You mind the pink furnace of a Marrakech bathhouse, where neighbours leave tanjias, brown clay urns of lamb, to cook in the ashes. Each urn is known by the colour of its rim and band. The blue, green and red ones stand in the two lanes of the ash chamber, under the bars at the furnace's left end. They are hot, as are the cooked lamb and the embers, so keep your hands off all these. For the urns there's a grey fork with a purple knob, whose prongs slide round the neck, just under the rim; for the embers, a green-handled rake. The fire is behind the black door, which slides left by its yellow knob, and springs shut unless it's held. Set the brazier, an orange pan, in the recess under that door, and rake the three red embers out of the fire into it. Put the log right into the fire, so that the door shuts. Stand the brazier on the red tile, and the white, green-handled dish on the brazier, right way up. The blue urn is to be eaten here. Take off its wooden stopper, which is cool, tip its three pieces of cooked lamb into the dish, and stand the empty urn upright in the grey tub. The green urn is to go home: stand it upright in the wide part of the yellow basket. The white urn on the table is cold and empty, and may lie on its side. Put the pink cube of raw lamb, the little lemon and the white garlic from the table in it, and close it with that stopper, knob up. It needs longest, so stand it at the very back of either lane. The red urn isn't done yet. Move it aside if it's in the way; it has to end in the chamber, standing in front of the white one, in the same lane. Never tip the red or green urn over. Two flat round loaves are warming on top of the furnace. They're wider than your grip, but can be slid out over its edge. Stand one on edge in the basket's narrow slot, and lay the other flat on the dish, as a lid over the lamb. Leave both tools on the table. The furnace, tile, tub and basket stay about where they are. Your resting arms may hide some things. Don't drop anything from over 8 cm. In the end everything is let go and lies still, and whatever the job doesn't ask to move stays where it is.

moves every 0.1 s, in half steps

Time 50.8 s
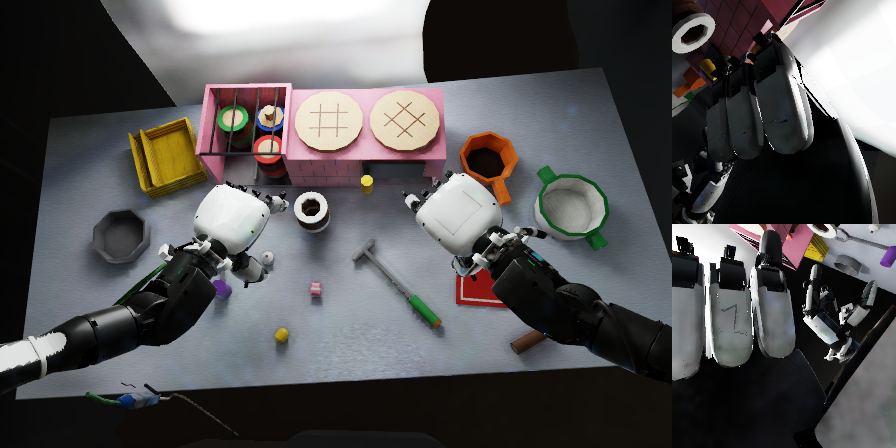C570 R529672308456590499554525420095 L461680307560580501528478593095

R515510513499504499477
R528516526499510496477
R561536553496520490485
R580548572494526489494
R596560585492530486500
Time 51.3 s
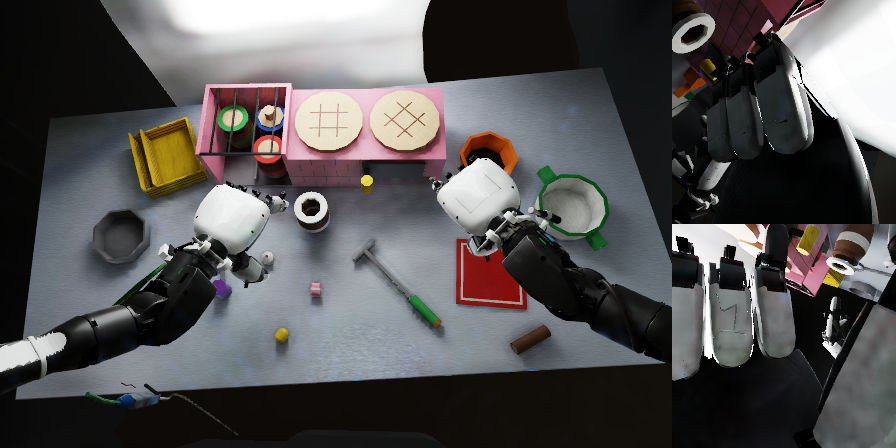C570 R539677315460592501546520413075 L461680307560580501528478593095

R601564591490532484500
R596564588492532486500
R590562585493530487500
R565550565493522490500
R544536550496514493500
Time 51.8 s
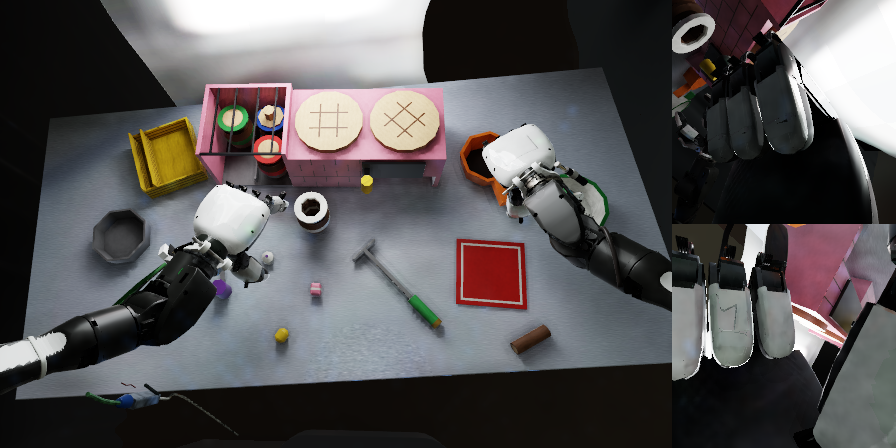C570 R564691335472596503522510403075 L461680307560580501528478593095

R515520527497506497500
R500510511
R493504504
R493500501
R496500501
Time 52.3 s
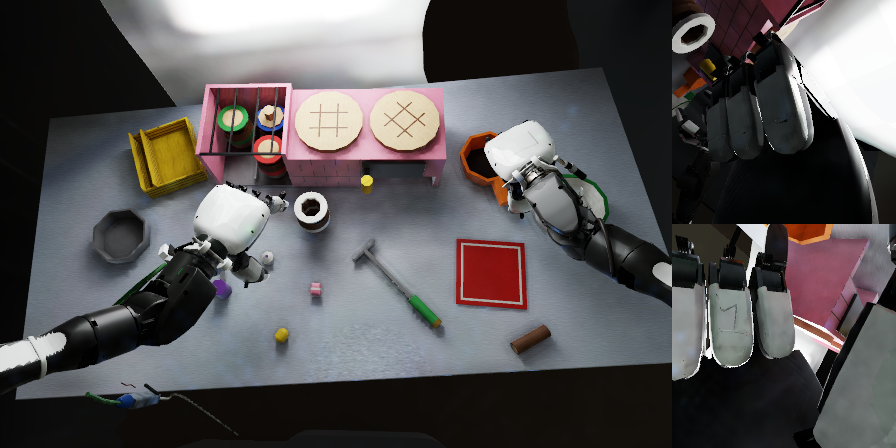C570 R566693337473596502520508402075 L461680307560580501528478593095

R497500503
R497500503
R497500503
R497498503
R497498503
R497498503
R497500503
R497500503
R497500503
R497498503
R497498503
R497498503
R497500503
R497500503
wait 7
R500512500
R500526500501498499500
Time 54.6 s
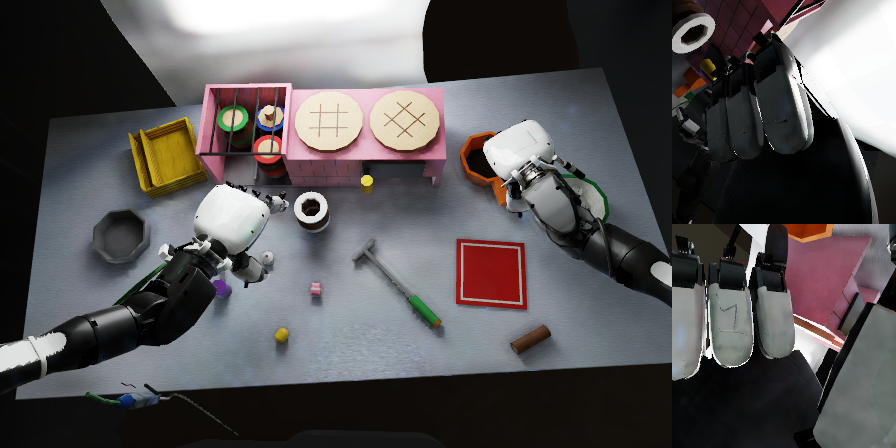C570 R565694338472596503520509403075 L461680307560580501528478593095

R501542499
R501554496499496499500
R501552496
R504546496
R503528497497500497460
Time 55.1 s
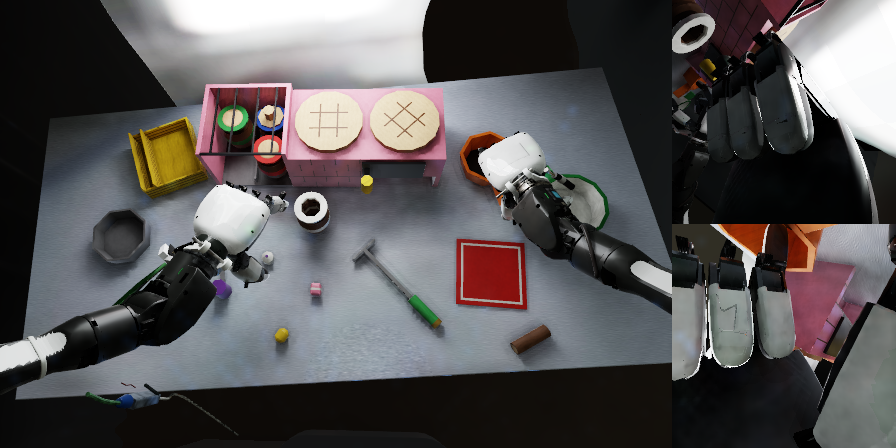C570 R565703338472596502522509403069 L461680307560580501528478593095

R501512496499500499460
R500504497500500500460
R501502499500500500460
R501502499500500500460
R501502499499500499460
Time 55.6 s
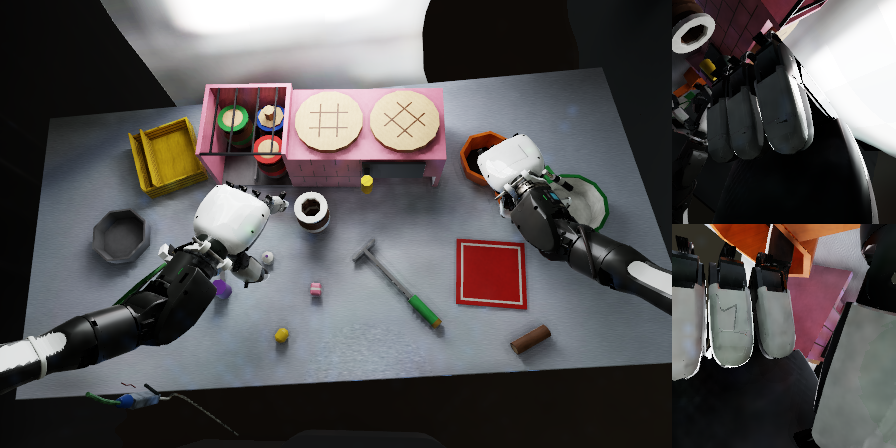C570 R565704338473596503522509403054 L461680307560580501528478593095

hold
hold
hold
hold
R499482499
R499464496
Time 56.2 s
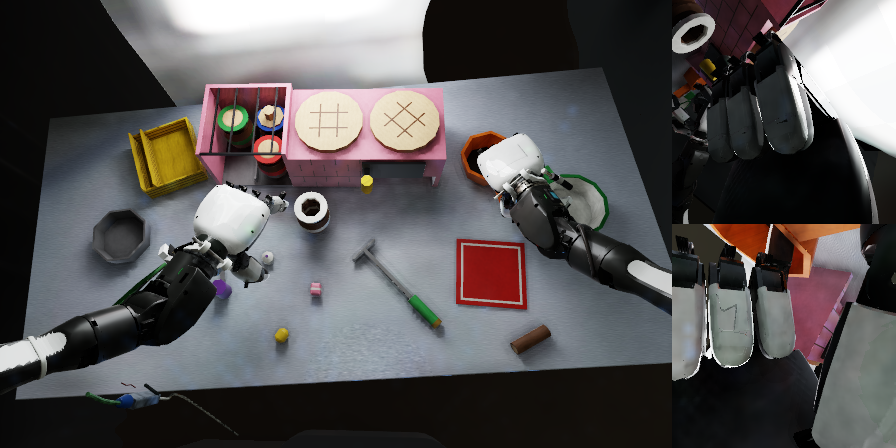C570 R565703337474597501523507403054 L461680307560580501528478593095

R486464472500504503490
R480468455503508503490
R461486418503512503490
R444498392501514501490
R417508391500514500490
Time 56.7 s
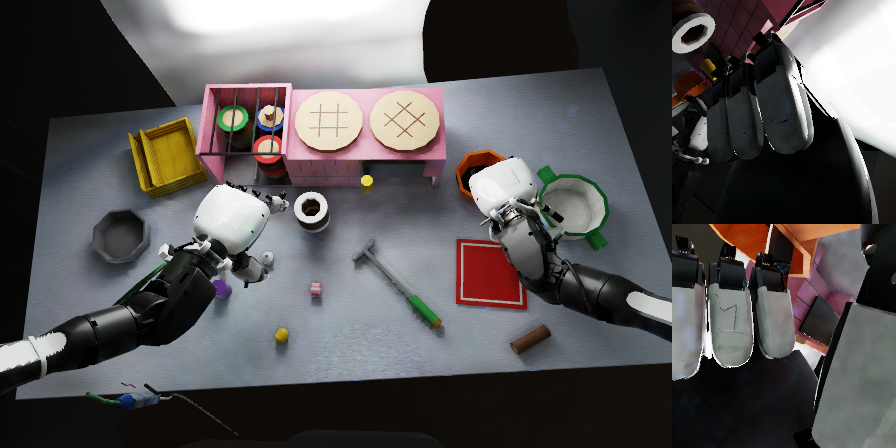C570 R558699322475597505513509401054 L461680307560580501528478593095

R394512402499512501490
R369512424499512504490
R349512441499512507490
R340510472501510507490
R336510494500508506490
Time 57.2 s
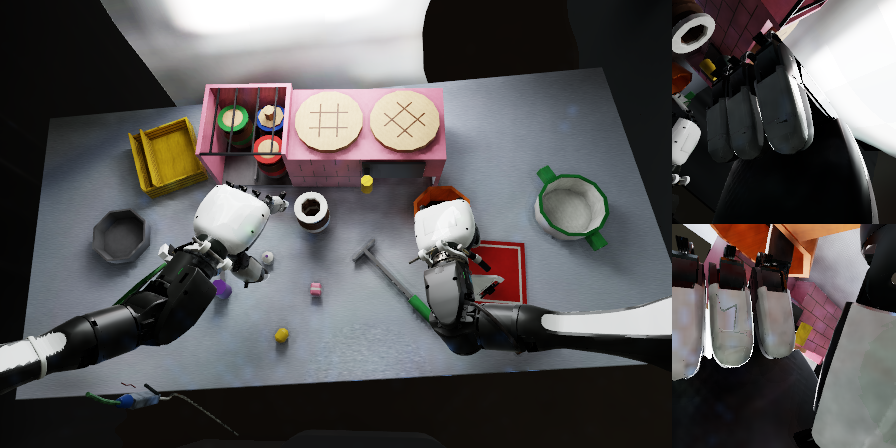C570 R536702309477597507500507400054 L461680307560580501528478593095

R366506504500504506490
R397502507503502506490
R441500503
R476500501
R494498503
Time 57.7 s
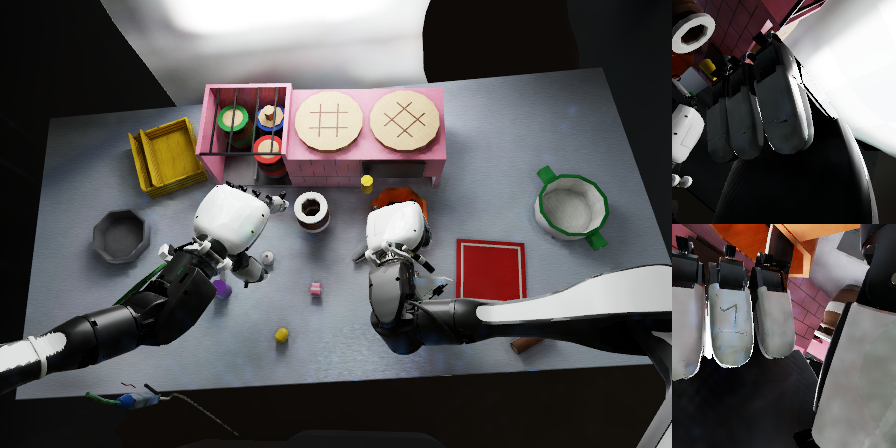C570 R517703309475596508498508400054 L461680307560580501528478593095

R500496503
R503496503
R503496503
R503496503
R501496501
R501496501
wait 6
R496502518
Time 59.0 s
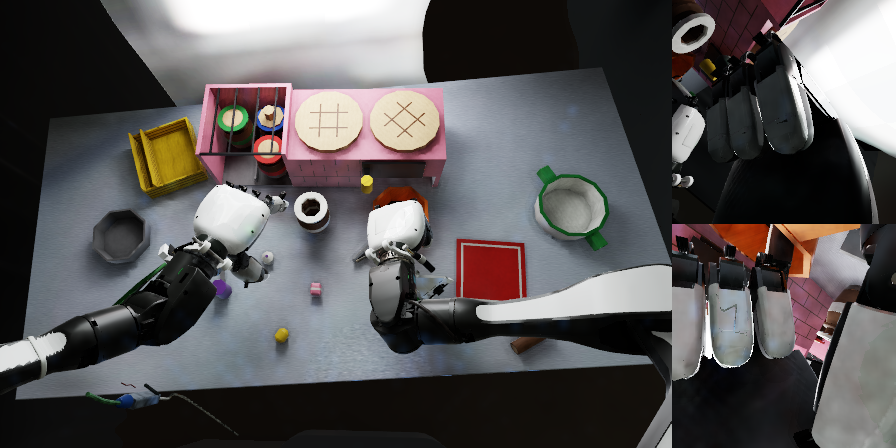C570 R517703310475596508497508400054 L461680307560580501528478593095

R493506535
R496504555
R498502564
R500504557
R501506547
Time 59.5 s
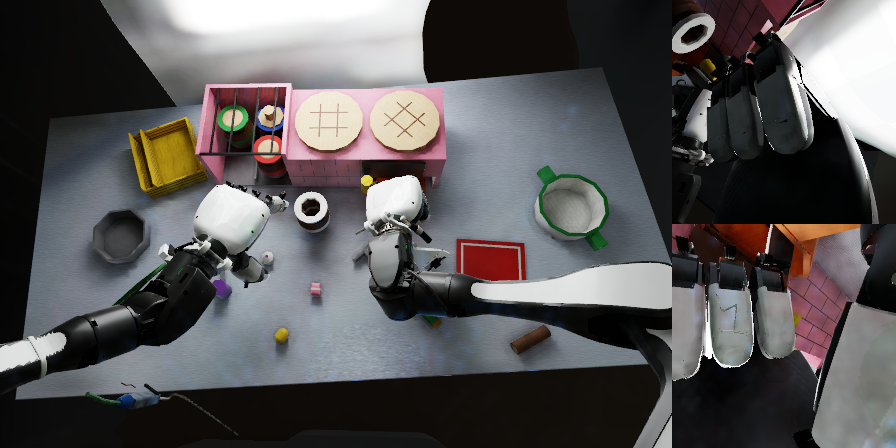C570 R517703321475596509497509400054 L461680307560580501528478593095

R501506524499502501521
R499504507499502501521
R499504499497500500517
R499504499499500499510
R499502499500500500507
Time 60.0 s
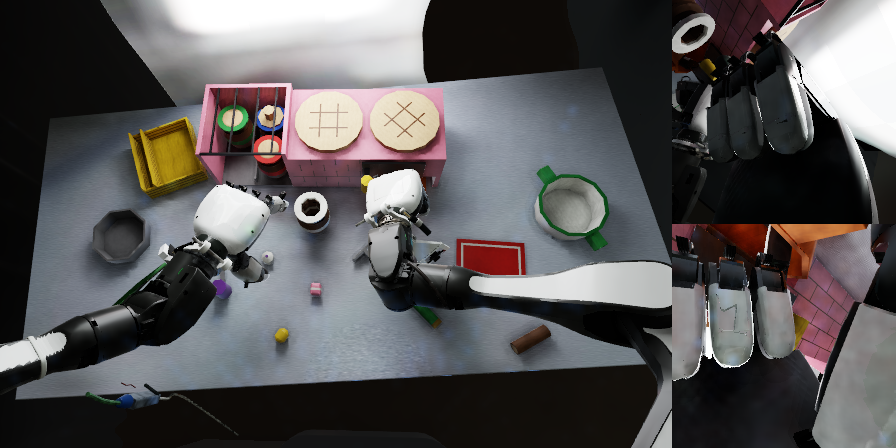C570 R517704324475596509496508400062 L461680307560580501528478593095

R499502499500500500506
R499504499499500499505
R499504499499500499505
R499502499499500501505
R499502499499500501505
R501502499500500500505
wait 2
R500482494
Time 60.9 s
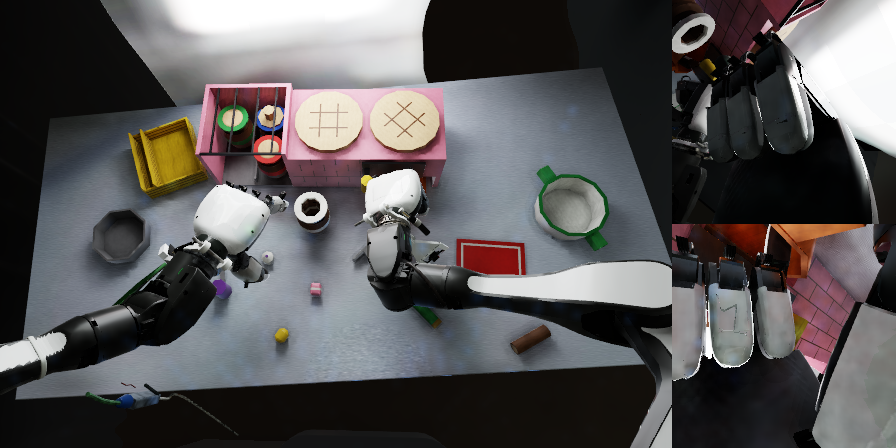C570 R516704324475597509496508400063 L461680307560580501528478593095

R500462492
R500456480514488506472
R506460475527478510472
R517486455535462510482
R531512441537454509493
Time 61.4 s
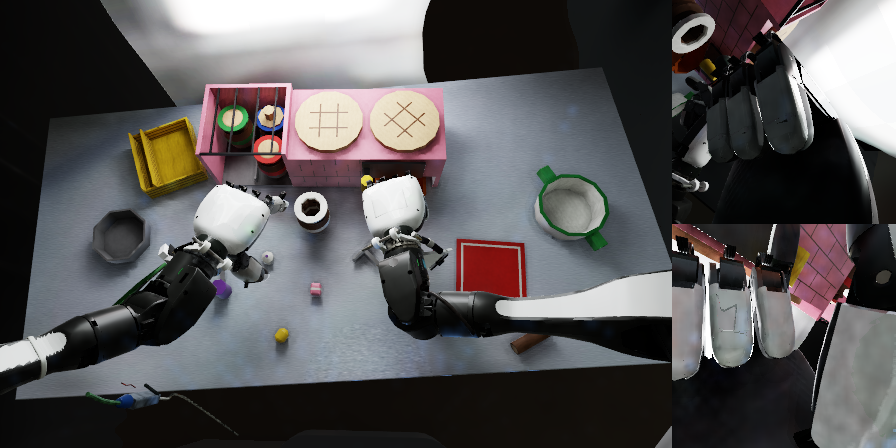C570 R513693320462589526514533407041 L461680307560580501528478593095

R543528432534446503500
R551534432531442500500
R554532441527440493500
R555532451523438486500
R553528462521438482500
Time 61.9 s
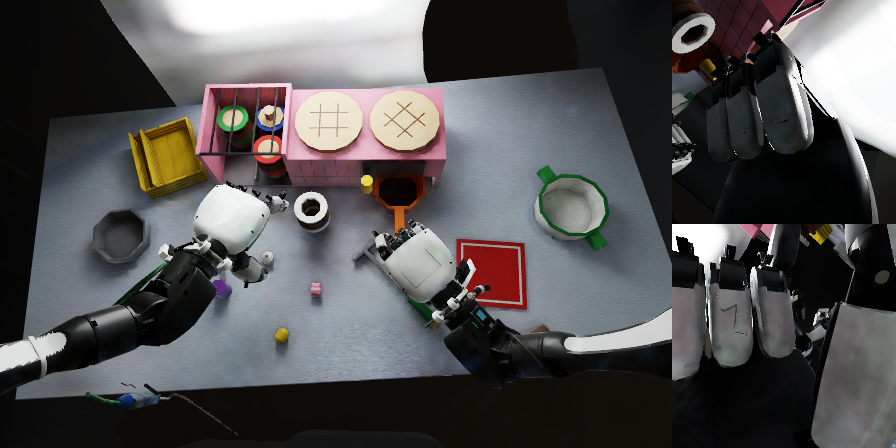C570 R515696305442579520556557439041 L461680307560580501528478593095

R551522472521438479500
R545518478518438476500
R541512482517436475500
R535508485517436472500
R534506489517436472500
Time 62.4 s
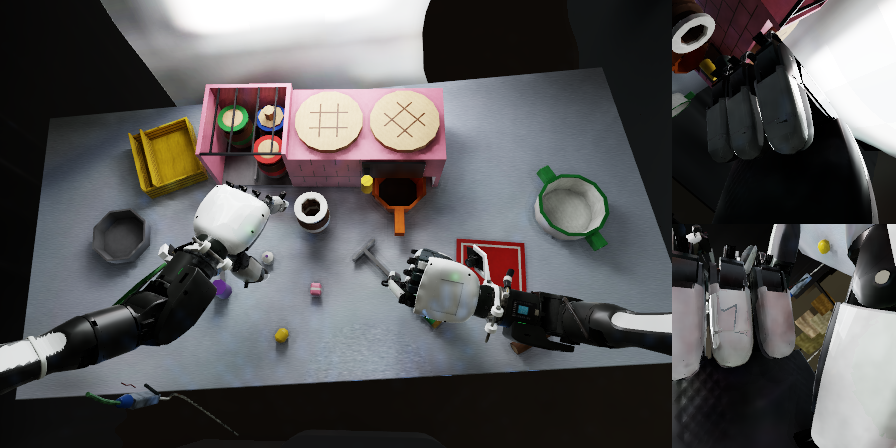C570 R520699293451587495587549492041 L461680307560580501528478593095

R527500490516438470500
R521496493517440469500
R516494493517442466500
R510492490517442466500
R504488490519446468500
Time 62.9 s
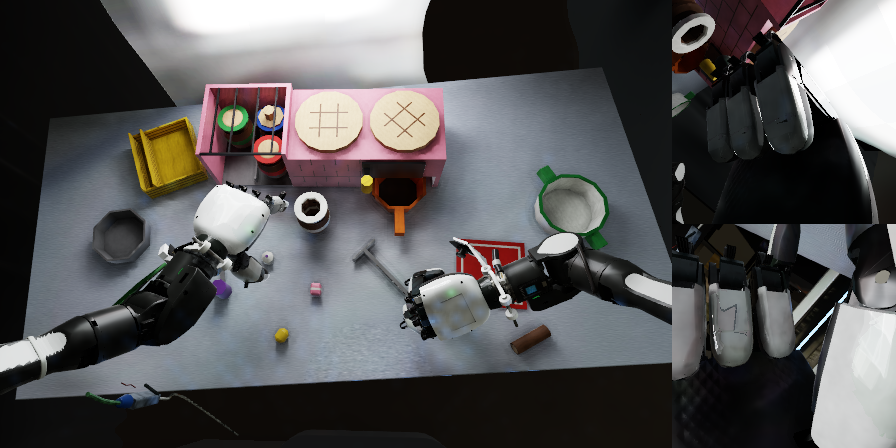C570 R525702285487598484587519546041 L461680307560580501528478593095

R499486487521448468500
R493484493517462477500
R484484493513474487500
R487490496507486496500
R490494499503494500500
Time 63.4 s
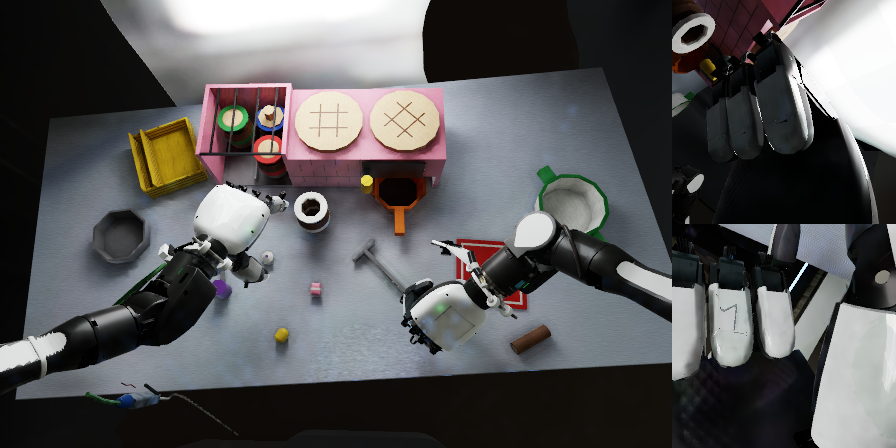C570 R526701283507600494574499567041 L461680307560580501528478593095

R496496501
hold
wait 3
R497506500
R499512501
R497516500
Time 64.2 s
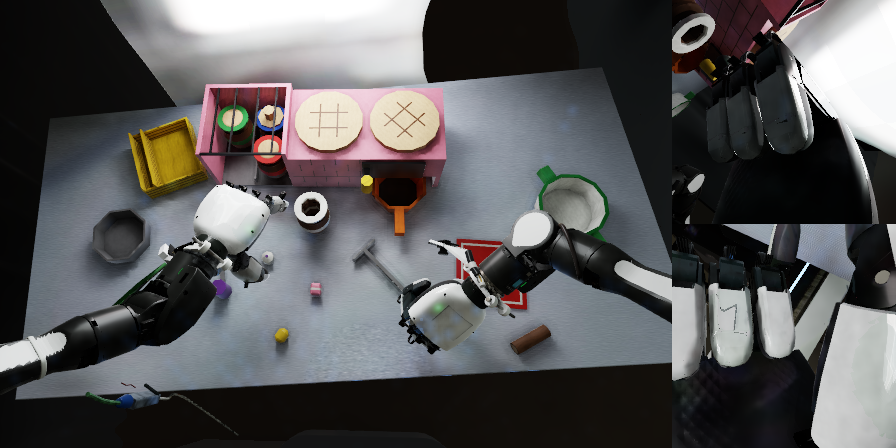C570 R525701283506600494574500568041 L461680307560580501528478593095

R500518500
R500518500
R500518500
R500520500
R500520500
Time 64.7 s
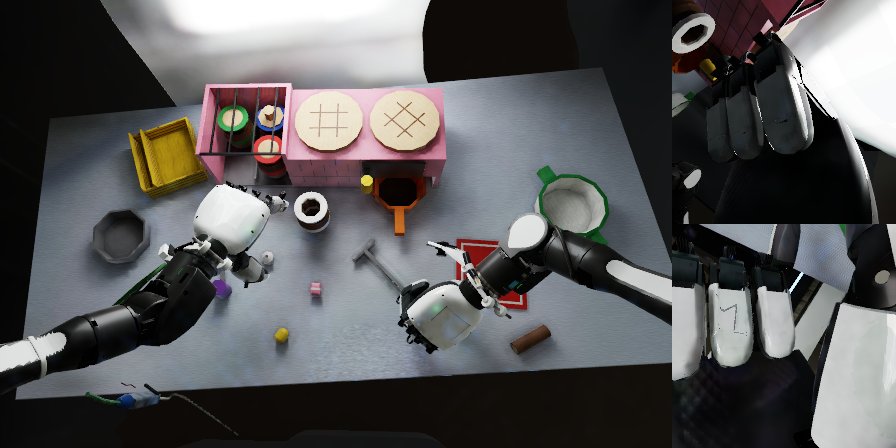C570 R525704283506600494574500568041 L461680307560580501528478593095

R500520500
R500512500
R500512500
R500514500
R501518499
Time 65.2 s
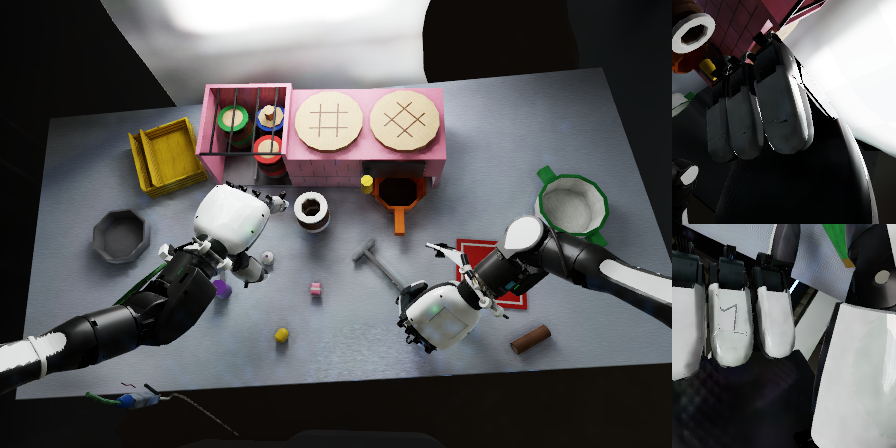C570 R525707284506600494574500568041 L461680307560580501528478593095

R501520499
R501520499
R501518499
R501512499
R500500500
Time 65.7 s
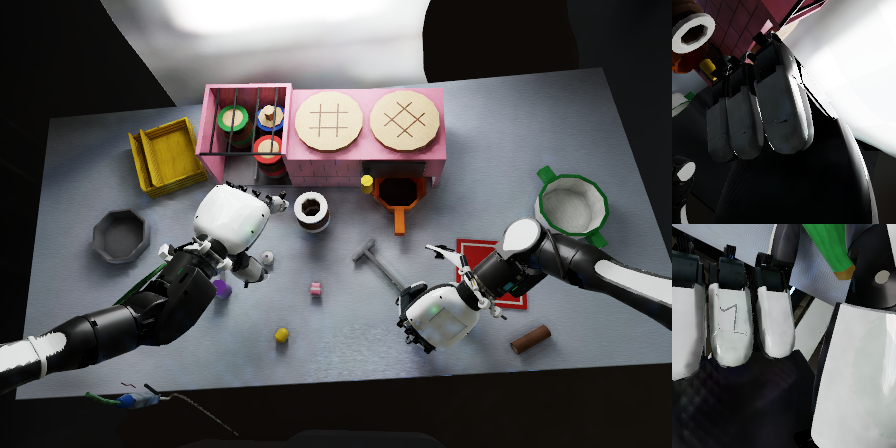C570 R525710284505600493574501567041 L461680307560580501528478593095

hold
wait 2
R504502499
R504502499
R503500500500500500461
R503500500500500500461
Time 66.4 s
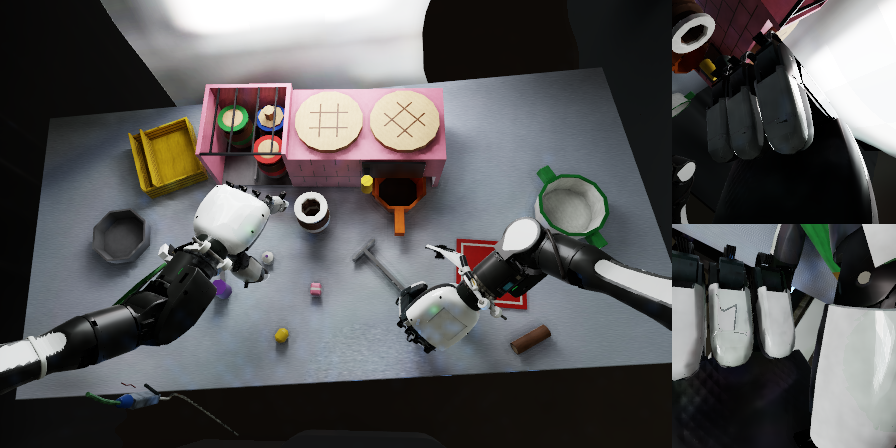C570 R525710284506600494574500567022 L461680307560580501528478593095

R501500499500502500476
R501500499500502500487
R501500499500500500487
R501500499500500500487
hold
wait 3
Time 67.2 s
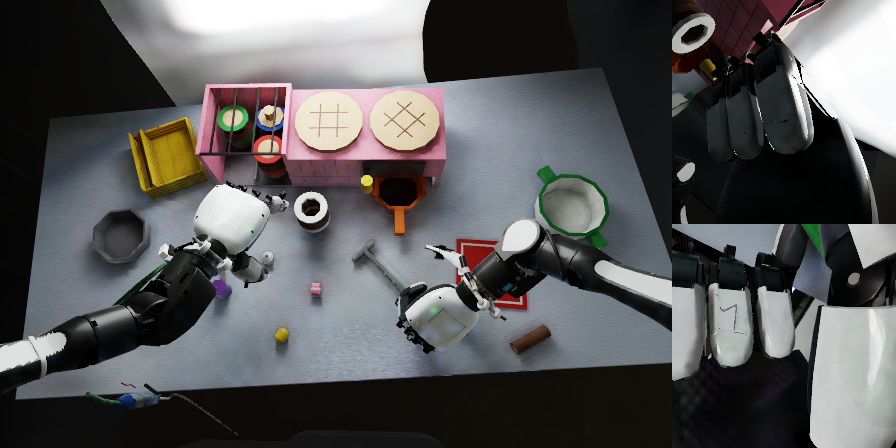C570 R525710284506600494574500567017 L461680307560580501528478593095

R500484500 L514500509503510500460
R500468500 L530498519507520499460
R496442507500522500490 L556498540513540499460
R489420517503542503490 L579498554517554497476
R486414523506554503490 L594502570520558506488
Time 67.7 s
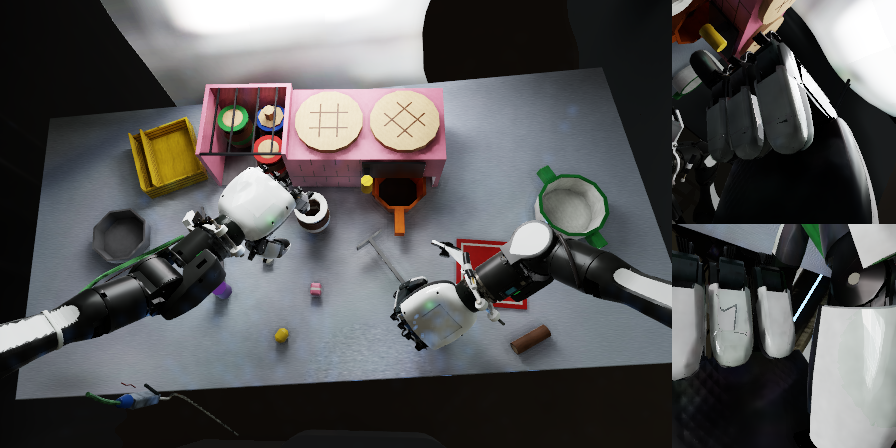C570 R524702284506599491582500557017 L471678312561579491550471581048

R490420524506558500490 L601502580523558514500
R489444525506550503490 L607500580524546521500
R484462527506542503490 L609498581525538528500
R477482534503544500490 L592498558518526521500
R466490542504548501490 L569496544515516516500
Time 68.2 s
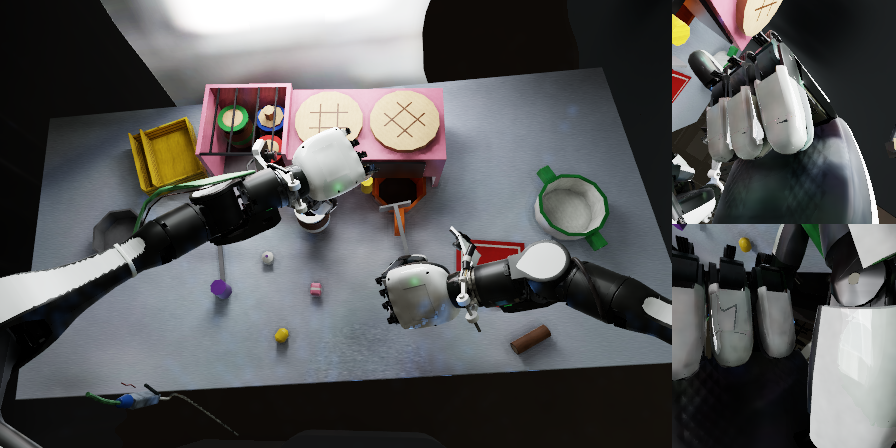C570 R520691291503600491599499513017 L494678329541590485582472550045

R467494535504538501490 L541498519507508507500
R470496521501526501490 L514500511
R477496508500512503490 L503500503
R486496503
R493496501
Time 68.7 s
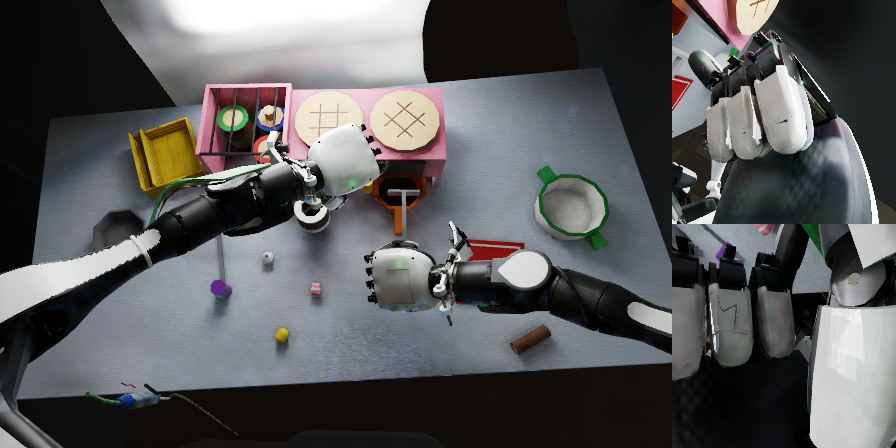C570 R517691295501600491600499496017 L497678330538592487583473548045

R496496501
R496496501
R496498501
R496498501
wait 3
L511518509
L521534516
L527546516
L530550513
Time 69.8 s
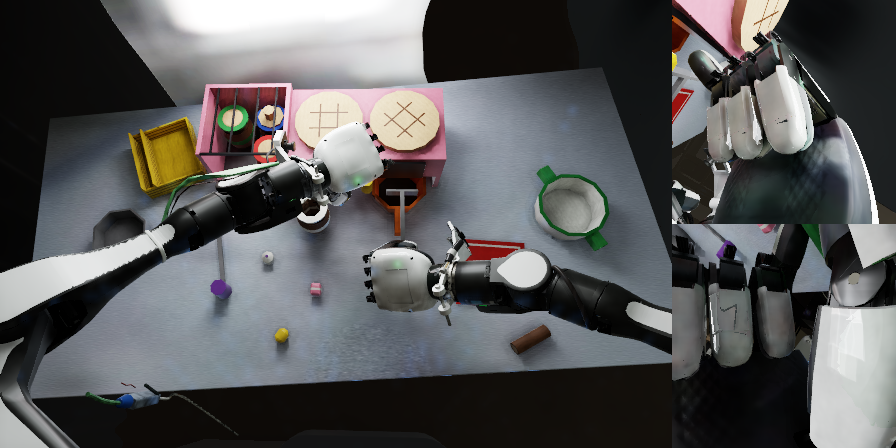C570 R516691295500600491600499496017 L500684334538592488583472549045

L523532506499502499460
L513514499499502499460
L507502496499502499472
L504500496499502499485
L504500496499502499485
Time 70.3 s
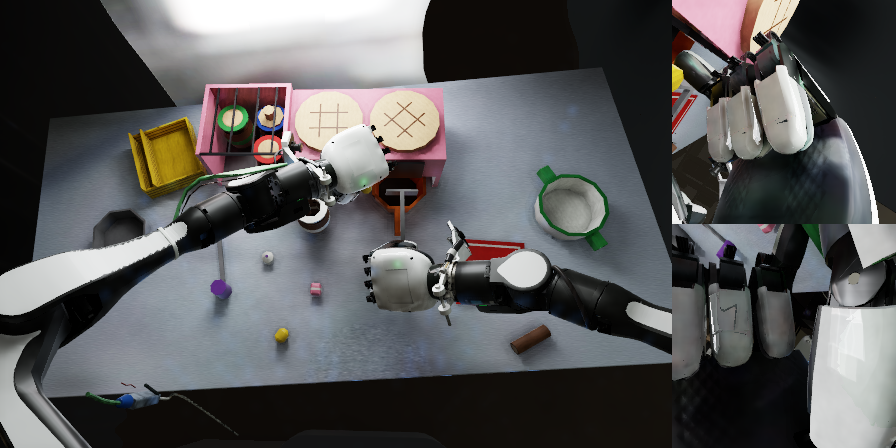C570 R516691295500600491600499496017 L501686335537592488583472548020

L504500496499500499485
L504500496
L504500496
hold
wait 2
R500498511 L484500499
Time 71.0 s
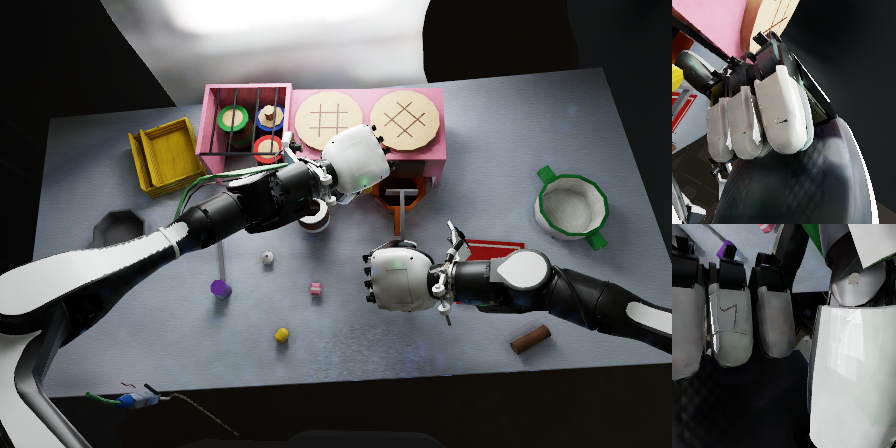C570 R516691295500600491600499496017 L501686335538592488583472548020

R500498523 L466500500
R500496531 L446500500
R498496533 L432500503
R498498521 L426500502
R499498510 L424500502
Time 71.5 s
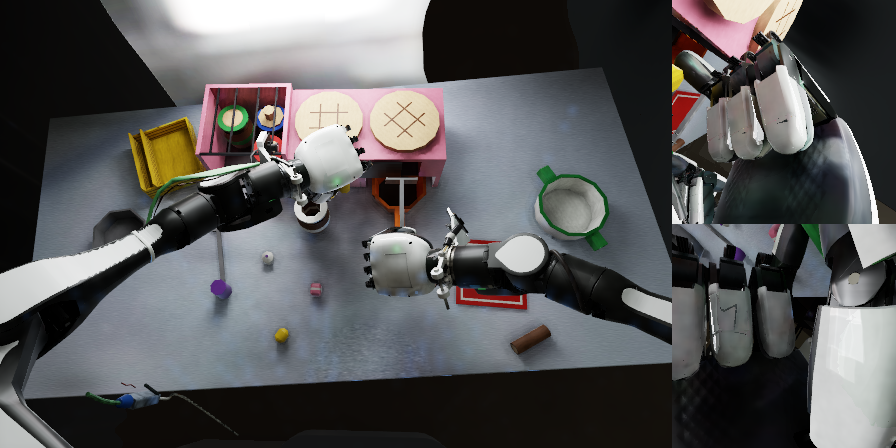C570 R516690300500600491600500496017 L490686336538592488583472548020

L432500503
L438500503
L462500501
L480500500
R501502518 L492500500
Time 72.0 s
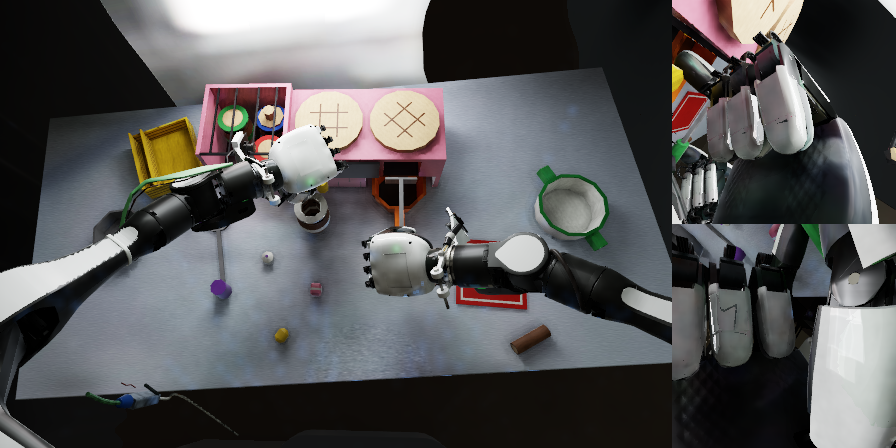C570 R516690301500600491600500496017 L481686336538592488583472548020

R501502535 L494502500
R501500561 L494502500
R500498574 L494500500
R498498581 L496500499
R498498581 L497500497
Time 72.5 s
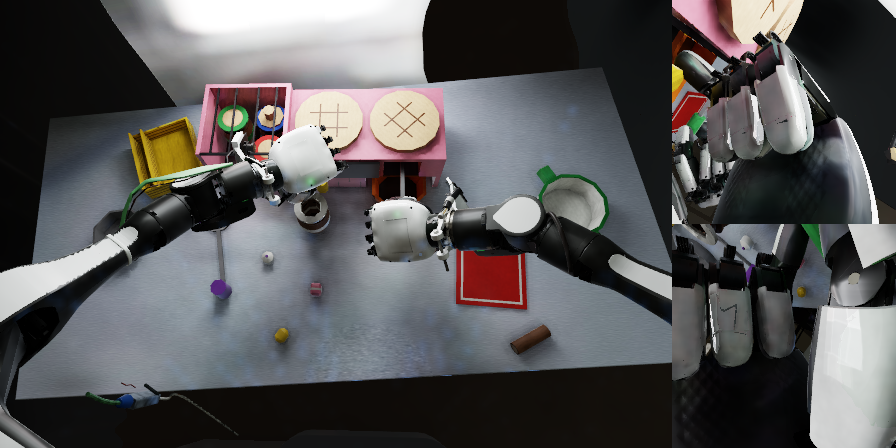C570 R517690315500600491600499496017 L481686336538592488583472548020

R497500579 L496500499
R497500579 L496500499
R494500568 L496500499
R494500557 L496500499
R494500531 L494500500
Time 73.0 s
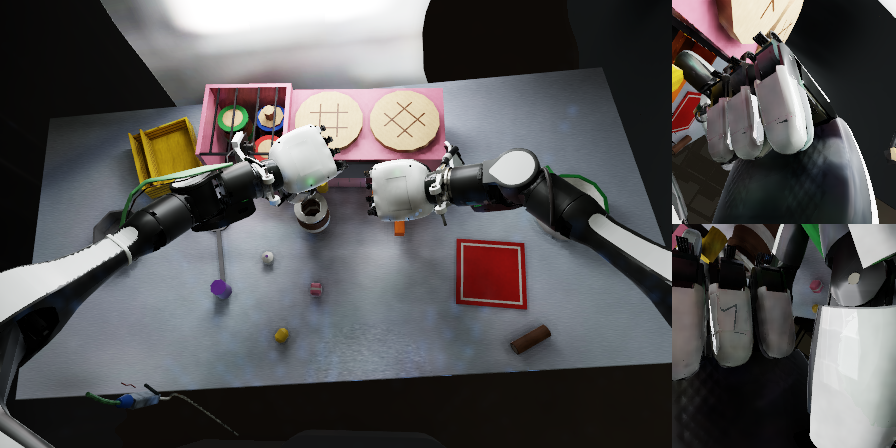C570 R517690330500600491600500496017 L481686336538592488583472548020

R494500511 L494500500
R496514501 L496500499
R496526499 L496500499
R500536497 L496500499
R501542496 L496500499
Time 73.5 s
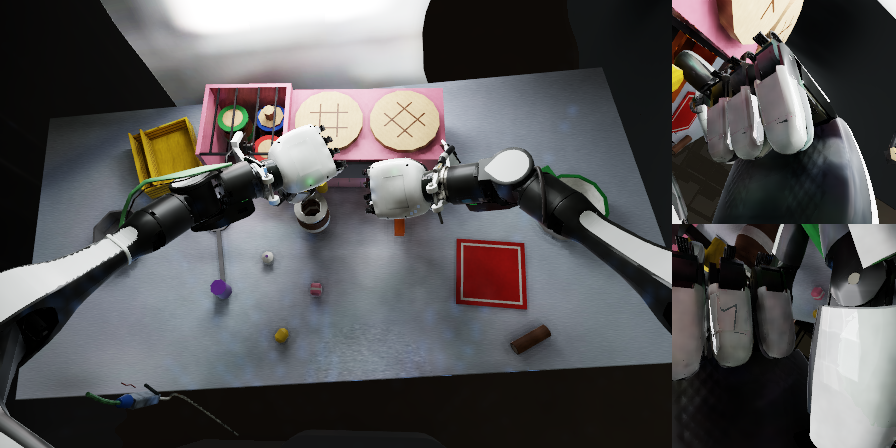C570 R516694332499600492600500496017 L481686336538592488583472548020

R501528496
R501514496
R502506479
R500504463
R499502442
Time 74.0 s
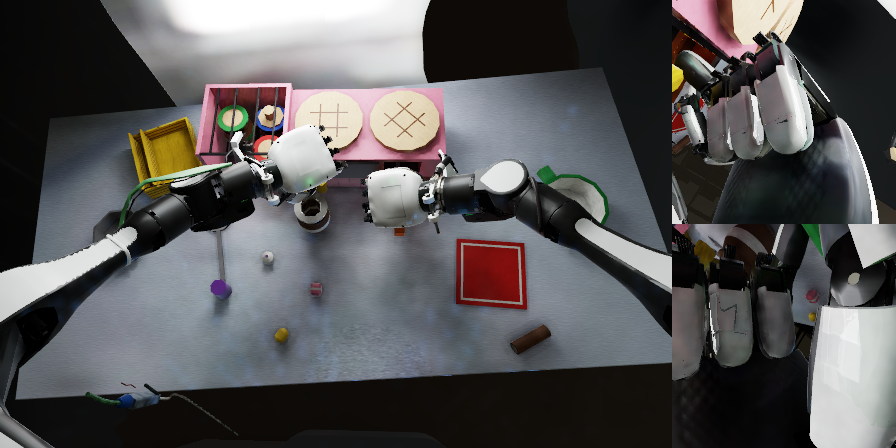C570 R516696328500600492600500496017 L481686336538592488583472548020

R503502435
R503502432
R503502432
R505502434
R505502434
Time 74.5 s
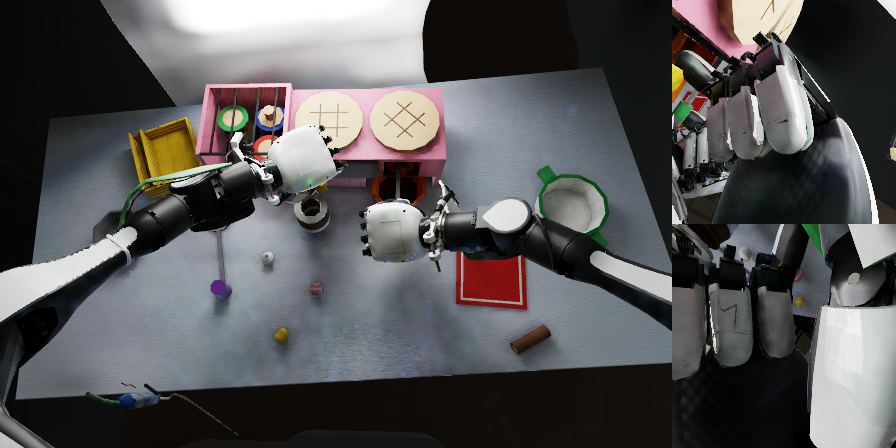C570 R515696315499600492600500496017 L481686336538592488583472548020

R506502438
R506502441
R506502463
R506502483
R507488493
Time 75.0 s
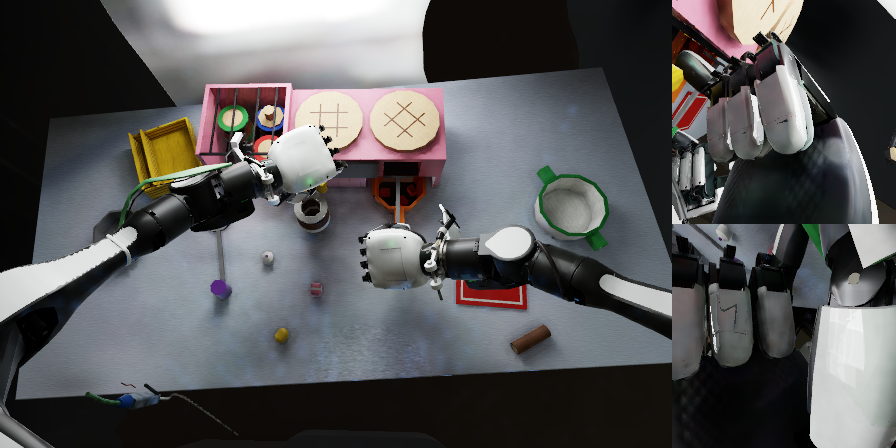C570 R514697304499600491600500498017 L481686336538592488583472548020

R507474493
R503466492
R500462492
R501474496
R503486500
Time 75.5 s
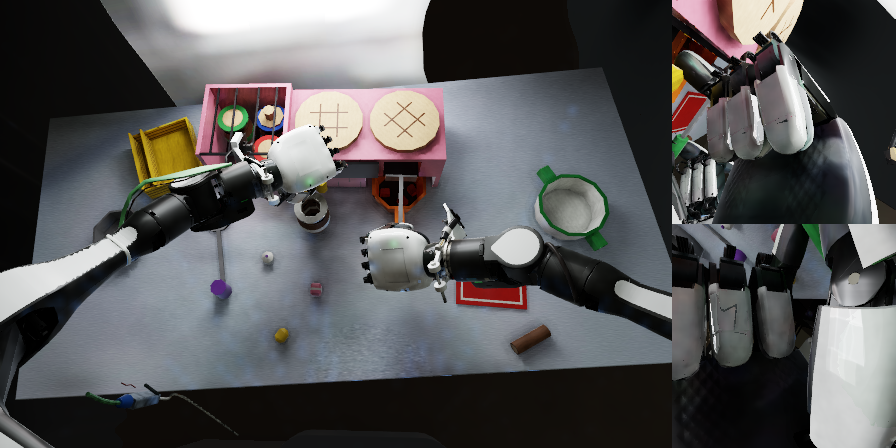C570 R515691302500600491600500497017 L481686336538592488583472548020

R504496501
hold
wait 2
R503498480
R504500462
R523502424
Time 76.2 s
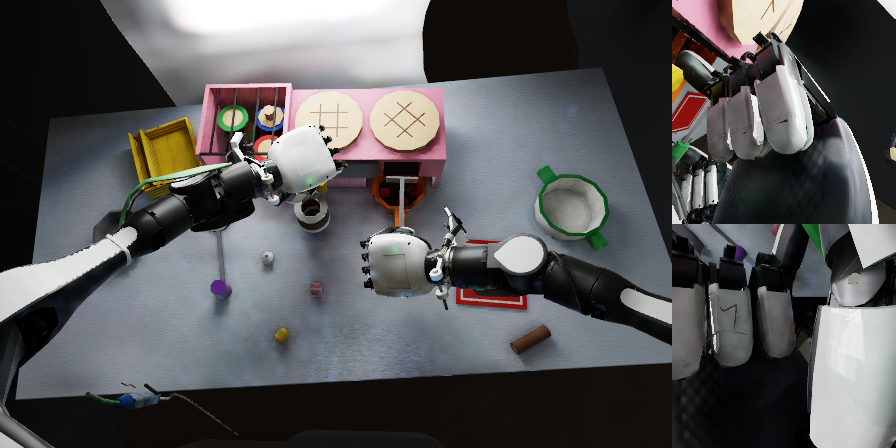C570 R515690299499600493600501497017 L481686336538592488583472548020

R547504397497498497490
R563510387494500494490
R566512393494502494490
R556540414494504494490
R546564429494502494490
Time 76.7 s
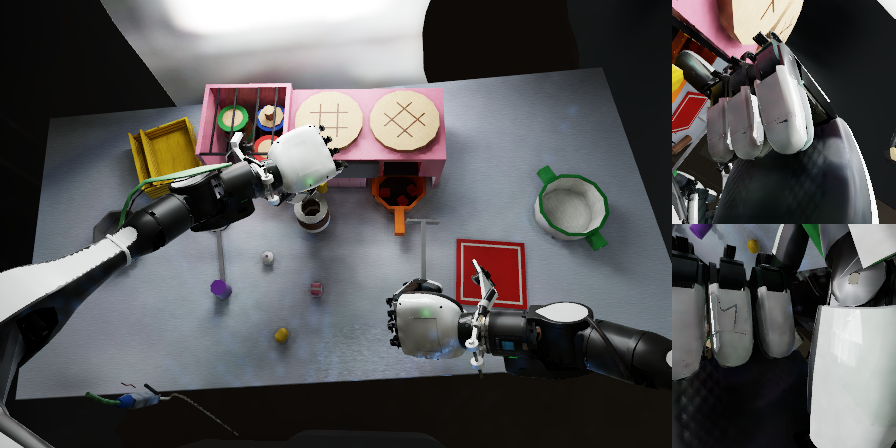C570 R525692279499600496600501498017 L481686336538592488583472548020

R538588437490500493490
R531596435487500496490
R516584451489500497490
R509570466490498499490
R499540482494498500527
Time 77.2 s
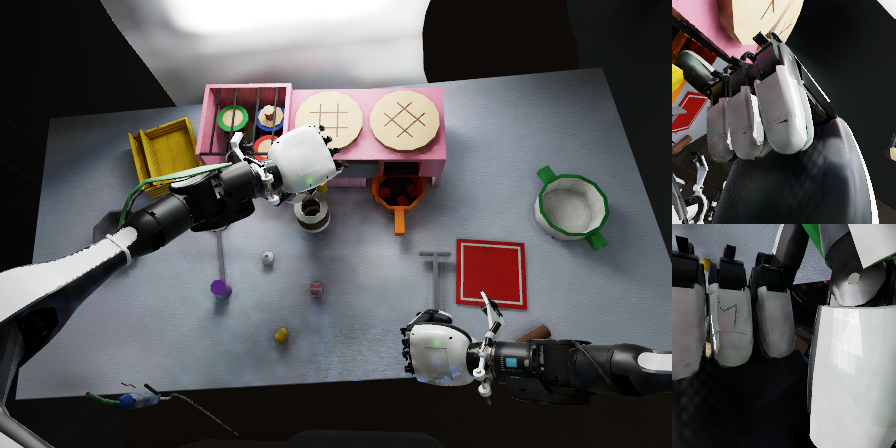C570 R530708271502600493600498498017 L481686336538592488583472548020

R496516490496500501527
R497504494499500501518
R500502497500500500513
R500504497499500501509
R500504497497500500506
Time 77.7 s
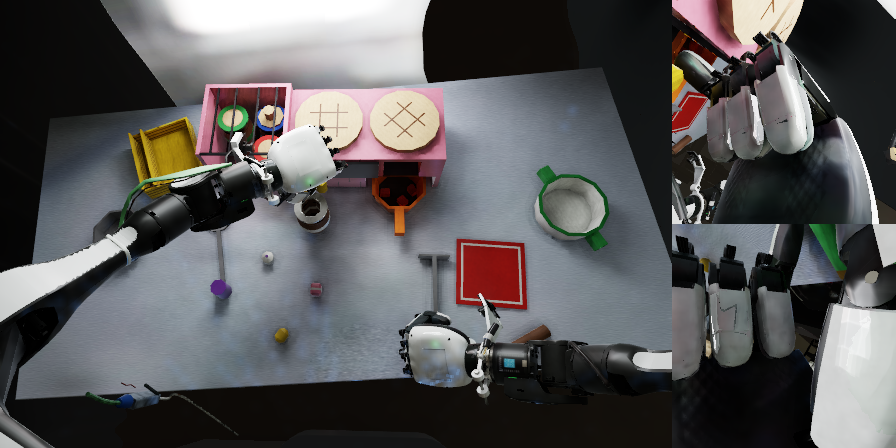C570 R529710270501600492600499498032 L481686336538592488583472548020

R501504499499500499505
R501502499500500500505
R500502497500500500505
R501502499500500500505
R500502497500500500505
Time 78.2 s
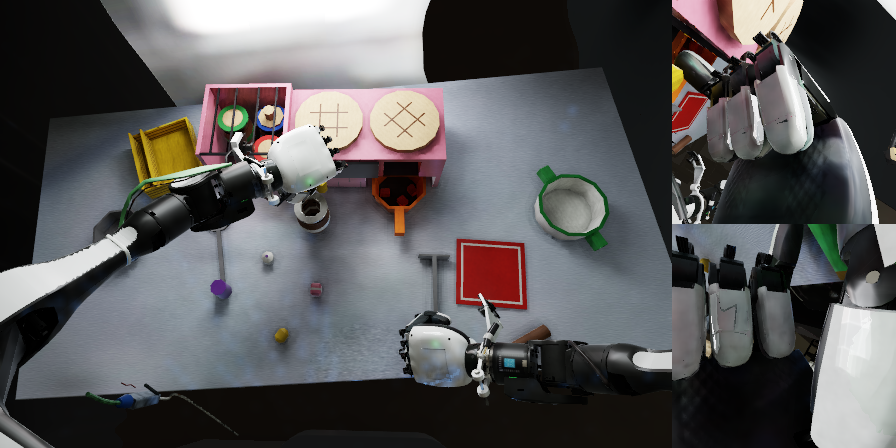C570 R530710270501600492600499498033 L481686336538592488583472548020

hold
R500502497
R500504497
R500504497
R500502497
R501502496
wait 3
R501480499
R503460500
R530452502499520501506
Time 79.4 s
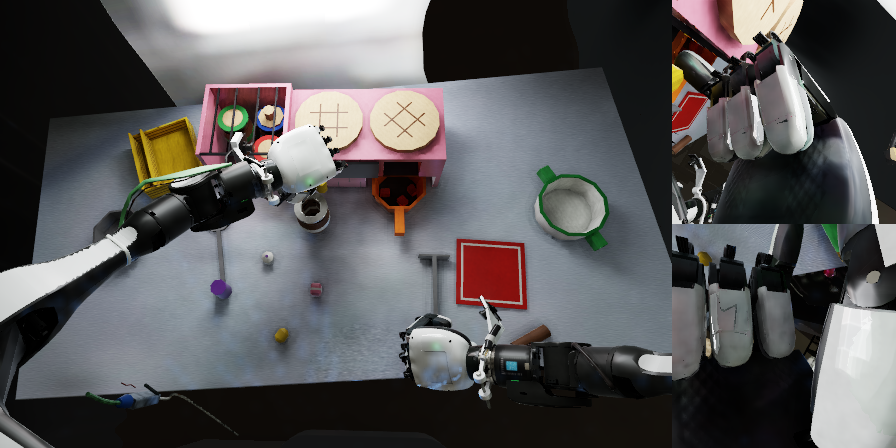C570 R530706269500600490600500496034 L481686336538592488583472548020

R555454507497538503506
R589472496492558500506
R609484491492570497505
R610496484497574494505
R603502479501572490505
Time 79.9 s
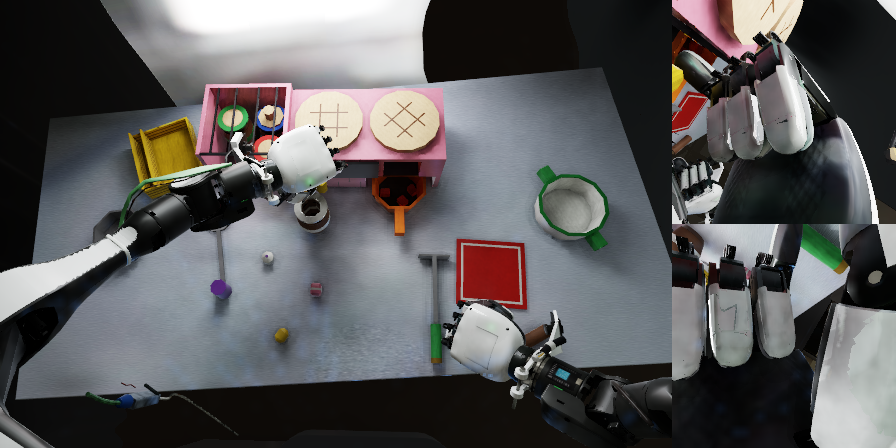C570 R548700272493599492586501449035 L481686336538592488583472548020

R589504474503570489505
R578504473506568489500
R550504476504552493500
R528506480503536497500
R504506487501518501500
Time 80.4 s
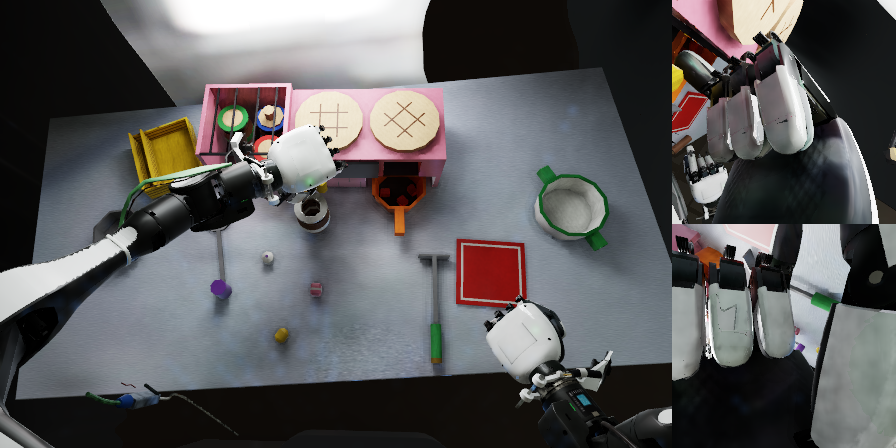C570 R567700269502600500550499413036 L481686336538592488583472548020

R497504492500506503500
R493502496
R496500499
R497502497
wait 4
R499506499
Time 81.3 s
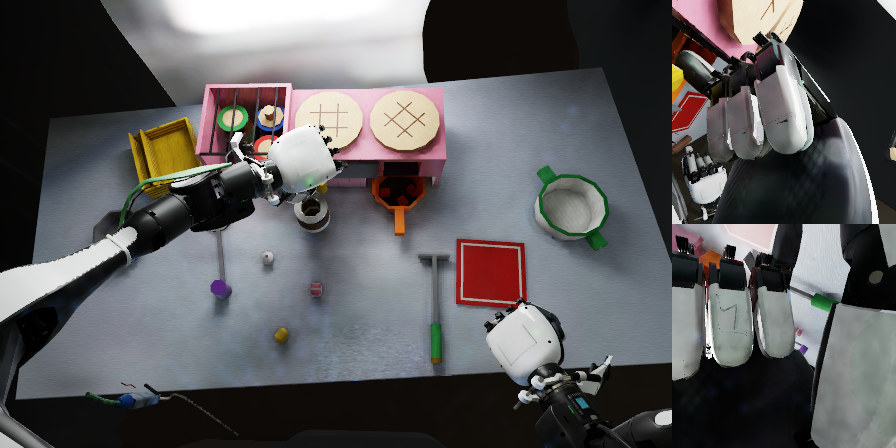C570 R567700268501600500548500412036 L481686336538592488583472548020

R499512499
R499514496
R500516497
R500518497
R501518499
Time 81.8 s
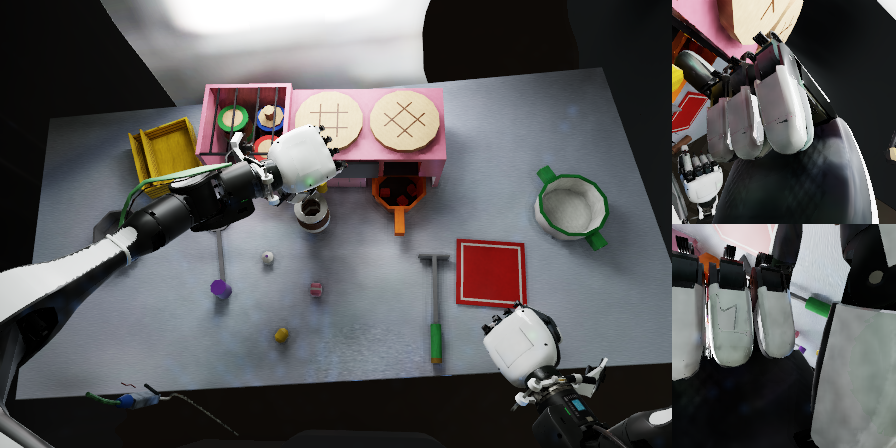C570 R566704267500600500548500412036 L481686336538592488583472548020

R501512499
R500512500
R501514501
R500518500
R500512500
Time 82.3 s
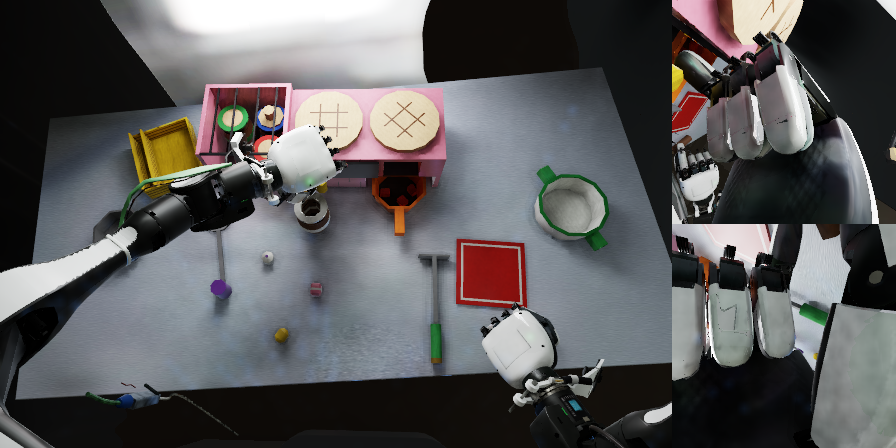C570 R567707267501600500549499413036 L481686336538592488583472548020

R500512500
R501514501
R501516501
R501512501
R499512501
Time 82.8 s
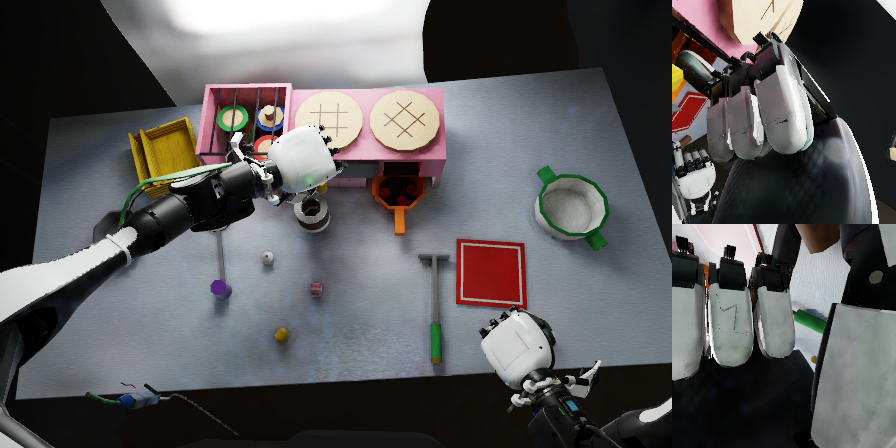C570 R567709267501600499549499413036 L481686336538592488583472548020

R500514503
R500514503
R500500500
hold
R500500500
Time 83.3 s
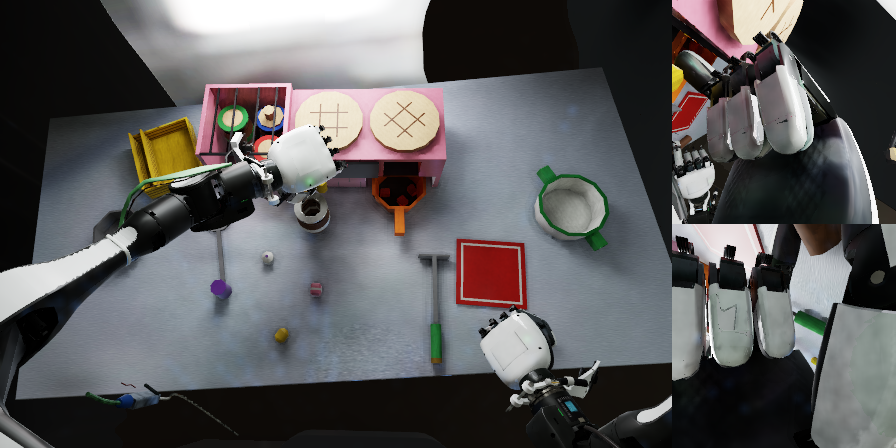C570 R567710267501600501548500412036 L481686336538592488583472548020

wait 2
R500500500
R500498500
R500498500500500500461
R500500500499500501461
R500500500500500500478
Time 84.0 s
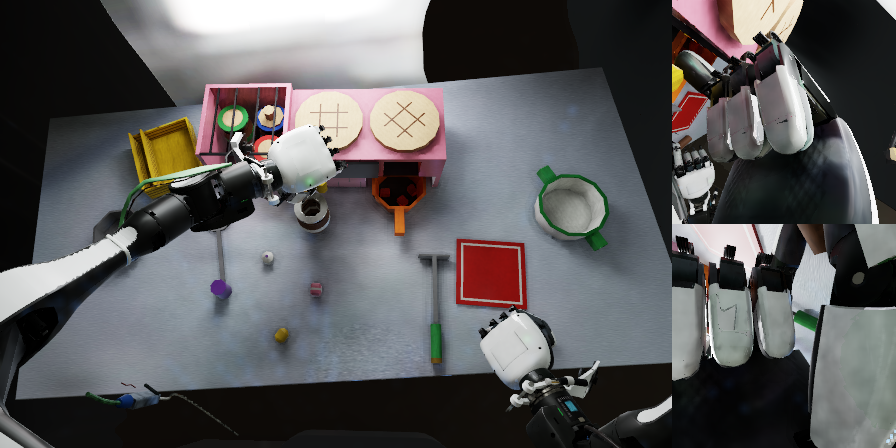C570 R567710267500600500548500412021 L481686336538592488583472548020

R501500501500500500484
R499500501500500500484
R500500503500500500484
R500500500
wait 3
R499480504
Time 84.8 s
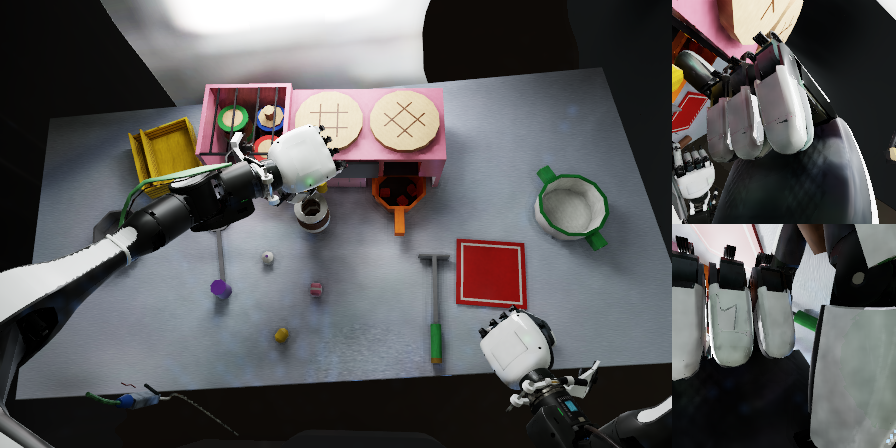C570 R566710267500600499548499412021 L481686336538592488583472548020

R500460506
R484454527507486499490
R469460551513474499490
R443468582520456500490
R429474604525446500490
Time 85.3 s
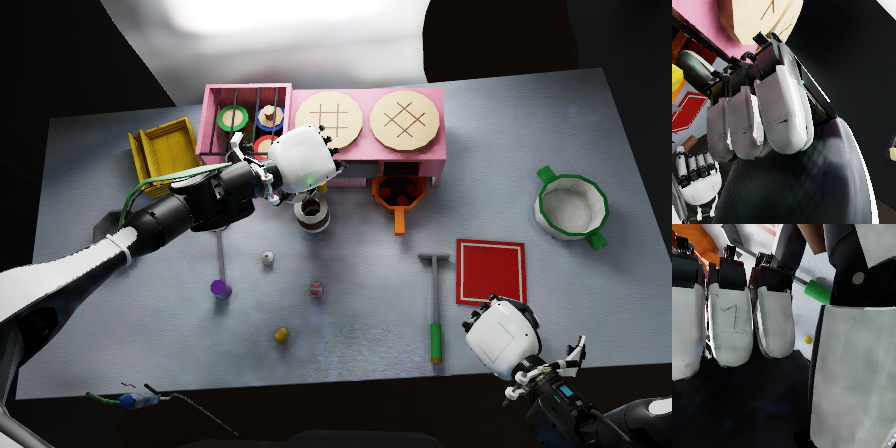C570 R557703275498600504567505426021 L481686336538592488583472548020

R422474620531444497490
R422474626534446497490
R416474625535448493490
R416474628540452489490
R410476623538458485490
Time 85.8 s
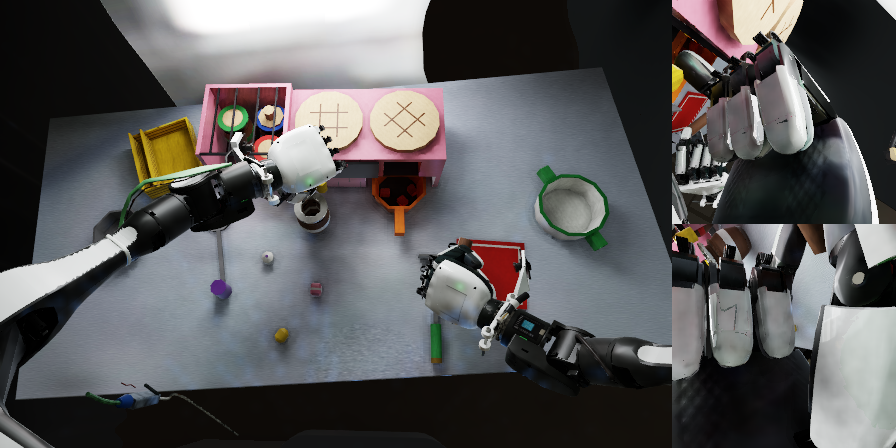C570 R538698302498595530594512467021 L481686336538592488583472548020

R406476621540462480490
R406476616538466479490
R406476610537470480490
R426482585528480486490
R443486562520486492490
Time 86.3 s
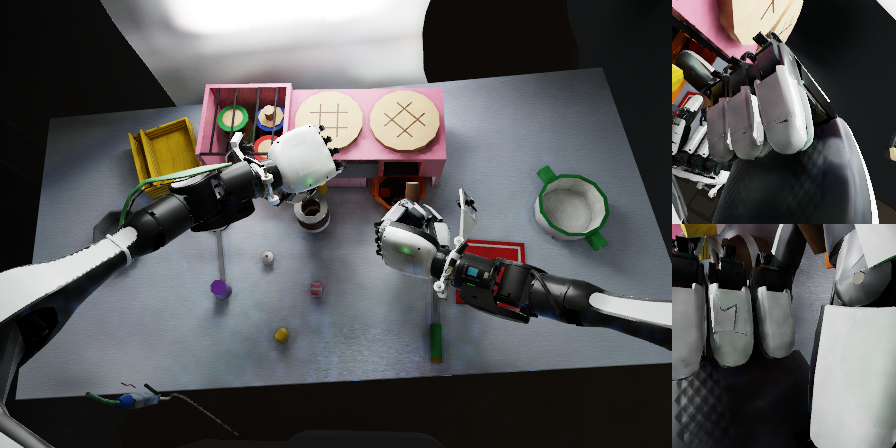C570 R520694325503584554600500494021 L481686336538592488583472548020

R466492531510492496490
R484496513
R493496504
R497498503
R497496503
R499496501
R499498501
R499498501
R499498501
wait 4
R498500521
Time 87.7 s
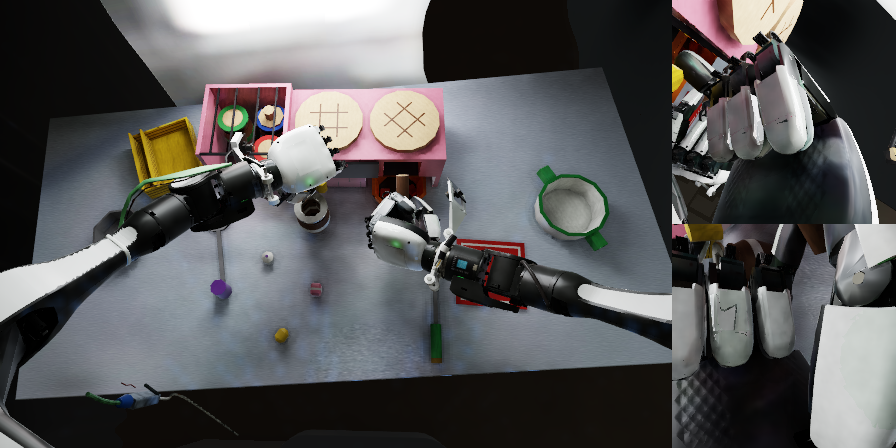C570 R517694328503582556600499496021 L481686336538592488583472548020

R498502538
R501502561
R501502572
R501502564
R500500554
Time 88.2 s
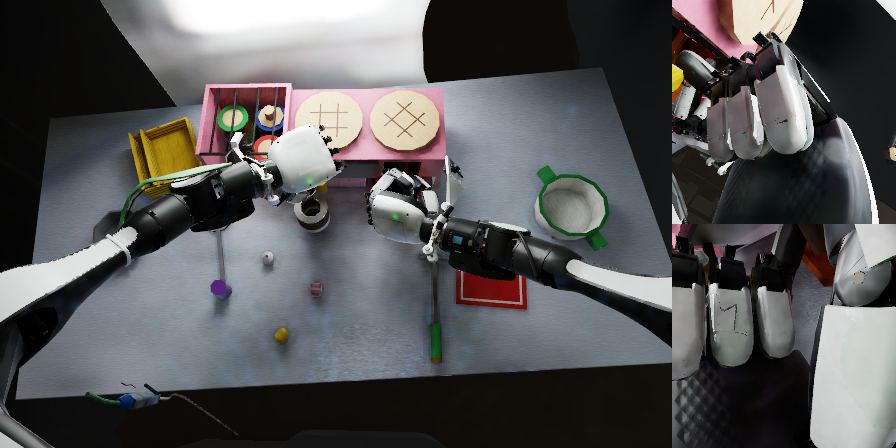C570 R518695339503583556600499496021 L481686336538592488583472548020

R498500530503500500520
R496498513503500500520
R496498501501500501516
R496500499499500501509
R500502500499500501507
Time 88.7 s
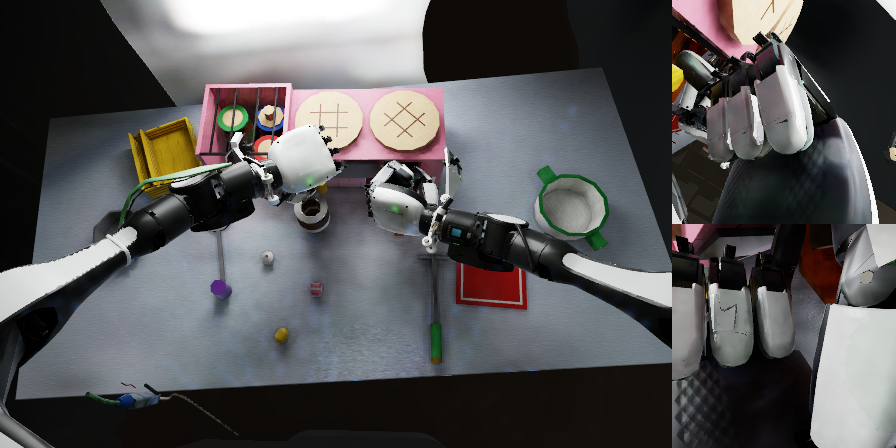C570 R518695343503582557600499496028 L481686336538592488583472548020

R500502500500500500506
R500502500500500500505
R501502499499500499505
R501502499499500499505
hold
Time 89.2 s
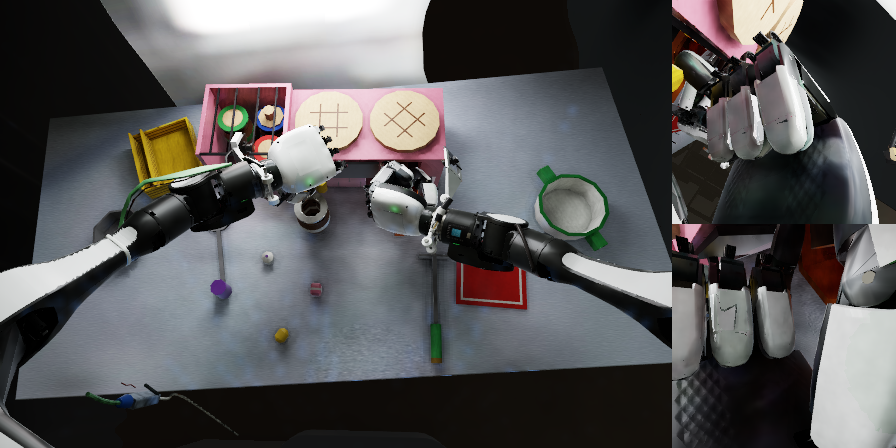C570 R518695343503582557600499497029 L481686336538592488583472548020

hold
hold
R500498486510500501500
R499498470520500500500
R496504453520500500500
R497510446517500500500
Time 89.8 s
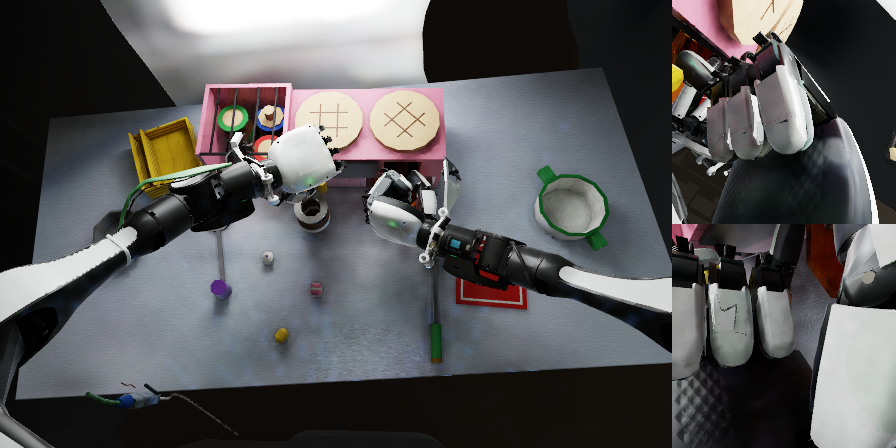C570 R517693339503572570600499496030 L481686336538592488583472548020

R499512462508500500468
R500514480499498501468
R503508494497500500482
hold
hold
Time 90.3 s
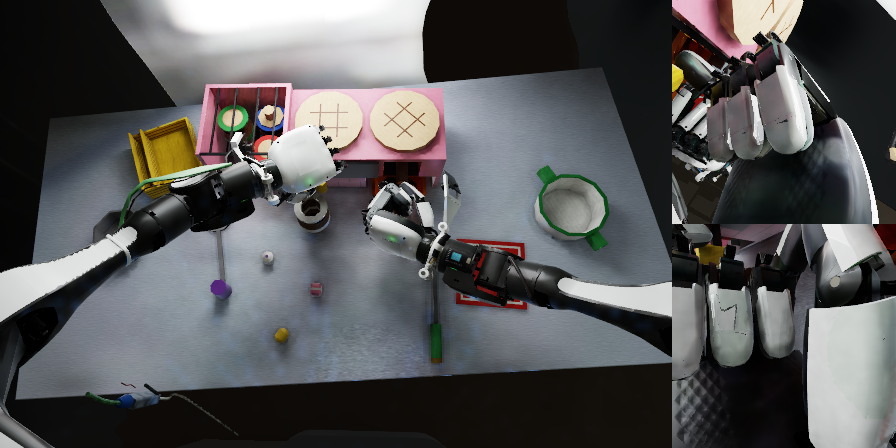C570 R516694335502571571600500496000 L481686336538592488583472548020

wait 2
R501502513
R501504524
R503502537
R500500542
R497500542
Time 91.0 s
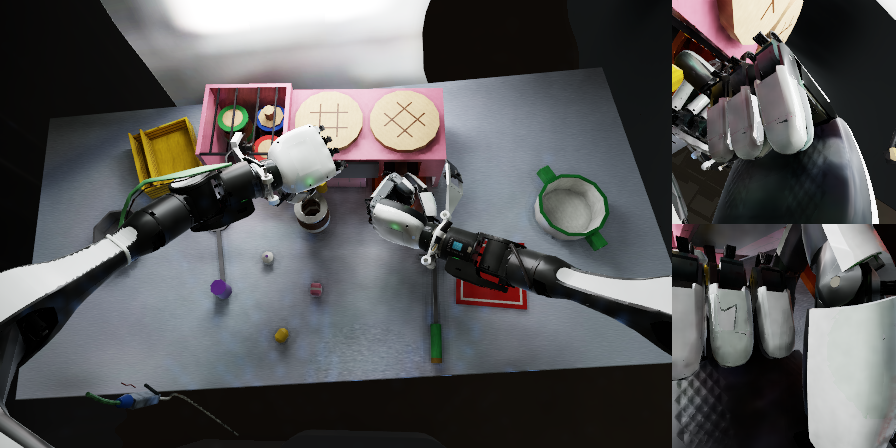C570 R518695340504572570600499496000 L481686336538592488583472548020

R497500540
R496500524
R494498511
R493494479
R492490452
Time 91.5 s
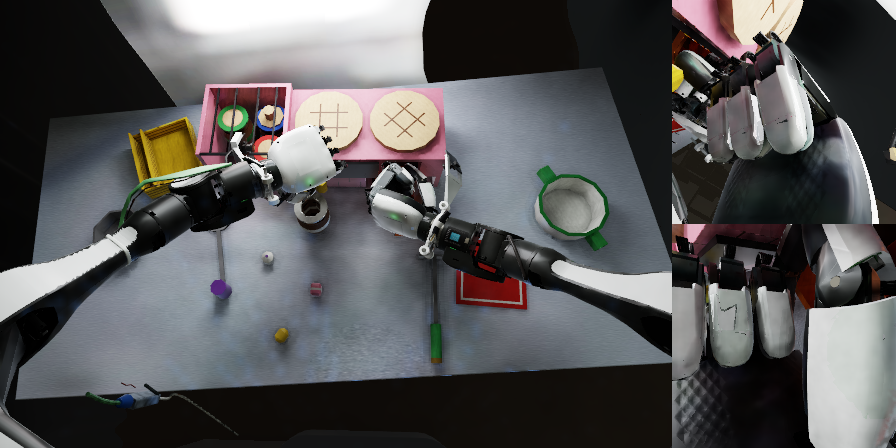C570 R518695344504570571600499495000 L481686336538592488583472548020

R493492433
R497496429
R503498455
R503500480
R503498497
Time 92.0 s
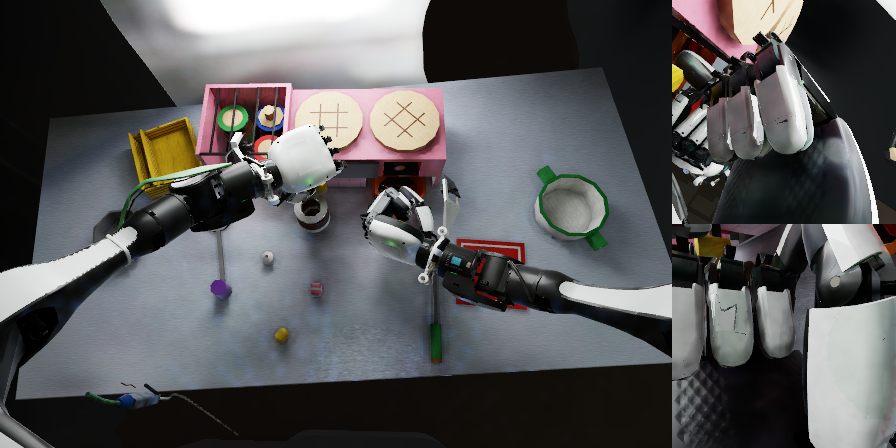C570 R516694333503571571600499497000 L481686336538592488583472548020

hold
hold
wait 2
R503500497494506508540
R503500494489512514540
R503502489479522527540
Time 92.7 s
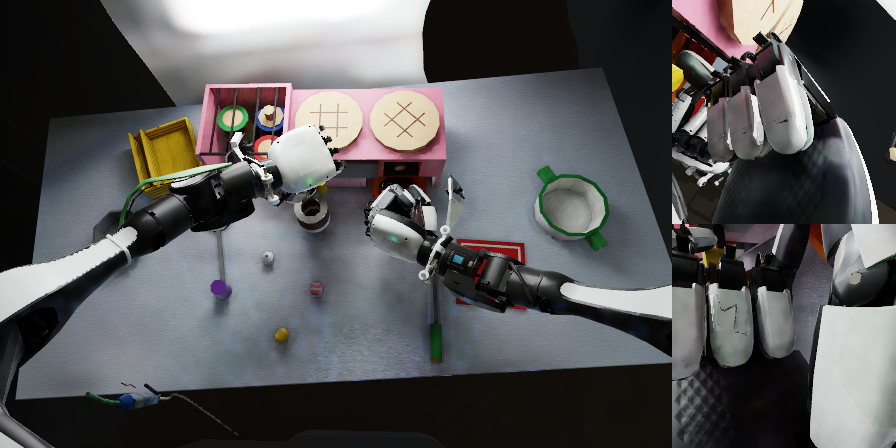C570 R517694333503574568600504491018 L481686336538592488583472548020

R503502483472530537540
R503500480469536542540
R503500477469538542532
R502498476466540542522
R500496477466542542514
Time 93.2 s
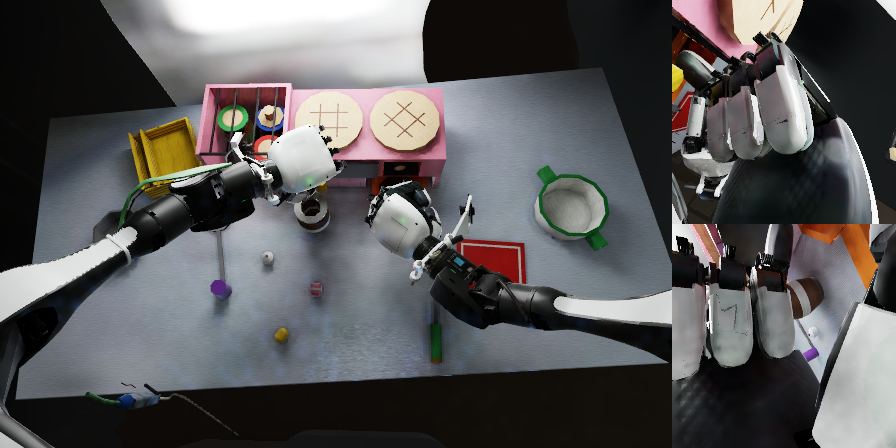C570 R521696329494590544584528454060 L481686336538592488583472548020

R500492480470544541509
R499492482470546541507
R497494480469546539506
R496492479469546537505
R496490482469546537505 L514500500
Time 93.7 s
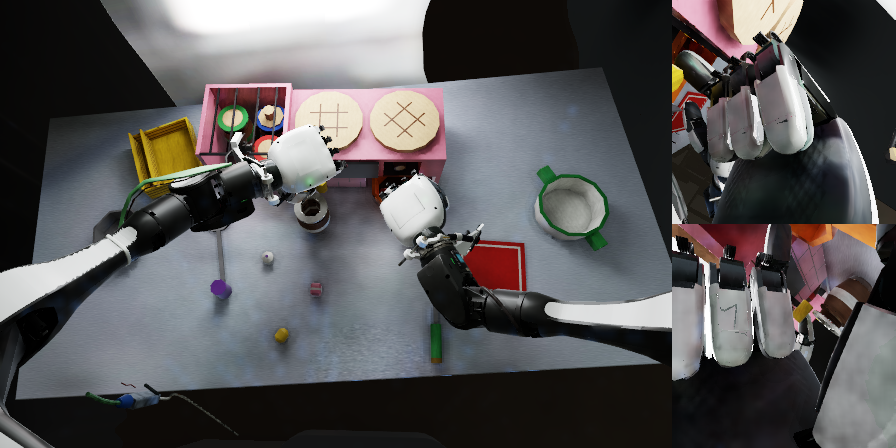C570 R524696325478595523545531416065 L481686336538592488583472548020

R494488483467548535505 L530500499
R497488486470546530505 L552500496
R494488489472546528500 L566502496
R493488493479534521500 L575502496
R492488497487522515500 L578502496
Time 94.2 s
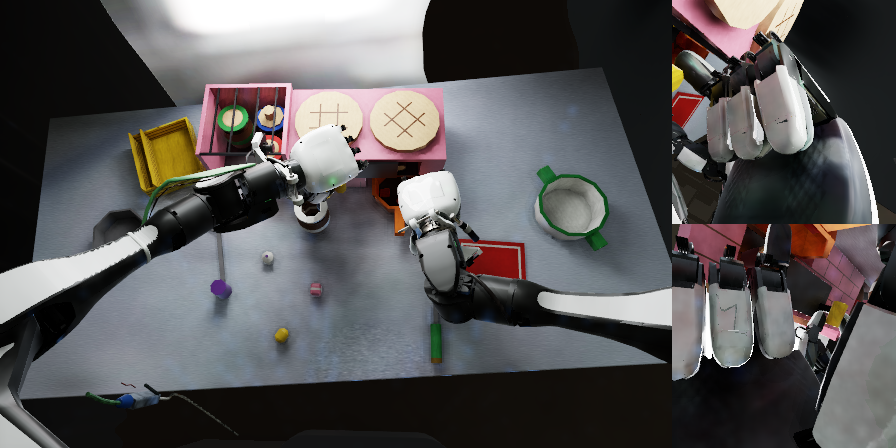C570 R526696320460591509500510400065 L491686336538592488583472549020

R493490501494510508500 L571502495
R494496503 L564502493
R497498503 L542500495
L524500496
L513500499500502500527
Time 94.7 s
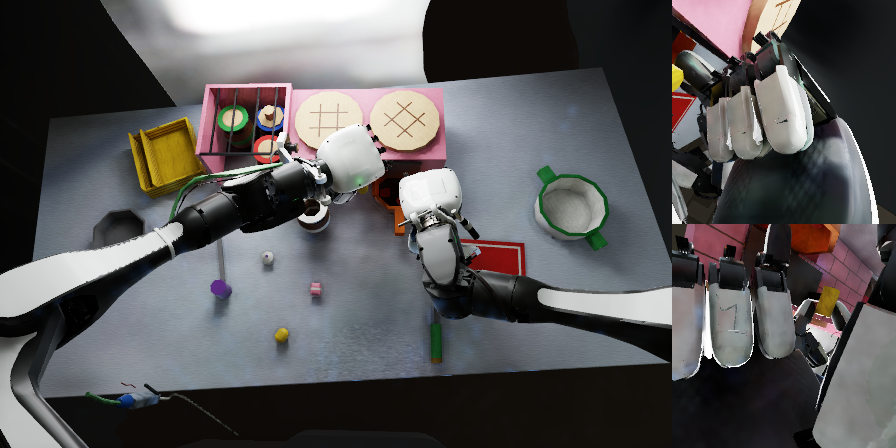C570 R525695320458591509497508400065 L500686335538592487583472549020

L508500500500502500527
L507500499500502500519
L506500500501502501512
L506500500501502501508
L507500501503502500506
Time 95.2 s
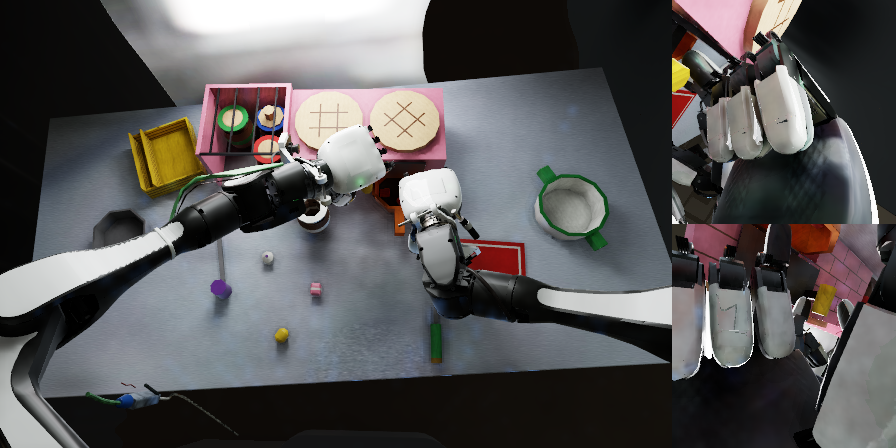C570 R525695320458591509497508400065 L500686335539591486583472549035

L506500503503500500505
L504500501501500501505
L506502500
L506500500
L506500500
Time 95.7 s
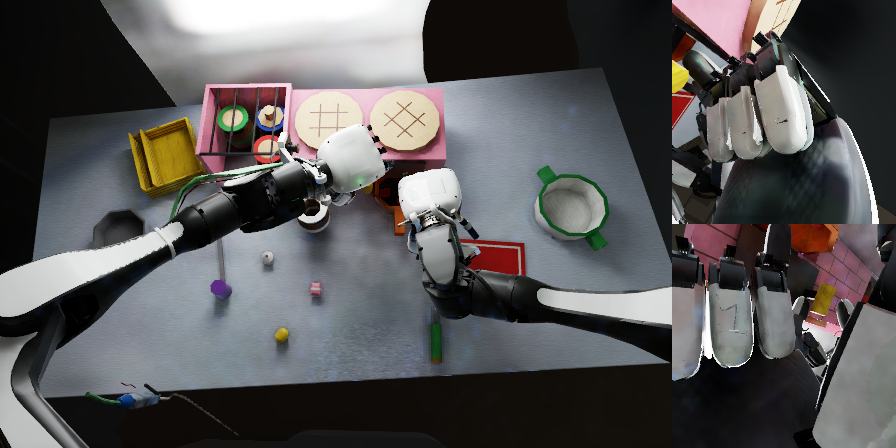C570 R525695320458590509497508400065 L500686335538591487583472549036

L506500500
L506500500
L507500501
L504500501
L504500501
L506500500
L506500500
L507500501
L506500500
L506500500
L506500500
L506500500
L504500499
L504500499
L506500500
L504500501
hold
L503500500
L504500499
L506500500
L506500500
hold
L504500499
L497486494
L490470487
L478456472500498494500
L465452459499492490500
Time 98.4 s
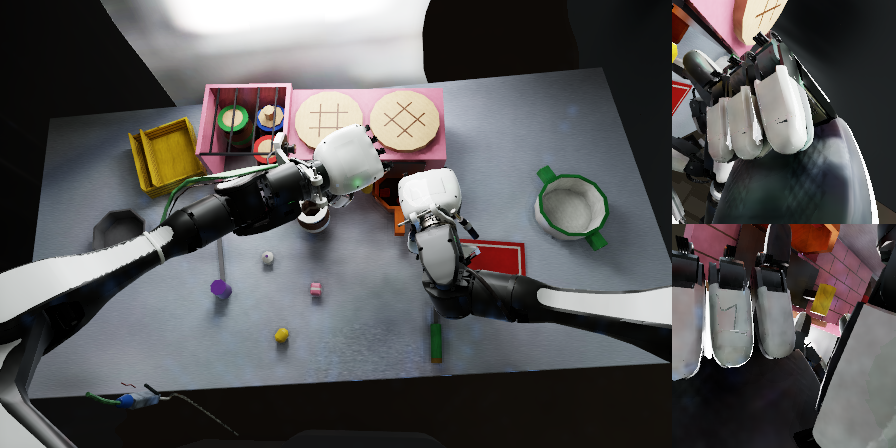C570 R525695320458590509497508400065 L499682332539591487583471549036

L452478435494474483500
L447504415490458479500
R483500506 L447524398479446490500
R467502513 L443528391473434501500
R455502517 L451524402470440510500
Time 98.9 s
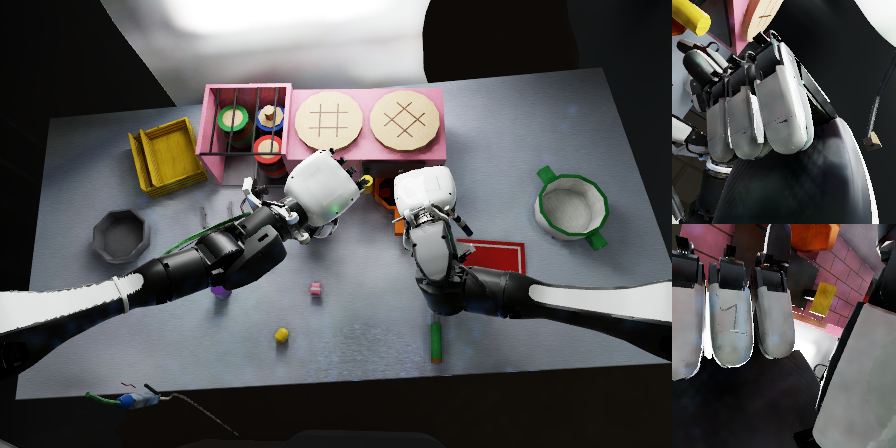C570 R522696322459591509496508400065 L491680320550586497563466570036

R449502517 L455526409469448514500
R465502510 L468524428473466513500
R482500504 L488514450483484506500
R494500500 L503502480
hold
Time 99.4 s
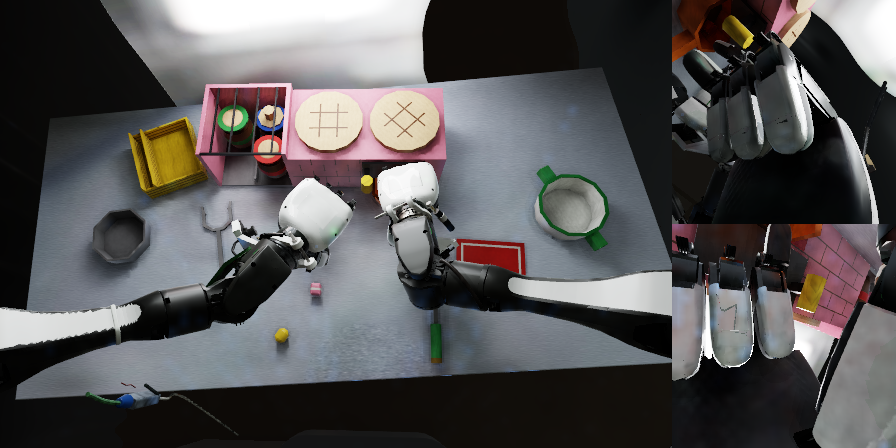C570 R517696323458590508497508400065 L486683309546588494550479584036

hold
hold
hold
R501518501
R501538504
R501550501
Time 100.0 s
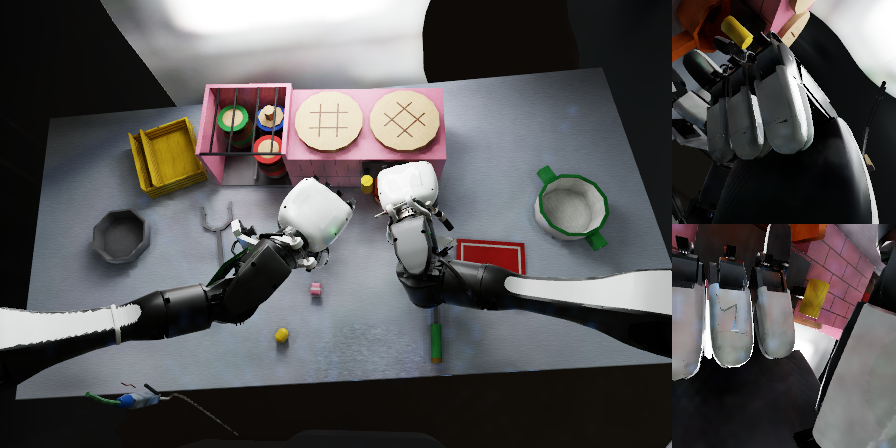C570 R517699325457590510496509400065 L486683309546588494550479584036

R503556494
R500536494499500499460
R500518494499500499460
R500506497501500499460
R500502500500498500460
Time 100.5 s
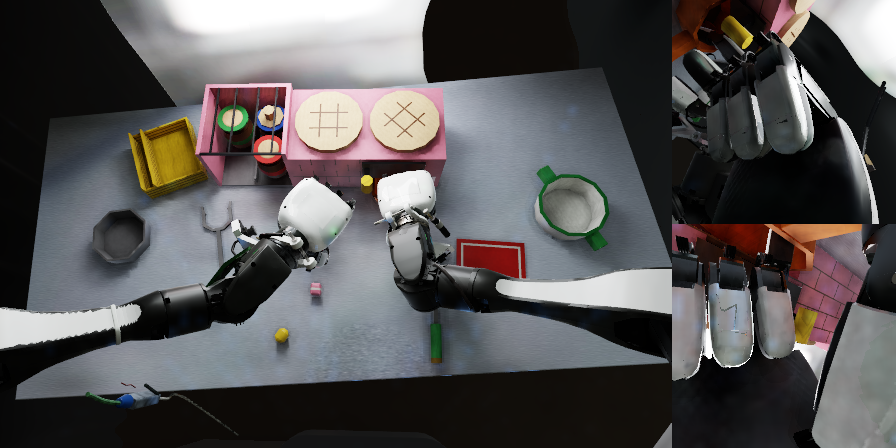C570 R517704324458590509496509400054 L486683309546588494550479584036

R500502500500498500460
R501502499500500500460
hold
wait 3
R501498482
R502496465
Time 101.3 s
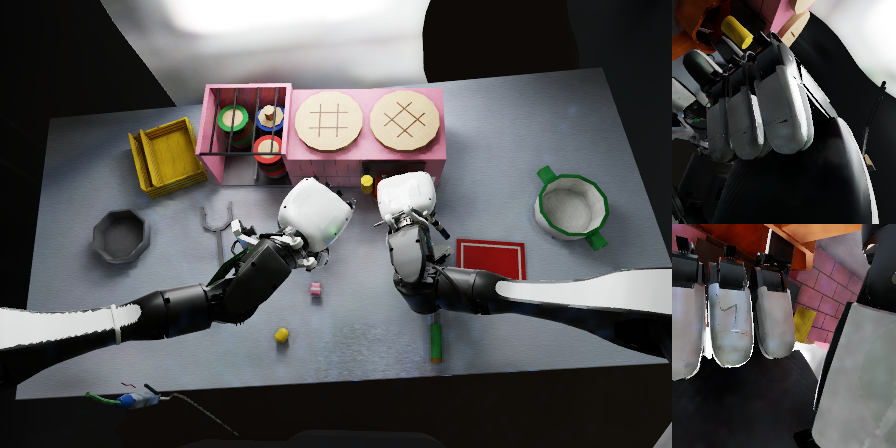C570 R517704322458590510496509400054 L486683309546588494550479584036

R497496441
R498496426
R506478435
R514460449
R551454452
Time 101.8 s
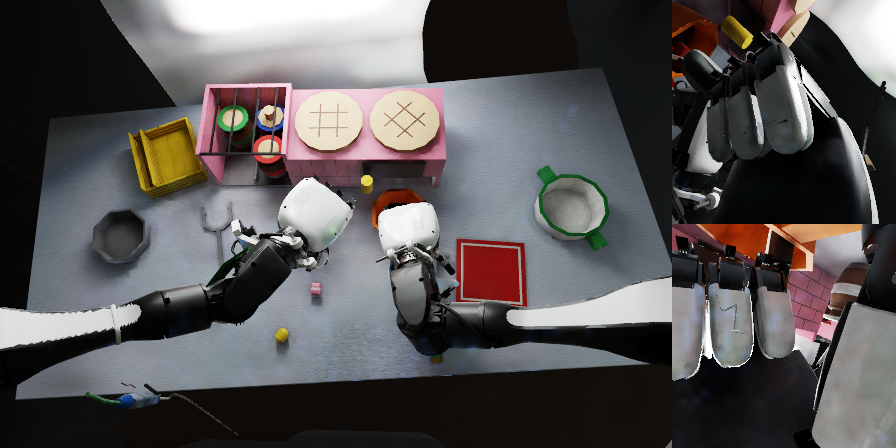C570 R517701307458590507498507400053 L486683309546588494550479584036

R584454448
R616468435
R639482424501502496490
R647498419499500493490
R653508416499502490490
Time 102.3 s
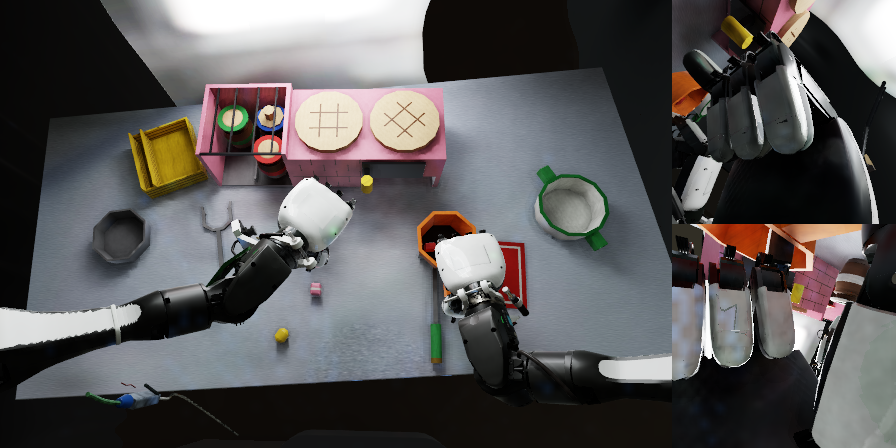C570 R539696292452587509498509400053 L486683309546588494550479584036

R638518429499502487490
R621526437497502486490
R578534462497500489490
R545544478497500489490
R516528493500500494521
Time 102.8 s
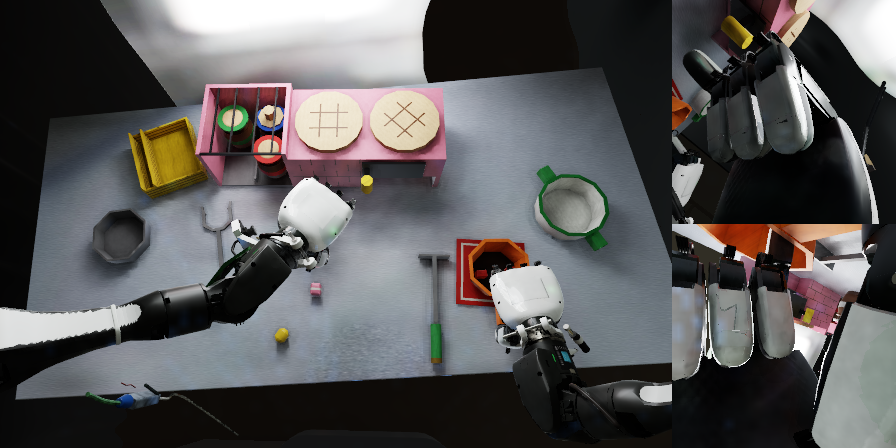C570 R558702282458590509497509400053 L486683309546588494550479584036

R499514496499498499521
R496504499500498500517
R497500500500500500510
R497500500500500500508
R499500501500500500506
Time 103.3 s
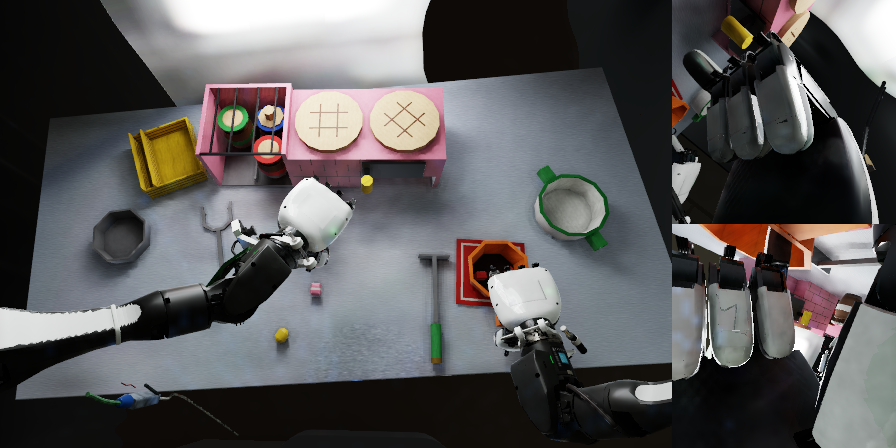C570 R558703282458591509498509400062 L486683309546588494550479584036

R499502501499500501505
R497502500499500501505
R500500500500500500505
R501498501501500501505
hold
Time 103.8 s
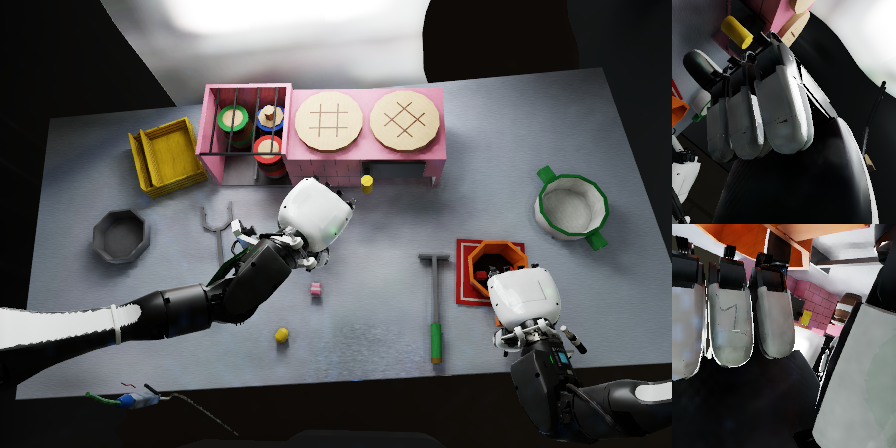C570 R558703281458590509497508400063 L486683309546588494550479584036

hold
hold
hold
R499482501
R499462501
R515450513501510501478
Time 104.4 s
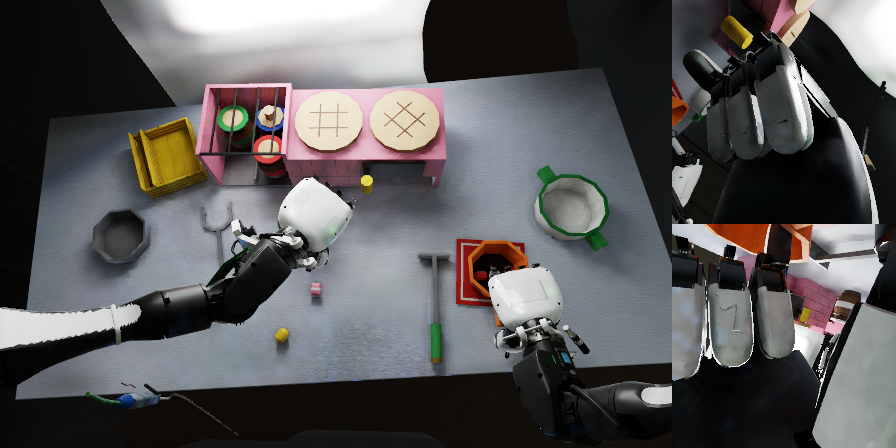C570 R558700281457590508497507400062 L486683309546588494550479584036

R534448526503520503478
R569462547504542504485
R593474565506556509495
R604482577507564513500
R606482581511566514500
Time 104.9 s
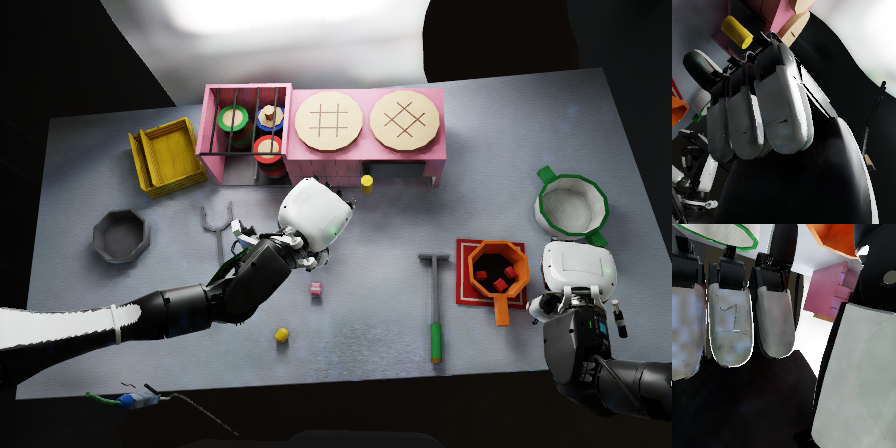C570 R576695291458587526456506411047 L486683309546588494550479584036

R604484583515566518500
R599486580517564523500
R594488573515560521500
R590488568517558523500
R568490554514544517500
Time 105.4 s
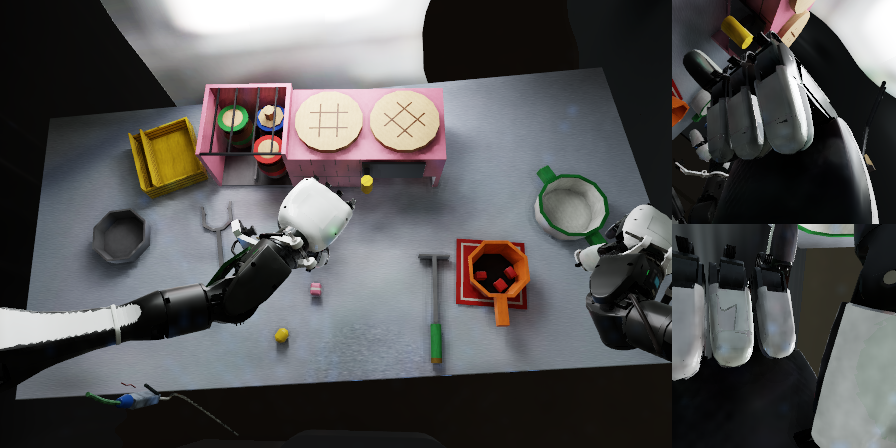C570 R600692307466574558415503447047 L486683309546588494550479584036

R545494540510530513500
R518498524506514509500
R501502510
R494502503
R496502501
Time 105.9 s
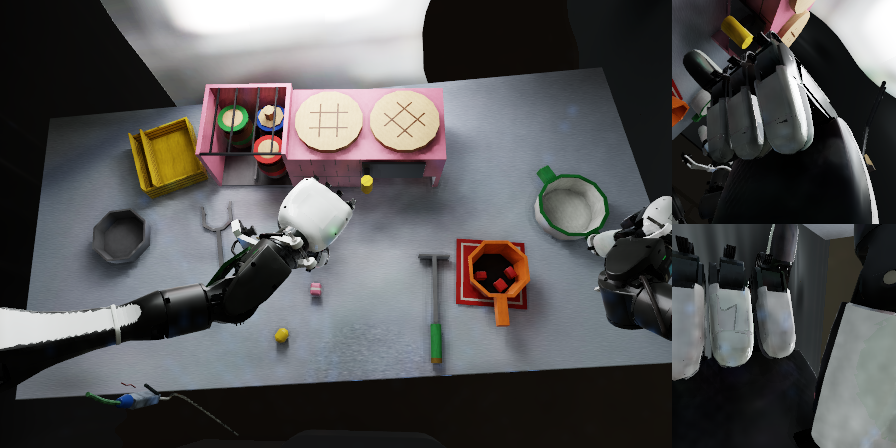C570 R604692311469571563411500455047 L486683309546588494550479584036

R496502501
R496502501
R497502500
R497502500
hold
hold
R496502501
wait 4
R500512500
R500524500
R500542497
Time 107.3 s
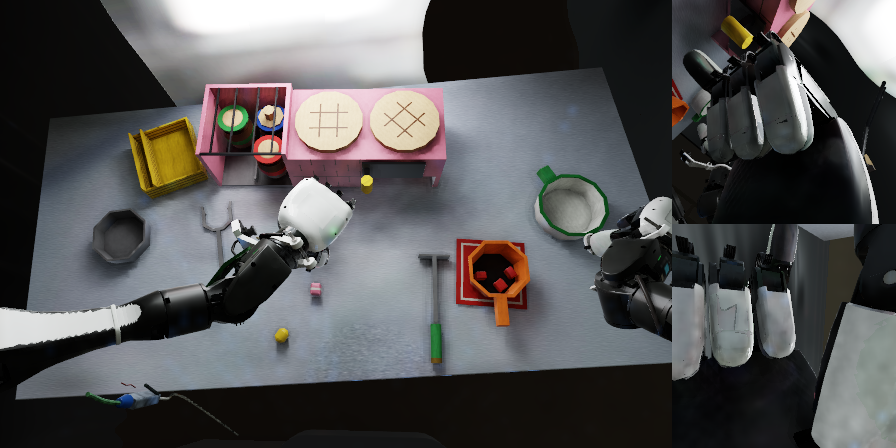C570 R603694312468570564410499456047 L486683309546588494550479584036

R499554496
R499552493
R499548493
R500530494497498497460
R501514496497498497460
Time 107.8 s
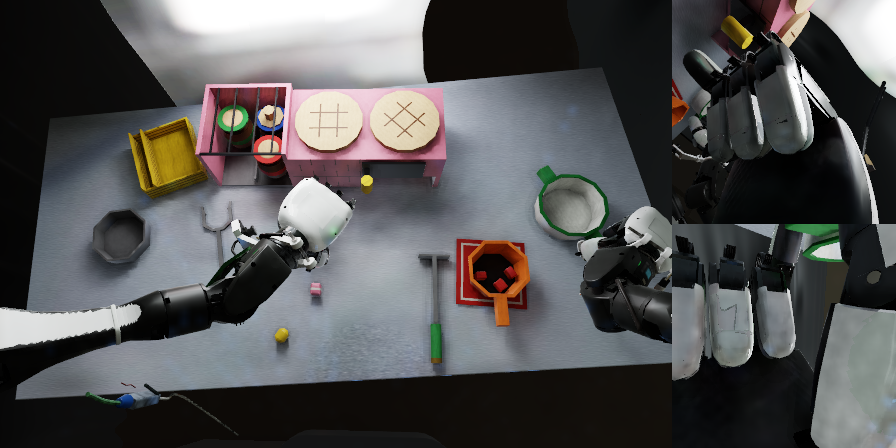C570 R603703311468570563411499455026 L486683309546588494550479584036

R500504497499500499468
R503500500500500500486
R503500500500500500486
R503500500499500499486
hold
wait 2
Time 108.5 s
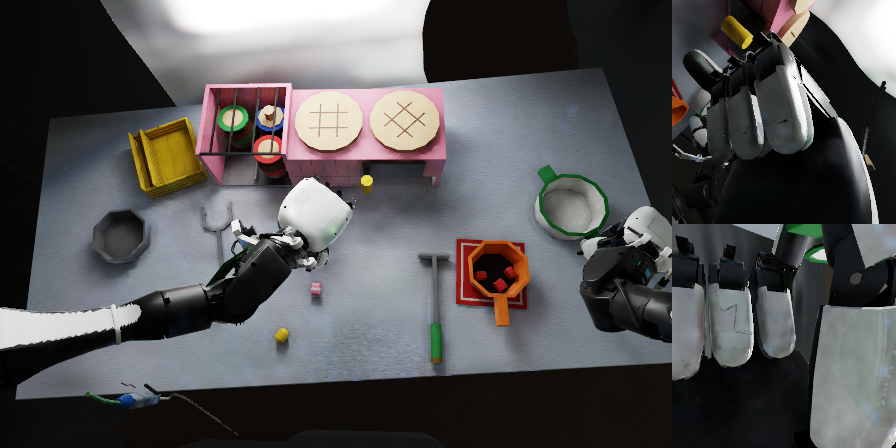C570 R603703311468571563411500455019 L486683309546588494550479584036

hold
R501482499
R501462499
R489440489501492501490
R476422484504486501490
R458424466504472501490
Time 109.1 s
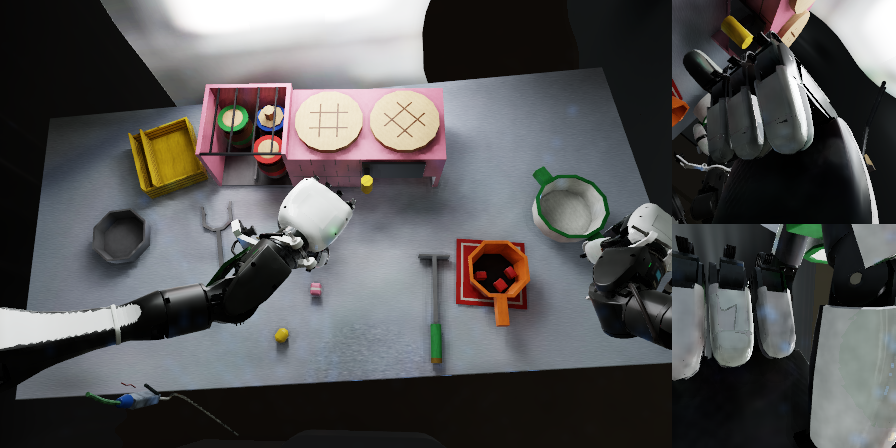C570 R599694308463572559415499447019 L486683309546588494550479584036

R442430453504464501490
R428458436500458500490
R424480429500460500490
R424494429497460497490
R427502429494462497490
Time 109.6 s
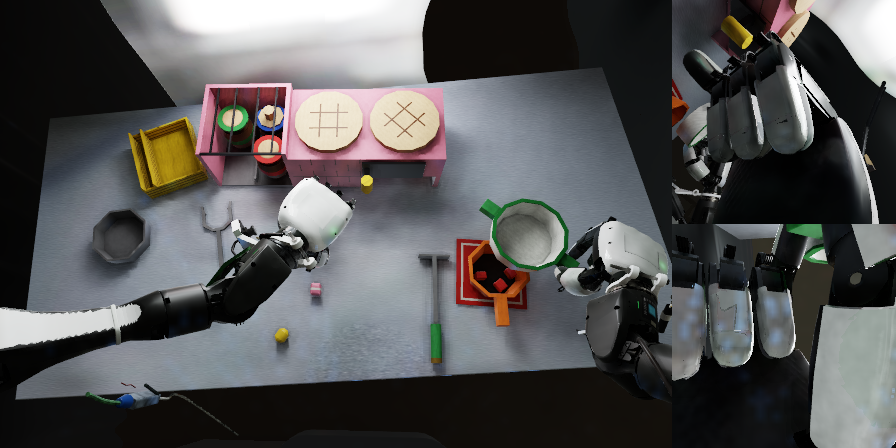C570 R580687296444570544438500421019 L486683309546588494550479584036

R444500449497470497490
R463500463497480497490
R483500480499492499490
R496498493
hold
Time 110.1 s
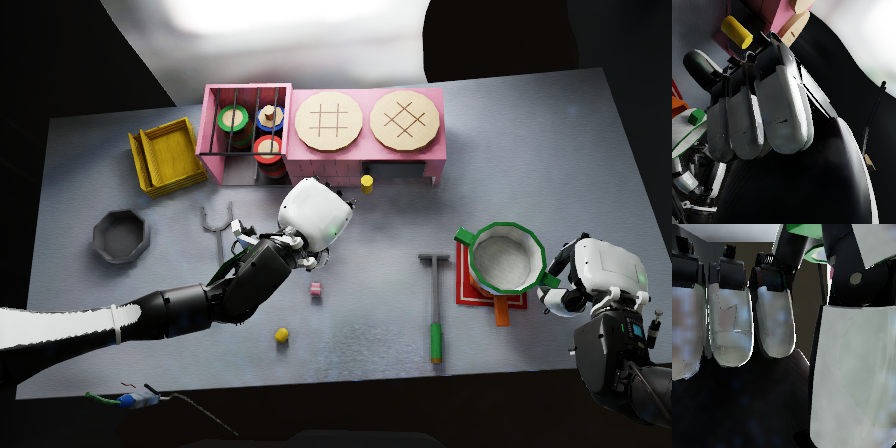C570 R574688290440571536448499414019 L486683309546588494550479584036

hold
hold
R501510499500498503490
R506524497501496504490
R510534496
R509538494
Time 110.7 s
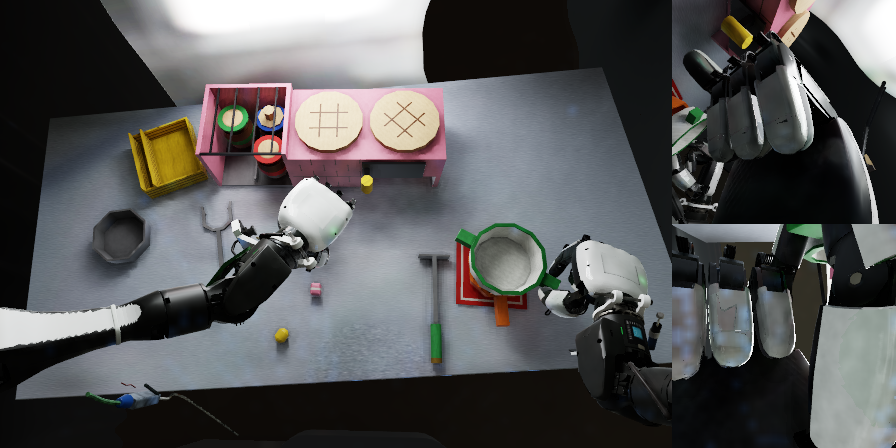C570 R575690290438570536449500414019 L486683309546588494550479584036

R501526496497500500528
R497512497499500501528
R497504500500500500519
R500502500500498500513
R497502500500498503509
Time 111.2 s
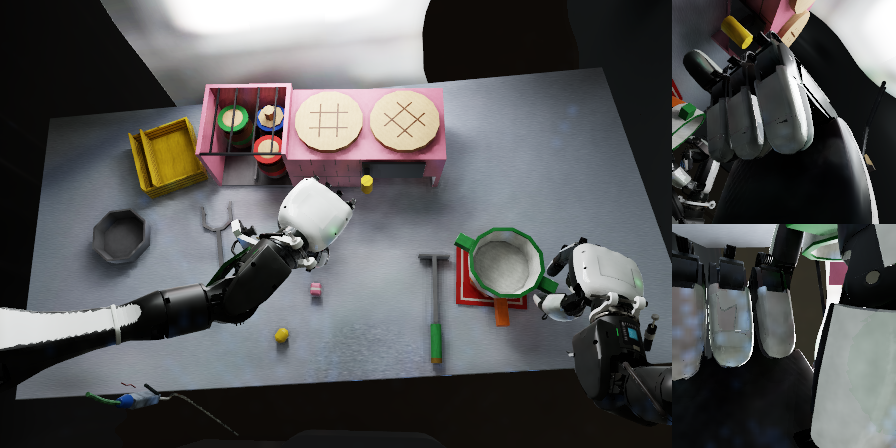C570 R575693290438570536450500414033 L486683309546588494550479584036

R500502500500500500507
R501502499500500500506
R499502499500500500505
R499502499500500500505
hold
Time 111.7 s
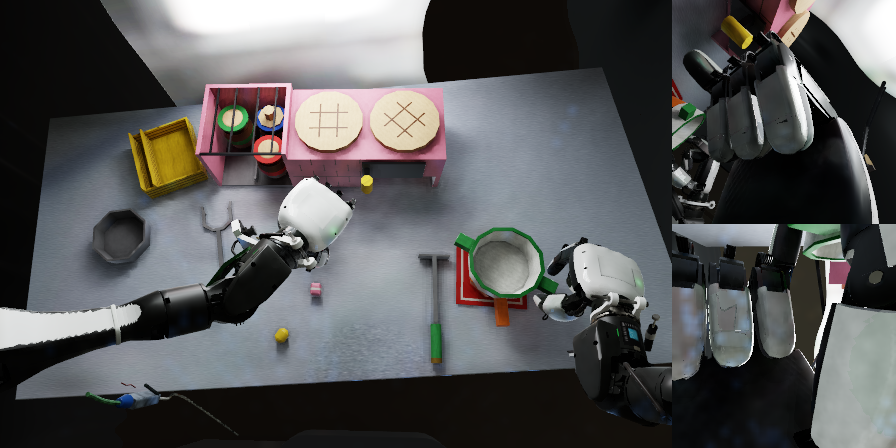C570 R575692290438570536450500413035 L486683309546588494550479584036

hold
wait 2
R500488500 L489506486506508500505
R500474500 L479514470513514499505
R500450500 L454528447521532502505
R503428506 L447534432524546502505
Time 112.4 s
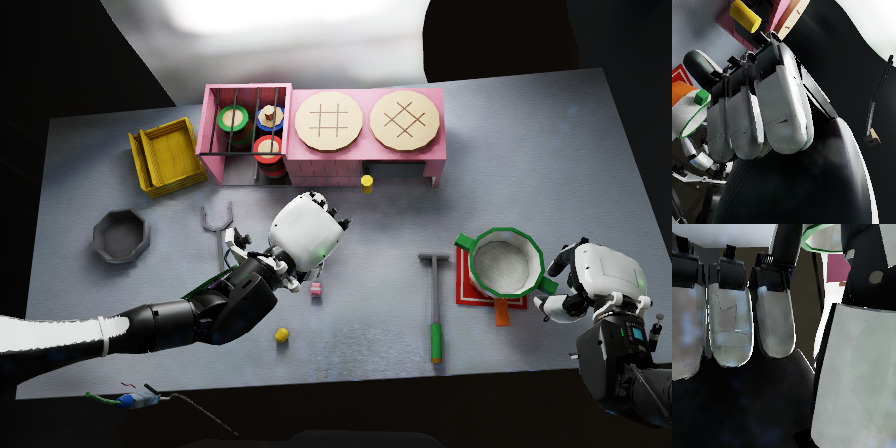C570 R574689289437570534450497413036 L484685303549587497561468573037

R504430507 L438538432521560504500
R508440509 L438536437514566506500
R506464506 L438532454511568509500
R504482504 L442528467508566511500
R501492501 L451524473506564511500
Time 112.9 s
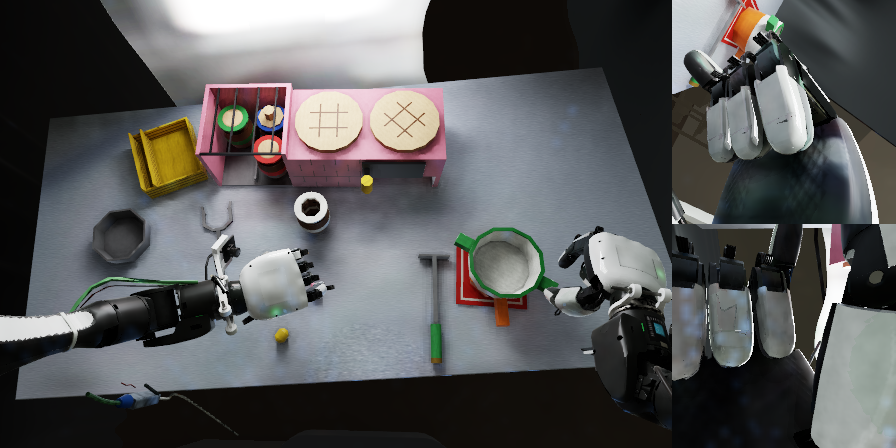C570 R575680290438570536450500413036 L474692287541588477589466529038

L458522474501564513500
L466518477499562516500
L475518477497562517500
L479516479497562520500
L482516476496560524500
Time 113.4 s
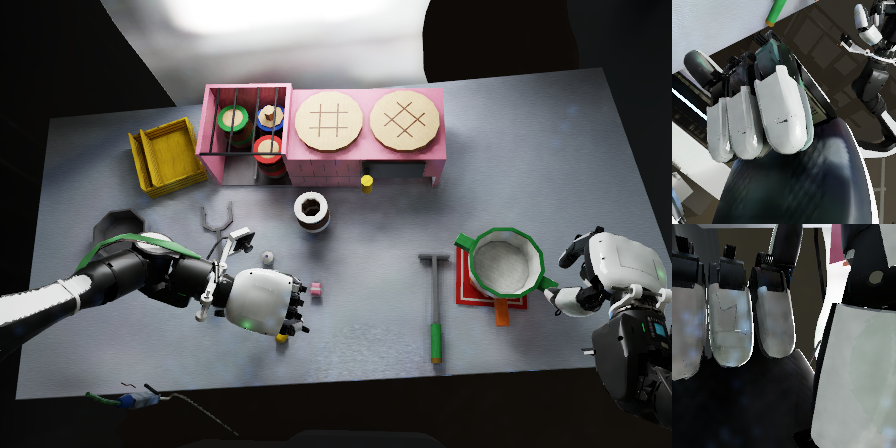C570 R575679290438570536450500413036 L464697277503590457595484472038

L489512477497556525500
L494510477498554527500
L501508482500542520500
L506506486499530513500
L506502492499514504500
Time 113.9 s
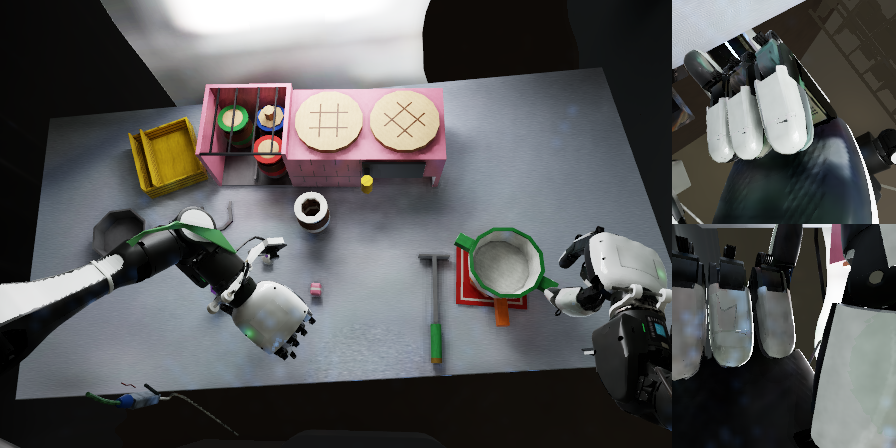C570 R575679290438570536450500413036 L461700272471587460581500442038

L506500497
hold
hold
hold
L504504499500496500500
L504510499500492500500
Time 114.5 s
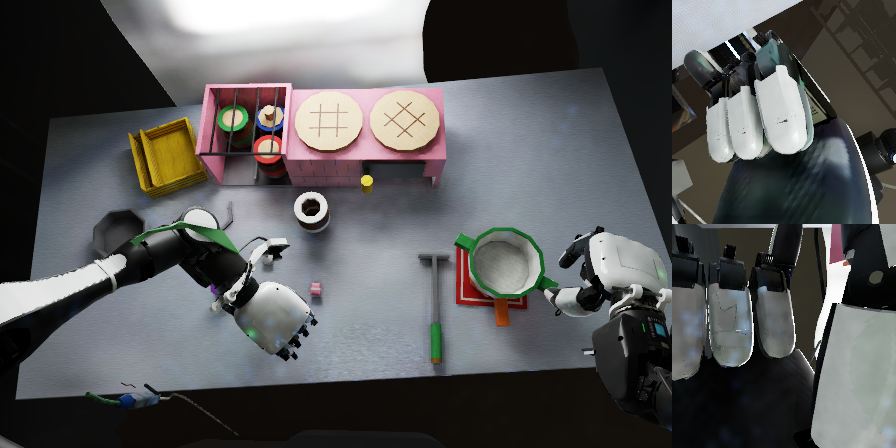C570 R575679290438570536450500413036 L462700272472587460582500442038

L503512497500492500500
L500514497499494501500
L501516499499494501500
L503516497500494500500
L501516496500494500500
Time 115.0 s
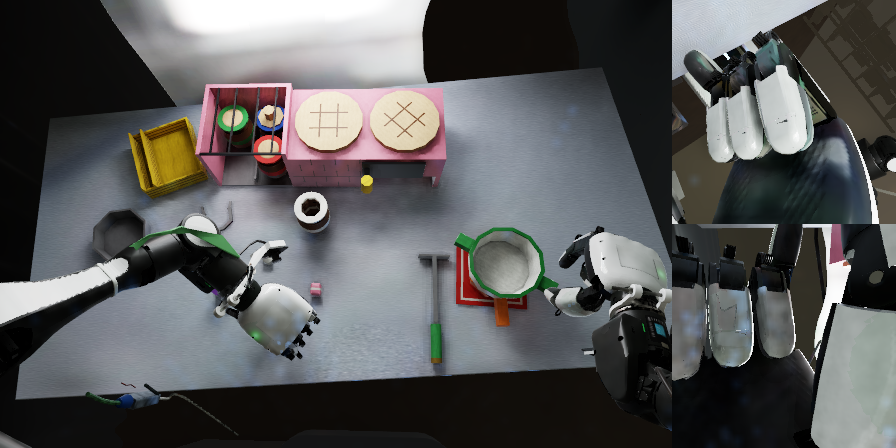C570 R575679290438570536450500413036 L462703272474587458584500446038

L500516497
L500516497499496501500
L501516499
L501516499
L500516500
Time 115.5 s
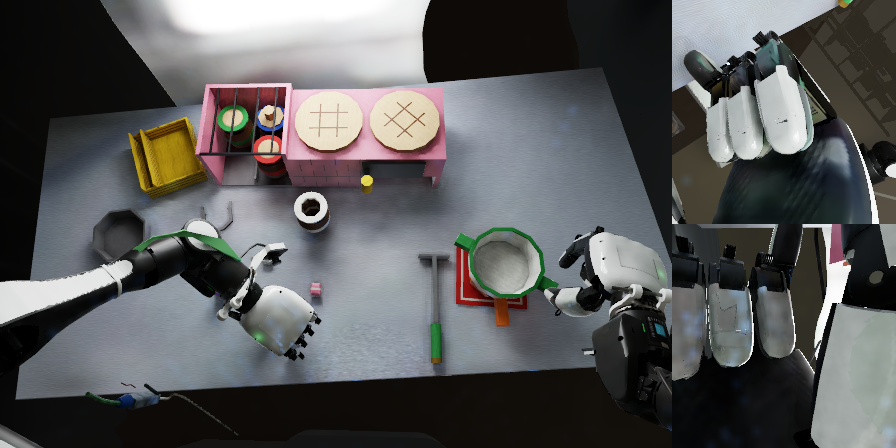C570 R575679290438570536450500413036 L462706272475587457586500449038

L499516499
L499518499
L500516497
L501516499
L501516499
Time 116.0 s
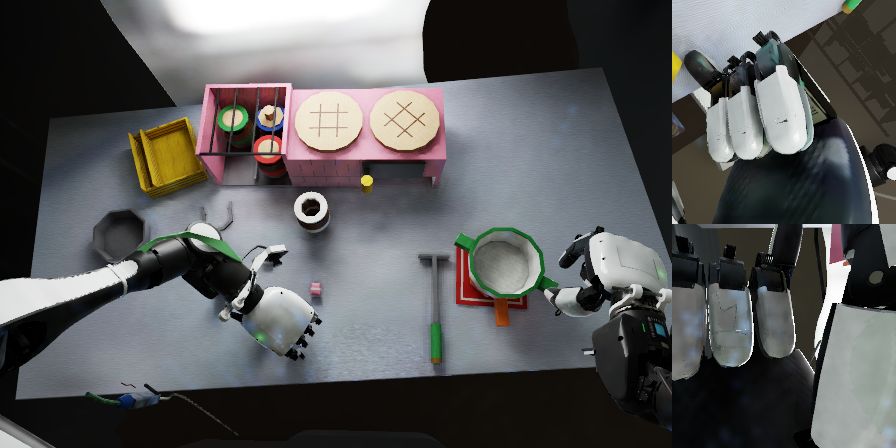C570 R575679290438570536450500413036 L462709272475586456586499449038

L500500500
L500500500500500500500
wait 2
L501498499
L501494499501502501500
L500496500503502503460
L500498500503500500460
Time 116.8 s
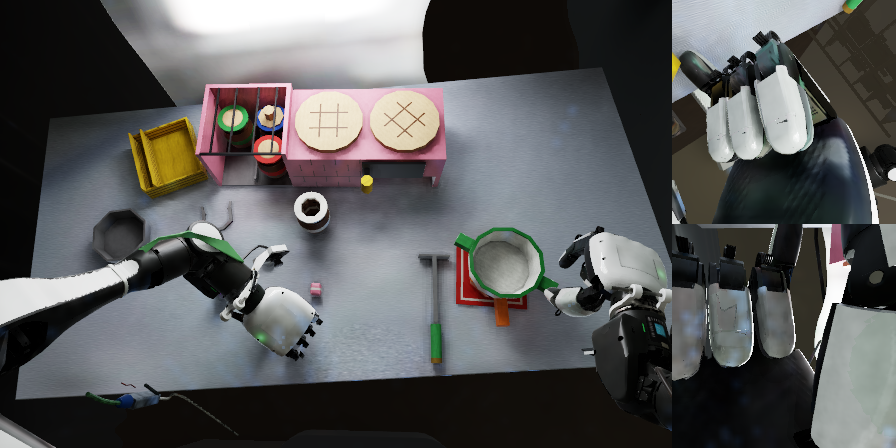C570 R575679290438570536450500413036 L462709272474587457586500449023

L500498500500500500476
L497498500500500500487
L499500499500500500487
L499500499500500500487
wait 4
L497482500
L496464501
L503436525500486500490
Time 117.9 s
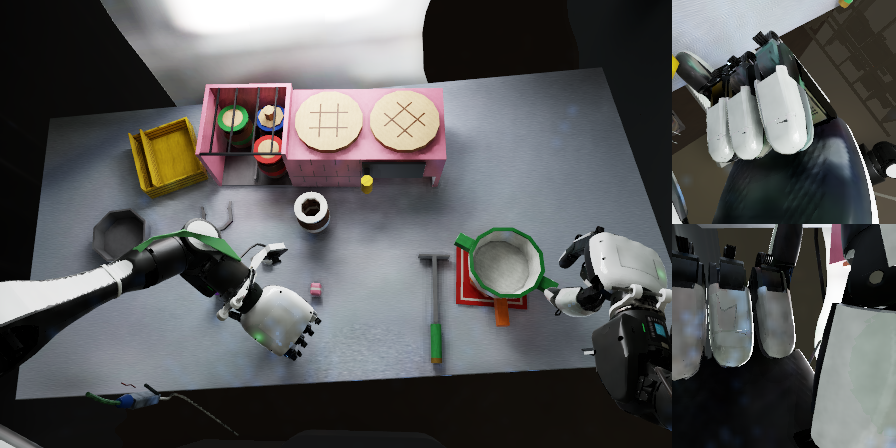C570 R575679290438570536450500413036 L462706272474587457586500449018

L510418547500472500490
L518406575504458499490
L519404591504452499490
L525424610506448497490
L528448622506446497490
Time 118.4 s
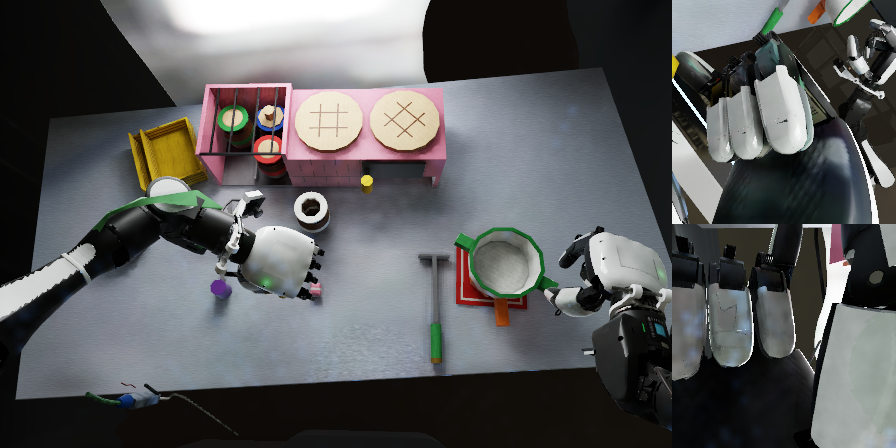C570 R575679290438570536450500413036 L467685287490586449598499479018

L529478634506446500490
L536494636506450500490
L539500627503454500490
L540500620501458499490
L532502592503468500490
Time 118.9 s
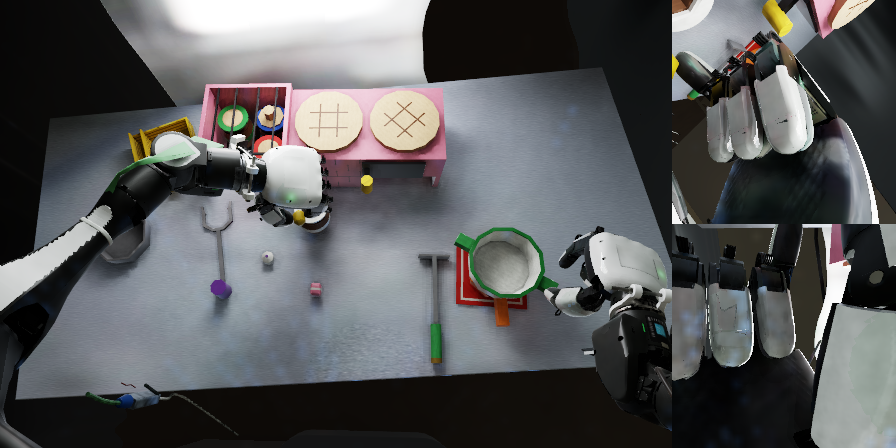C570 R575679290438570536450500413036 L473682318511586451597500523018

L525502565503478500490
L515502533501490499490
L511500511
L504500501
hold
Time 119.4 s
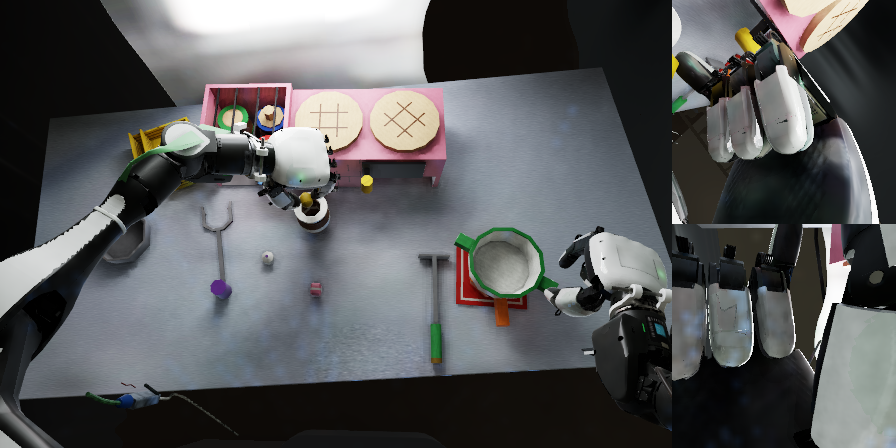C570 R575679290438570536450500413036 L476683326516587453594500533018

hold
L504514499
L507528499
L504534496
L503534497
L501520499499500501523
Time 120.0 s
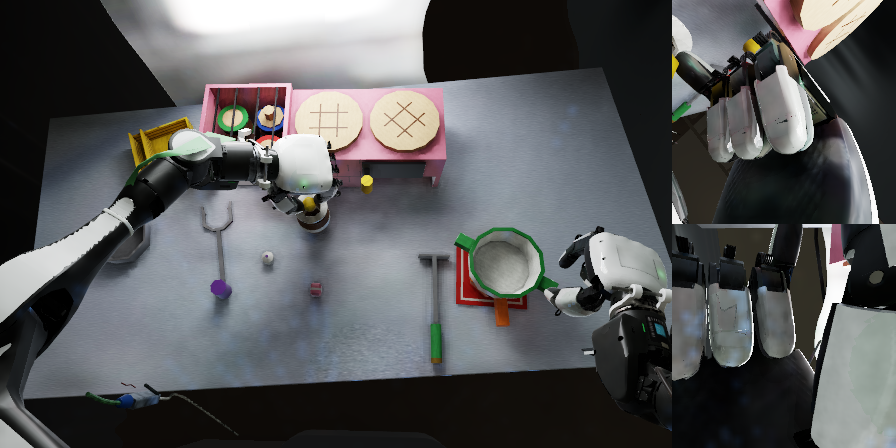C570 R575679290438570536450500413036 L476688326516587454595499532018

L500510500499500501523
L503502500500500500516
L501502501500500500510
L501502499499500501507
L501502499499500501506
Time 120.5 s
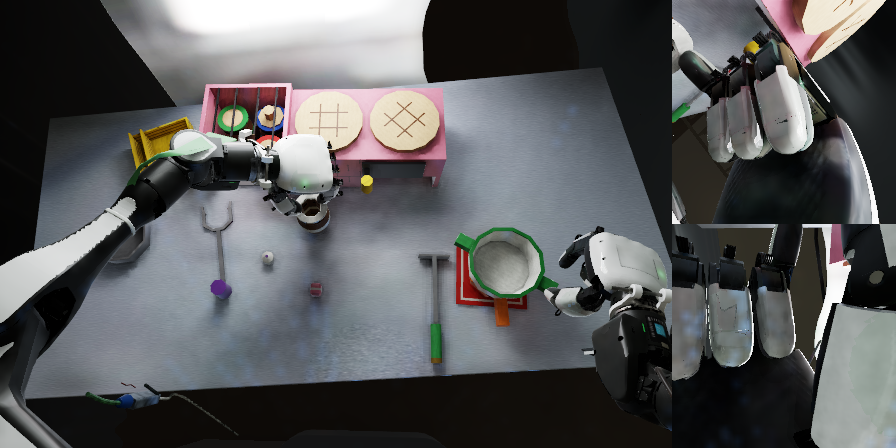C570 R575679290438570536450500413036 L477688326517587453594499533028

L500502500501502501505
L500502500501502501505
L501502499500500500505
L501502499500500500505
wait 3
L499486499
L500468497
L502480476501508501512
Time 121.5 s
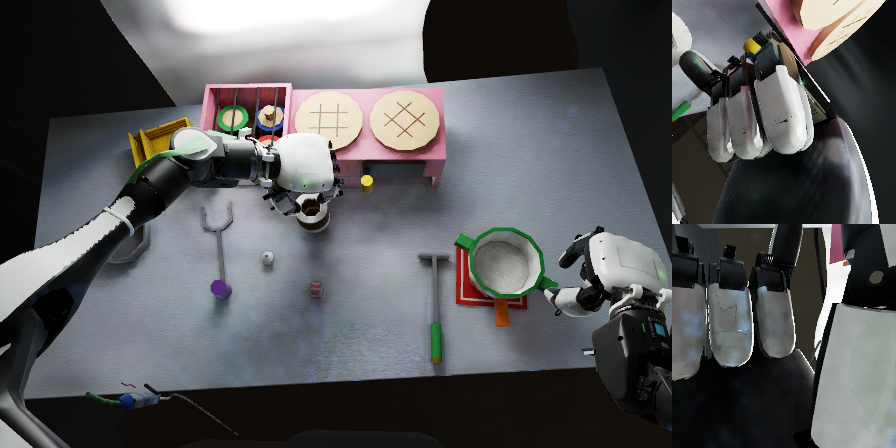C570 R575679290438570536450500413036 L476687325515587453595501533030

L504498456501512499512
L503530415499520499510
L503548387497526500507
L502556374496528501505
L503554373496528501500
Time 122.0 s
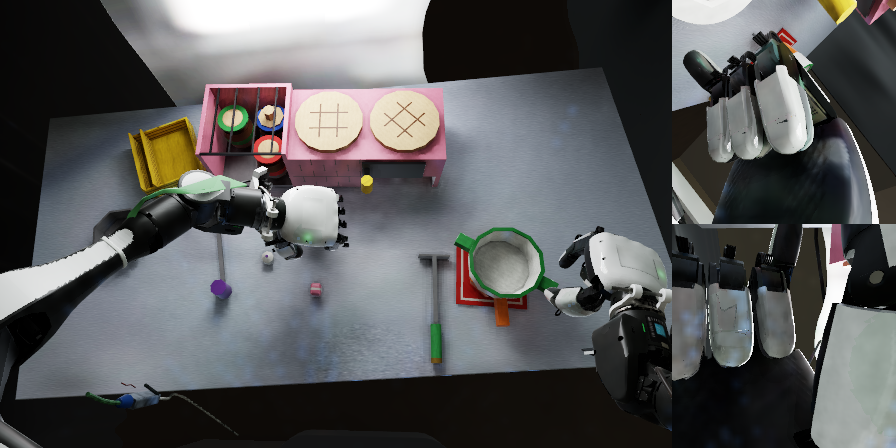C570 R575679290438570536450500413036 L478695304506588452599500513037

L503540401494520500500
L502528428494516500500
L503512466499508499500
L500502492
hold
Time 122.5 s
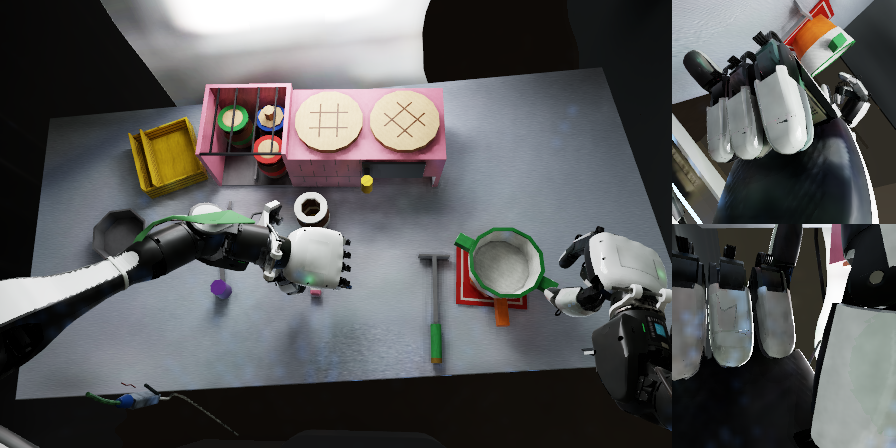C570 R575679290438570536450500413036 L479700292502587450600500503037

hold
hold
L497504500
L494510500500502500500
L494512500
L494512500499504501500
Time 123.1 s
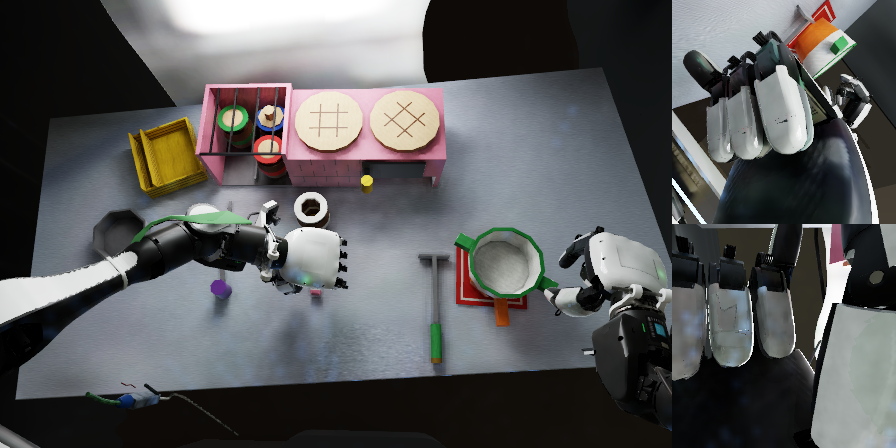C570 R575679290438570536450500413036 L477701292501587451600500503037

L497512500
L499514499500506500500
L497516500
L500516500
L501514499
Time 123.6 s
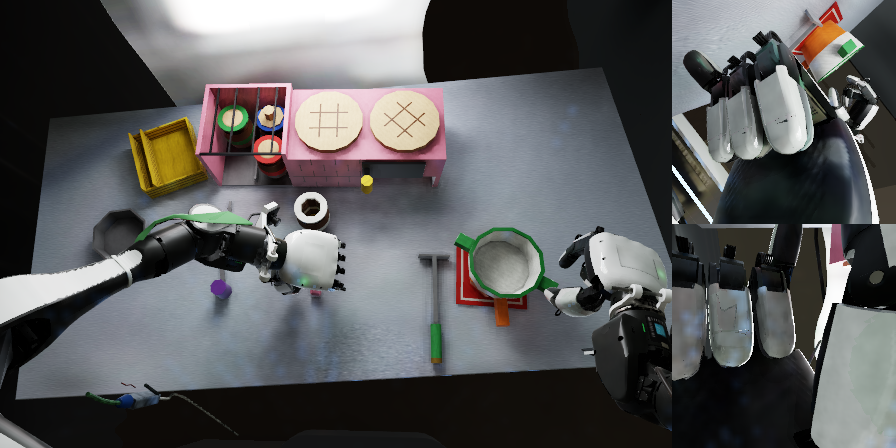C570 R575679290438570536450500413036 L476704293500587451600500500037

L501514499
L501516499
L501516499
L503516497
L504516499
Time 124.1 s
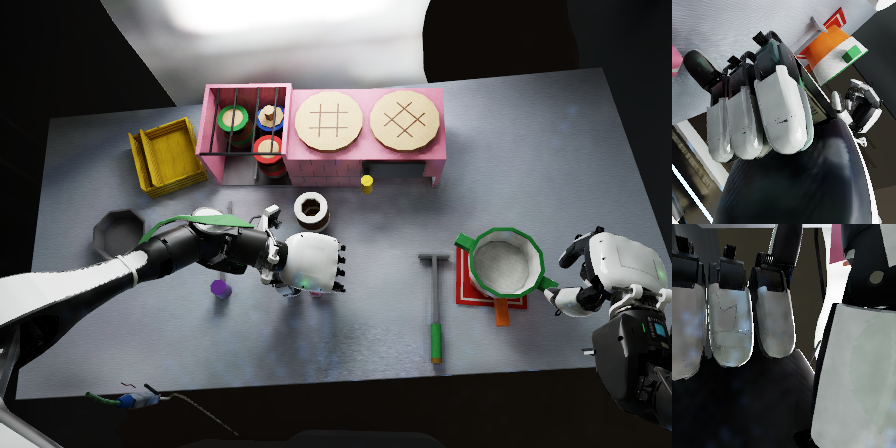C570 R575679290438570536450500413036 L476708293500587451600500500037

L504516499
L504516499
L503516497
L503516497
L500500500500500500500
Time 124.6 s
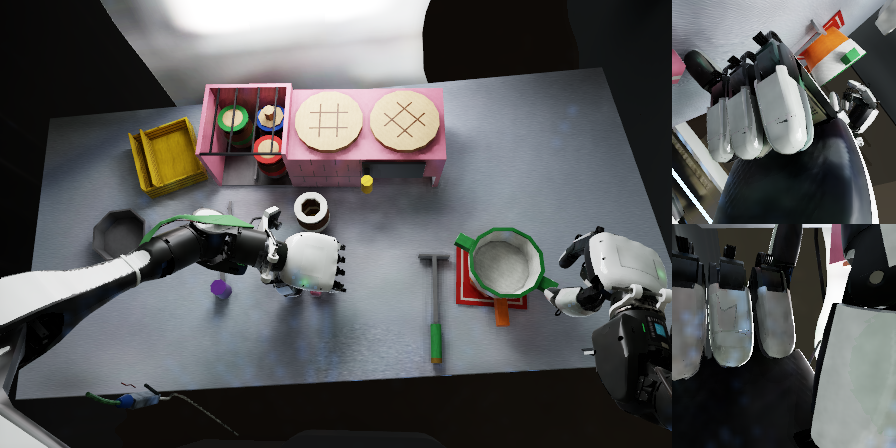C570 R575679290438570536450500413036 L476709293502586450600498501038

hold
L500500500
hold
L499498501
L500494500503502503500
L500496500501502501460
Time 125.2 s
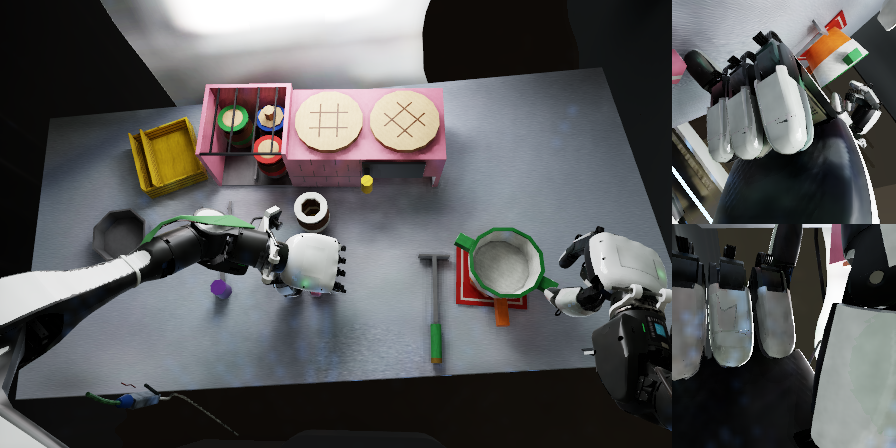C570 R575679290438570536450500413036 L476709293500587450600500500032

L500498500500502500460
L501498501500500500477
L501498501500500500487
L501498501500502500487
L501498501500500500487
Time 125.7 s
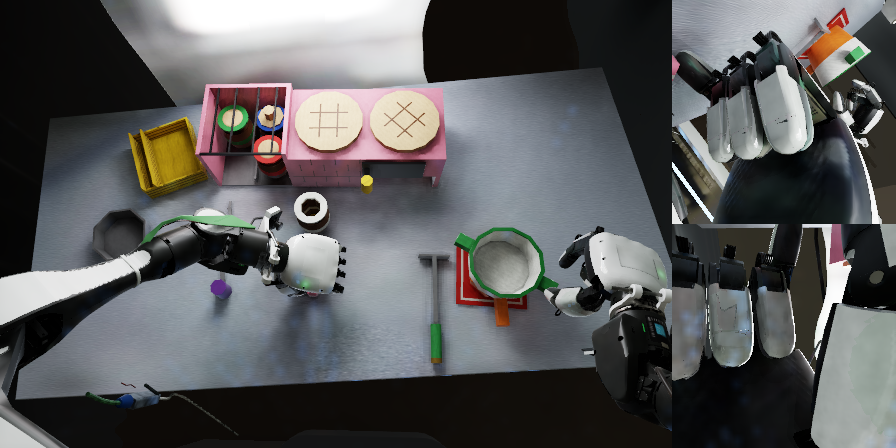C570 R575679290438570536450500413036 L476709292500587450600500499018

hold
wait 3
L501482501
L501466501
L500434517501490499490
L498412530501480499490
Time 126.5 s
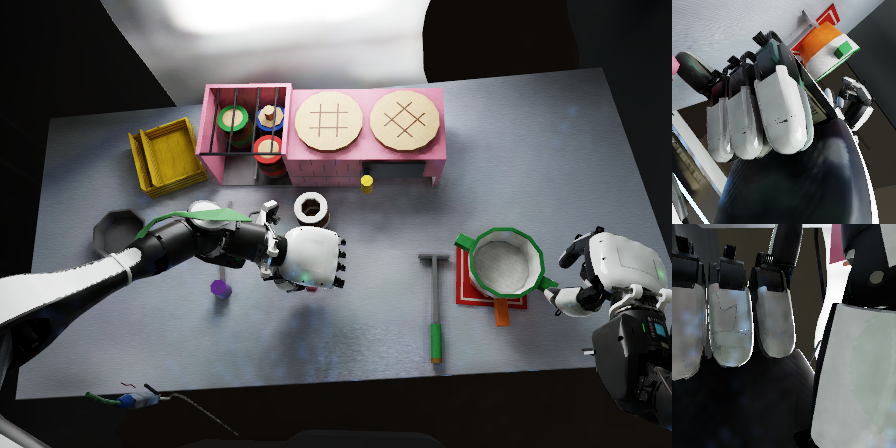C570 R575679290438570536450500413036 L476703293500586449600501502018

L497398554504468499490
L495396569506462500490
L494424585507462501490
L495452595506464500490
L495482603504466501490
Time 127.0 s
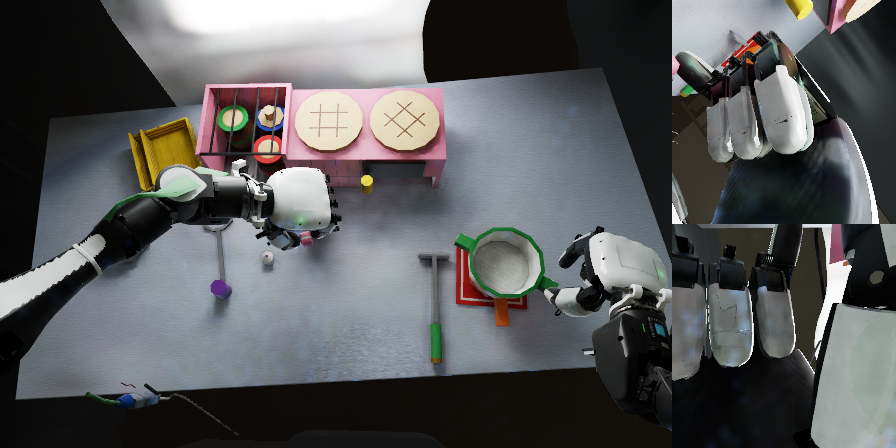C570 R575679290438570536450500413036 L476683311517586452594501535018

L498496609504468501490
L502500585503476500490
L505500559503484500490
L504500530500492500490
L507500510
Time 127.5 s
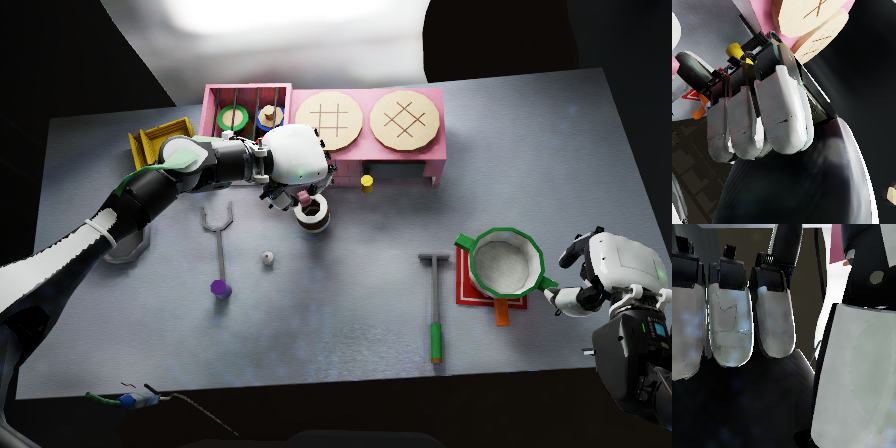C570 R575679290438570536450500413036 L475682326524587457587501550018

L504502501
L504502499
hold
hold
L503514497
L506528497
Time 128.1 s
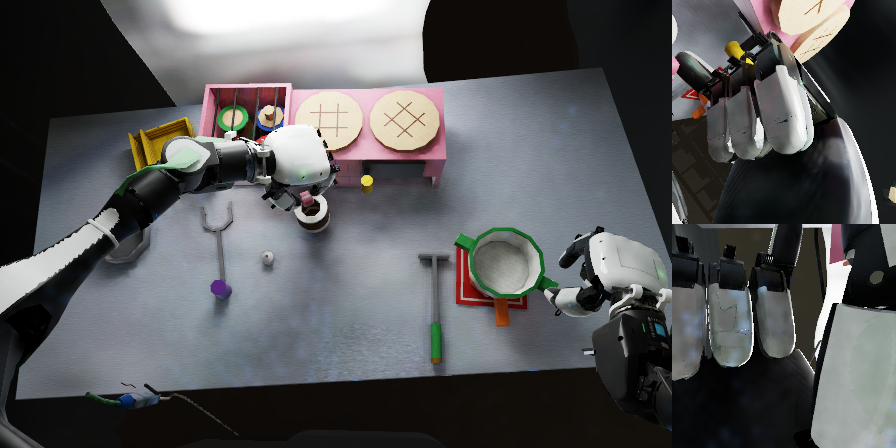C570 R575679290438570536450500413036 L476683326524587457587500549018

L504536496
L503536497
L501522499500500500523
L500510500500500500523
L500502500500500500516
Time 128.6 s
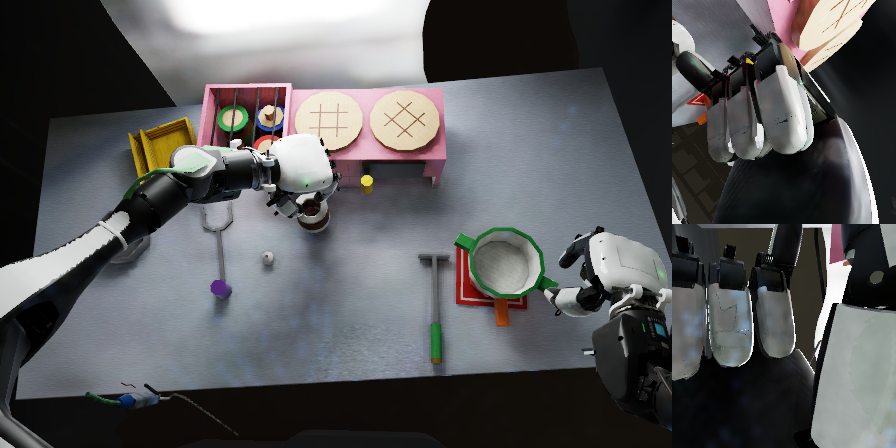C570 R575679290438570536450500413036 L476688326525587457587500549025

L500500500500500500510
L500502500500500500507
L500502500500500500506
L499502499499500501505
L499502499499500501505
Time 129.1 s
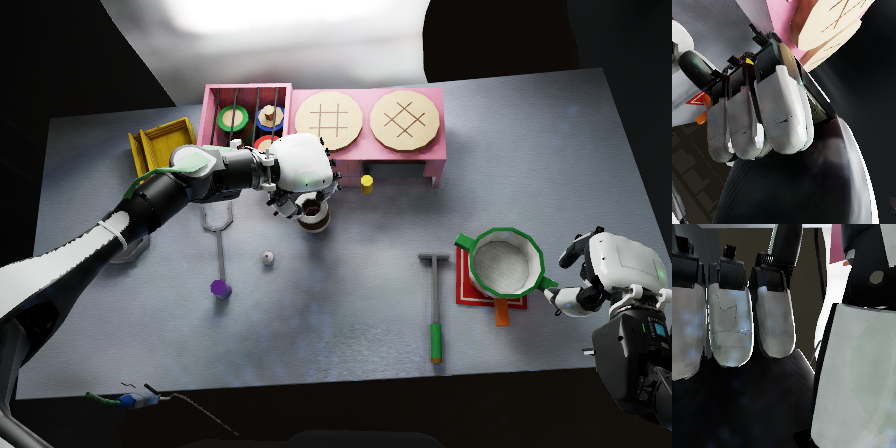C570 R575679290438570536450500413036 L476688326525587457587500549029

L500502500501502501505
hold
hold
hold
L499484499
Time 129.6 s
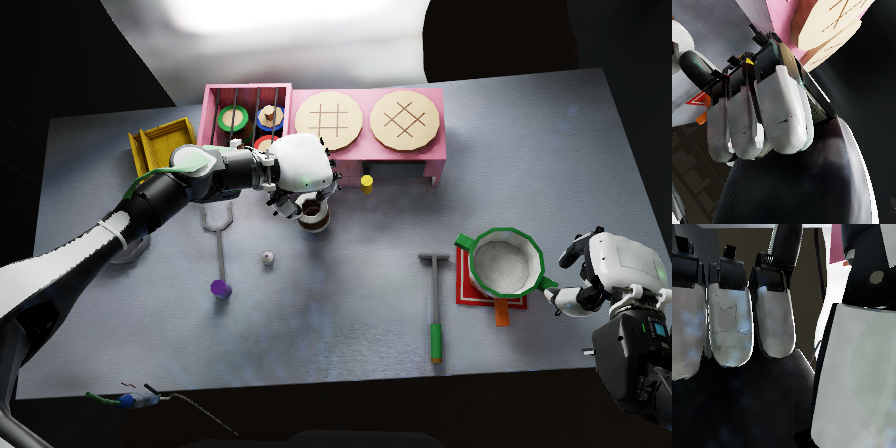C570 R575679290438570536450500413036 L476688326524587457587500549030

L497466497
L472466480500508500512
L451476462501516499512
L420498442500522500510
L406512430497526500507
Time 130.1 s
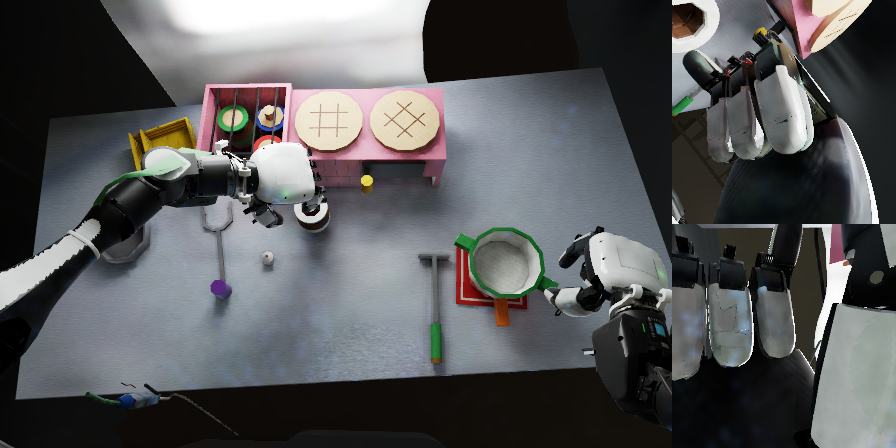C570 R575679290438570536450500413036 L470683320519588456592499539036

L411550433496528501505
L424582446496528501505
L448580462493522501500
L468564473493514501500
L492532489497506500500
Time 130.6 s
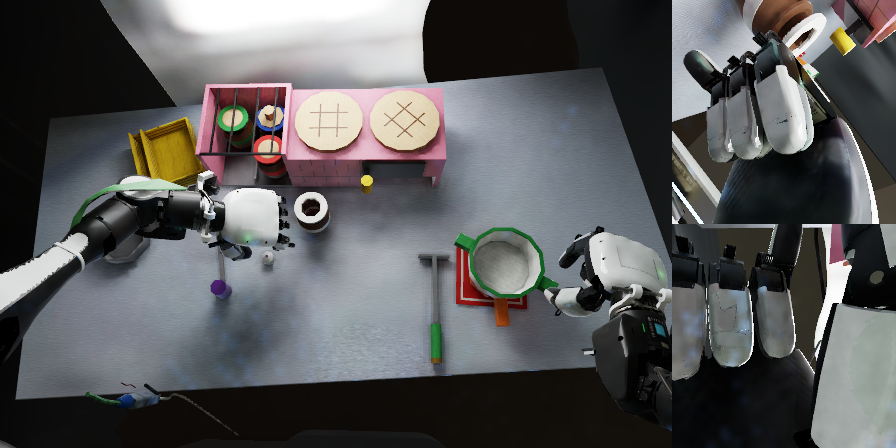C570 R575679290438570536450500413036 L454699308508587452599500517038

L500512494
hold
hold
hold
L500504500
L501512501
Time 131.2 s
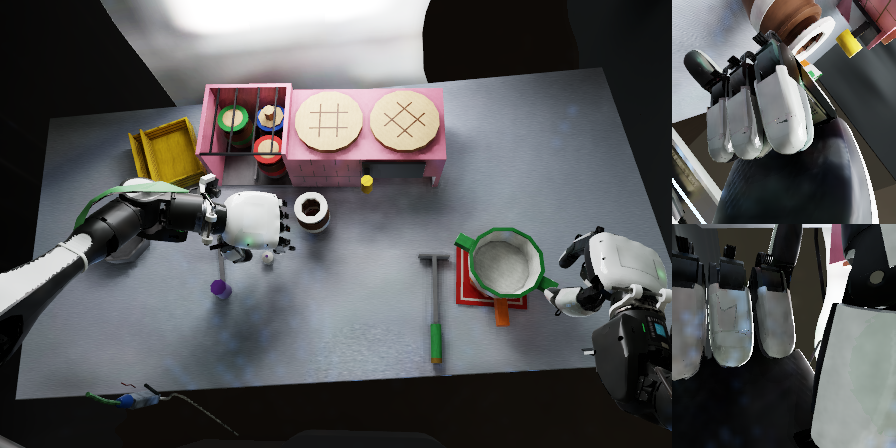C570 R575679290438570536450500413036 L454700308508587451599501517038

L500512503
L500514500
L500514500
L500516500
L500516500
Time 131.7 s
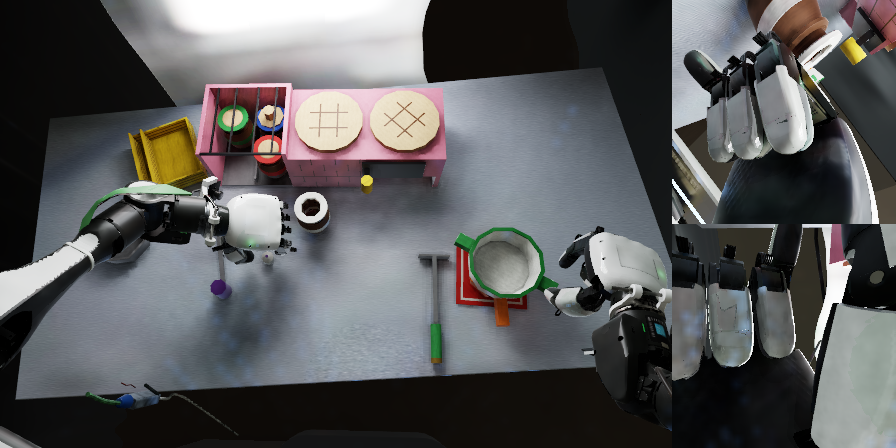C570 R575679290438570536450500413036 L454703308508587451599501517038

L500516500
L500514500
L500514500
L500516500
L500516500
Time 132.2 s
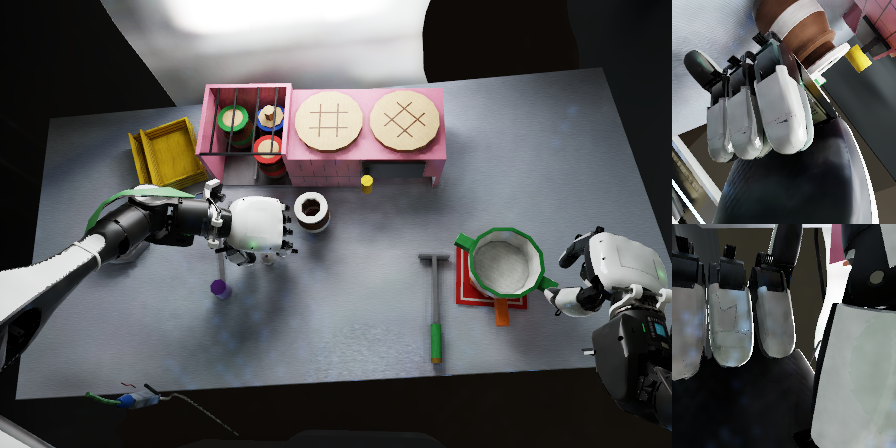C570 R575679290438570536450500413036 L454706308508587451599501517038

L499516499
L500516500
L500514500
L501514499
L501516499
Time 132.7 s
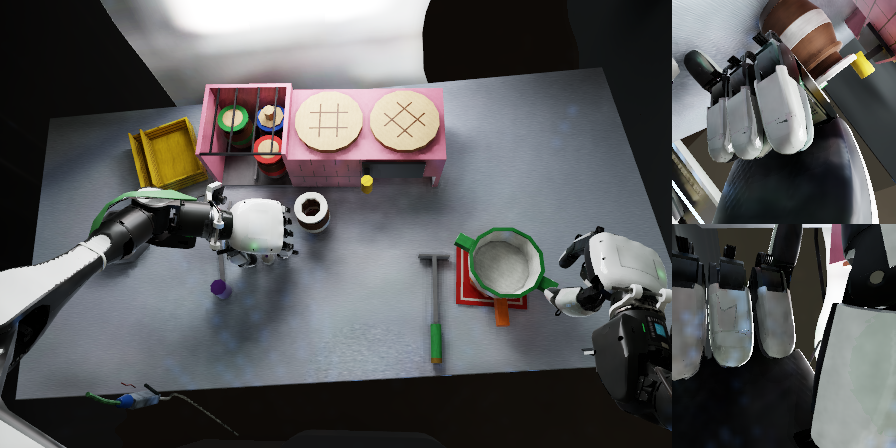C570 R575679290438570536450500413036 L454709308509587451598500517038

L501516499
L500500500500500500500
hold
hold
L497502503
L497498503
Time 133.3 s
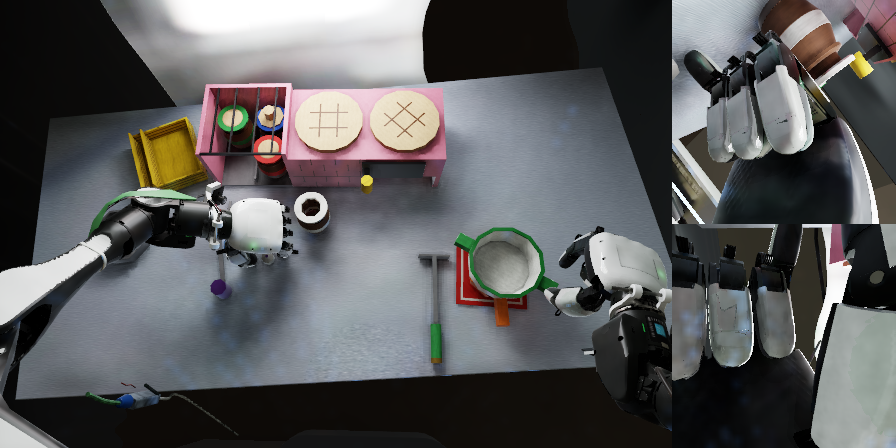C570 R575679290438570536450500413036 L454709308510586451598499518038

L497494500
L497496500501502501460
L499498499501502501460
L500498500500500500474
L500498500499500499484
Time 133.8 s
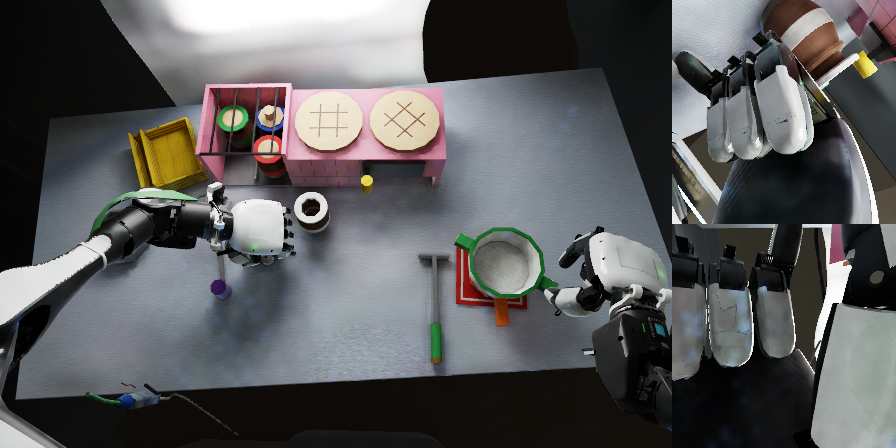C570 R575679290438570536450500413036 L454709308508587451599500517020

L500498500500500500484
L500498500500500500484
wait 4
L501476501
L501456501
L515418516
L524390527
L545386545506500497490
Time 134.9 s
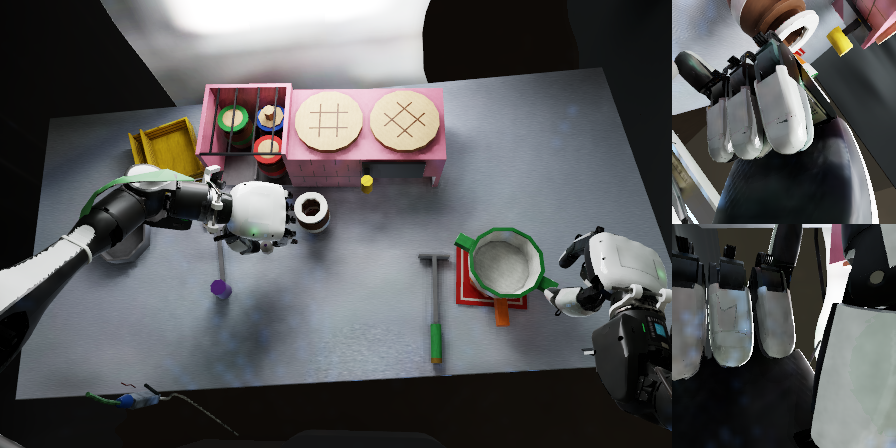C570 R575679290438570536450500413036 L457693311507586449599502517020

L556396554506500497490
L575440564506502497490
L590476571506504497490
L580500558
L566502544
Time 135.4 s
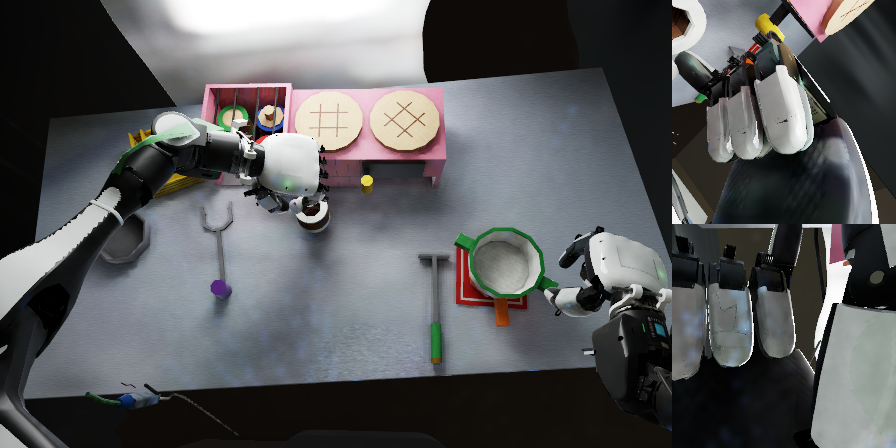C570 R575679290438570536450500413036 L473683324508587452599501517020

L539500523
L517502509
hold
hold
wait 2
L499514499
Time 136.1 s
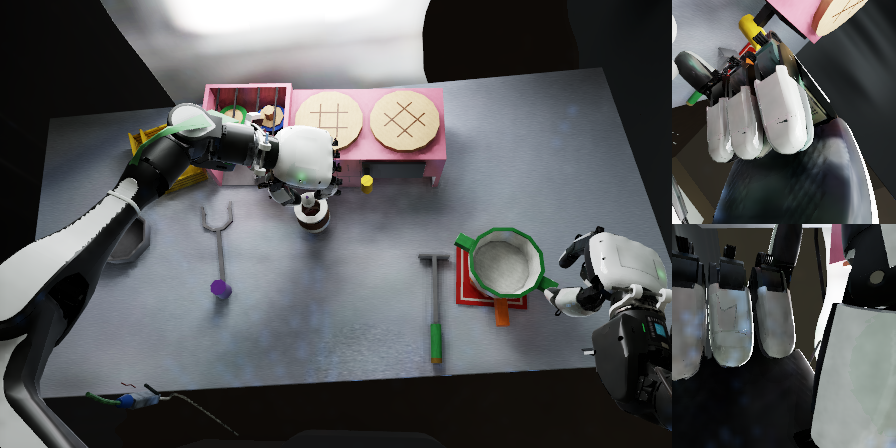C570 R575679290438570536450500413036 L477683326508587452599500516020

L499528499
L499536499
L500534497
L504518499497500500520
L503508500497500500520
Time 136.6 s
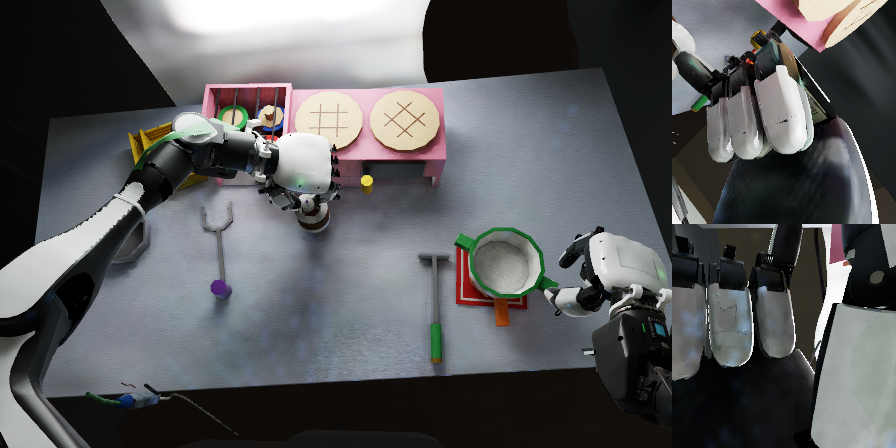C570 R575679290438570536450500413036 L476688327508587451599500516022

L501506499500500500516
L503506497501500501509
L501508496500500503507
L497506497499500501506
L499506499499502501505
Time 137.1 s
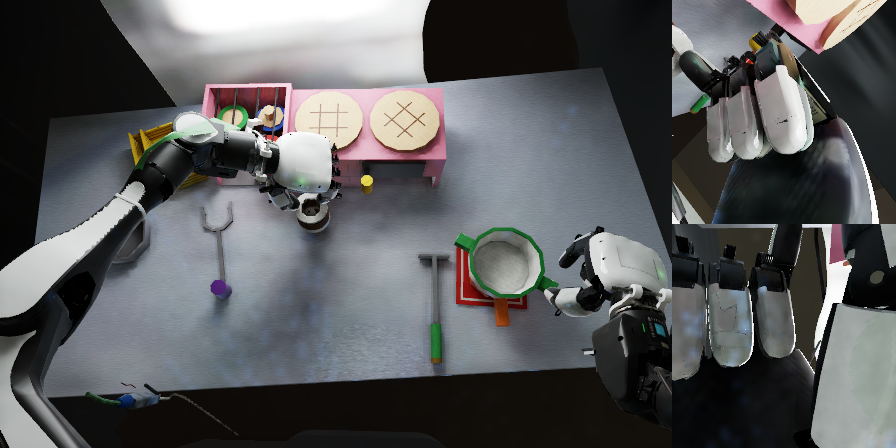C570 R575679290438570536450500413036 L476688327508587452599500517029

L500506497499502501505
L501506496
L501506496
L501506496
L501506496
L501506496
L503506497
L503506497
L501504496
L500486497
L499468496500500497500
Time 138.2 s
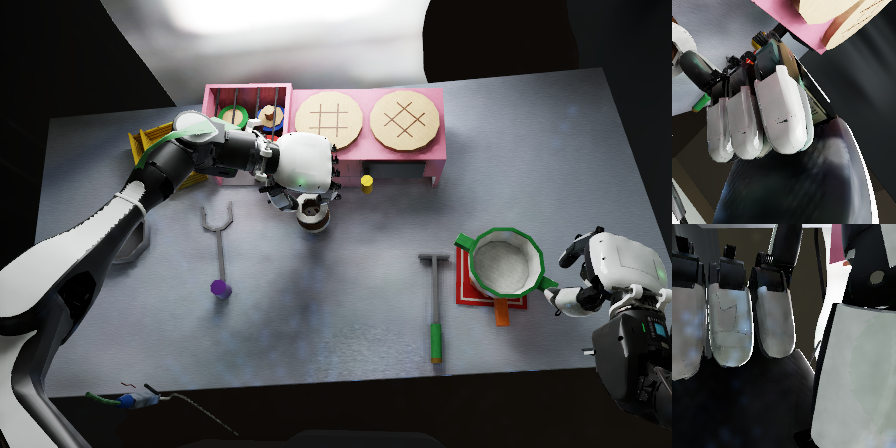C570 R575679290438570536450500413036 L476688326507587451599501516030

L479462484506496477516
L459460470510494459516
L417472450512478452513
L396478440513466448508
L383486430511446463506
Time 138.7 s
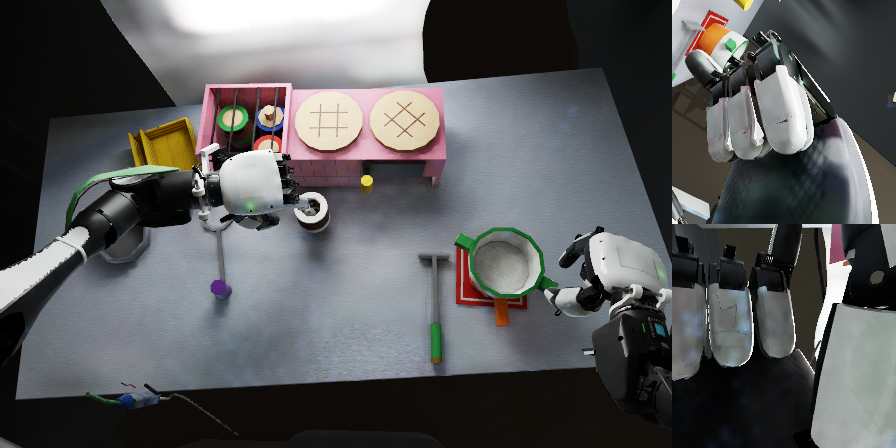C570 R575679290438570536450500413036 L469681319542583464590464523041

L391492425509436477505
L410494423501430490505
L427492426499430496500
L448500436496430501500
L462510445493430504500
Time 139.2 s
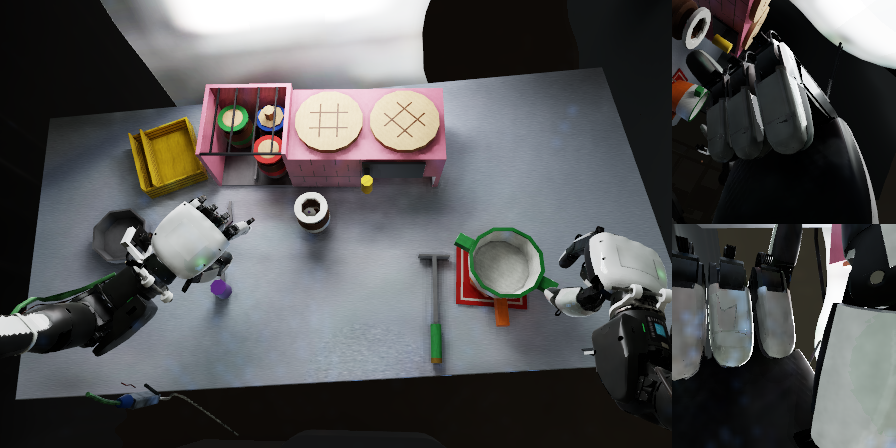C570 R575679290438570536450500413036 L446682306558581505560453565042

L473522453491430506500
L480530457491430506500
L483538460487430507500
L489544460484432507500
L493542465484436510500
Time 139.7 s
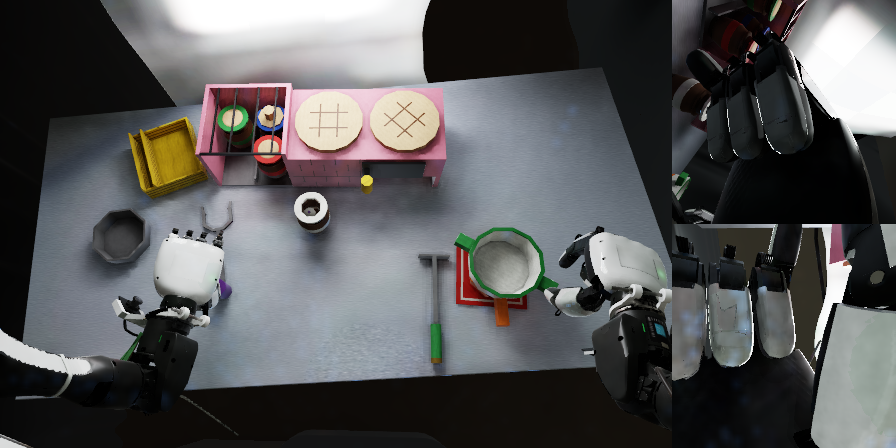C570 R575679290438570536450500413036 L435689298534589531515462591042

L496542467483438511500
L504532476484454507500
L511524486489470503500
L510510496494486500500
L506502500
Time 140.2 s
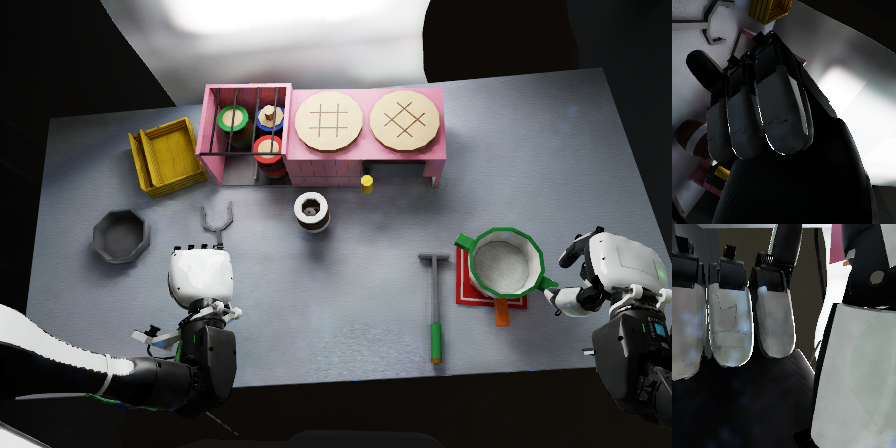C570 R575679290438570536450500413036 L433697293515594529484473595042

L503498503
L500498503
L500496503
L500496503
L499496504
L499496504
L499496504
L499496504
L499496504
L499496504
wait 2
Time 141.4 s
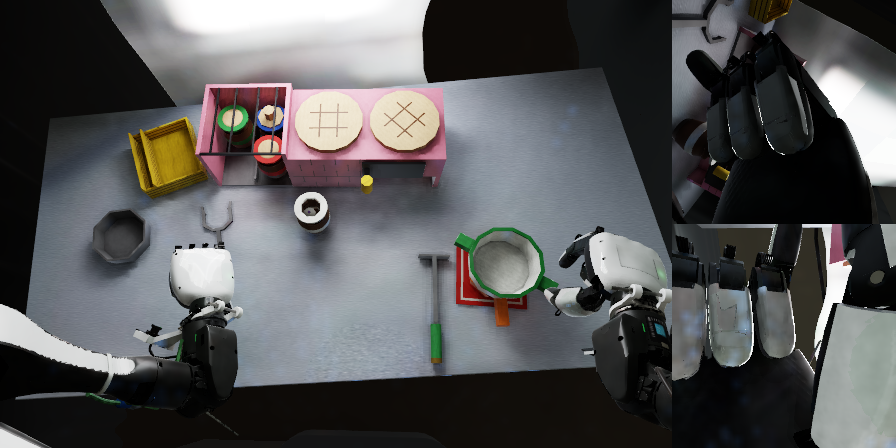C570 R575679290438570536450500413036 L434696293515594529484473595042

hold
L499514499
L499526496
L499542493
L500552492
L501548496
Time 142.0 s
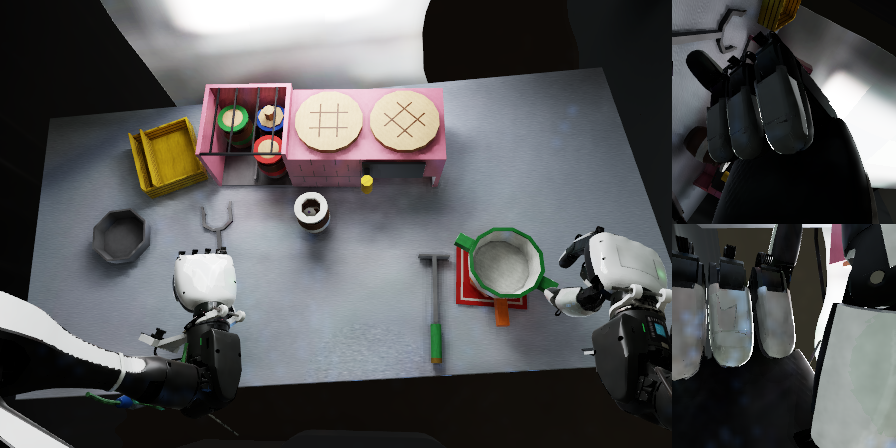C570 R575679290438570536450500413037 L433702292515594530483473595042

L503542497
L503524500501500499460
L501512499500500500460
L500504497500500500469
L500502500500500500477
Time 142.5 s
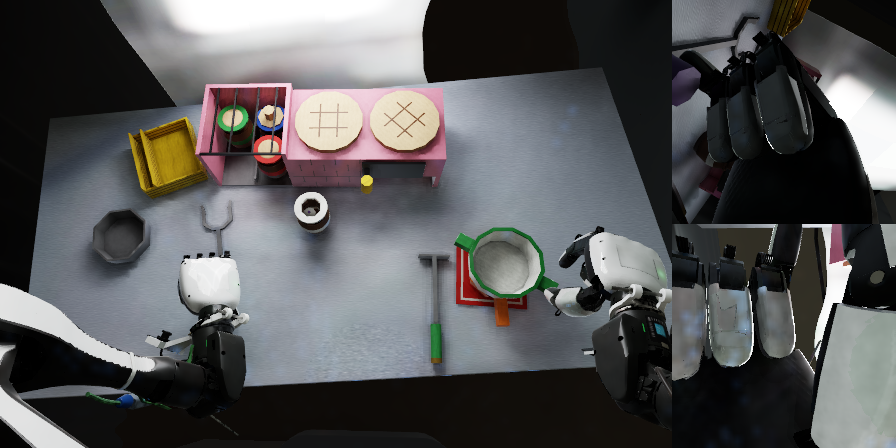C570 R575679290438570536450500413037 L433707292515594530483472595028

L500502500500500500477
L500502500500500500477
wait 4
L501484499
L501466499
L500444503500504500490
L500426511503506500490
L500426525503516500490
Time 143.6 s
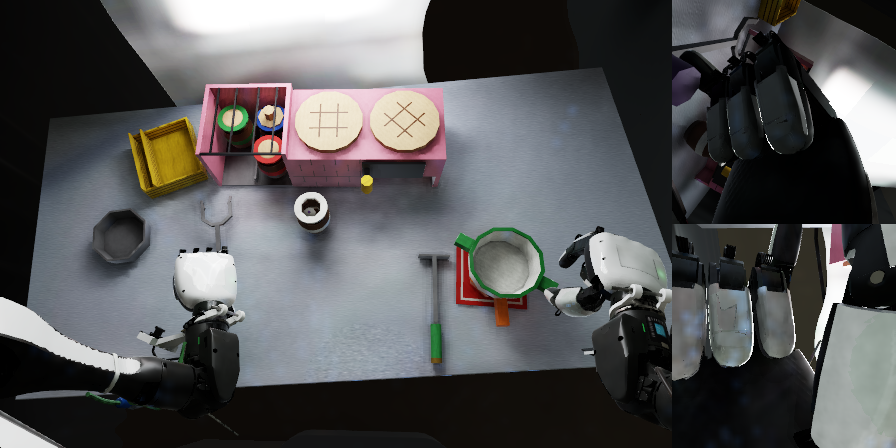C570 R575679290438570536450500413037 L434699293517595528487474596028

L503432537503526500490
L497446537503524503490
L491454531503518503490
L494472517501510501490
L494484508
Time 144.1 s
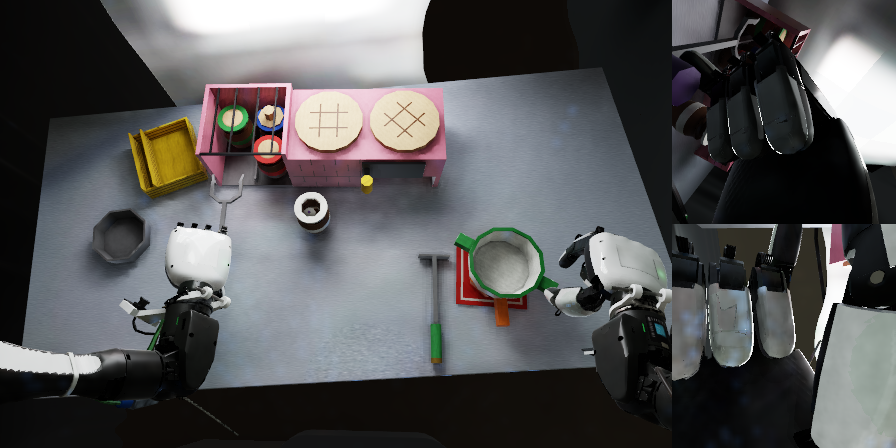C570 R575679290438570536450500413037 L435689299520595526502473596028

L496494501
L500496500
L500496500
L500496500
hold
L500496500
L499496501
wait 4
L500498506
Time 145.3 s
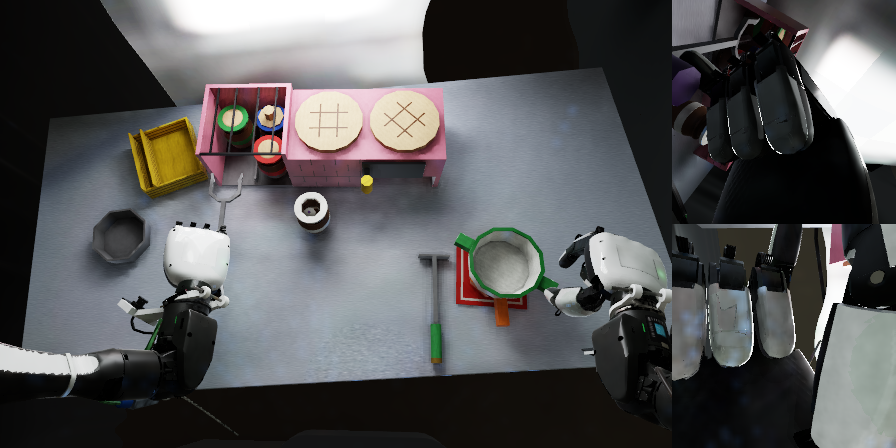C570 R575679290438570536450500413037 L435689299521594526502473596028

L501500510
L501500516
L501500516
L499500510
L500500503
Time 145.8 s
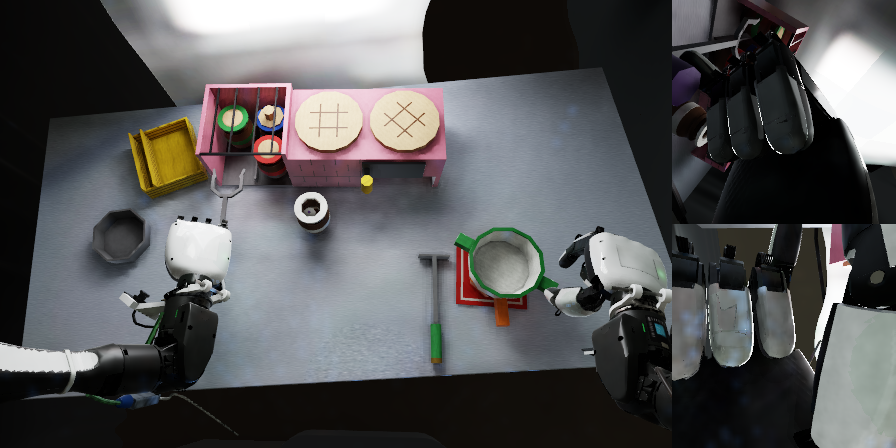C570 R575679290438570536450500413037 L435688301521594526503473596028

L500502500
L501502501
L499500513
L497498525501498501490
L496498521
L500498511
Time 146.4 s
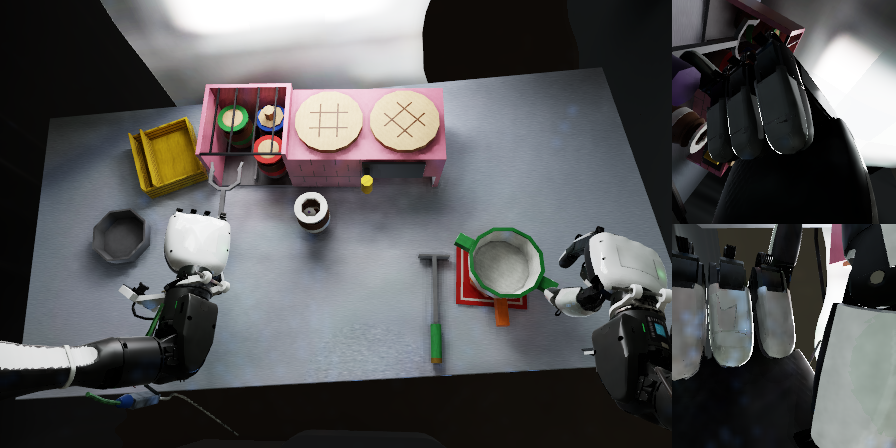C570 R575679290438570536450500413037 L434688304520594527502472596028

L503502520
L503502537
L501500566
L501500586
L502500591
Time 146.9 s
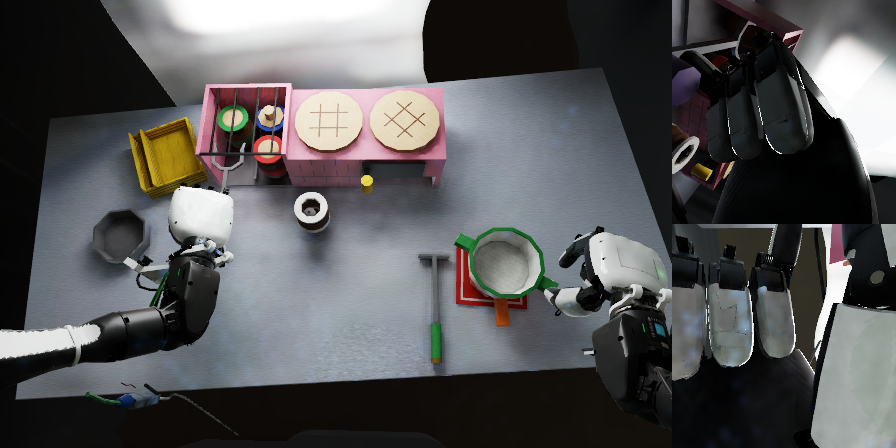C570 R575679290438570536450500413037 L435688317520595526502473596028

L504502586
L505502574
L505502562
L505502554
L504502547
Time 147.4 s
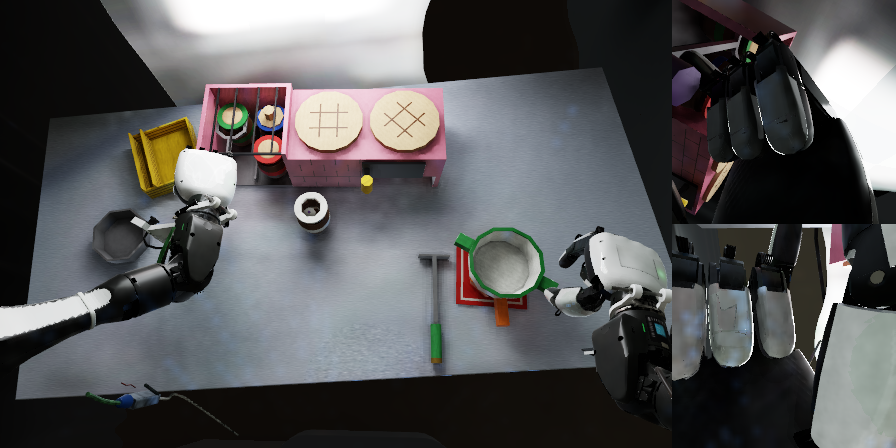C570 R575679290438570536450500413037 L435688332520594526502473596028

L504502530
L503502511
L503502503
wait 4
L503494500501500499490
L501486499504500499490
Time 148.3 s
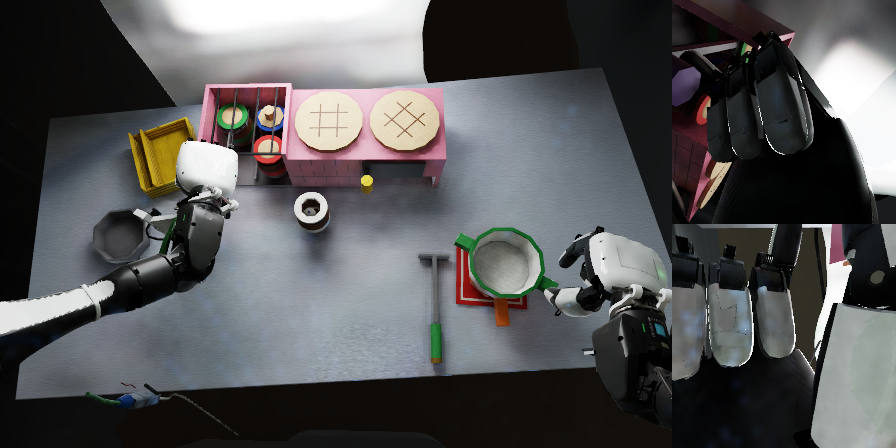C570 R575679290438570536450500413037 L435688335520594527502472596028

L500488483
L499490470
L495494449
L493496433
L492496424
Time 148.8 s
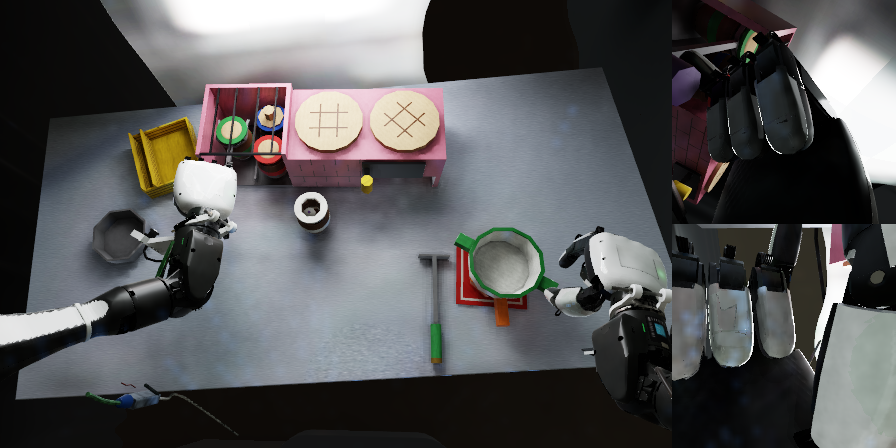C570 R575679290438570536450500413037 L436687326521594528501471596028

L492494421
L492494421
L492492421
L493494422
L495494424
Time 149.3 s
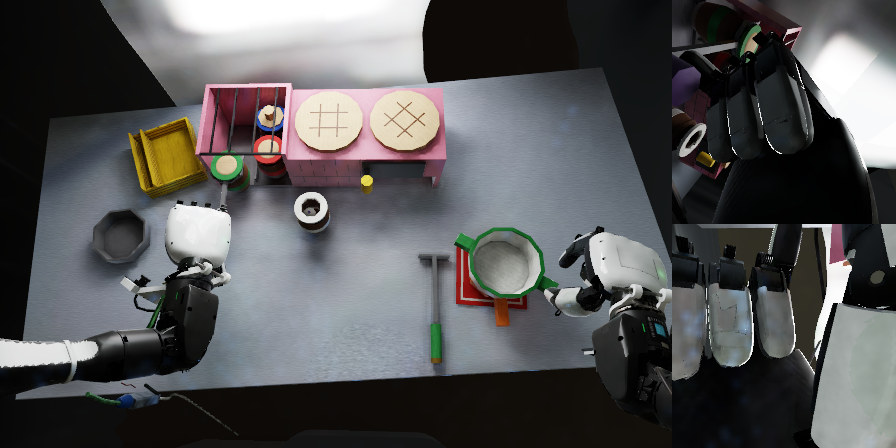C570 R575679290438570536450500413037 L435687306521594528501471596028

L496494439
L496494453
L497494477
L496494493
L497494503
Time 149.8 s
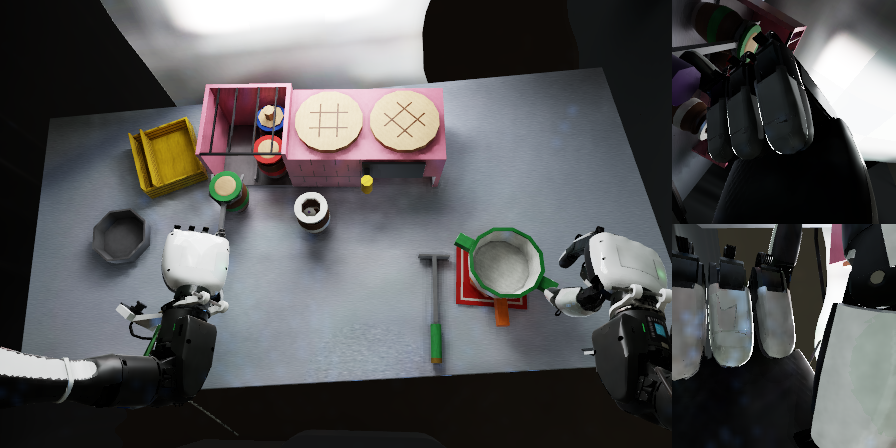C570 R575679290438570536450500413037 L435687297521594527502472596028

L497494503
L497496503
L499496501
L499496501
L499496501
L499496501
L499496501
L500496503
L500496503
L499496501
hold
L499496501
L499496501
L499496501
L497496503
L500496503
L500496503
L499496501
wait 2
L499496501
L499496501
L489486500
L477476500
L453456498503496503490
L438440497503494503490
L419428504503492506490
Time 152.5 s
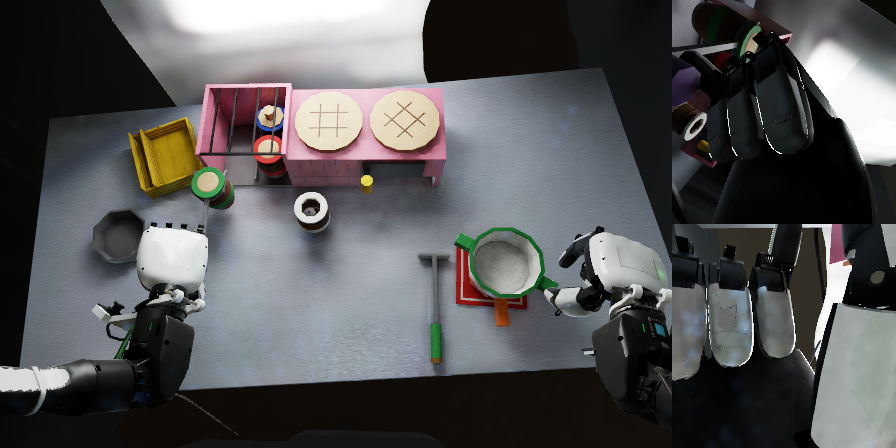C570 R575679290438570536450500413037 L428680297523593527499472596028

L405424512504492507490
L399442535506492509490
L395460556506492511490
L415490582504492507490
L435510596503492506490
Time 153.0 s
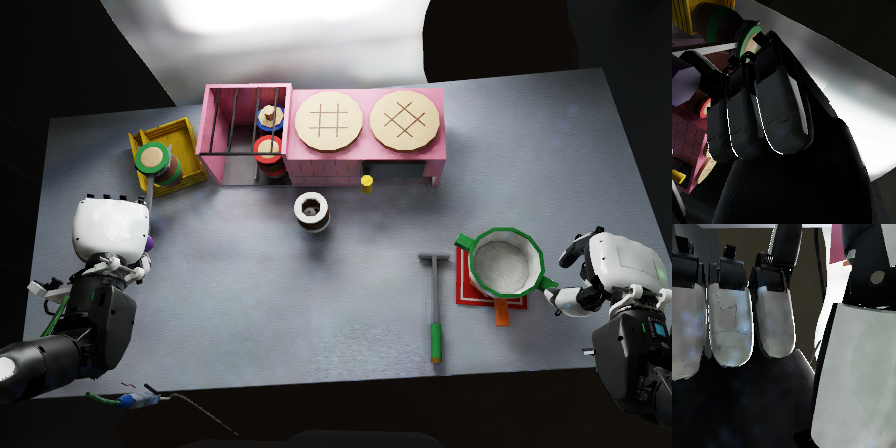C570 R575679290438570536450500413037 L408672307517594530494471595028

L464528597503492500490
L488542590503494497490
L503538568
L507530550
L503516525
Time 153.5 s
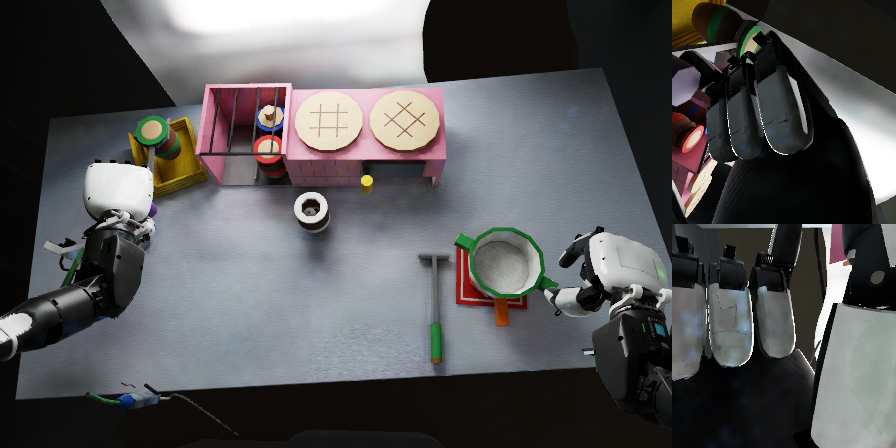C570 R575679290438570536450500413037 L405679322517594531491470595028

L499504513
L497498506
L499498504
hold
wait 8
L500510506496498501490
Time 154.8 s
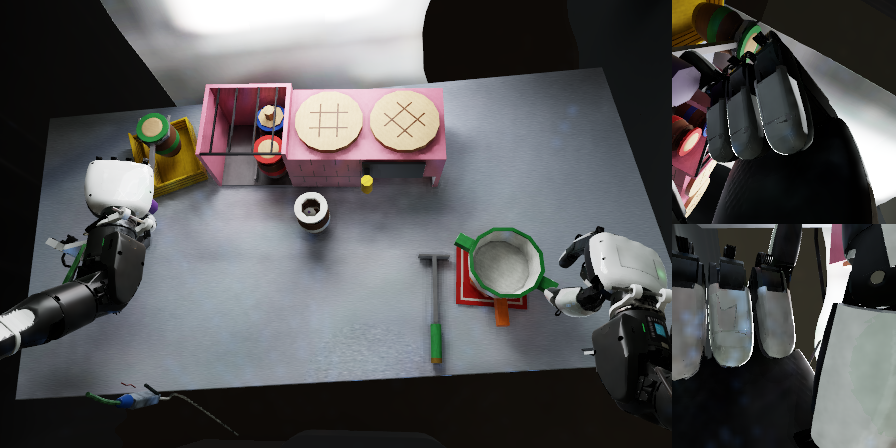C570 R575679290438570536450500413037 L405680324517594531491470595027

L501520510492498500490
L504534510493498499490
L506546503
L504548499
L503542497
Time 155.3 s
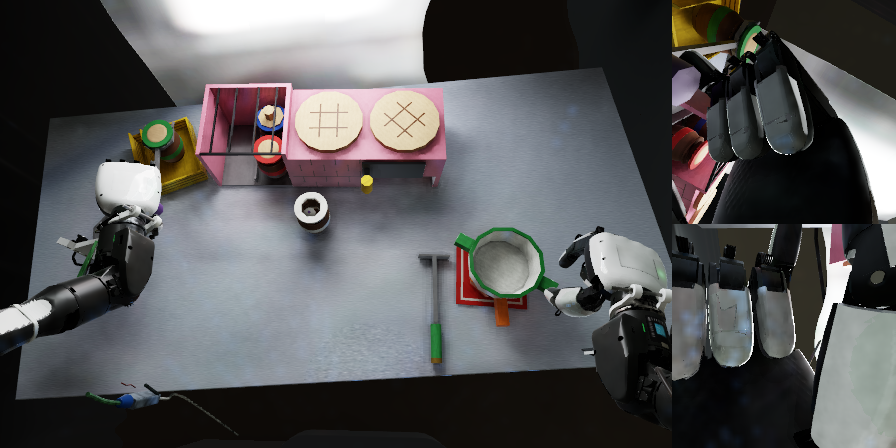C570 R575679290438570536450500413037 L405688326516594528489473596027

L504524499
L501510499
L501506484
L503506472
L504506459
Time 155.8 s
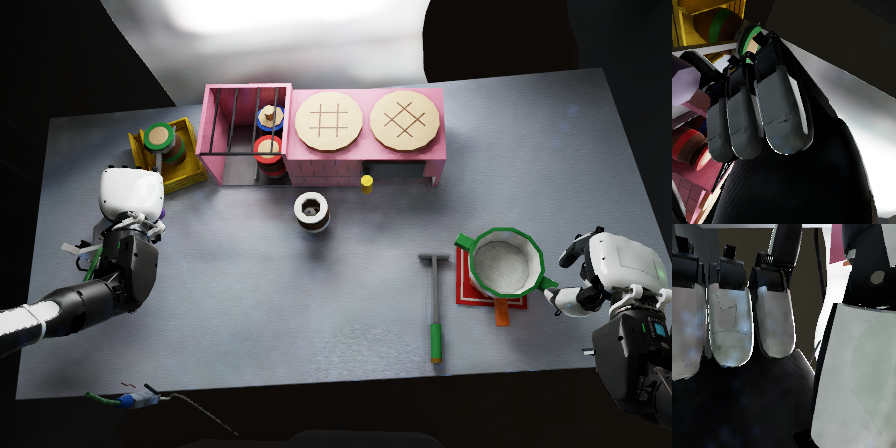C570 R575679290438570536450500413037 L405689324516594530489472595027

L506506452
L503500441
L505496431
L505494436
L504494445
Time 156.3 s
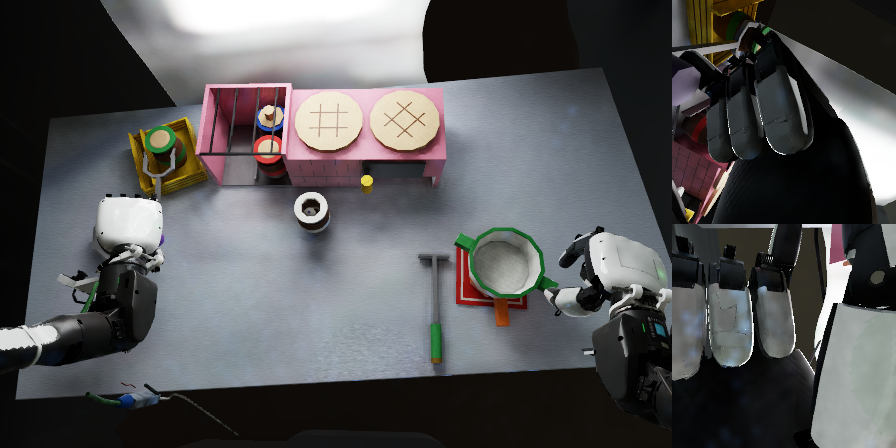C570 R575679290438570536450500413037 L406689311516594529489472595027

L502498467
L500500486
L501502493
L501502496
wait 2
L500502497
L500502497
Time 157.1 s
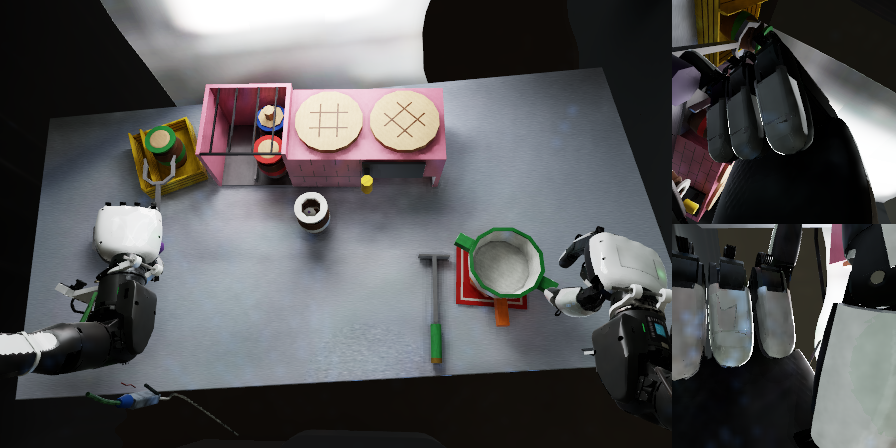C570 R575679290438570536450500413037 L406688308516594529490473596027

hold
L500502497
L500502497
hold
L510500484
L519500473499502499490
L538500451
L553500434497504500490
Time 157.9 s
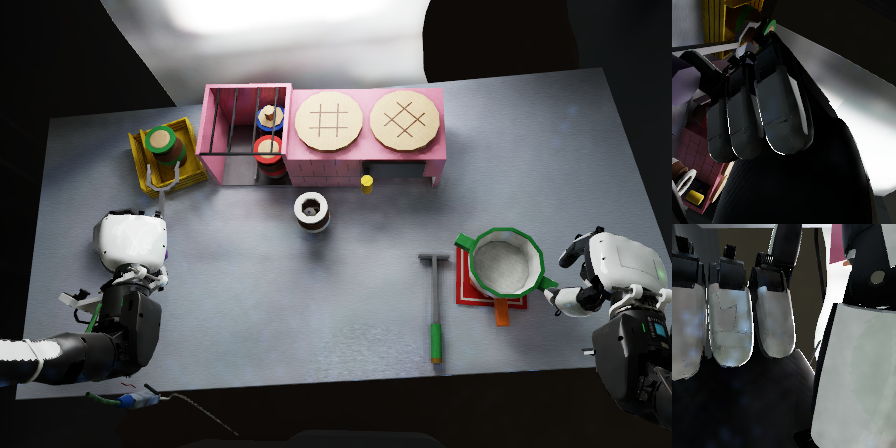C570 R575679290438570536450500413037 L409688304516594529490472596027

L575502425497506497490
L589502425497508497490
L603502445497506494490
L618506460496506493490
L625504489497508492490
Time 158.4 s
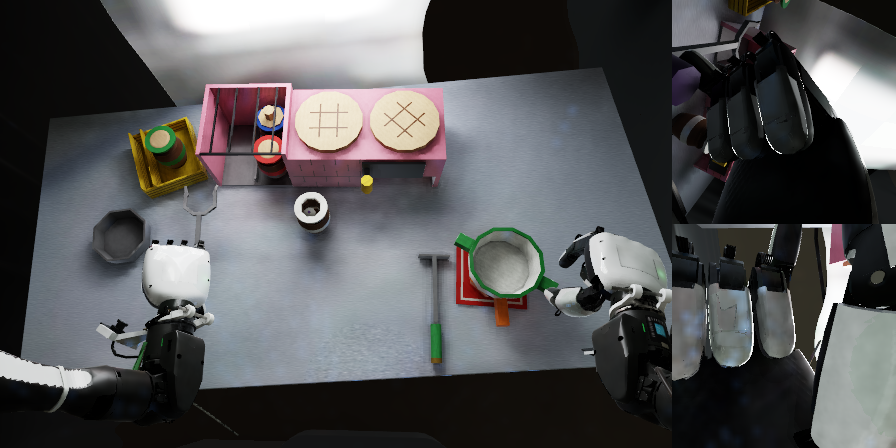C570 R575679290438570536450500413037 L429687291514595527496473596027

L627506506497508489490
L617504525497506489490
L604504534499506490490
L579504531499506493490
L559504523500504494490
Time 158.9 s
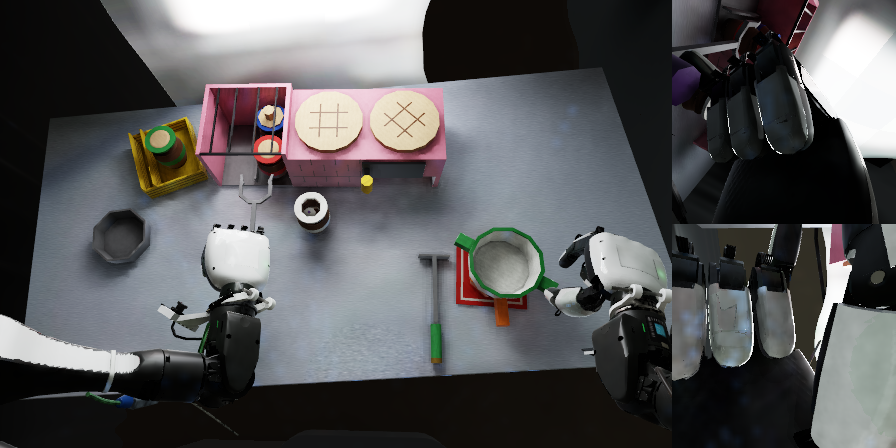C570 R575679290438570536450500413037 L451687297519595526499474597027

L532504510
L517504503
L506502500
hold
hold
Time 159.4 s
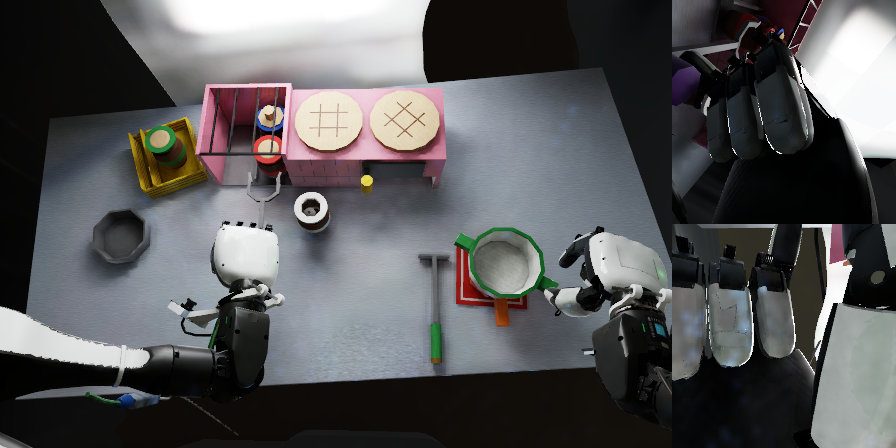C570 R575679290438570536450500413037 L454687298520595525499474597027

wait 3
L503502508497502500490
L504504518
L503502517
L500500508
L500500514
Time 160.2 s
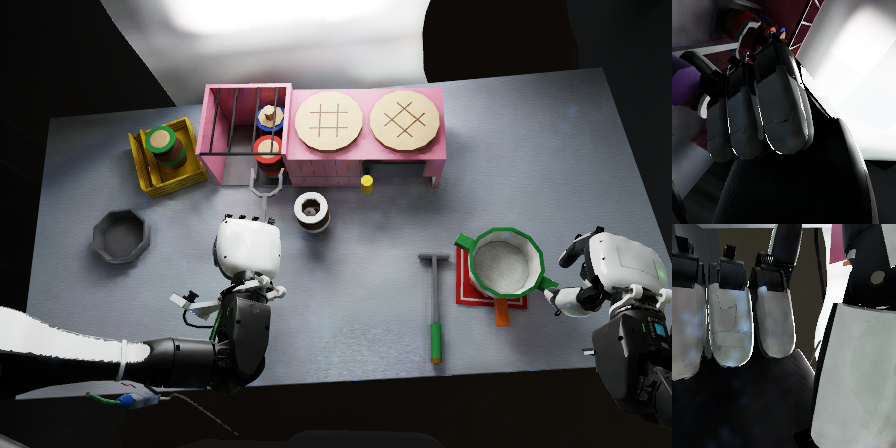C570 R575679290438570536450500413037 L454688301520595524500475597027

L503500528
L501500544
L500500551
L501500552
L501500552
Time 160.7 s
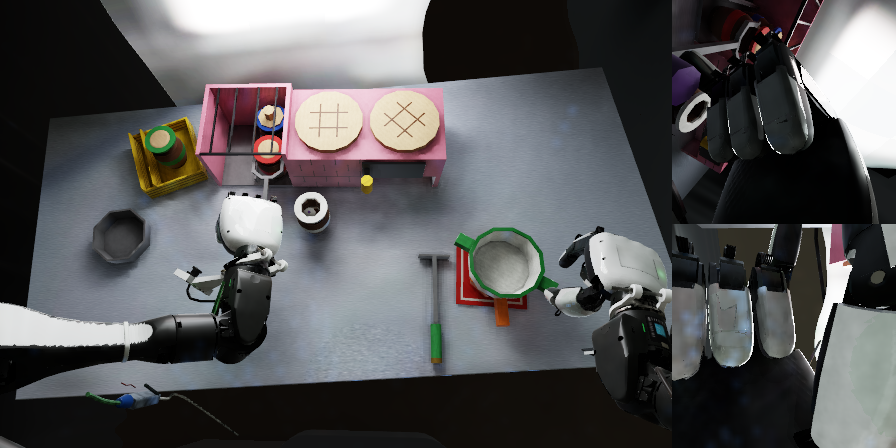C570 R575679290438570536450500413037 L454688311520595524500476597027

L503500548
L503500542
L501500524
L501500510
hold
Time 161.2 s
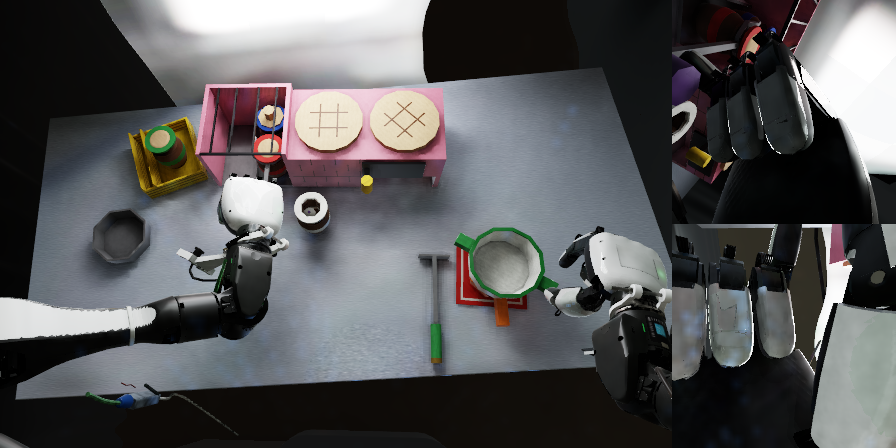C570 R575679290438570536450500413037 L454688317520595524500475597027

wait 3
L501492499503502500490
L500484497
L499486484
L497492472
L495496452
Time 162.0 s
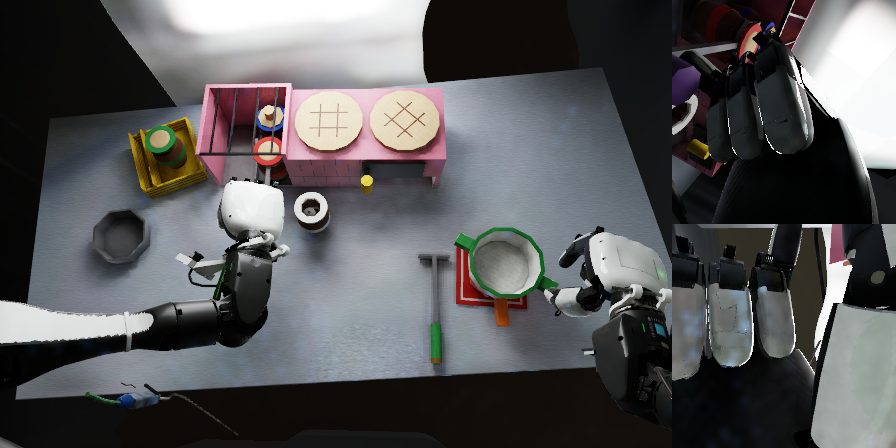C570 R575679290438570536450500413037 L455686314521595525500474597027

L495498435
L496496425
L496496425
L496496439
L497496455
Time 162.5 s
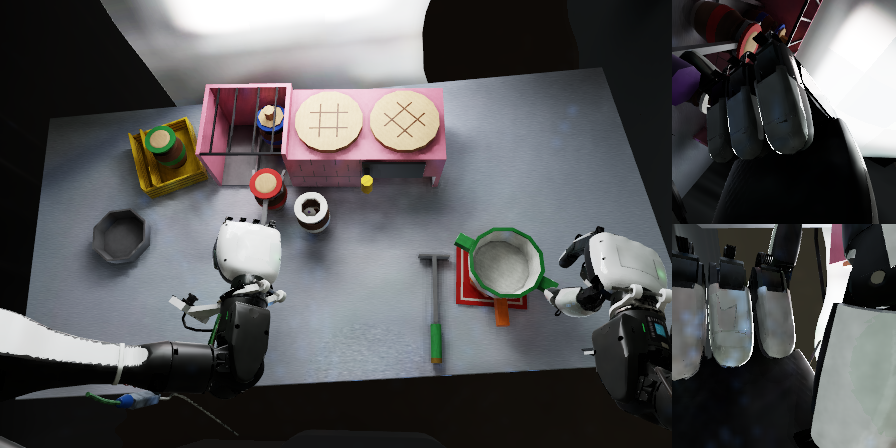C570 R575679290438570536450500413037 L454687298520595524501475597027

L497494477
L499494493
L499496501
L497496503
L497496503
L499496501
L499496501
L499496501
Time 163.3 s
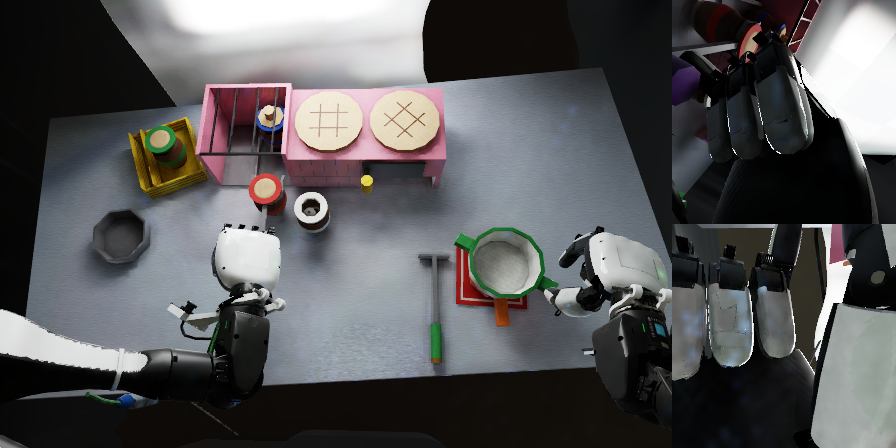C570 R575679290438570536450500413037 L454686296520595524501475597027

L499498501
hold
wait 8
L482500499
L463500500
L426500500
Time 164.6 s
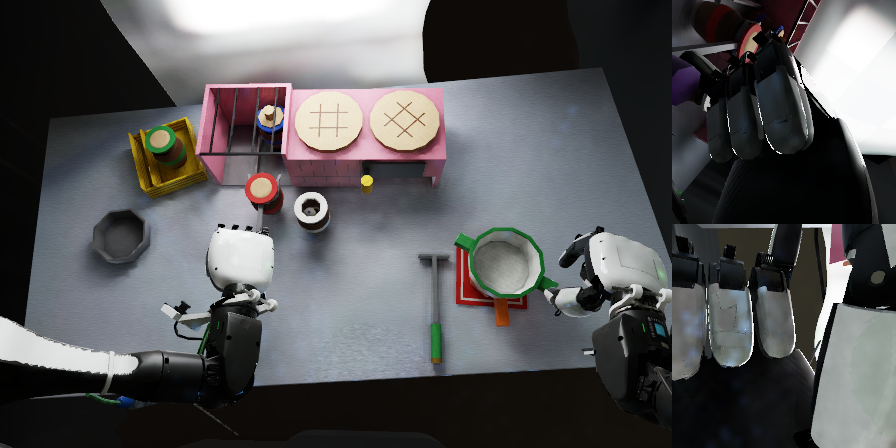C570 R575679290438570536450500413037 L451686296523594525501474597027

L402500501
L404498502500500506490
L419496504501500507490
L452494505501500507490
L476496504
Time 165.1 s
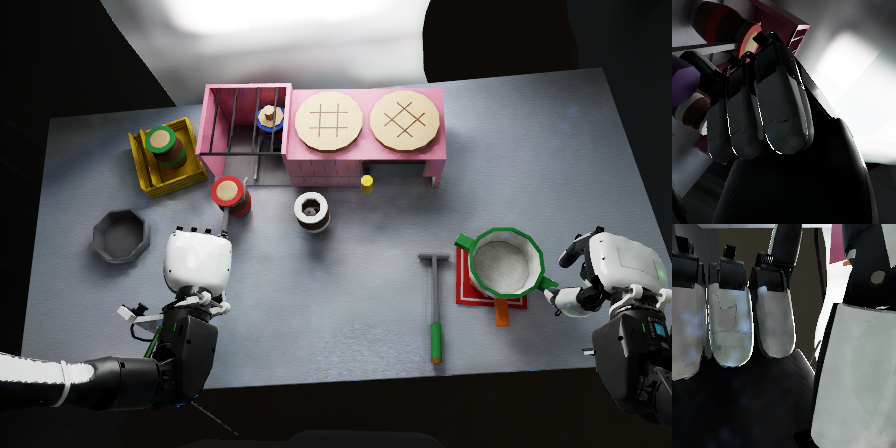C570 R575679290438570536450500413037 L436686296522594524502475597027

L494498503
hold
hold
hold
L499500510501496499490
L497500517503494500490
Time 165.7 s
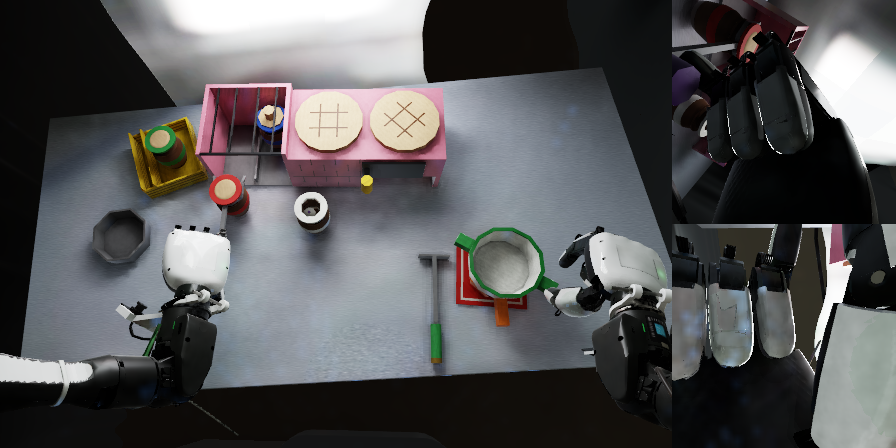C570 R575679290438570536450500413037 L436686296522595525501475597027

L500500514
L503502506
L506504517
L501502535
L501500564
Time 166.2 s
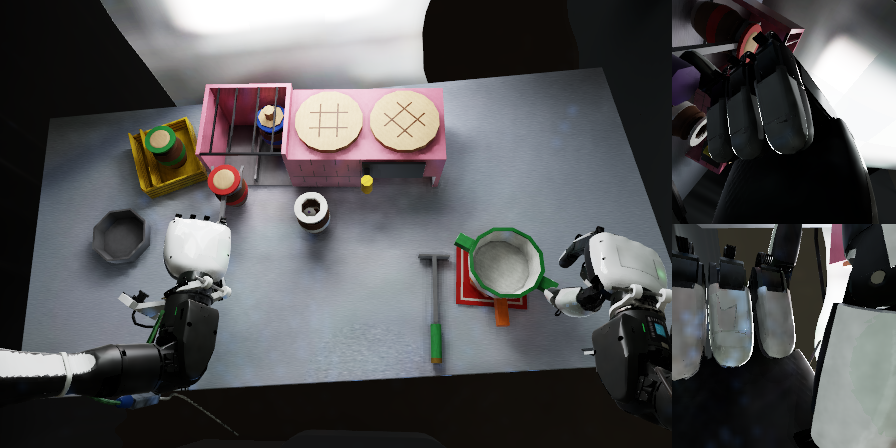C570 R575679290438570536450500413037 L435686303520595526500474597027

L502500579
L504500586
L505502582
L508504562
L507504547
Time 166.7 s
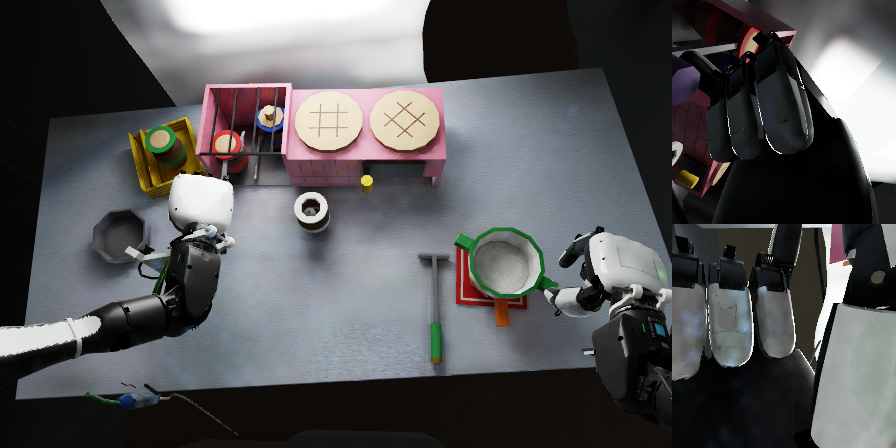C570 R575679290438570536450500413037 L435686320520594526499473596027

L506504523
L504504507
L504510501
L503514500
L503518500497500500490
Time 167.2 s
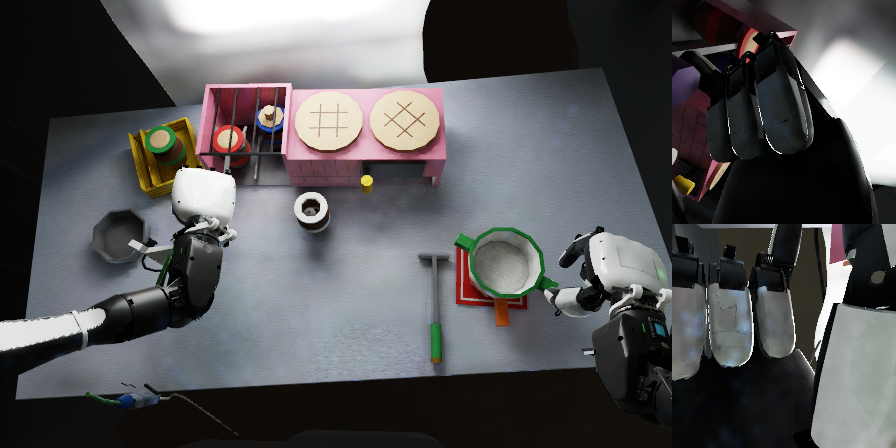C570 R575679290438570536450500413037 L436687322520594527499473596027

L503518500
L503512500
L504508499
L503506486
L502506473
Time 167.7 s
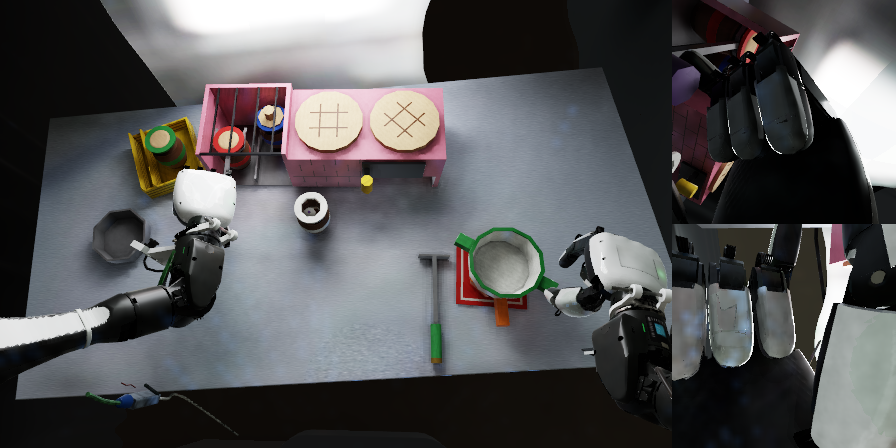C570 R575679290438570536450500413037 L435688322520594527499473596027

L502506462
L502506456
L502504448
L500502441
L499498428
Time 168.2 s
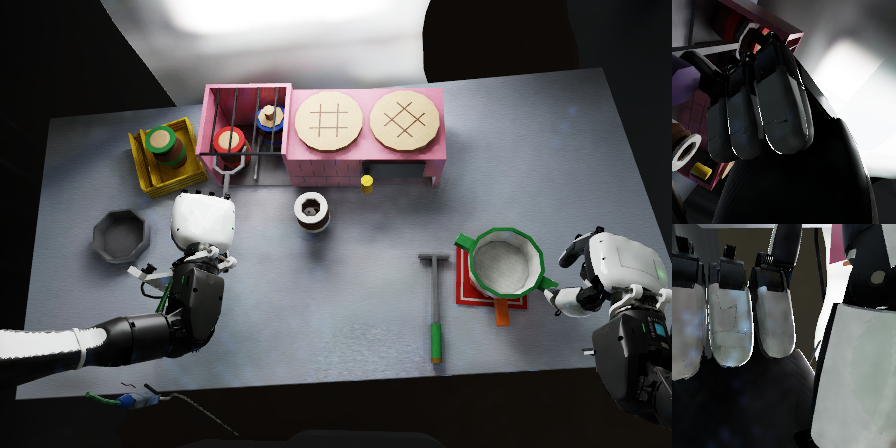C570 R575679290438570536450500413037 L436689312520594527499473596027

L499496419
L499498431
L499498448
L500500472
L499502487
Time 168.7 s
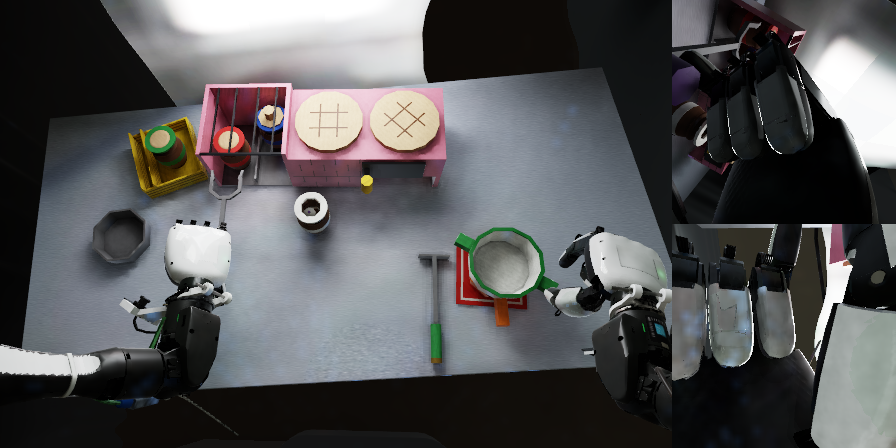C570 R575679290438570536450500413037 L435688300520594526499473596027

L500502494
L501504496
L501504496
L501504496
L501504496
L501504496
L501504496
L501504496
L501502496
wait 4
L518502499
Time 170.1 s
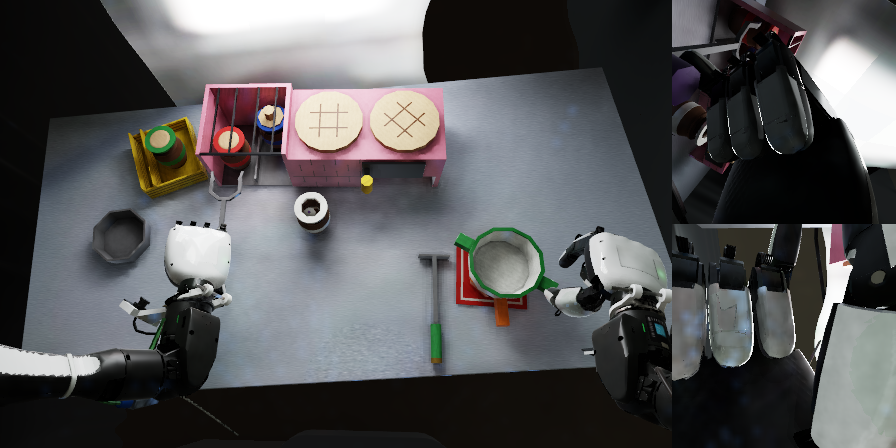C570 R575679290438570536450500413037 L435688299519595526499474596027

L537500500
L572500499
L599502498497502494490
L596504495497504492490
L581504496500504492490
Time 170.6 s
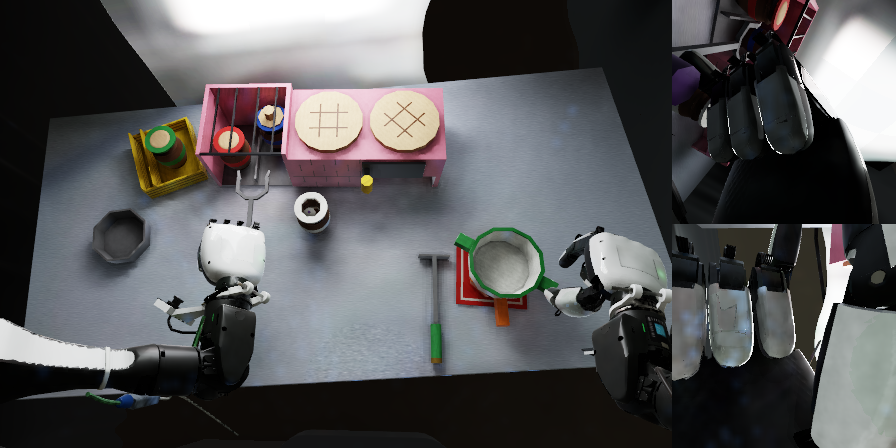C570 R575679290438570536450500413037 L450688299519595525499474597027

L544502496
L521502499
L506500500
hold
hold
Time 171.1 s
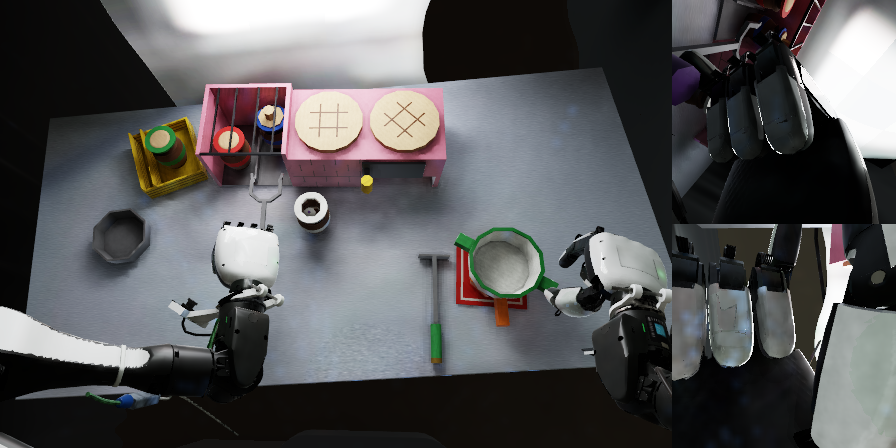C570 R575679290438570536450500413037 L454688298521595525500475597027

hold
L501496510499500501490
L503494520497500500490
L503496517
L499498510
L497500517
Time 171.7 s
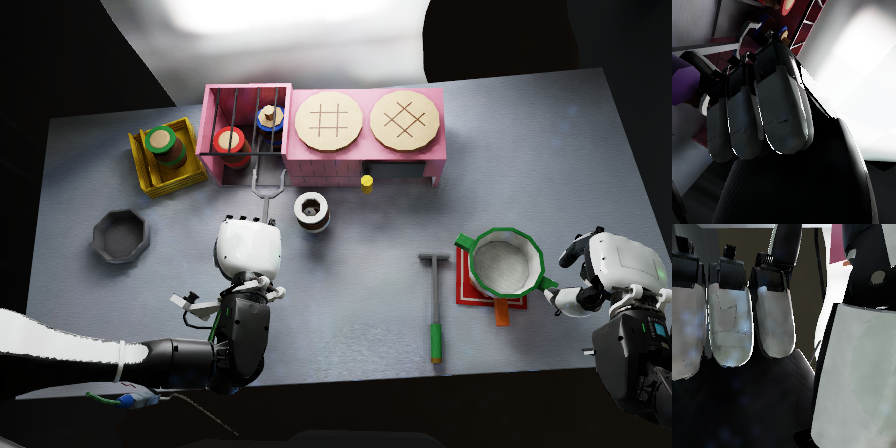C570 R575679290438570536450500413037 L455688300521595523500476597027

L498500530
L500498557
L501498575
L501498586
L502500588
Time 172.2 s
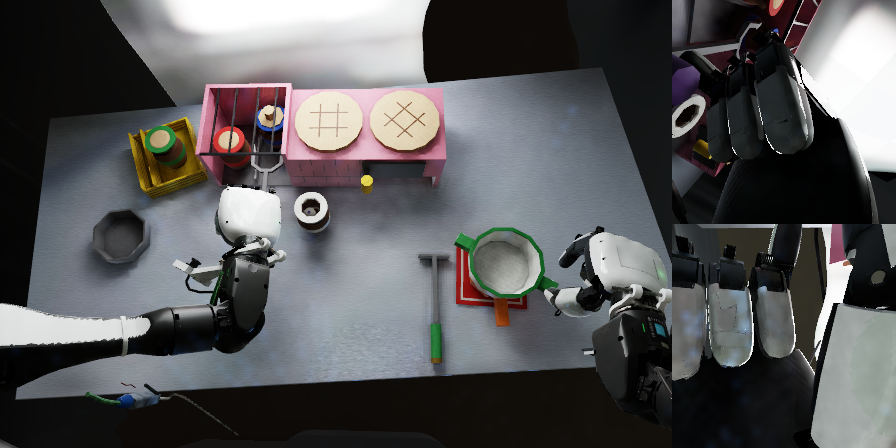C570 R575679290438570536450500413037 L454687315521595523500476597027

L504500578
L504500566
L503500557
L504502552
L504502547
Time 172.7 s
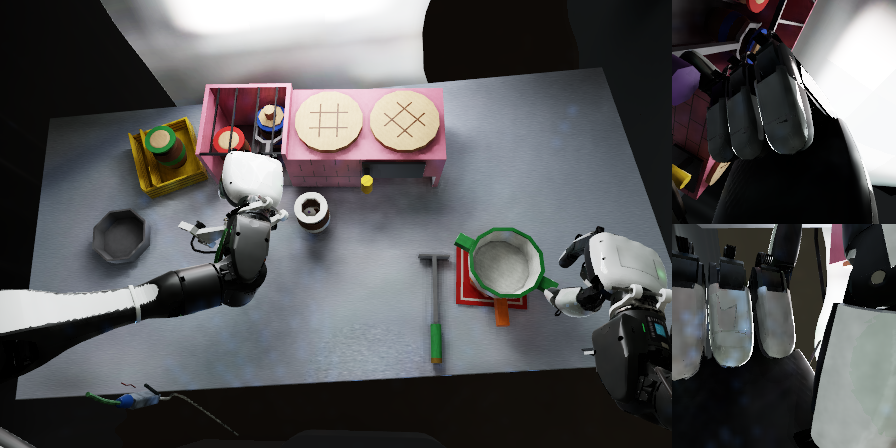C570 R575679290438570536450500413037 L454687329521595523500476597027

L504500541
L503500523
L501500510
hold
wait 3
L500492500
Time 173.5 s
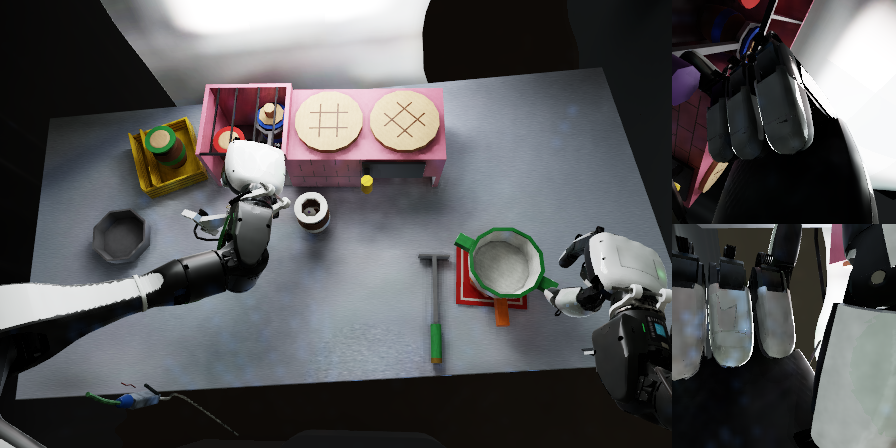C570 R575679290438570536450500413037 L455687333521595523500476597027

L500486497503500500490
L500488483
L499492470
L496496450
L496496434
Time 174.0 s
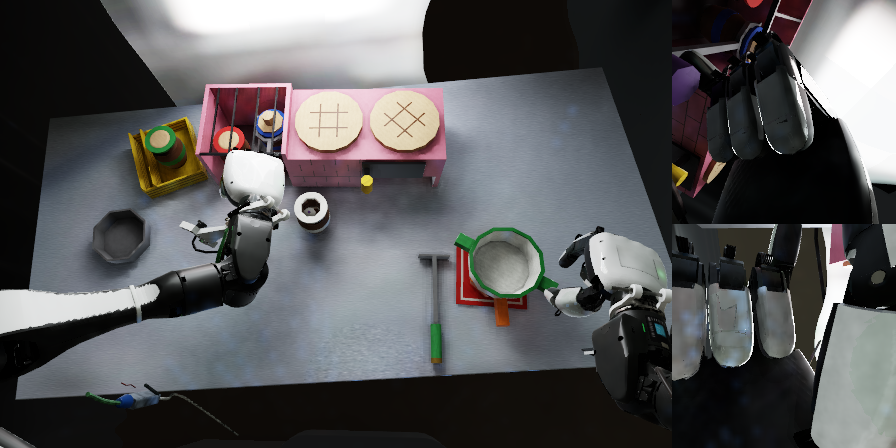C570 R575679290438570536450500413037 L455686328521595524499475597027

L495496424
L496496419
L495494421
L495494421
L496496422
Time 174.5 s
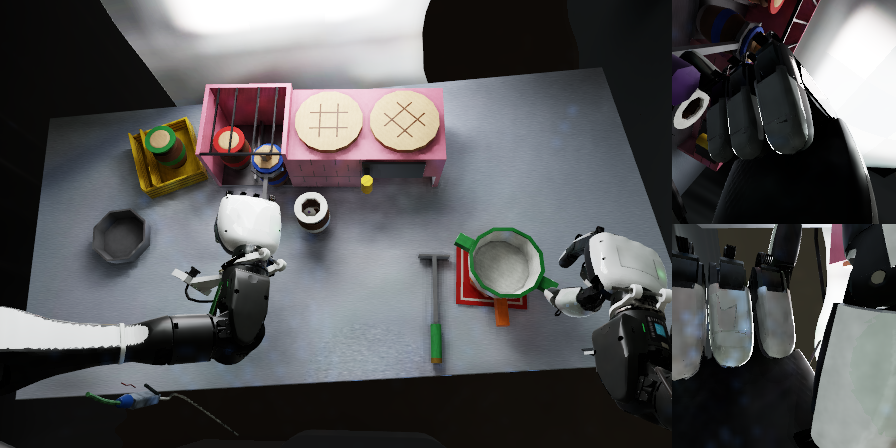C570 R575679290438570536450500413037 L454686309521595524499476597027

L496496422
L497496438
L499496453
L500494477
L500494492
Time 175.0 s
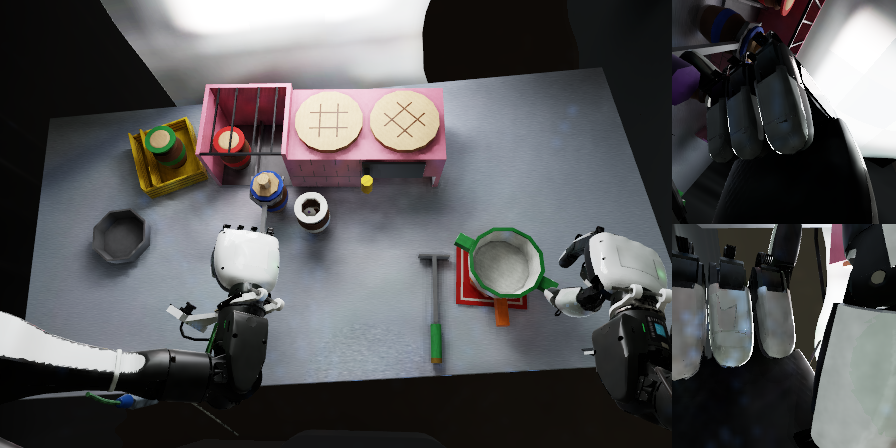C570 R575679290438570536450500413037 L454686296521595523500476597027

L500494500
L499496501
L499496501
L499496501
L500496503
L499496504
L500496503
L500496503
L501494501
L501494501
L500496503
L500496503
L500496503
L500496503
L500496503
L500494503
L501494501
L500496503
L500496503
L500496503
L500496503
L500496503
L501496501
L500496500
hold
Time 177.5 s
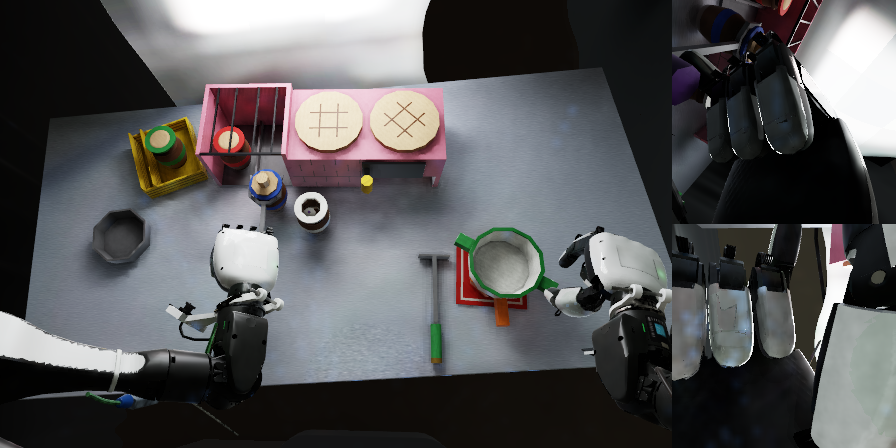C570 R575679290438570536450500413037 L454686296521595524500475597027

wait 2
R482496507503488503500 L489500494501508501490
R463494514504478507500 L479502487501514501490
R433488524510458513500 L459504479499524504490
R414482535515444518500 L444506474497532506490
R405482538518436518500 L441504480500528508490
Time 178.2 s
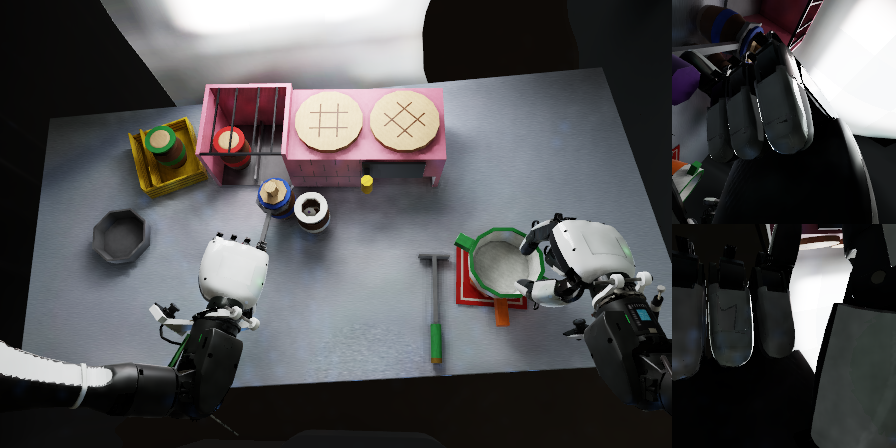C570 R561676293424562521476503403037 L451687293528594521515474595027

R402484541518436521500 L442502487500518511490
R398484545521436524500 L465504498500508508490
R394484549520436526500 L480510503499502507490
R385490552521434521500 L493516504
R377494557523432520500 L499520501
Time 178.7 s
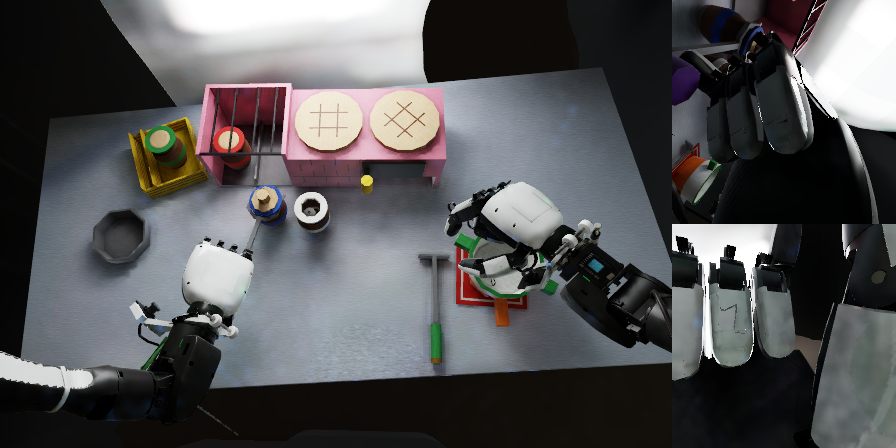C570 R534672302415546475537519409038 L444689291525595518525476594027

R363496563524434513500 L500516500
R353498564527434504500 L499508499
R341492564530438496500 L499504499
R336488564531444489500 L499504499
R330486561531452480500 L499504499
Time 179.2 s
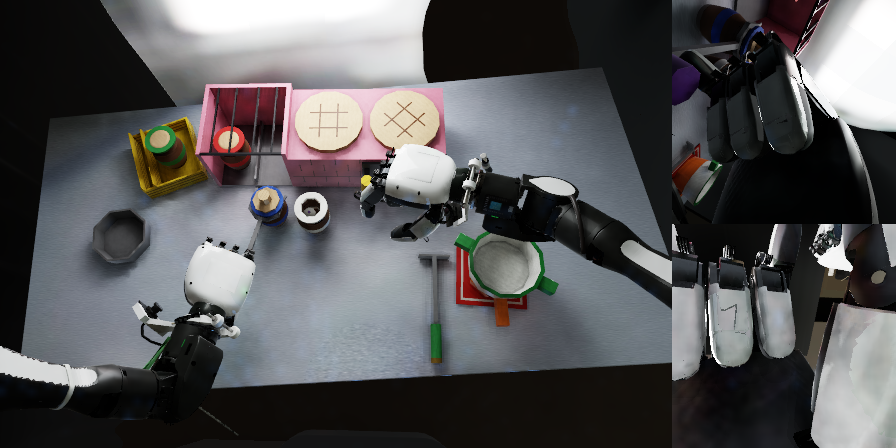C570 R505675314441559445579527445038 L444689291525595518525476594027

R324486559533458473500 L497504497
R323486552534466466500 L499504499
R320488549536472462500 L499504499
R326490540537480463500 L499504499
R327492533537486463500 L497504497
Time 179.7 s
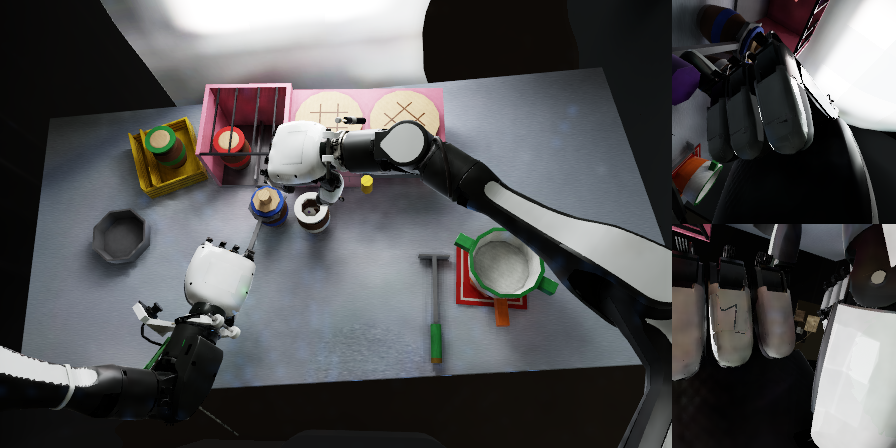C570 R473677328478588457594507467038 L444690291525595518525476594027

R360494518530488473500 L497504497
R387492505521490482500 L499504499
R434496493509494492500
R469498497 L499504499
R492498500 L499504499
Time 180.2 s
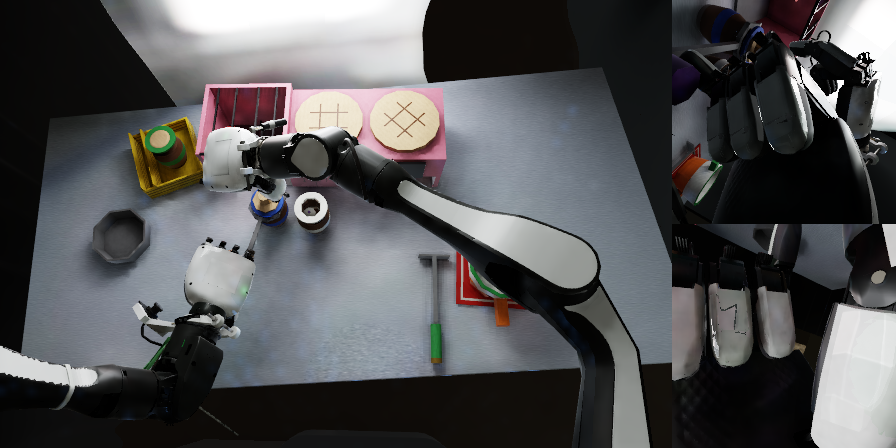C570 R455676329491594467596500472038 L444690291525595518525476594027

L497504497
L499504499
hold
hold
L499502499
L499502499
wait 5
R500514497
R500526497
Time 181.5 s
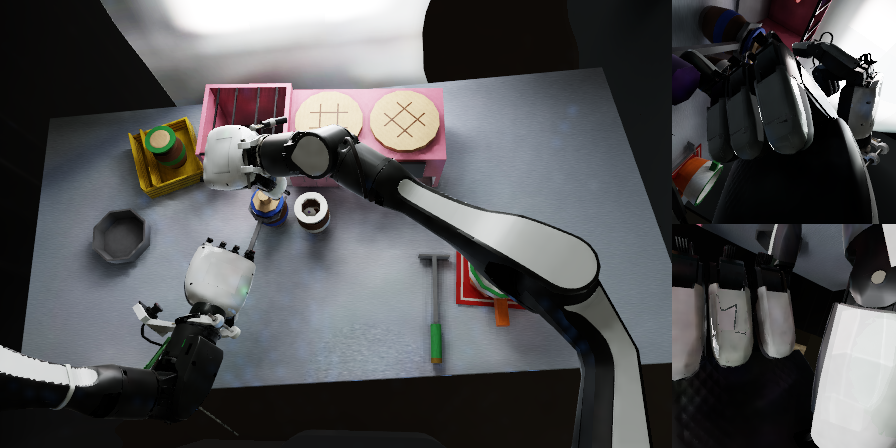C570 R455676330490594468596500472038 L444690291525595518525476594027

R500542497
R501556493
R503556494
R501548493
R499528496497500500461
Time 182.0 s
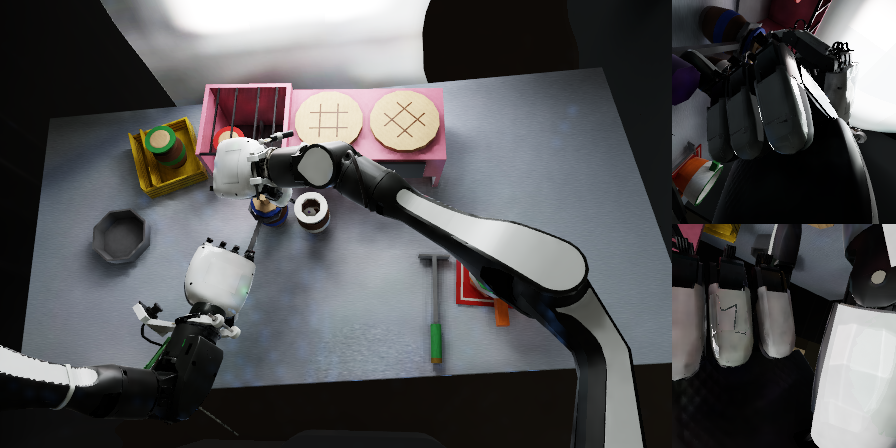C570 R456686330491594468596500472032 L444690291525595518525476594027

R499512496497500500461
R499504496500500500477
R497504497500500500486
R497504497500500500486
R500502497499500501486
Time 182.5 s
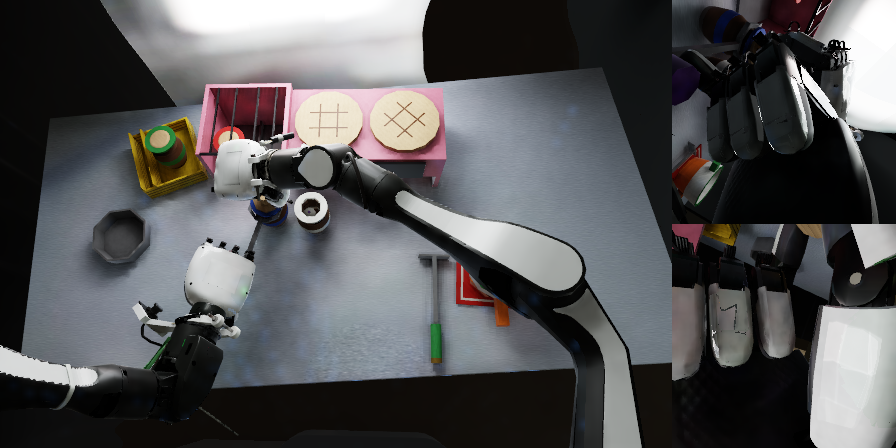C570 R456686330490594468596500472018 L444690291525595518524476594027

R499502496
hold
hold
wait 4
R501484499
R501468499
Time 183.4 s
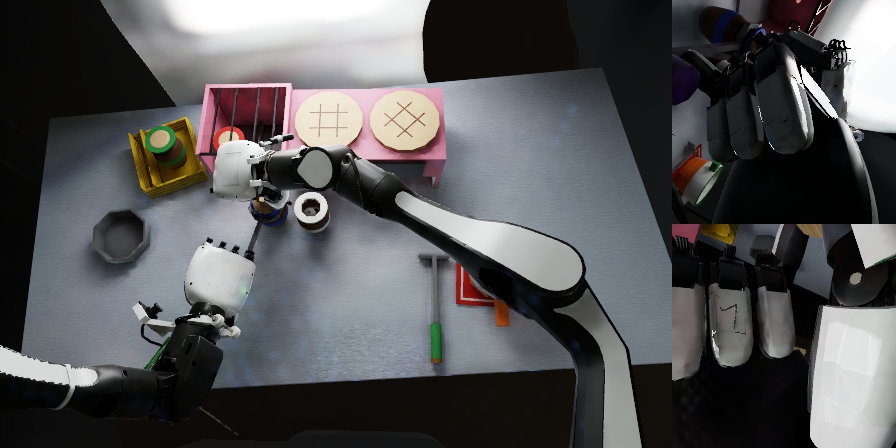C570 R456686329490594466596500472018 L444690291525595518524476594027

R523466494
R545470497
R582484495503498500490
R608492495
R600496496
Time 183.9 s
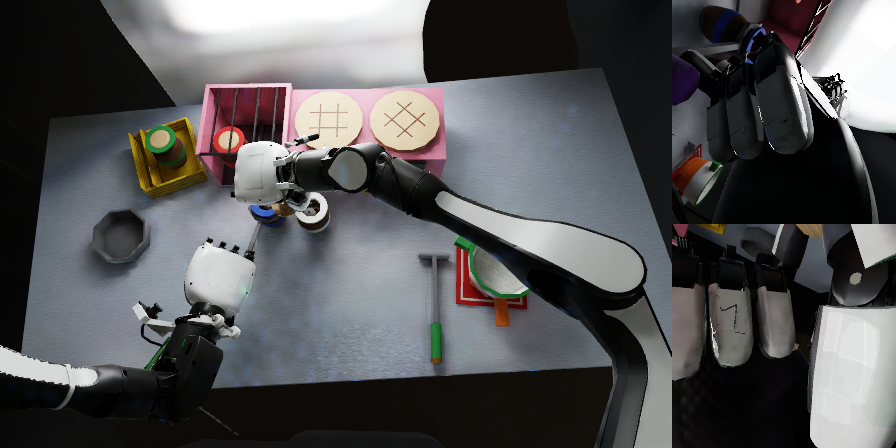C570 R466681326491594467597501475018 L444690291525595518524476594027

R582500500
R548500503
R523500503
R504498501
hold
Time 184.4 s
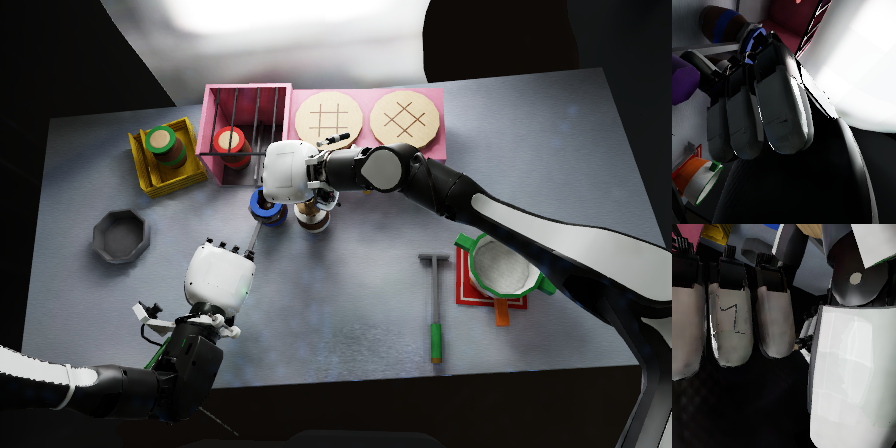C570 R477682326491594467596500473018 L444690291525595518524476594027

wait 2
R501512501
R499526501
R500524500499500499522
R501514499499500499522
R500504500500500500518
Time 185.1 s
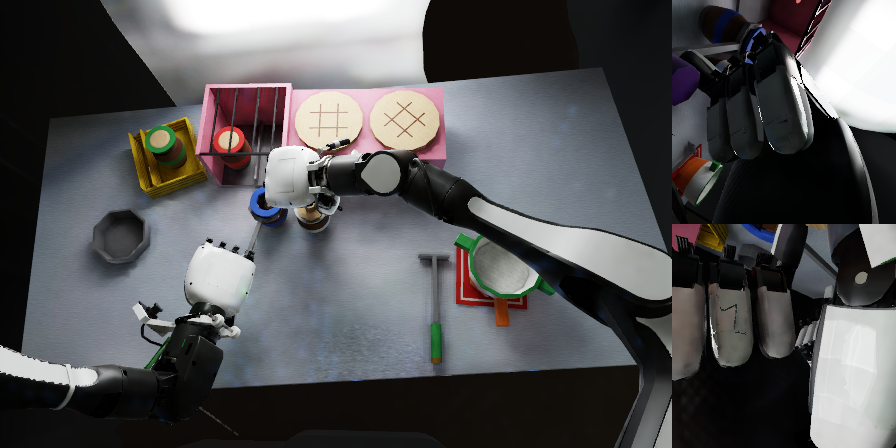C570 R477685326491594467596500473023 L444690291525595518524476594027

R499500501500500500510
R500500503500500500508
R499498501500500500506
R499498501500502500505
R499500501500500500505
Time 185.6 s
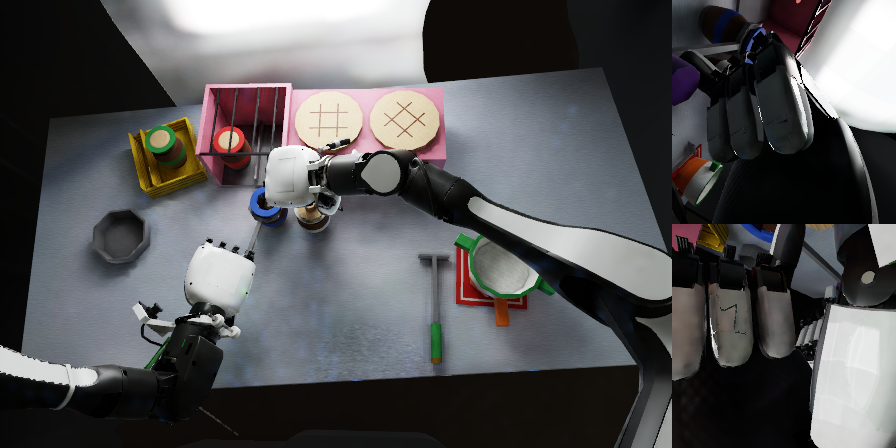C570 R477685326491594467596500473029 L444690291525595518524476594027

R499500501501500501505
R500500500500500500505
hold
hold
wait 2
R500478500 L504502510
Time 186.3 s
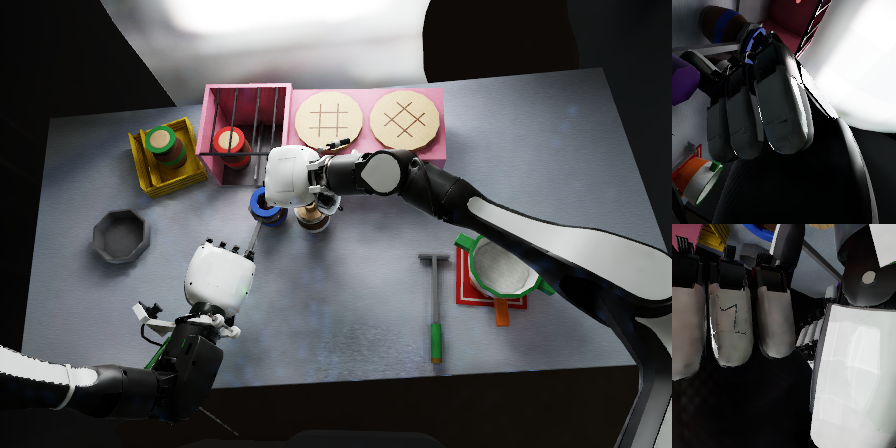C570 R477685326491594467596499473030 L444690291525595518524476594027

R500458497 L508502520
R520452494496502507500 L508490517
R544458496491504514500 L504480507501502499490
R598480493479512521500 L501460499504502499490
R637500494472518525500 L496440499507502499490
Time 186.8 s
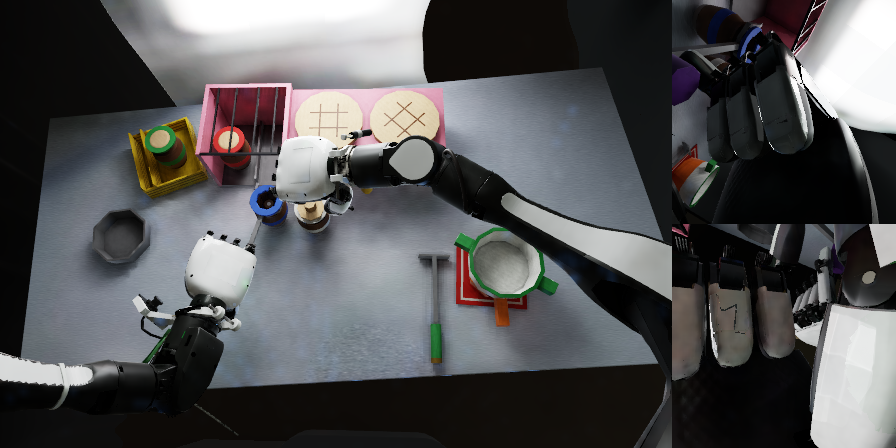C570 R480676322482590460596507473030 L445688293525595517525477594027

R670514495470526527500 L490420484507514499490
R682520494472530525500 L478408469506526500490
R684520490477536523500 L469408457504536507490
R683520485482540518500 L468410462507542513490
R680520480486546511500 L499432476508544514490
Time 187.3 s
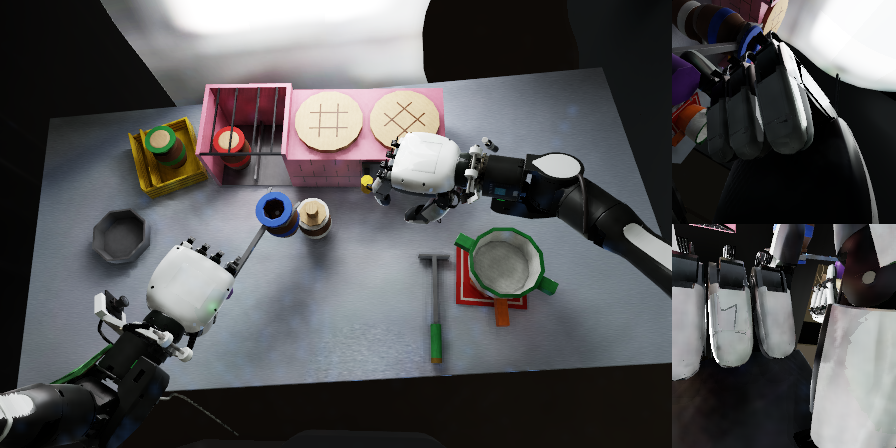C570 R514678320450571451583524450030 L445670285535593511545473585027

R681520475489548508500 L527452490508546511490
R678518470490550499500 L554474500506544503490
R677520468492552489500 L565488506504542501490
R671518465494554480500 L572492516506538500490
R667516461496556476500 L579494517504538499490
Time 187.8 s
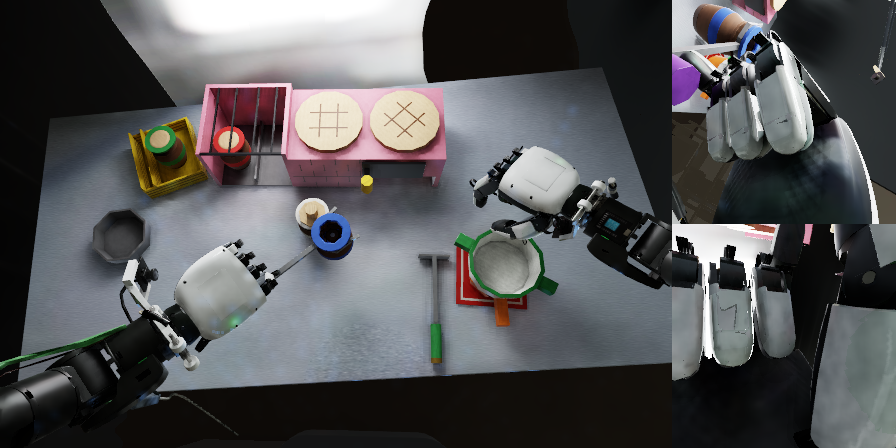C570 R555680316430569479549524416030 L460664282533595499577474559027

R664514458499558467500 L586498516503540497490
R660514457500560460500 L592498519504542499490
R646512457500560460500 L597498522504542499490
R632510457502558462500 L605496526506542497490
R595508465500544472500 L613496526504544496490
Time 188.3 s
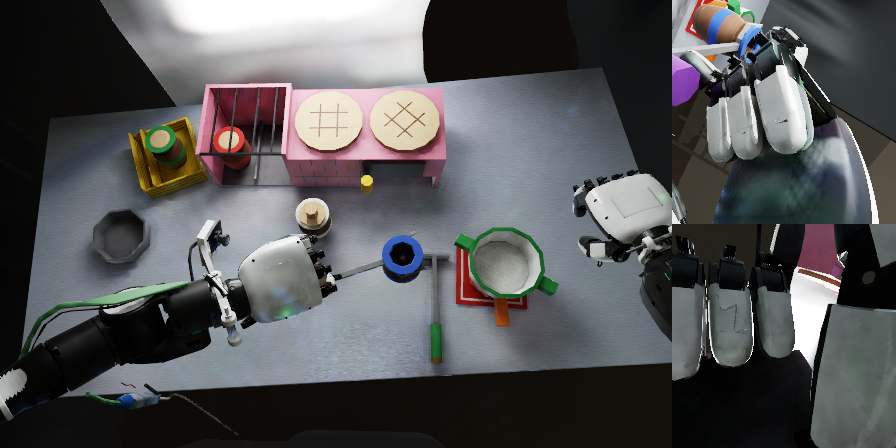C570 R588682311449585514509521403030 L478665285531594488591474532027

R564508473499530482500 L617496525504544496490
R528504486500514492500 L623496522506544497490
R509502494 L626496519504546496490
L623496533503544494490
L613498549500540497490
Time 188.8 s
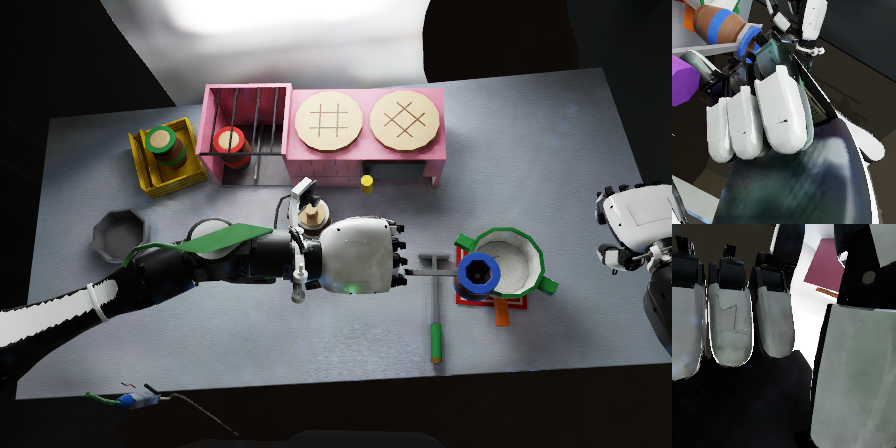C570 R596683308458589520498521402030 L506665292526594478596473496027

L599498568501534499490
L589498578501530499490
L568496563500522497490
L552498544500516497490
L532498519499510499490
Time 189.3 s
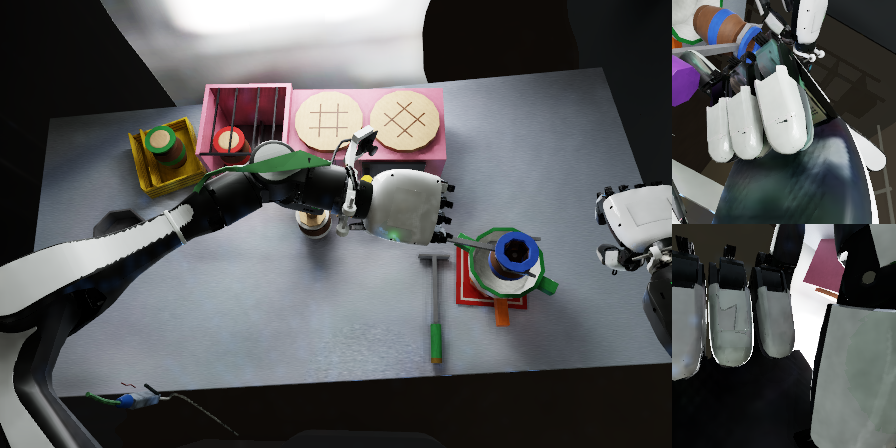C570 R596683308458589520498521402030 L520665306522594475594472479027

L517496506
L508496500
L504496499
L503496497
L503496497
L504496499
L503496500
L503496500
L503496500
L504496499
L503496497
L503496497
L503496500
L503496500
L503496500
L504496499
L504496499
L504496499
L504496499
L503496497
L501496499
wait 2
L500500497490496501490
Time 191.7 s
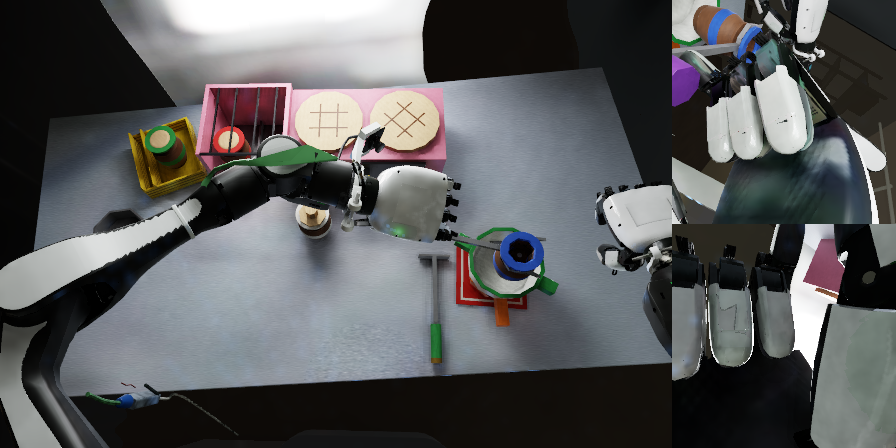C570 R596683308458589520498521402030 L522665307521594473593472477027

L501502493482492504490
L504506487467488507490
L504508484458484511490
L501510484449484511490
L501512484445484510490
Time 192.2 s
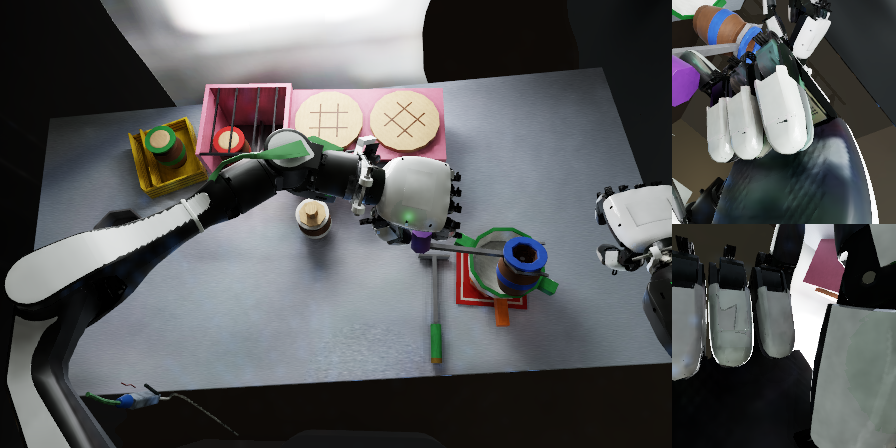C570 R596683308458589520498521402030 L522666302519583447597474496027

L501518484441482508490
L501522482441482505490
L502526476441482503490
L502532473442480501490
L502532467441476500490
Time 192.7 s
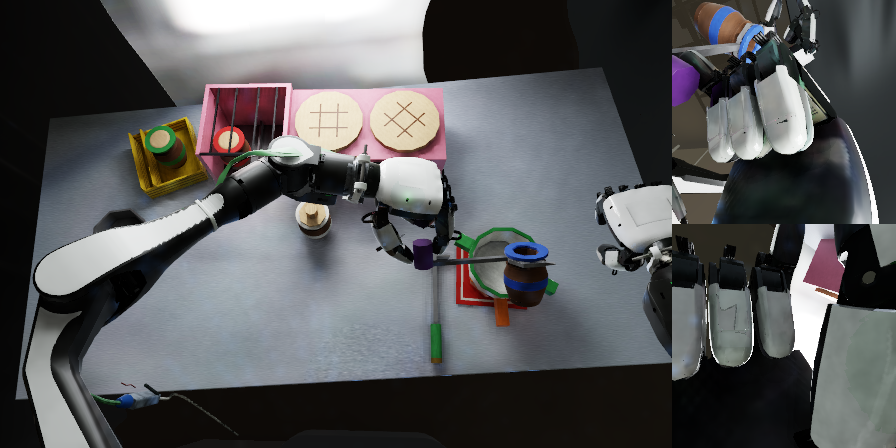C570 R596683308458589520498521402030 L522670296531542415595484526027

L502532465441474500490
L502526462442474501490
L506522460441472503490
L507514459442472498490
L507512459443472497490
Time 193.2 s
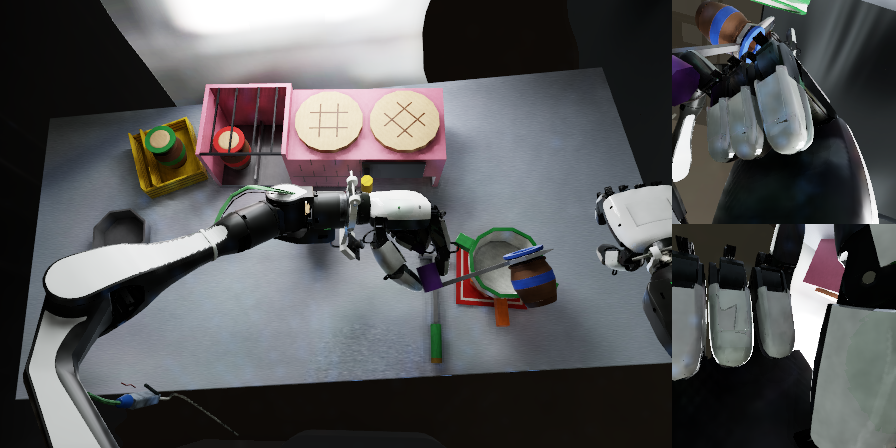C570 R596683308458589520498521402030 L525675288553497415585503553027

L507508459443472494490
L509506458441472491490
L509504460446476488490
L509504463455478488490
L509502469460482486490
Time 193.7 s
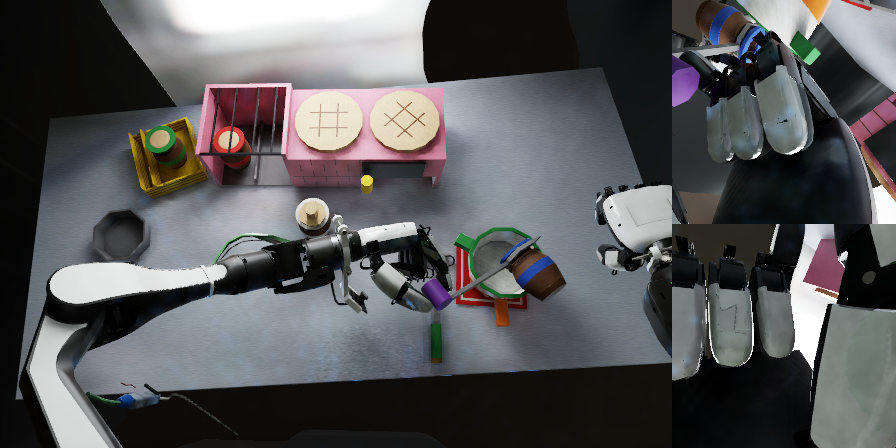C570 R596683308458589520498521402030 L527677282569460440571523567027

L509502469463484483490
L509504475468488481490
L509502475466490480490
L509502480470494479490
L506504486470496479490
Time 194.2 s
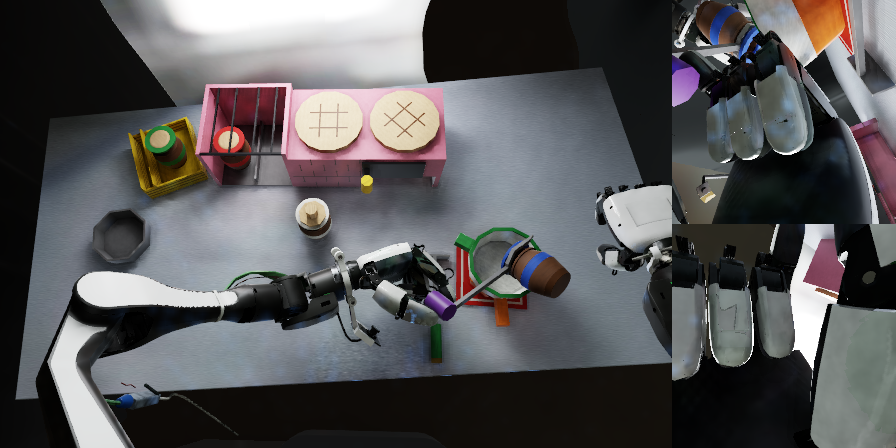C570 R596683308458589520498521402030 L528677277566435462568531566027

L506506489470496479490
L504508490469494477490
L503508489473496479490
L504506487477498483490
L504504490490500490490
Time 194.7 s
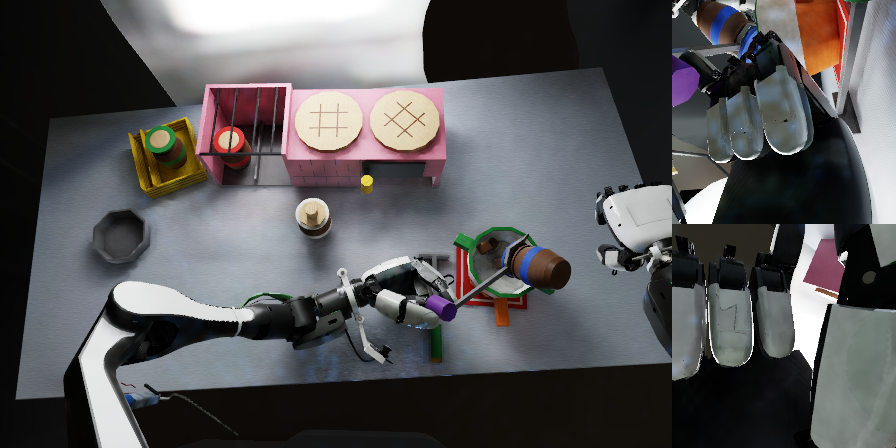C570 R596683308458589520498521402030 L529679277556420481571535562027

L501502493
L499500496
hold
L499500496
hold
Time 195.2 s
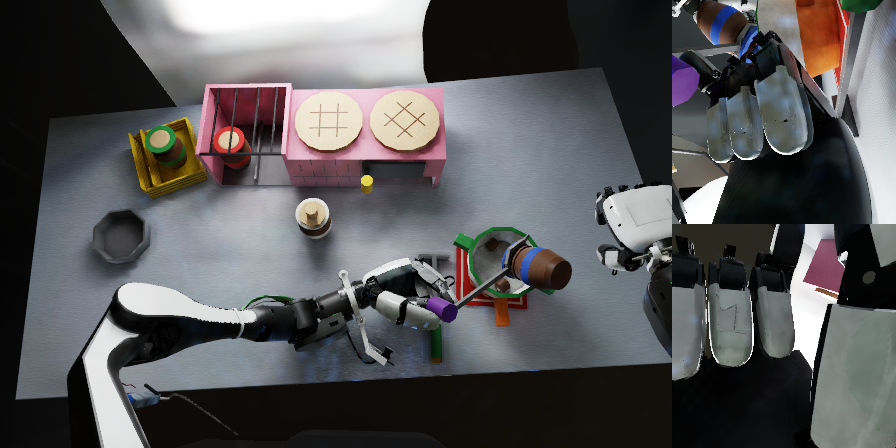C570 R596683308458589520498521402030 L529679276555419482571534562027

hold
hold
hold
hold
hold
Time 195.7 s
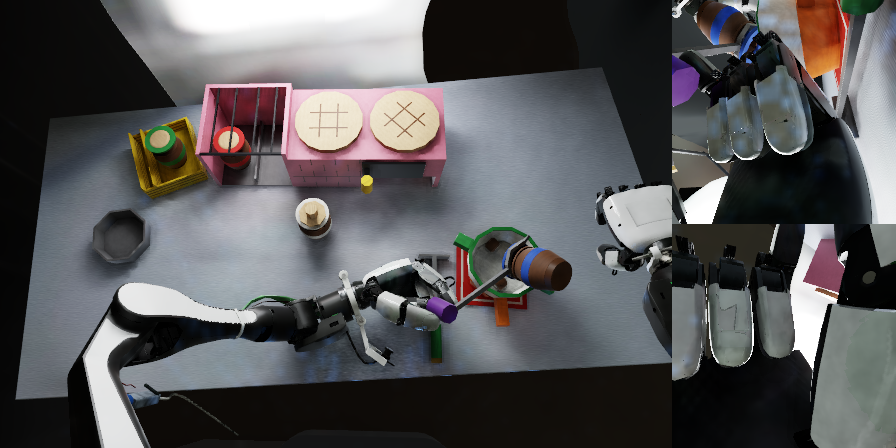C570 R596683308458589520498521402030 L529679276555419481571534561027

hold
hold
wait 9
L500498500508502506490
L500496503516502510490
L499492507527504519490
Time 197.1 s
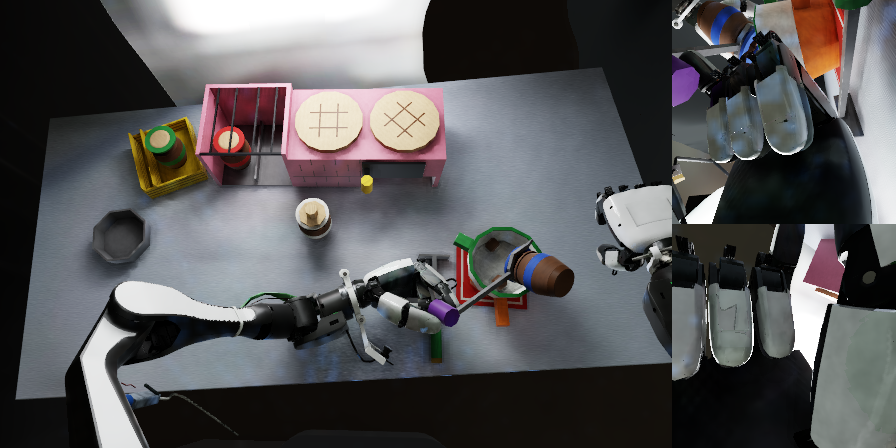C570 R596683308458589520498521402030 L530680275558422476571533562027

L494488511535504524490
L493486513535506524490
L491486514528504520490
L490488518535510521490
L487488521542518523490
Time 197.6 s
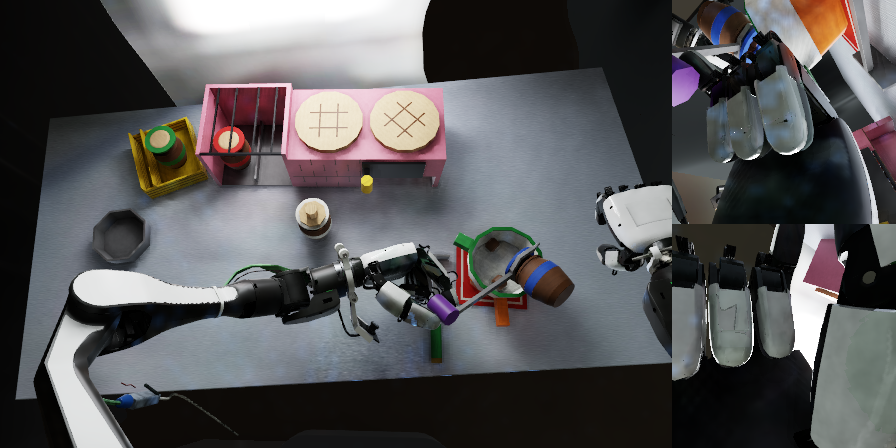C570 R596683308458589520498521402030 L529678276568444452570528566027

L481488535552524521490
L477490548559528520490
L480494554564528516490
L481494558565528512490
L484488555565528506490
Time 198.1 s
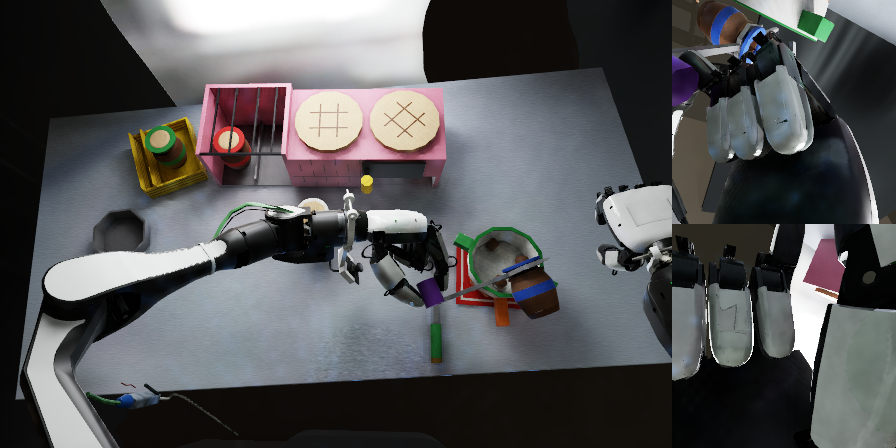C570 R596683308458589520498521402030 L524677284553493415585507552027

L488484554566530502490
L493478552565530500490
L497472548565530497490
L500464548565528497490
L503460545565528497490
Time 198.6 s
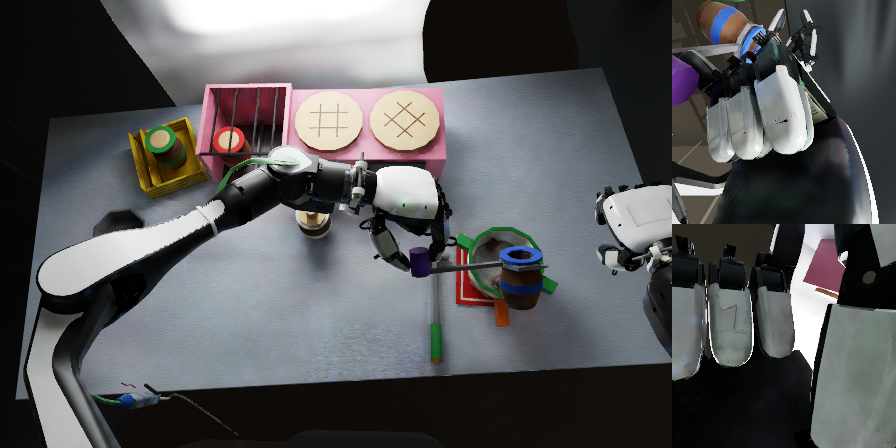C570 R596683308458589520498521402030 L521673296528546416596485524027

L504462538566524496490
L506464531568522495490
L504472524568520492490
L504474521568518489490
L501482518561514488490
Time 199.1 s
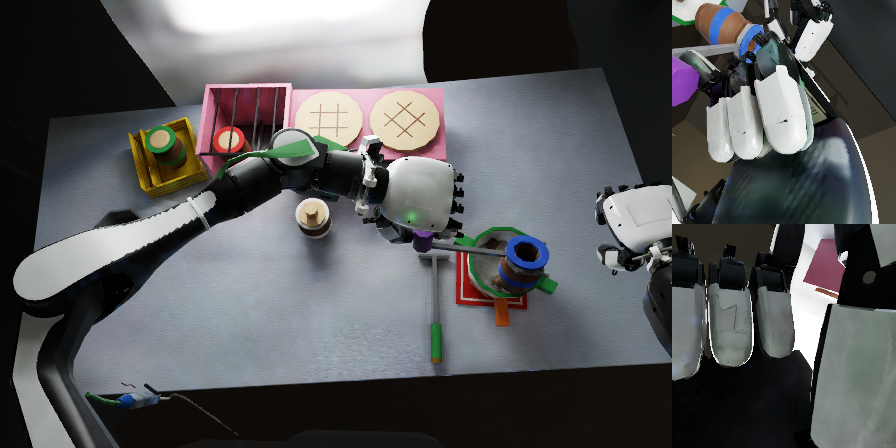C570 R596683308458589520498521402030 L523667304519586453596474491027

L499484516552514488490
L497488511537510489490
L497492508524506493490
L497494506510500496490
L499498504
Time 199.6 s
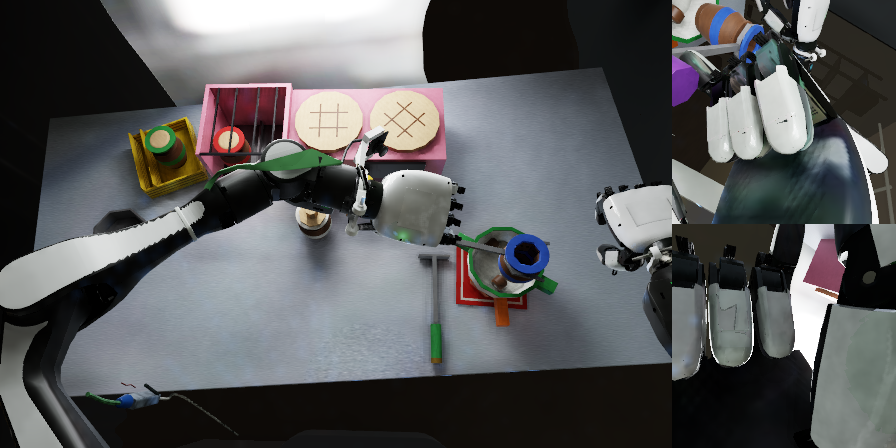C570 R596683308458589520498521402030 L523665305521594473593472477027

L499498504
L499498504
L499498504
L500498503
L499498504
L500498503
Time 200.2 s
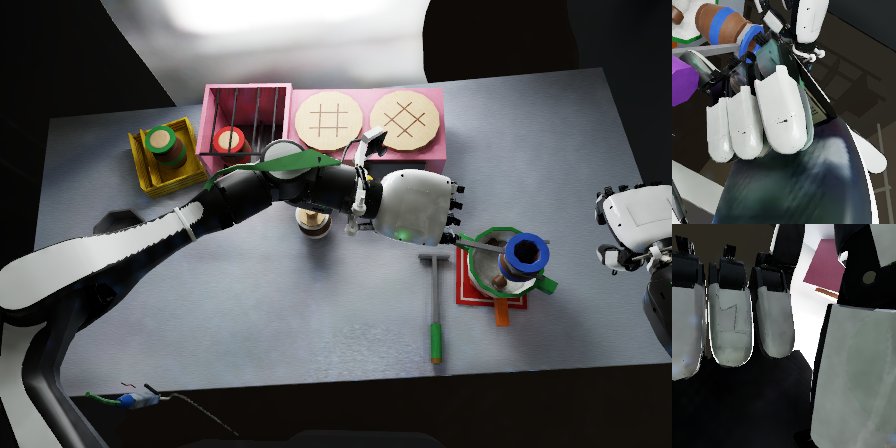C570 R596683308458589520498521402030 L523665306522594474593472478027

hold
hold
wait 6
L483498497500494500490
L466498491500490500490
L434498476500480500490
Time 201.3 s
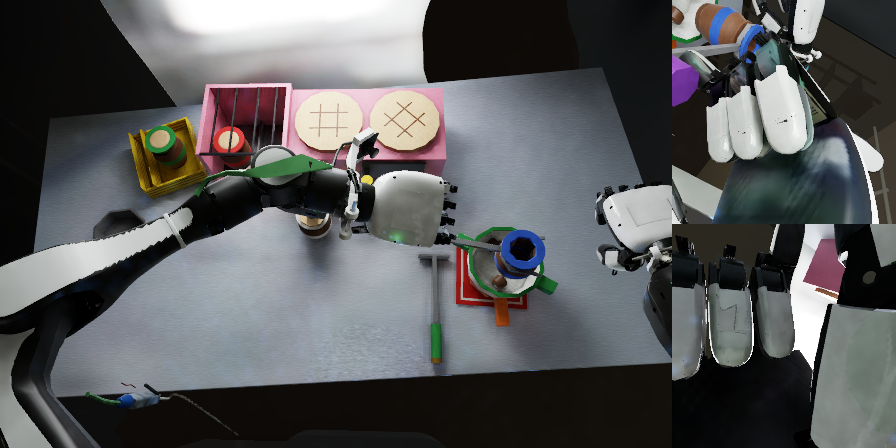C570 R596683308458589520498521402030 L519664305524594475594471483027

L411496464499470501490
L388496453499462501490
L376494449499458501490
L370494443497454503490
L370492440497452503490
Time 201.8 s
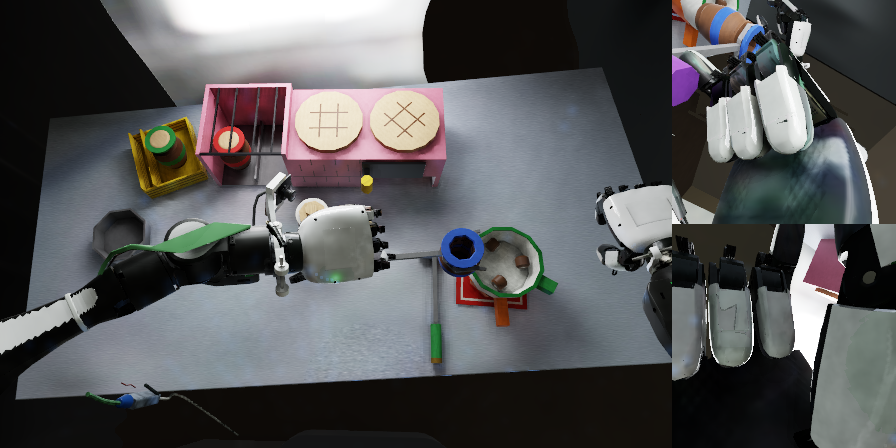C570 R596683308458589520498521402030 L495663293531594483595471513027

L373492440496450504490
L373494437494448503490
L379498440494446503490
L383500441492446503490
L393500449493446501490
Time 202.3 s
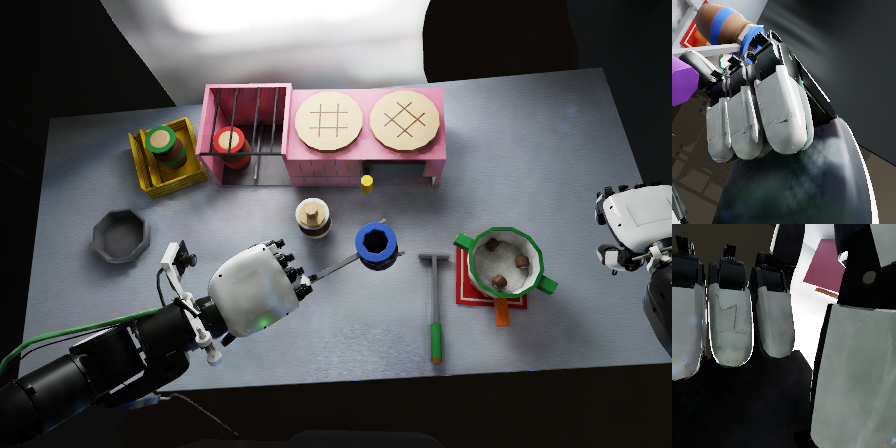C570 R596683308458589520498521402030 L471662282535593495583471547027

L411500459496452501490
L439498476500464503490
L435504480500460503490
L432506480499454501490
L434514484499450501490
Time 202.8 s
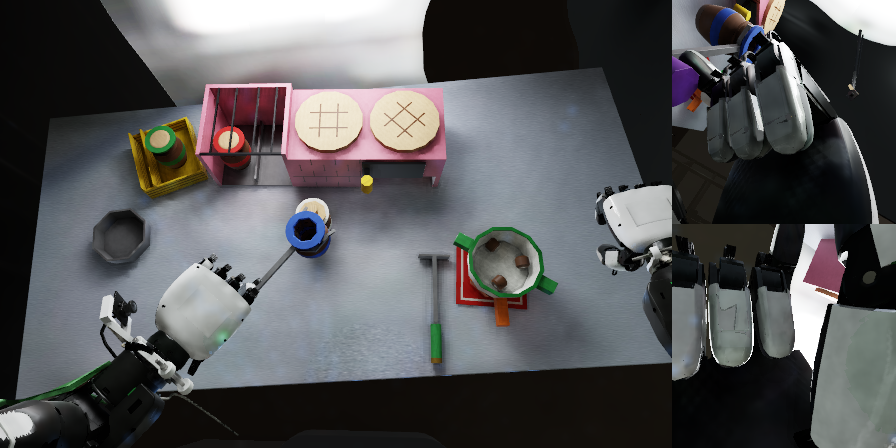C570 R596683308458589520498521402030 L451663277533594508558474577027

L441516491500450500490
L451518496499452496490
L452520497497454494490
L450520501499454496490
L452520505499456496490
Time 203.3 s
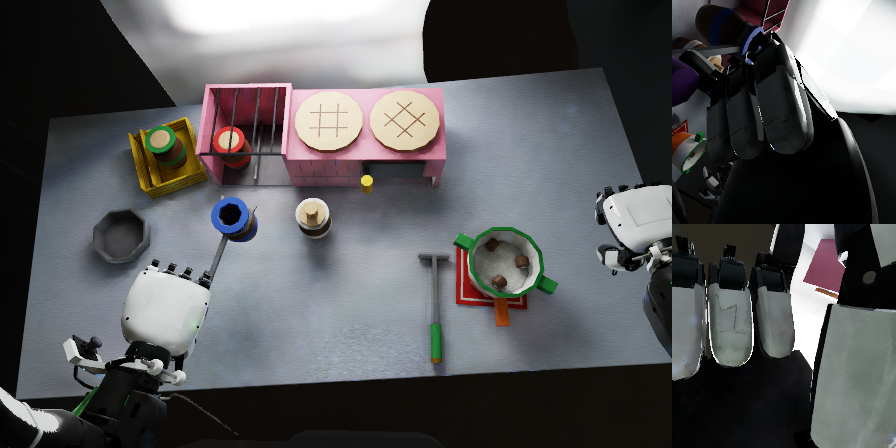C570 R596683308458589520498521402030 L436666277526594520524474593027

L452522505499458496490
L449522508499462496490
L445522510499464496490
L439520512500464497490
L436520515500464497490
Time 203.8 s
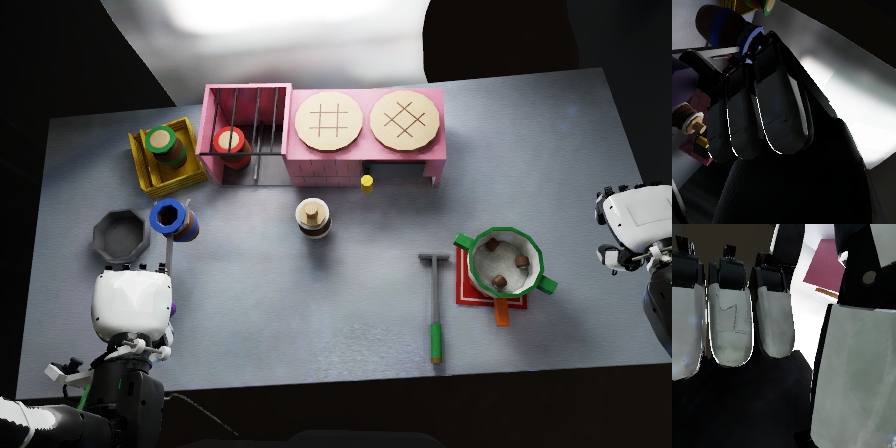C570 R596683308458589520498521402030 L422671277519595526489475596027

L436520518500466497490
L435520522500468500490
L432520525500466500490
L436518527501468499490
L439516529501472499490
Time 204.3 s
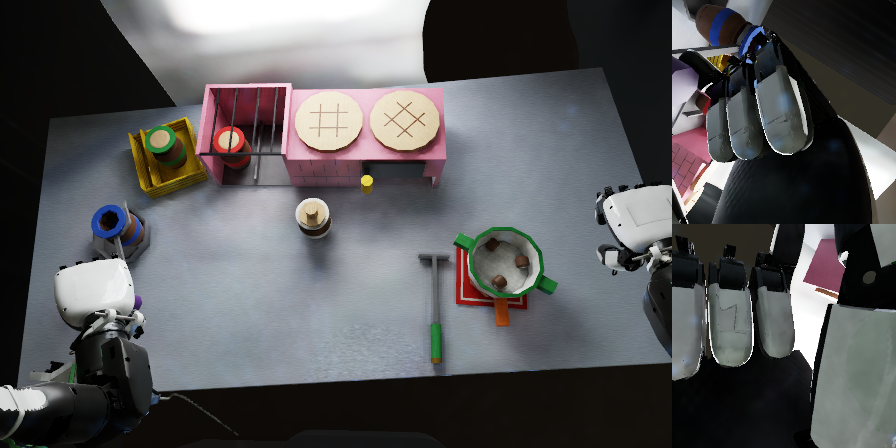C570 R596683308458589520498521402030 L405676281511595529459478588027

L452512525501480501490
L466508522501486501490
L486504514503494500490
L496500510
L499500504
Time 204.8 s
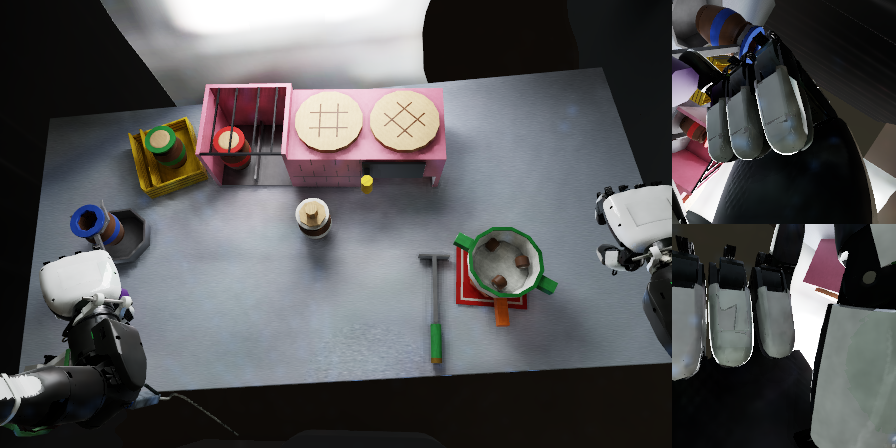C570 R596683308458589520498521402030 L399678284508595530449478583027

L499498504
L499498504
L499498504
L499498504
L500498506
L500498506
L499498504
L499498504
L499498504
L500498506
L497498506
L497498506
L497498506
L499498504
L499498504
L499498504
L500498506
L500498506
L499498504
L499498504
L499498504
hold
L500506511500498500490
L500512517500494500490
L503528517
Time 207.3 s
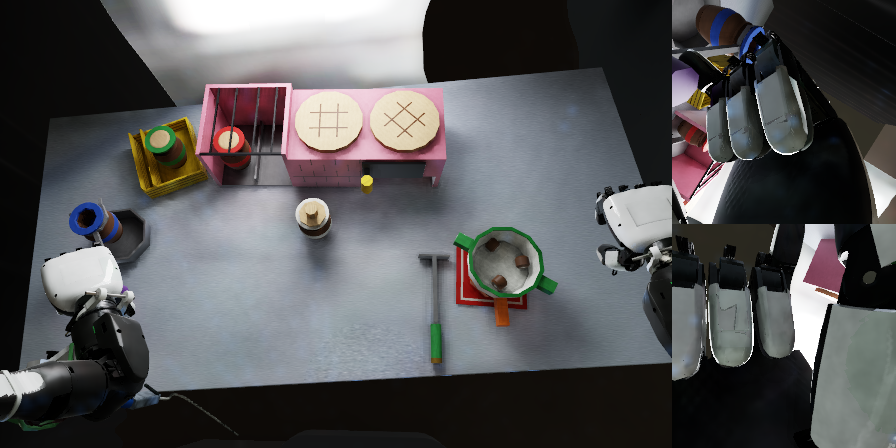C570 R596683308458589520498521402030 L398680286507595531448477582027

L504542510
L504546504499500499490
L503544500
L503536500
L500532500
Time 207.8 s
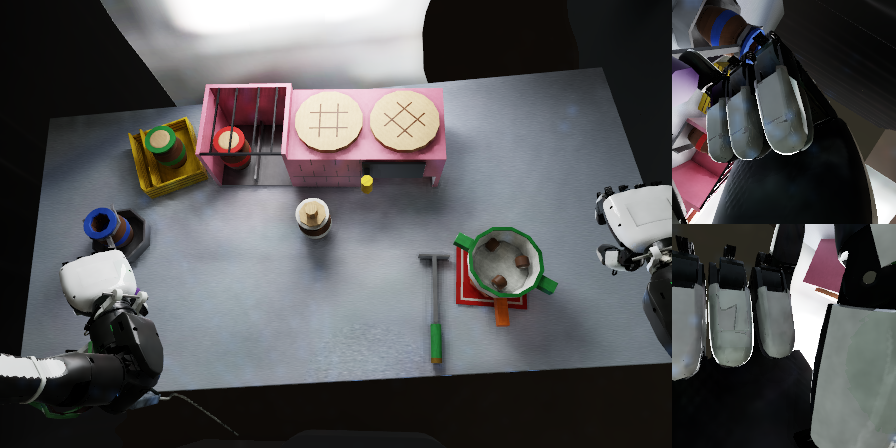C570 R596683308458589520498521402030 L399688286508595530447478582027

L501520501
L501510499
L509502486496500499490
L514498475493500496490
L520494466492502494490
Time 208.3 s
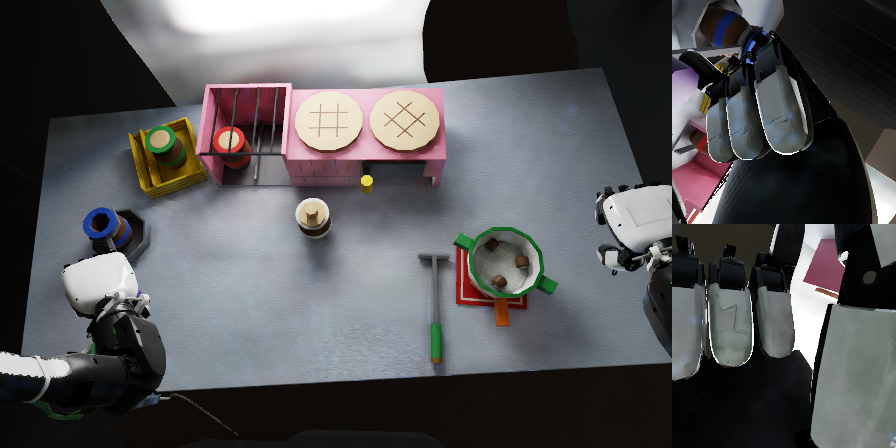C570 R596683308458589520498521402030 L399689285507595530447478582027

L524494459490502496490
L529486449490500496490
L534480444490500493490
L530478448490500496490
L520480458492500497490
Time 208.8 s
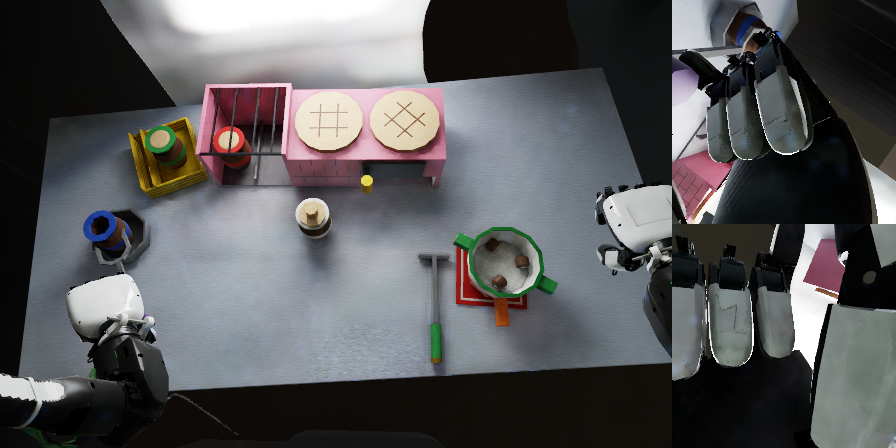C570 R596683308458589520498521402030 L405686275511597523446487583027

L511486477
L503494492
hold
hold
hold
L501482499
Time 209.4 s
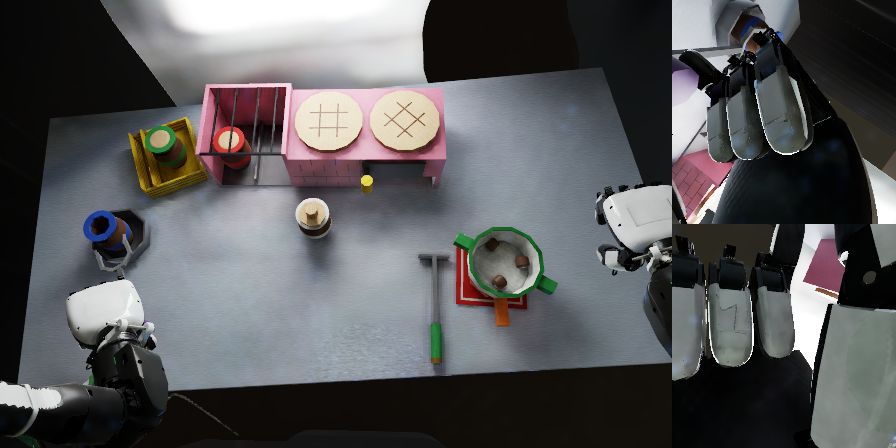C570 R596683308458589520498521402030 L407684272512597521446489584027

L499466499
L506454500501504501490
L511450500504510501490
L533470493504520501490
L545488486503530503490
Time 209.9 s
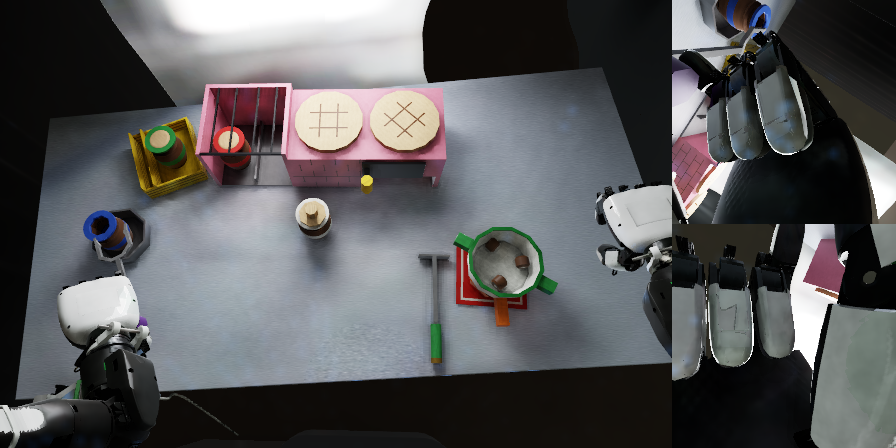C570 R596683308458589520498521402030 L409676272513597522452486587027

L564504485501540501490
L575510482501546501490
L579512486501548499490
L578514488501548499490
L575516496501548499490
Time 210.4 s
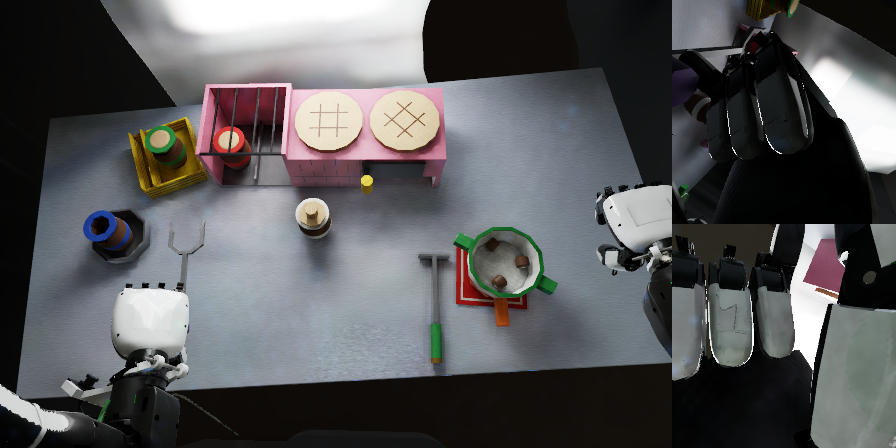C570 R596683308458589520498521402030 L428677271520596519495482598027

L575518502503546497490
L573532512501548496490
L569546519501548496490
L561552521501542496490
L555552521503536494490
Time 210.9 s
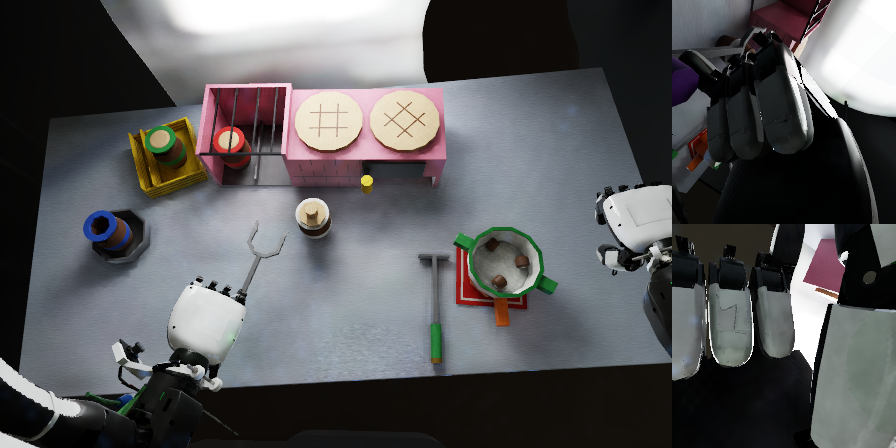C570 R596683308458589520498521402030 L445685274527596511534480592027

L540542517501526496490
L530532513500518497490
L516516507500510500490
L507506501
hold
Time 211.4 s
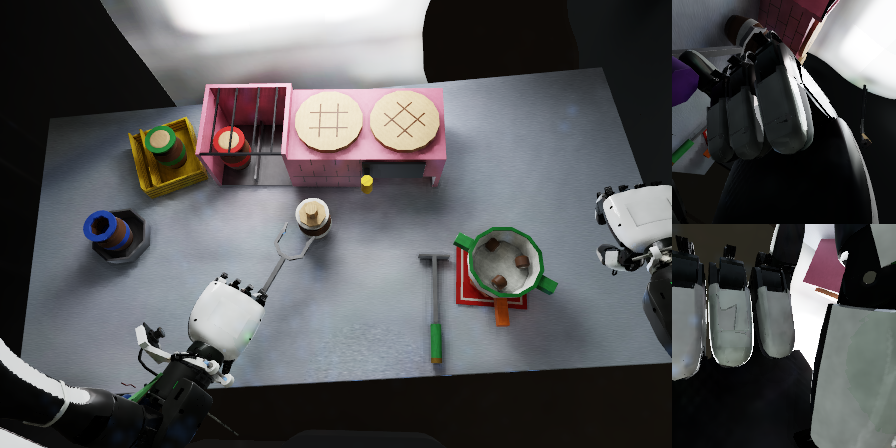C570 R596683308458589520498521402030 L449690276529595509543479588027

hold
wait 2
L506500509497502500490
L508500517494502503490
L506500514
L500496511
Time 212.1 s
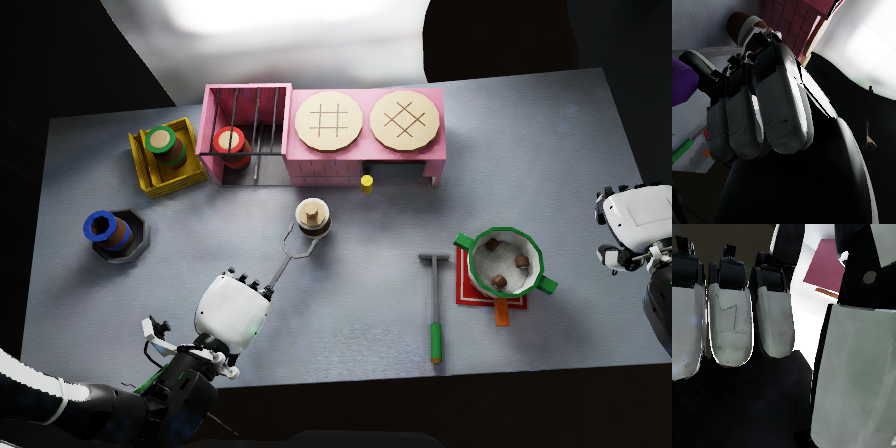C570 R596683308458589520498521402030 L451690278529596506545481588027

L497498503
hold
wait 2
L501496513
L507494521500502500490
L506494517
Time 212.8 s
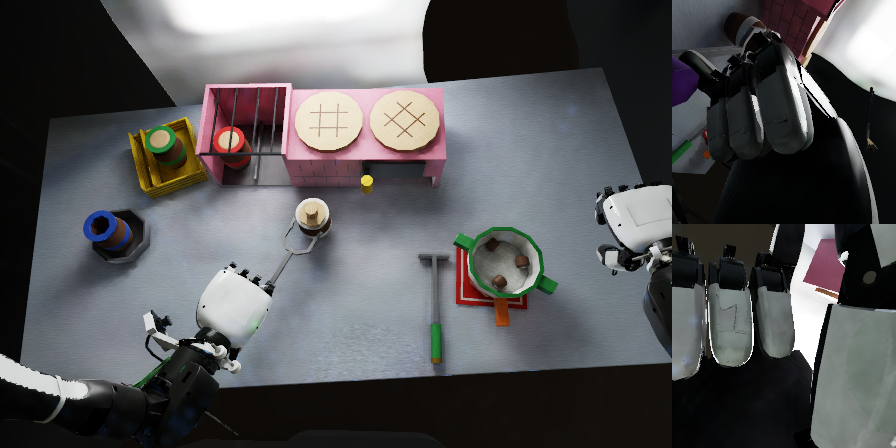C570 R596683308458589520498521402030 L452690280528596505545482587027

L500498508
L506500514
L514500526
L522498537
L525500540
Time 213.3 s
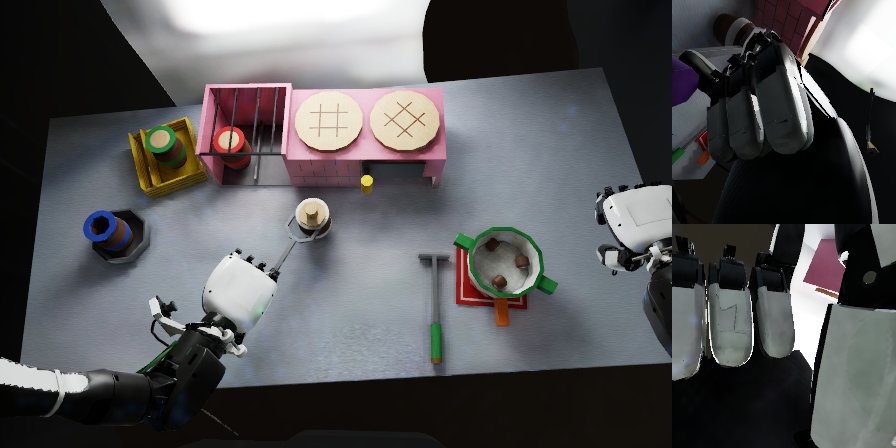C570 R596683308458589520498521402030 L454689286527596506545482587027

L527500535
L525502531
L517502520
L508502509
hold
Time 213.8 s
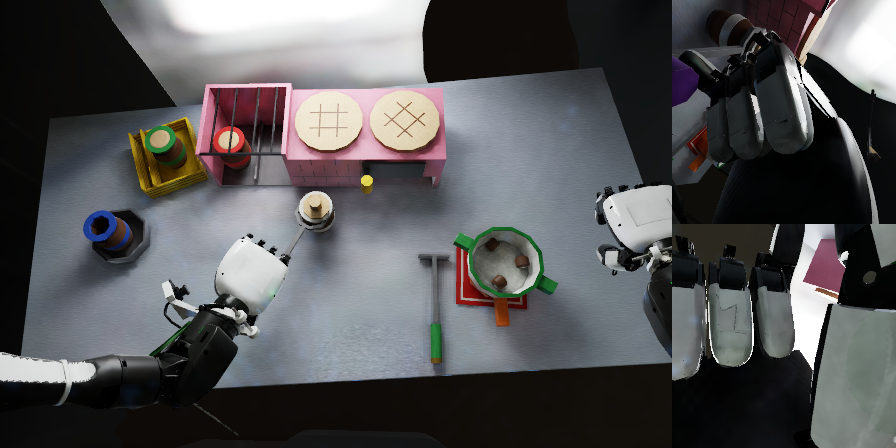C570 R596683308458589520498521402030 L457689291528596506545482587027

hold
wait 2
L500488497
L500476497503500497490
L499464499
L499454501
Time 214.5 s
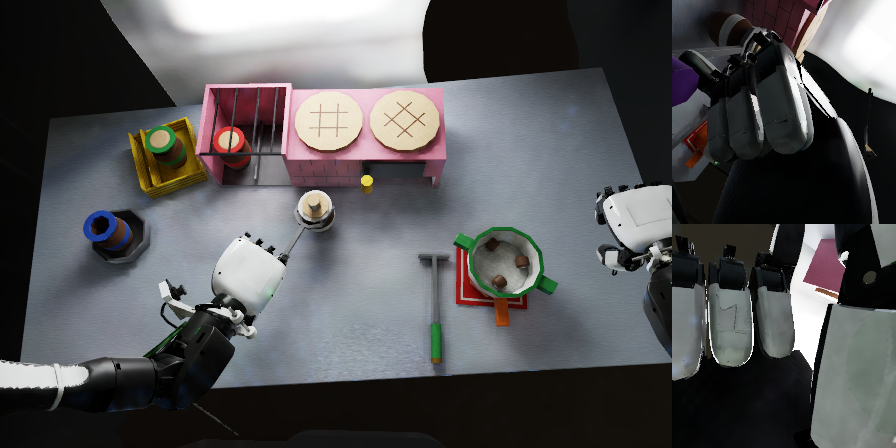C570 R596683308458589520498521402030 L457686290529596505545481587027

L499466504
L497482503
L499494501
hold
hold
L501496501
L501496501
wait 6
L496502499503492500490
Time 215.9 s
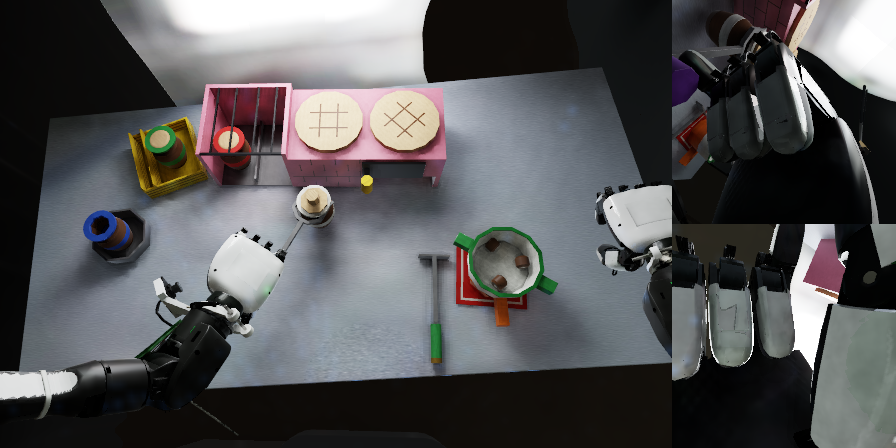C570 R596683308458589520498521402030 L457683291529595508544480587027

L493504496501482501490
L492512494499466499490
L497518492496456496490
L504518499497452494490
L510518504497452494490
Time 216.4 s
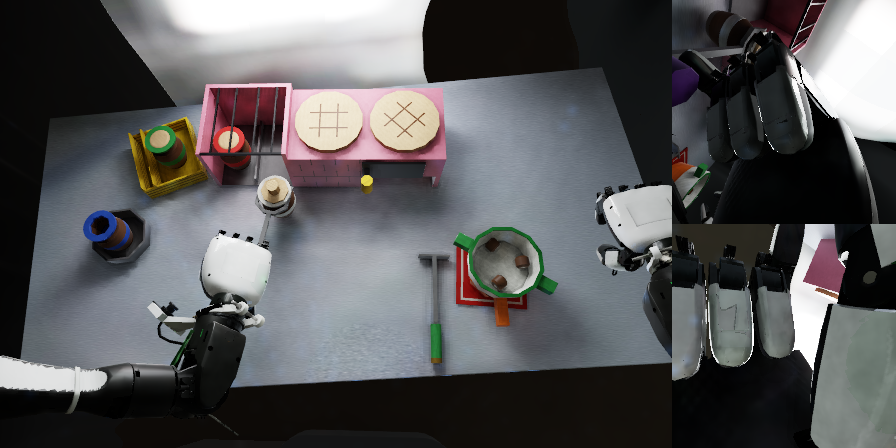C570 R596683308458589520498521402031 L451685291522596517512480597026

L516514507497464494490
L514512509499474496490
L514508506500488497490
L508506503
L506504500
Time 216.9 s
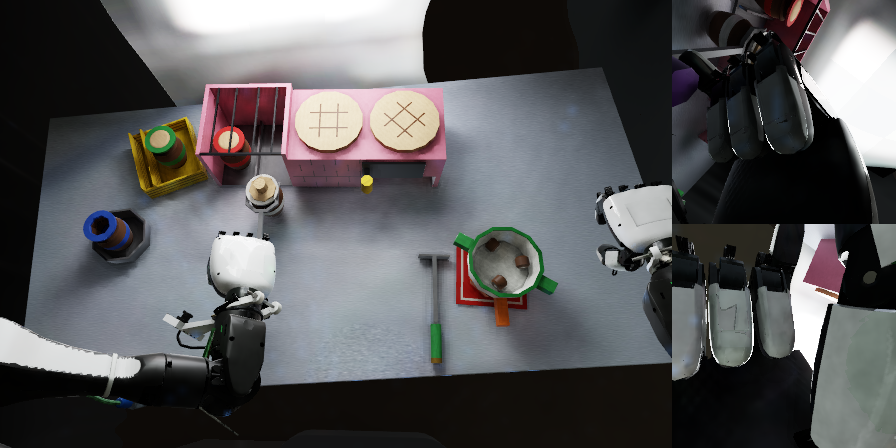C570 R596683308458589520498521402031 L453686292521596520496481598026

hold
hold
L501502507500502497490
L500502514
L497500511
L494498508
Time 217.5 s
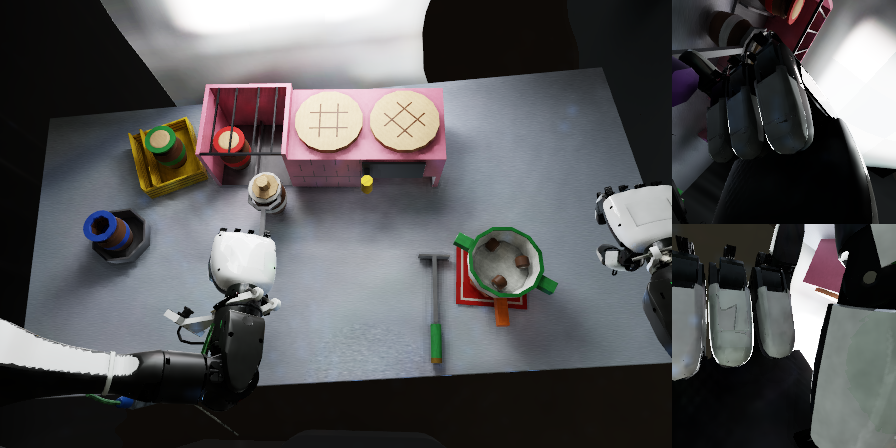C570 R596683308458589520498521402031 L453687294523596519497481598026

L499500518
L500500534
L500500559
L501500575
L501500583
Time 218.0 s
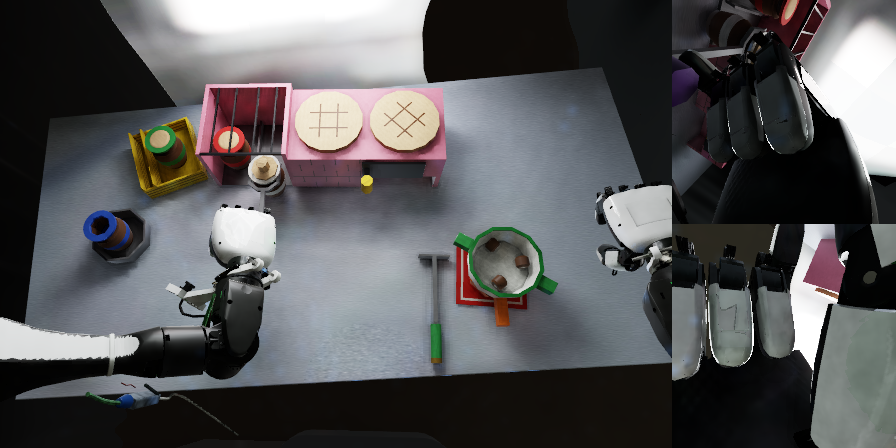C570 R596683308458589520498521402031 L453686305522596519497481598026

L502498585
L507500583
L507500583
L507502581
L505502576
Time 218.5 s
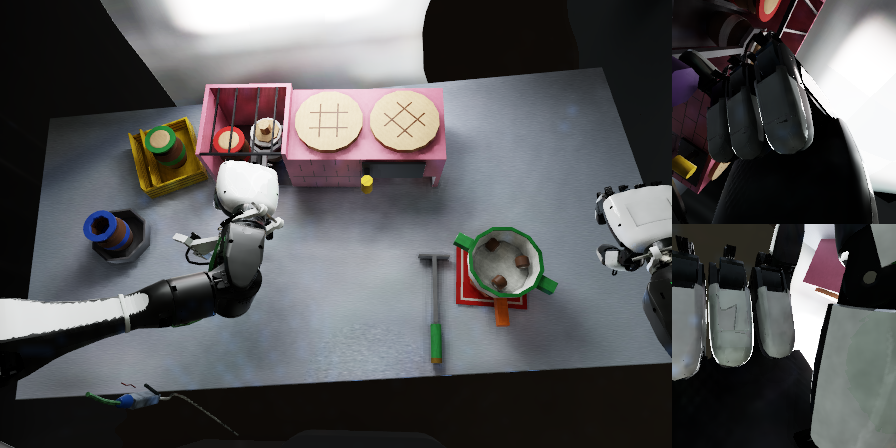C570 R596683308458589520498521402031 L453686324522596519496481598026

L507502558
L505504542
L507504521
L506502509
L504506501
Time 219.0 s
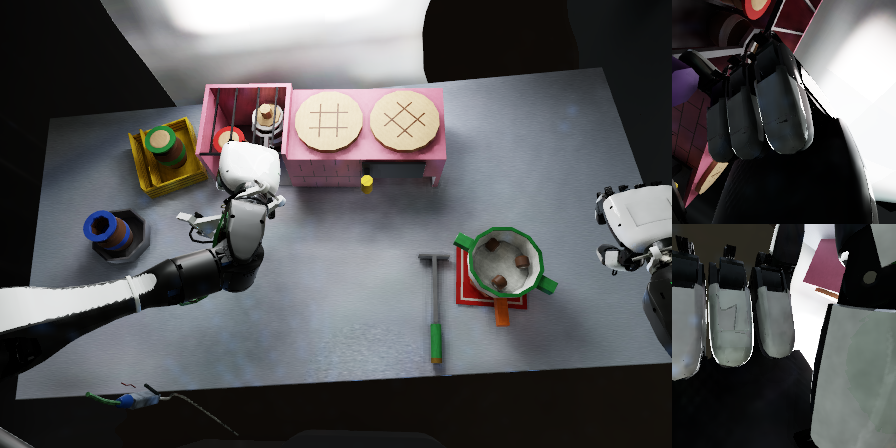C570 R596683308458589520498521402031 L454687331522595520496481598026

L504512501497502497490
L503516500
L503518500
L503512500
L503510497
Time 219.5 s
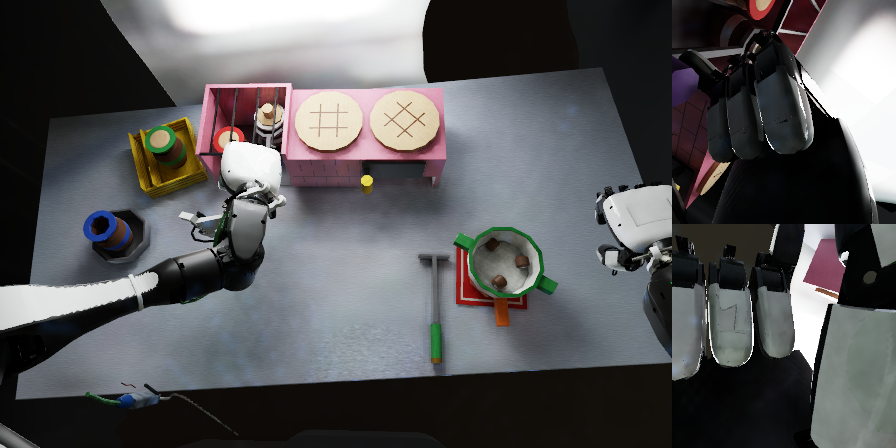C570 R596683308458589520498521402031 L454688332523595520497480598026

L501508484
L500508469
L500508458
L500508452
L499504439
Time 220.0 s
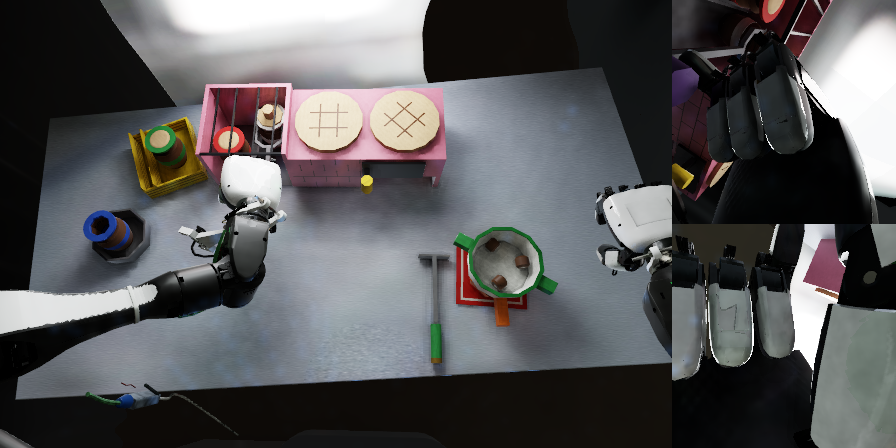C570 R596683308458589520498521402031 L454689326523595520496480598026

L498502426
L499500411
L498500401
L498500398
L496500400
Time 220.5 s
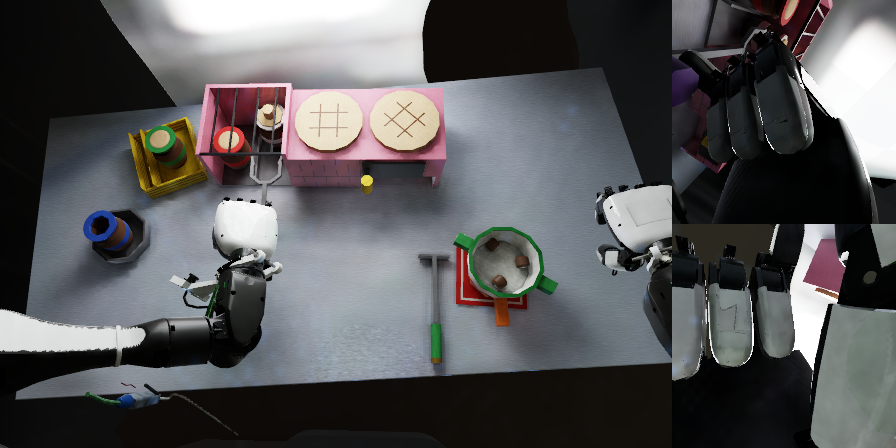C570 R596683308458589520498521402031 L453688305523595520496480598026

L496500419
L499500439
L500502466
L499502484
L500504494
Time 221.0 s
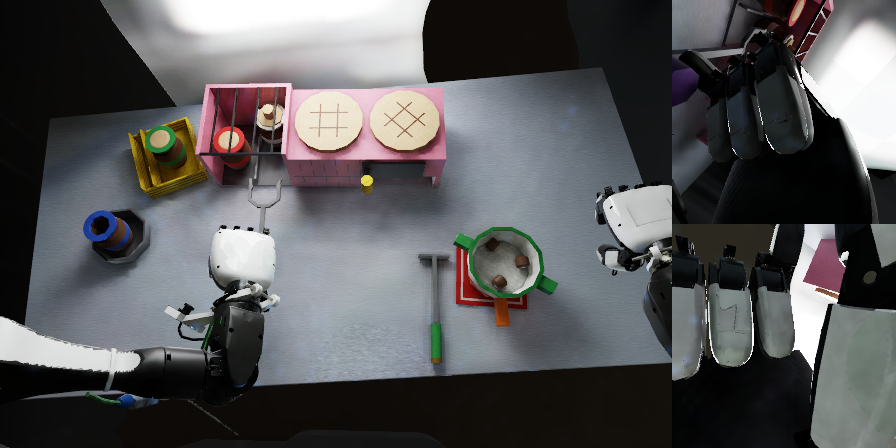C570 R596683308458589520498521402031 L453688295523595520497481598026

L500504497
L500504497
L501504496
L501504496
L501504496
L501504496
L500504494
L500504494
L501504496
L500504497
L500504497
L500504497
L499504496
L499506496
L500504497
L501504496
L501504496
L500506494
L499506496
L500504497
L501504496
L501504496
L483504500
L463504503
L426502511
L401502517
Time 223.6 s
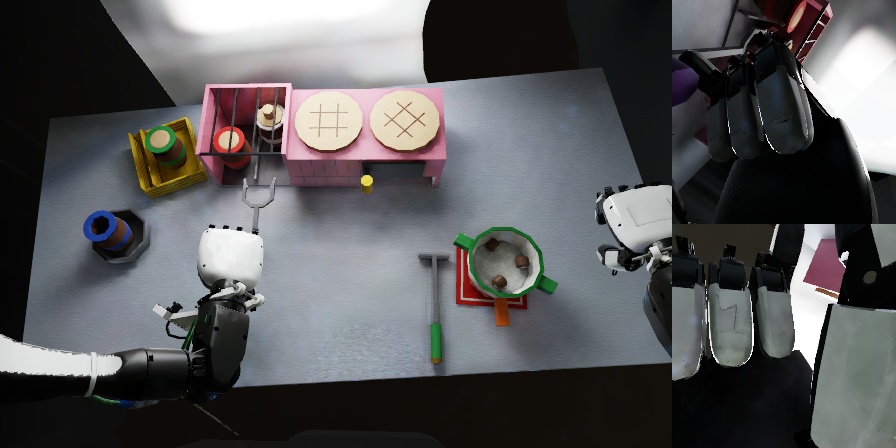C570 R596683308458589520498521402031 L449688295527595519498481598026

L400498518497498508490
L415496517499496510490
L453498510
L480500503
L494504497
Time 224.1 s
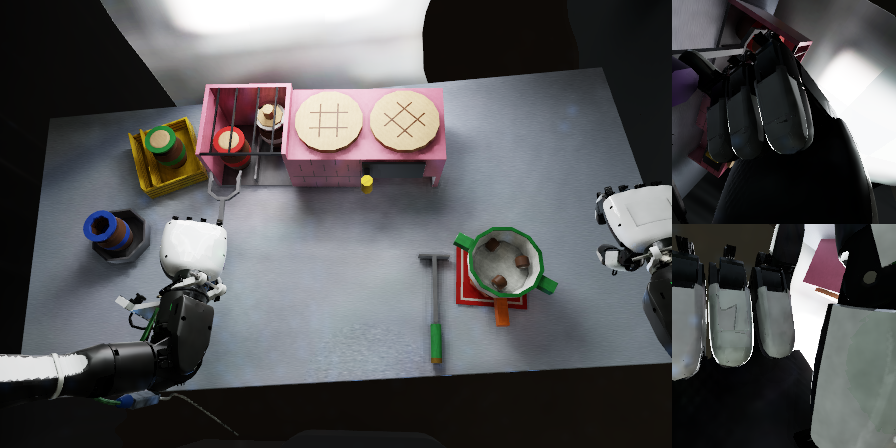C570 R596683308458589520498521402031 L434687299523595520496481598026

L499504496
L499504496
L499504496
L499504496
L499504496
L500502497
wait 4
L497500506497500500490
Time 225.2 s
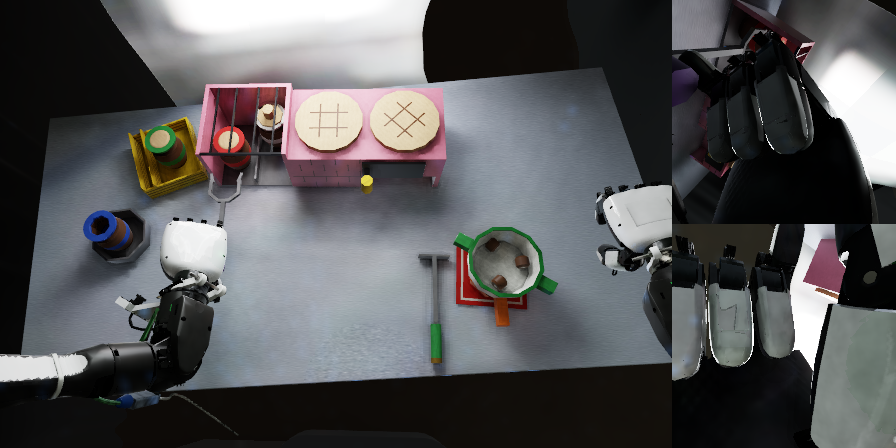C570 R596683308458589520498521402031 L434688299523596518497482598026

L496500510494502500490
L497496514494502500490
L494494517494502500490
L496496513
L497498508
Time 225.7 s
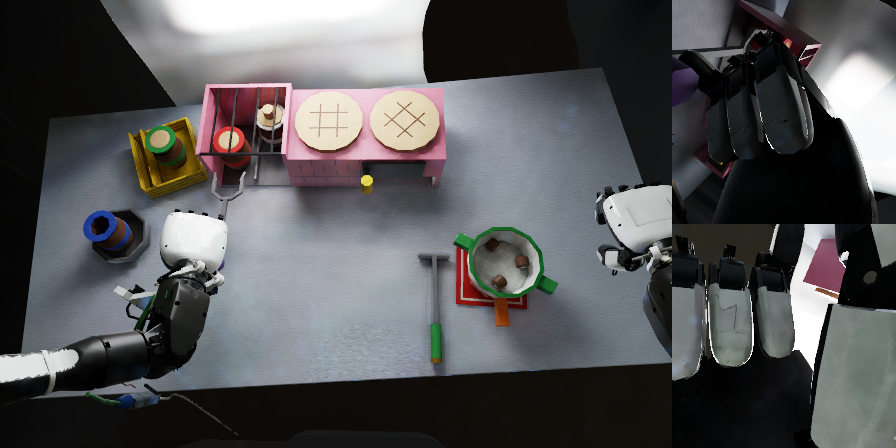C570 R596683308458589520498521402031 L434688301524596513498487599026

hold
hold
hold
hold
L499498510
L497498520497502500490
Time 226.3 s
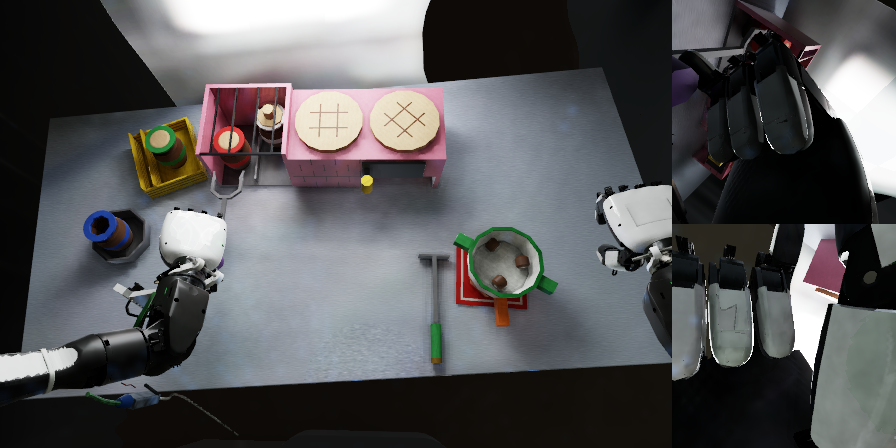C570 R596683308458589520498521402031 L434688302524596512499488599026

L497498517
L499498510
L498498521
L501500535
L501498555
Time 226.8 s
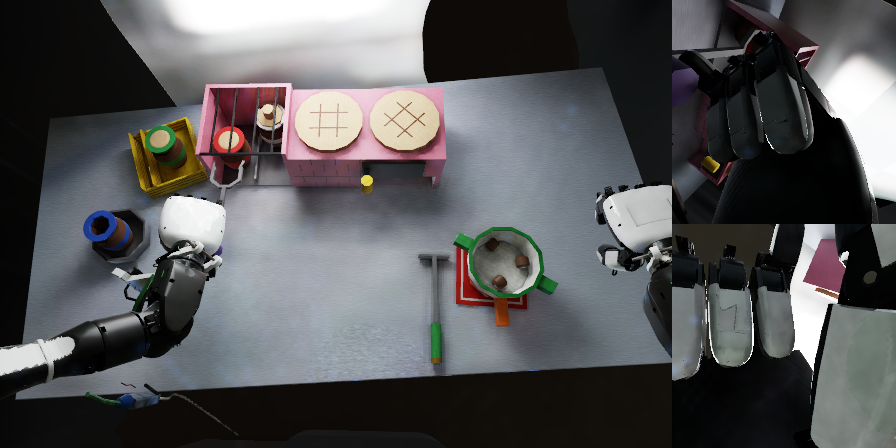C570 R596683308458589520498521402031 L433687308523597512499488599026

L503500562
L504500561
L504502558
L505502551
L505502545
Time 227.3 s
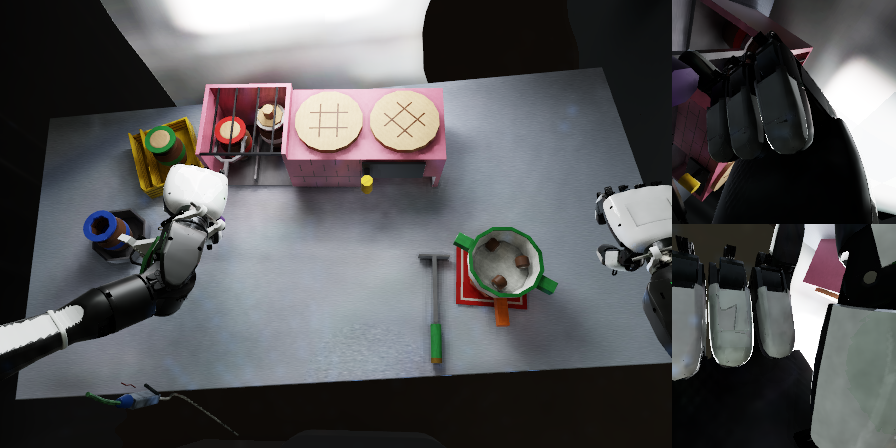C570 R596683308458589520498521402031 L433687320523597512499488599026

L504502527
L503502511
L504502501
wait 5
L501494499503500500490
L500486497
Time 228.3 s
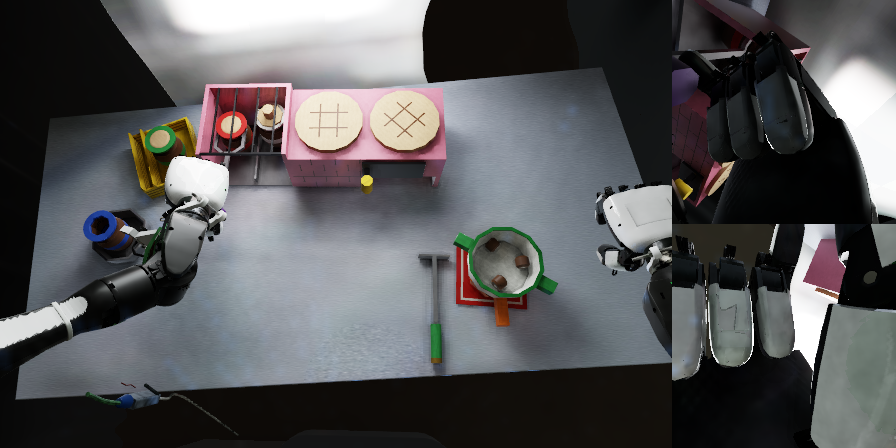C570 R596683308458589520498521402031 L434687323523596513499487599026

L499488479
L497494463
L495498438
L490498419
L492496409
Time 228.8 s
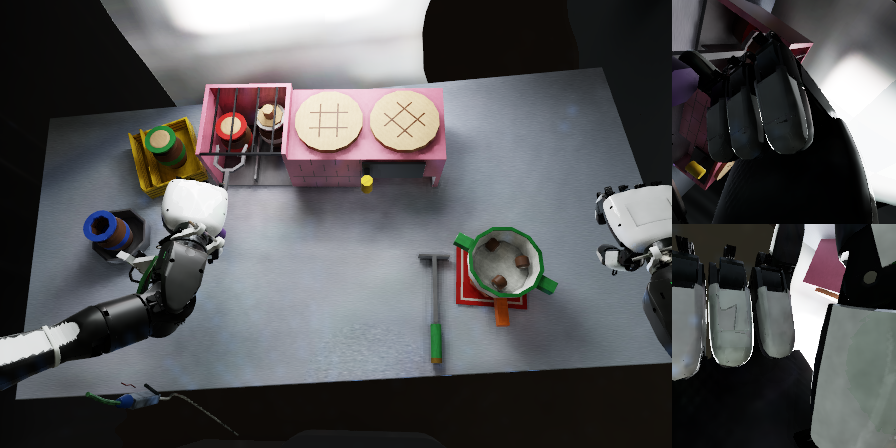C570 R596683308458589520498521402031 L434686311525596514498486599026

L491496408
L490496425
L492496441
L493496467
L493496487
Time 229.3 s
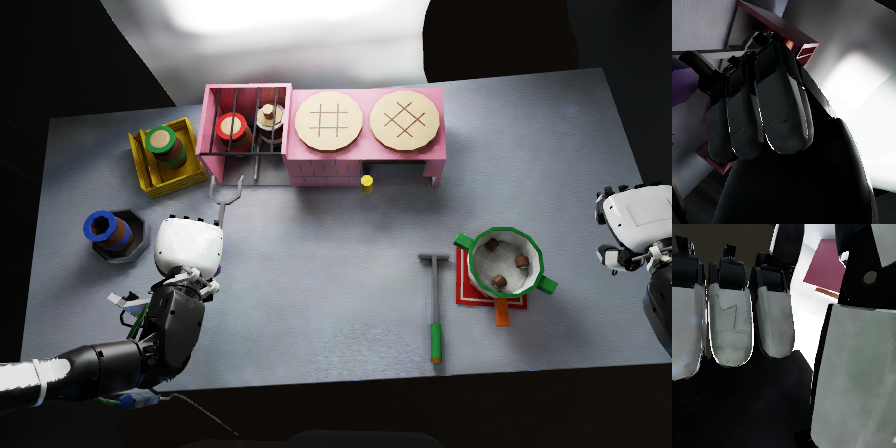C570 R596683308458589520498521402031 L433686297524596513499487599026

L496496499
L496496501
hold
hold
hold
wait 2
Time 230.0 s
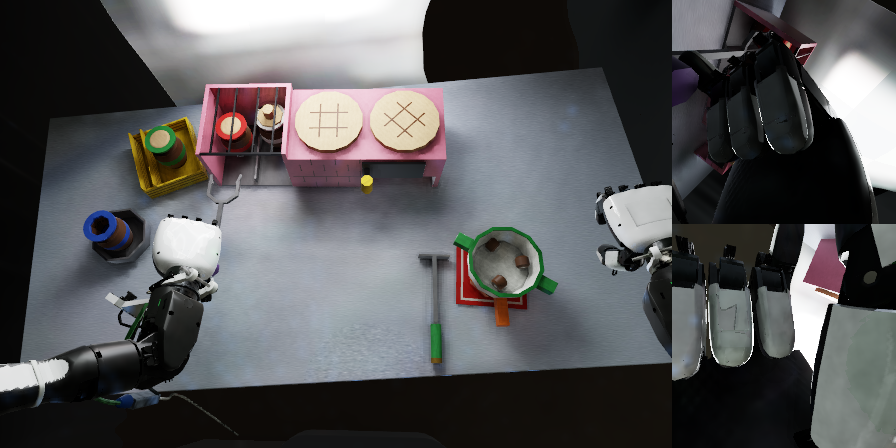C570 R596683308458589520498521402031 L433685298523596514499486599026

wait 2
L506506503501498499490
L513514507503496497490
L514516520501496496490
L517516528
L510508544
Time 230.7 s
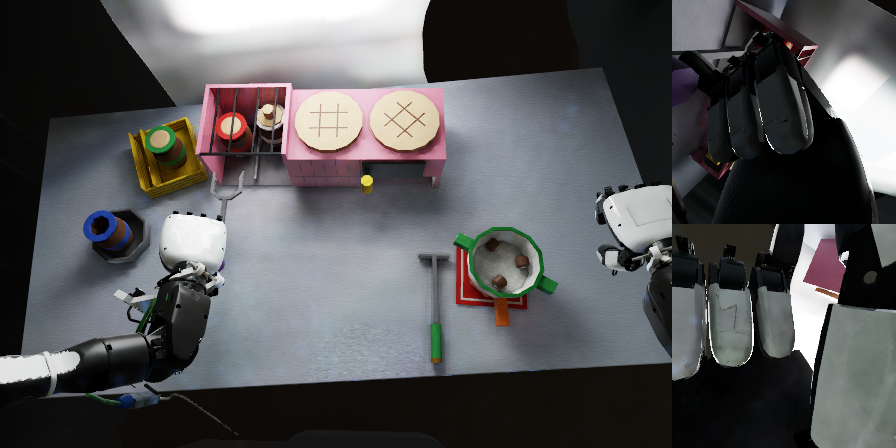C570 R596683308458589520498521402031 L434687300524596515496486599026

L505502554
L504502555
L504502552
L503502548
L504502547
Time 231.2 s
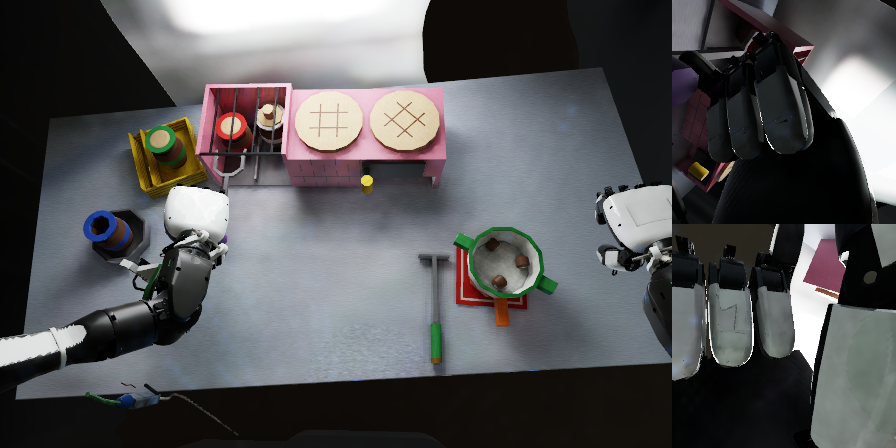C570 R596683308458589520498521402031 L435688312524596515496485599026

L504502541
L504502538
L503502523
L504500510
L504500501
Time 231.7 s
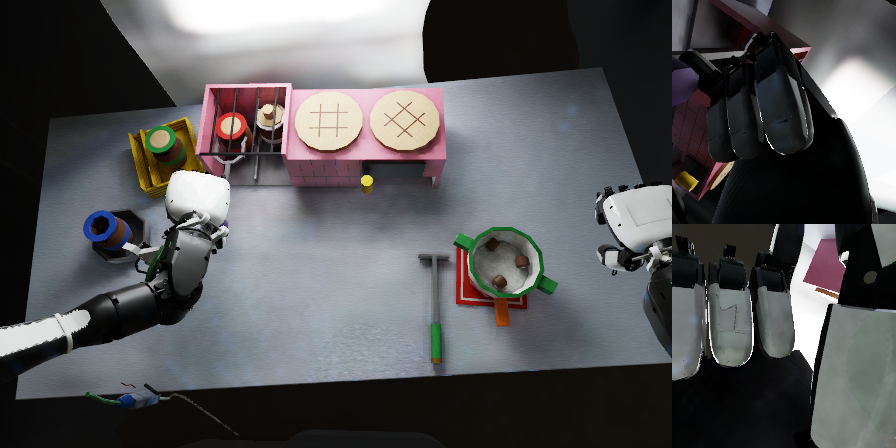C570 R596683308458589520498521402031 L435688318525596515496485599026

L504502501
L504502501
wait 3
L501498507501500499490
L500496511
L499496510
L500498506
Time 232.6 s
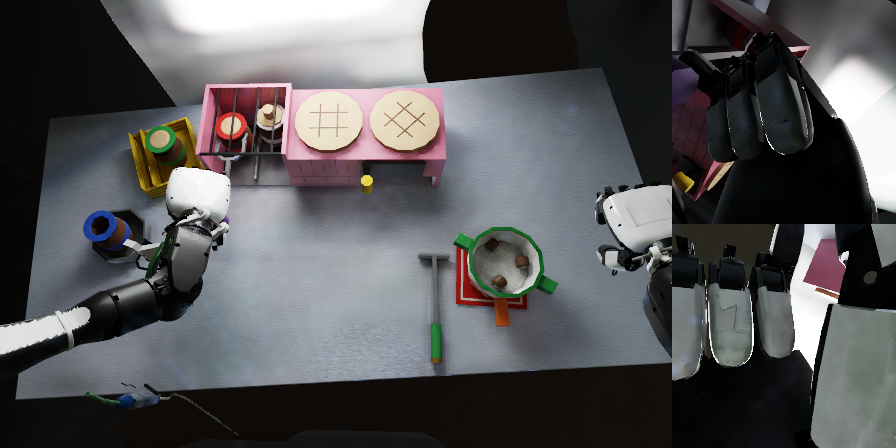C570 R596683308458589520498521402031 L435687319525595516496485599026

hold
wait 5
L500500508
L499502518
L498500527
L498500530
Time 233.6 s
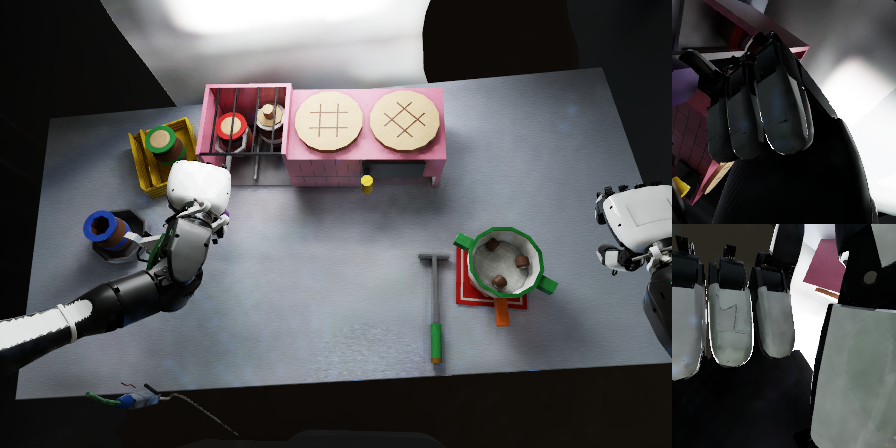C570 R596683308458589520498521402031 L435687322525596516496485599026

L501500533
L503502534
L503502531
L503500528
L501500518
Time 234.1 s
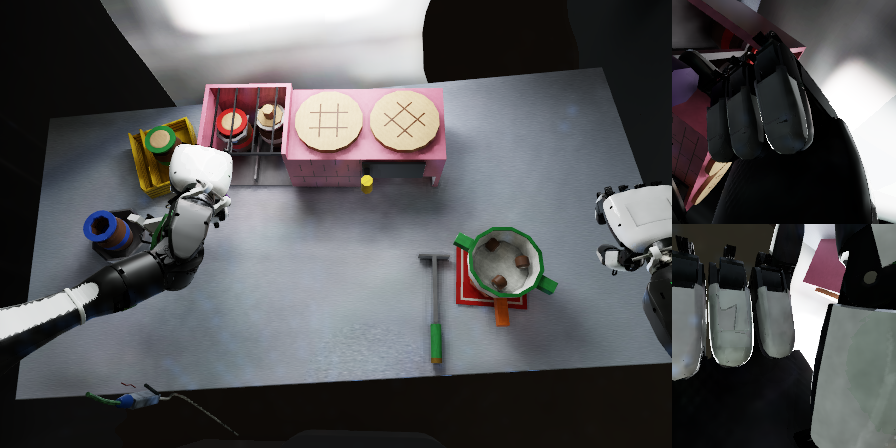C570 R596683308458589520498521402031 L435687330525596516496485599026

L503500508
hold
hold
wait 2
L501492499503500500490
L501484496504500499490
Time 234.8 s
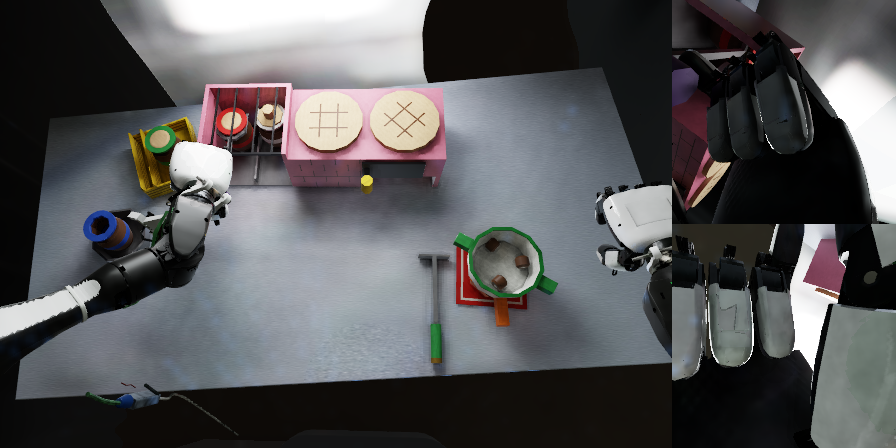C570 R596683308458589520498521402031 L435687331525595516496485599026

L500486483
L500492472
L492496452
L490496433
L490496422
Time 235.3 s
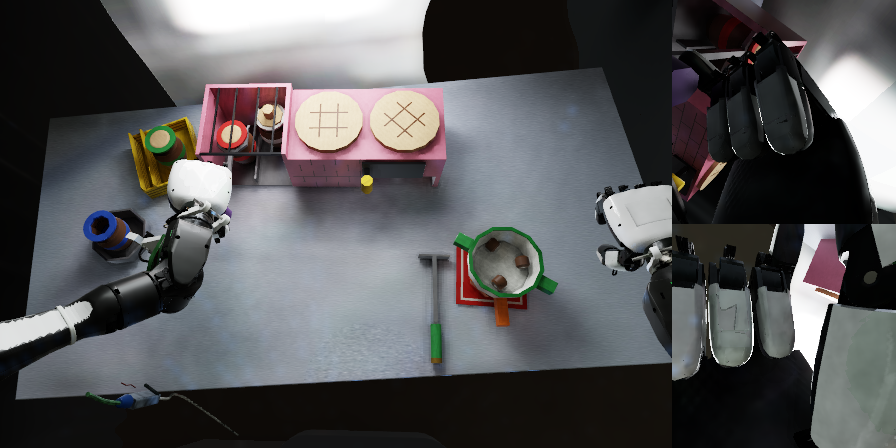C570 R596683308458589520498521402031 L436686321527595517496483599026

L492496421
L490494419
L490494419
L490494422
L490494425
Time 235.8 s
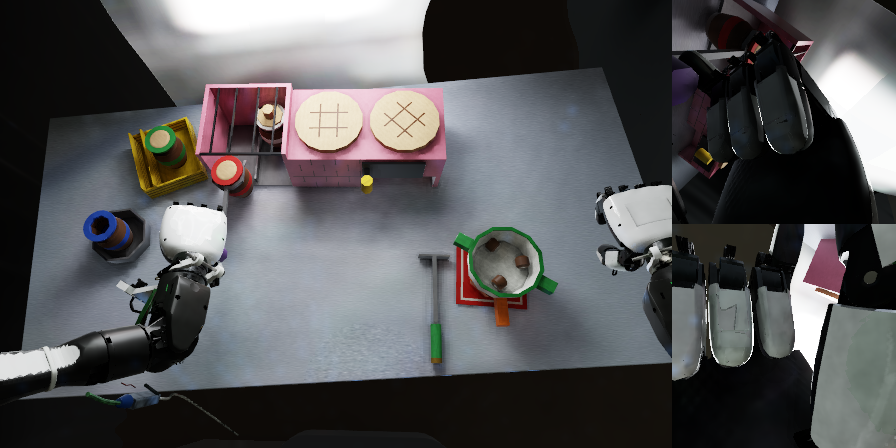C570 R596683308458589520498521402031 L436686304527595517496483599026

L492494441
L492496455
L494496477
L496494493
L496494501
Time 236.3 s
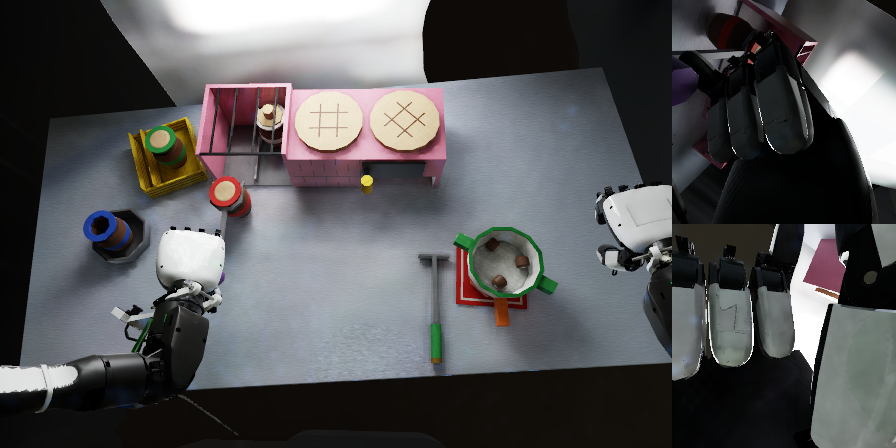C570 R596683308458589520498521402031 L435686294526595516496484599026

L494494503
L496494504
L497494503
L497496503
L497496503
L497496503
L497496503
L497496503
L499496501
L499496501
L497496503
L497496503
L497496503
L499496501
L499496501
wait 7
L518502499
L538502499500500503490
L574504498500498503490
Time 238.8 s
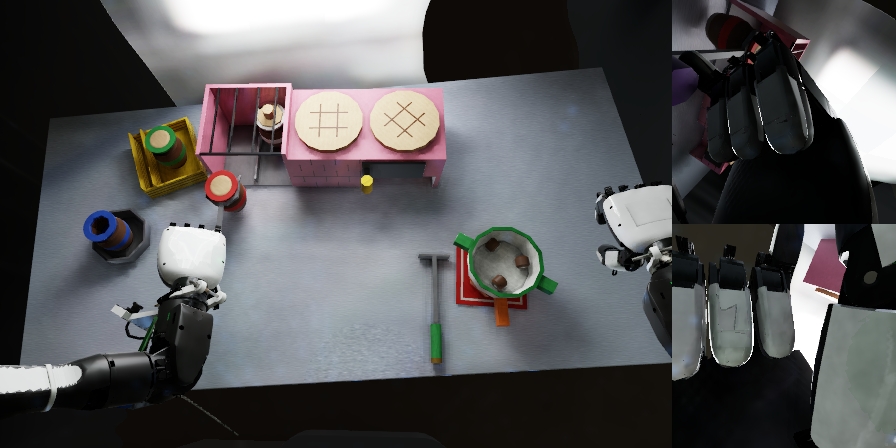C570 R596683308458589520498521402031 L436685295520596519495482598026

L606508493
L608510492497502494490
L591510492497504494490
L552508493497502494490
L527506496
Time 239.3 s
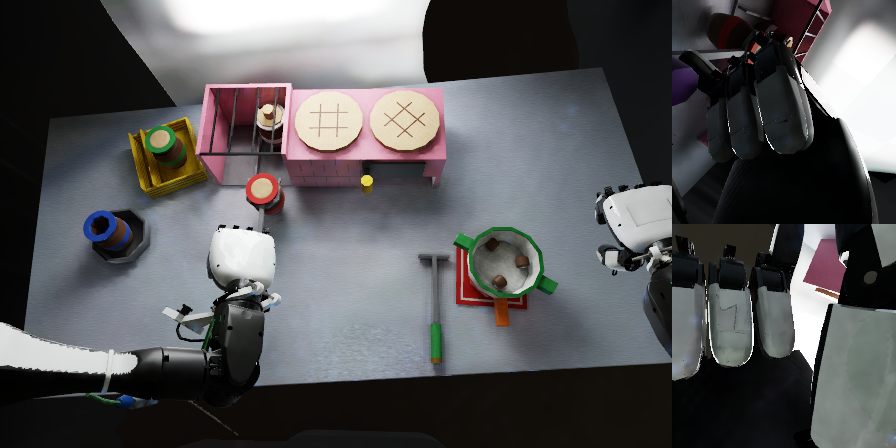C570 R596683308458589520498521402031 L453686294521596517495483598026

L508504497
L504502499
L504502499
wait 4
L499502513499504501490
L496502527497506503490
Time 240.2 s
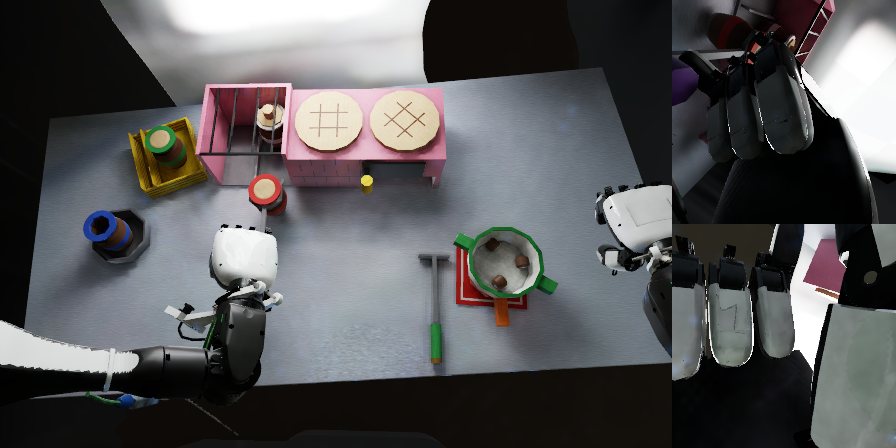C570 R596683308458589520498521402031 L454686295522596516497485599026

L495500558
L495498581
L497496590
L498494595
L502480602516502499490
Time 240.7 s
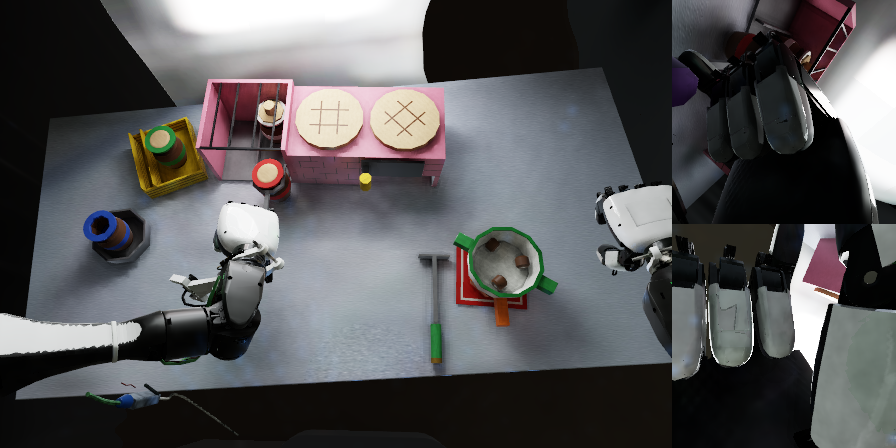C570 R596683308458589520498521402031 L453691303521598505496496600026

L502470599523504500490
L504468575521504502490
L505470551518504501490
L505478540514504500490
L504484541514504500490
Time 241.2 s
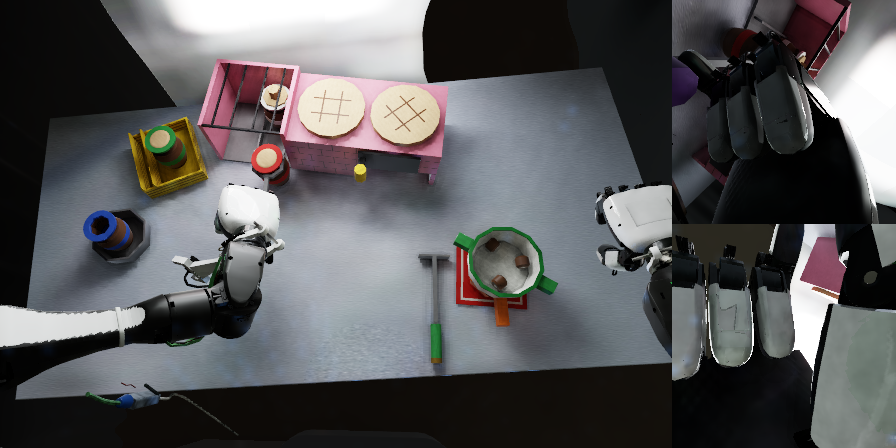C570 R596683308458589520498521402031 L453691311520598508496493600026

L503488540514504500490
L503490540513504501490
L501484541514504503490
L501480541516504501490
L500478525516504501490
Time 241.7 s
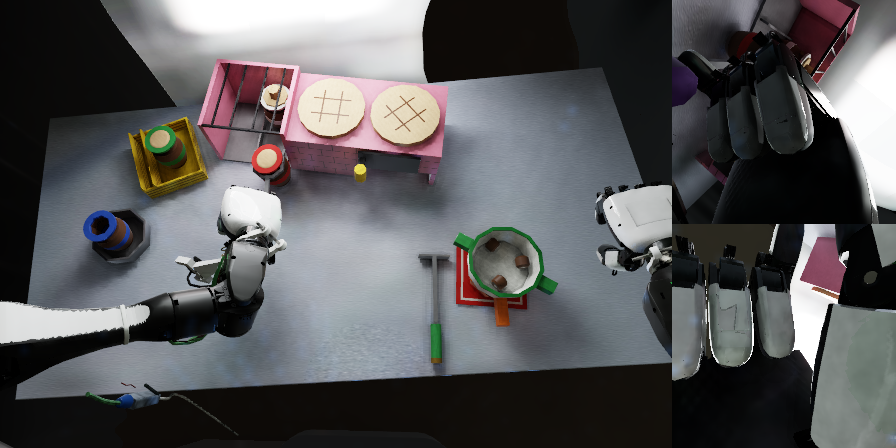C570 R596683308458589520498521402031 L453693310521598506496494600026

L500478511516502501490
L501478496516504501490
L502482479511504500490
L499486450506502500490
L493490425
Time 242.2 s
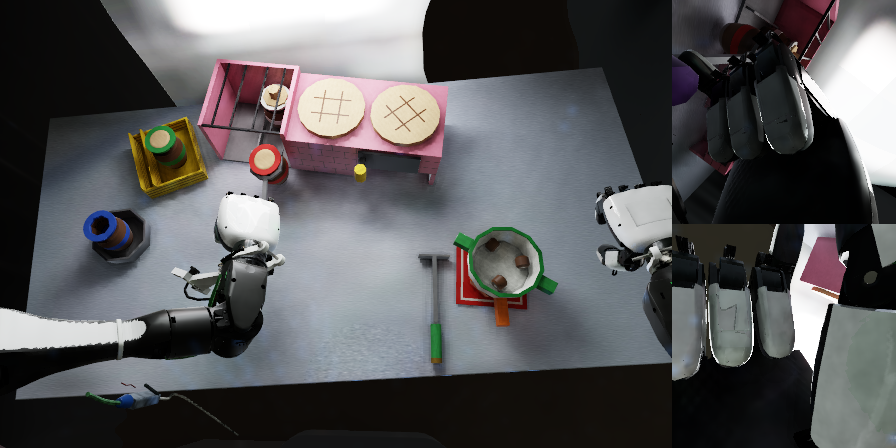C570 R596683308458589520498521402031 L453689308521597515497485599025

L496494425
L497494438
L497494469
L497496489
hold
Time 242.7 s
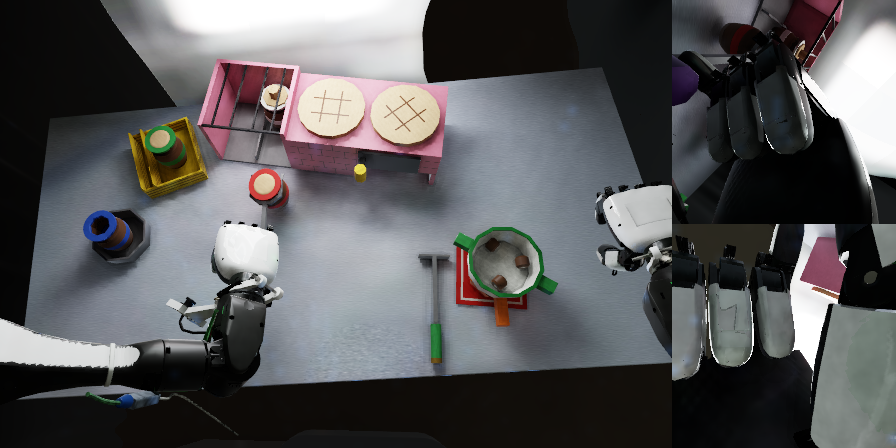C570 R596683308458589520498521402031 L454688296521597513498487599025

hold
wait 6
L490498513499504501490
L482494524497508503490
L469490539496510504490
L459486549494510503490
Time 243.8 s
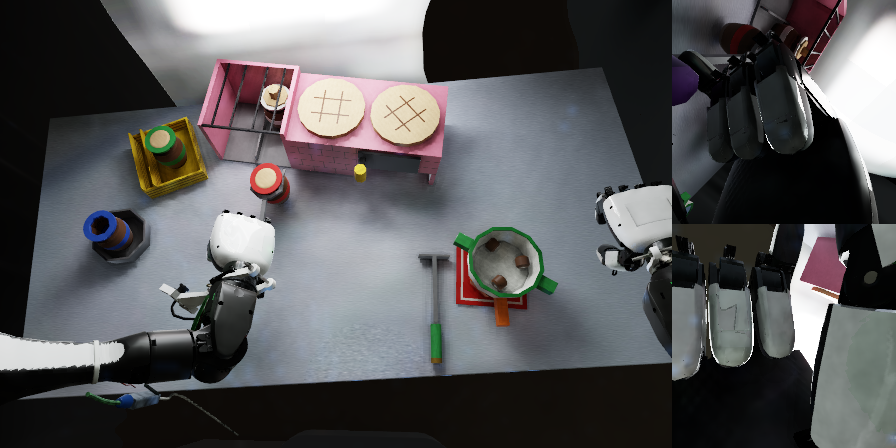C570 R596683308458589520498521402031 L452688299521597510504489599025

L460486548496508501490
L464486544497506503490
L477492525
L493498510
L499500501
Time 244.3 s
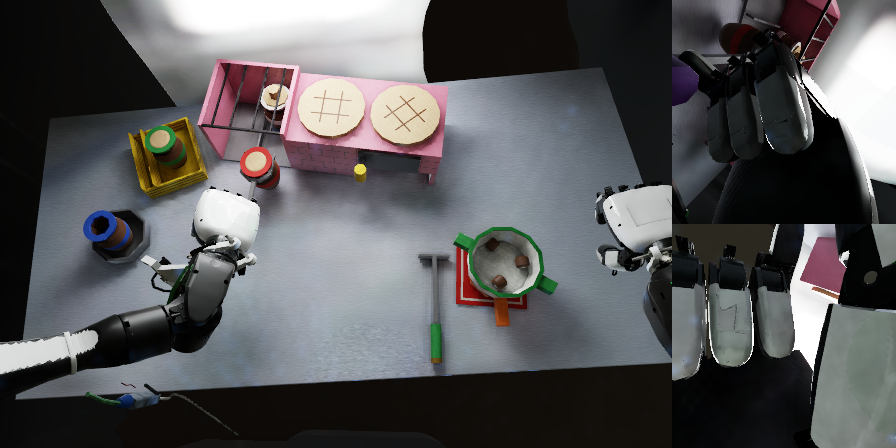C570 R596683308458589520498521402031 L445685307519598507509491599025

hold
hold
L501500504
L501500510499500504490
L503500511
L504500516
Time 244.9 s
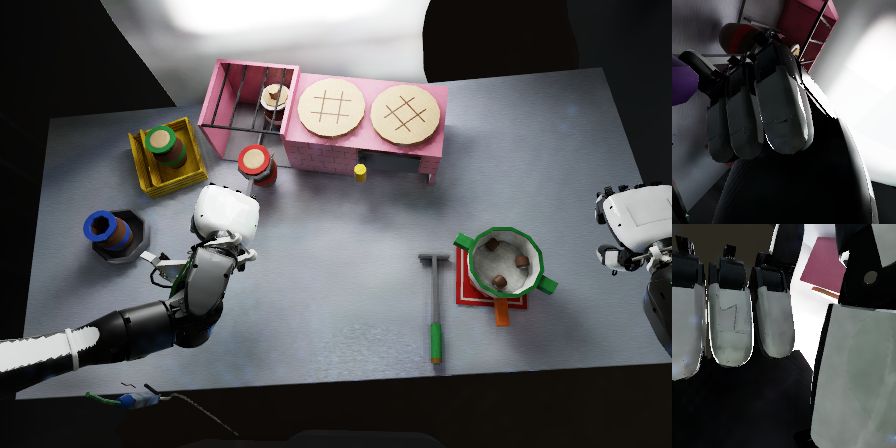C570 R596683308458589520498521402031 L444685308517598507509492599025

L506500514499502501490
L504500513
L506500514
L507502516
L506502514
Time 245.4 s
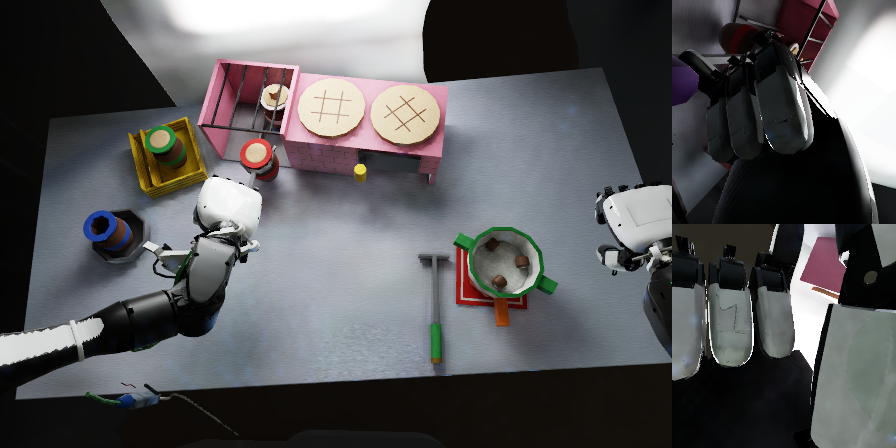C570 R596683308458589520498521402031 L445685311516599506509492599025

L506502514
L506502514
L507502513
L507502513
L507504516
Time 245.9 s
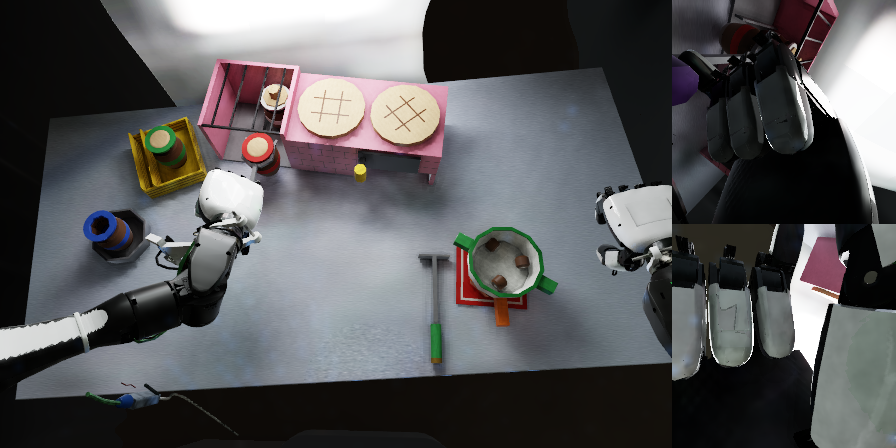C570 R596683308458589520498521402031 L446685315516599506509492599025

L506502514
L506502514
L508502514
L507502513
L508502514
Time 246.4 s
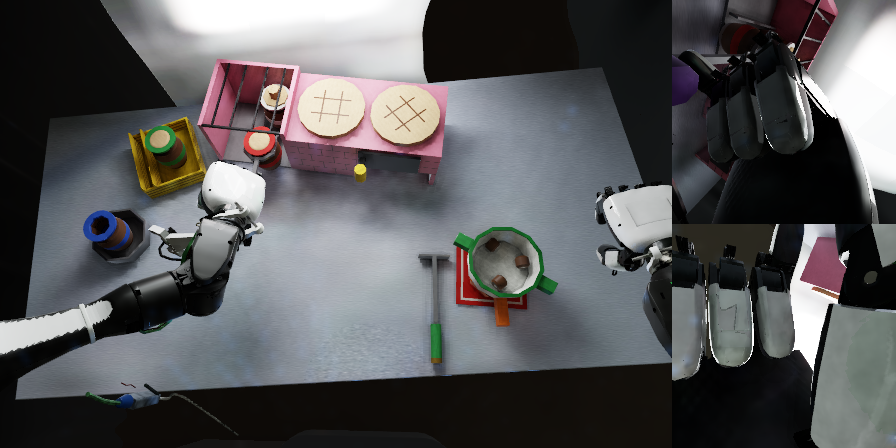C570 R596683308458589520498521402031 L446685318516599506509492599025

L507502516
L506502514
L507502513
L508502514
L508502514
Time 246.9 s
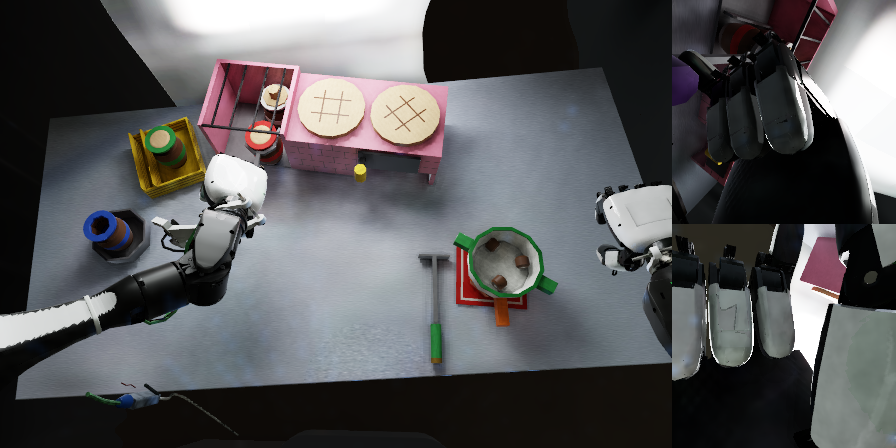C570 R596683308458589520498521402031 L447685321516599506509492599025

L508504514
L508504514
L507502513
L508502514
L508502514
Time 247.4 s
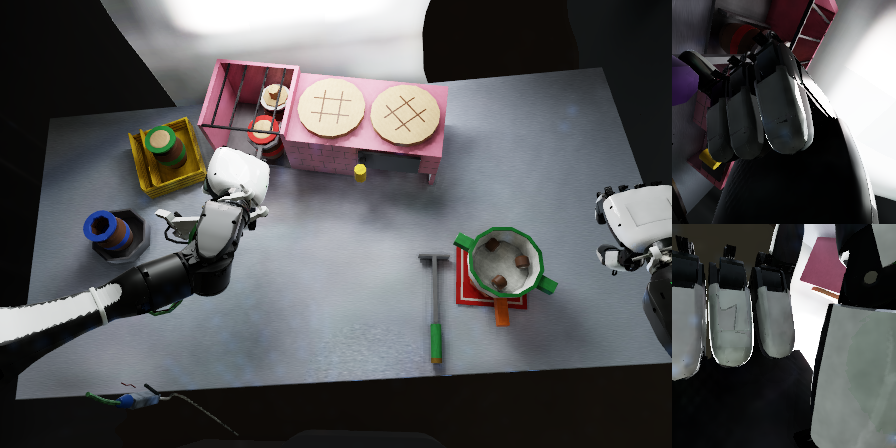C570 R596683308458589520498521402031 L447685325516599506509492599025

L508502514
L508502514
L508502514
L508502511
L507502507
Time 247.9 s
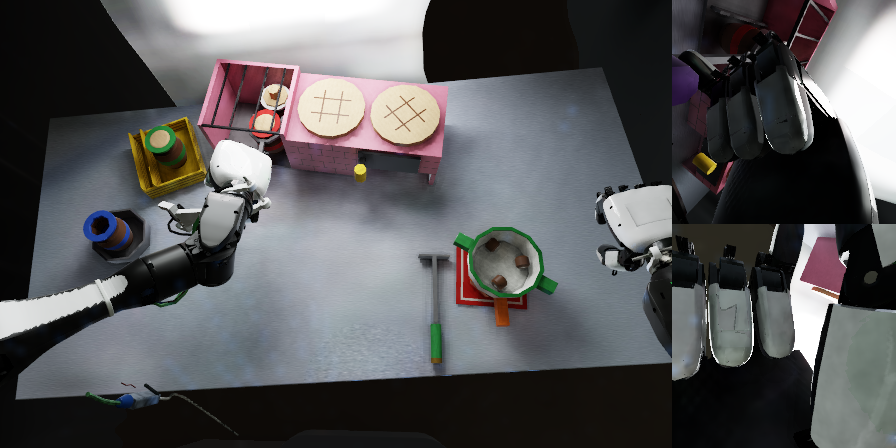C570 R596683308458589520498521402031 L448685328516599506509492599025

L507502501
L506502500
L504502499
L503502500
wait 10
L501504501497498503490
L506508503494500506490
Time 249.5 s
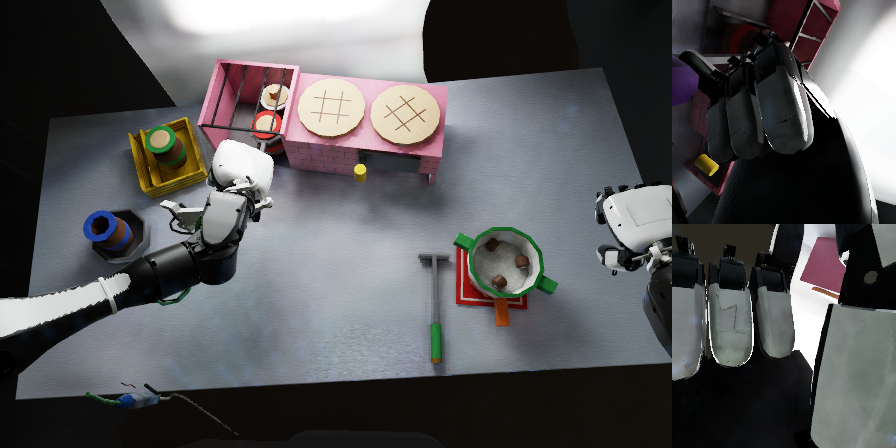C570 R596683308458589520498521402031 L448686328514599504509494599025

L507512504
L508516503
L504512501
L501506499
L499502484
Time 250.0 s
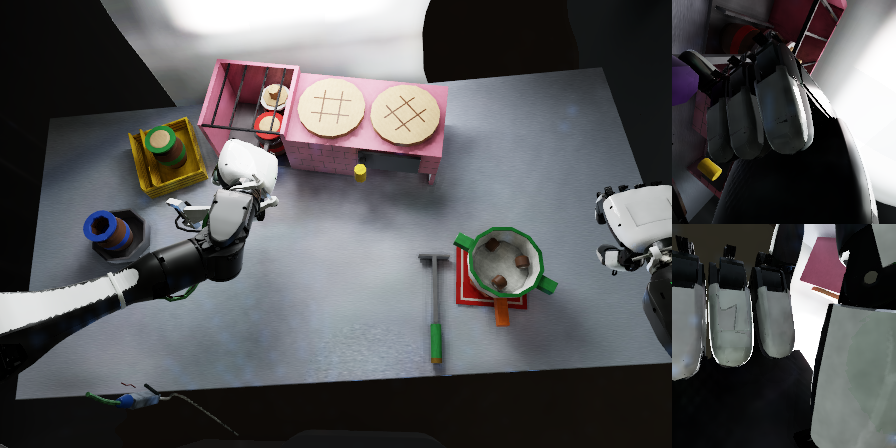C570 R596683308458589520498521402031 L449688329514599504510494599025

L497502469
L496504456
L492504452
L488498436
L485494422
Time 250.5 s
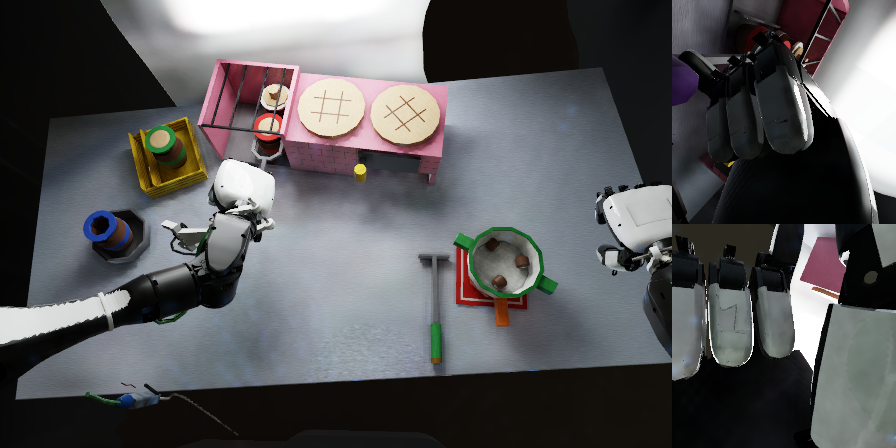C570 R596683308458589520498521402031 L448688318514599504510494599025

L485492428
L485492439
L489494466
L493498484
L496498496
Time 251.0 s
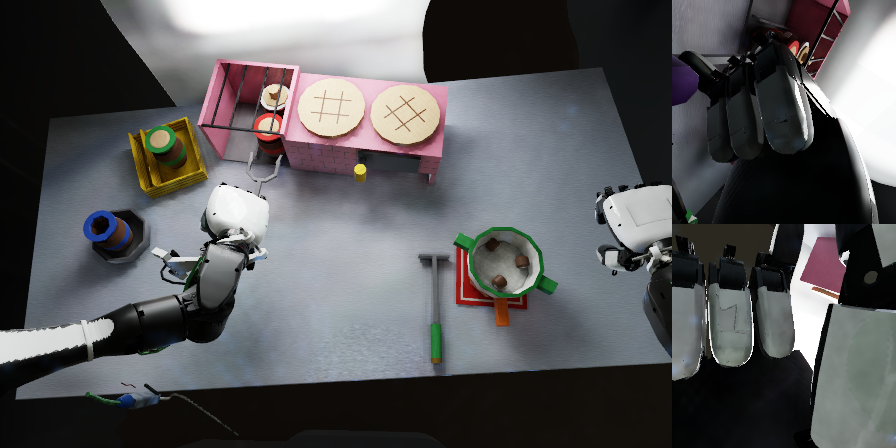C570 R596683308458589520498521402031 L447687309514599504510495599025

L497500497
L497500497
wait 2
L496512484
L493522470499500499490
L489546441496504496490
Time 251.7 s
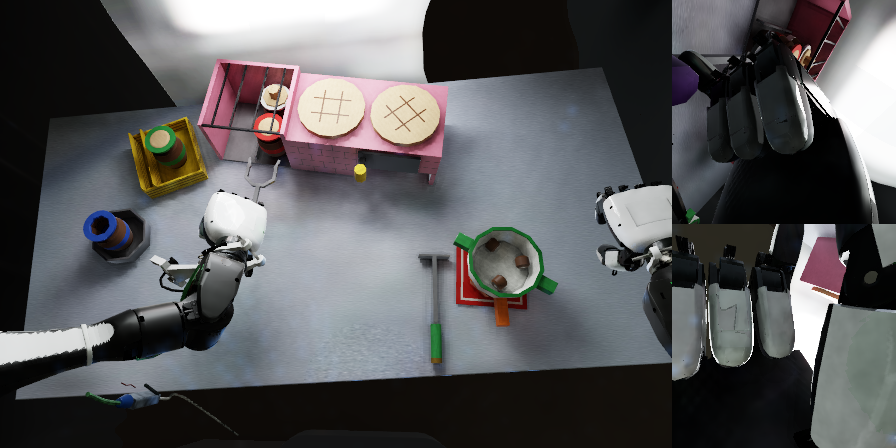C570 R596683308458589520498521402031 L446690306516599505510494599025

L486560421494504494490
L482566422492504500490
L486564438493504501490
L497556466
L500550486
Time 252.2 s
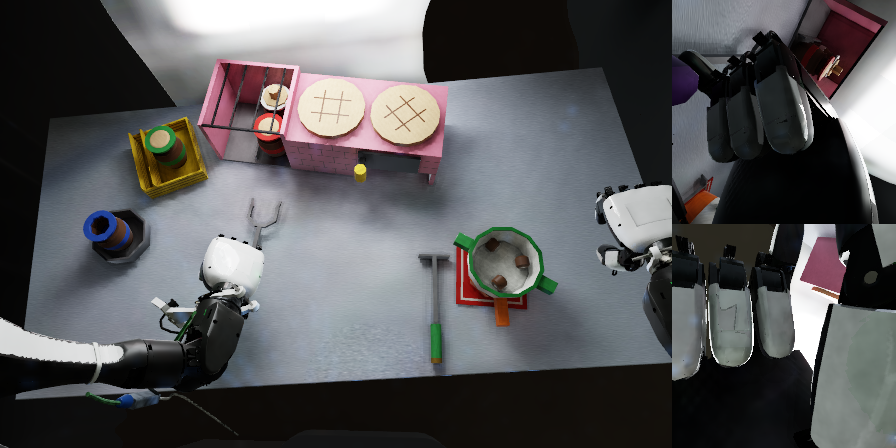C570 R596683308458589520498521402031 L443704292518598501512497599025

L500530497500500500525
L503514500500500500525
L503504500500500500520
L501502499500500500511
L501502499499500499508
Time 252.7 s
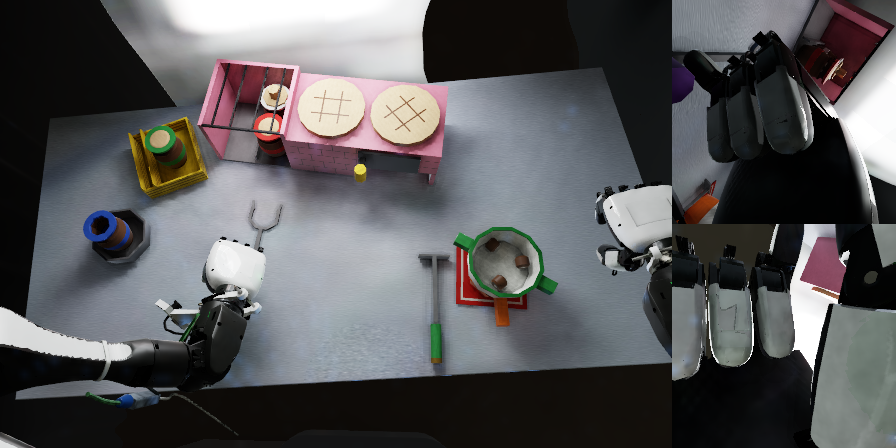C570 R596683308458589520498521402031 L443706293518598501512496599037

L501502499499500499506
L501502499500500500505
L500502500500500500505
L500502497
hold
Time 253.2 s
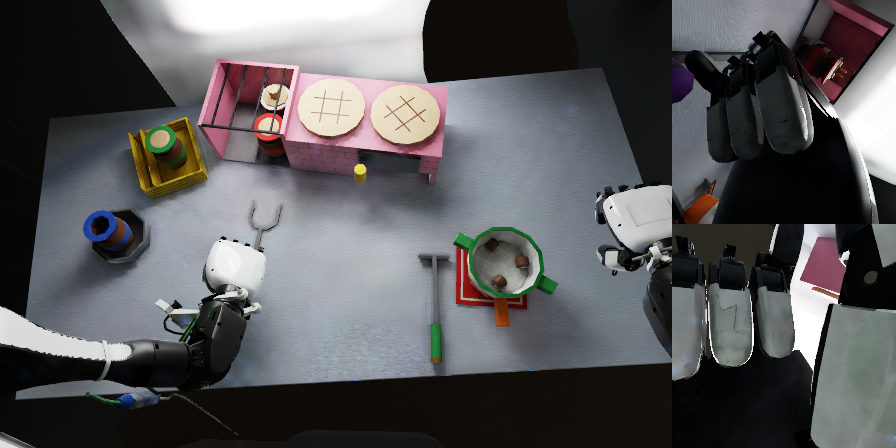C570 R596683308458589520498521402031 L443706293518598501512496599040

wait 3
L501480501
L503458503
L506422525503500497490
L504394550507500496490
L507378575511502492495
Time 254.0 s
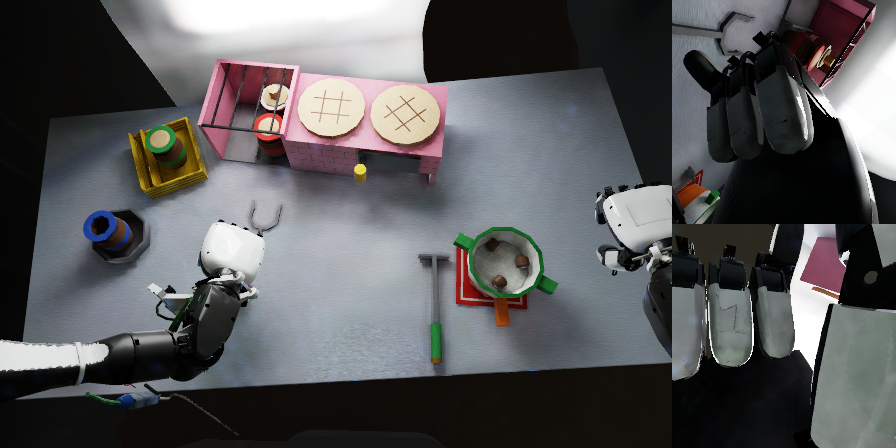C570 R596683308458589520498521402032 L445692298519598501514496599037

L505374588514500489500
L508392591514500486500
L509410589513500485500
L511448599510498487500
L515478612510498487500
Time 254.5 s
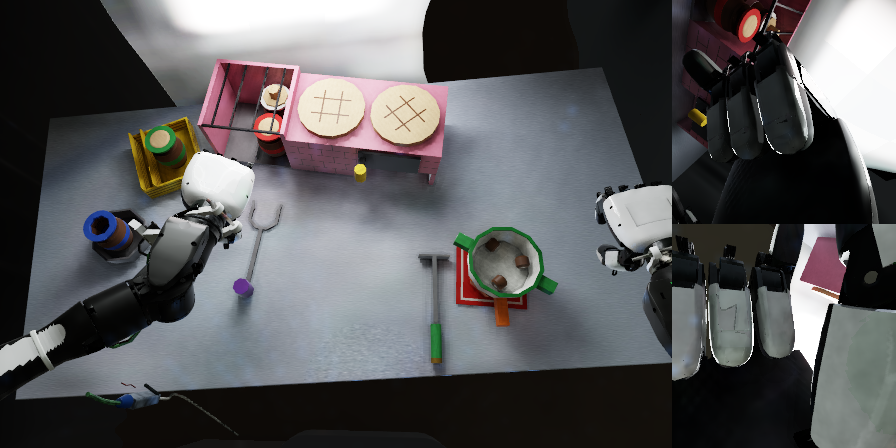C570 R596683308458589520498521402032 L447672319528596510514486598035

L521498629510502490500
L530502639510504490500
L530500642510504490500
L529500637509504489500
L524502606507504493500
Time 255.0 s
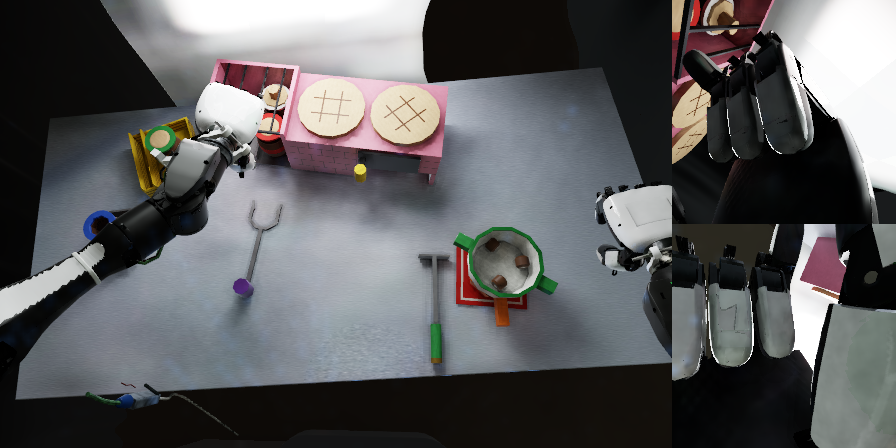C570 R596683308458589520498521402032 L452672350536592516515477596035

L517502576506502494500
L513502538
L510500516
L506498503
L506498500
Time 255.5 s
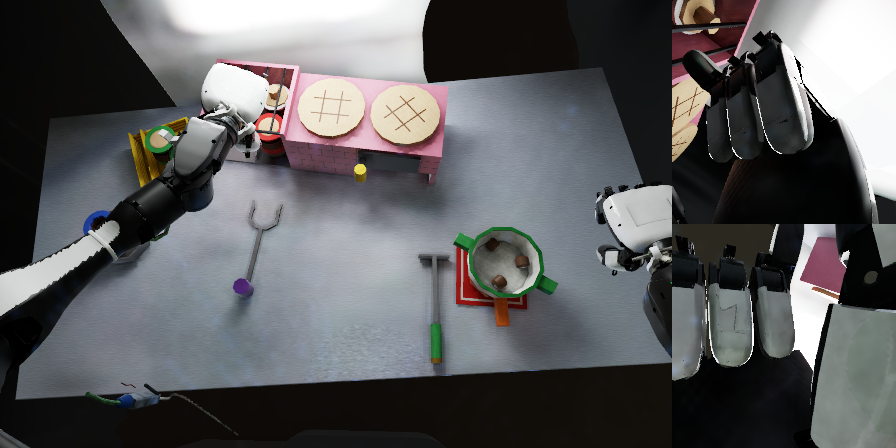C570 R596683308458589520498521402032 L454672357538591518515475596035

hold
hold
L503504500
L504510501
L504512501
L504516499
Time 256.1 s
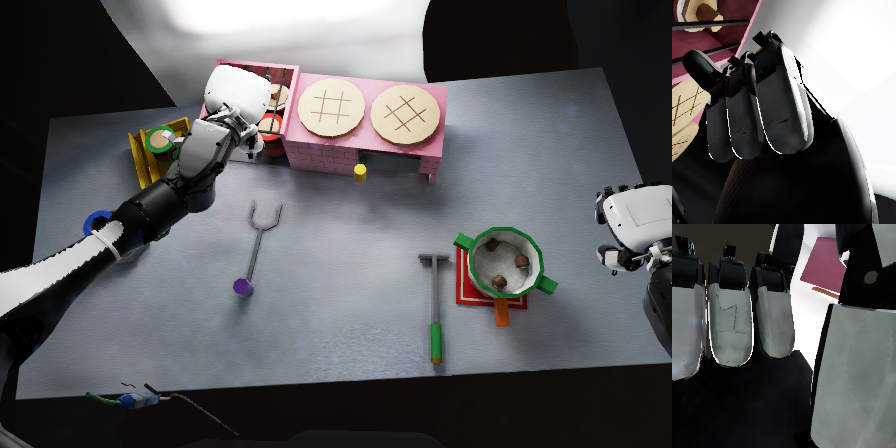C570 R596683308458589520498521402032 L455674357539590518515475596035

L501516499
L500516500
L500516500
L499516501
L499516501
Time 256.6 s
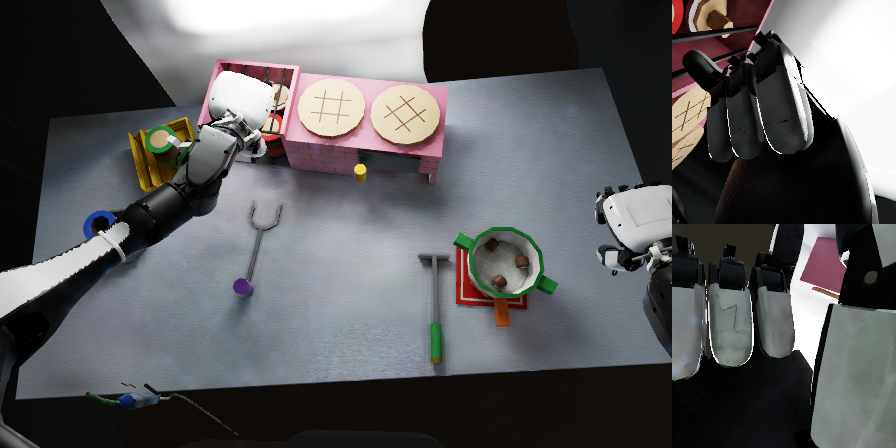C570 R596683308458589520498521402032 L455677357539590518515475596035

L500516500
L500516500
L500514500
L499508501
L499504501
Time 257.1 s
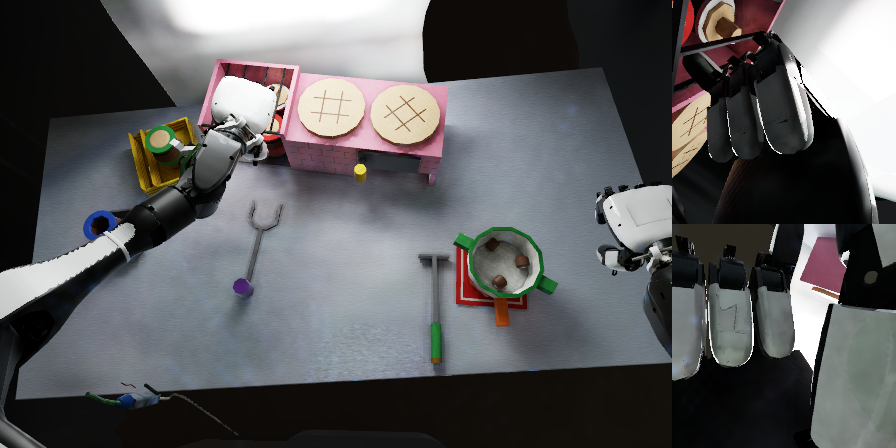C570 R596683308458589520498521402032 L455680357538591518515475596035

hold
hold
L499500499500500500467
L499500499500500500467
L497500500501500501481
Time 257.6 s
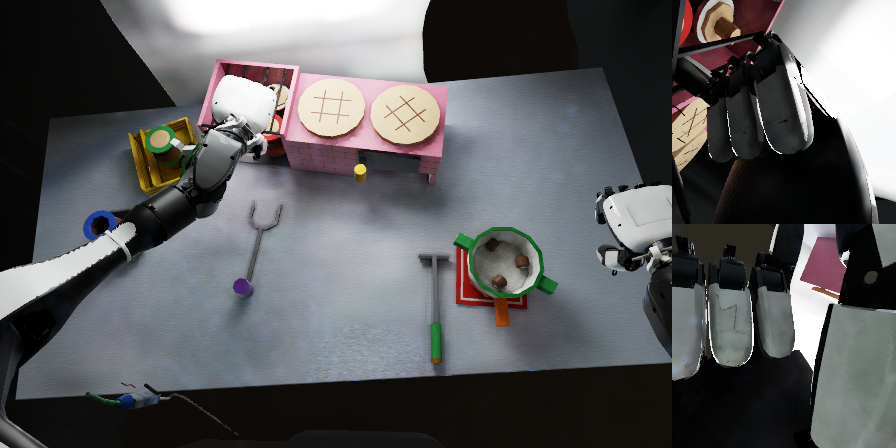C570 R596683308458589520498521402032 L455680357538591518515475595004

L499500499
L499502499
hold
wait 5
L499500490499498501500
L501500482499496501500
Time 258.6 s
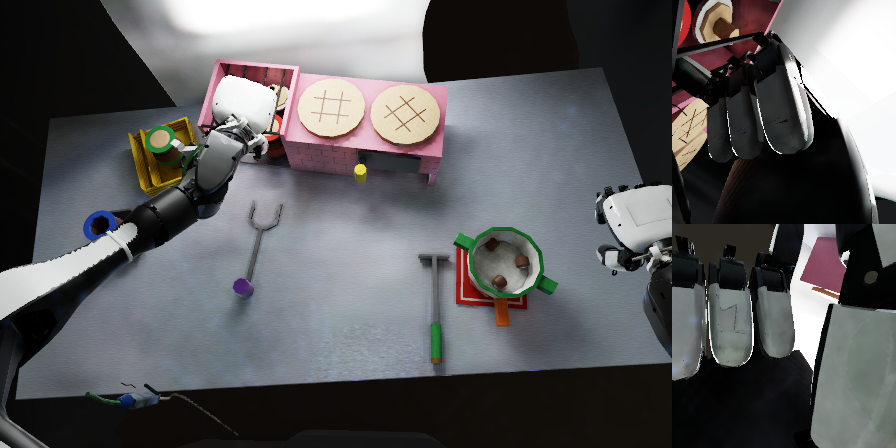C570 R596683308458589520498521402032 L455680357538591519514474595002

L502500476499494499500
L503500472499494499500
L503500469499494499500
L503500469499494499500
L503500469
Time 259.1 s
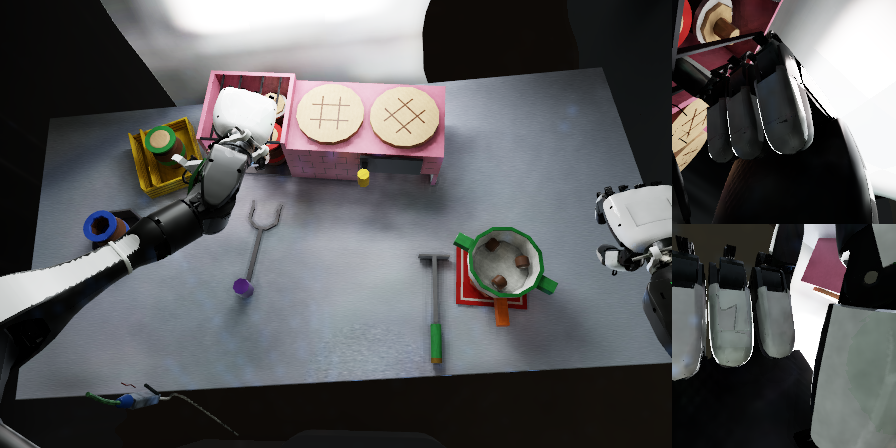C570 R596683308458589520498521402032 L456680352536591522509474596002

L503500469497496500500
L503500469497494500500
L504500470499494499500
L503500477
L503500480499498499500
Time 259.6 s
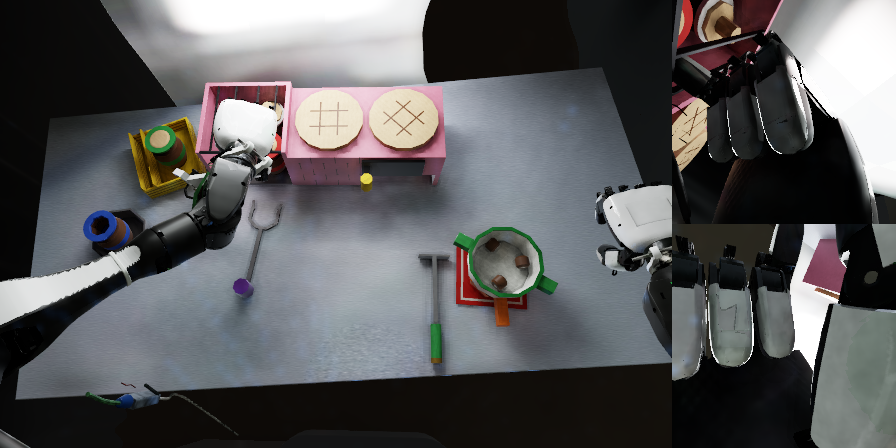C570 R596683308458589520498521402032 L456680347536591523505474596002

L503500480499496499500
L503500480
L501500490
L499500501
L500500506
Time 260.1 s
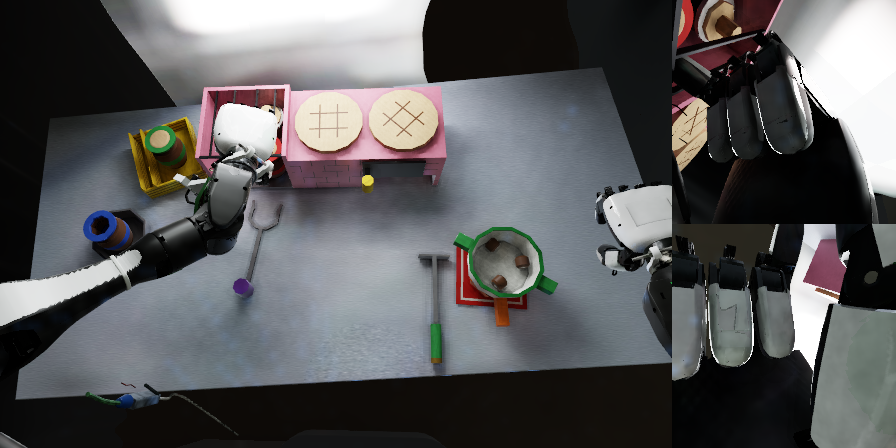C570 R596683308458589520498521402032 L456680345535591523503474597002

L499500504
hold
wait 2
L501500501500500500532
L501500501500500500532
L501500501500500500523
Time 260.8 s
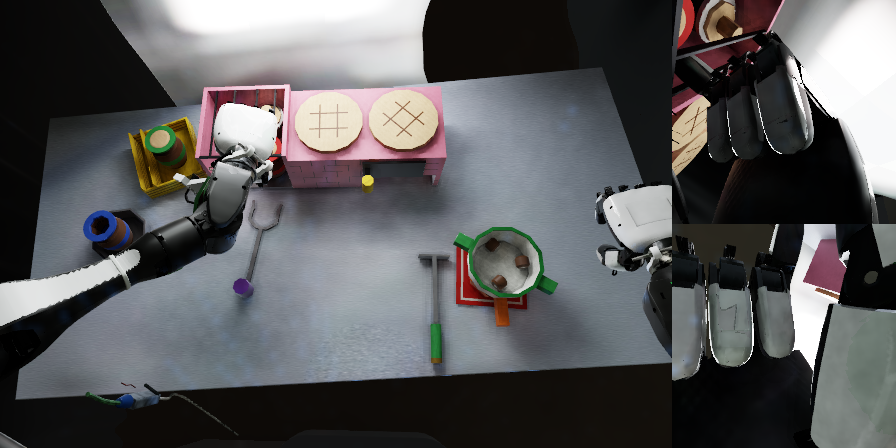C570 R596683308458589520498521402032 L456680345536591522504475597015

L499498501500498500515
L499498501500498500510
L500498503500500500507
L500498503500500500506
L500498503501500499505
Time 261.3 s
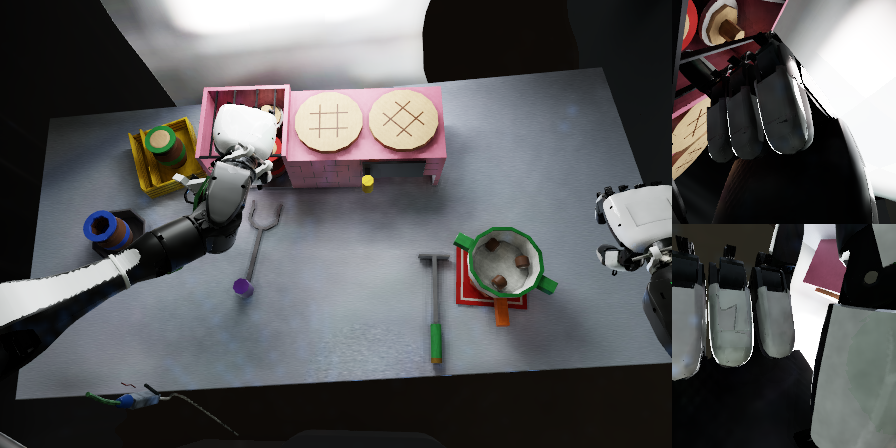C570 R596683308458589520498521402032 L456681345535591521503476597025

L501496501503498500505
hold
hold
hold
hold
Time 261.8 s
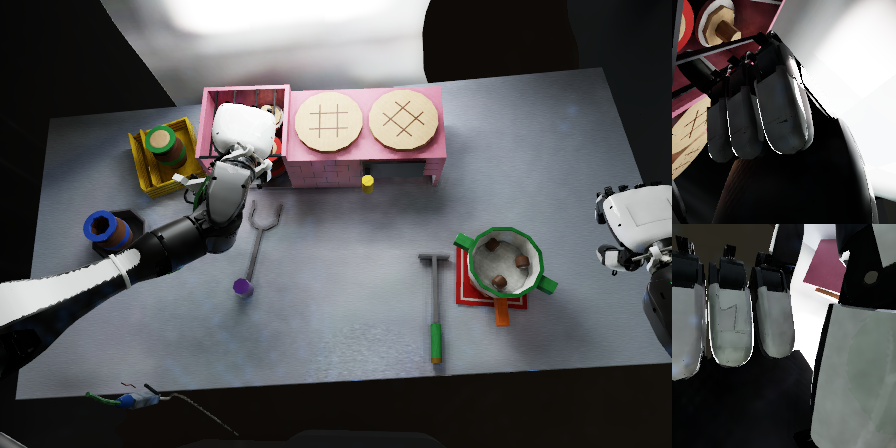C570 R596683308458589520498521402032 L455680345535591523502475597026

L499480501
L494460503
L510452518501500496472
L520454534501496493472
L548474565500492489484
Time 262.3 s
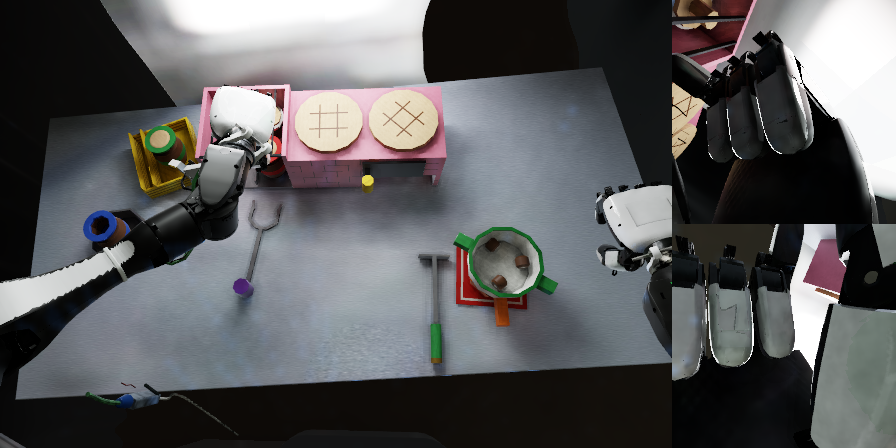C570 R596683308458589520498521402032 L457673348535591522502475597002

L573488591501490487500
L596500605501492487500
L607502611501492484500
L604506608501492484500
L596510602501492487500
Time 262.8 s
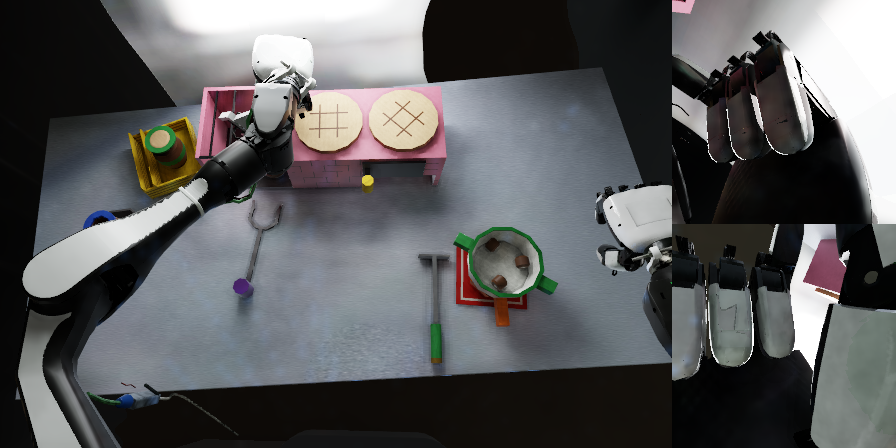C570 R596683308458589520498521402032 L475672374543586527490475596000

L575512575500494492500
L559510554500496492500
L535504527
L511500511
L501498504
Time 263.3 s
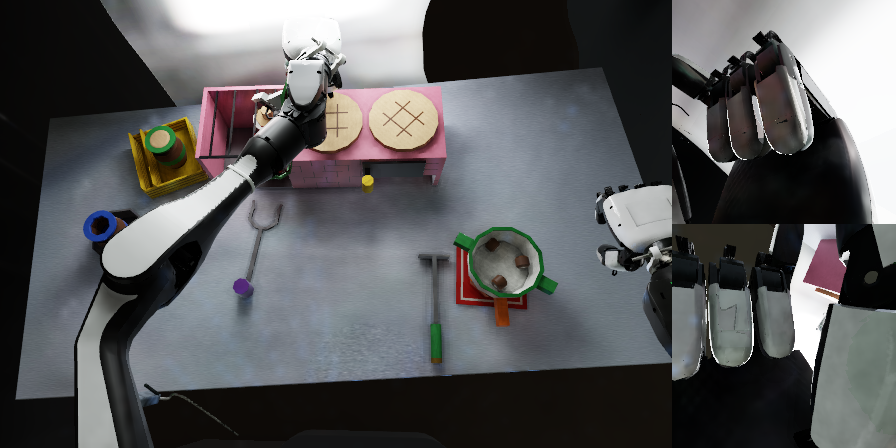C570 R596683308458589520498521402032 L486674382547584528487475596000

hold
L497498503
hold
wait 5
L501516499
L501532499
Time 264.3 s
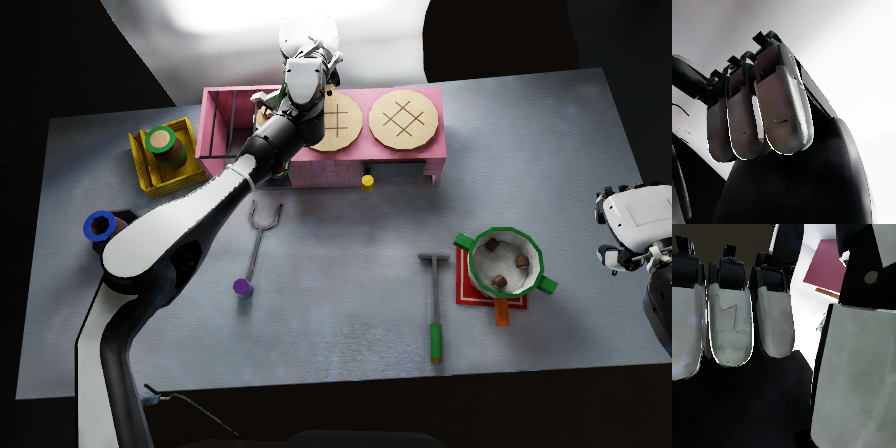C570 R596683308458589520498521402032 L485674383548583529485475596000

L500542497
L503546494
L504528496
L504518496
L503516480
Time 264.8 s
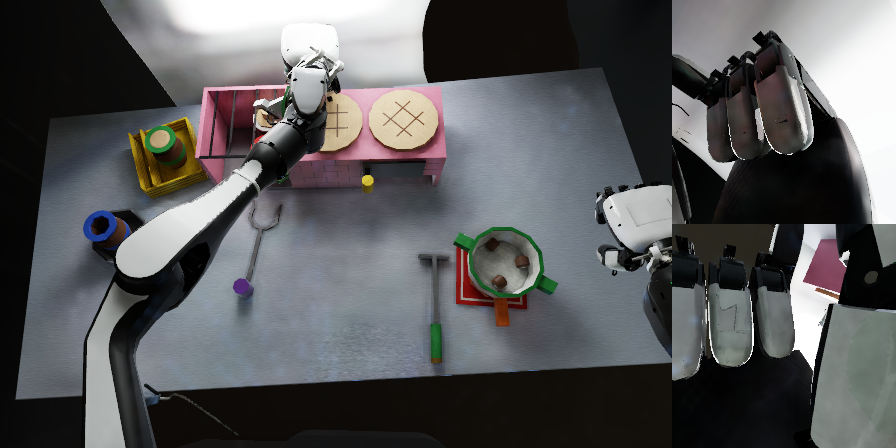C570 R596683308458589520498521402032 L485679384547583531485473595000

L504516465
L502514451
L500516443
L500518441
L499520439
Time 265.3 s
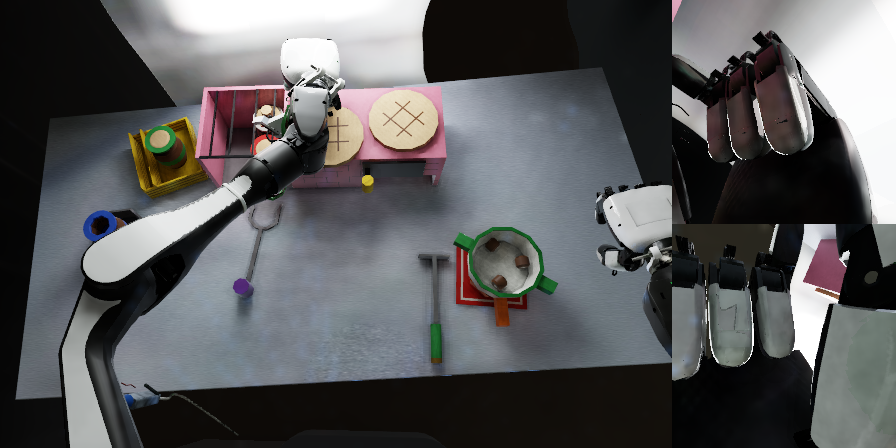C570 R596683308458589520498521402032 L485678375547583532485472595000

L497520443
L499520448
L500522463493502501500
L502522476493500501500
L501508487
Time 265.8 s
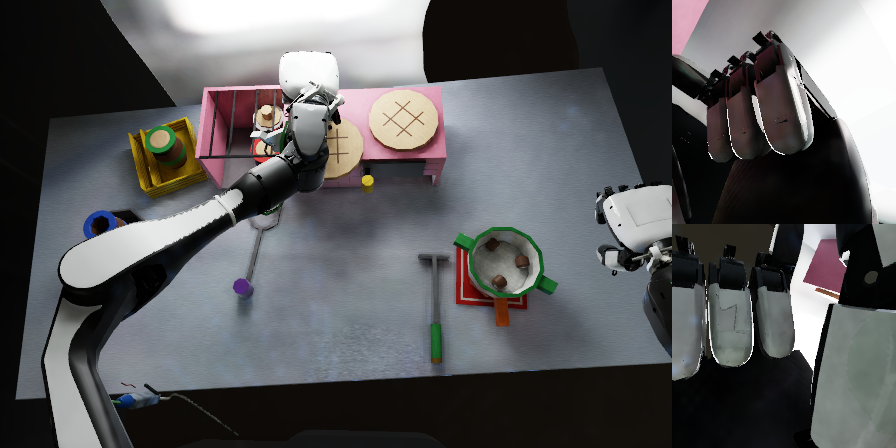C570 R596683308458589520498521402032 L484678369546583532485472595000

L500494494
L501482499
L504470504
L504478504
L500488503
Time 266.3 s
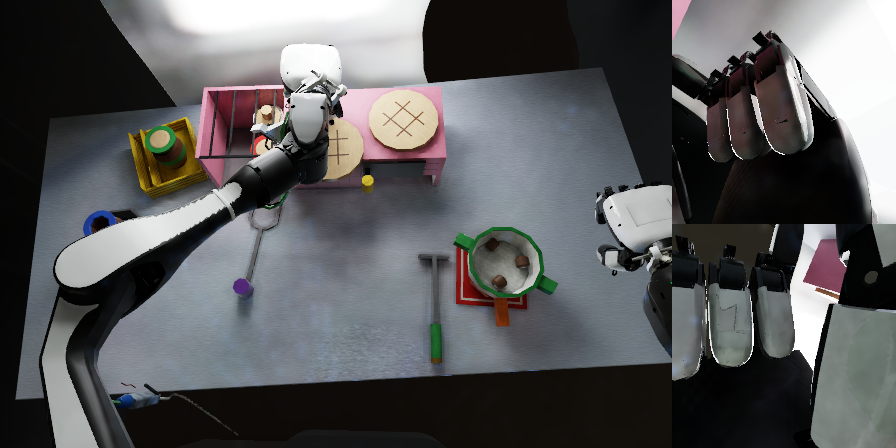C570 R596683308458589520498521402032 L486674369547584529485475596000

hold
hold
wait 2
L497498494499494493538
L497492489497486483538
L496482479493472467532
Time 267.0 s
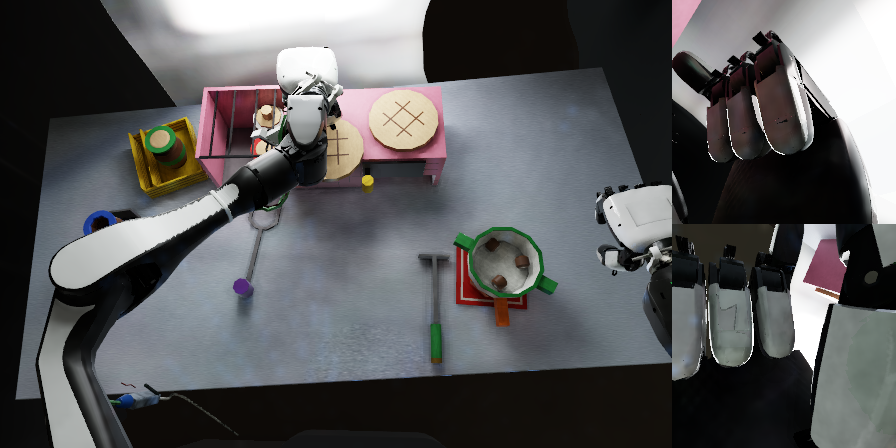C570 R596683308458589520498521402032 L486674367552580530477479595020

L496476470492462455519
L495480460492456449512
L492490452490454450508
L492498446488454450506
L493500445489454449505
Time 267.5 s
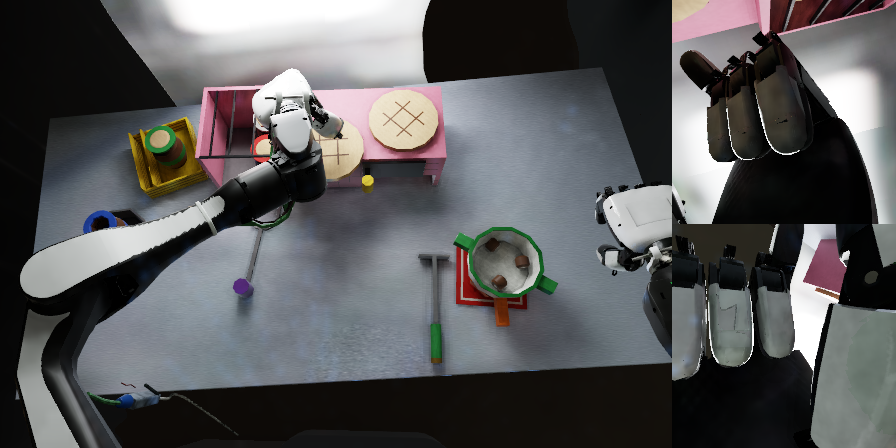C570 R596683308458589520498521402032 L486671356568554549438508578031

L493500445489454449500
L493500445488456450500
L493500445488456450500
L493500445488456450500
L495502443488456450500
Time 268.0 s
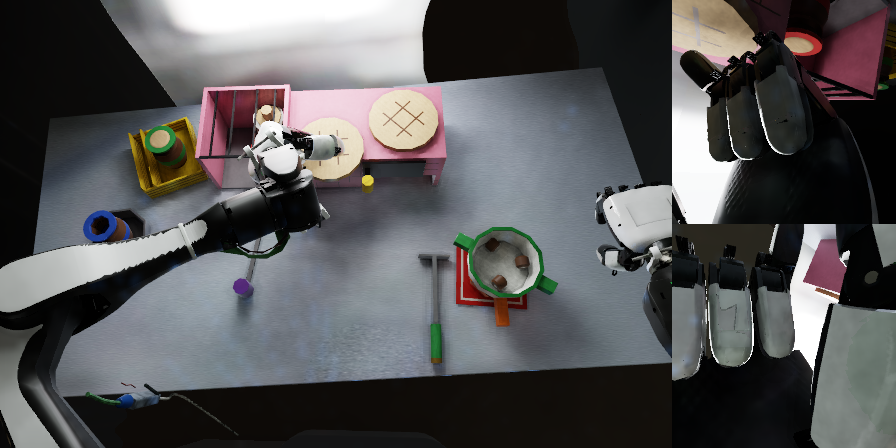C570 R596683308458589520498521402032 L486670344562528573425548546031

L495502443488456450500
L496502442489456449500
L496504442489458449500
L496508445489460452500
L497510449489460452500
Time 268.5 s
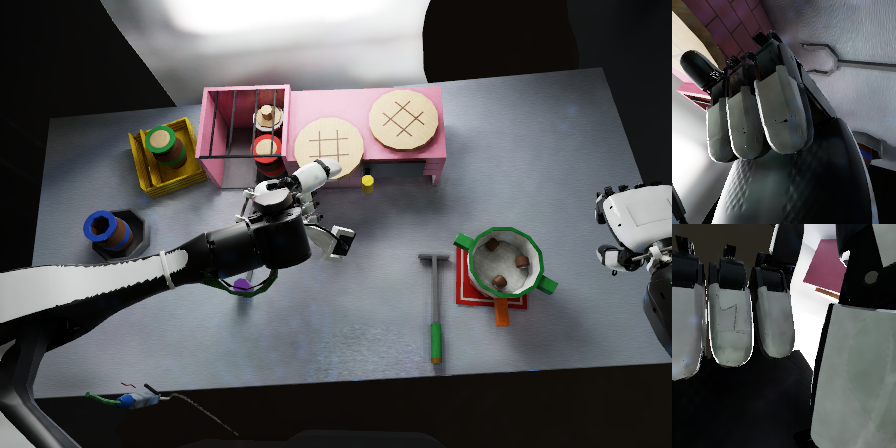C570 R596683308458589520498521402032 L485671332536511593445582512031

L500522460489462452500
L502534470489462452500
L502544479489462452500
L503548480489462452500
L504538484492472463500
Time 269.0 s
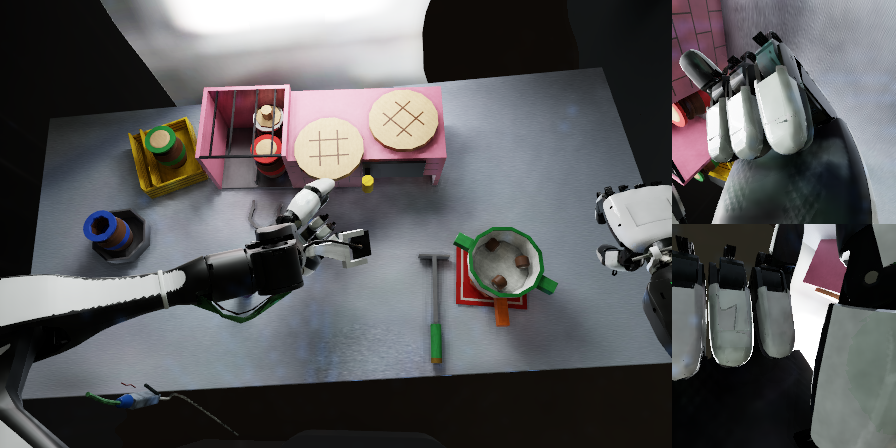C570 R596683308458589520498521402032 L484678326507509599481598492031

L507528487494482475500
L506512494497492486500
L506504497
hold
hold
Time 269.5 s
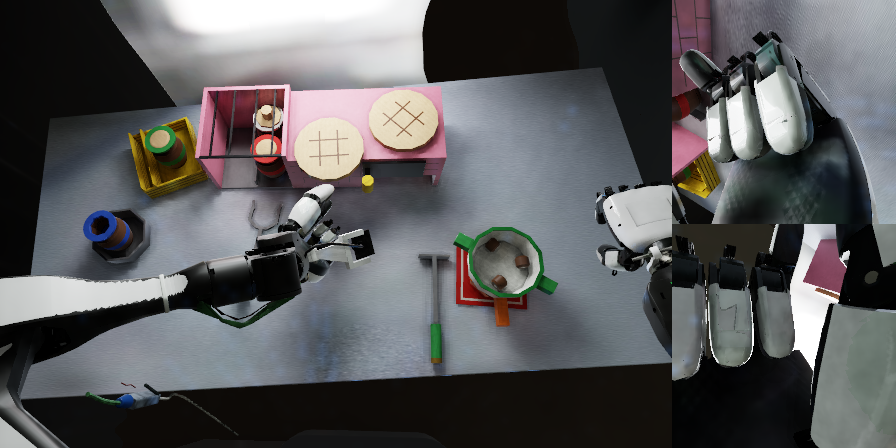C570 R596683308458589520498521402032 L485682325500512599493599488031

hold
L500502514
L500500531
L498498549
L498496561
L501496555
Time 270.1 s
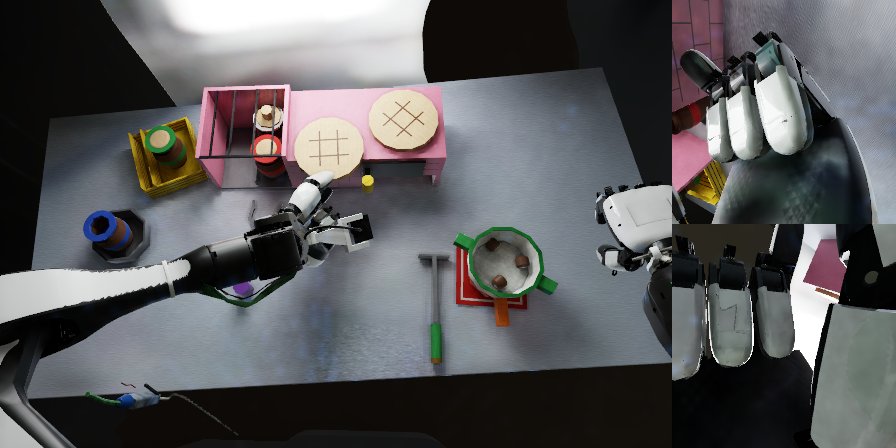C570 R596683308458589520498521402032 L485682331501513599492599488031

L500498548
L501498527501498499466
L501498513501498499466
L503500503500500500479
L503500500500500500495
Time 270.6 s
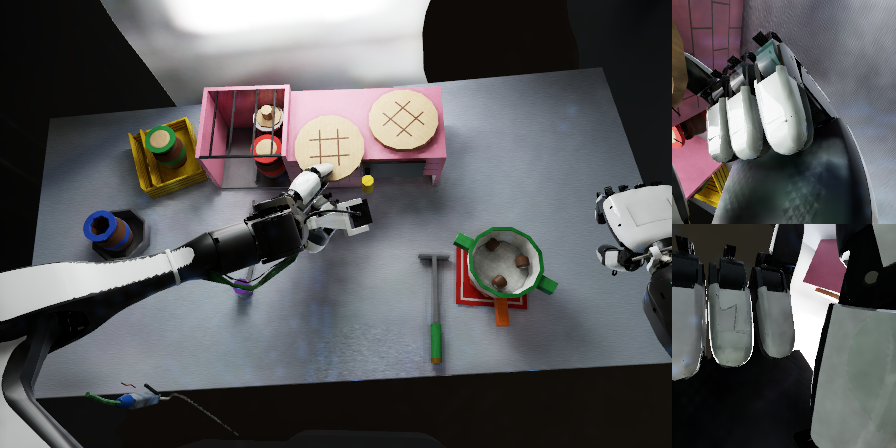C570 R596683308458589520498521402032 L484682338500512599493599488009

L503500500500500500495
L503500500500500500495
hold
hold
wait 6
L500486483
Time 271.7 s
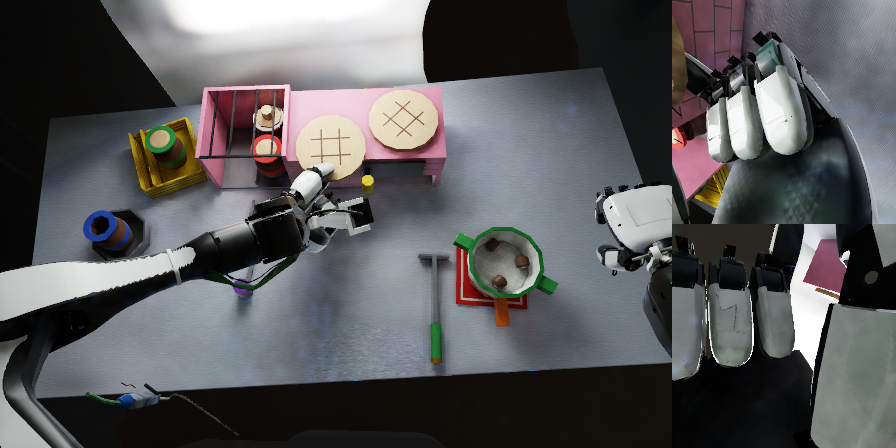C570 R596683308458589520498521402032 L485681337500511599493599489009

L499472467
L482472439507516518496
L461478423517532534496
L435490415524542550496
L420502408527546558496
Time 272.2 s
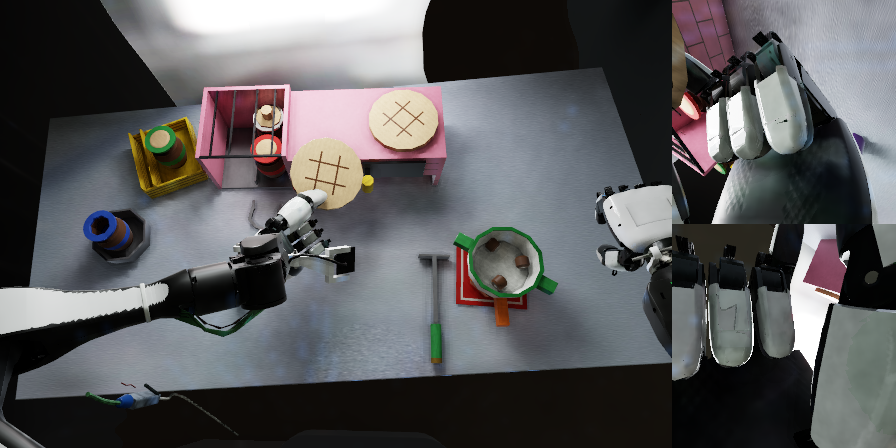C570 R596683308458589520498521402032 L479678322523502597467594506009

L413502420527546561496
L408500433525544562496
L403496467528536562496
L395494494528528562496
L391492512528528568496
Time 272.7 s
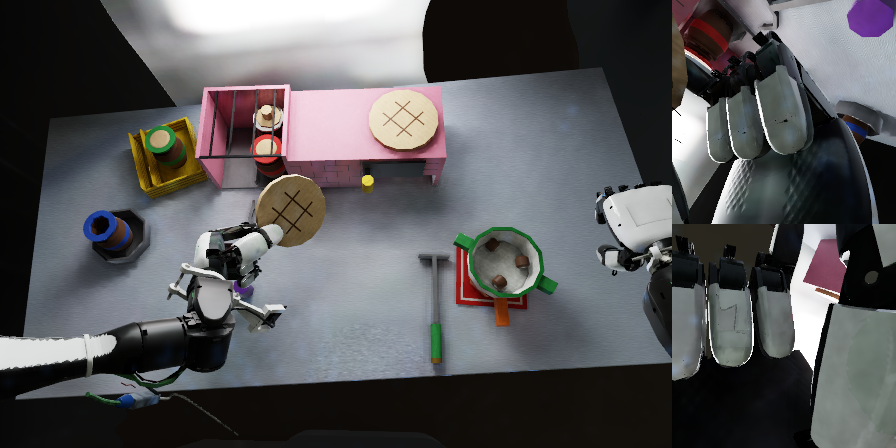C570 R596683308458589520498521402032 L460679311556503582433560543009

L384490522528528574496
L382486526527528575496
L384484528527530575496
L391482526525532576496
L395482525521532578496
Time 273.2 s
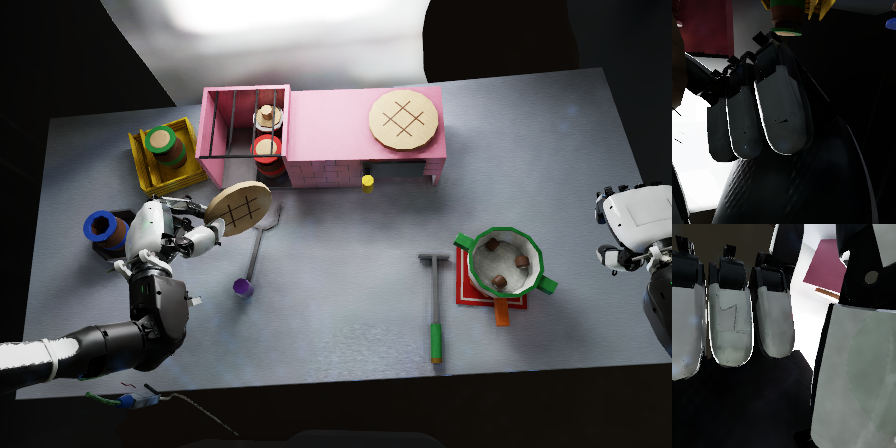C570 R596683308458589520498521402032 L436677316569528566431501572009

L401480525518534578496
L405478526517534576496
L408476526517536576496
L414476526514538576496
L418478525511540576496
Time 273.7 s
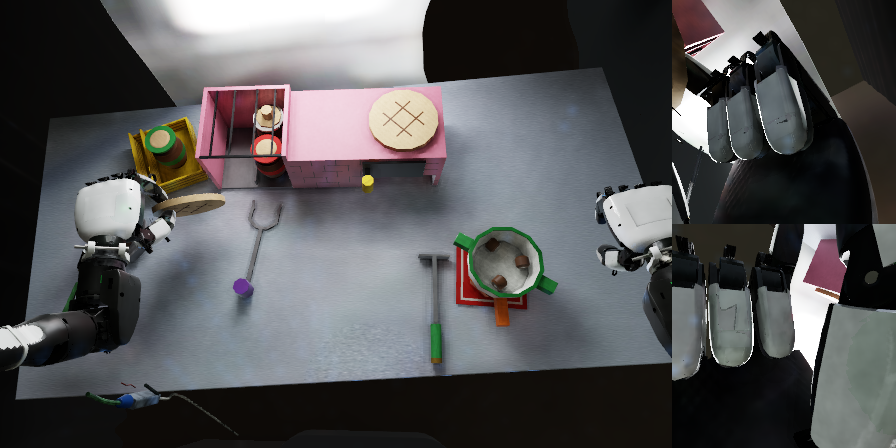C570 R596683308458589520498521402032 L417674321558565549473458587009

L421478525511542576496
L425480524508544576496
L428482524507544575496
L432484525505544574496
L435486525505546571496
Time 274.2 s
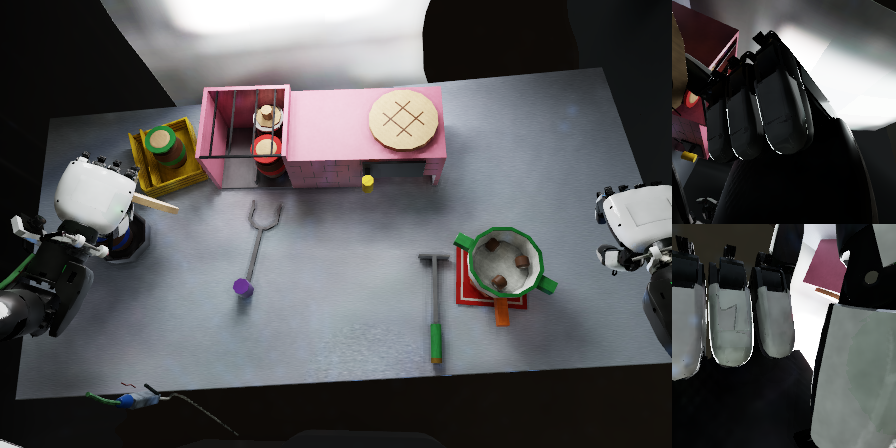C570 R596683308458589520498521402032 L401671325525590536537457582008

L449490537510546567496
L457492548515548564496
L473502564521552558496
L478506578528554557496
L483508585531552551496
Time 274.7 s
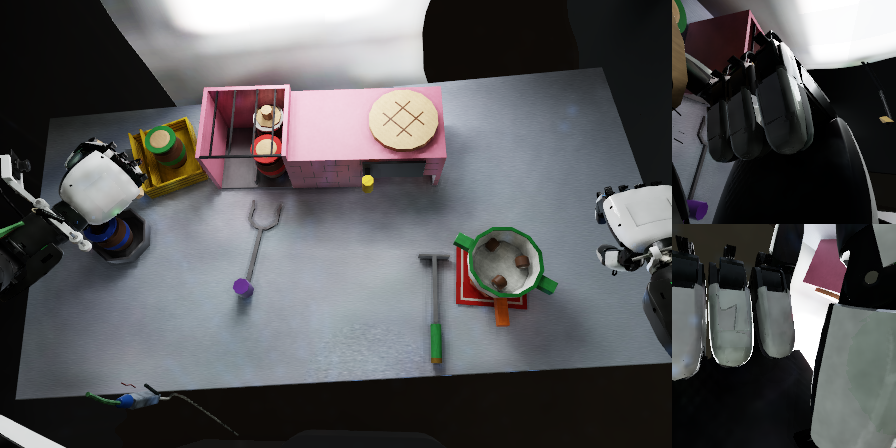C570 R596683308458589520498521402032 L394671338493587548585480548008

L484510583529550547496
L486510565524538535496
L488506548518524524496
L494504525510512513496
L497500511504504504496
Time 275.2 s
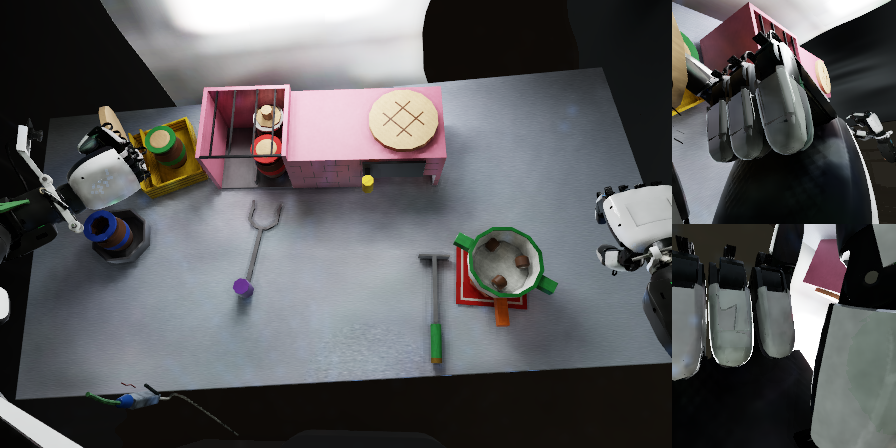C570 R596683308458589520498521402032 L392673349488577562597496524008

L499498504
L499494504
L497494503
L497496503
L499496501
L499496501
L499496501
L497496503
L497496503
L499496501
L499496501
L499496501
L497496503
L497496503
hold
L499496501
L499496501
hold
L501504499503500492496
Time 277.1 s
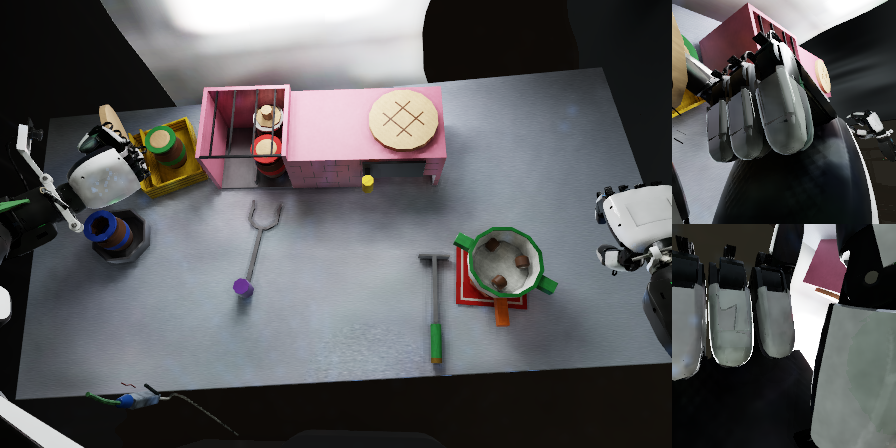C570 R596683308458589520498521402032 L392672350489577563597495523008

L503510497506502483496
L503518497504502487496
L503526494501502493496
L503520497
L501516499
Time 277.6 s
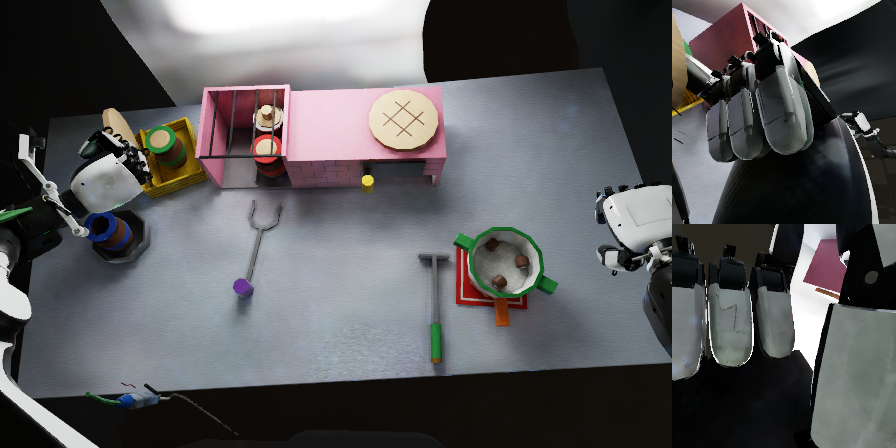C570 R596683308458589520498521402032 L393675350495576565597487522008

L500516500
L499514501
L500514500
L499516499
L499516499
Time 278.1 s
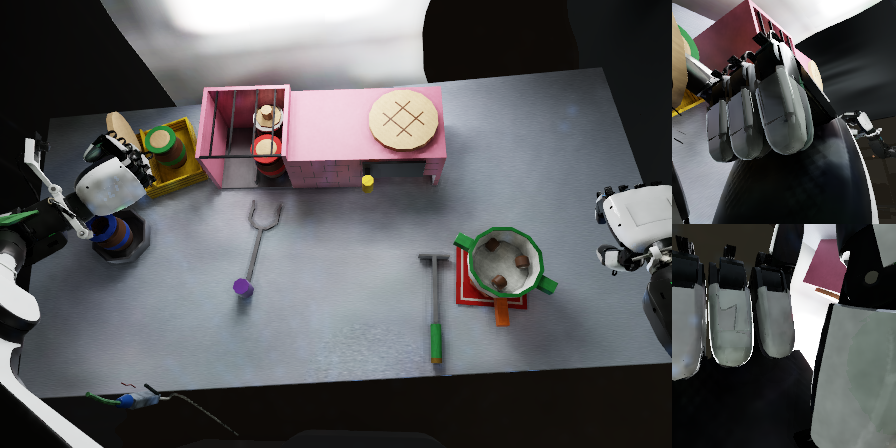C570 R596683308458589520498521402032 L393678350495575566597487522008

L500516500
L500516500
L500514500
L499516499
L500516500
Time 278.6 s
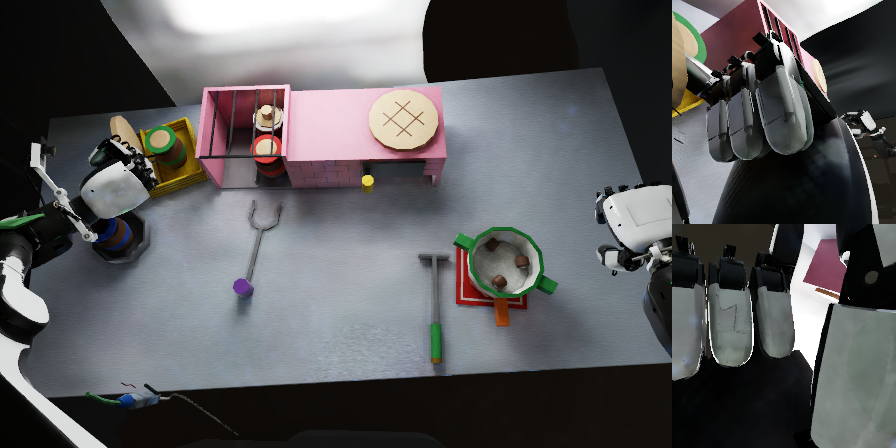C570 R596683308458589520498521402032 L393681350495575566597487522008

L500514500
L500516500
L499516499
L499516499
L500516500
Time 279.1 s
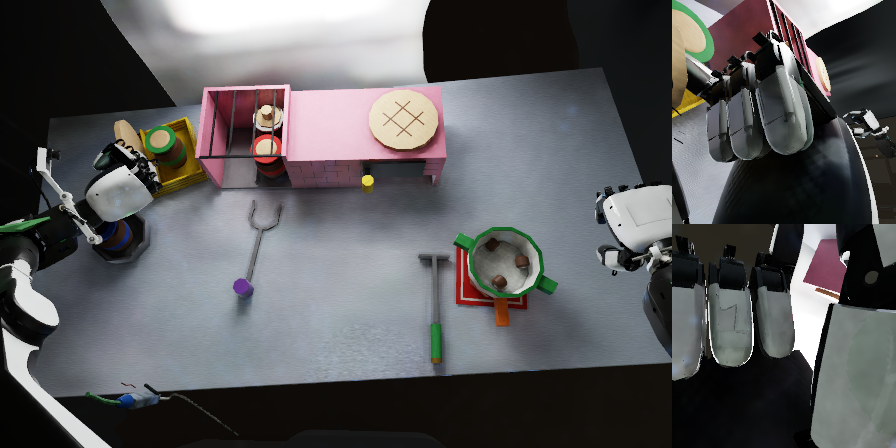C570 R596683308458589520498521402032 L393685350495575566597487522008

L500516500
L500514500
L500508500
hold
hold
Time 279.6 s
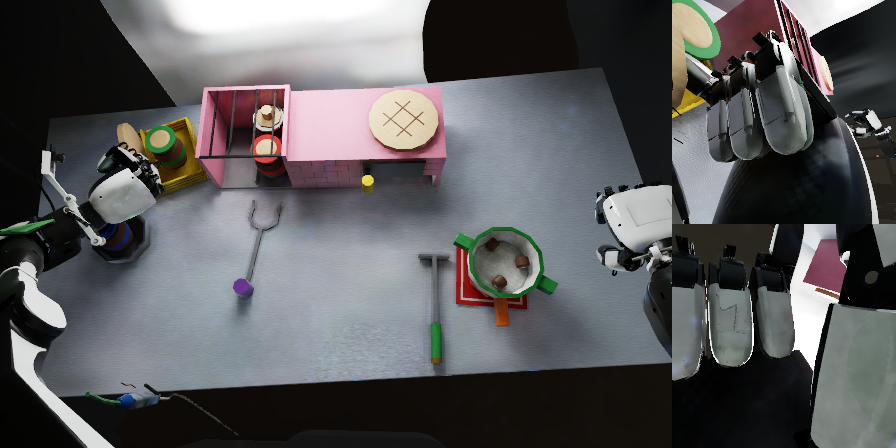C570 R596683308458589520498521402032 L393687350495575565597487522008

hold
L499500499500500500526
L500500500500500500526
L500500500500500500518
L500500500500500500512
L499502499500500500508
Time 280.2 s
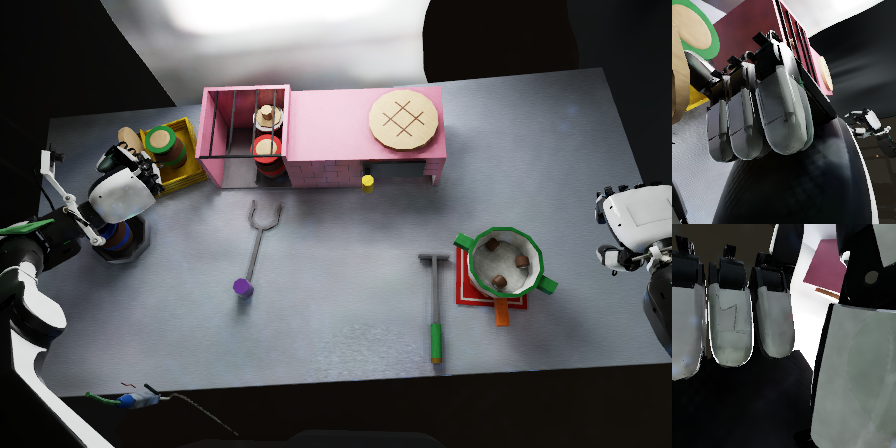C570 R596683308458589520498521402032 L393687350496575566597486522022

L499502499500500500506
L500502500500500500505
L501502499499500499505
L501502499499500499505
L501502499500500500505
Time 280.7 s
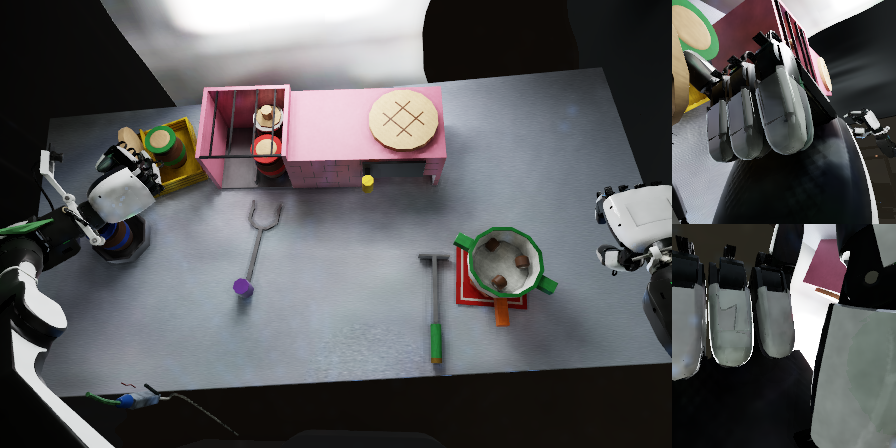C570 R596683308458589520498521402032 L393687350496575566597486522024

L500502500
hold
hold
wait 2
R486494514504504504466 L504488487
R470488530507508510466 L509472475
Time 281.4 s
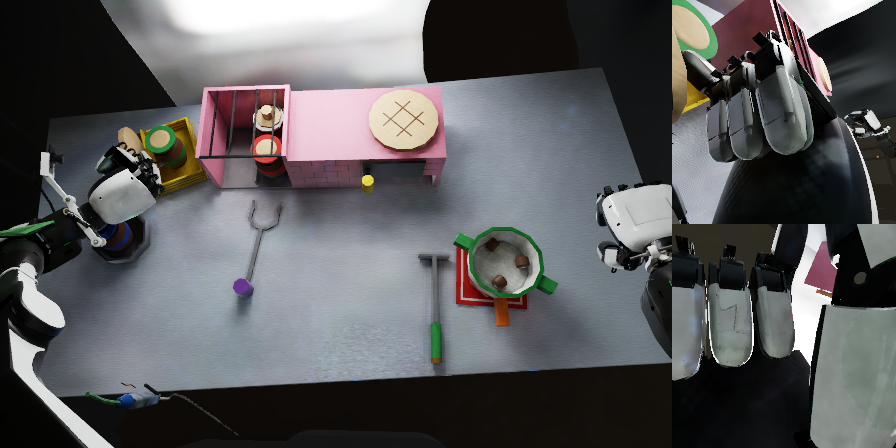C570 R596683308459589520497521402022 L393686349495574567596486522024

R435476559517516523482 L511454466
R411464583525520531500 L509436469
R384458601530520538500 L506432483
R369464607525520540500 L503438494
R355472615517514537500 L499460501
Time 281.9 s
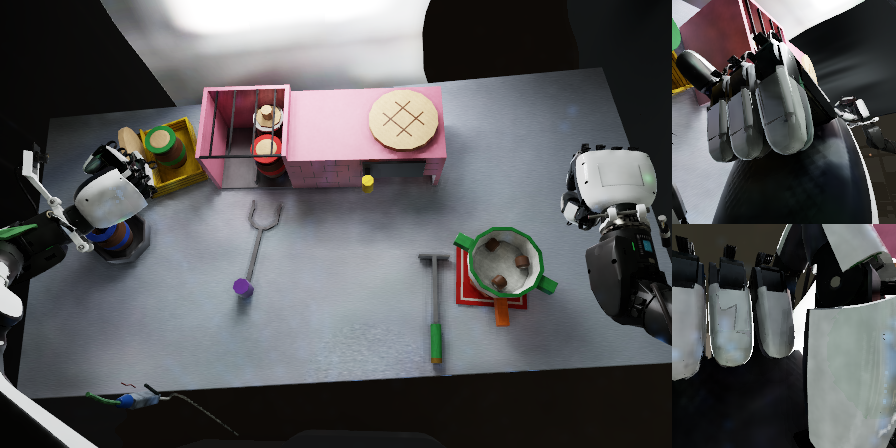C570 R583677325453578541478534409000 L395676344496575566596485522024

R348478622511510534500 L497482500
R342484628503502528500 L497494500
R342488622496494518500
R350490618491492508500
R352490618489492503500
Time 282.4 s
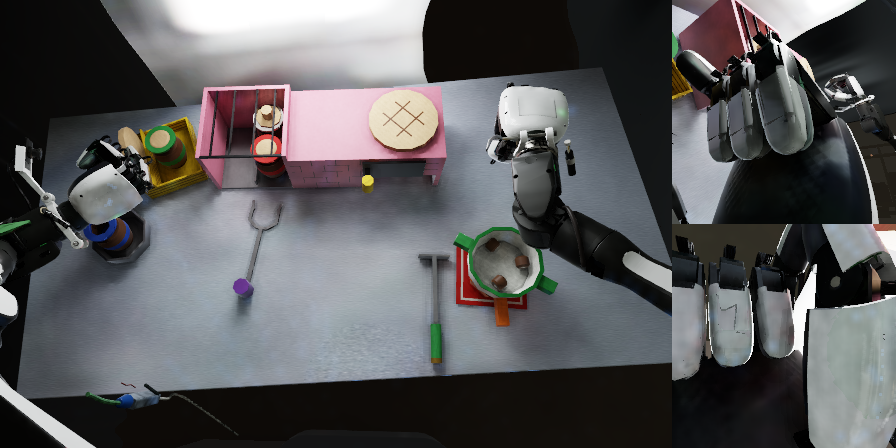C570 R555676353449576541470528409000 L395672344496574567597486522024

R352490618487494499500
R351490617487496496500
R351490611487498493500
R354492605487500493500
R377492583490500496500
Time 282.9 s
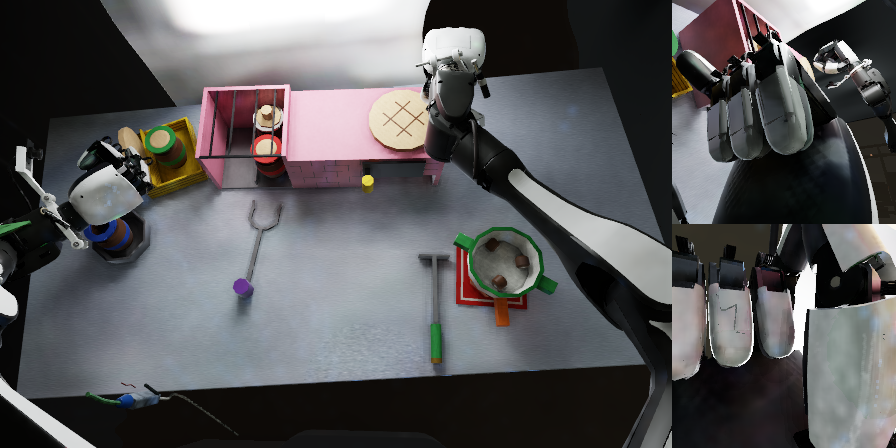C570 R533675375455583531471520406000 L395673344496575566597486522024

R396494563492500494500
R429494536
R453496515
R475498503
R493500501
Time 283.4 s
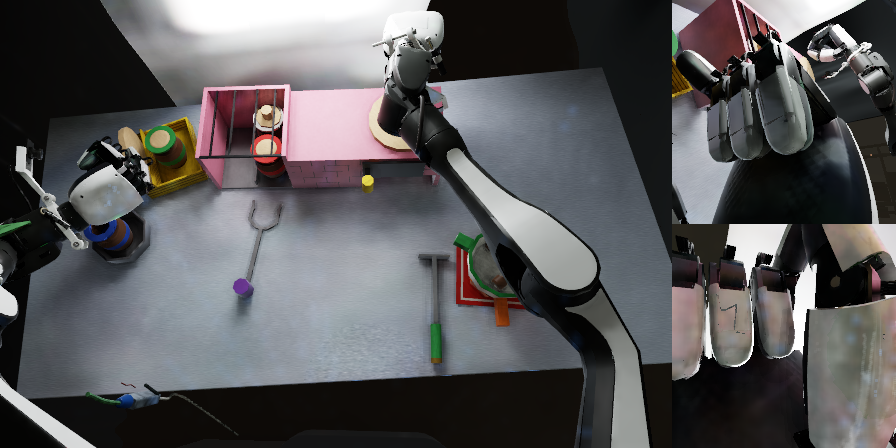C570 R519675383456586528473517405000 L395673344496575566597486522024

R504498501
hold
hold
hold
R500514500
R500532500
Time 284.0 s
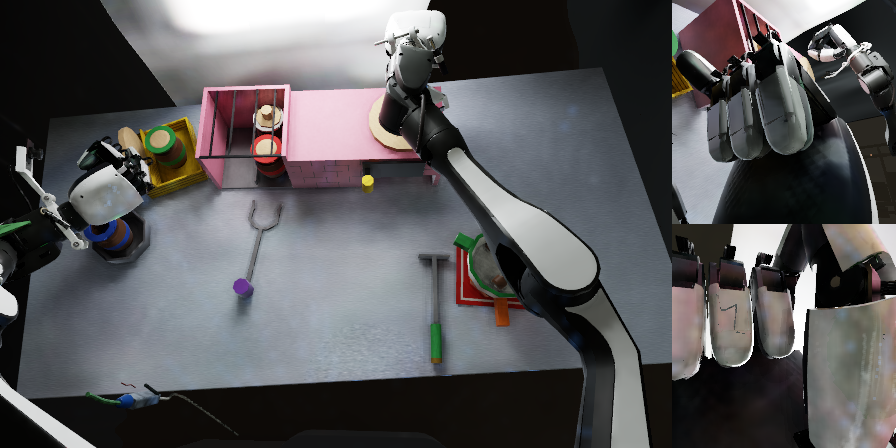C570 R520675384456585529472517406000 L395673344496575566597486522024

R500540500
R503548497
R497532497
R497514497
R496510482
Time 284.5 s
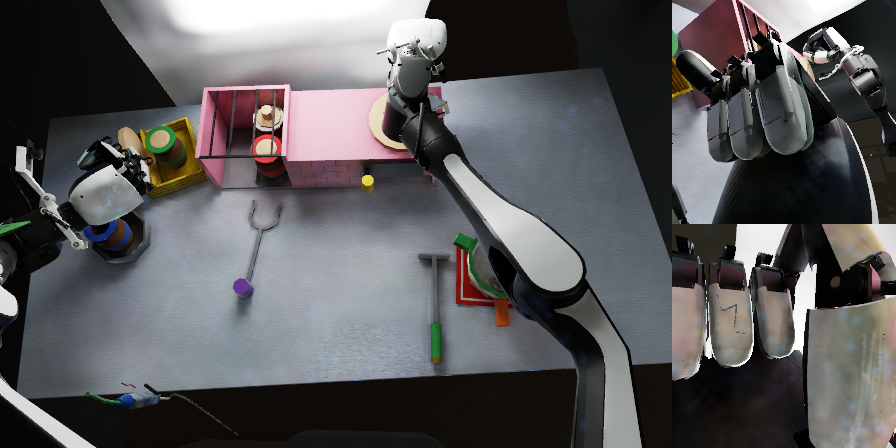C570 R521680384457585530471518406000 L395673344496575566597486522024

R496512467
R500512455
R504512448
R506514443
R509516443
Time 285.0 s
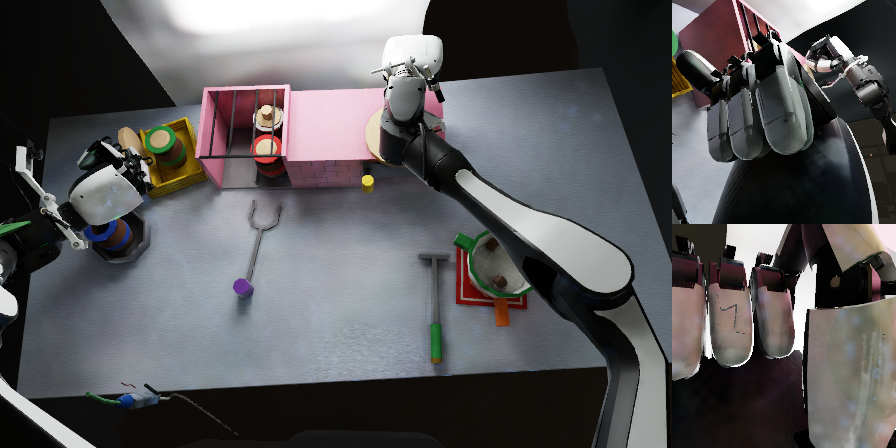C570 R518679374456585530472519406000 L395673344496575566597486522024

R510518448
R509518452
R509520466
R506520480
R506506492
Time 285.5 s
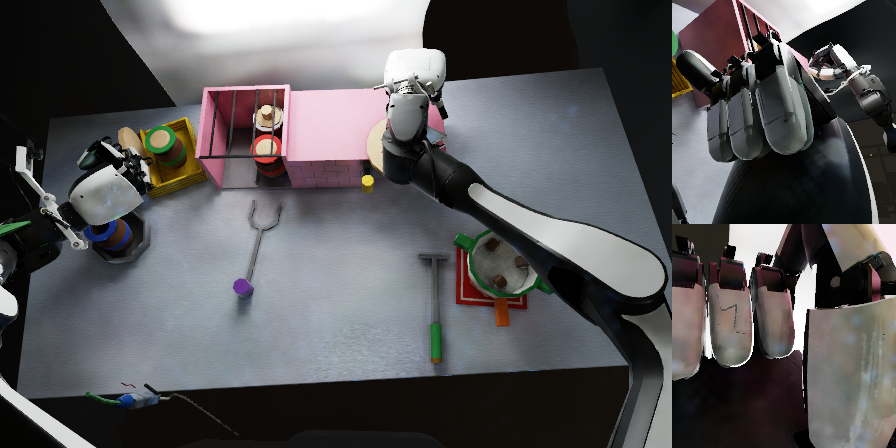C570 R519679368456585530473519406000 L395673344496575566597486522024

R504492499
R503480503
R501468510
R503474508
R500484506
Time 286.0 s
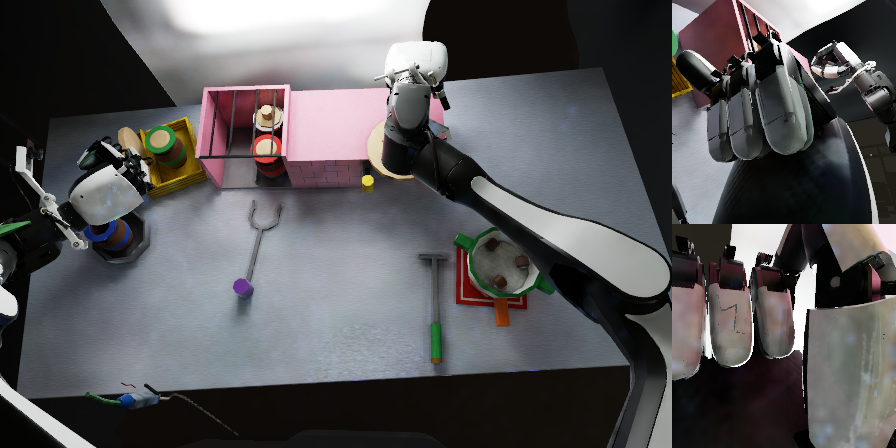C570 R519675369456586528472517405000 L395673344496575566597486522024

R501496501
hold
hold
R503494497500504511538
R503488494501508524538
R506476489501516544531
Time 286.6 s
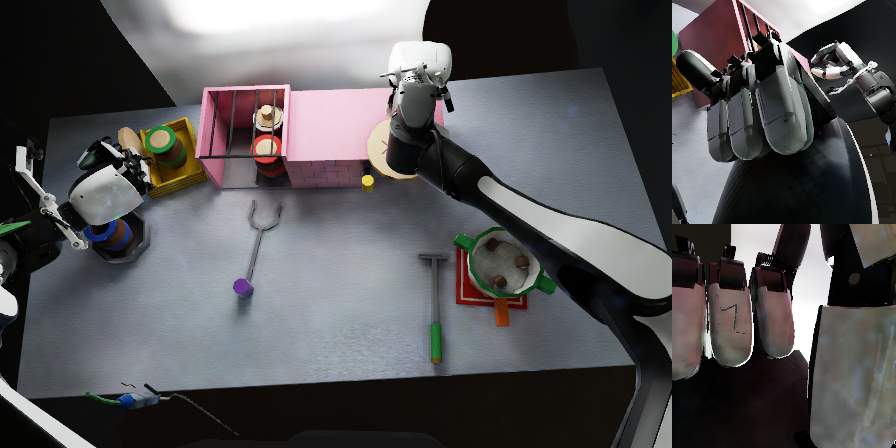C570 R518674368447579530467513407020 L395673344496575566597486522024

R509462486501522555519
R514462477500528562512
R516466470497530565508
R514482455493530564506
R514492446491530562505
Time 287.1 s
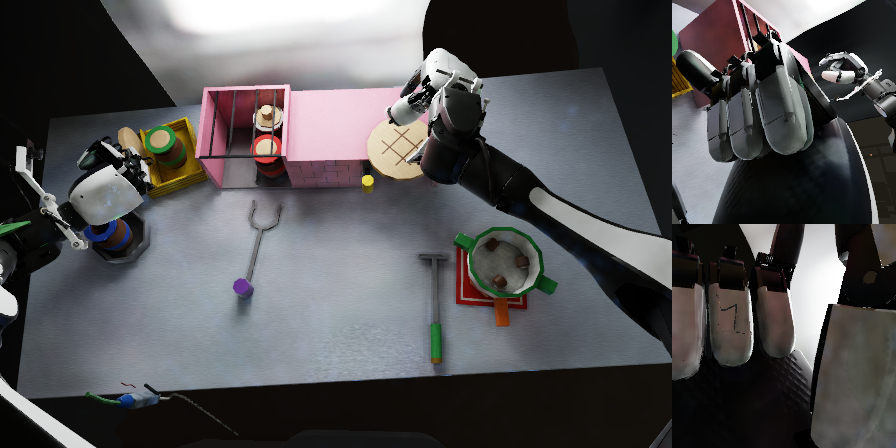C570 R516666361420540545445484418031 L395673344496575566597486522024

R513500439488530562505
R512506435487530561505
R512510432484532558505
R510510431481532555500
R506510429479534555500
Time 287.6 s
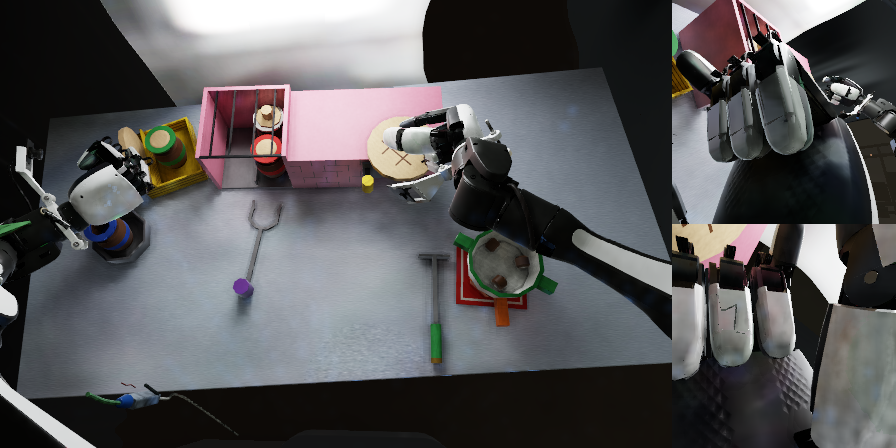C570 R515666348424504564444446437031 L395673344496575566597486522024

R503508429479538555500
R500508426476540552500
R498510426476538549500
R495518435476540547500
R495526441473542544500
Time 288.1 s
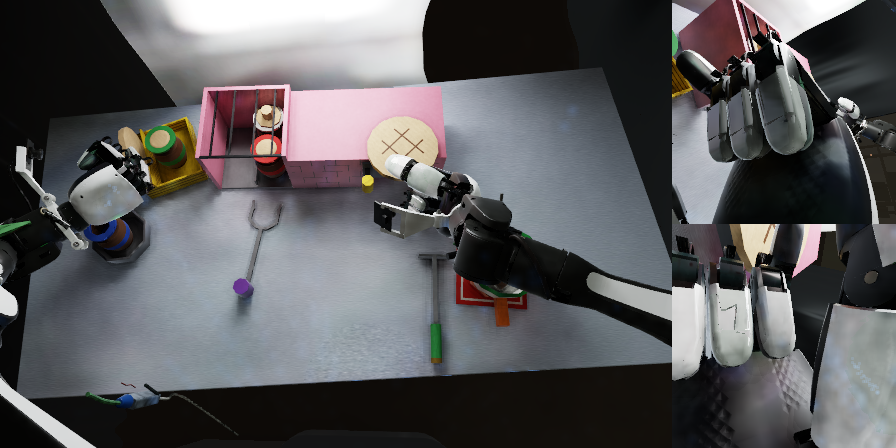C570 R515667332461489591465410474031 L395673344496575566597486522024

R495544455470546538500
R490556467470550535500
R487564476470550530500
R479566476472546528500
R480550483480534520500
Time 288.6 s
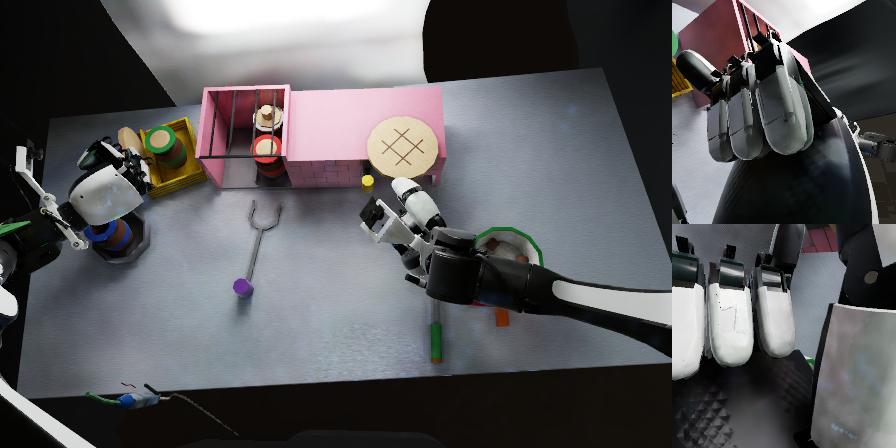C570 R516679326508507599491401507031 L395673344496575566597486522024

R482538487484524513500
R487522493491512506500
R492510497
R496504499
hold
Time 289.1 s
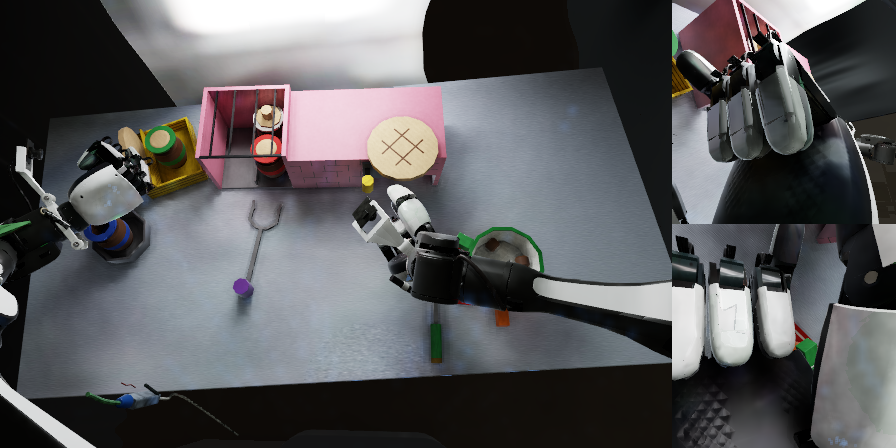C570 R514682325515512598496401513031 L395673344496575566597486522024

hold
R501502513
R504502527
R507500541
R508500551
R505498548
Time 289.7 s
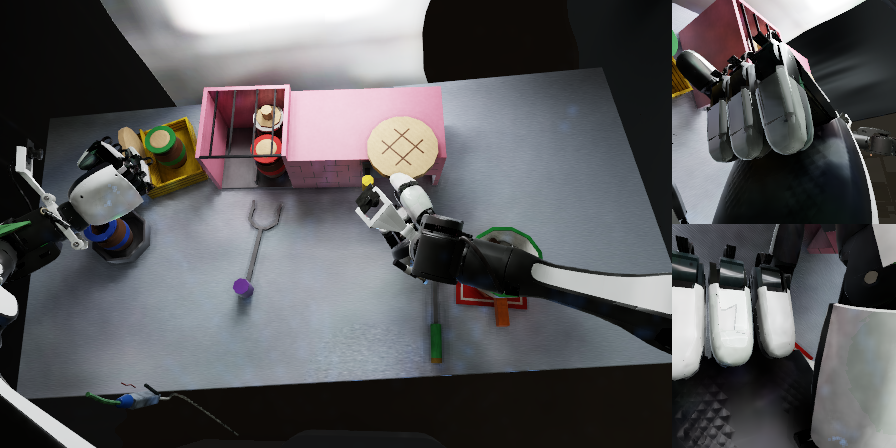C570 R516684332515513598494401514031 L395673344496575566597486522024

R505496542
R501498524501502501466
R500498511501502501466
R496498501500500500481
R497500500499500501494
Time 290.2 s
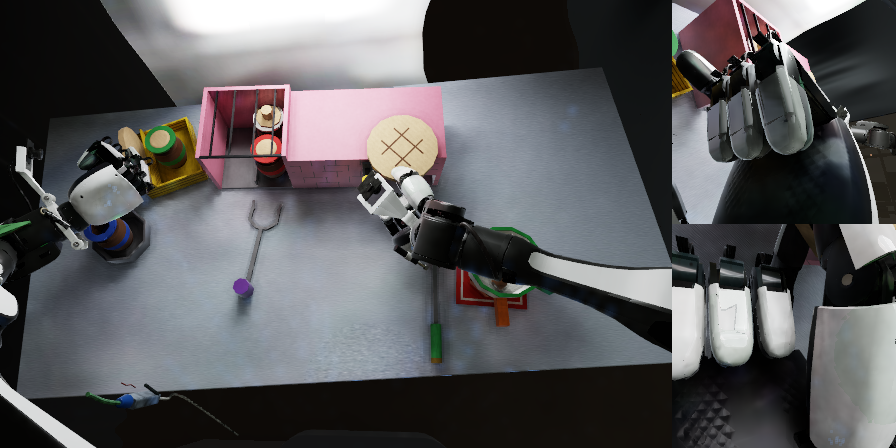C570 R517683336516512598495401513011 L395673344496575566597486522024

R497498500499500501494
R499498501500500500494
hold
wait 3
R496486487
R494472472
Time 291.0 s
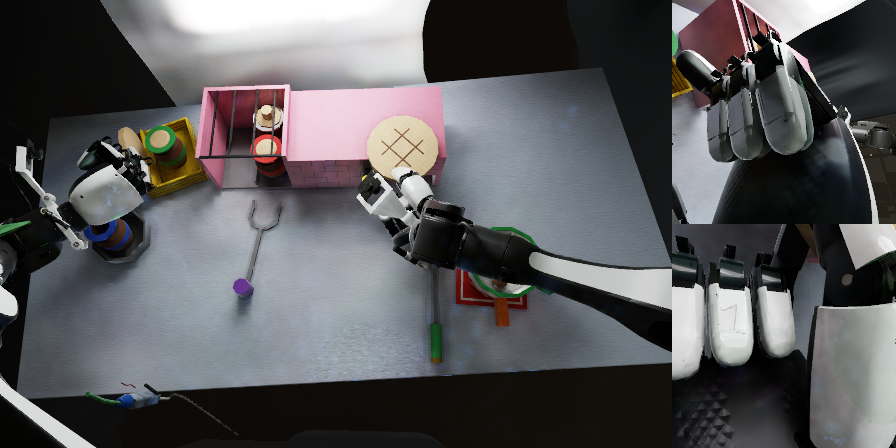C570 R516682335516513598494401514011 L395673344496575566597486522024

R506472446501504501494
R523476432501508501494
R551494410499514499494
R570506397499518499494
R580514387499520496494
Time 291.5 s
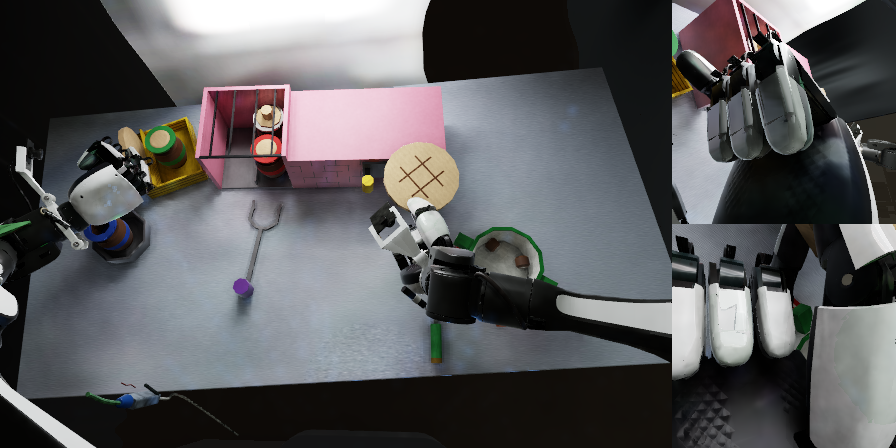C570 R522678320526512596499401513011 L395673344496575566597486522024

R583518384499522496494
R583518384497520497494
R581518383496520496494
R580516390496520496494
R575516394496518496494
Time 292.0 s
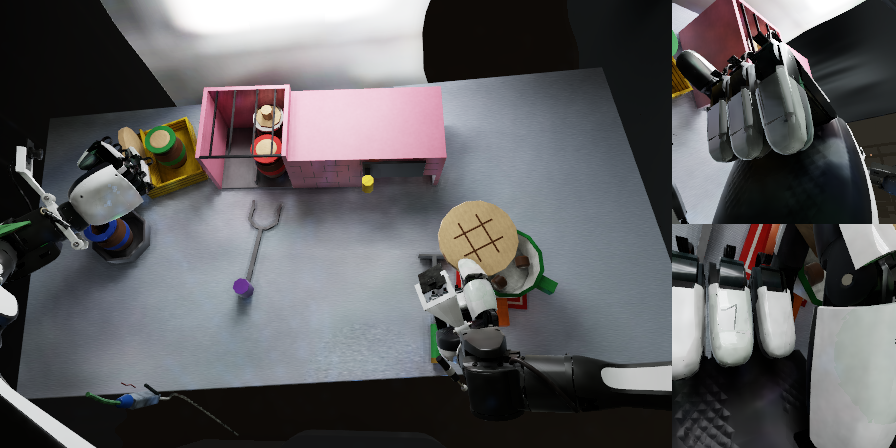C570 R542682292547512587502401513011 L395673344496575566597486522024

R558514417496512496494
R543512438494508494494
R524506468497504497494
R510502487
R504500496
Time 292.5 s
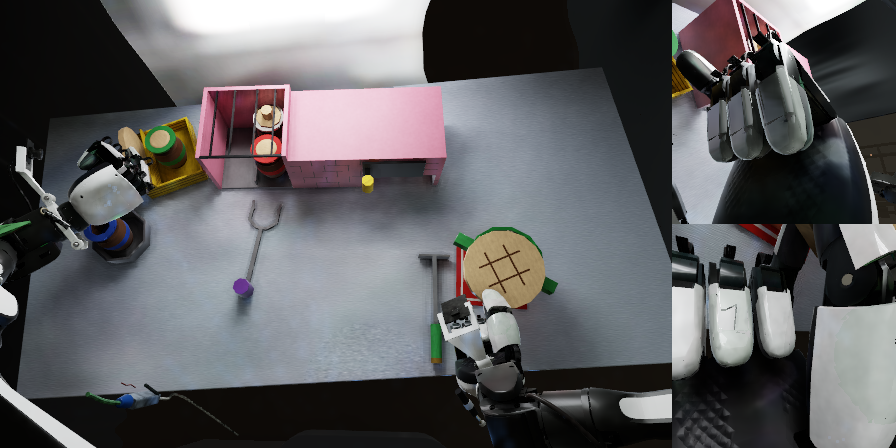C570 R548684283552513584501401515011 L395673344496575566597486522024

hold
hold
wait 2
R501510499493500501494
R500520497484500504494
R501526499489502503494
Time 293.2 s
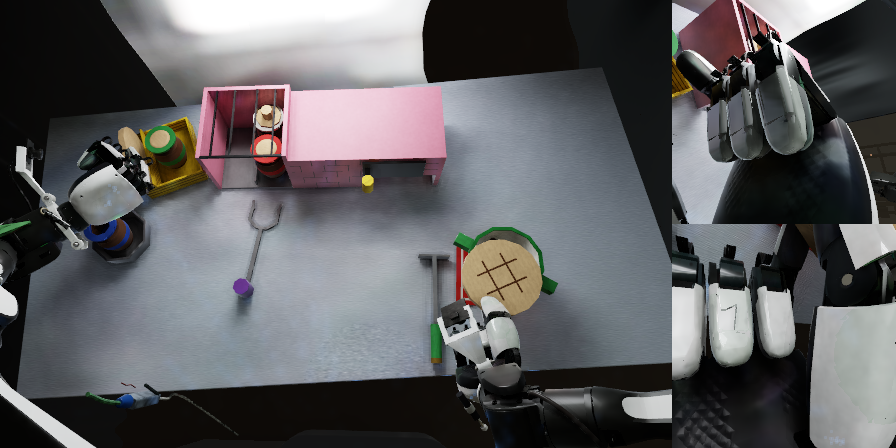C570 R548687281551520584502402522011 L395673344496575566597486522024

R503522508
R503518506500500500522
R499514496497498500522
R499506499497500500513
R500504500499500499510
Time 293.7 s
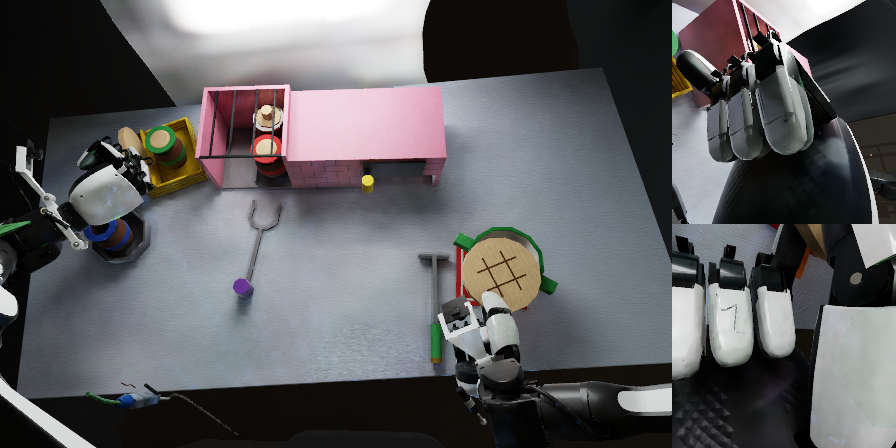C570 R549689282552519583502402521018 L395673344496575566597486522024

R500502500500500500507
R500502500500500500506
R500500500500500500505
R499500499499500501505
R499502499
hold
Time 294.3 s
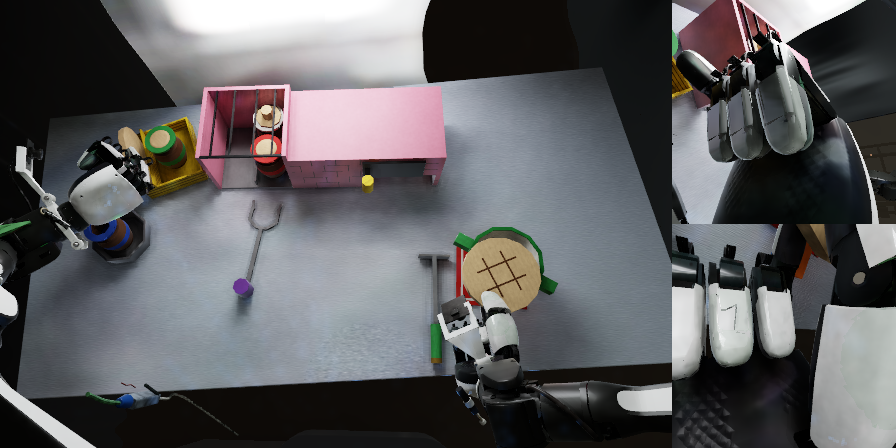C570 R549689282551520583503402522021 L395673344496575566597486522024

hold
hold
R490500487
R483500472
R472502460
R468506453
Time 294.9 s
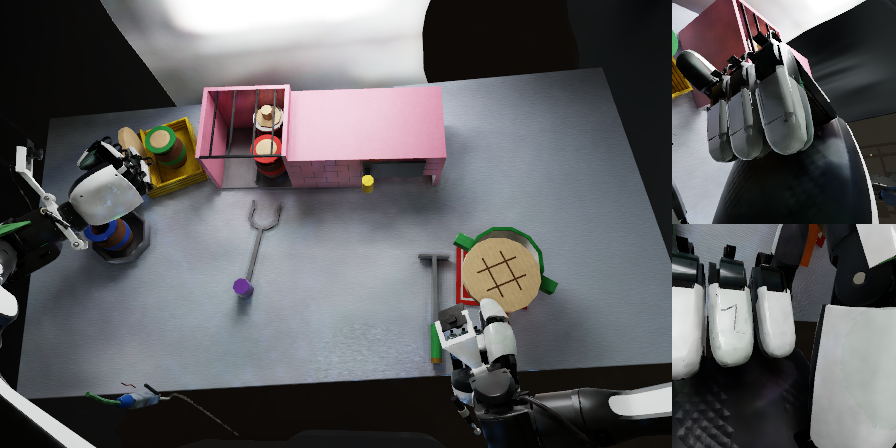C570 R547688278553518582503402520021 L395673344496575566597486522024

R475506469
R485506482
R494502494
hold
hold
hold
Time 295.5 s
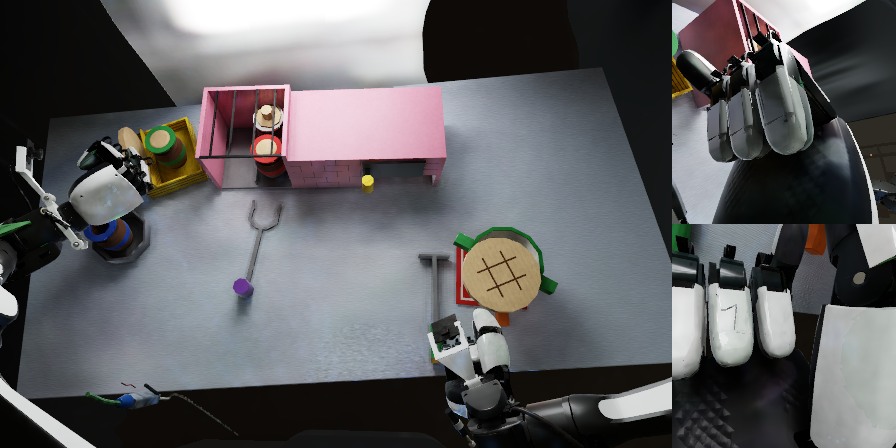C570 R545689275552520583503402521021 L395673344496575566597486522024

R503502503500500500476
R507502507500500500476
R508502506500500500486
R507500504
R511500511
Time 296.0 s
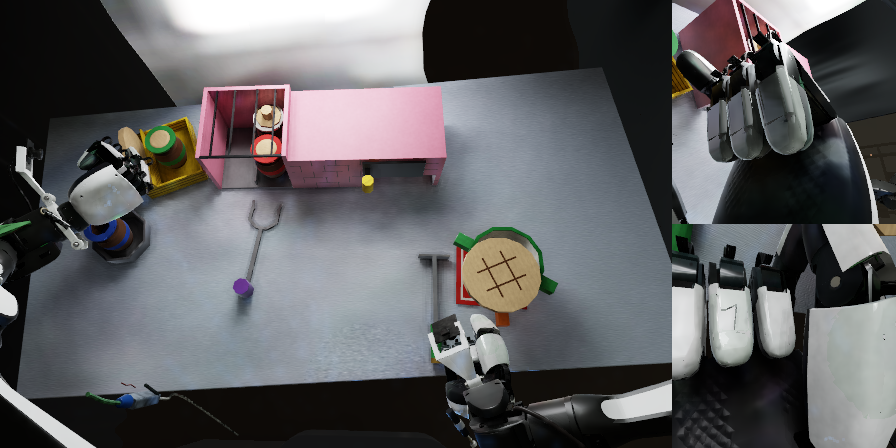C570 R545689275551521584503403522000 L395673344496575566597486522024

R514500520
R518498527
R521498530
R521496533
R522496534
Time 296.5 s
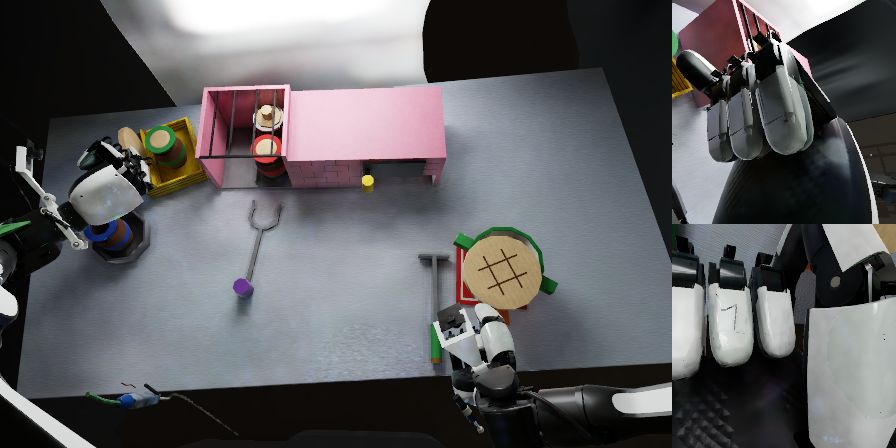C570 R547690280550521584503403523000 L395673344496575566597486522024

R522496531
R522496531
R515496521
R510496513
R500498497
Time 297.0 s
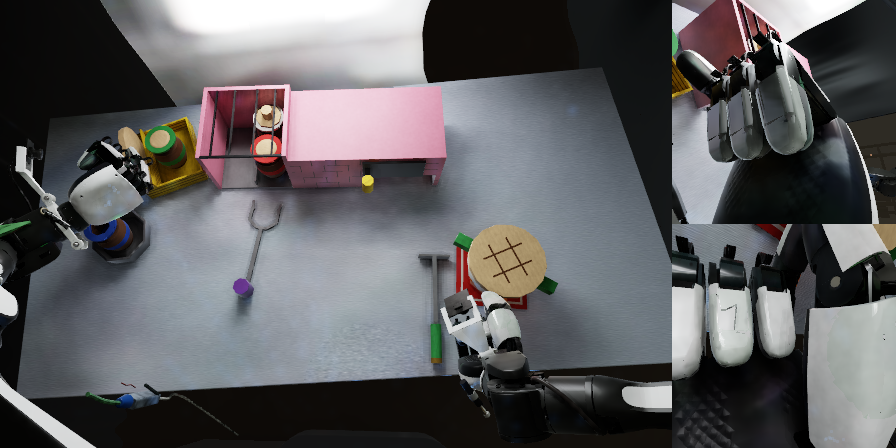C570 R550690284551520583503403522000 L395673344496575566597486522024

R493498484
R487500479
R482502473
R486504480
R493504490
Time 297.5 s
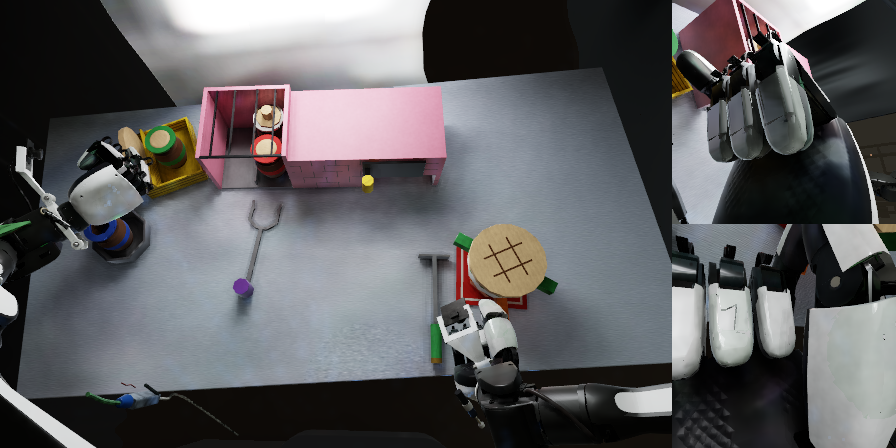C570 R548689281552520583503402521000 L395673344496575566597486522024

R497502497
hold
hold
R496478493
R493458484
R490442482501500501540
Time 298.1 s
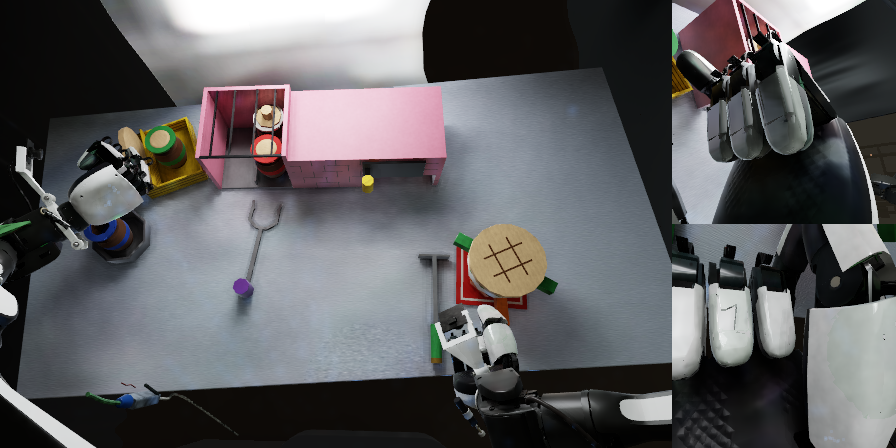C570 R547686278551521583502403524002 L395673344496575566597486522024

R494436486504500501540
R500456494504502501540
R501478501504502501529
R503492503503502500520
R503498503501502499513
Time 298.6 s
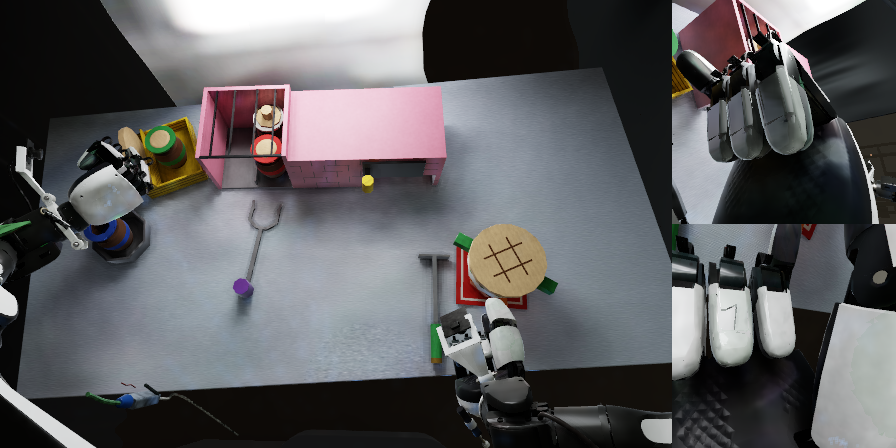C570 R547679276551520583502403522040 L395673344496575566597486522024

R501498501500500500509
R500498503500500500507
R500498503501502501505
R501500501501502501505
R500500500500500500505
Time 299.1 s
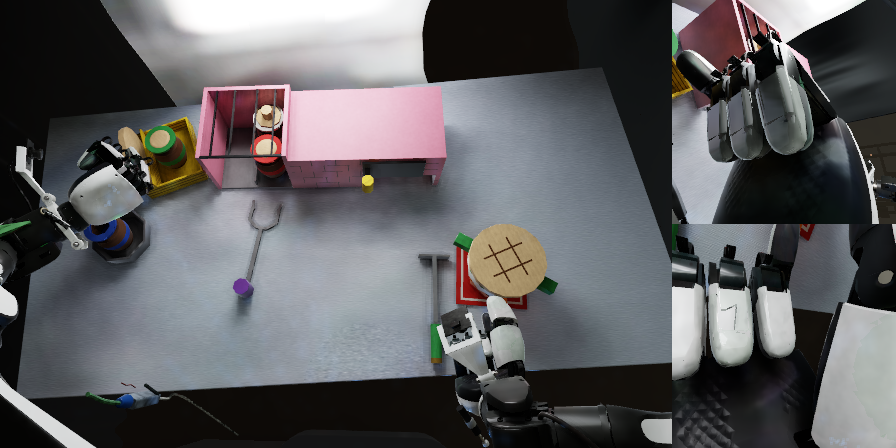C570 R547679276552520583503402522043 L395673344496575566597486522024

R501500501500500500505
hold
hold
hold
hold
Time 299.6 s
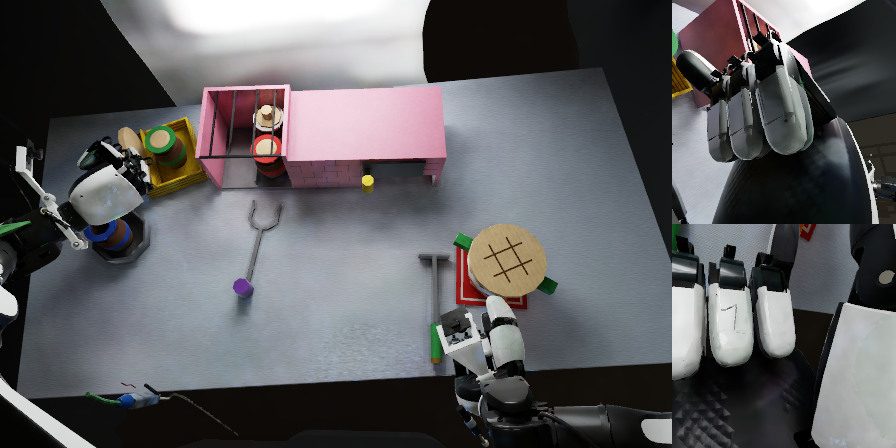C570 R547679276551520583503402522043 L395673344496575566597486522024

hold
hold
hold
hold
hold
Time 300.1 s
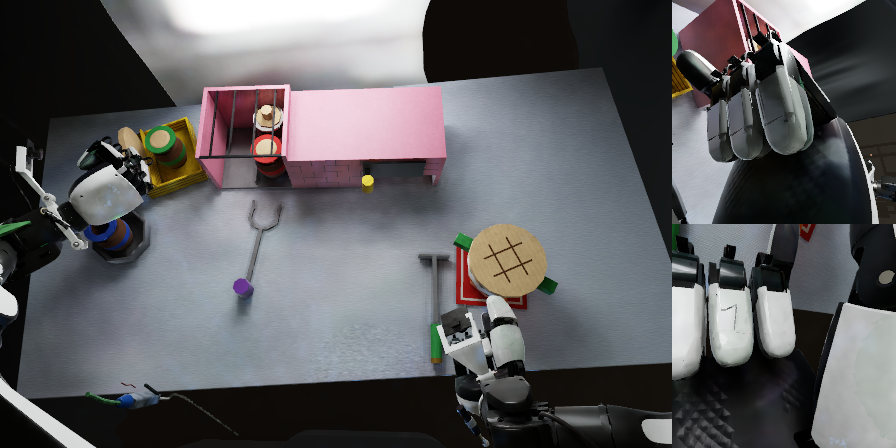C570 R547679276552520583503402521043 L395673344496575566597486522024

hold
hold
hold
hold
hold
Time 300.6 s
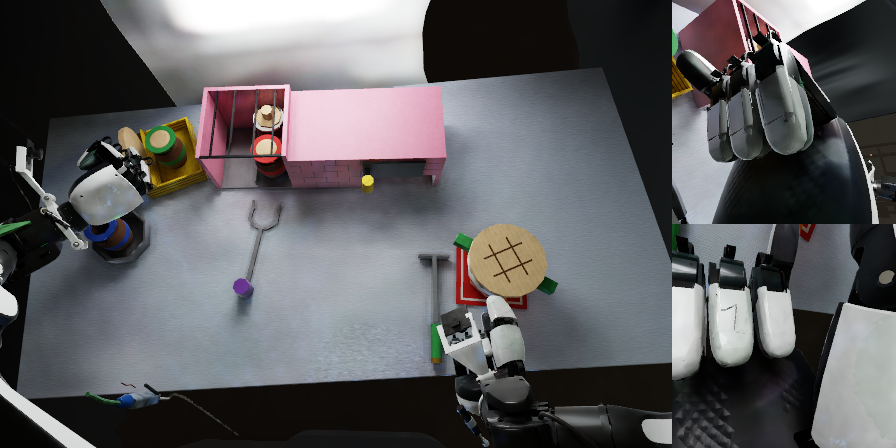C570 R547679276552520583503402521043 L395673344496575566597486522024

done
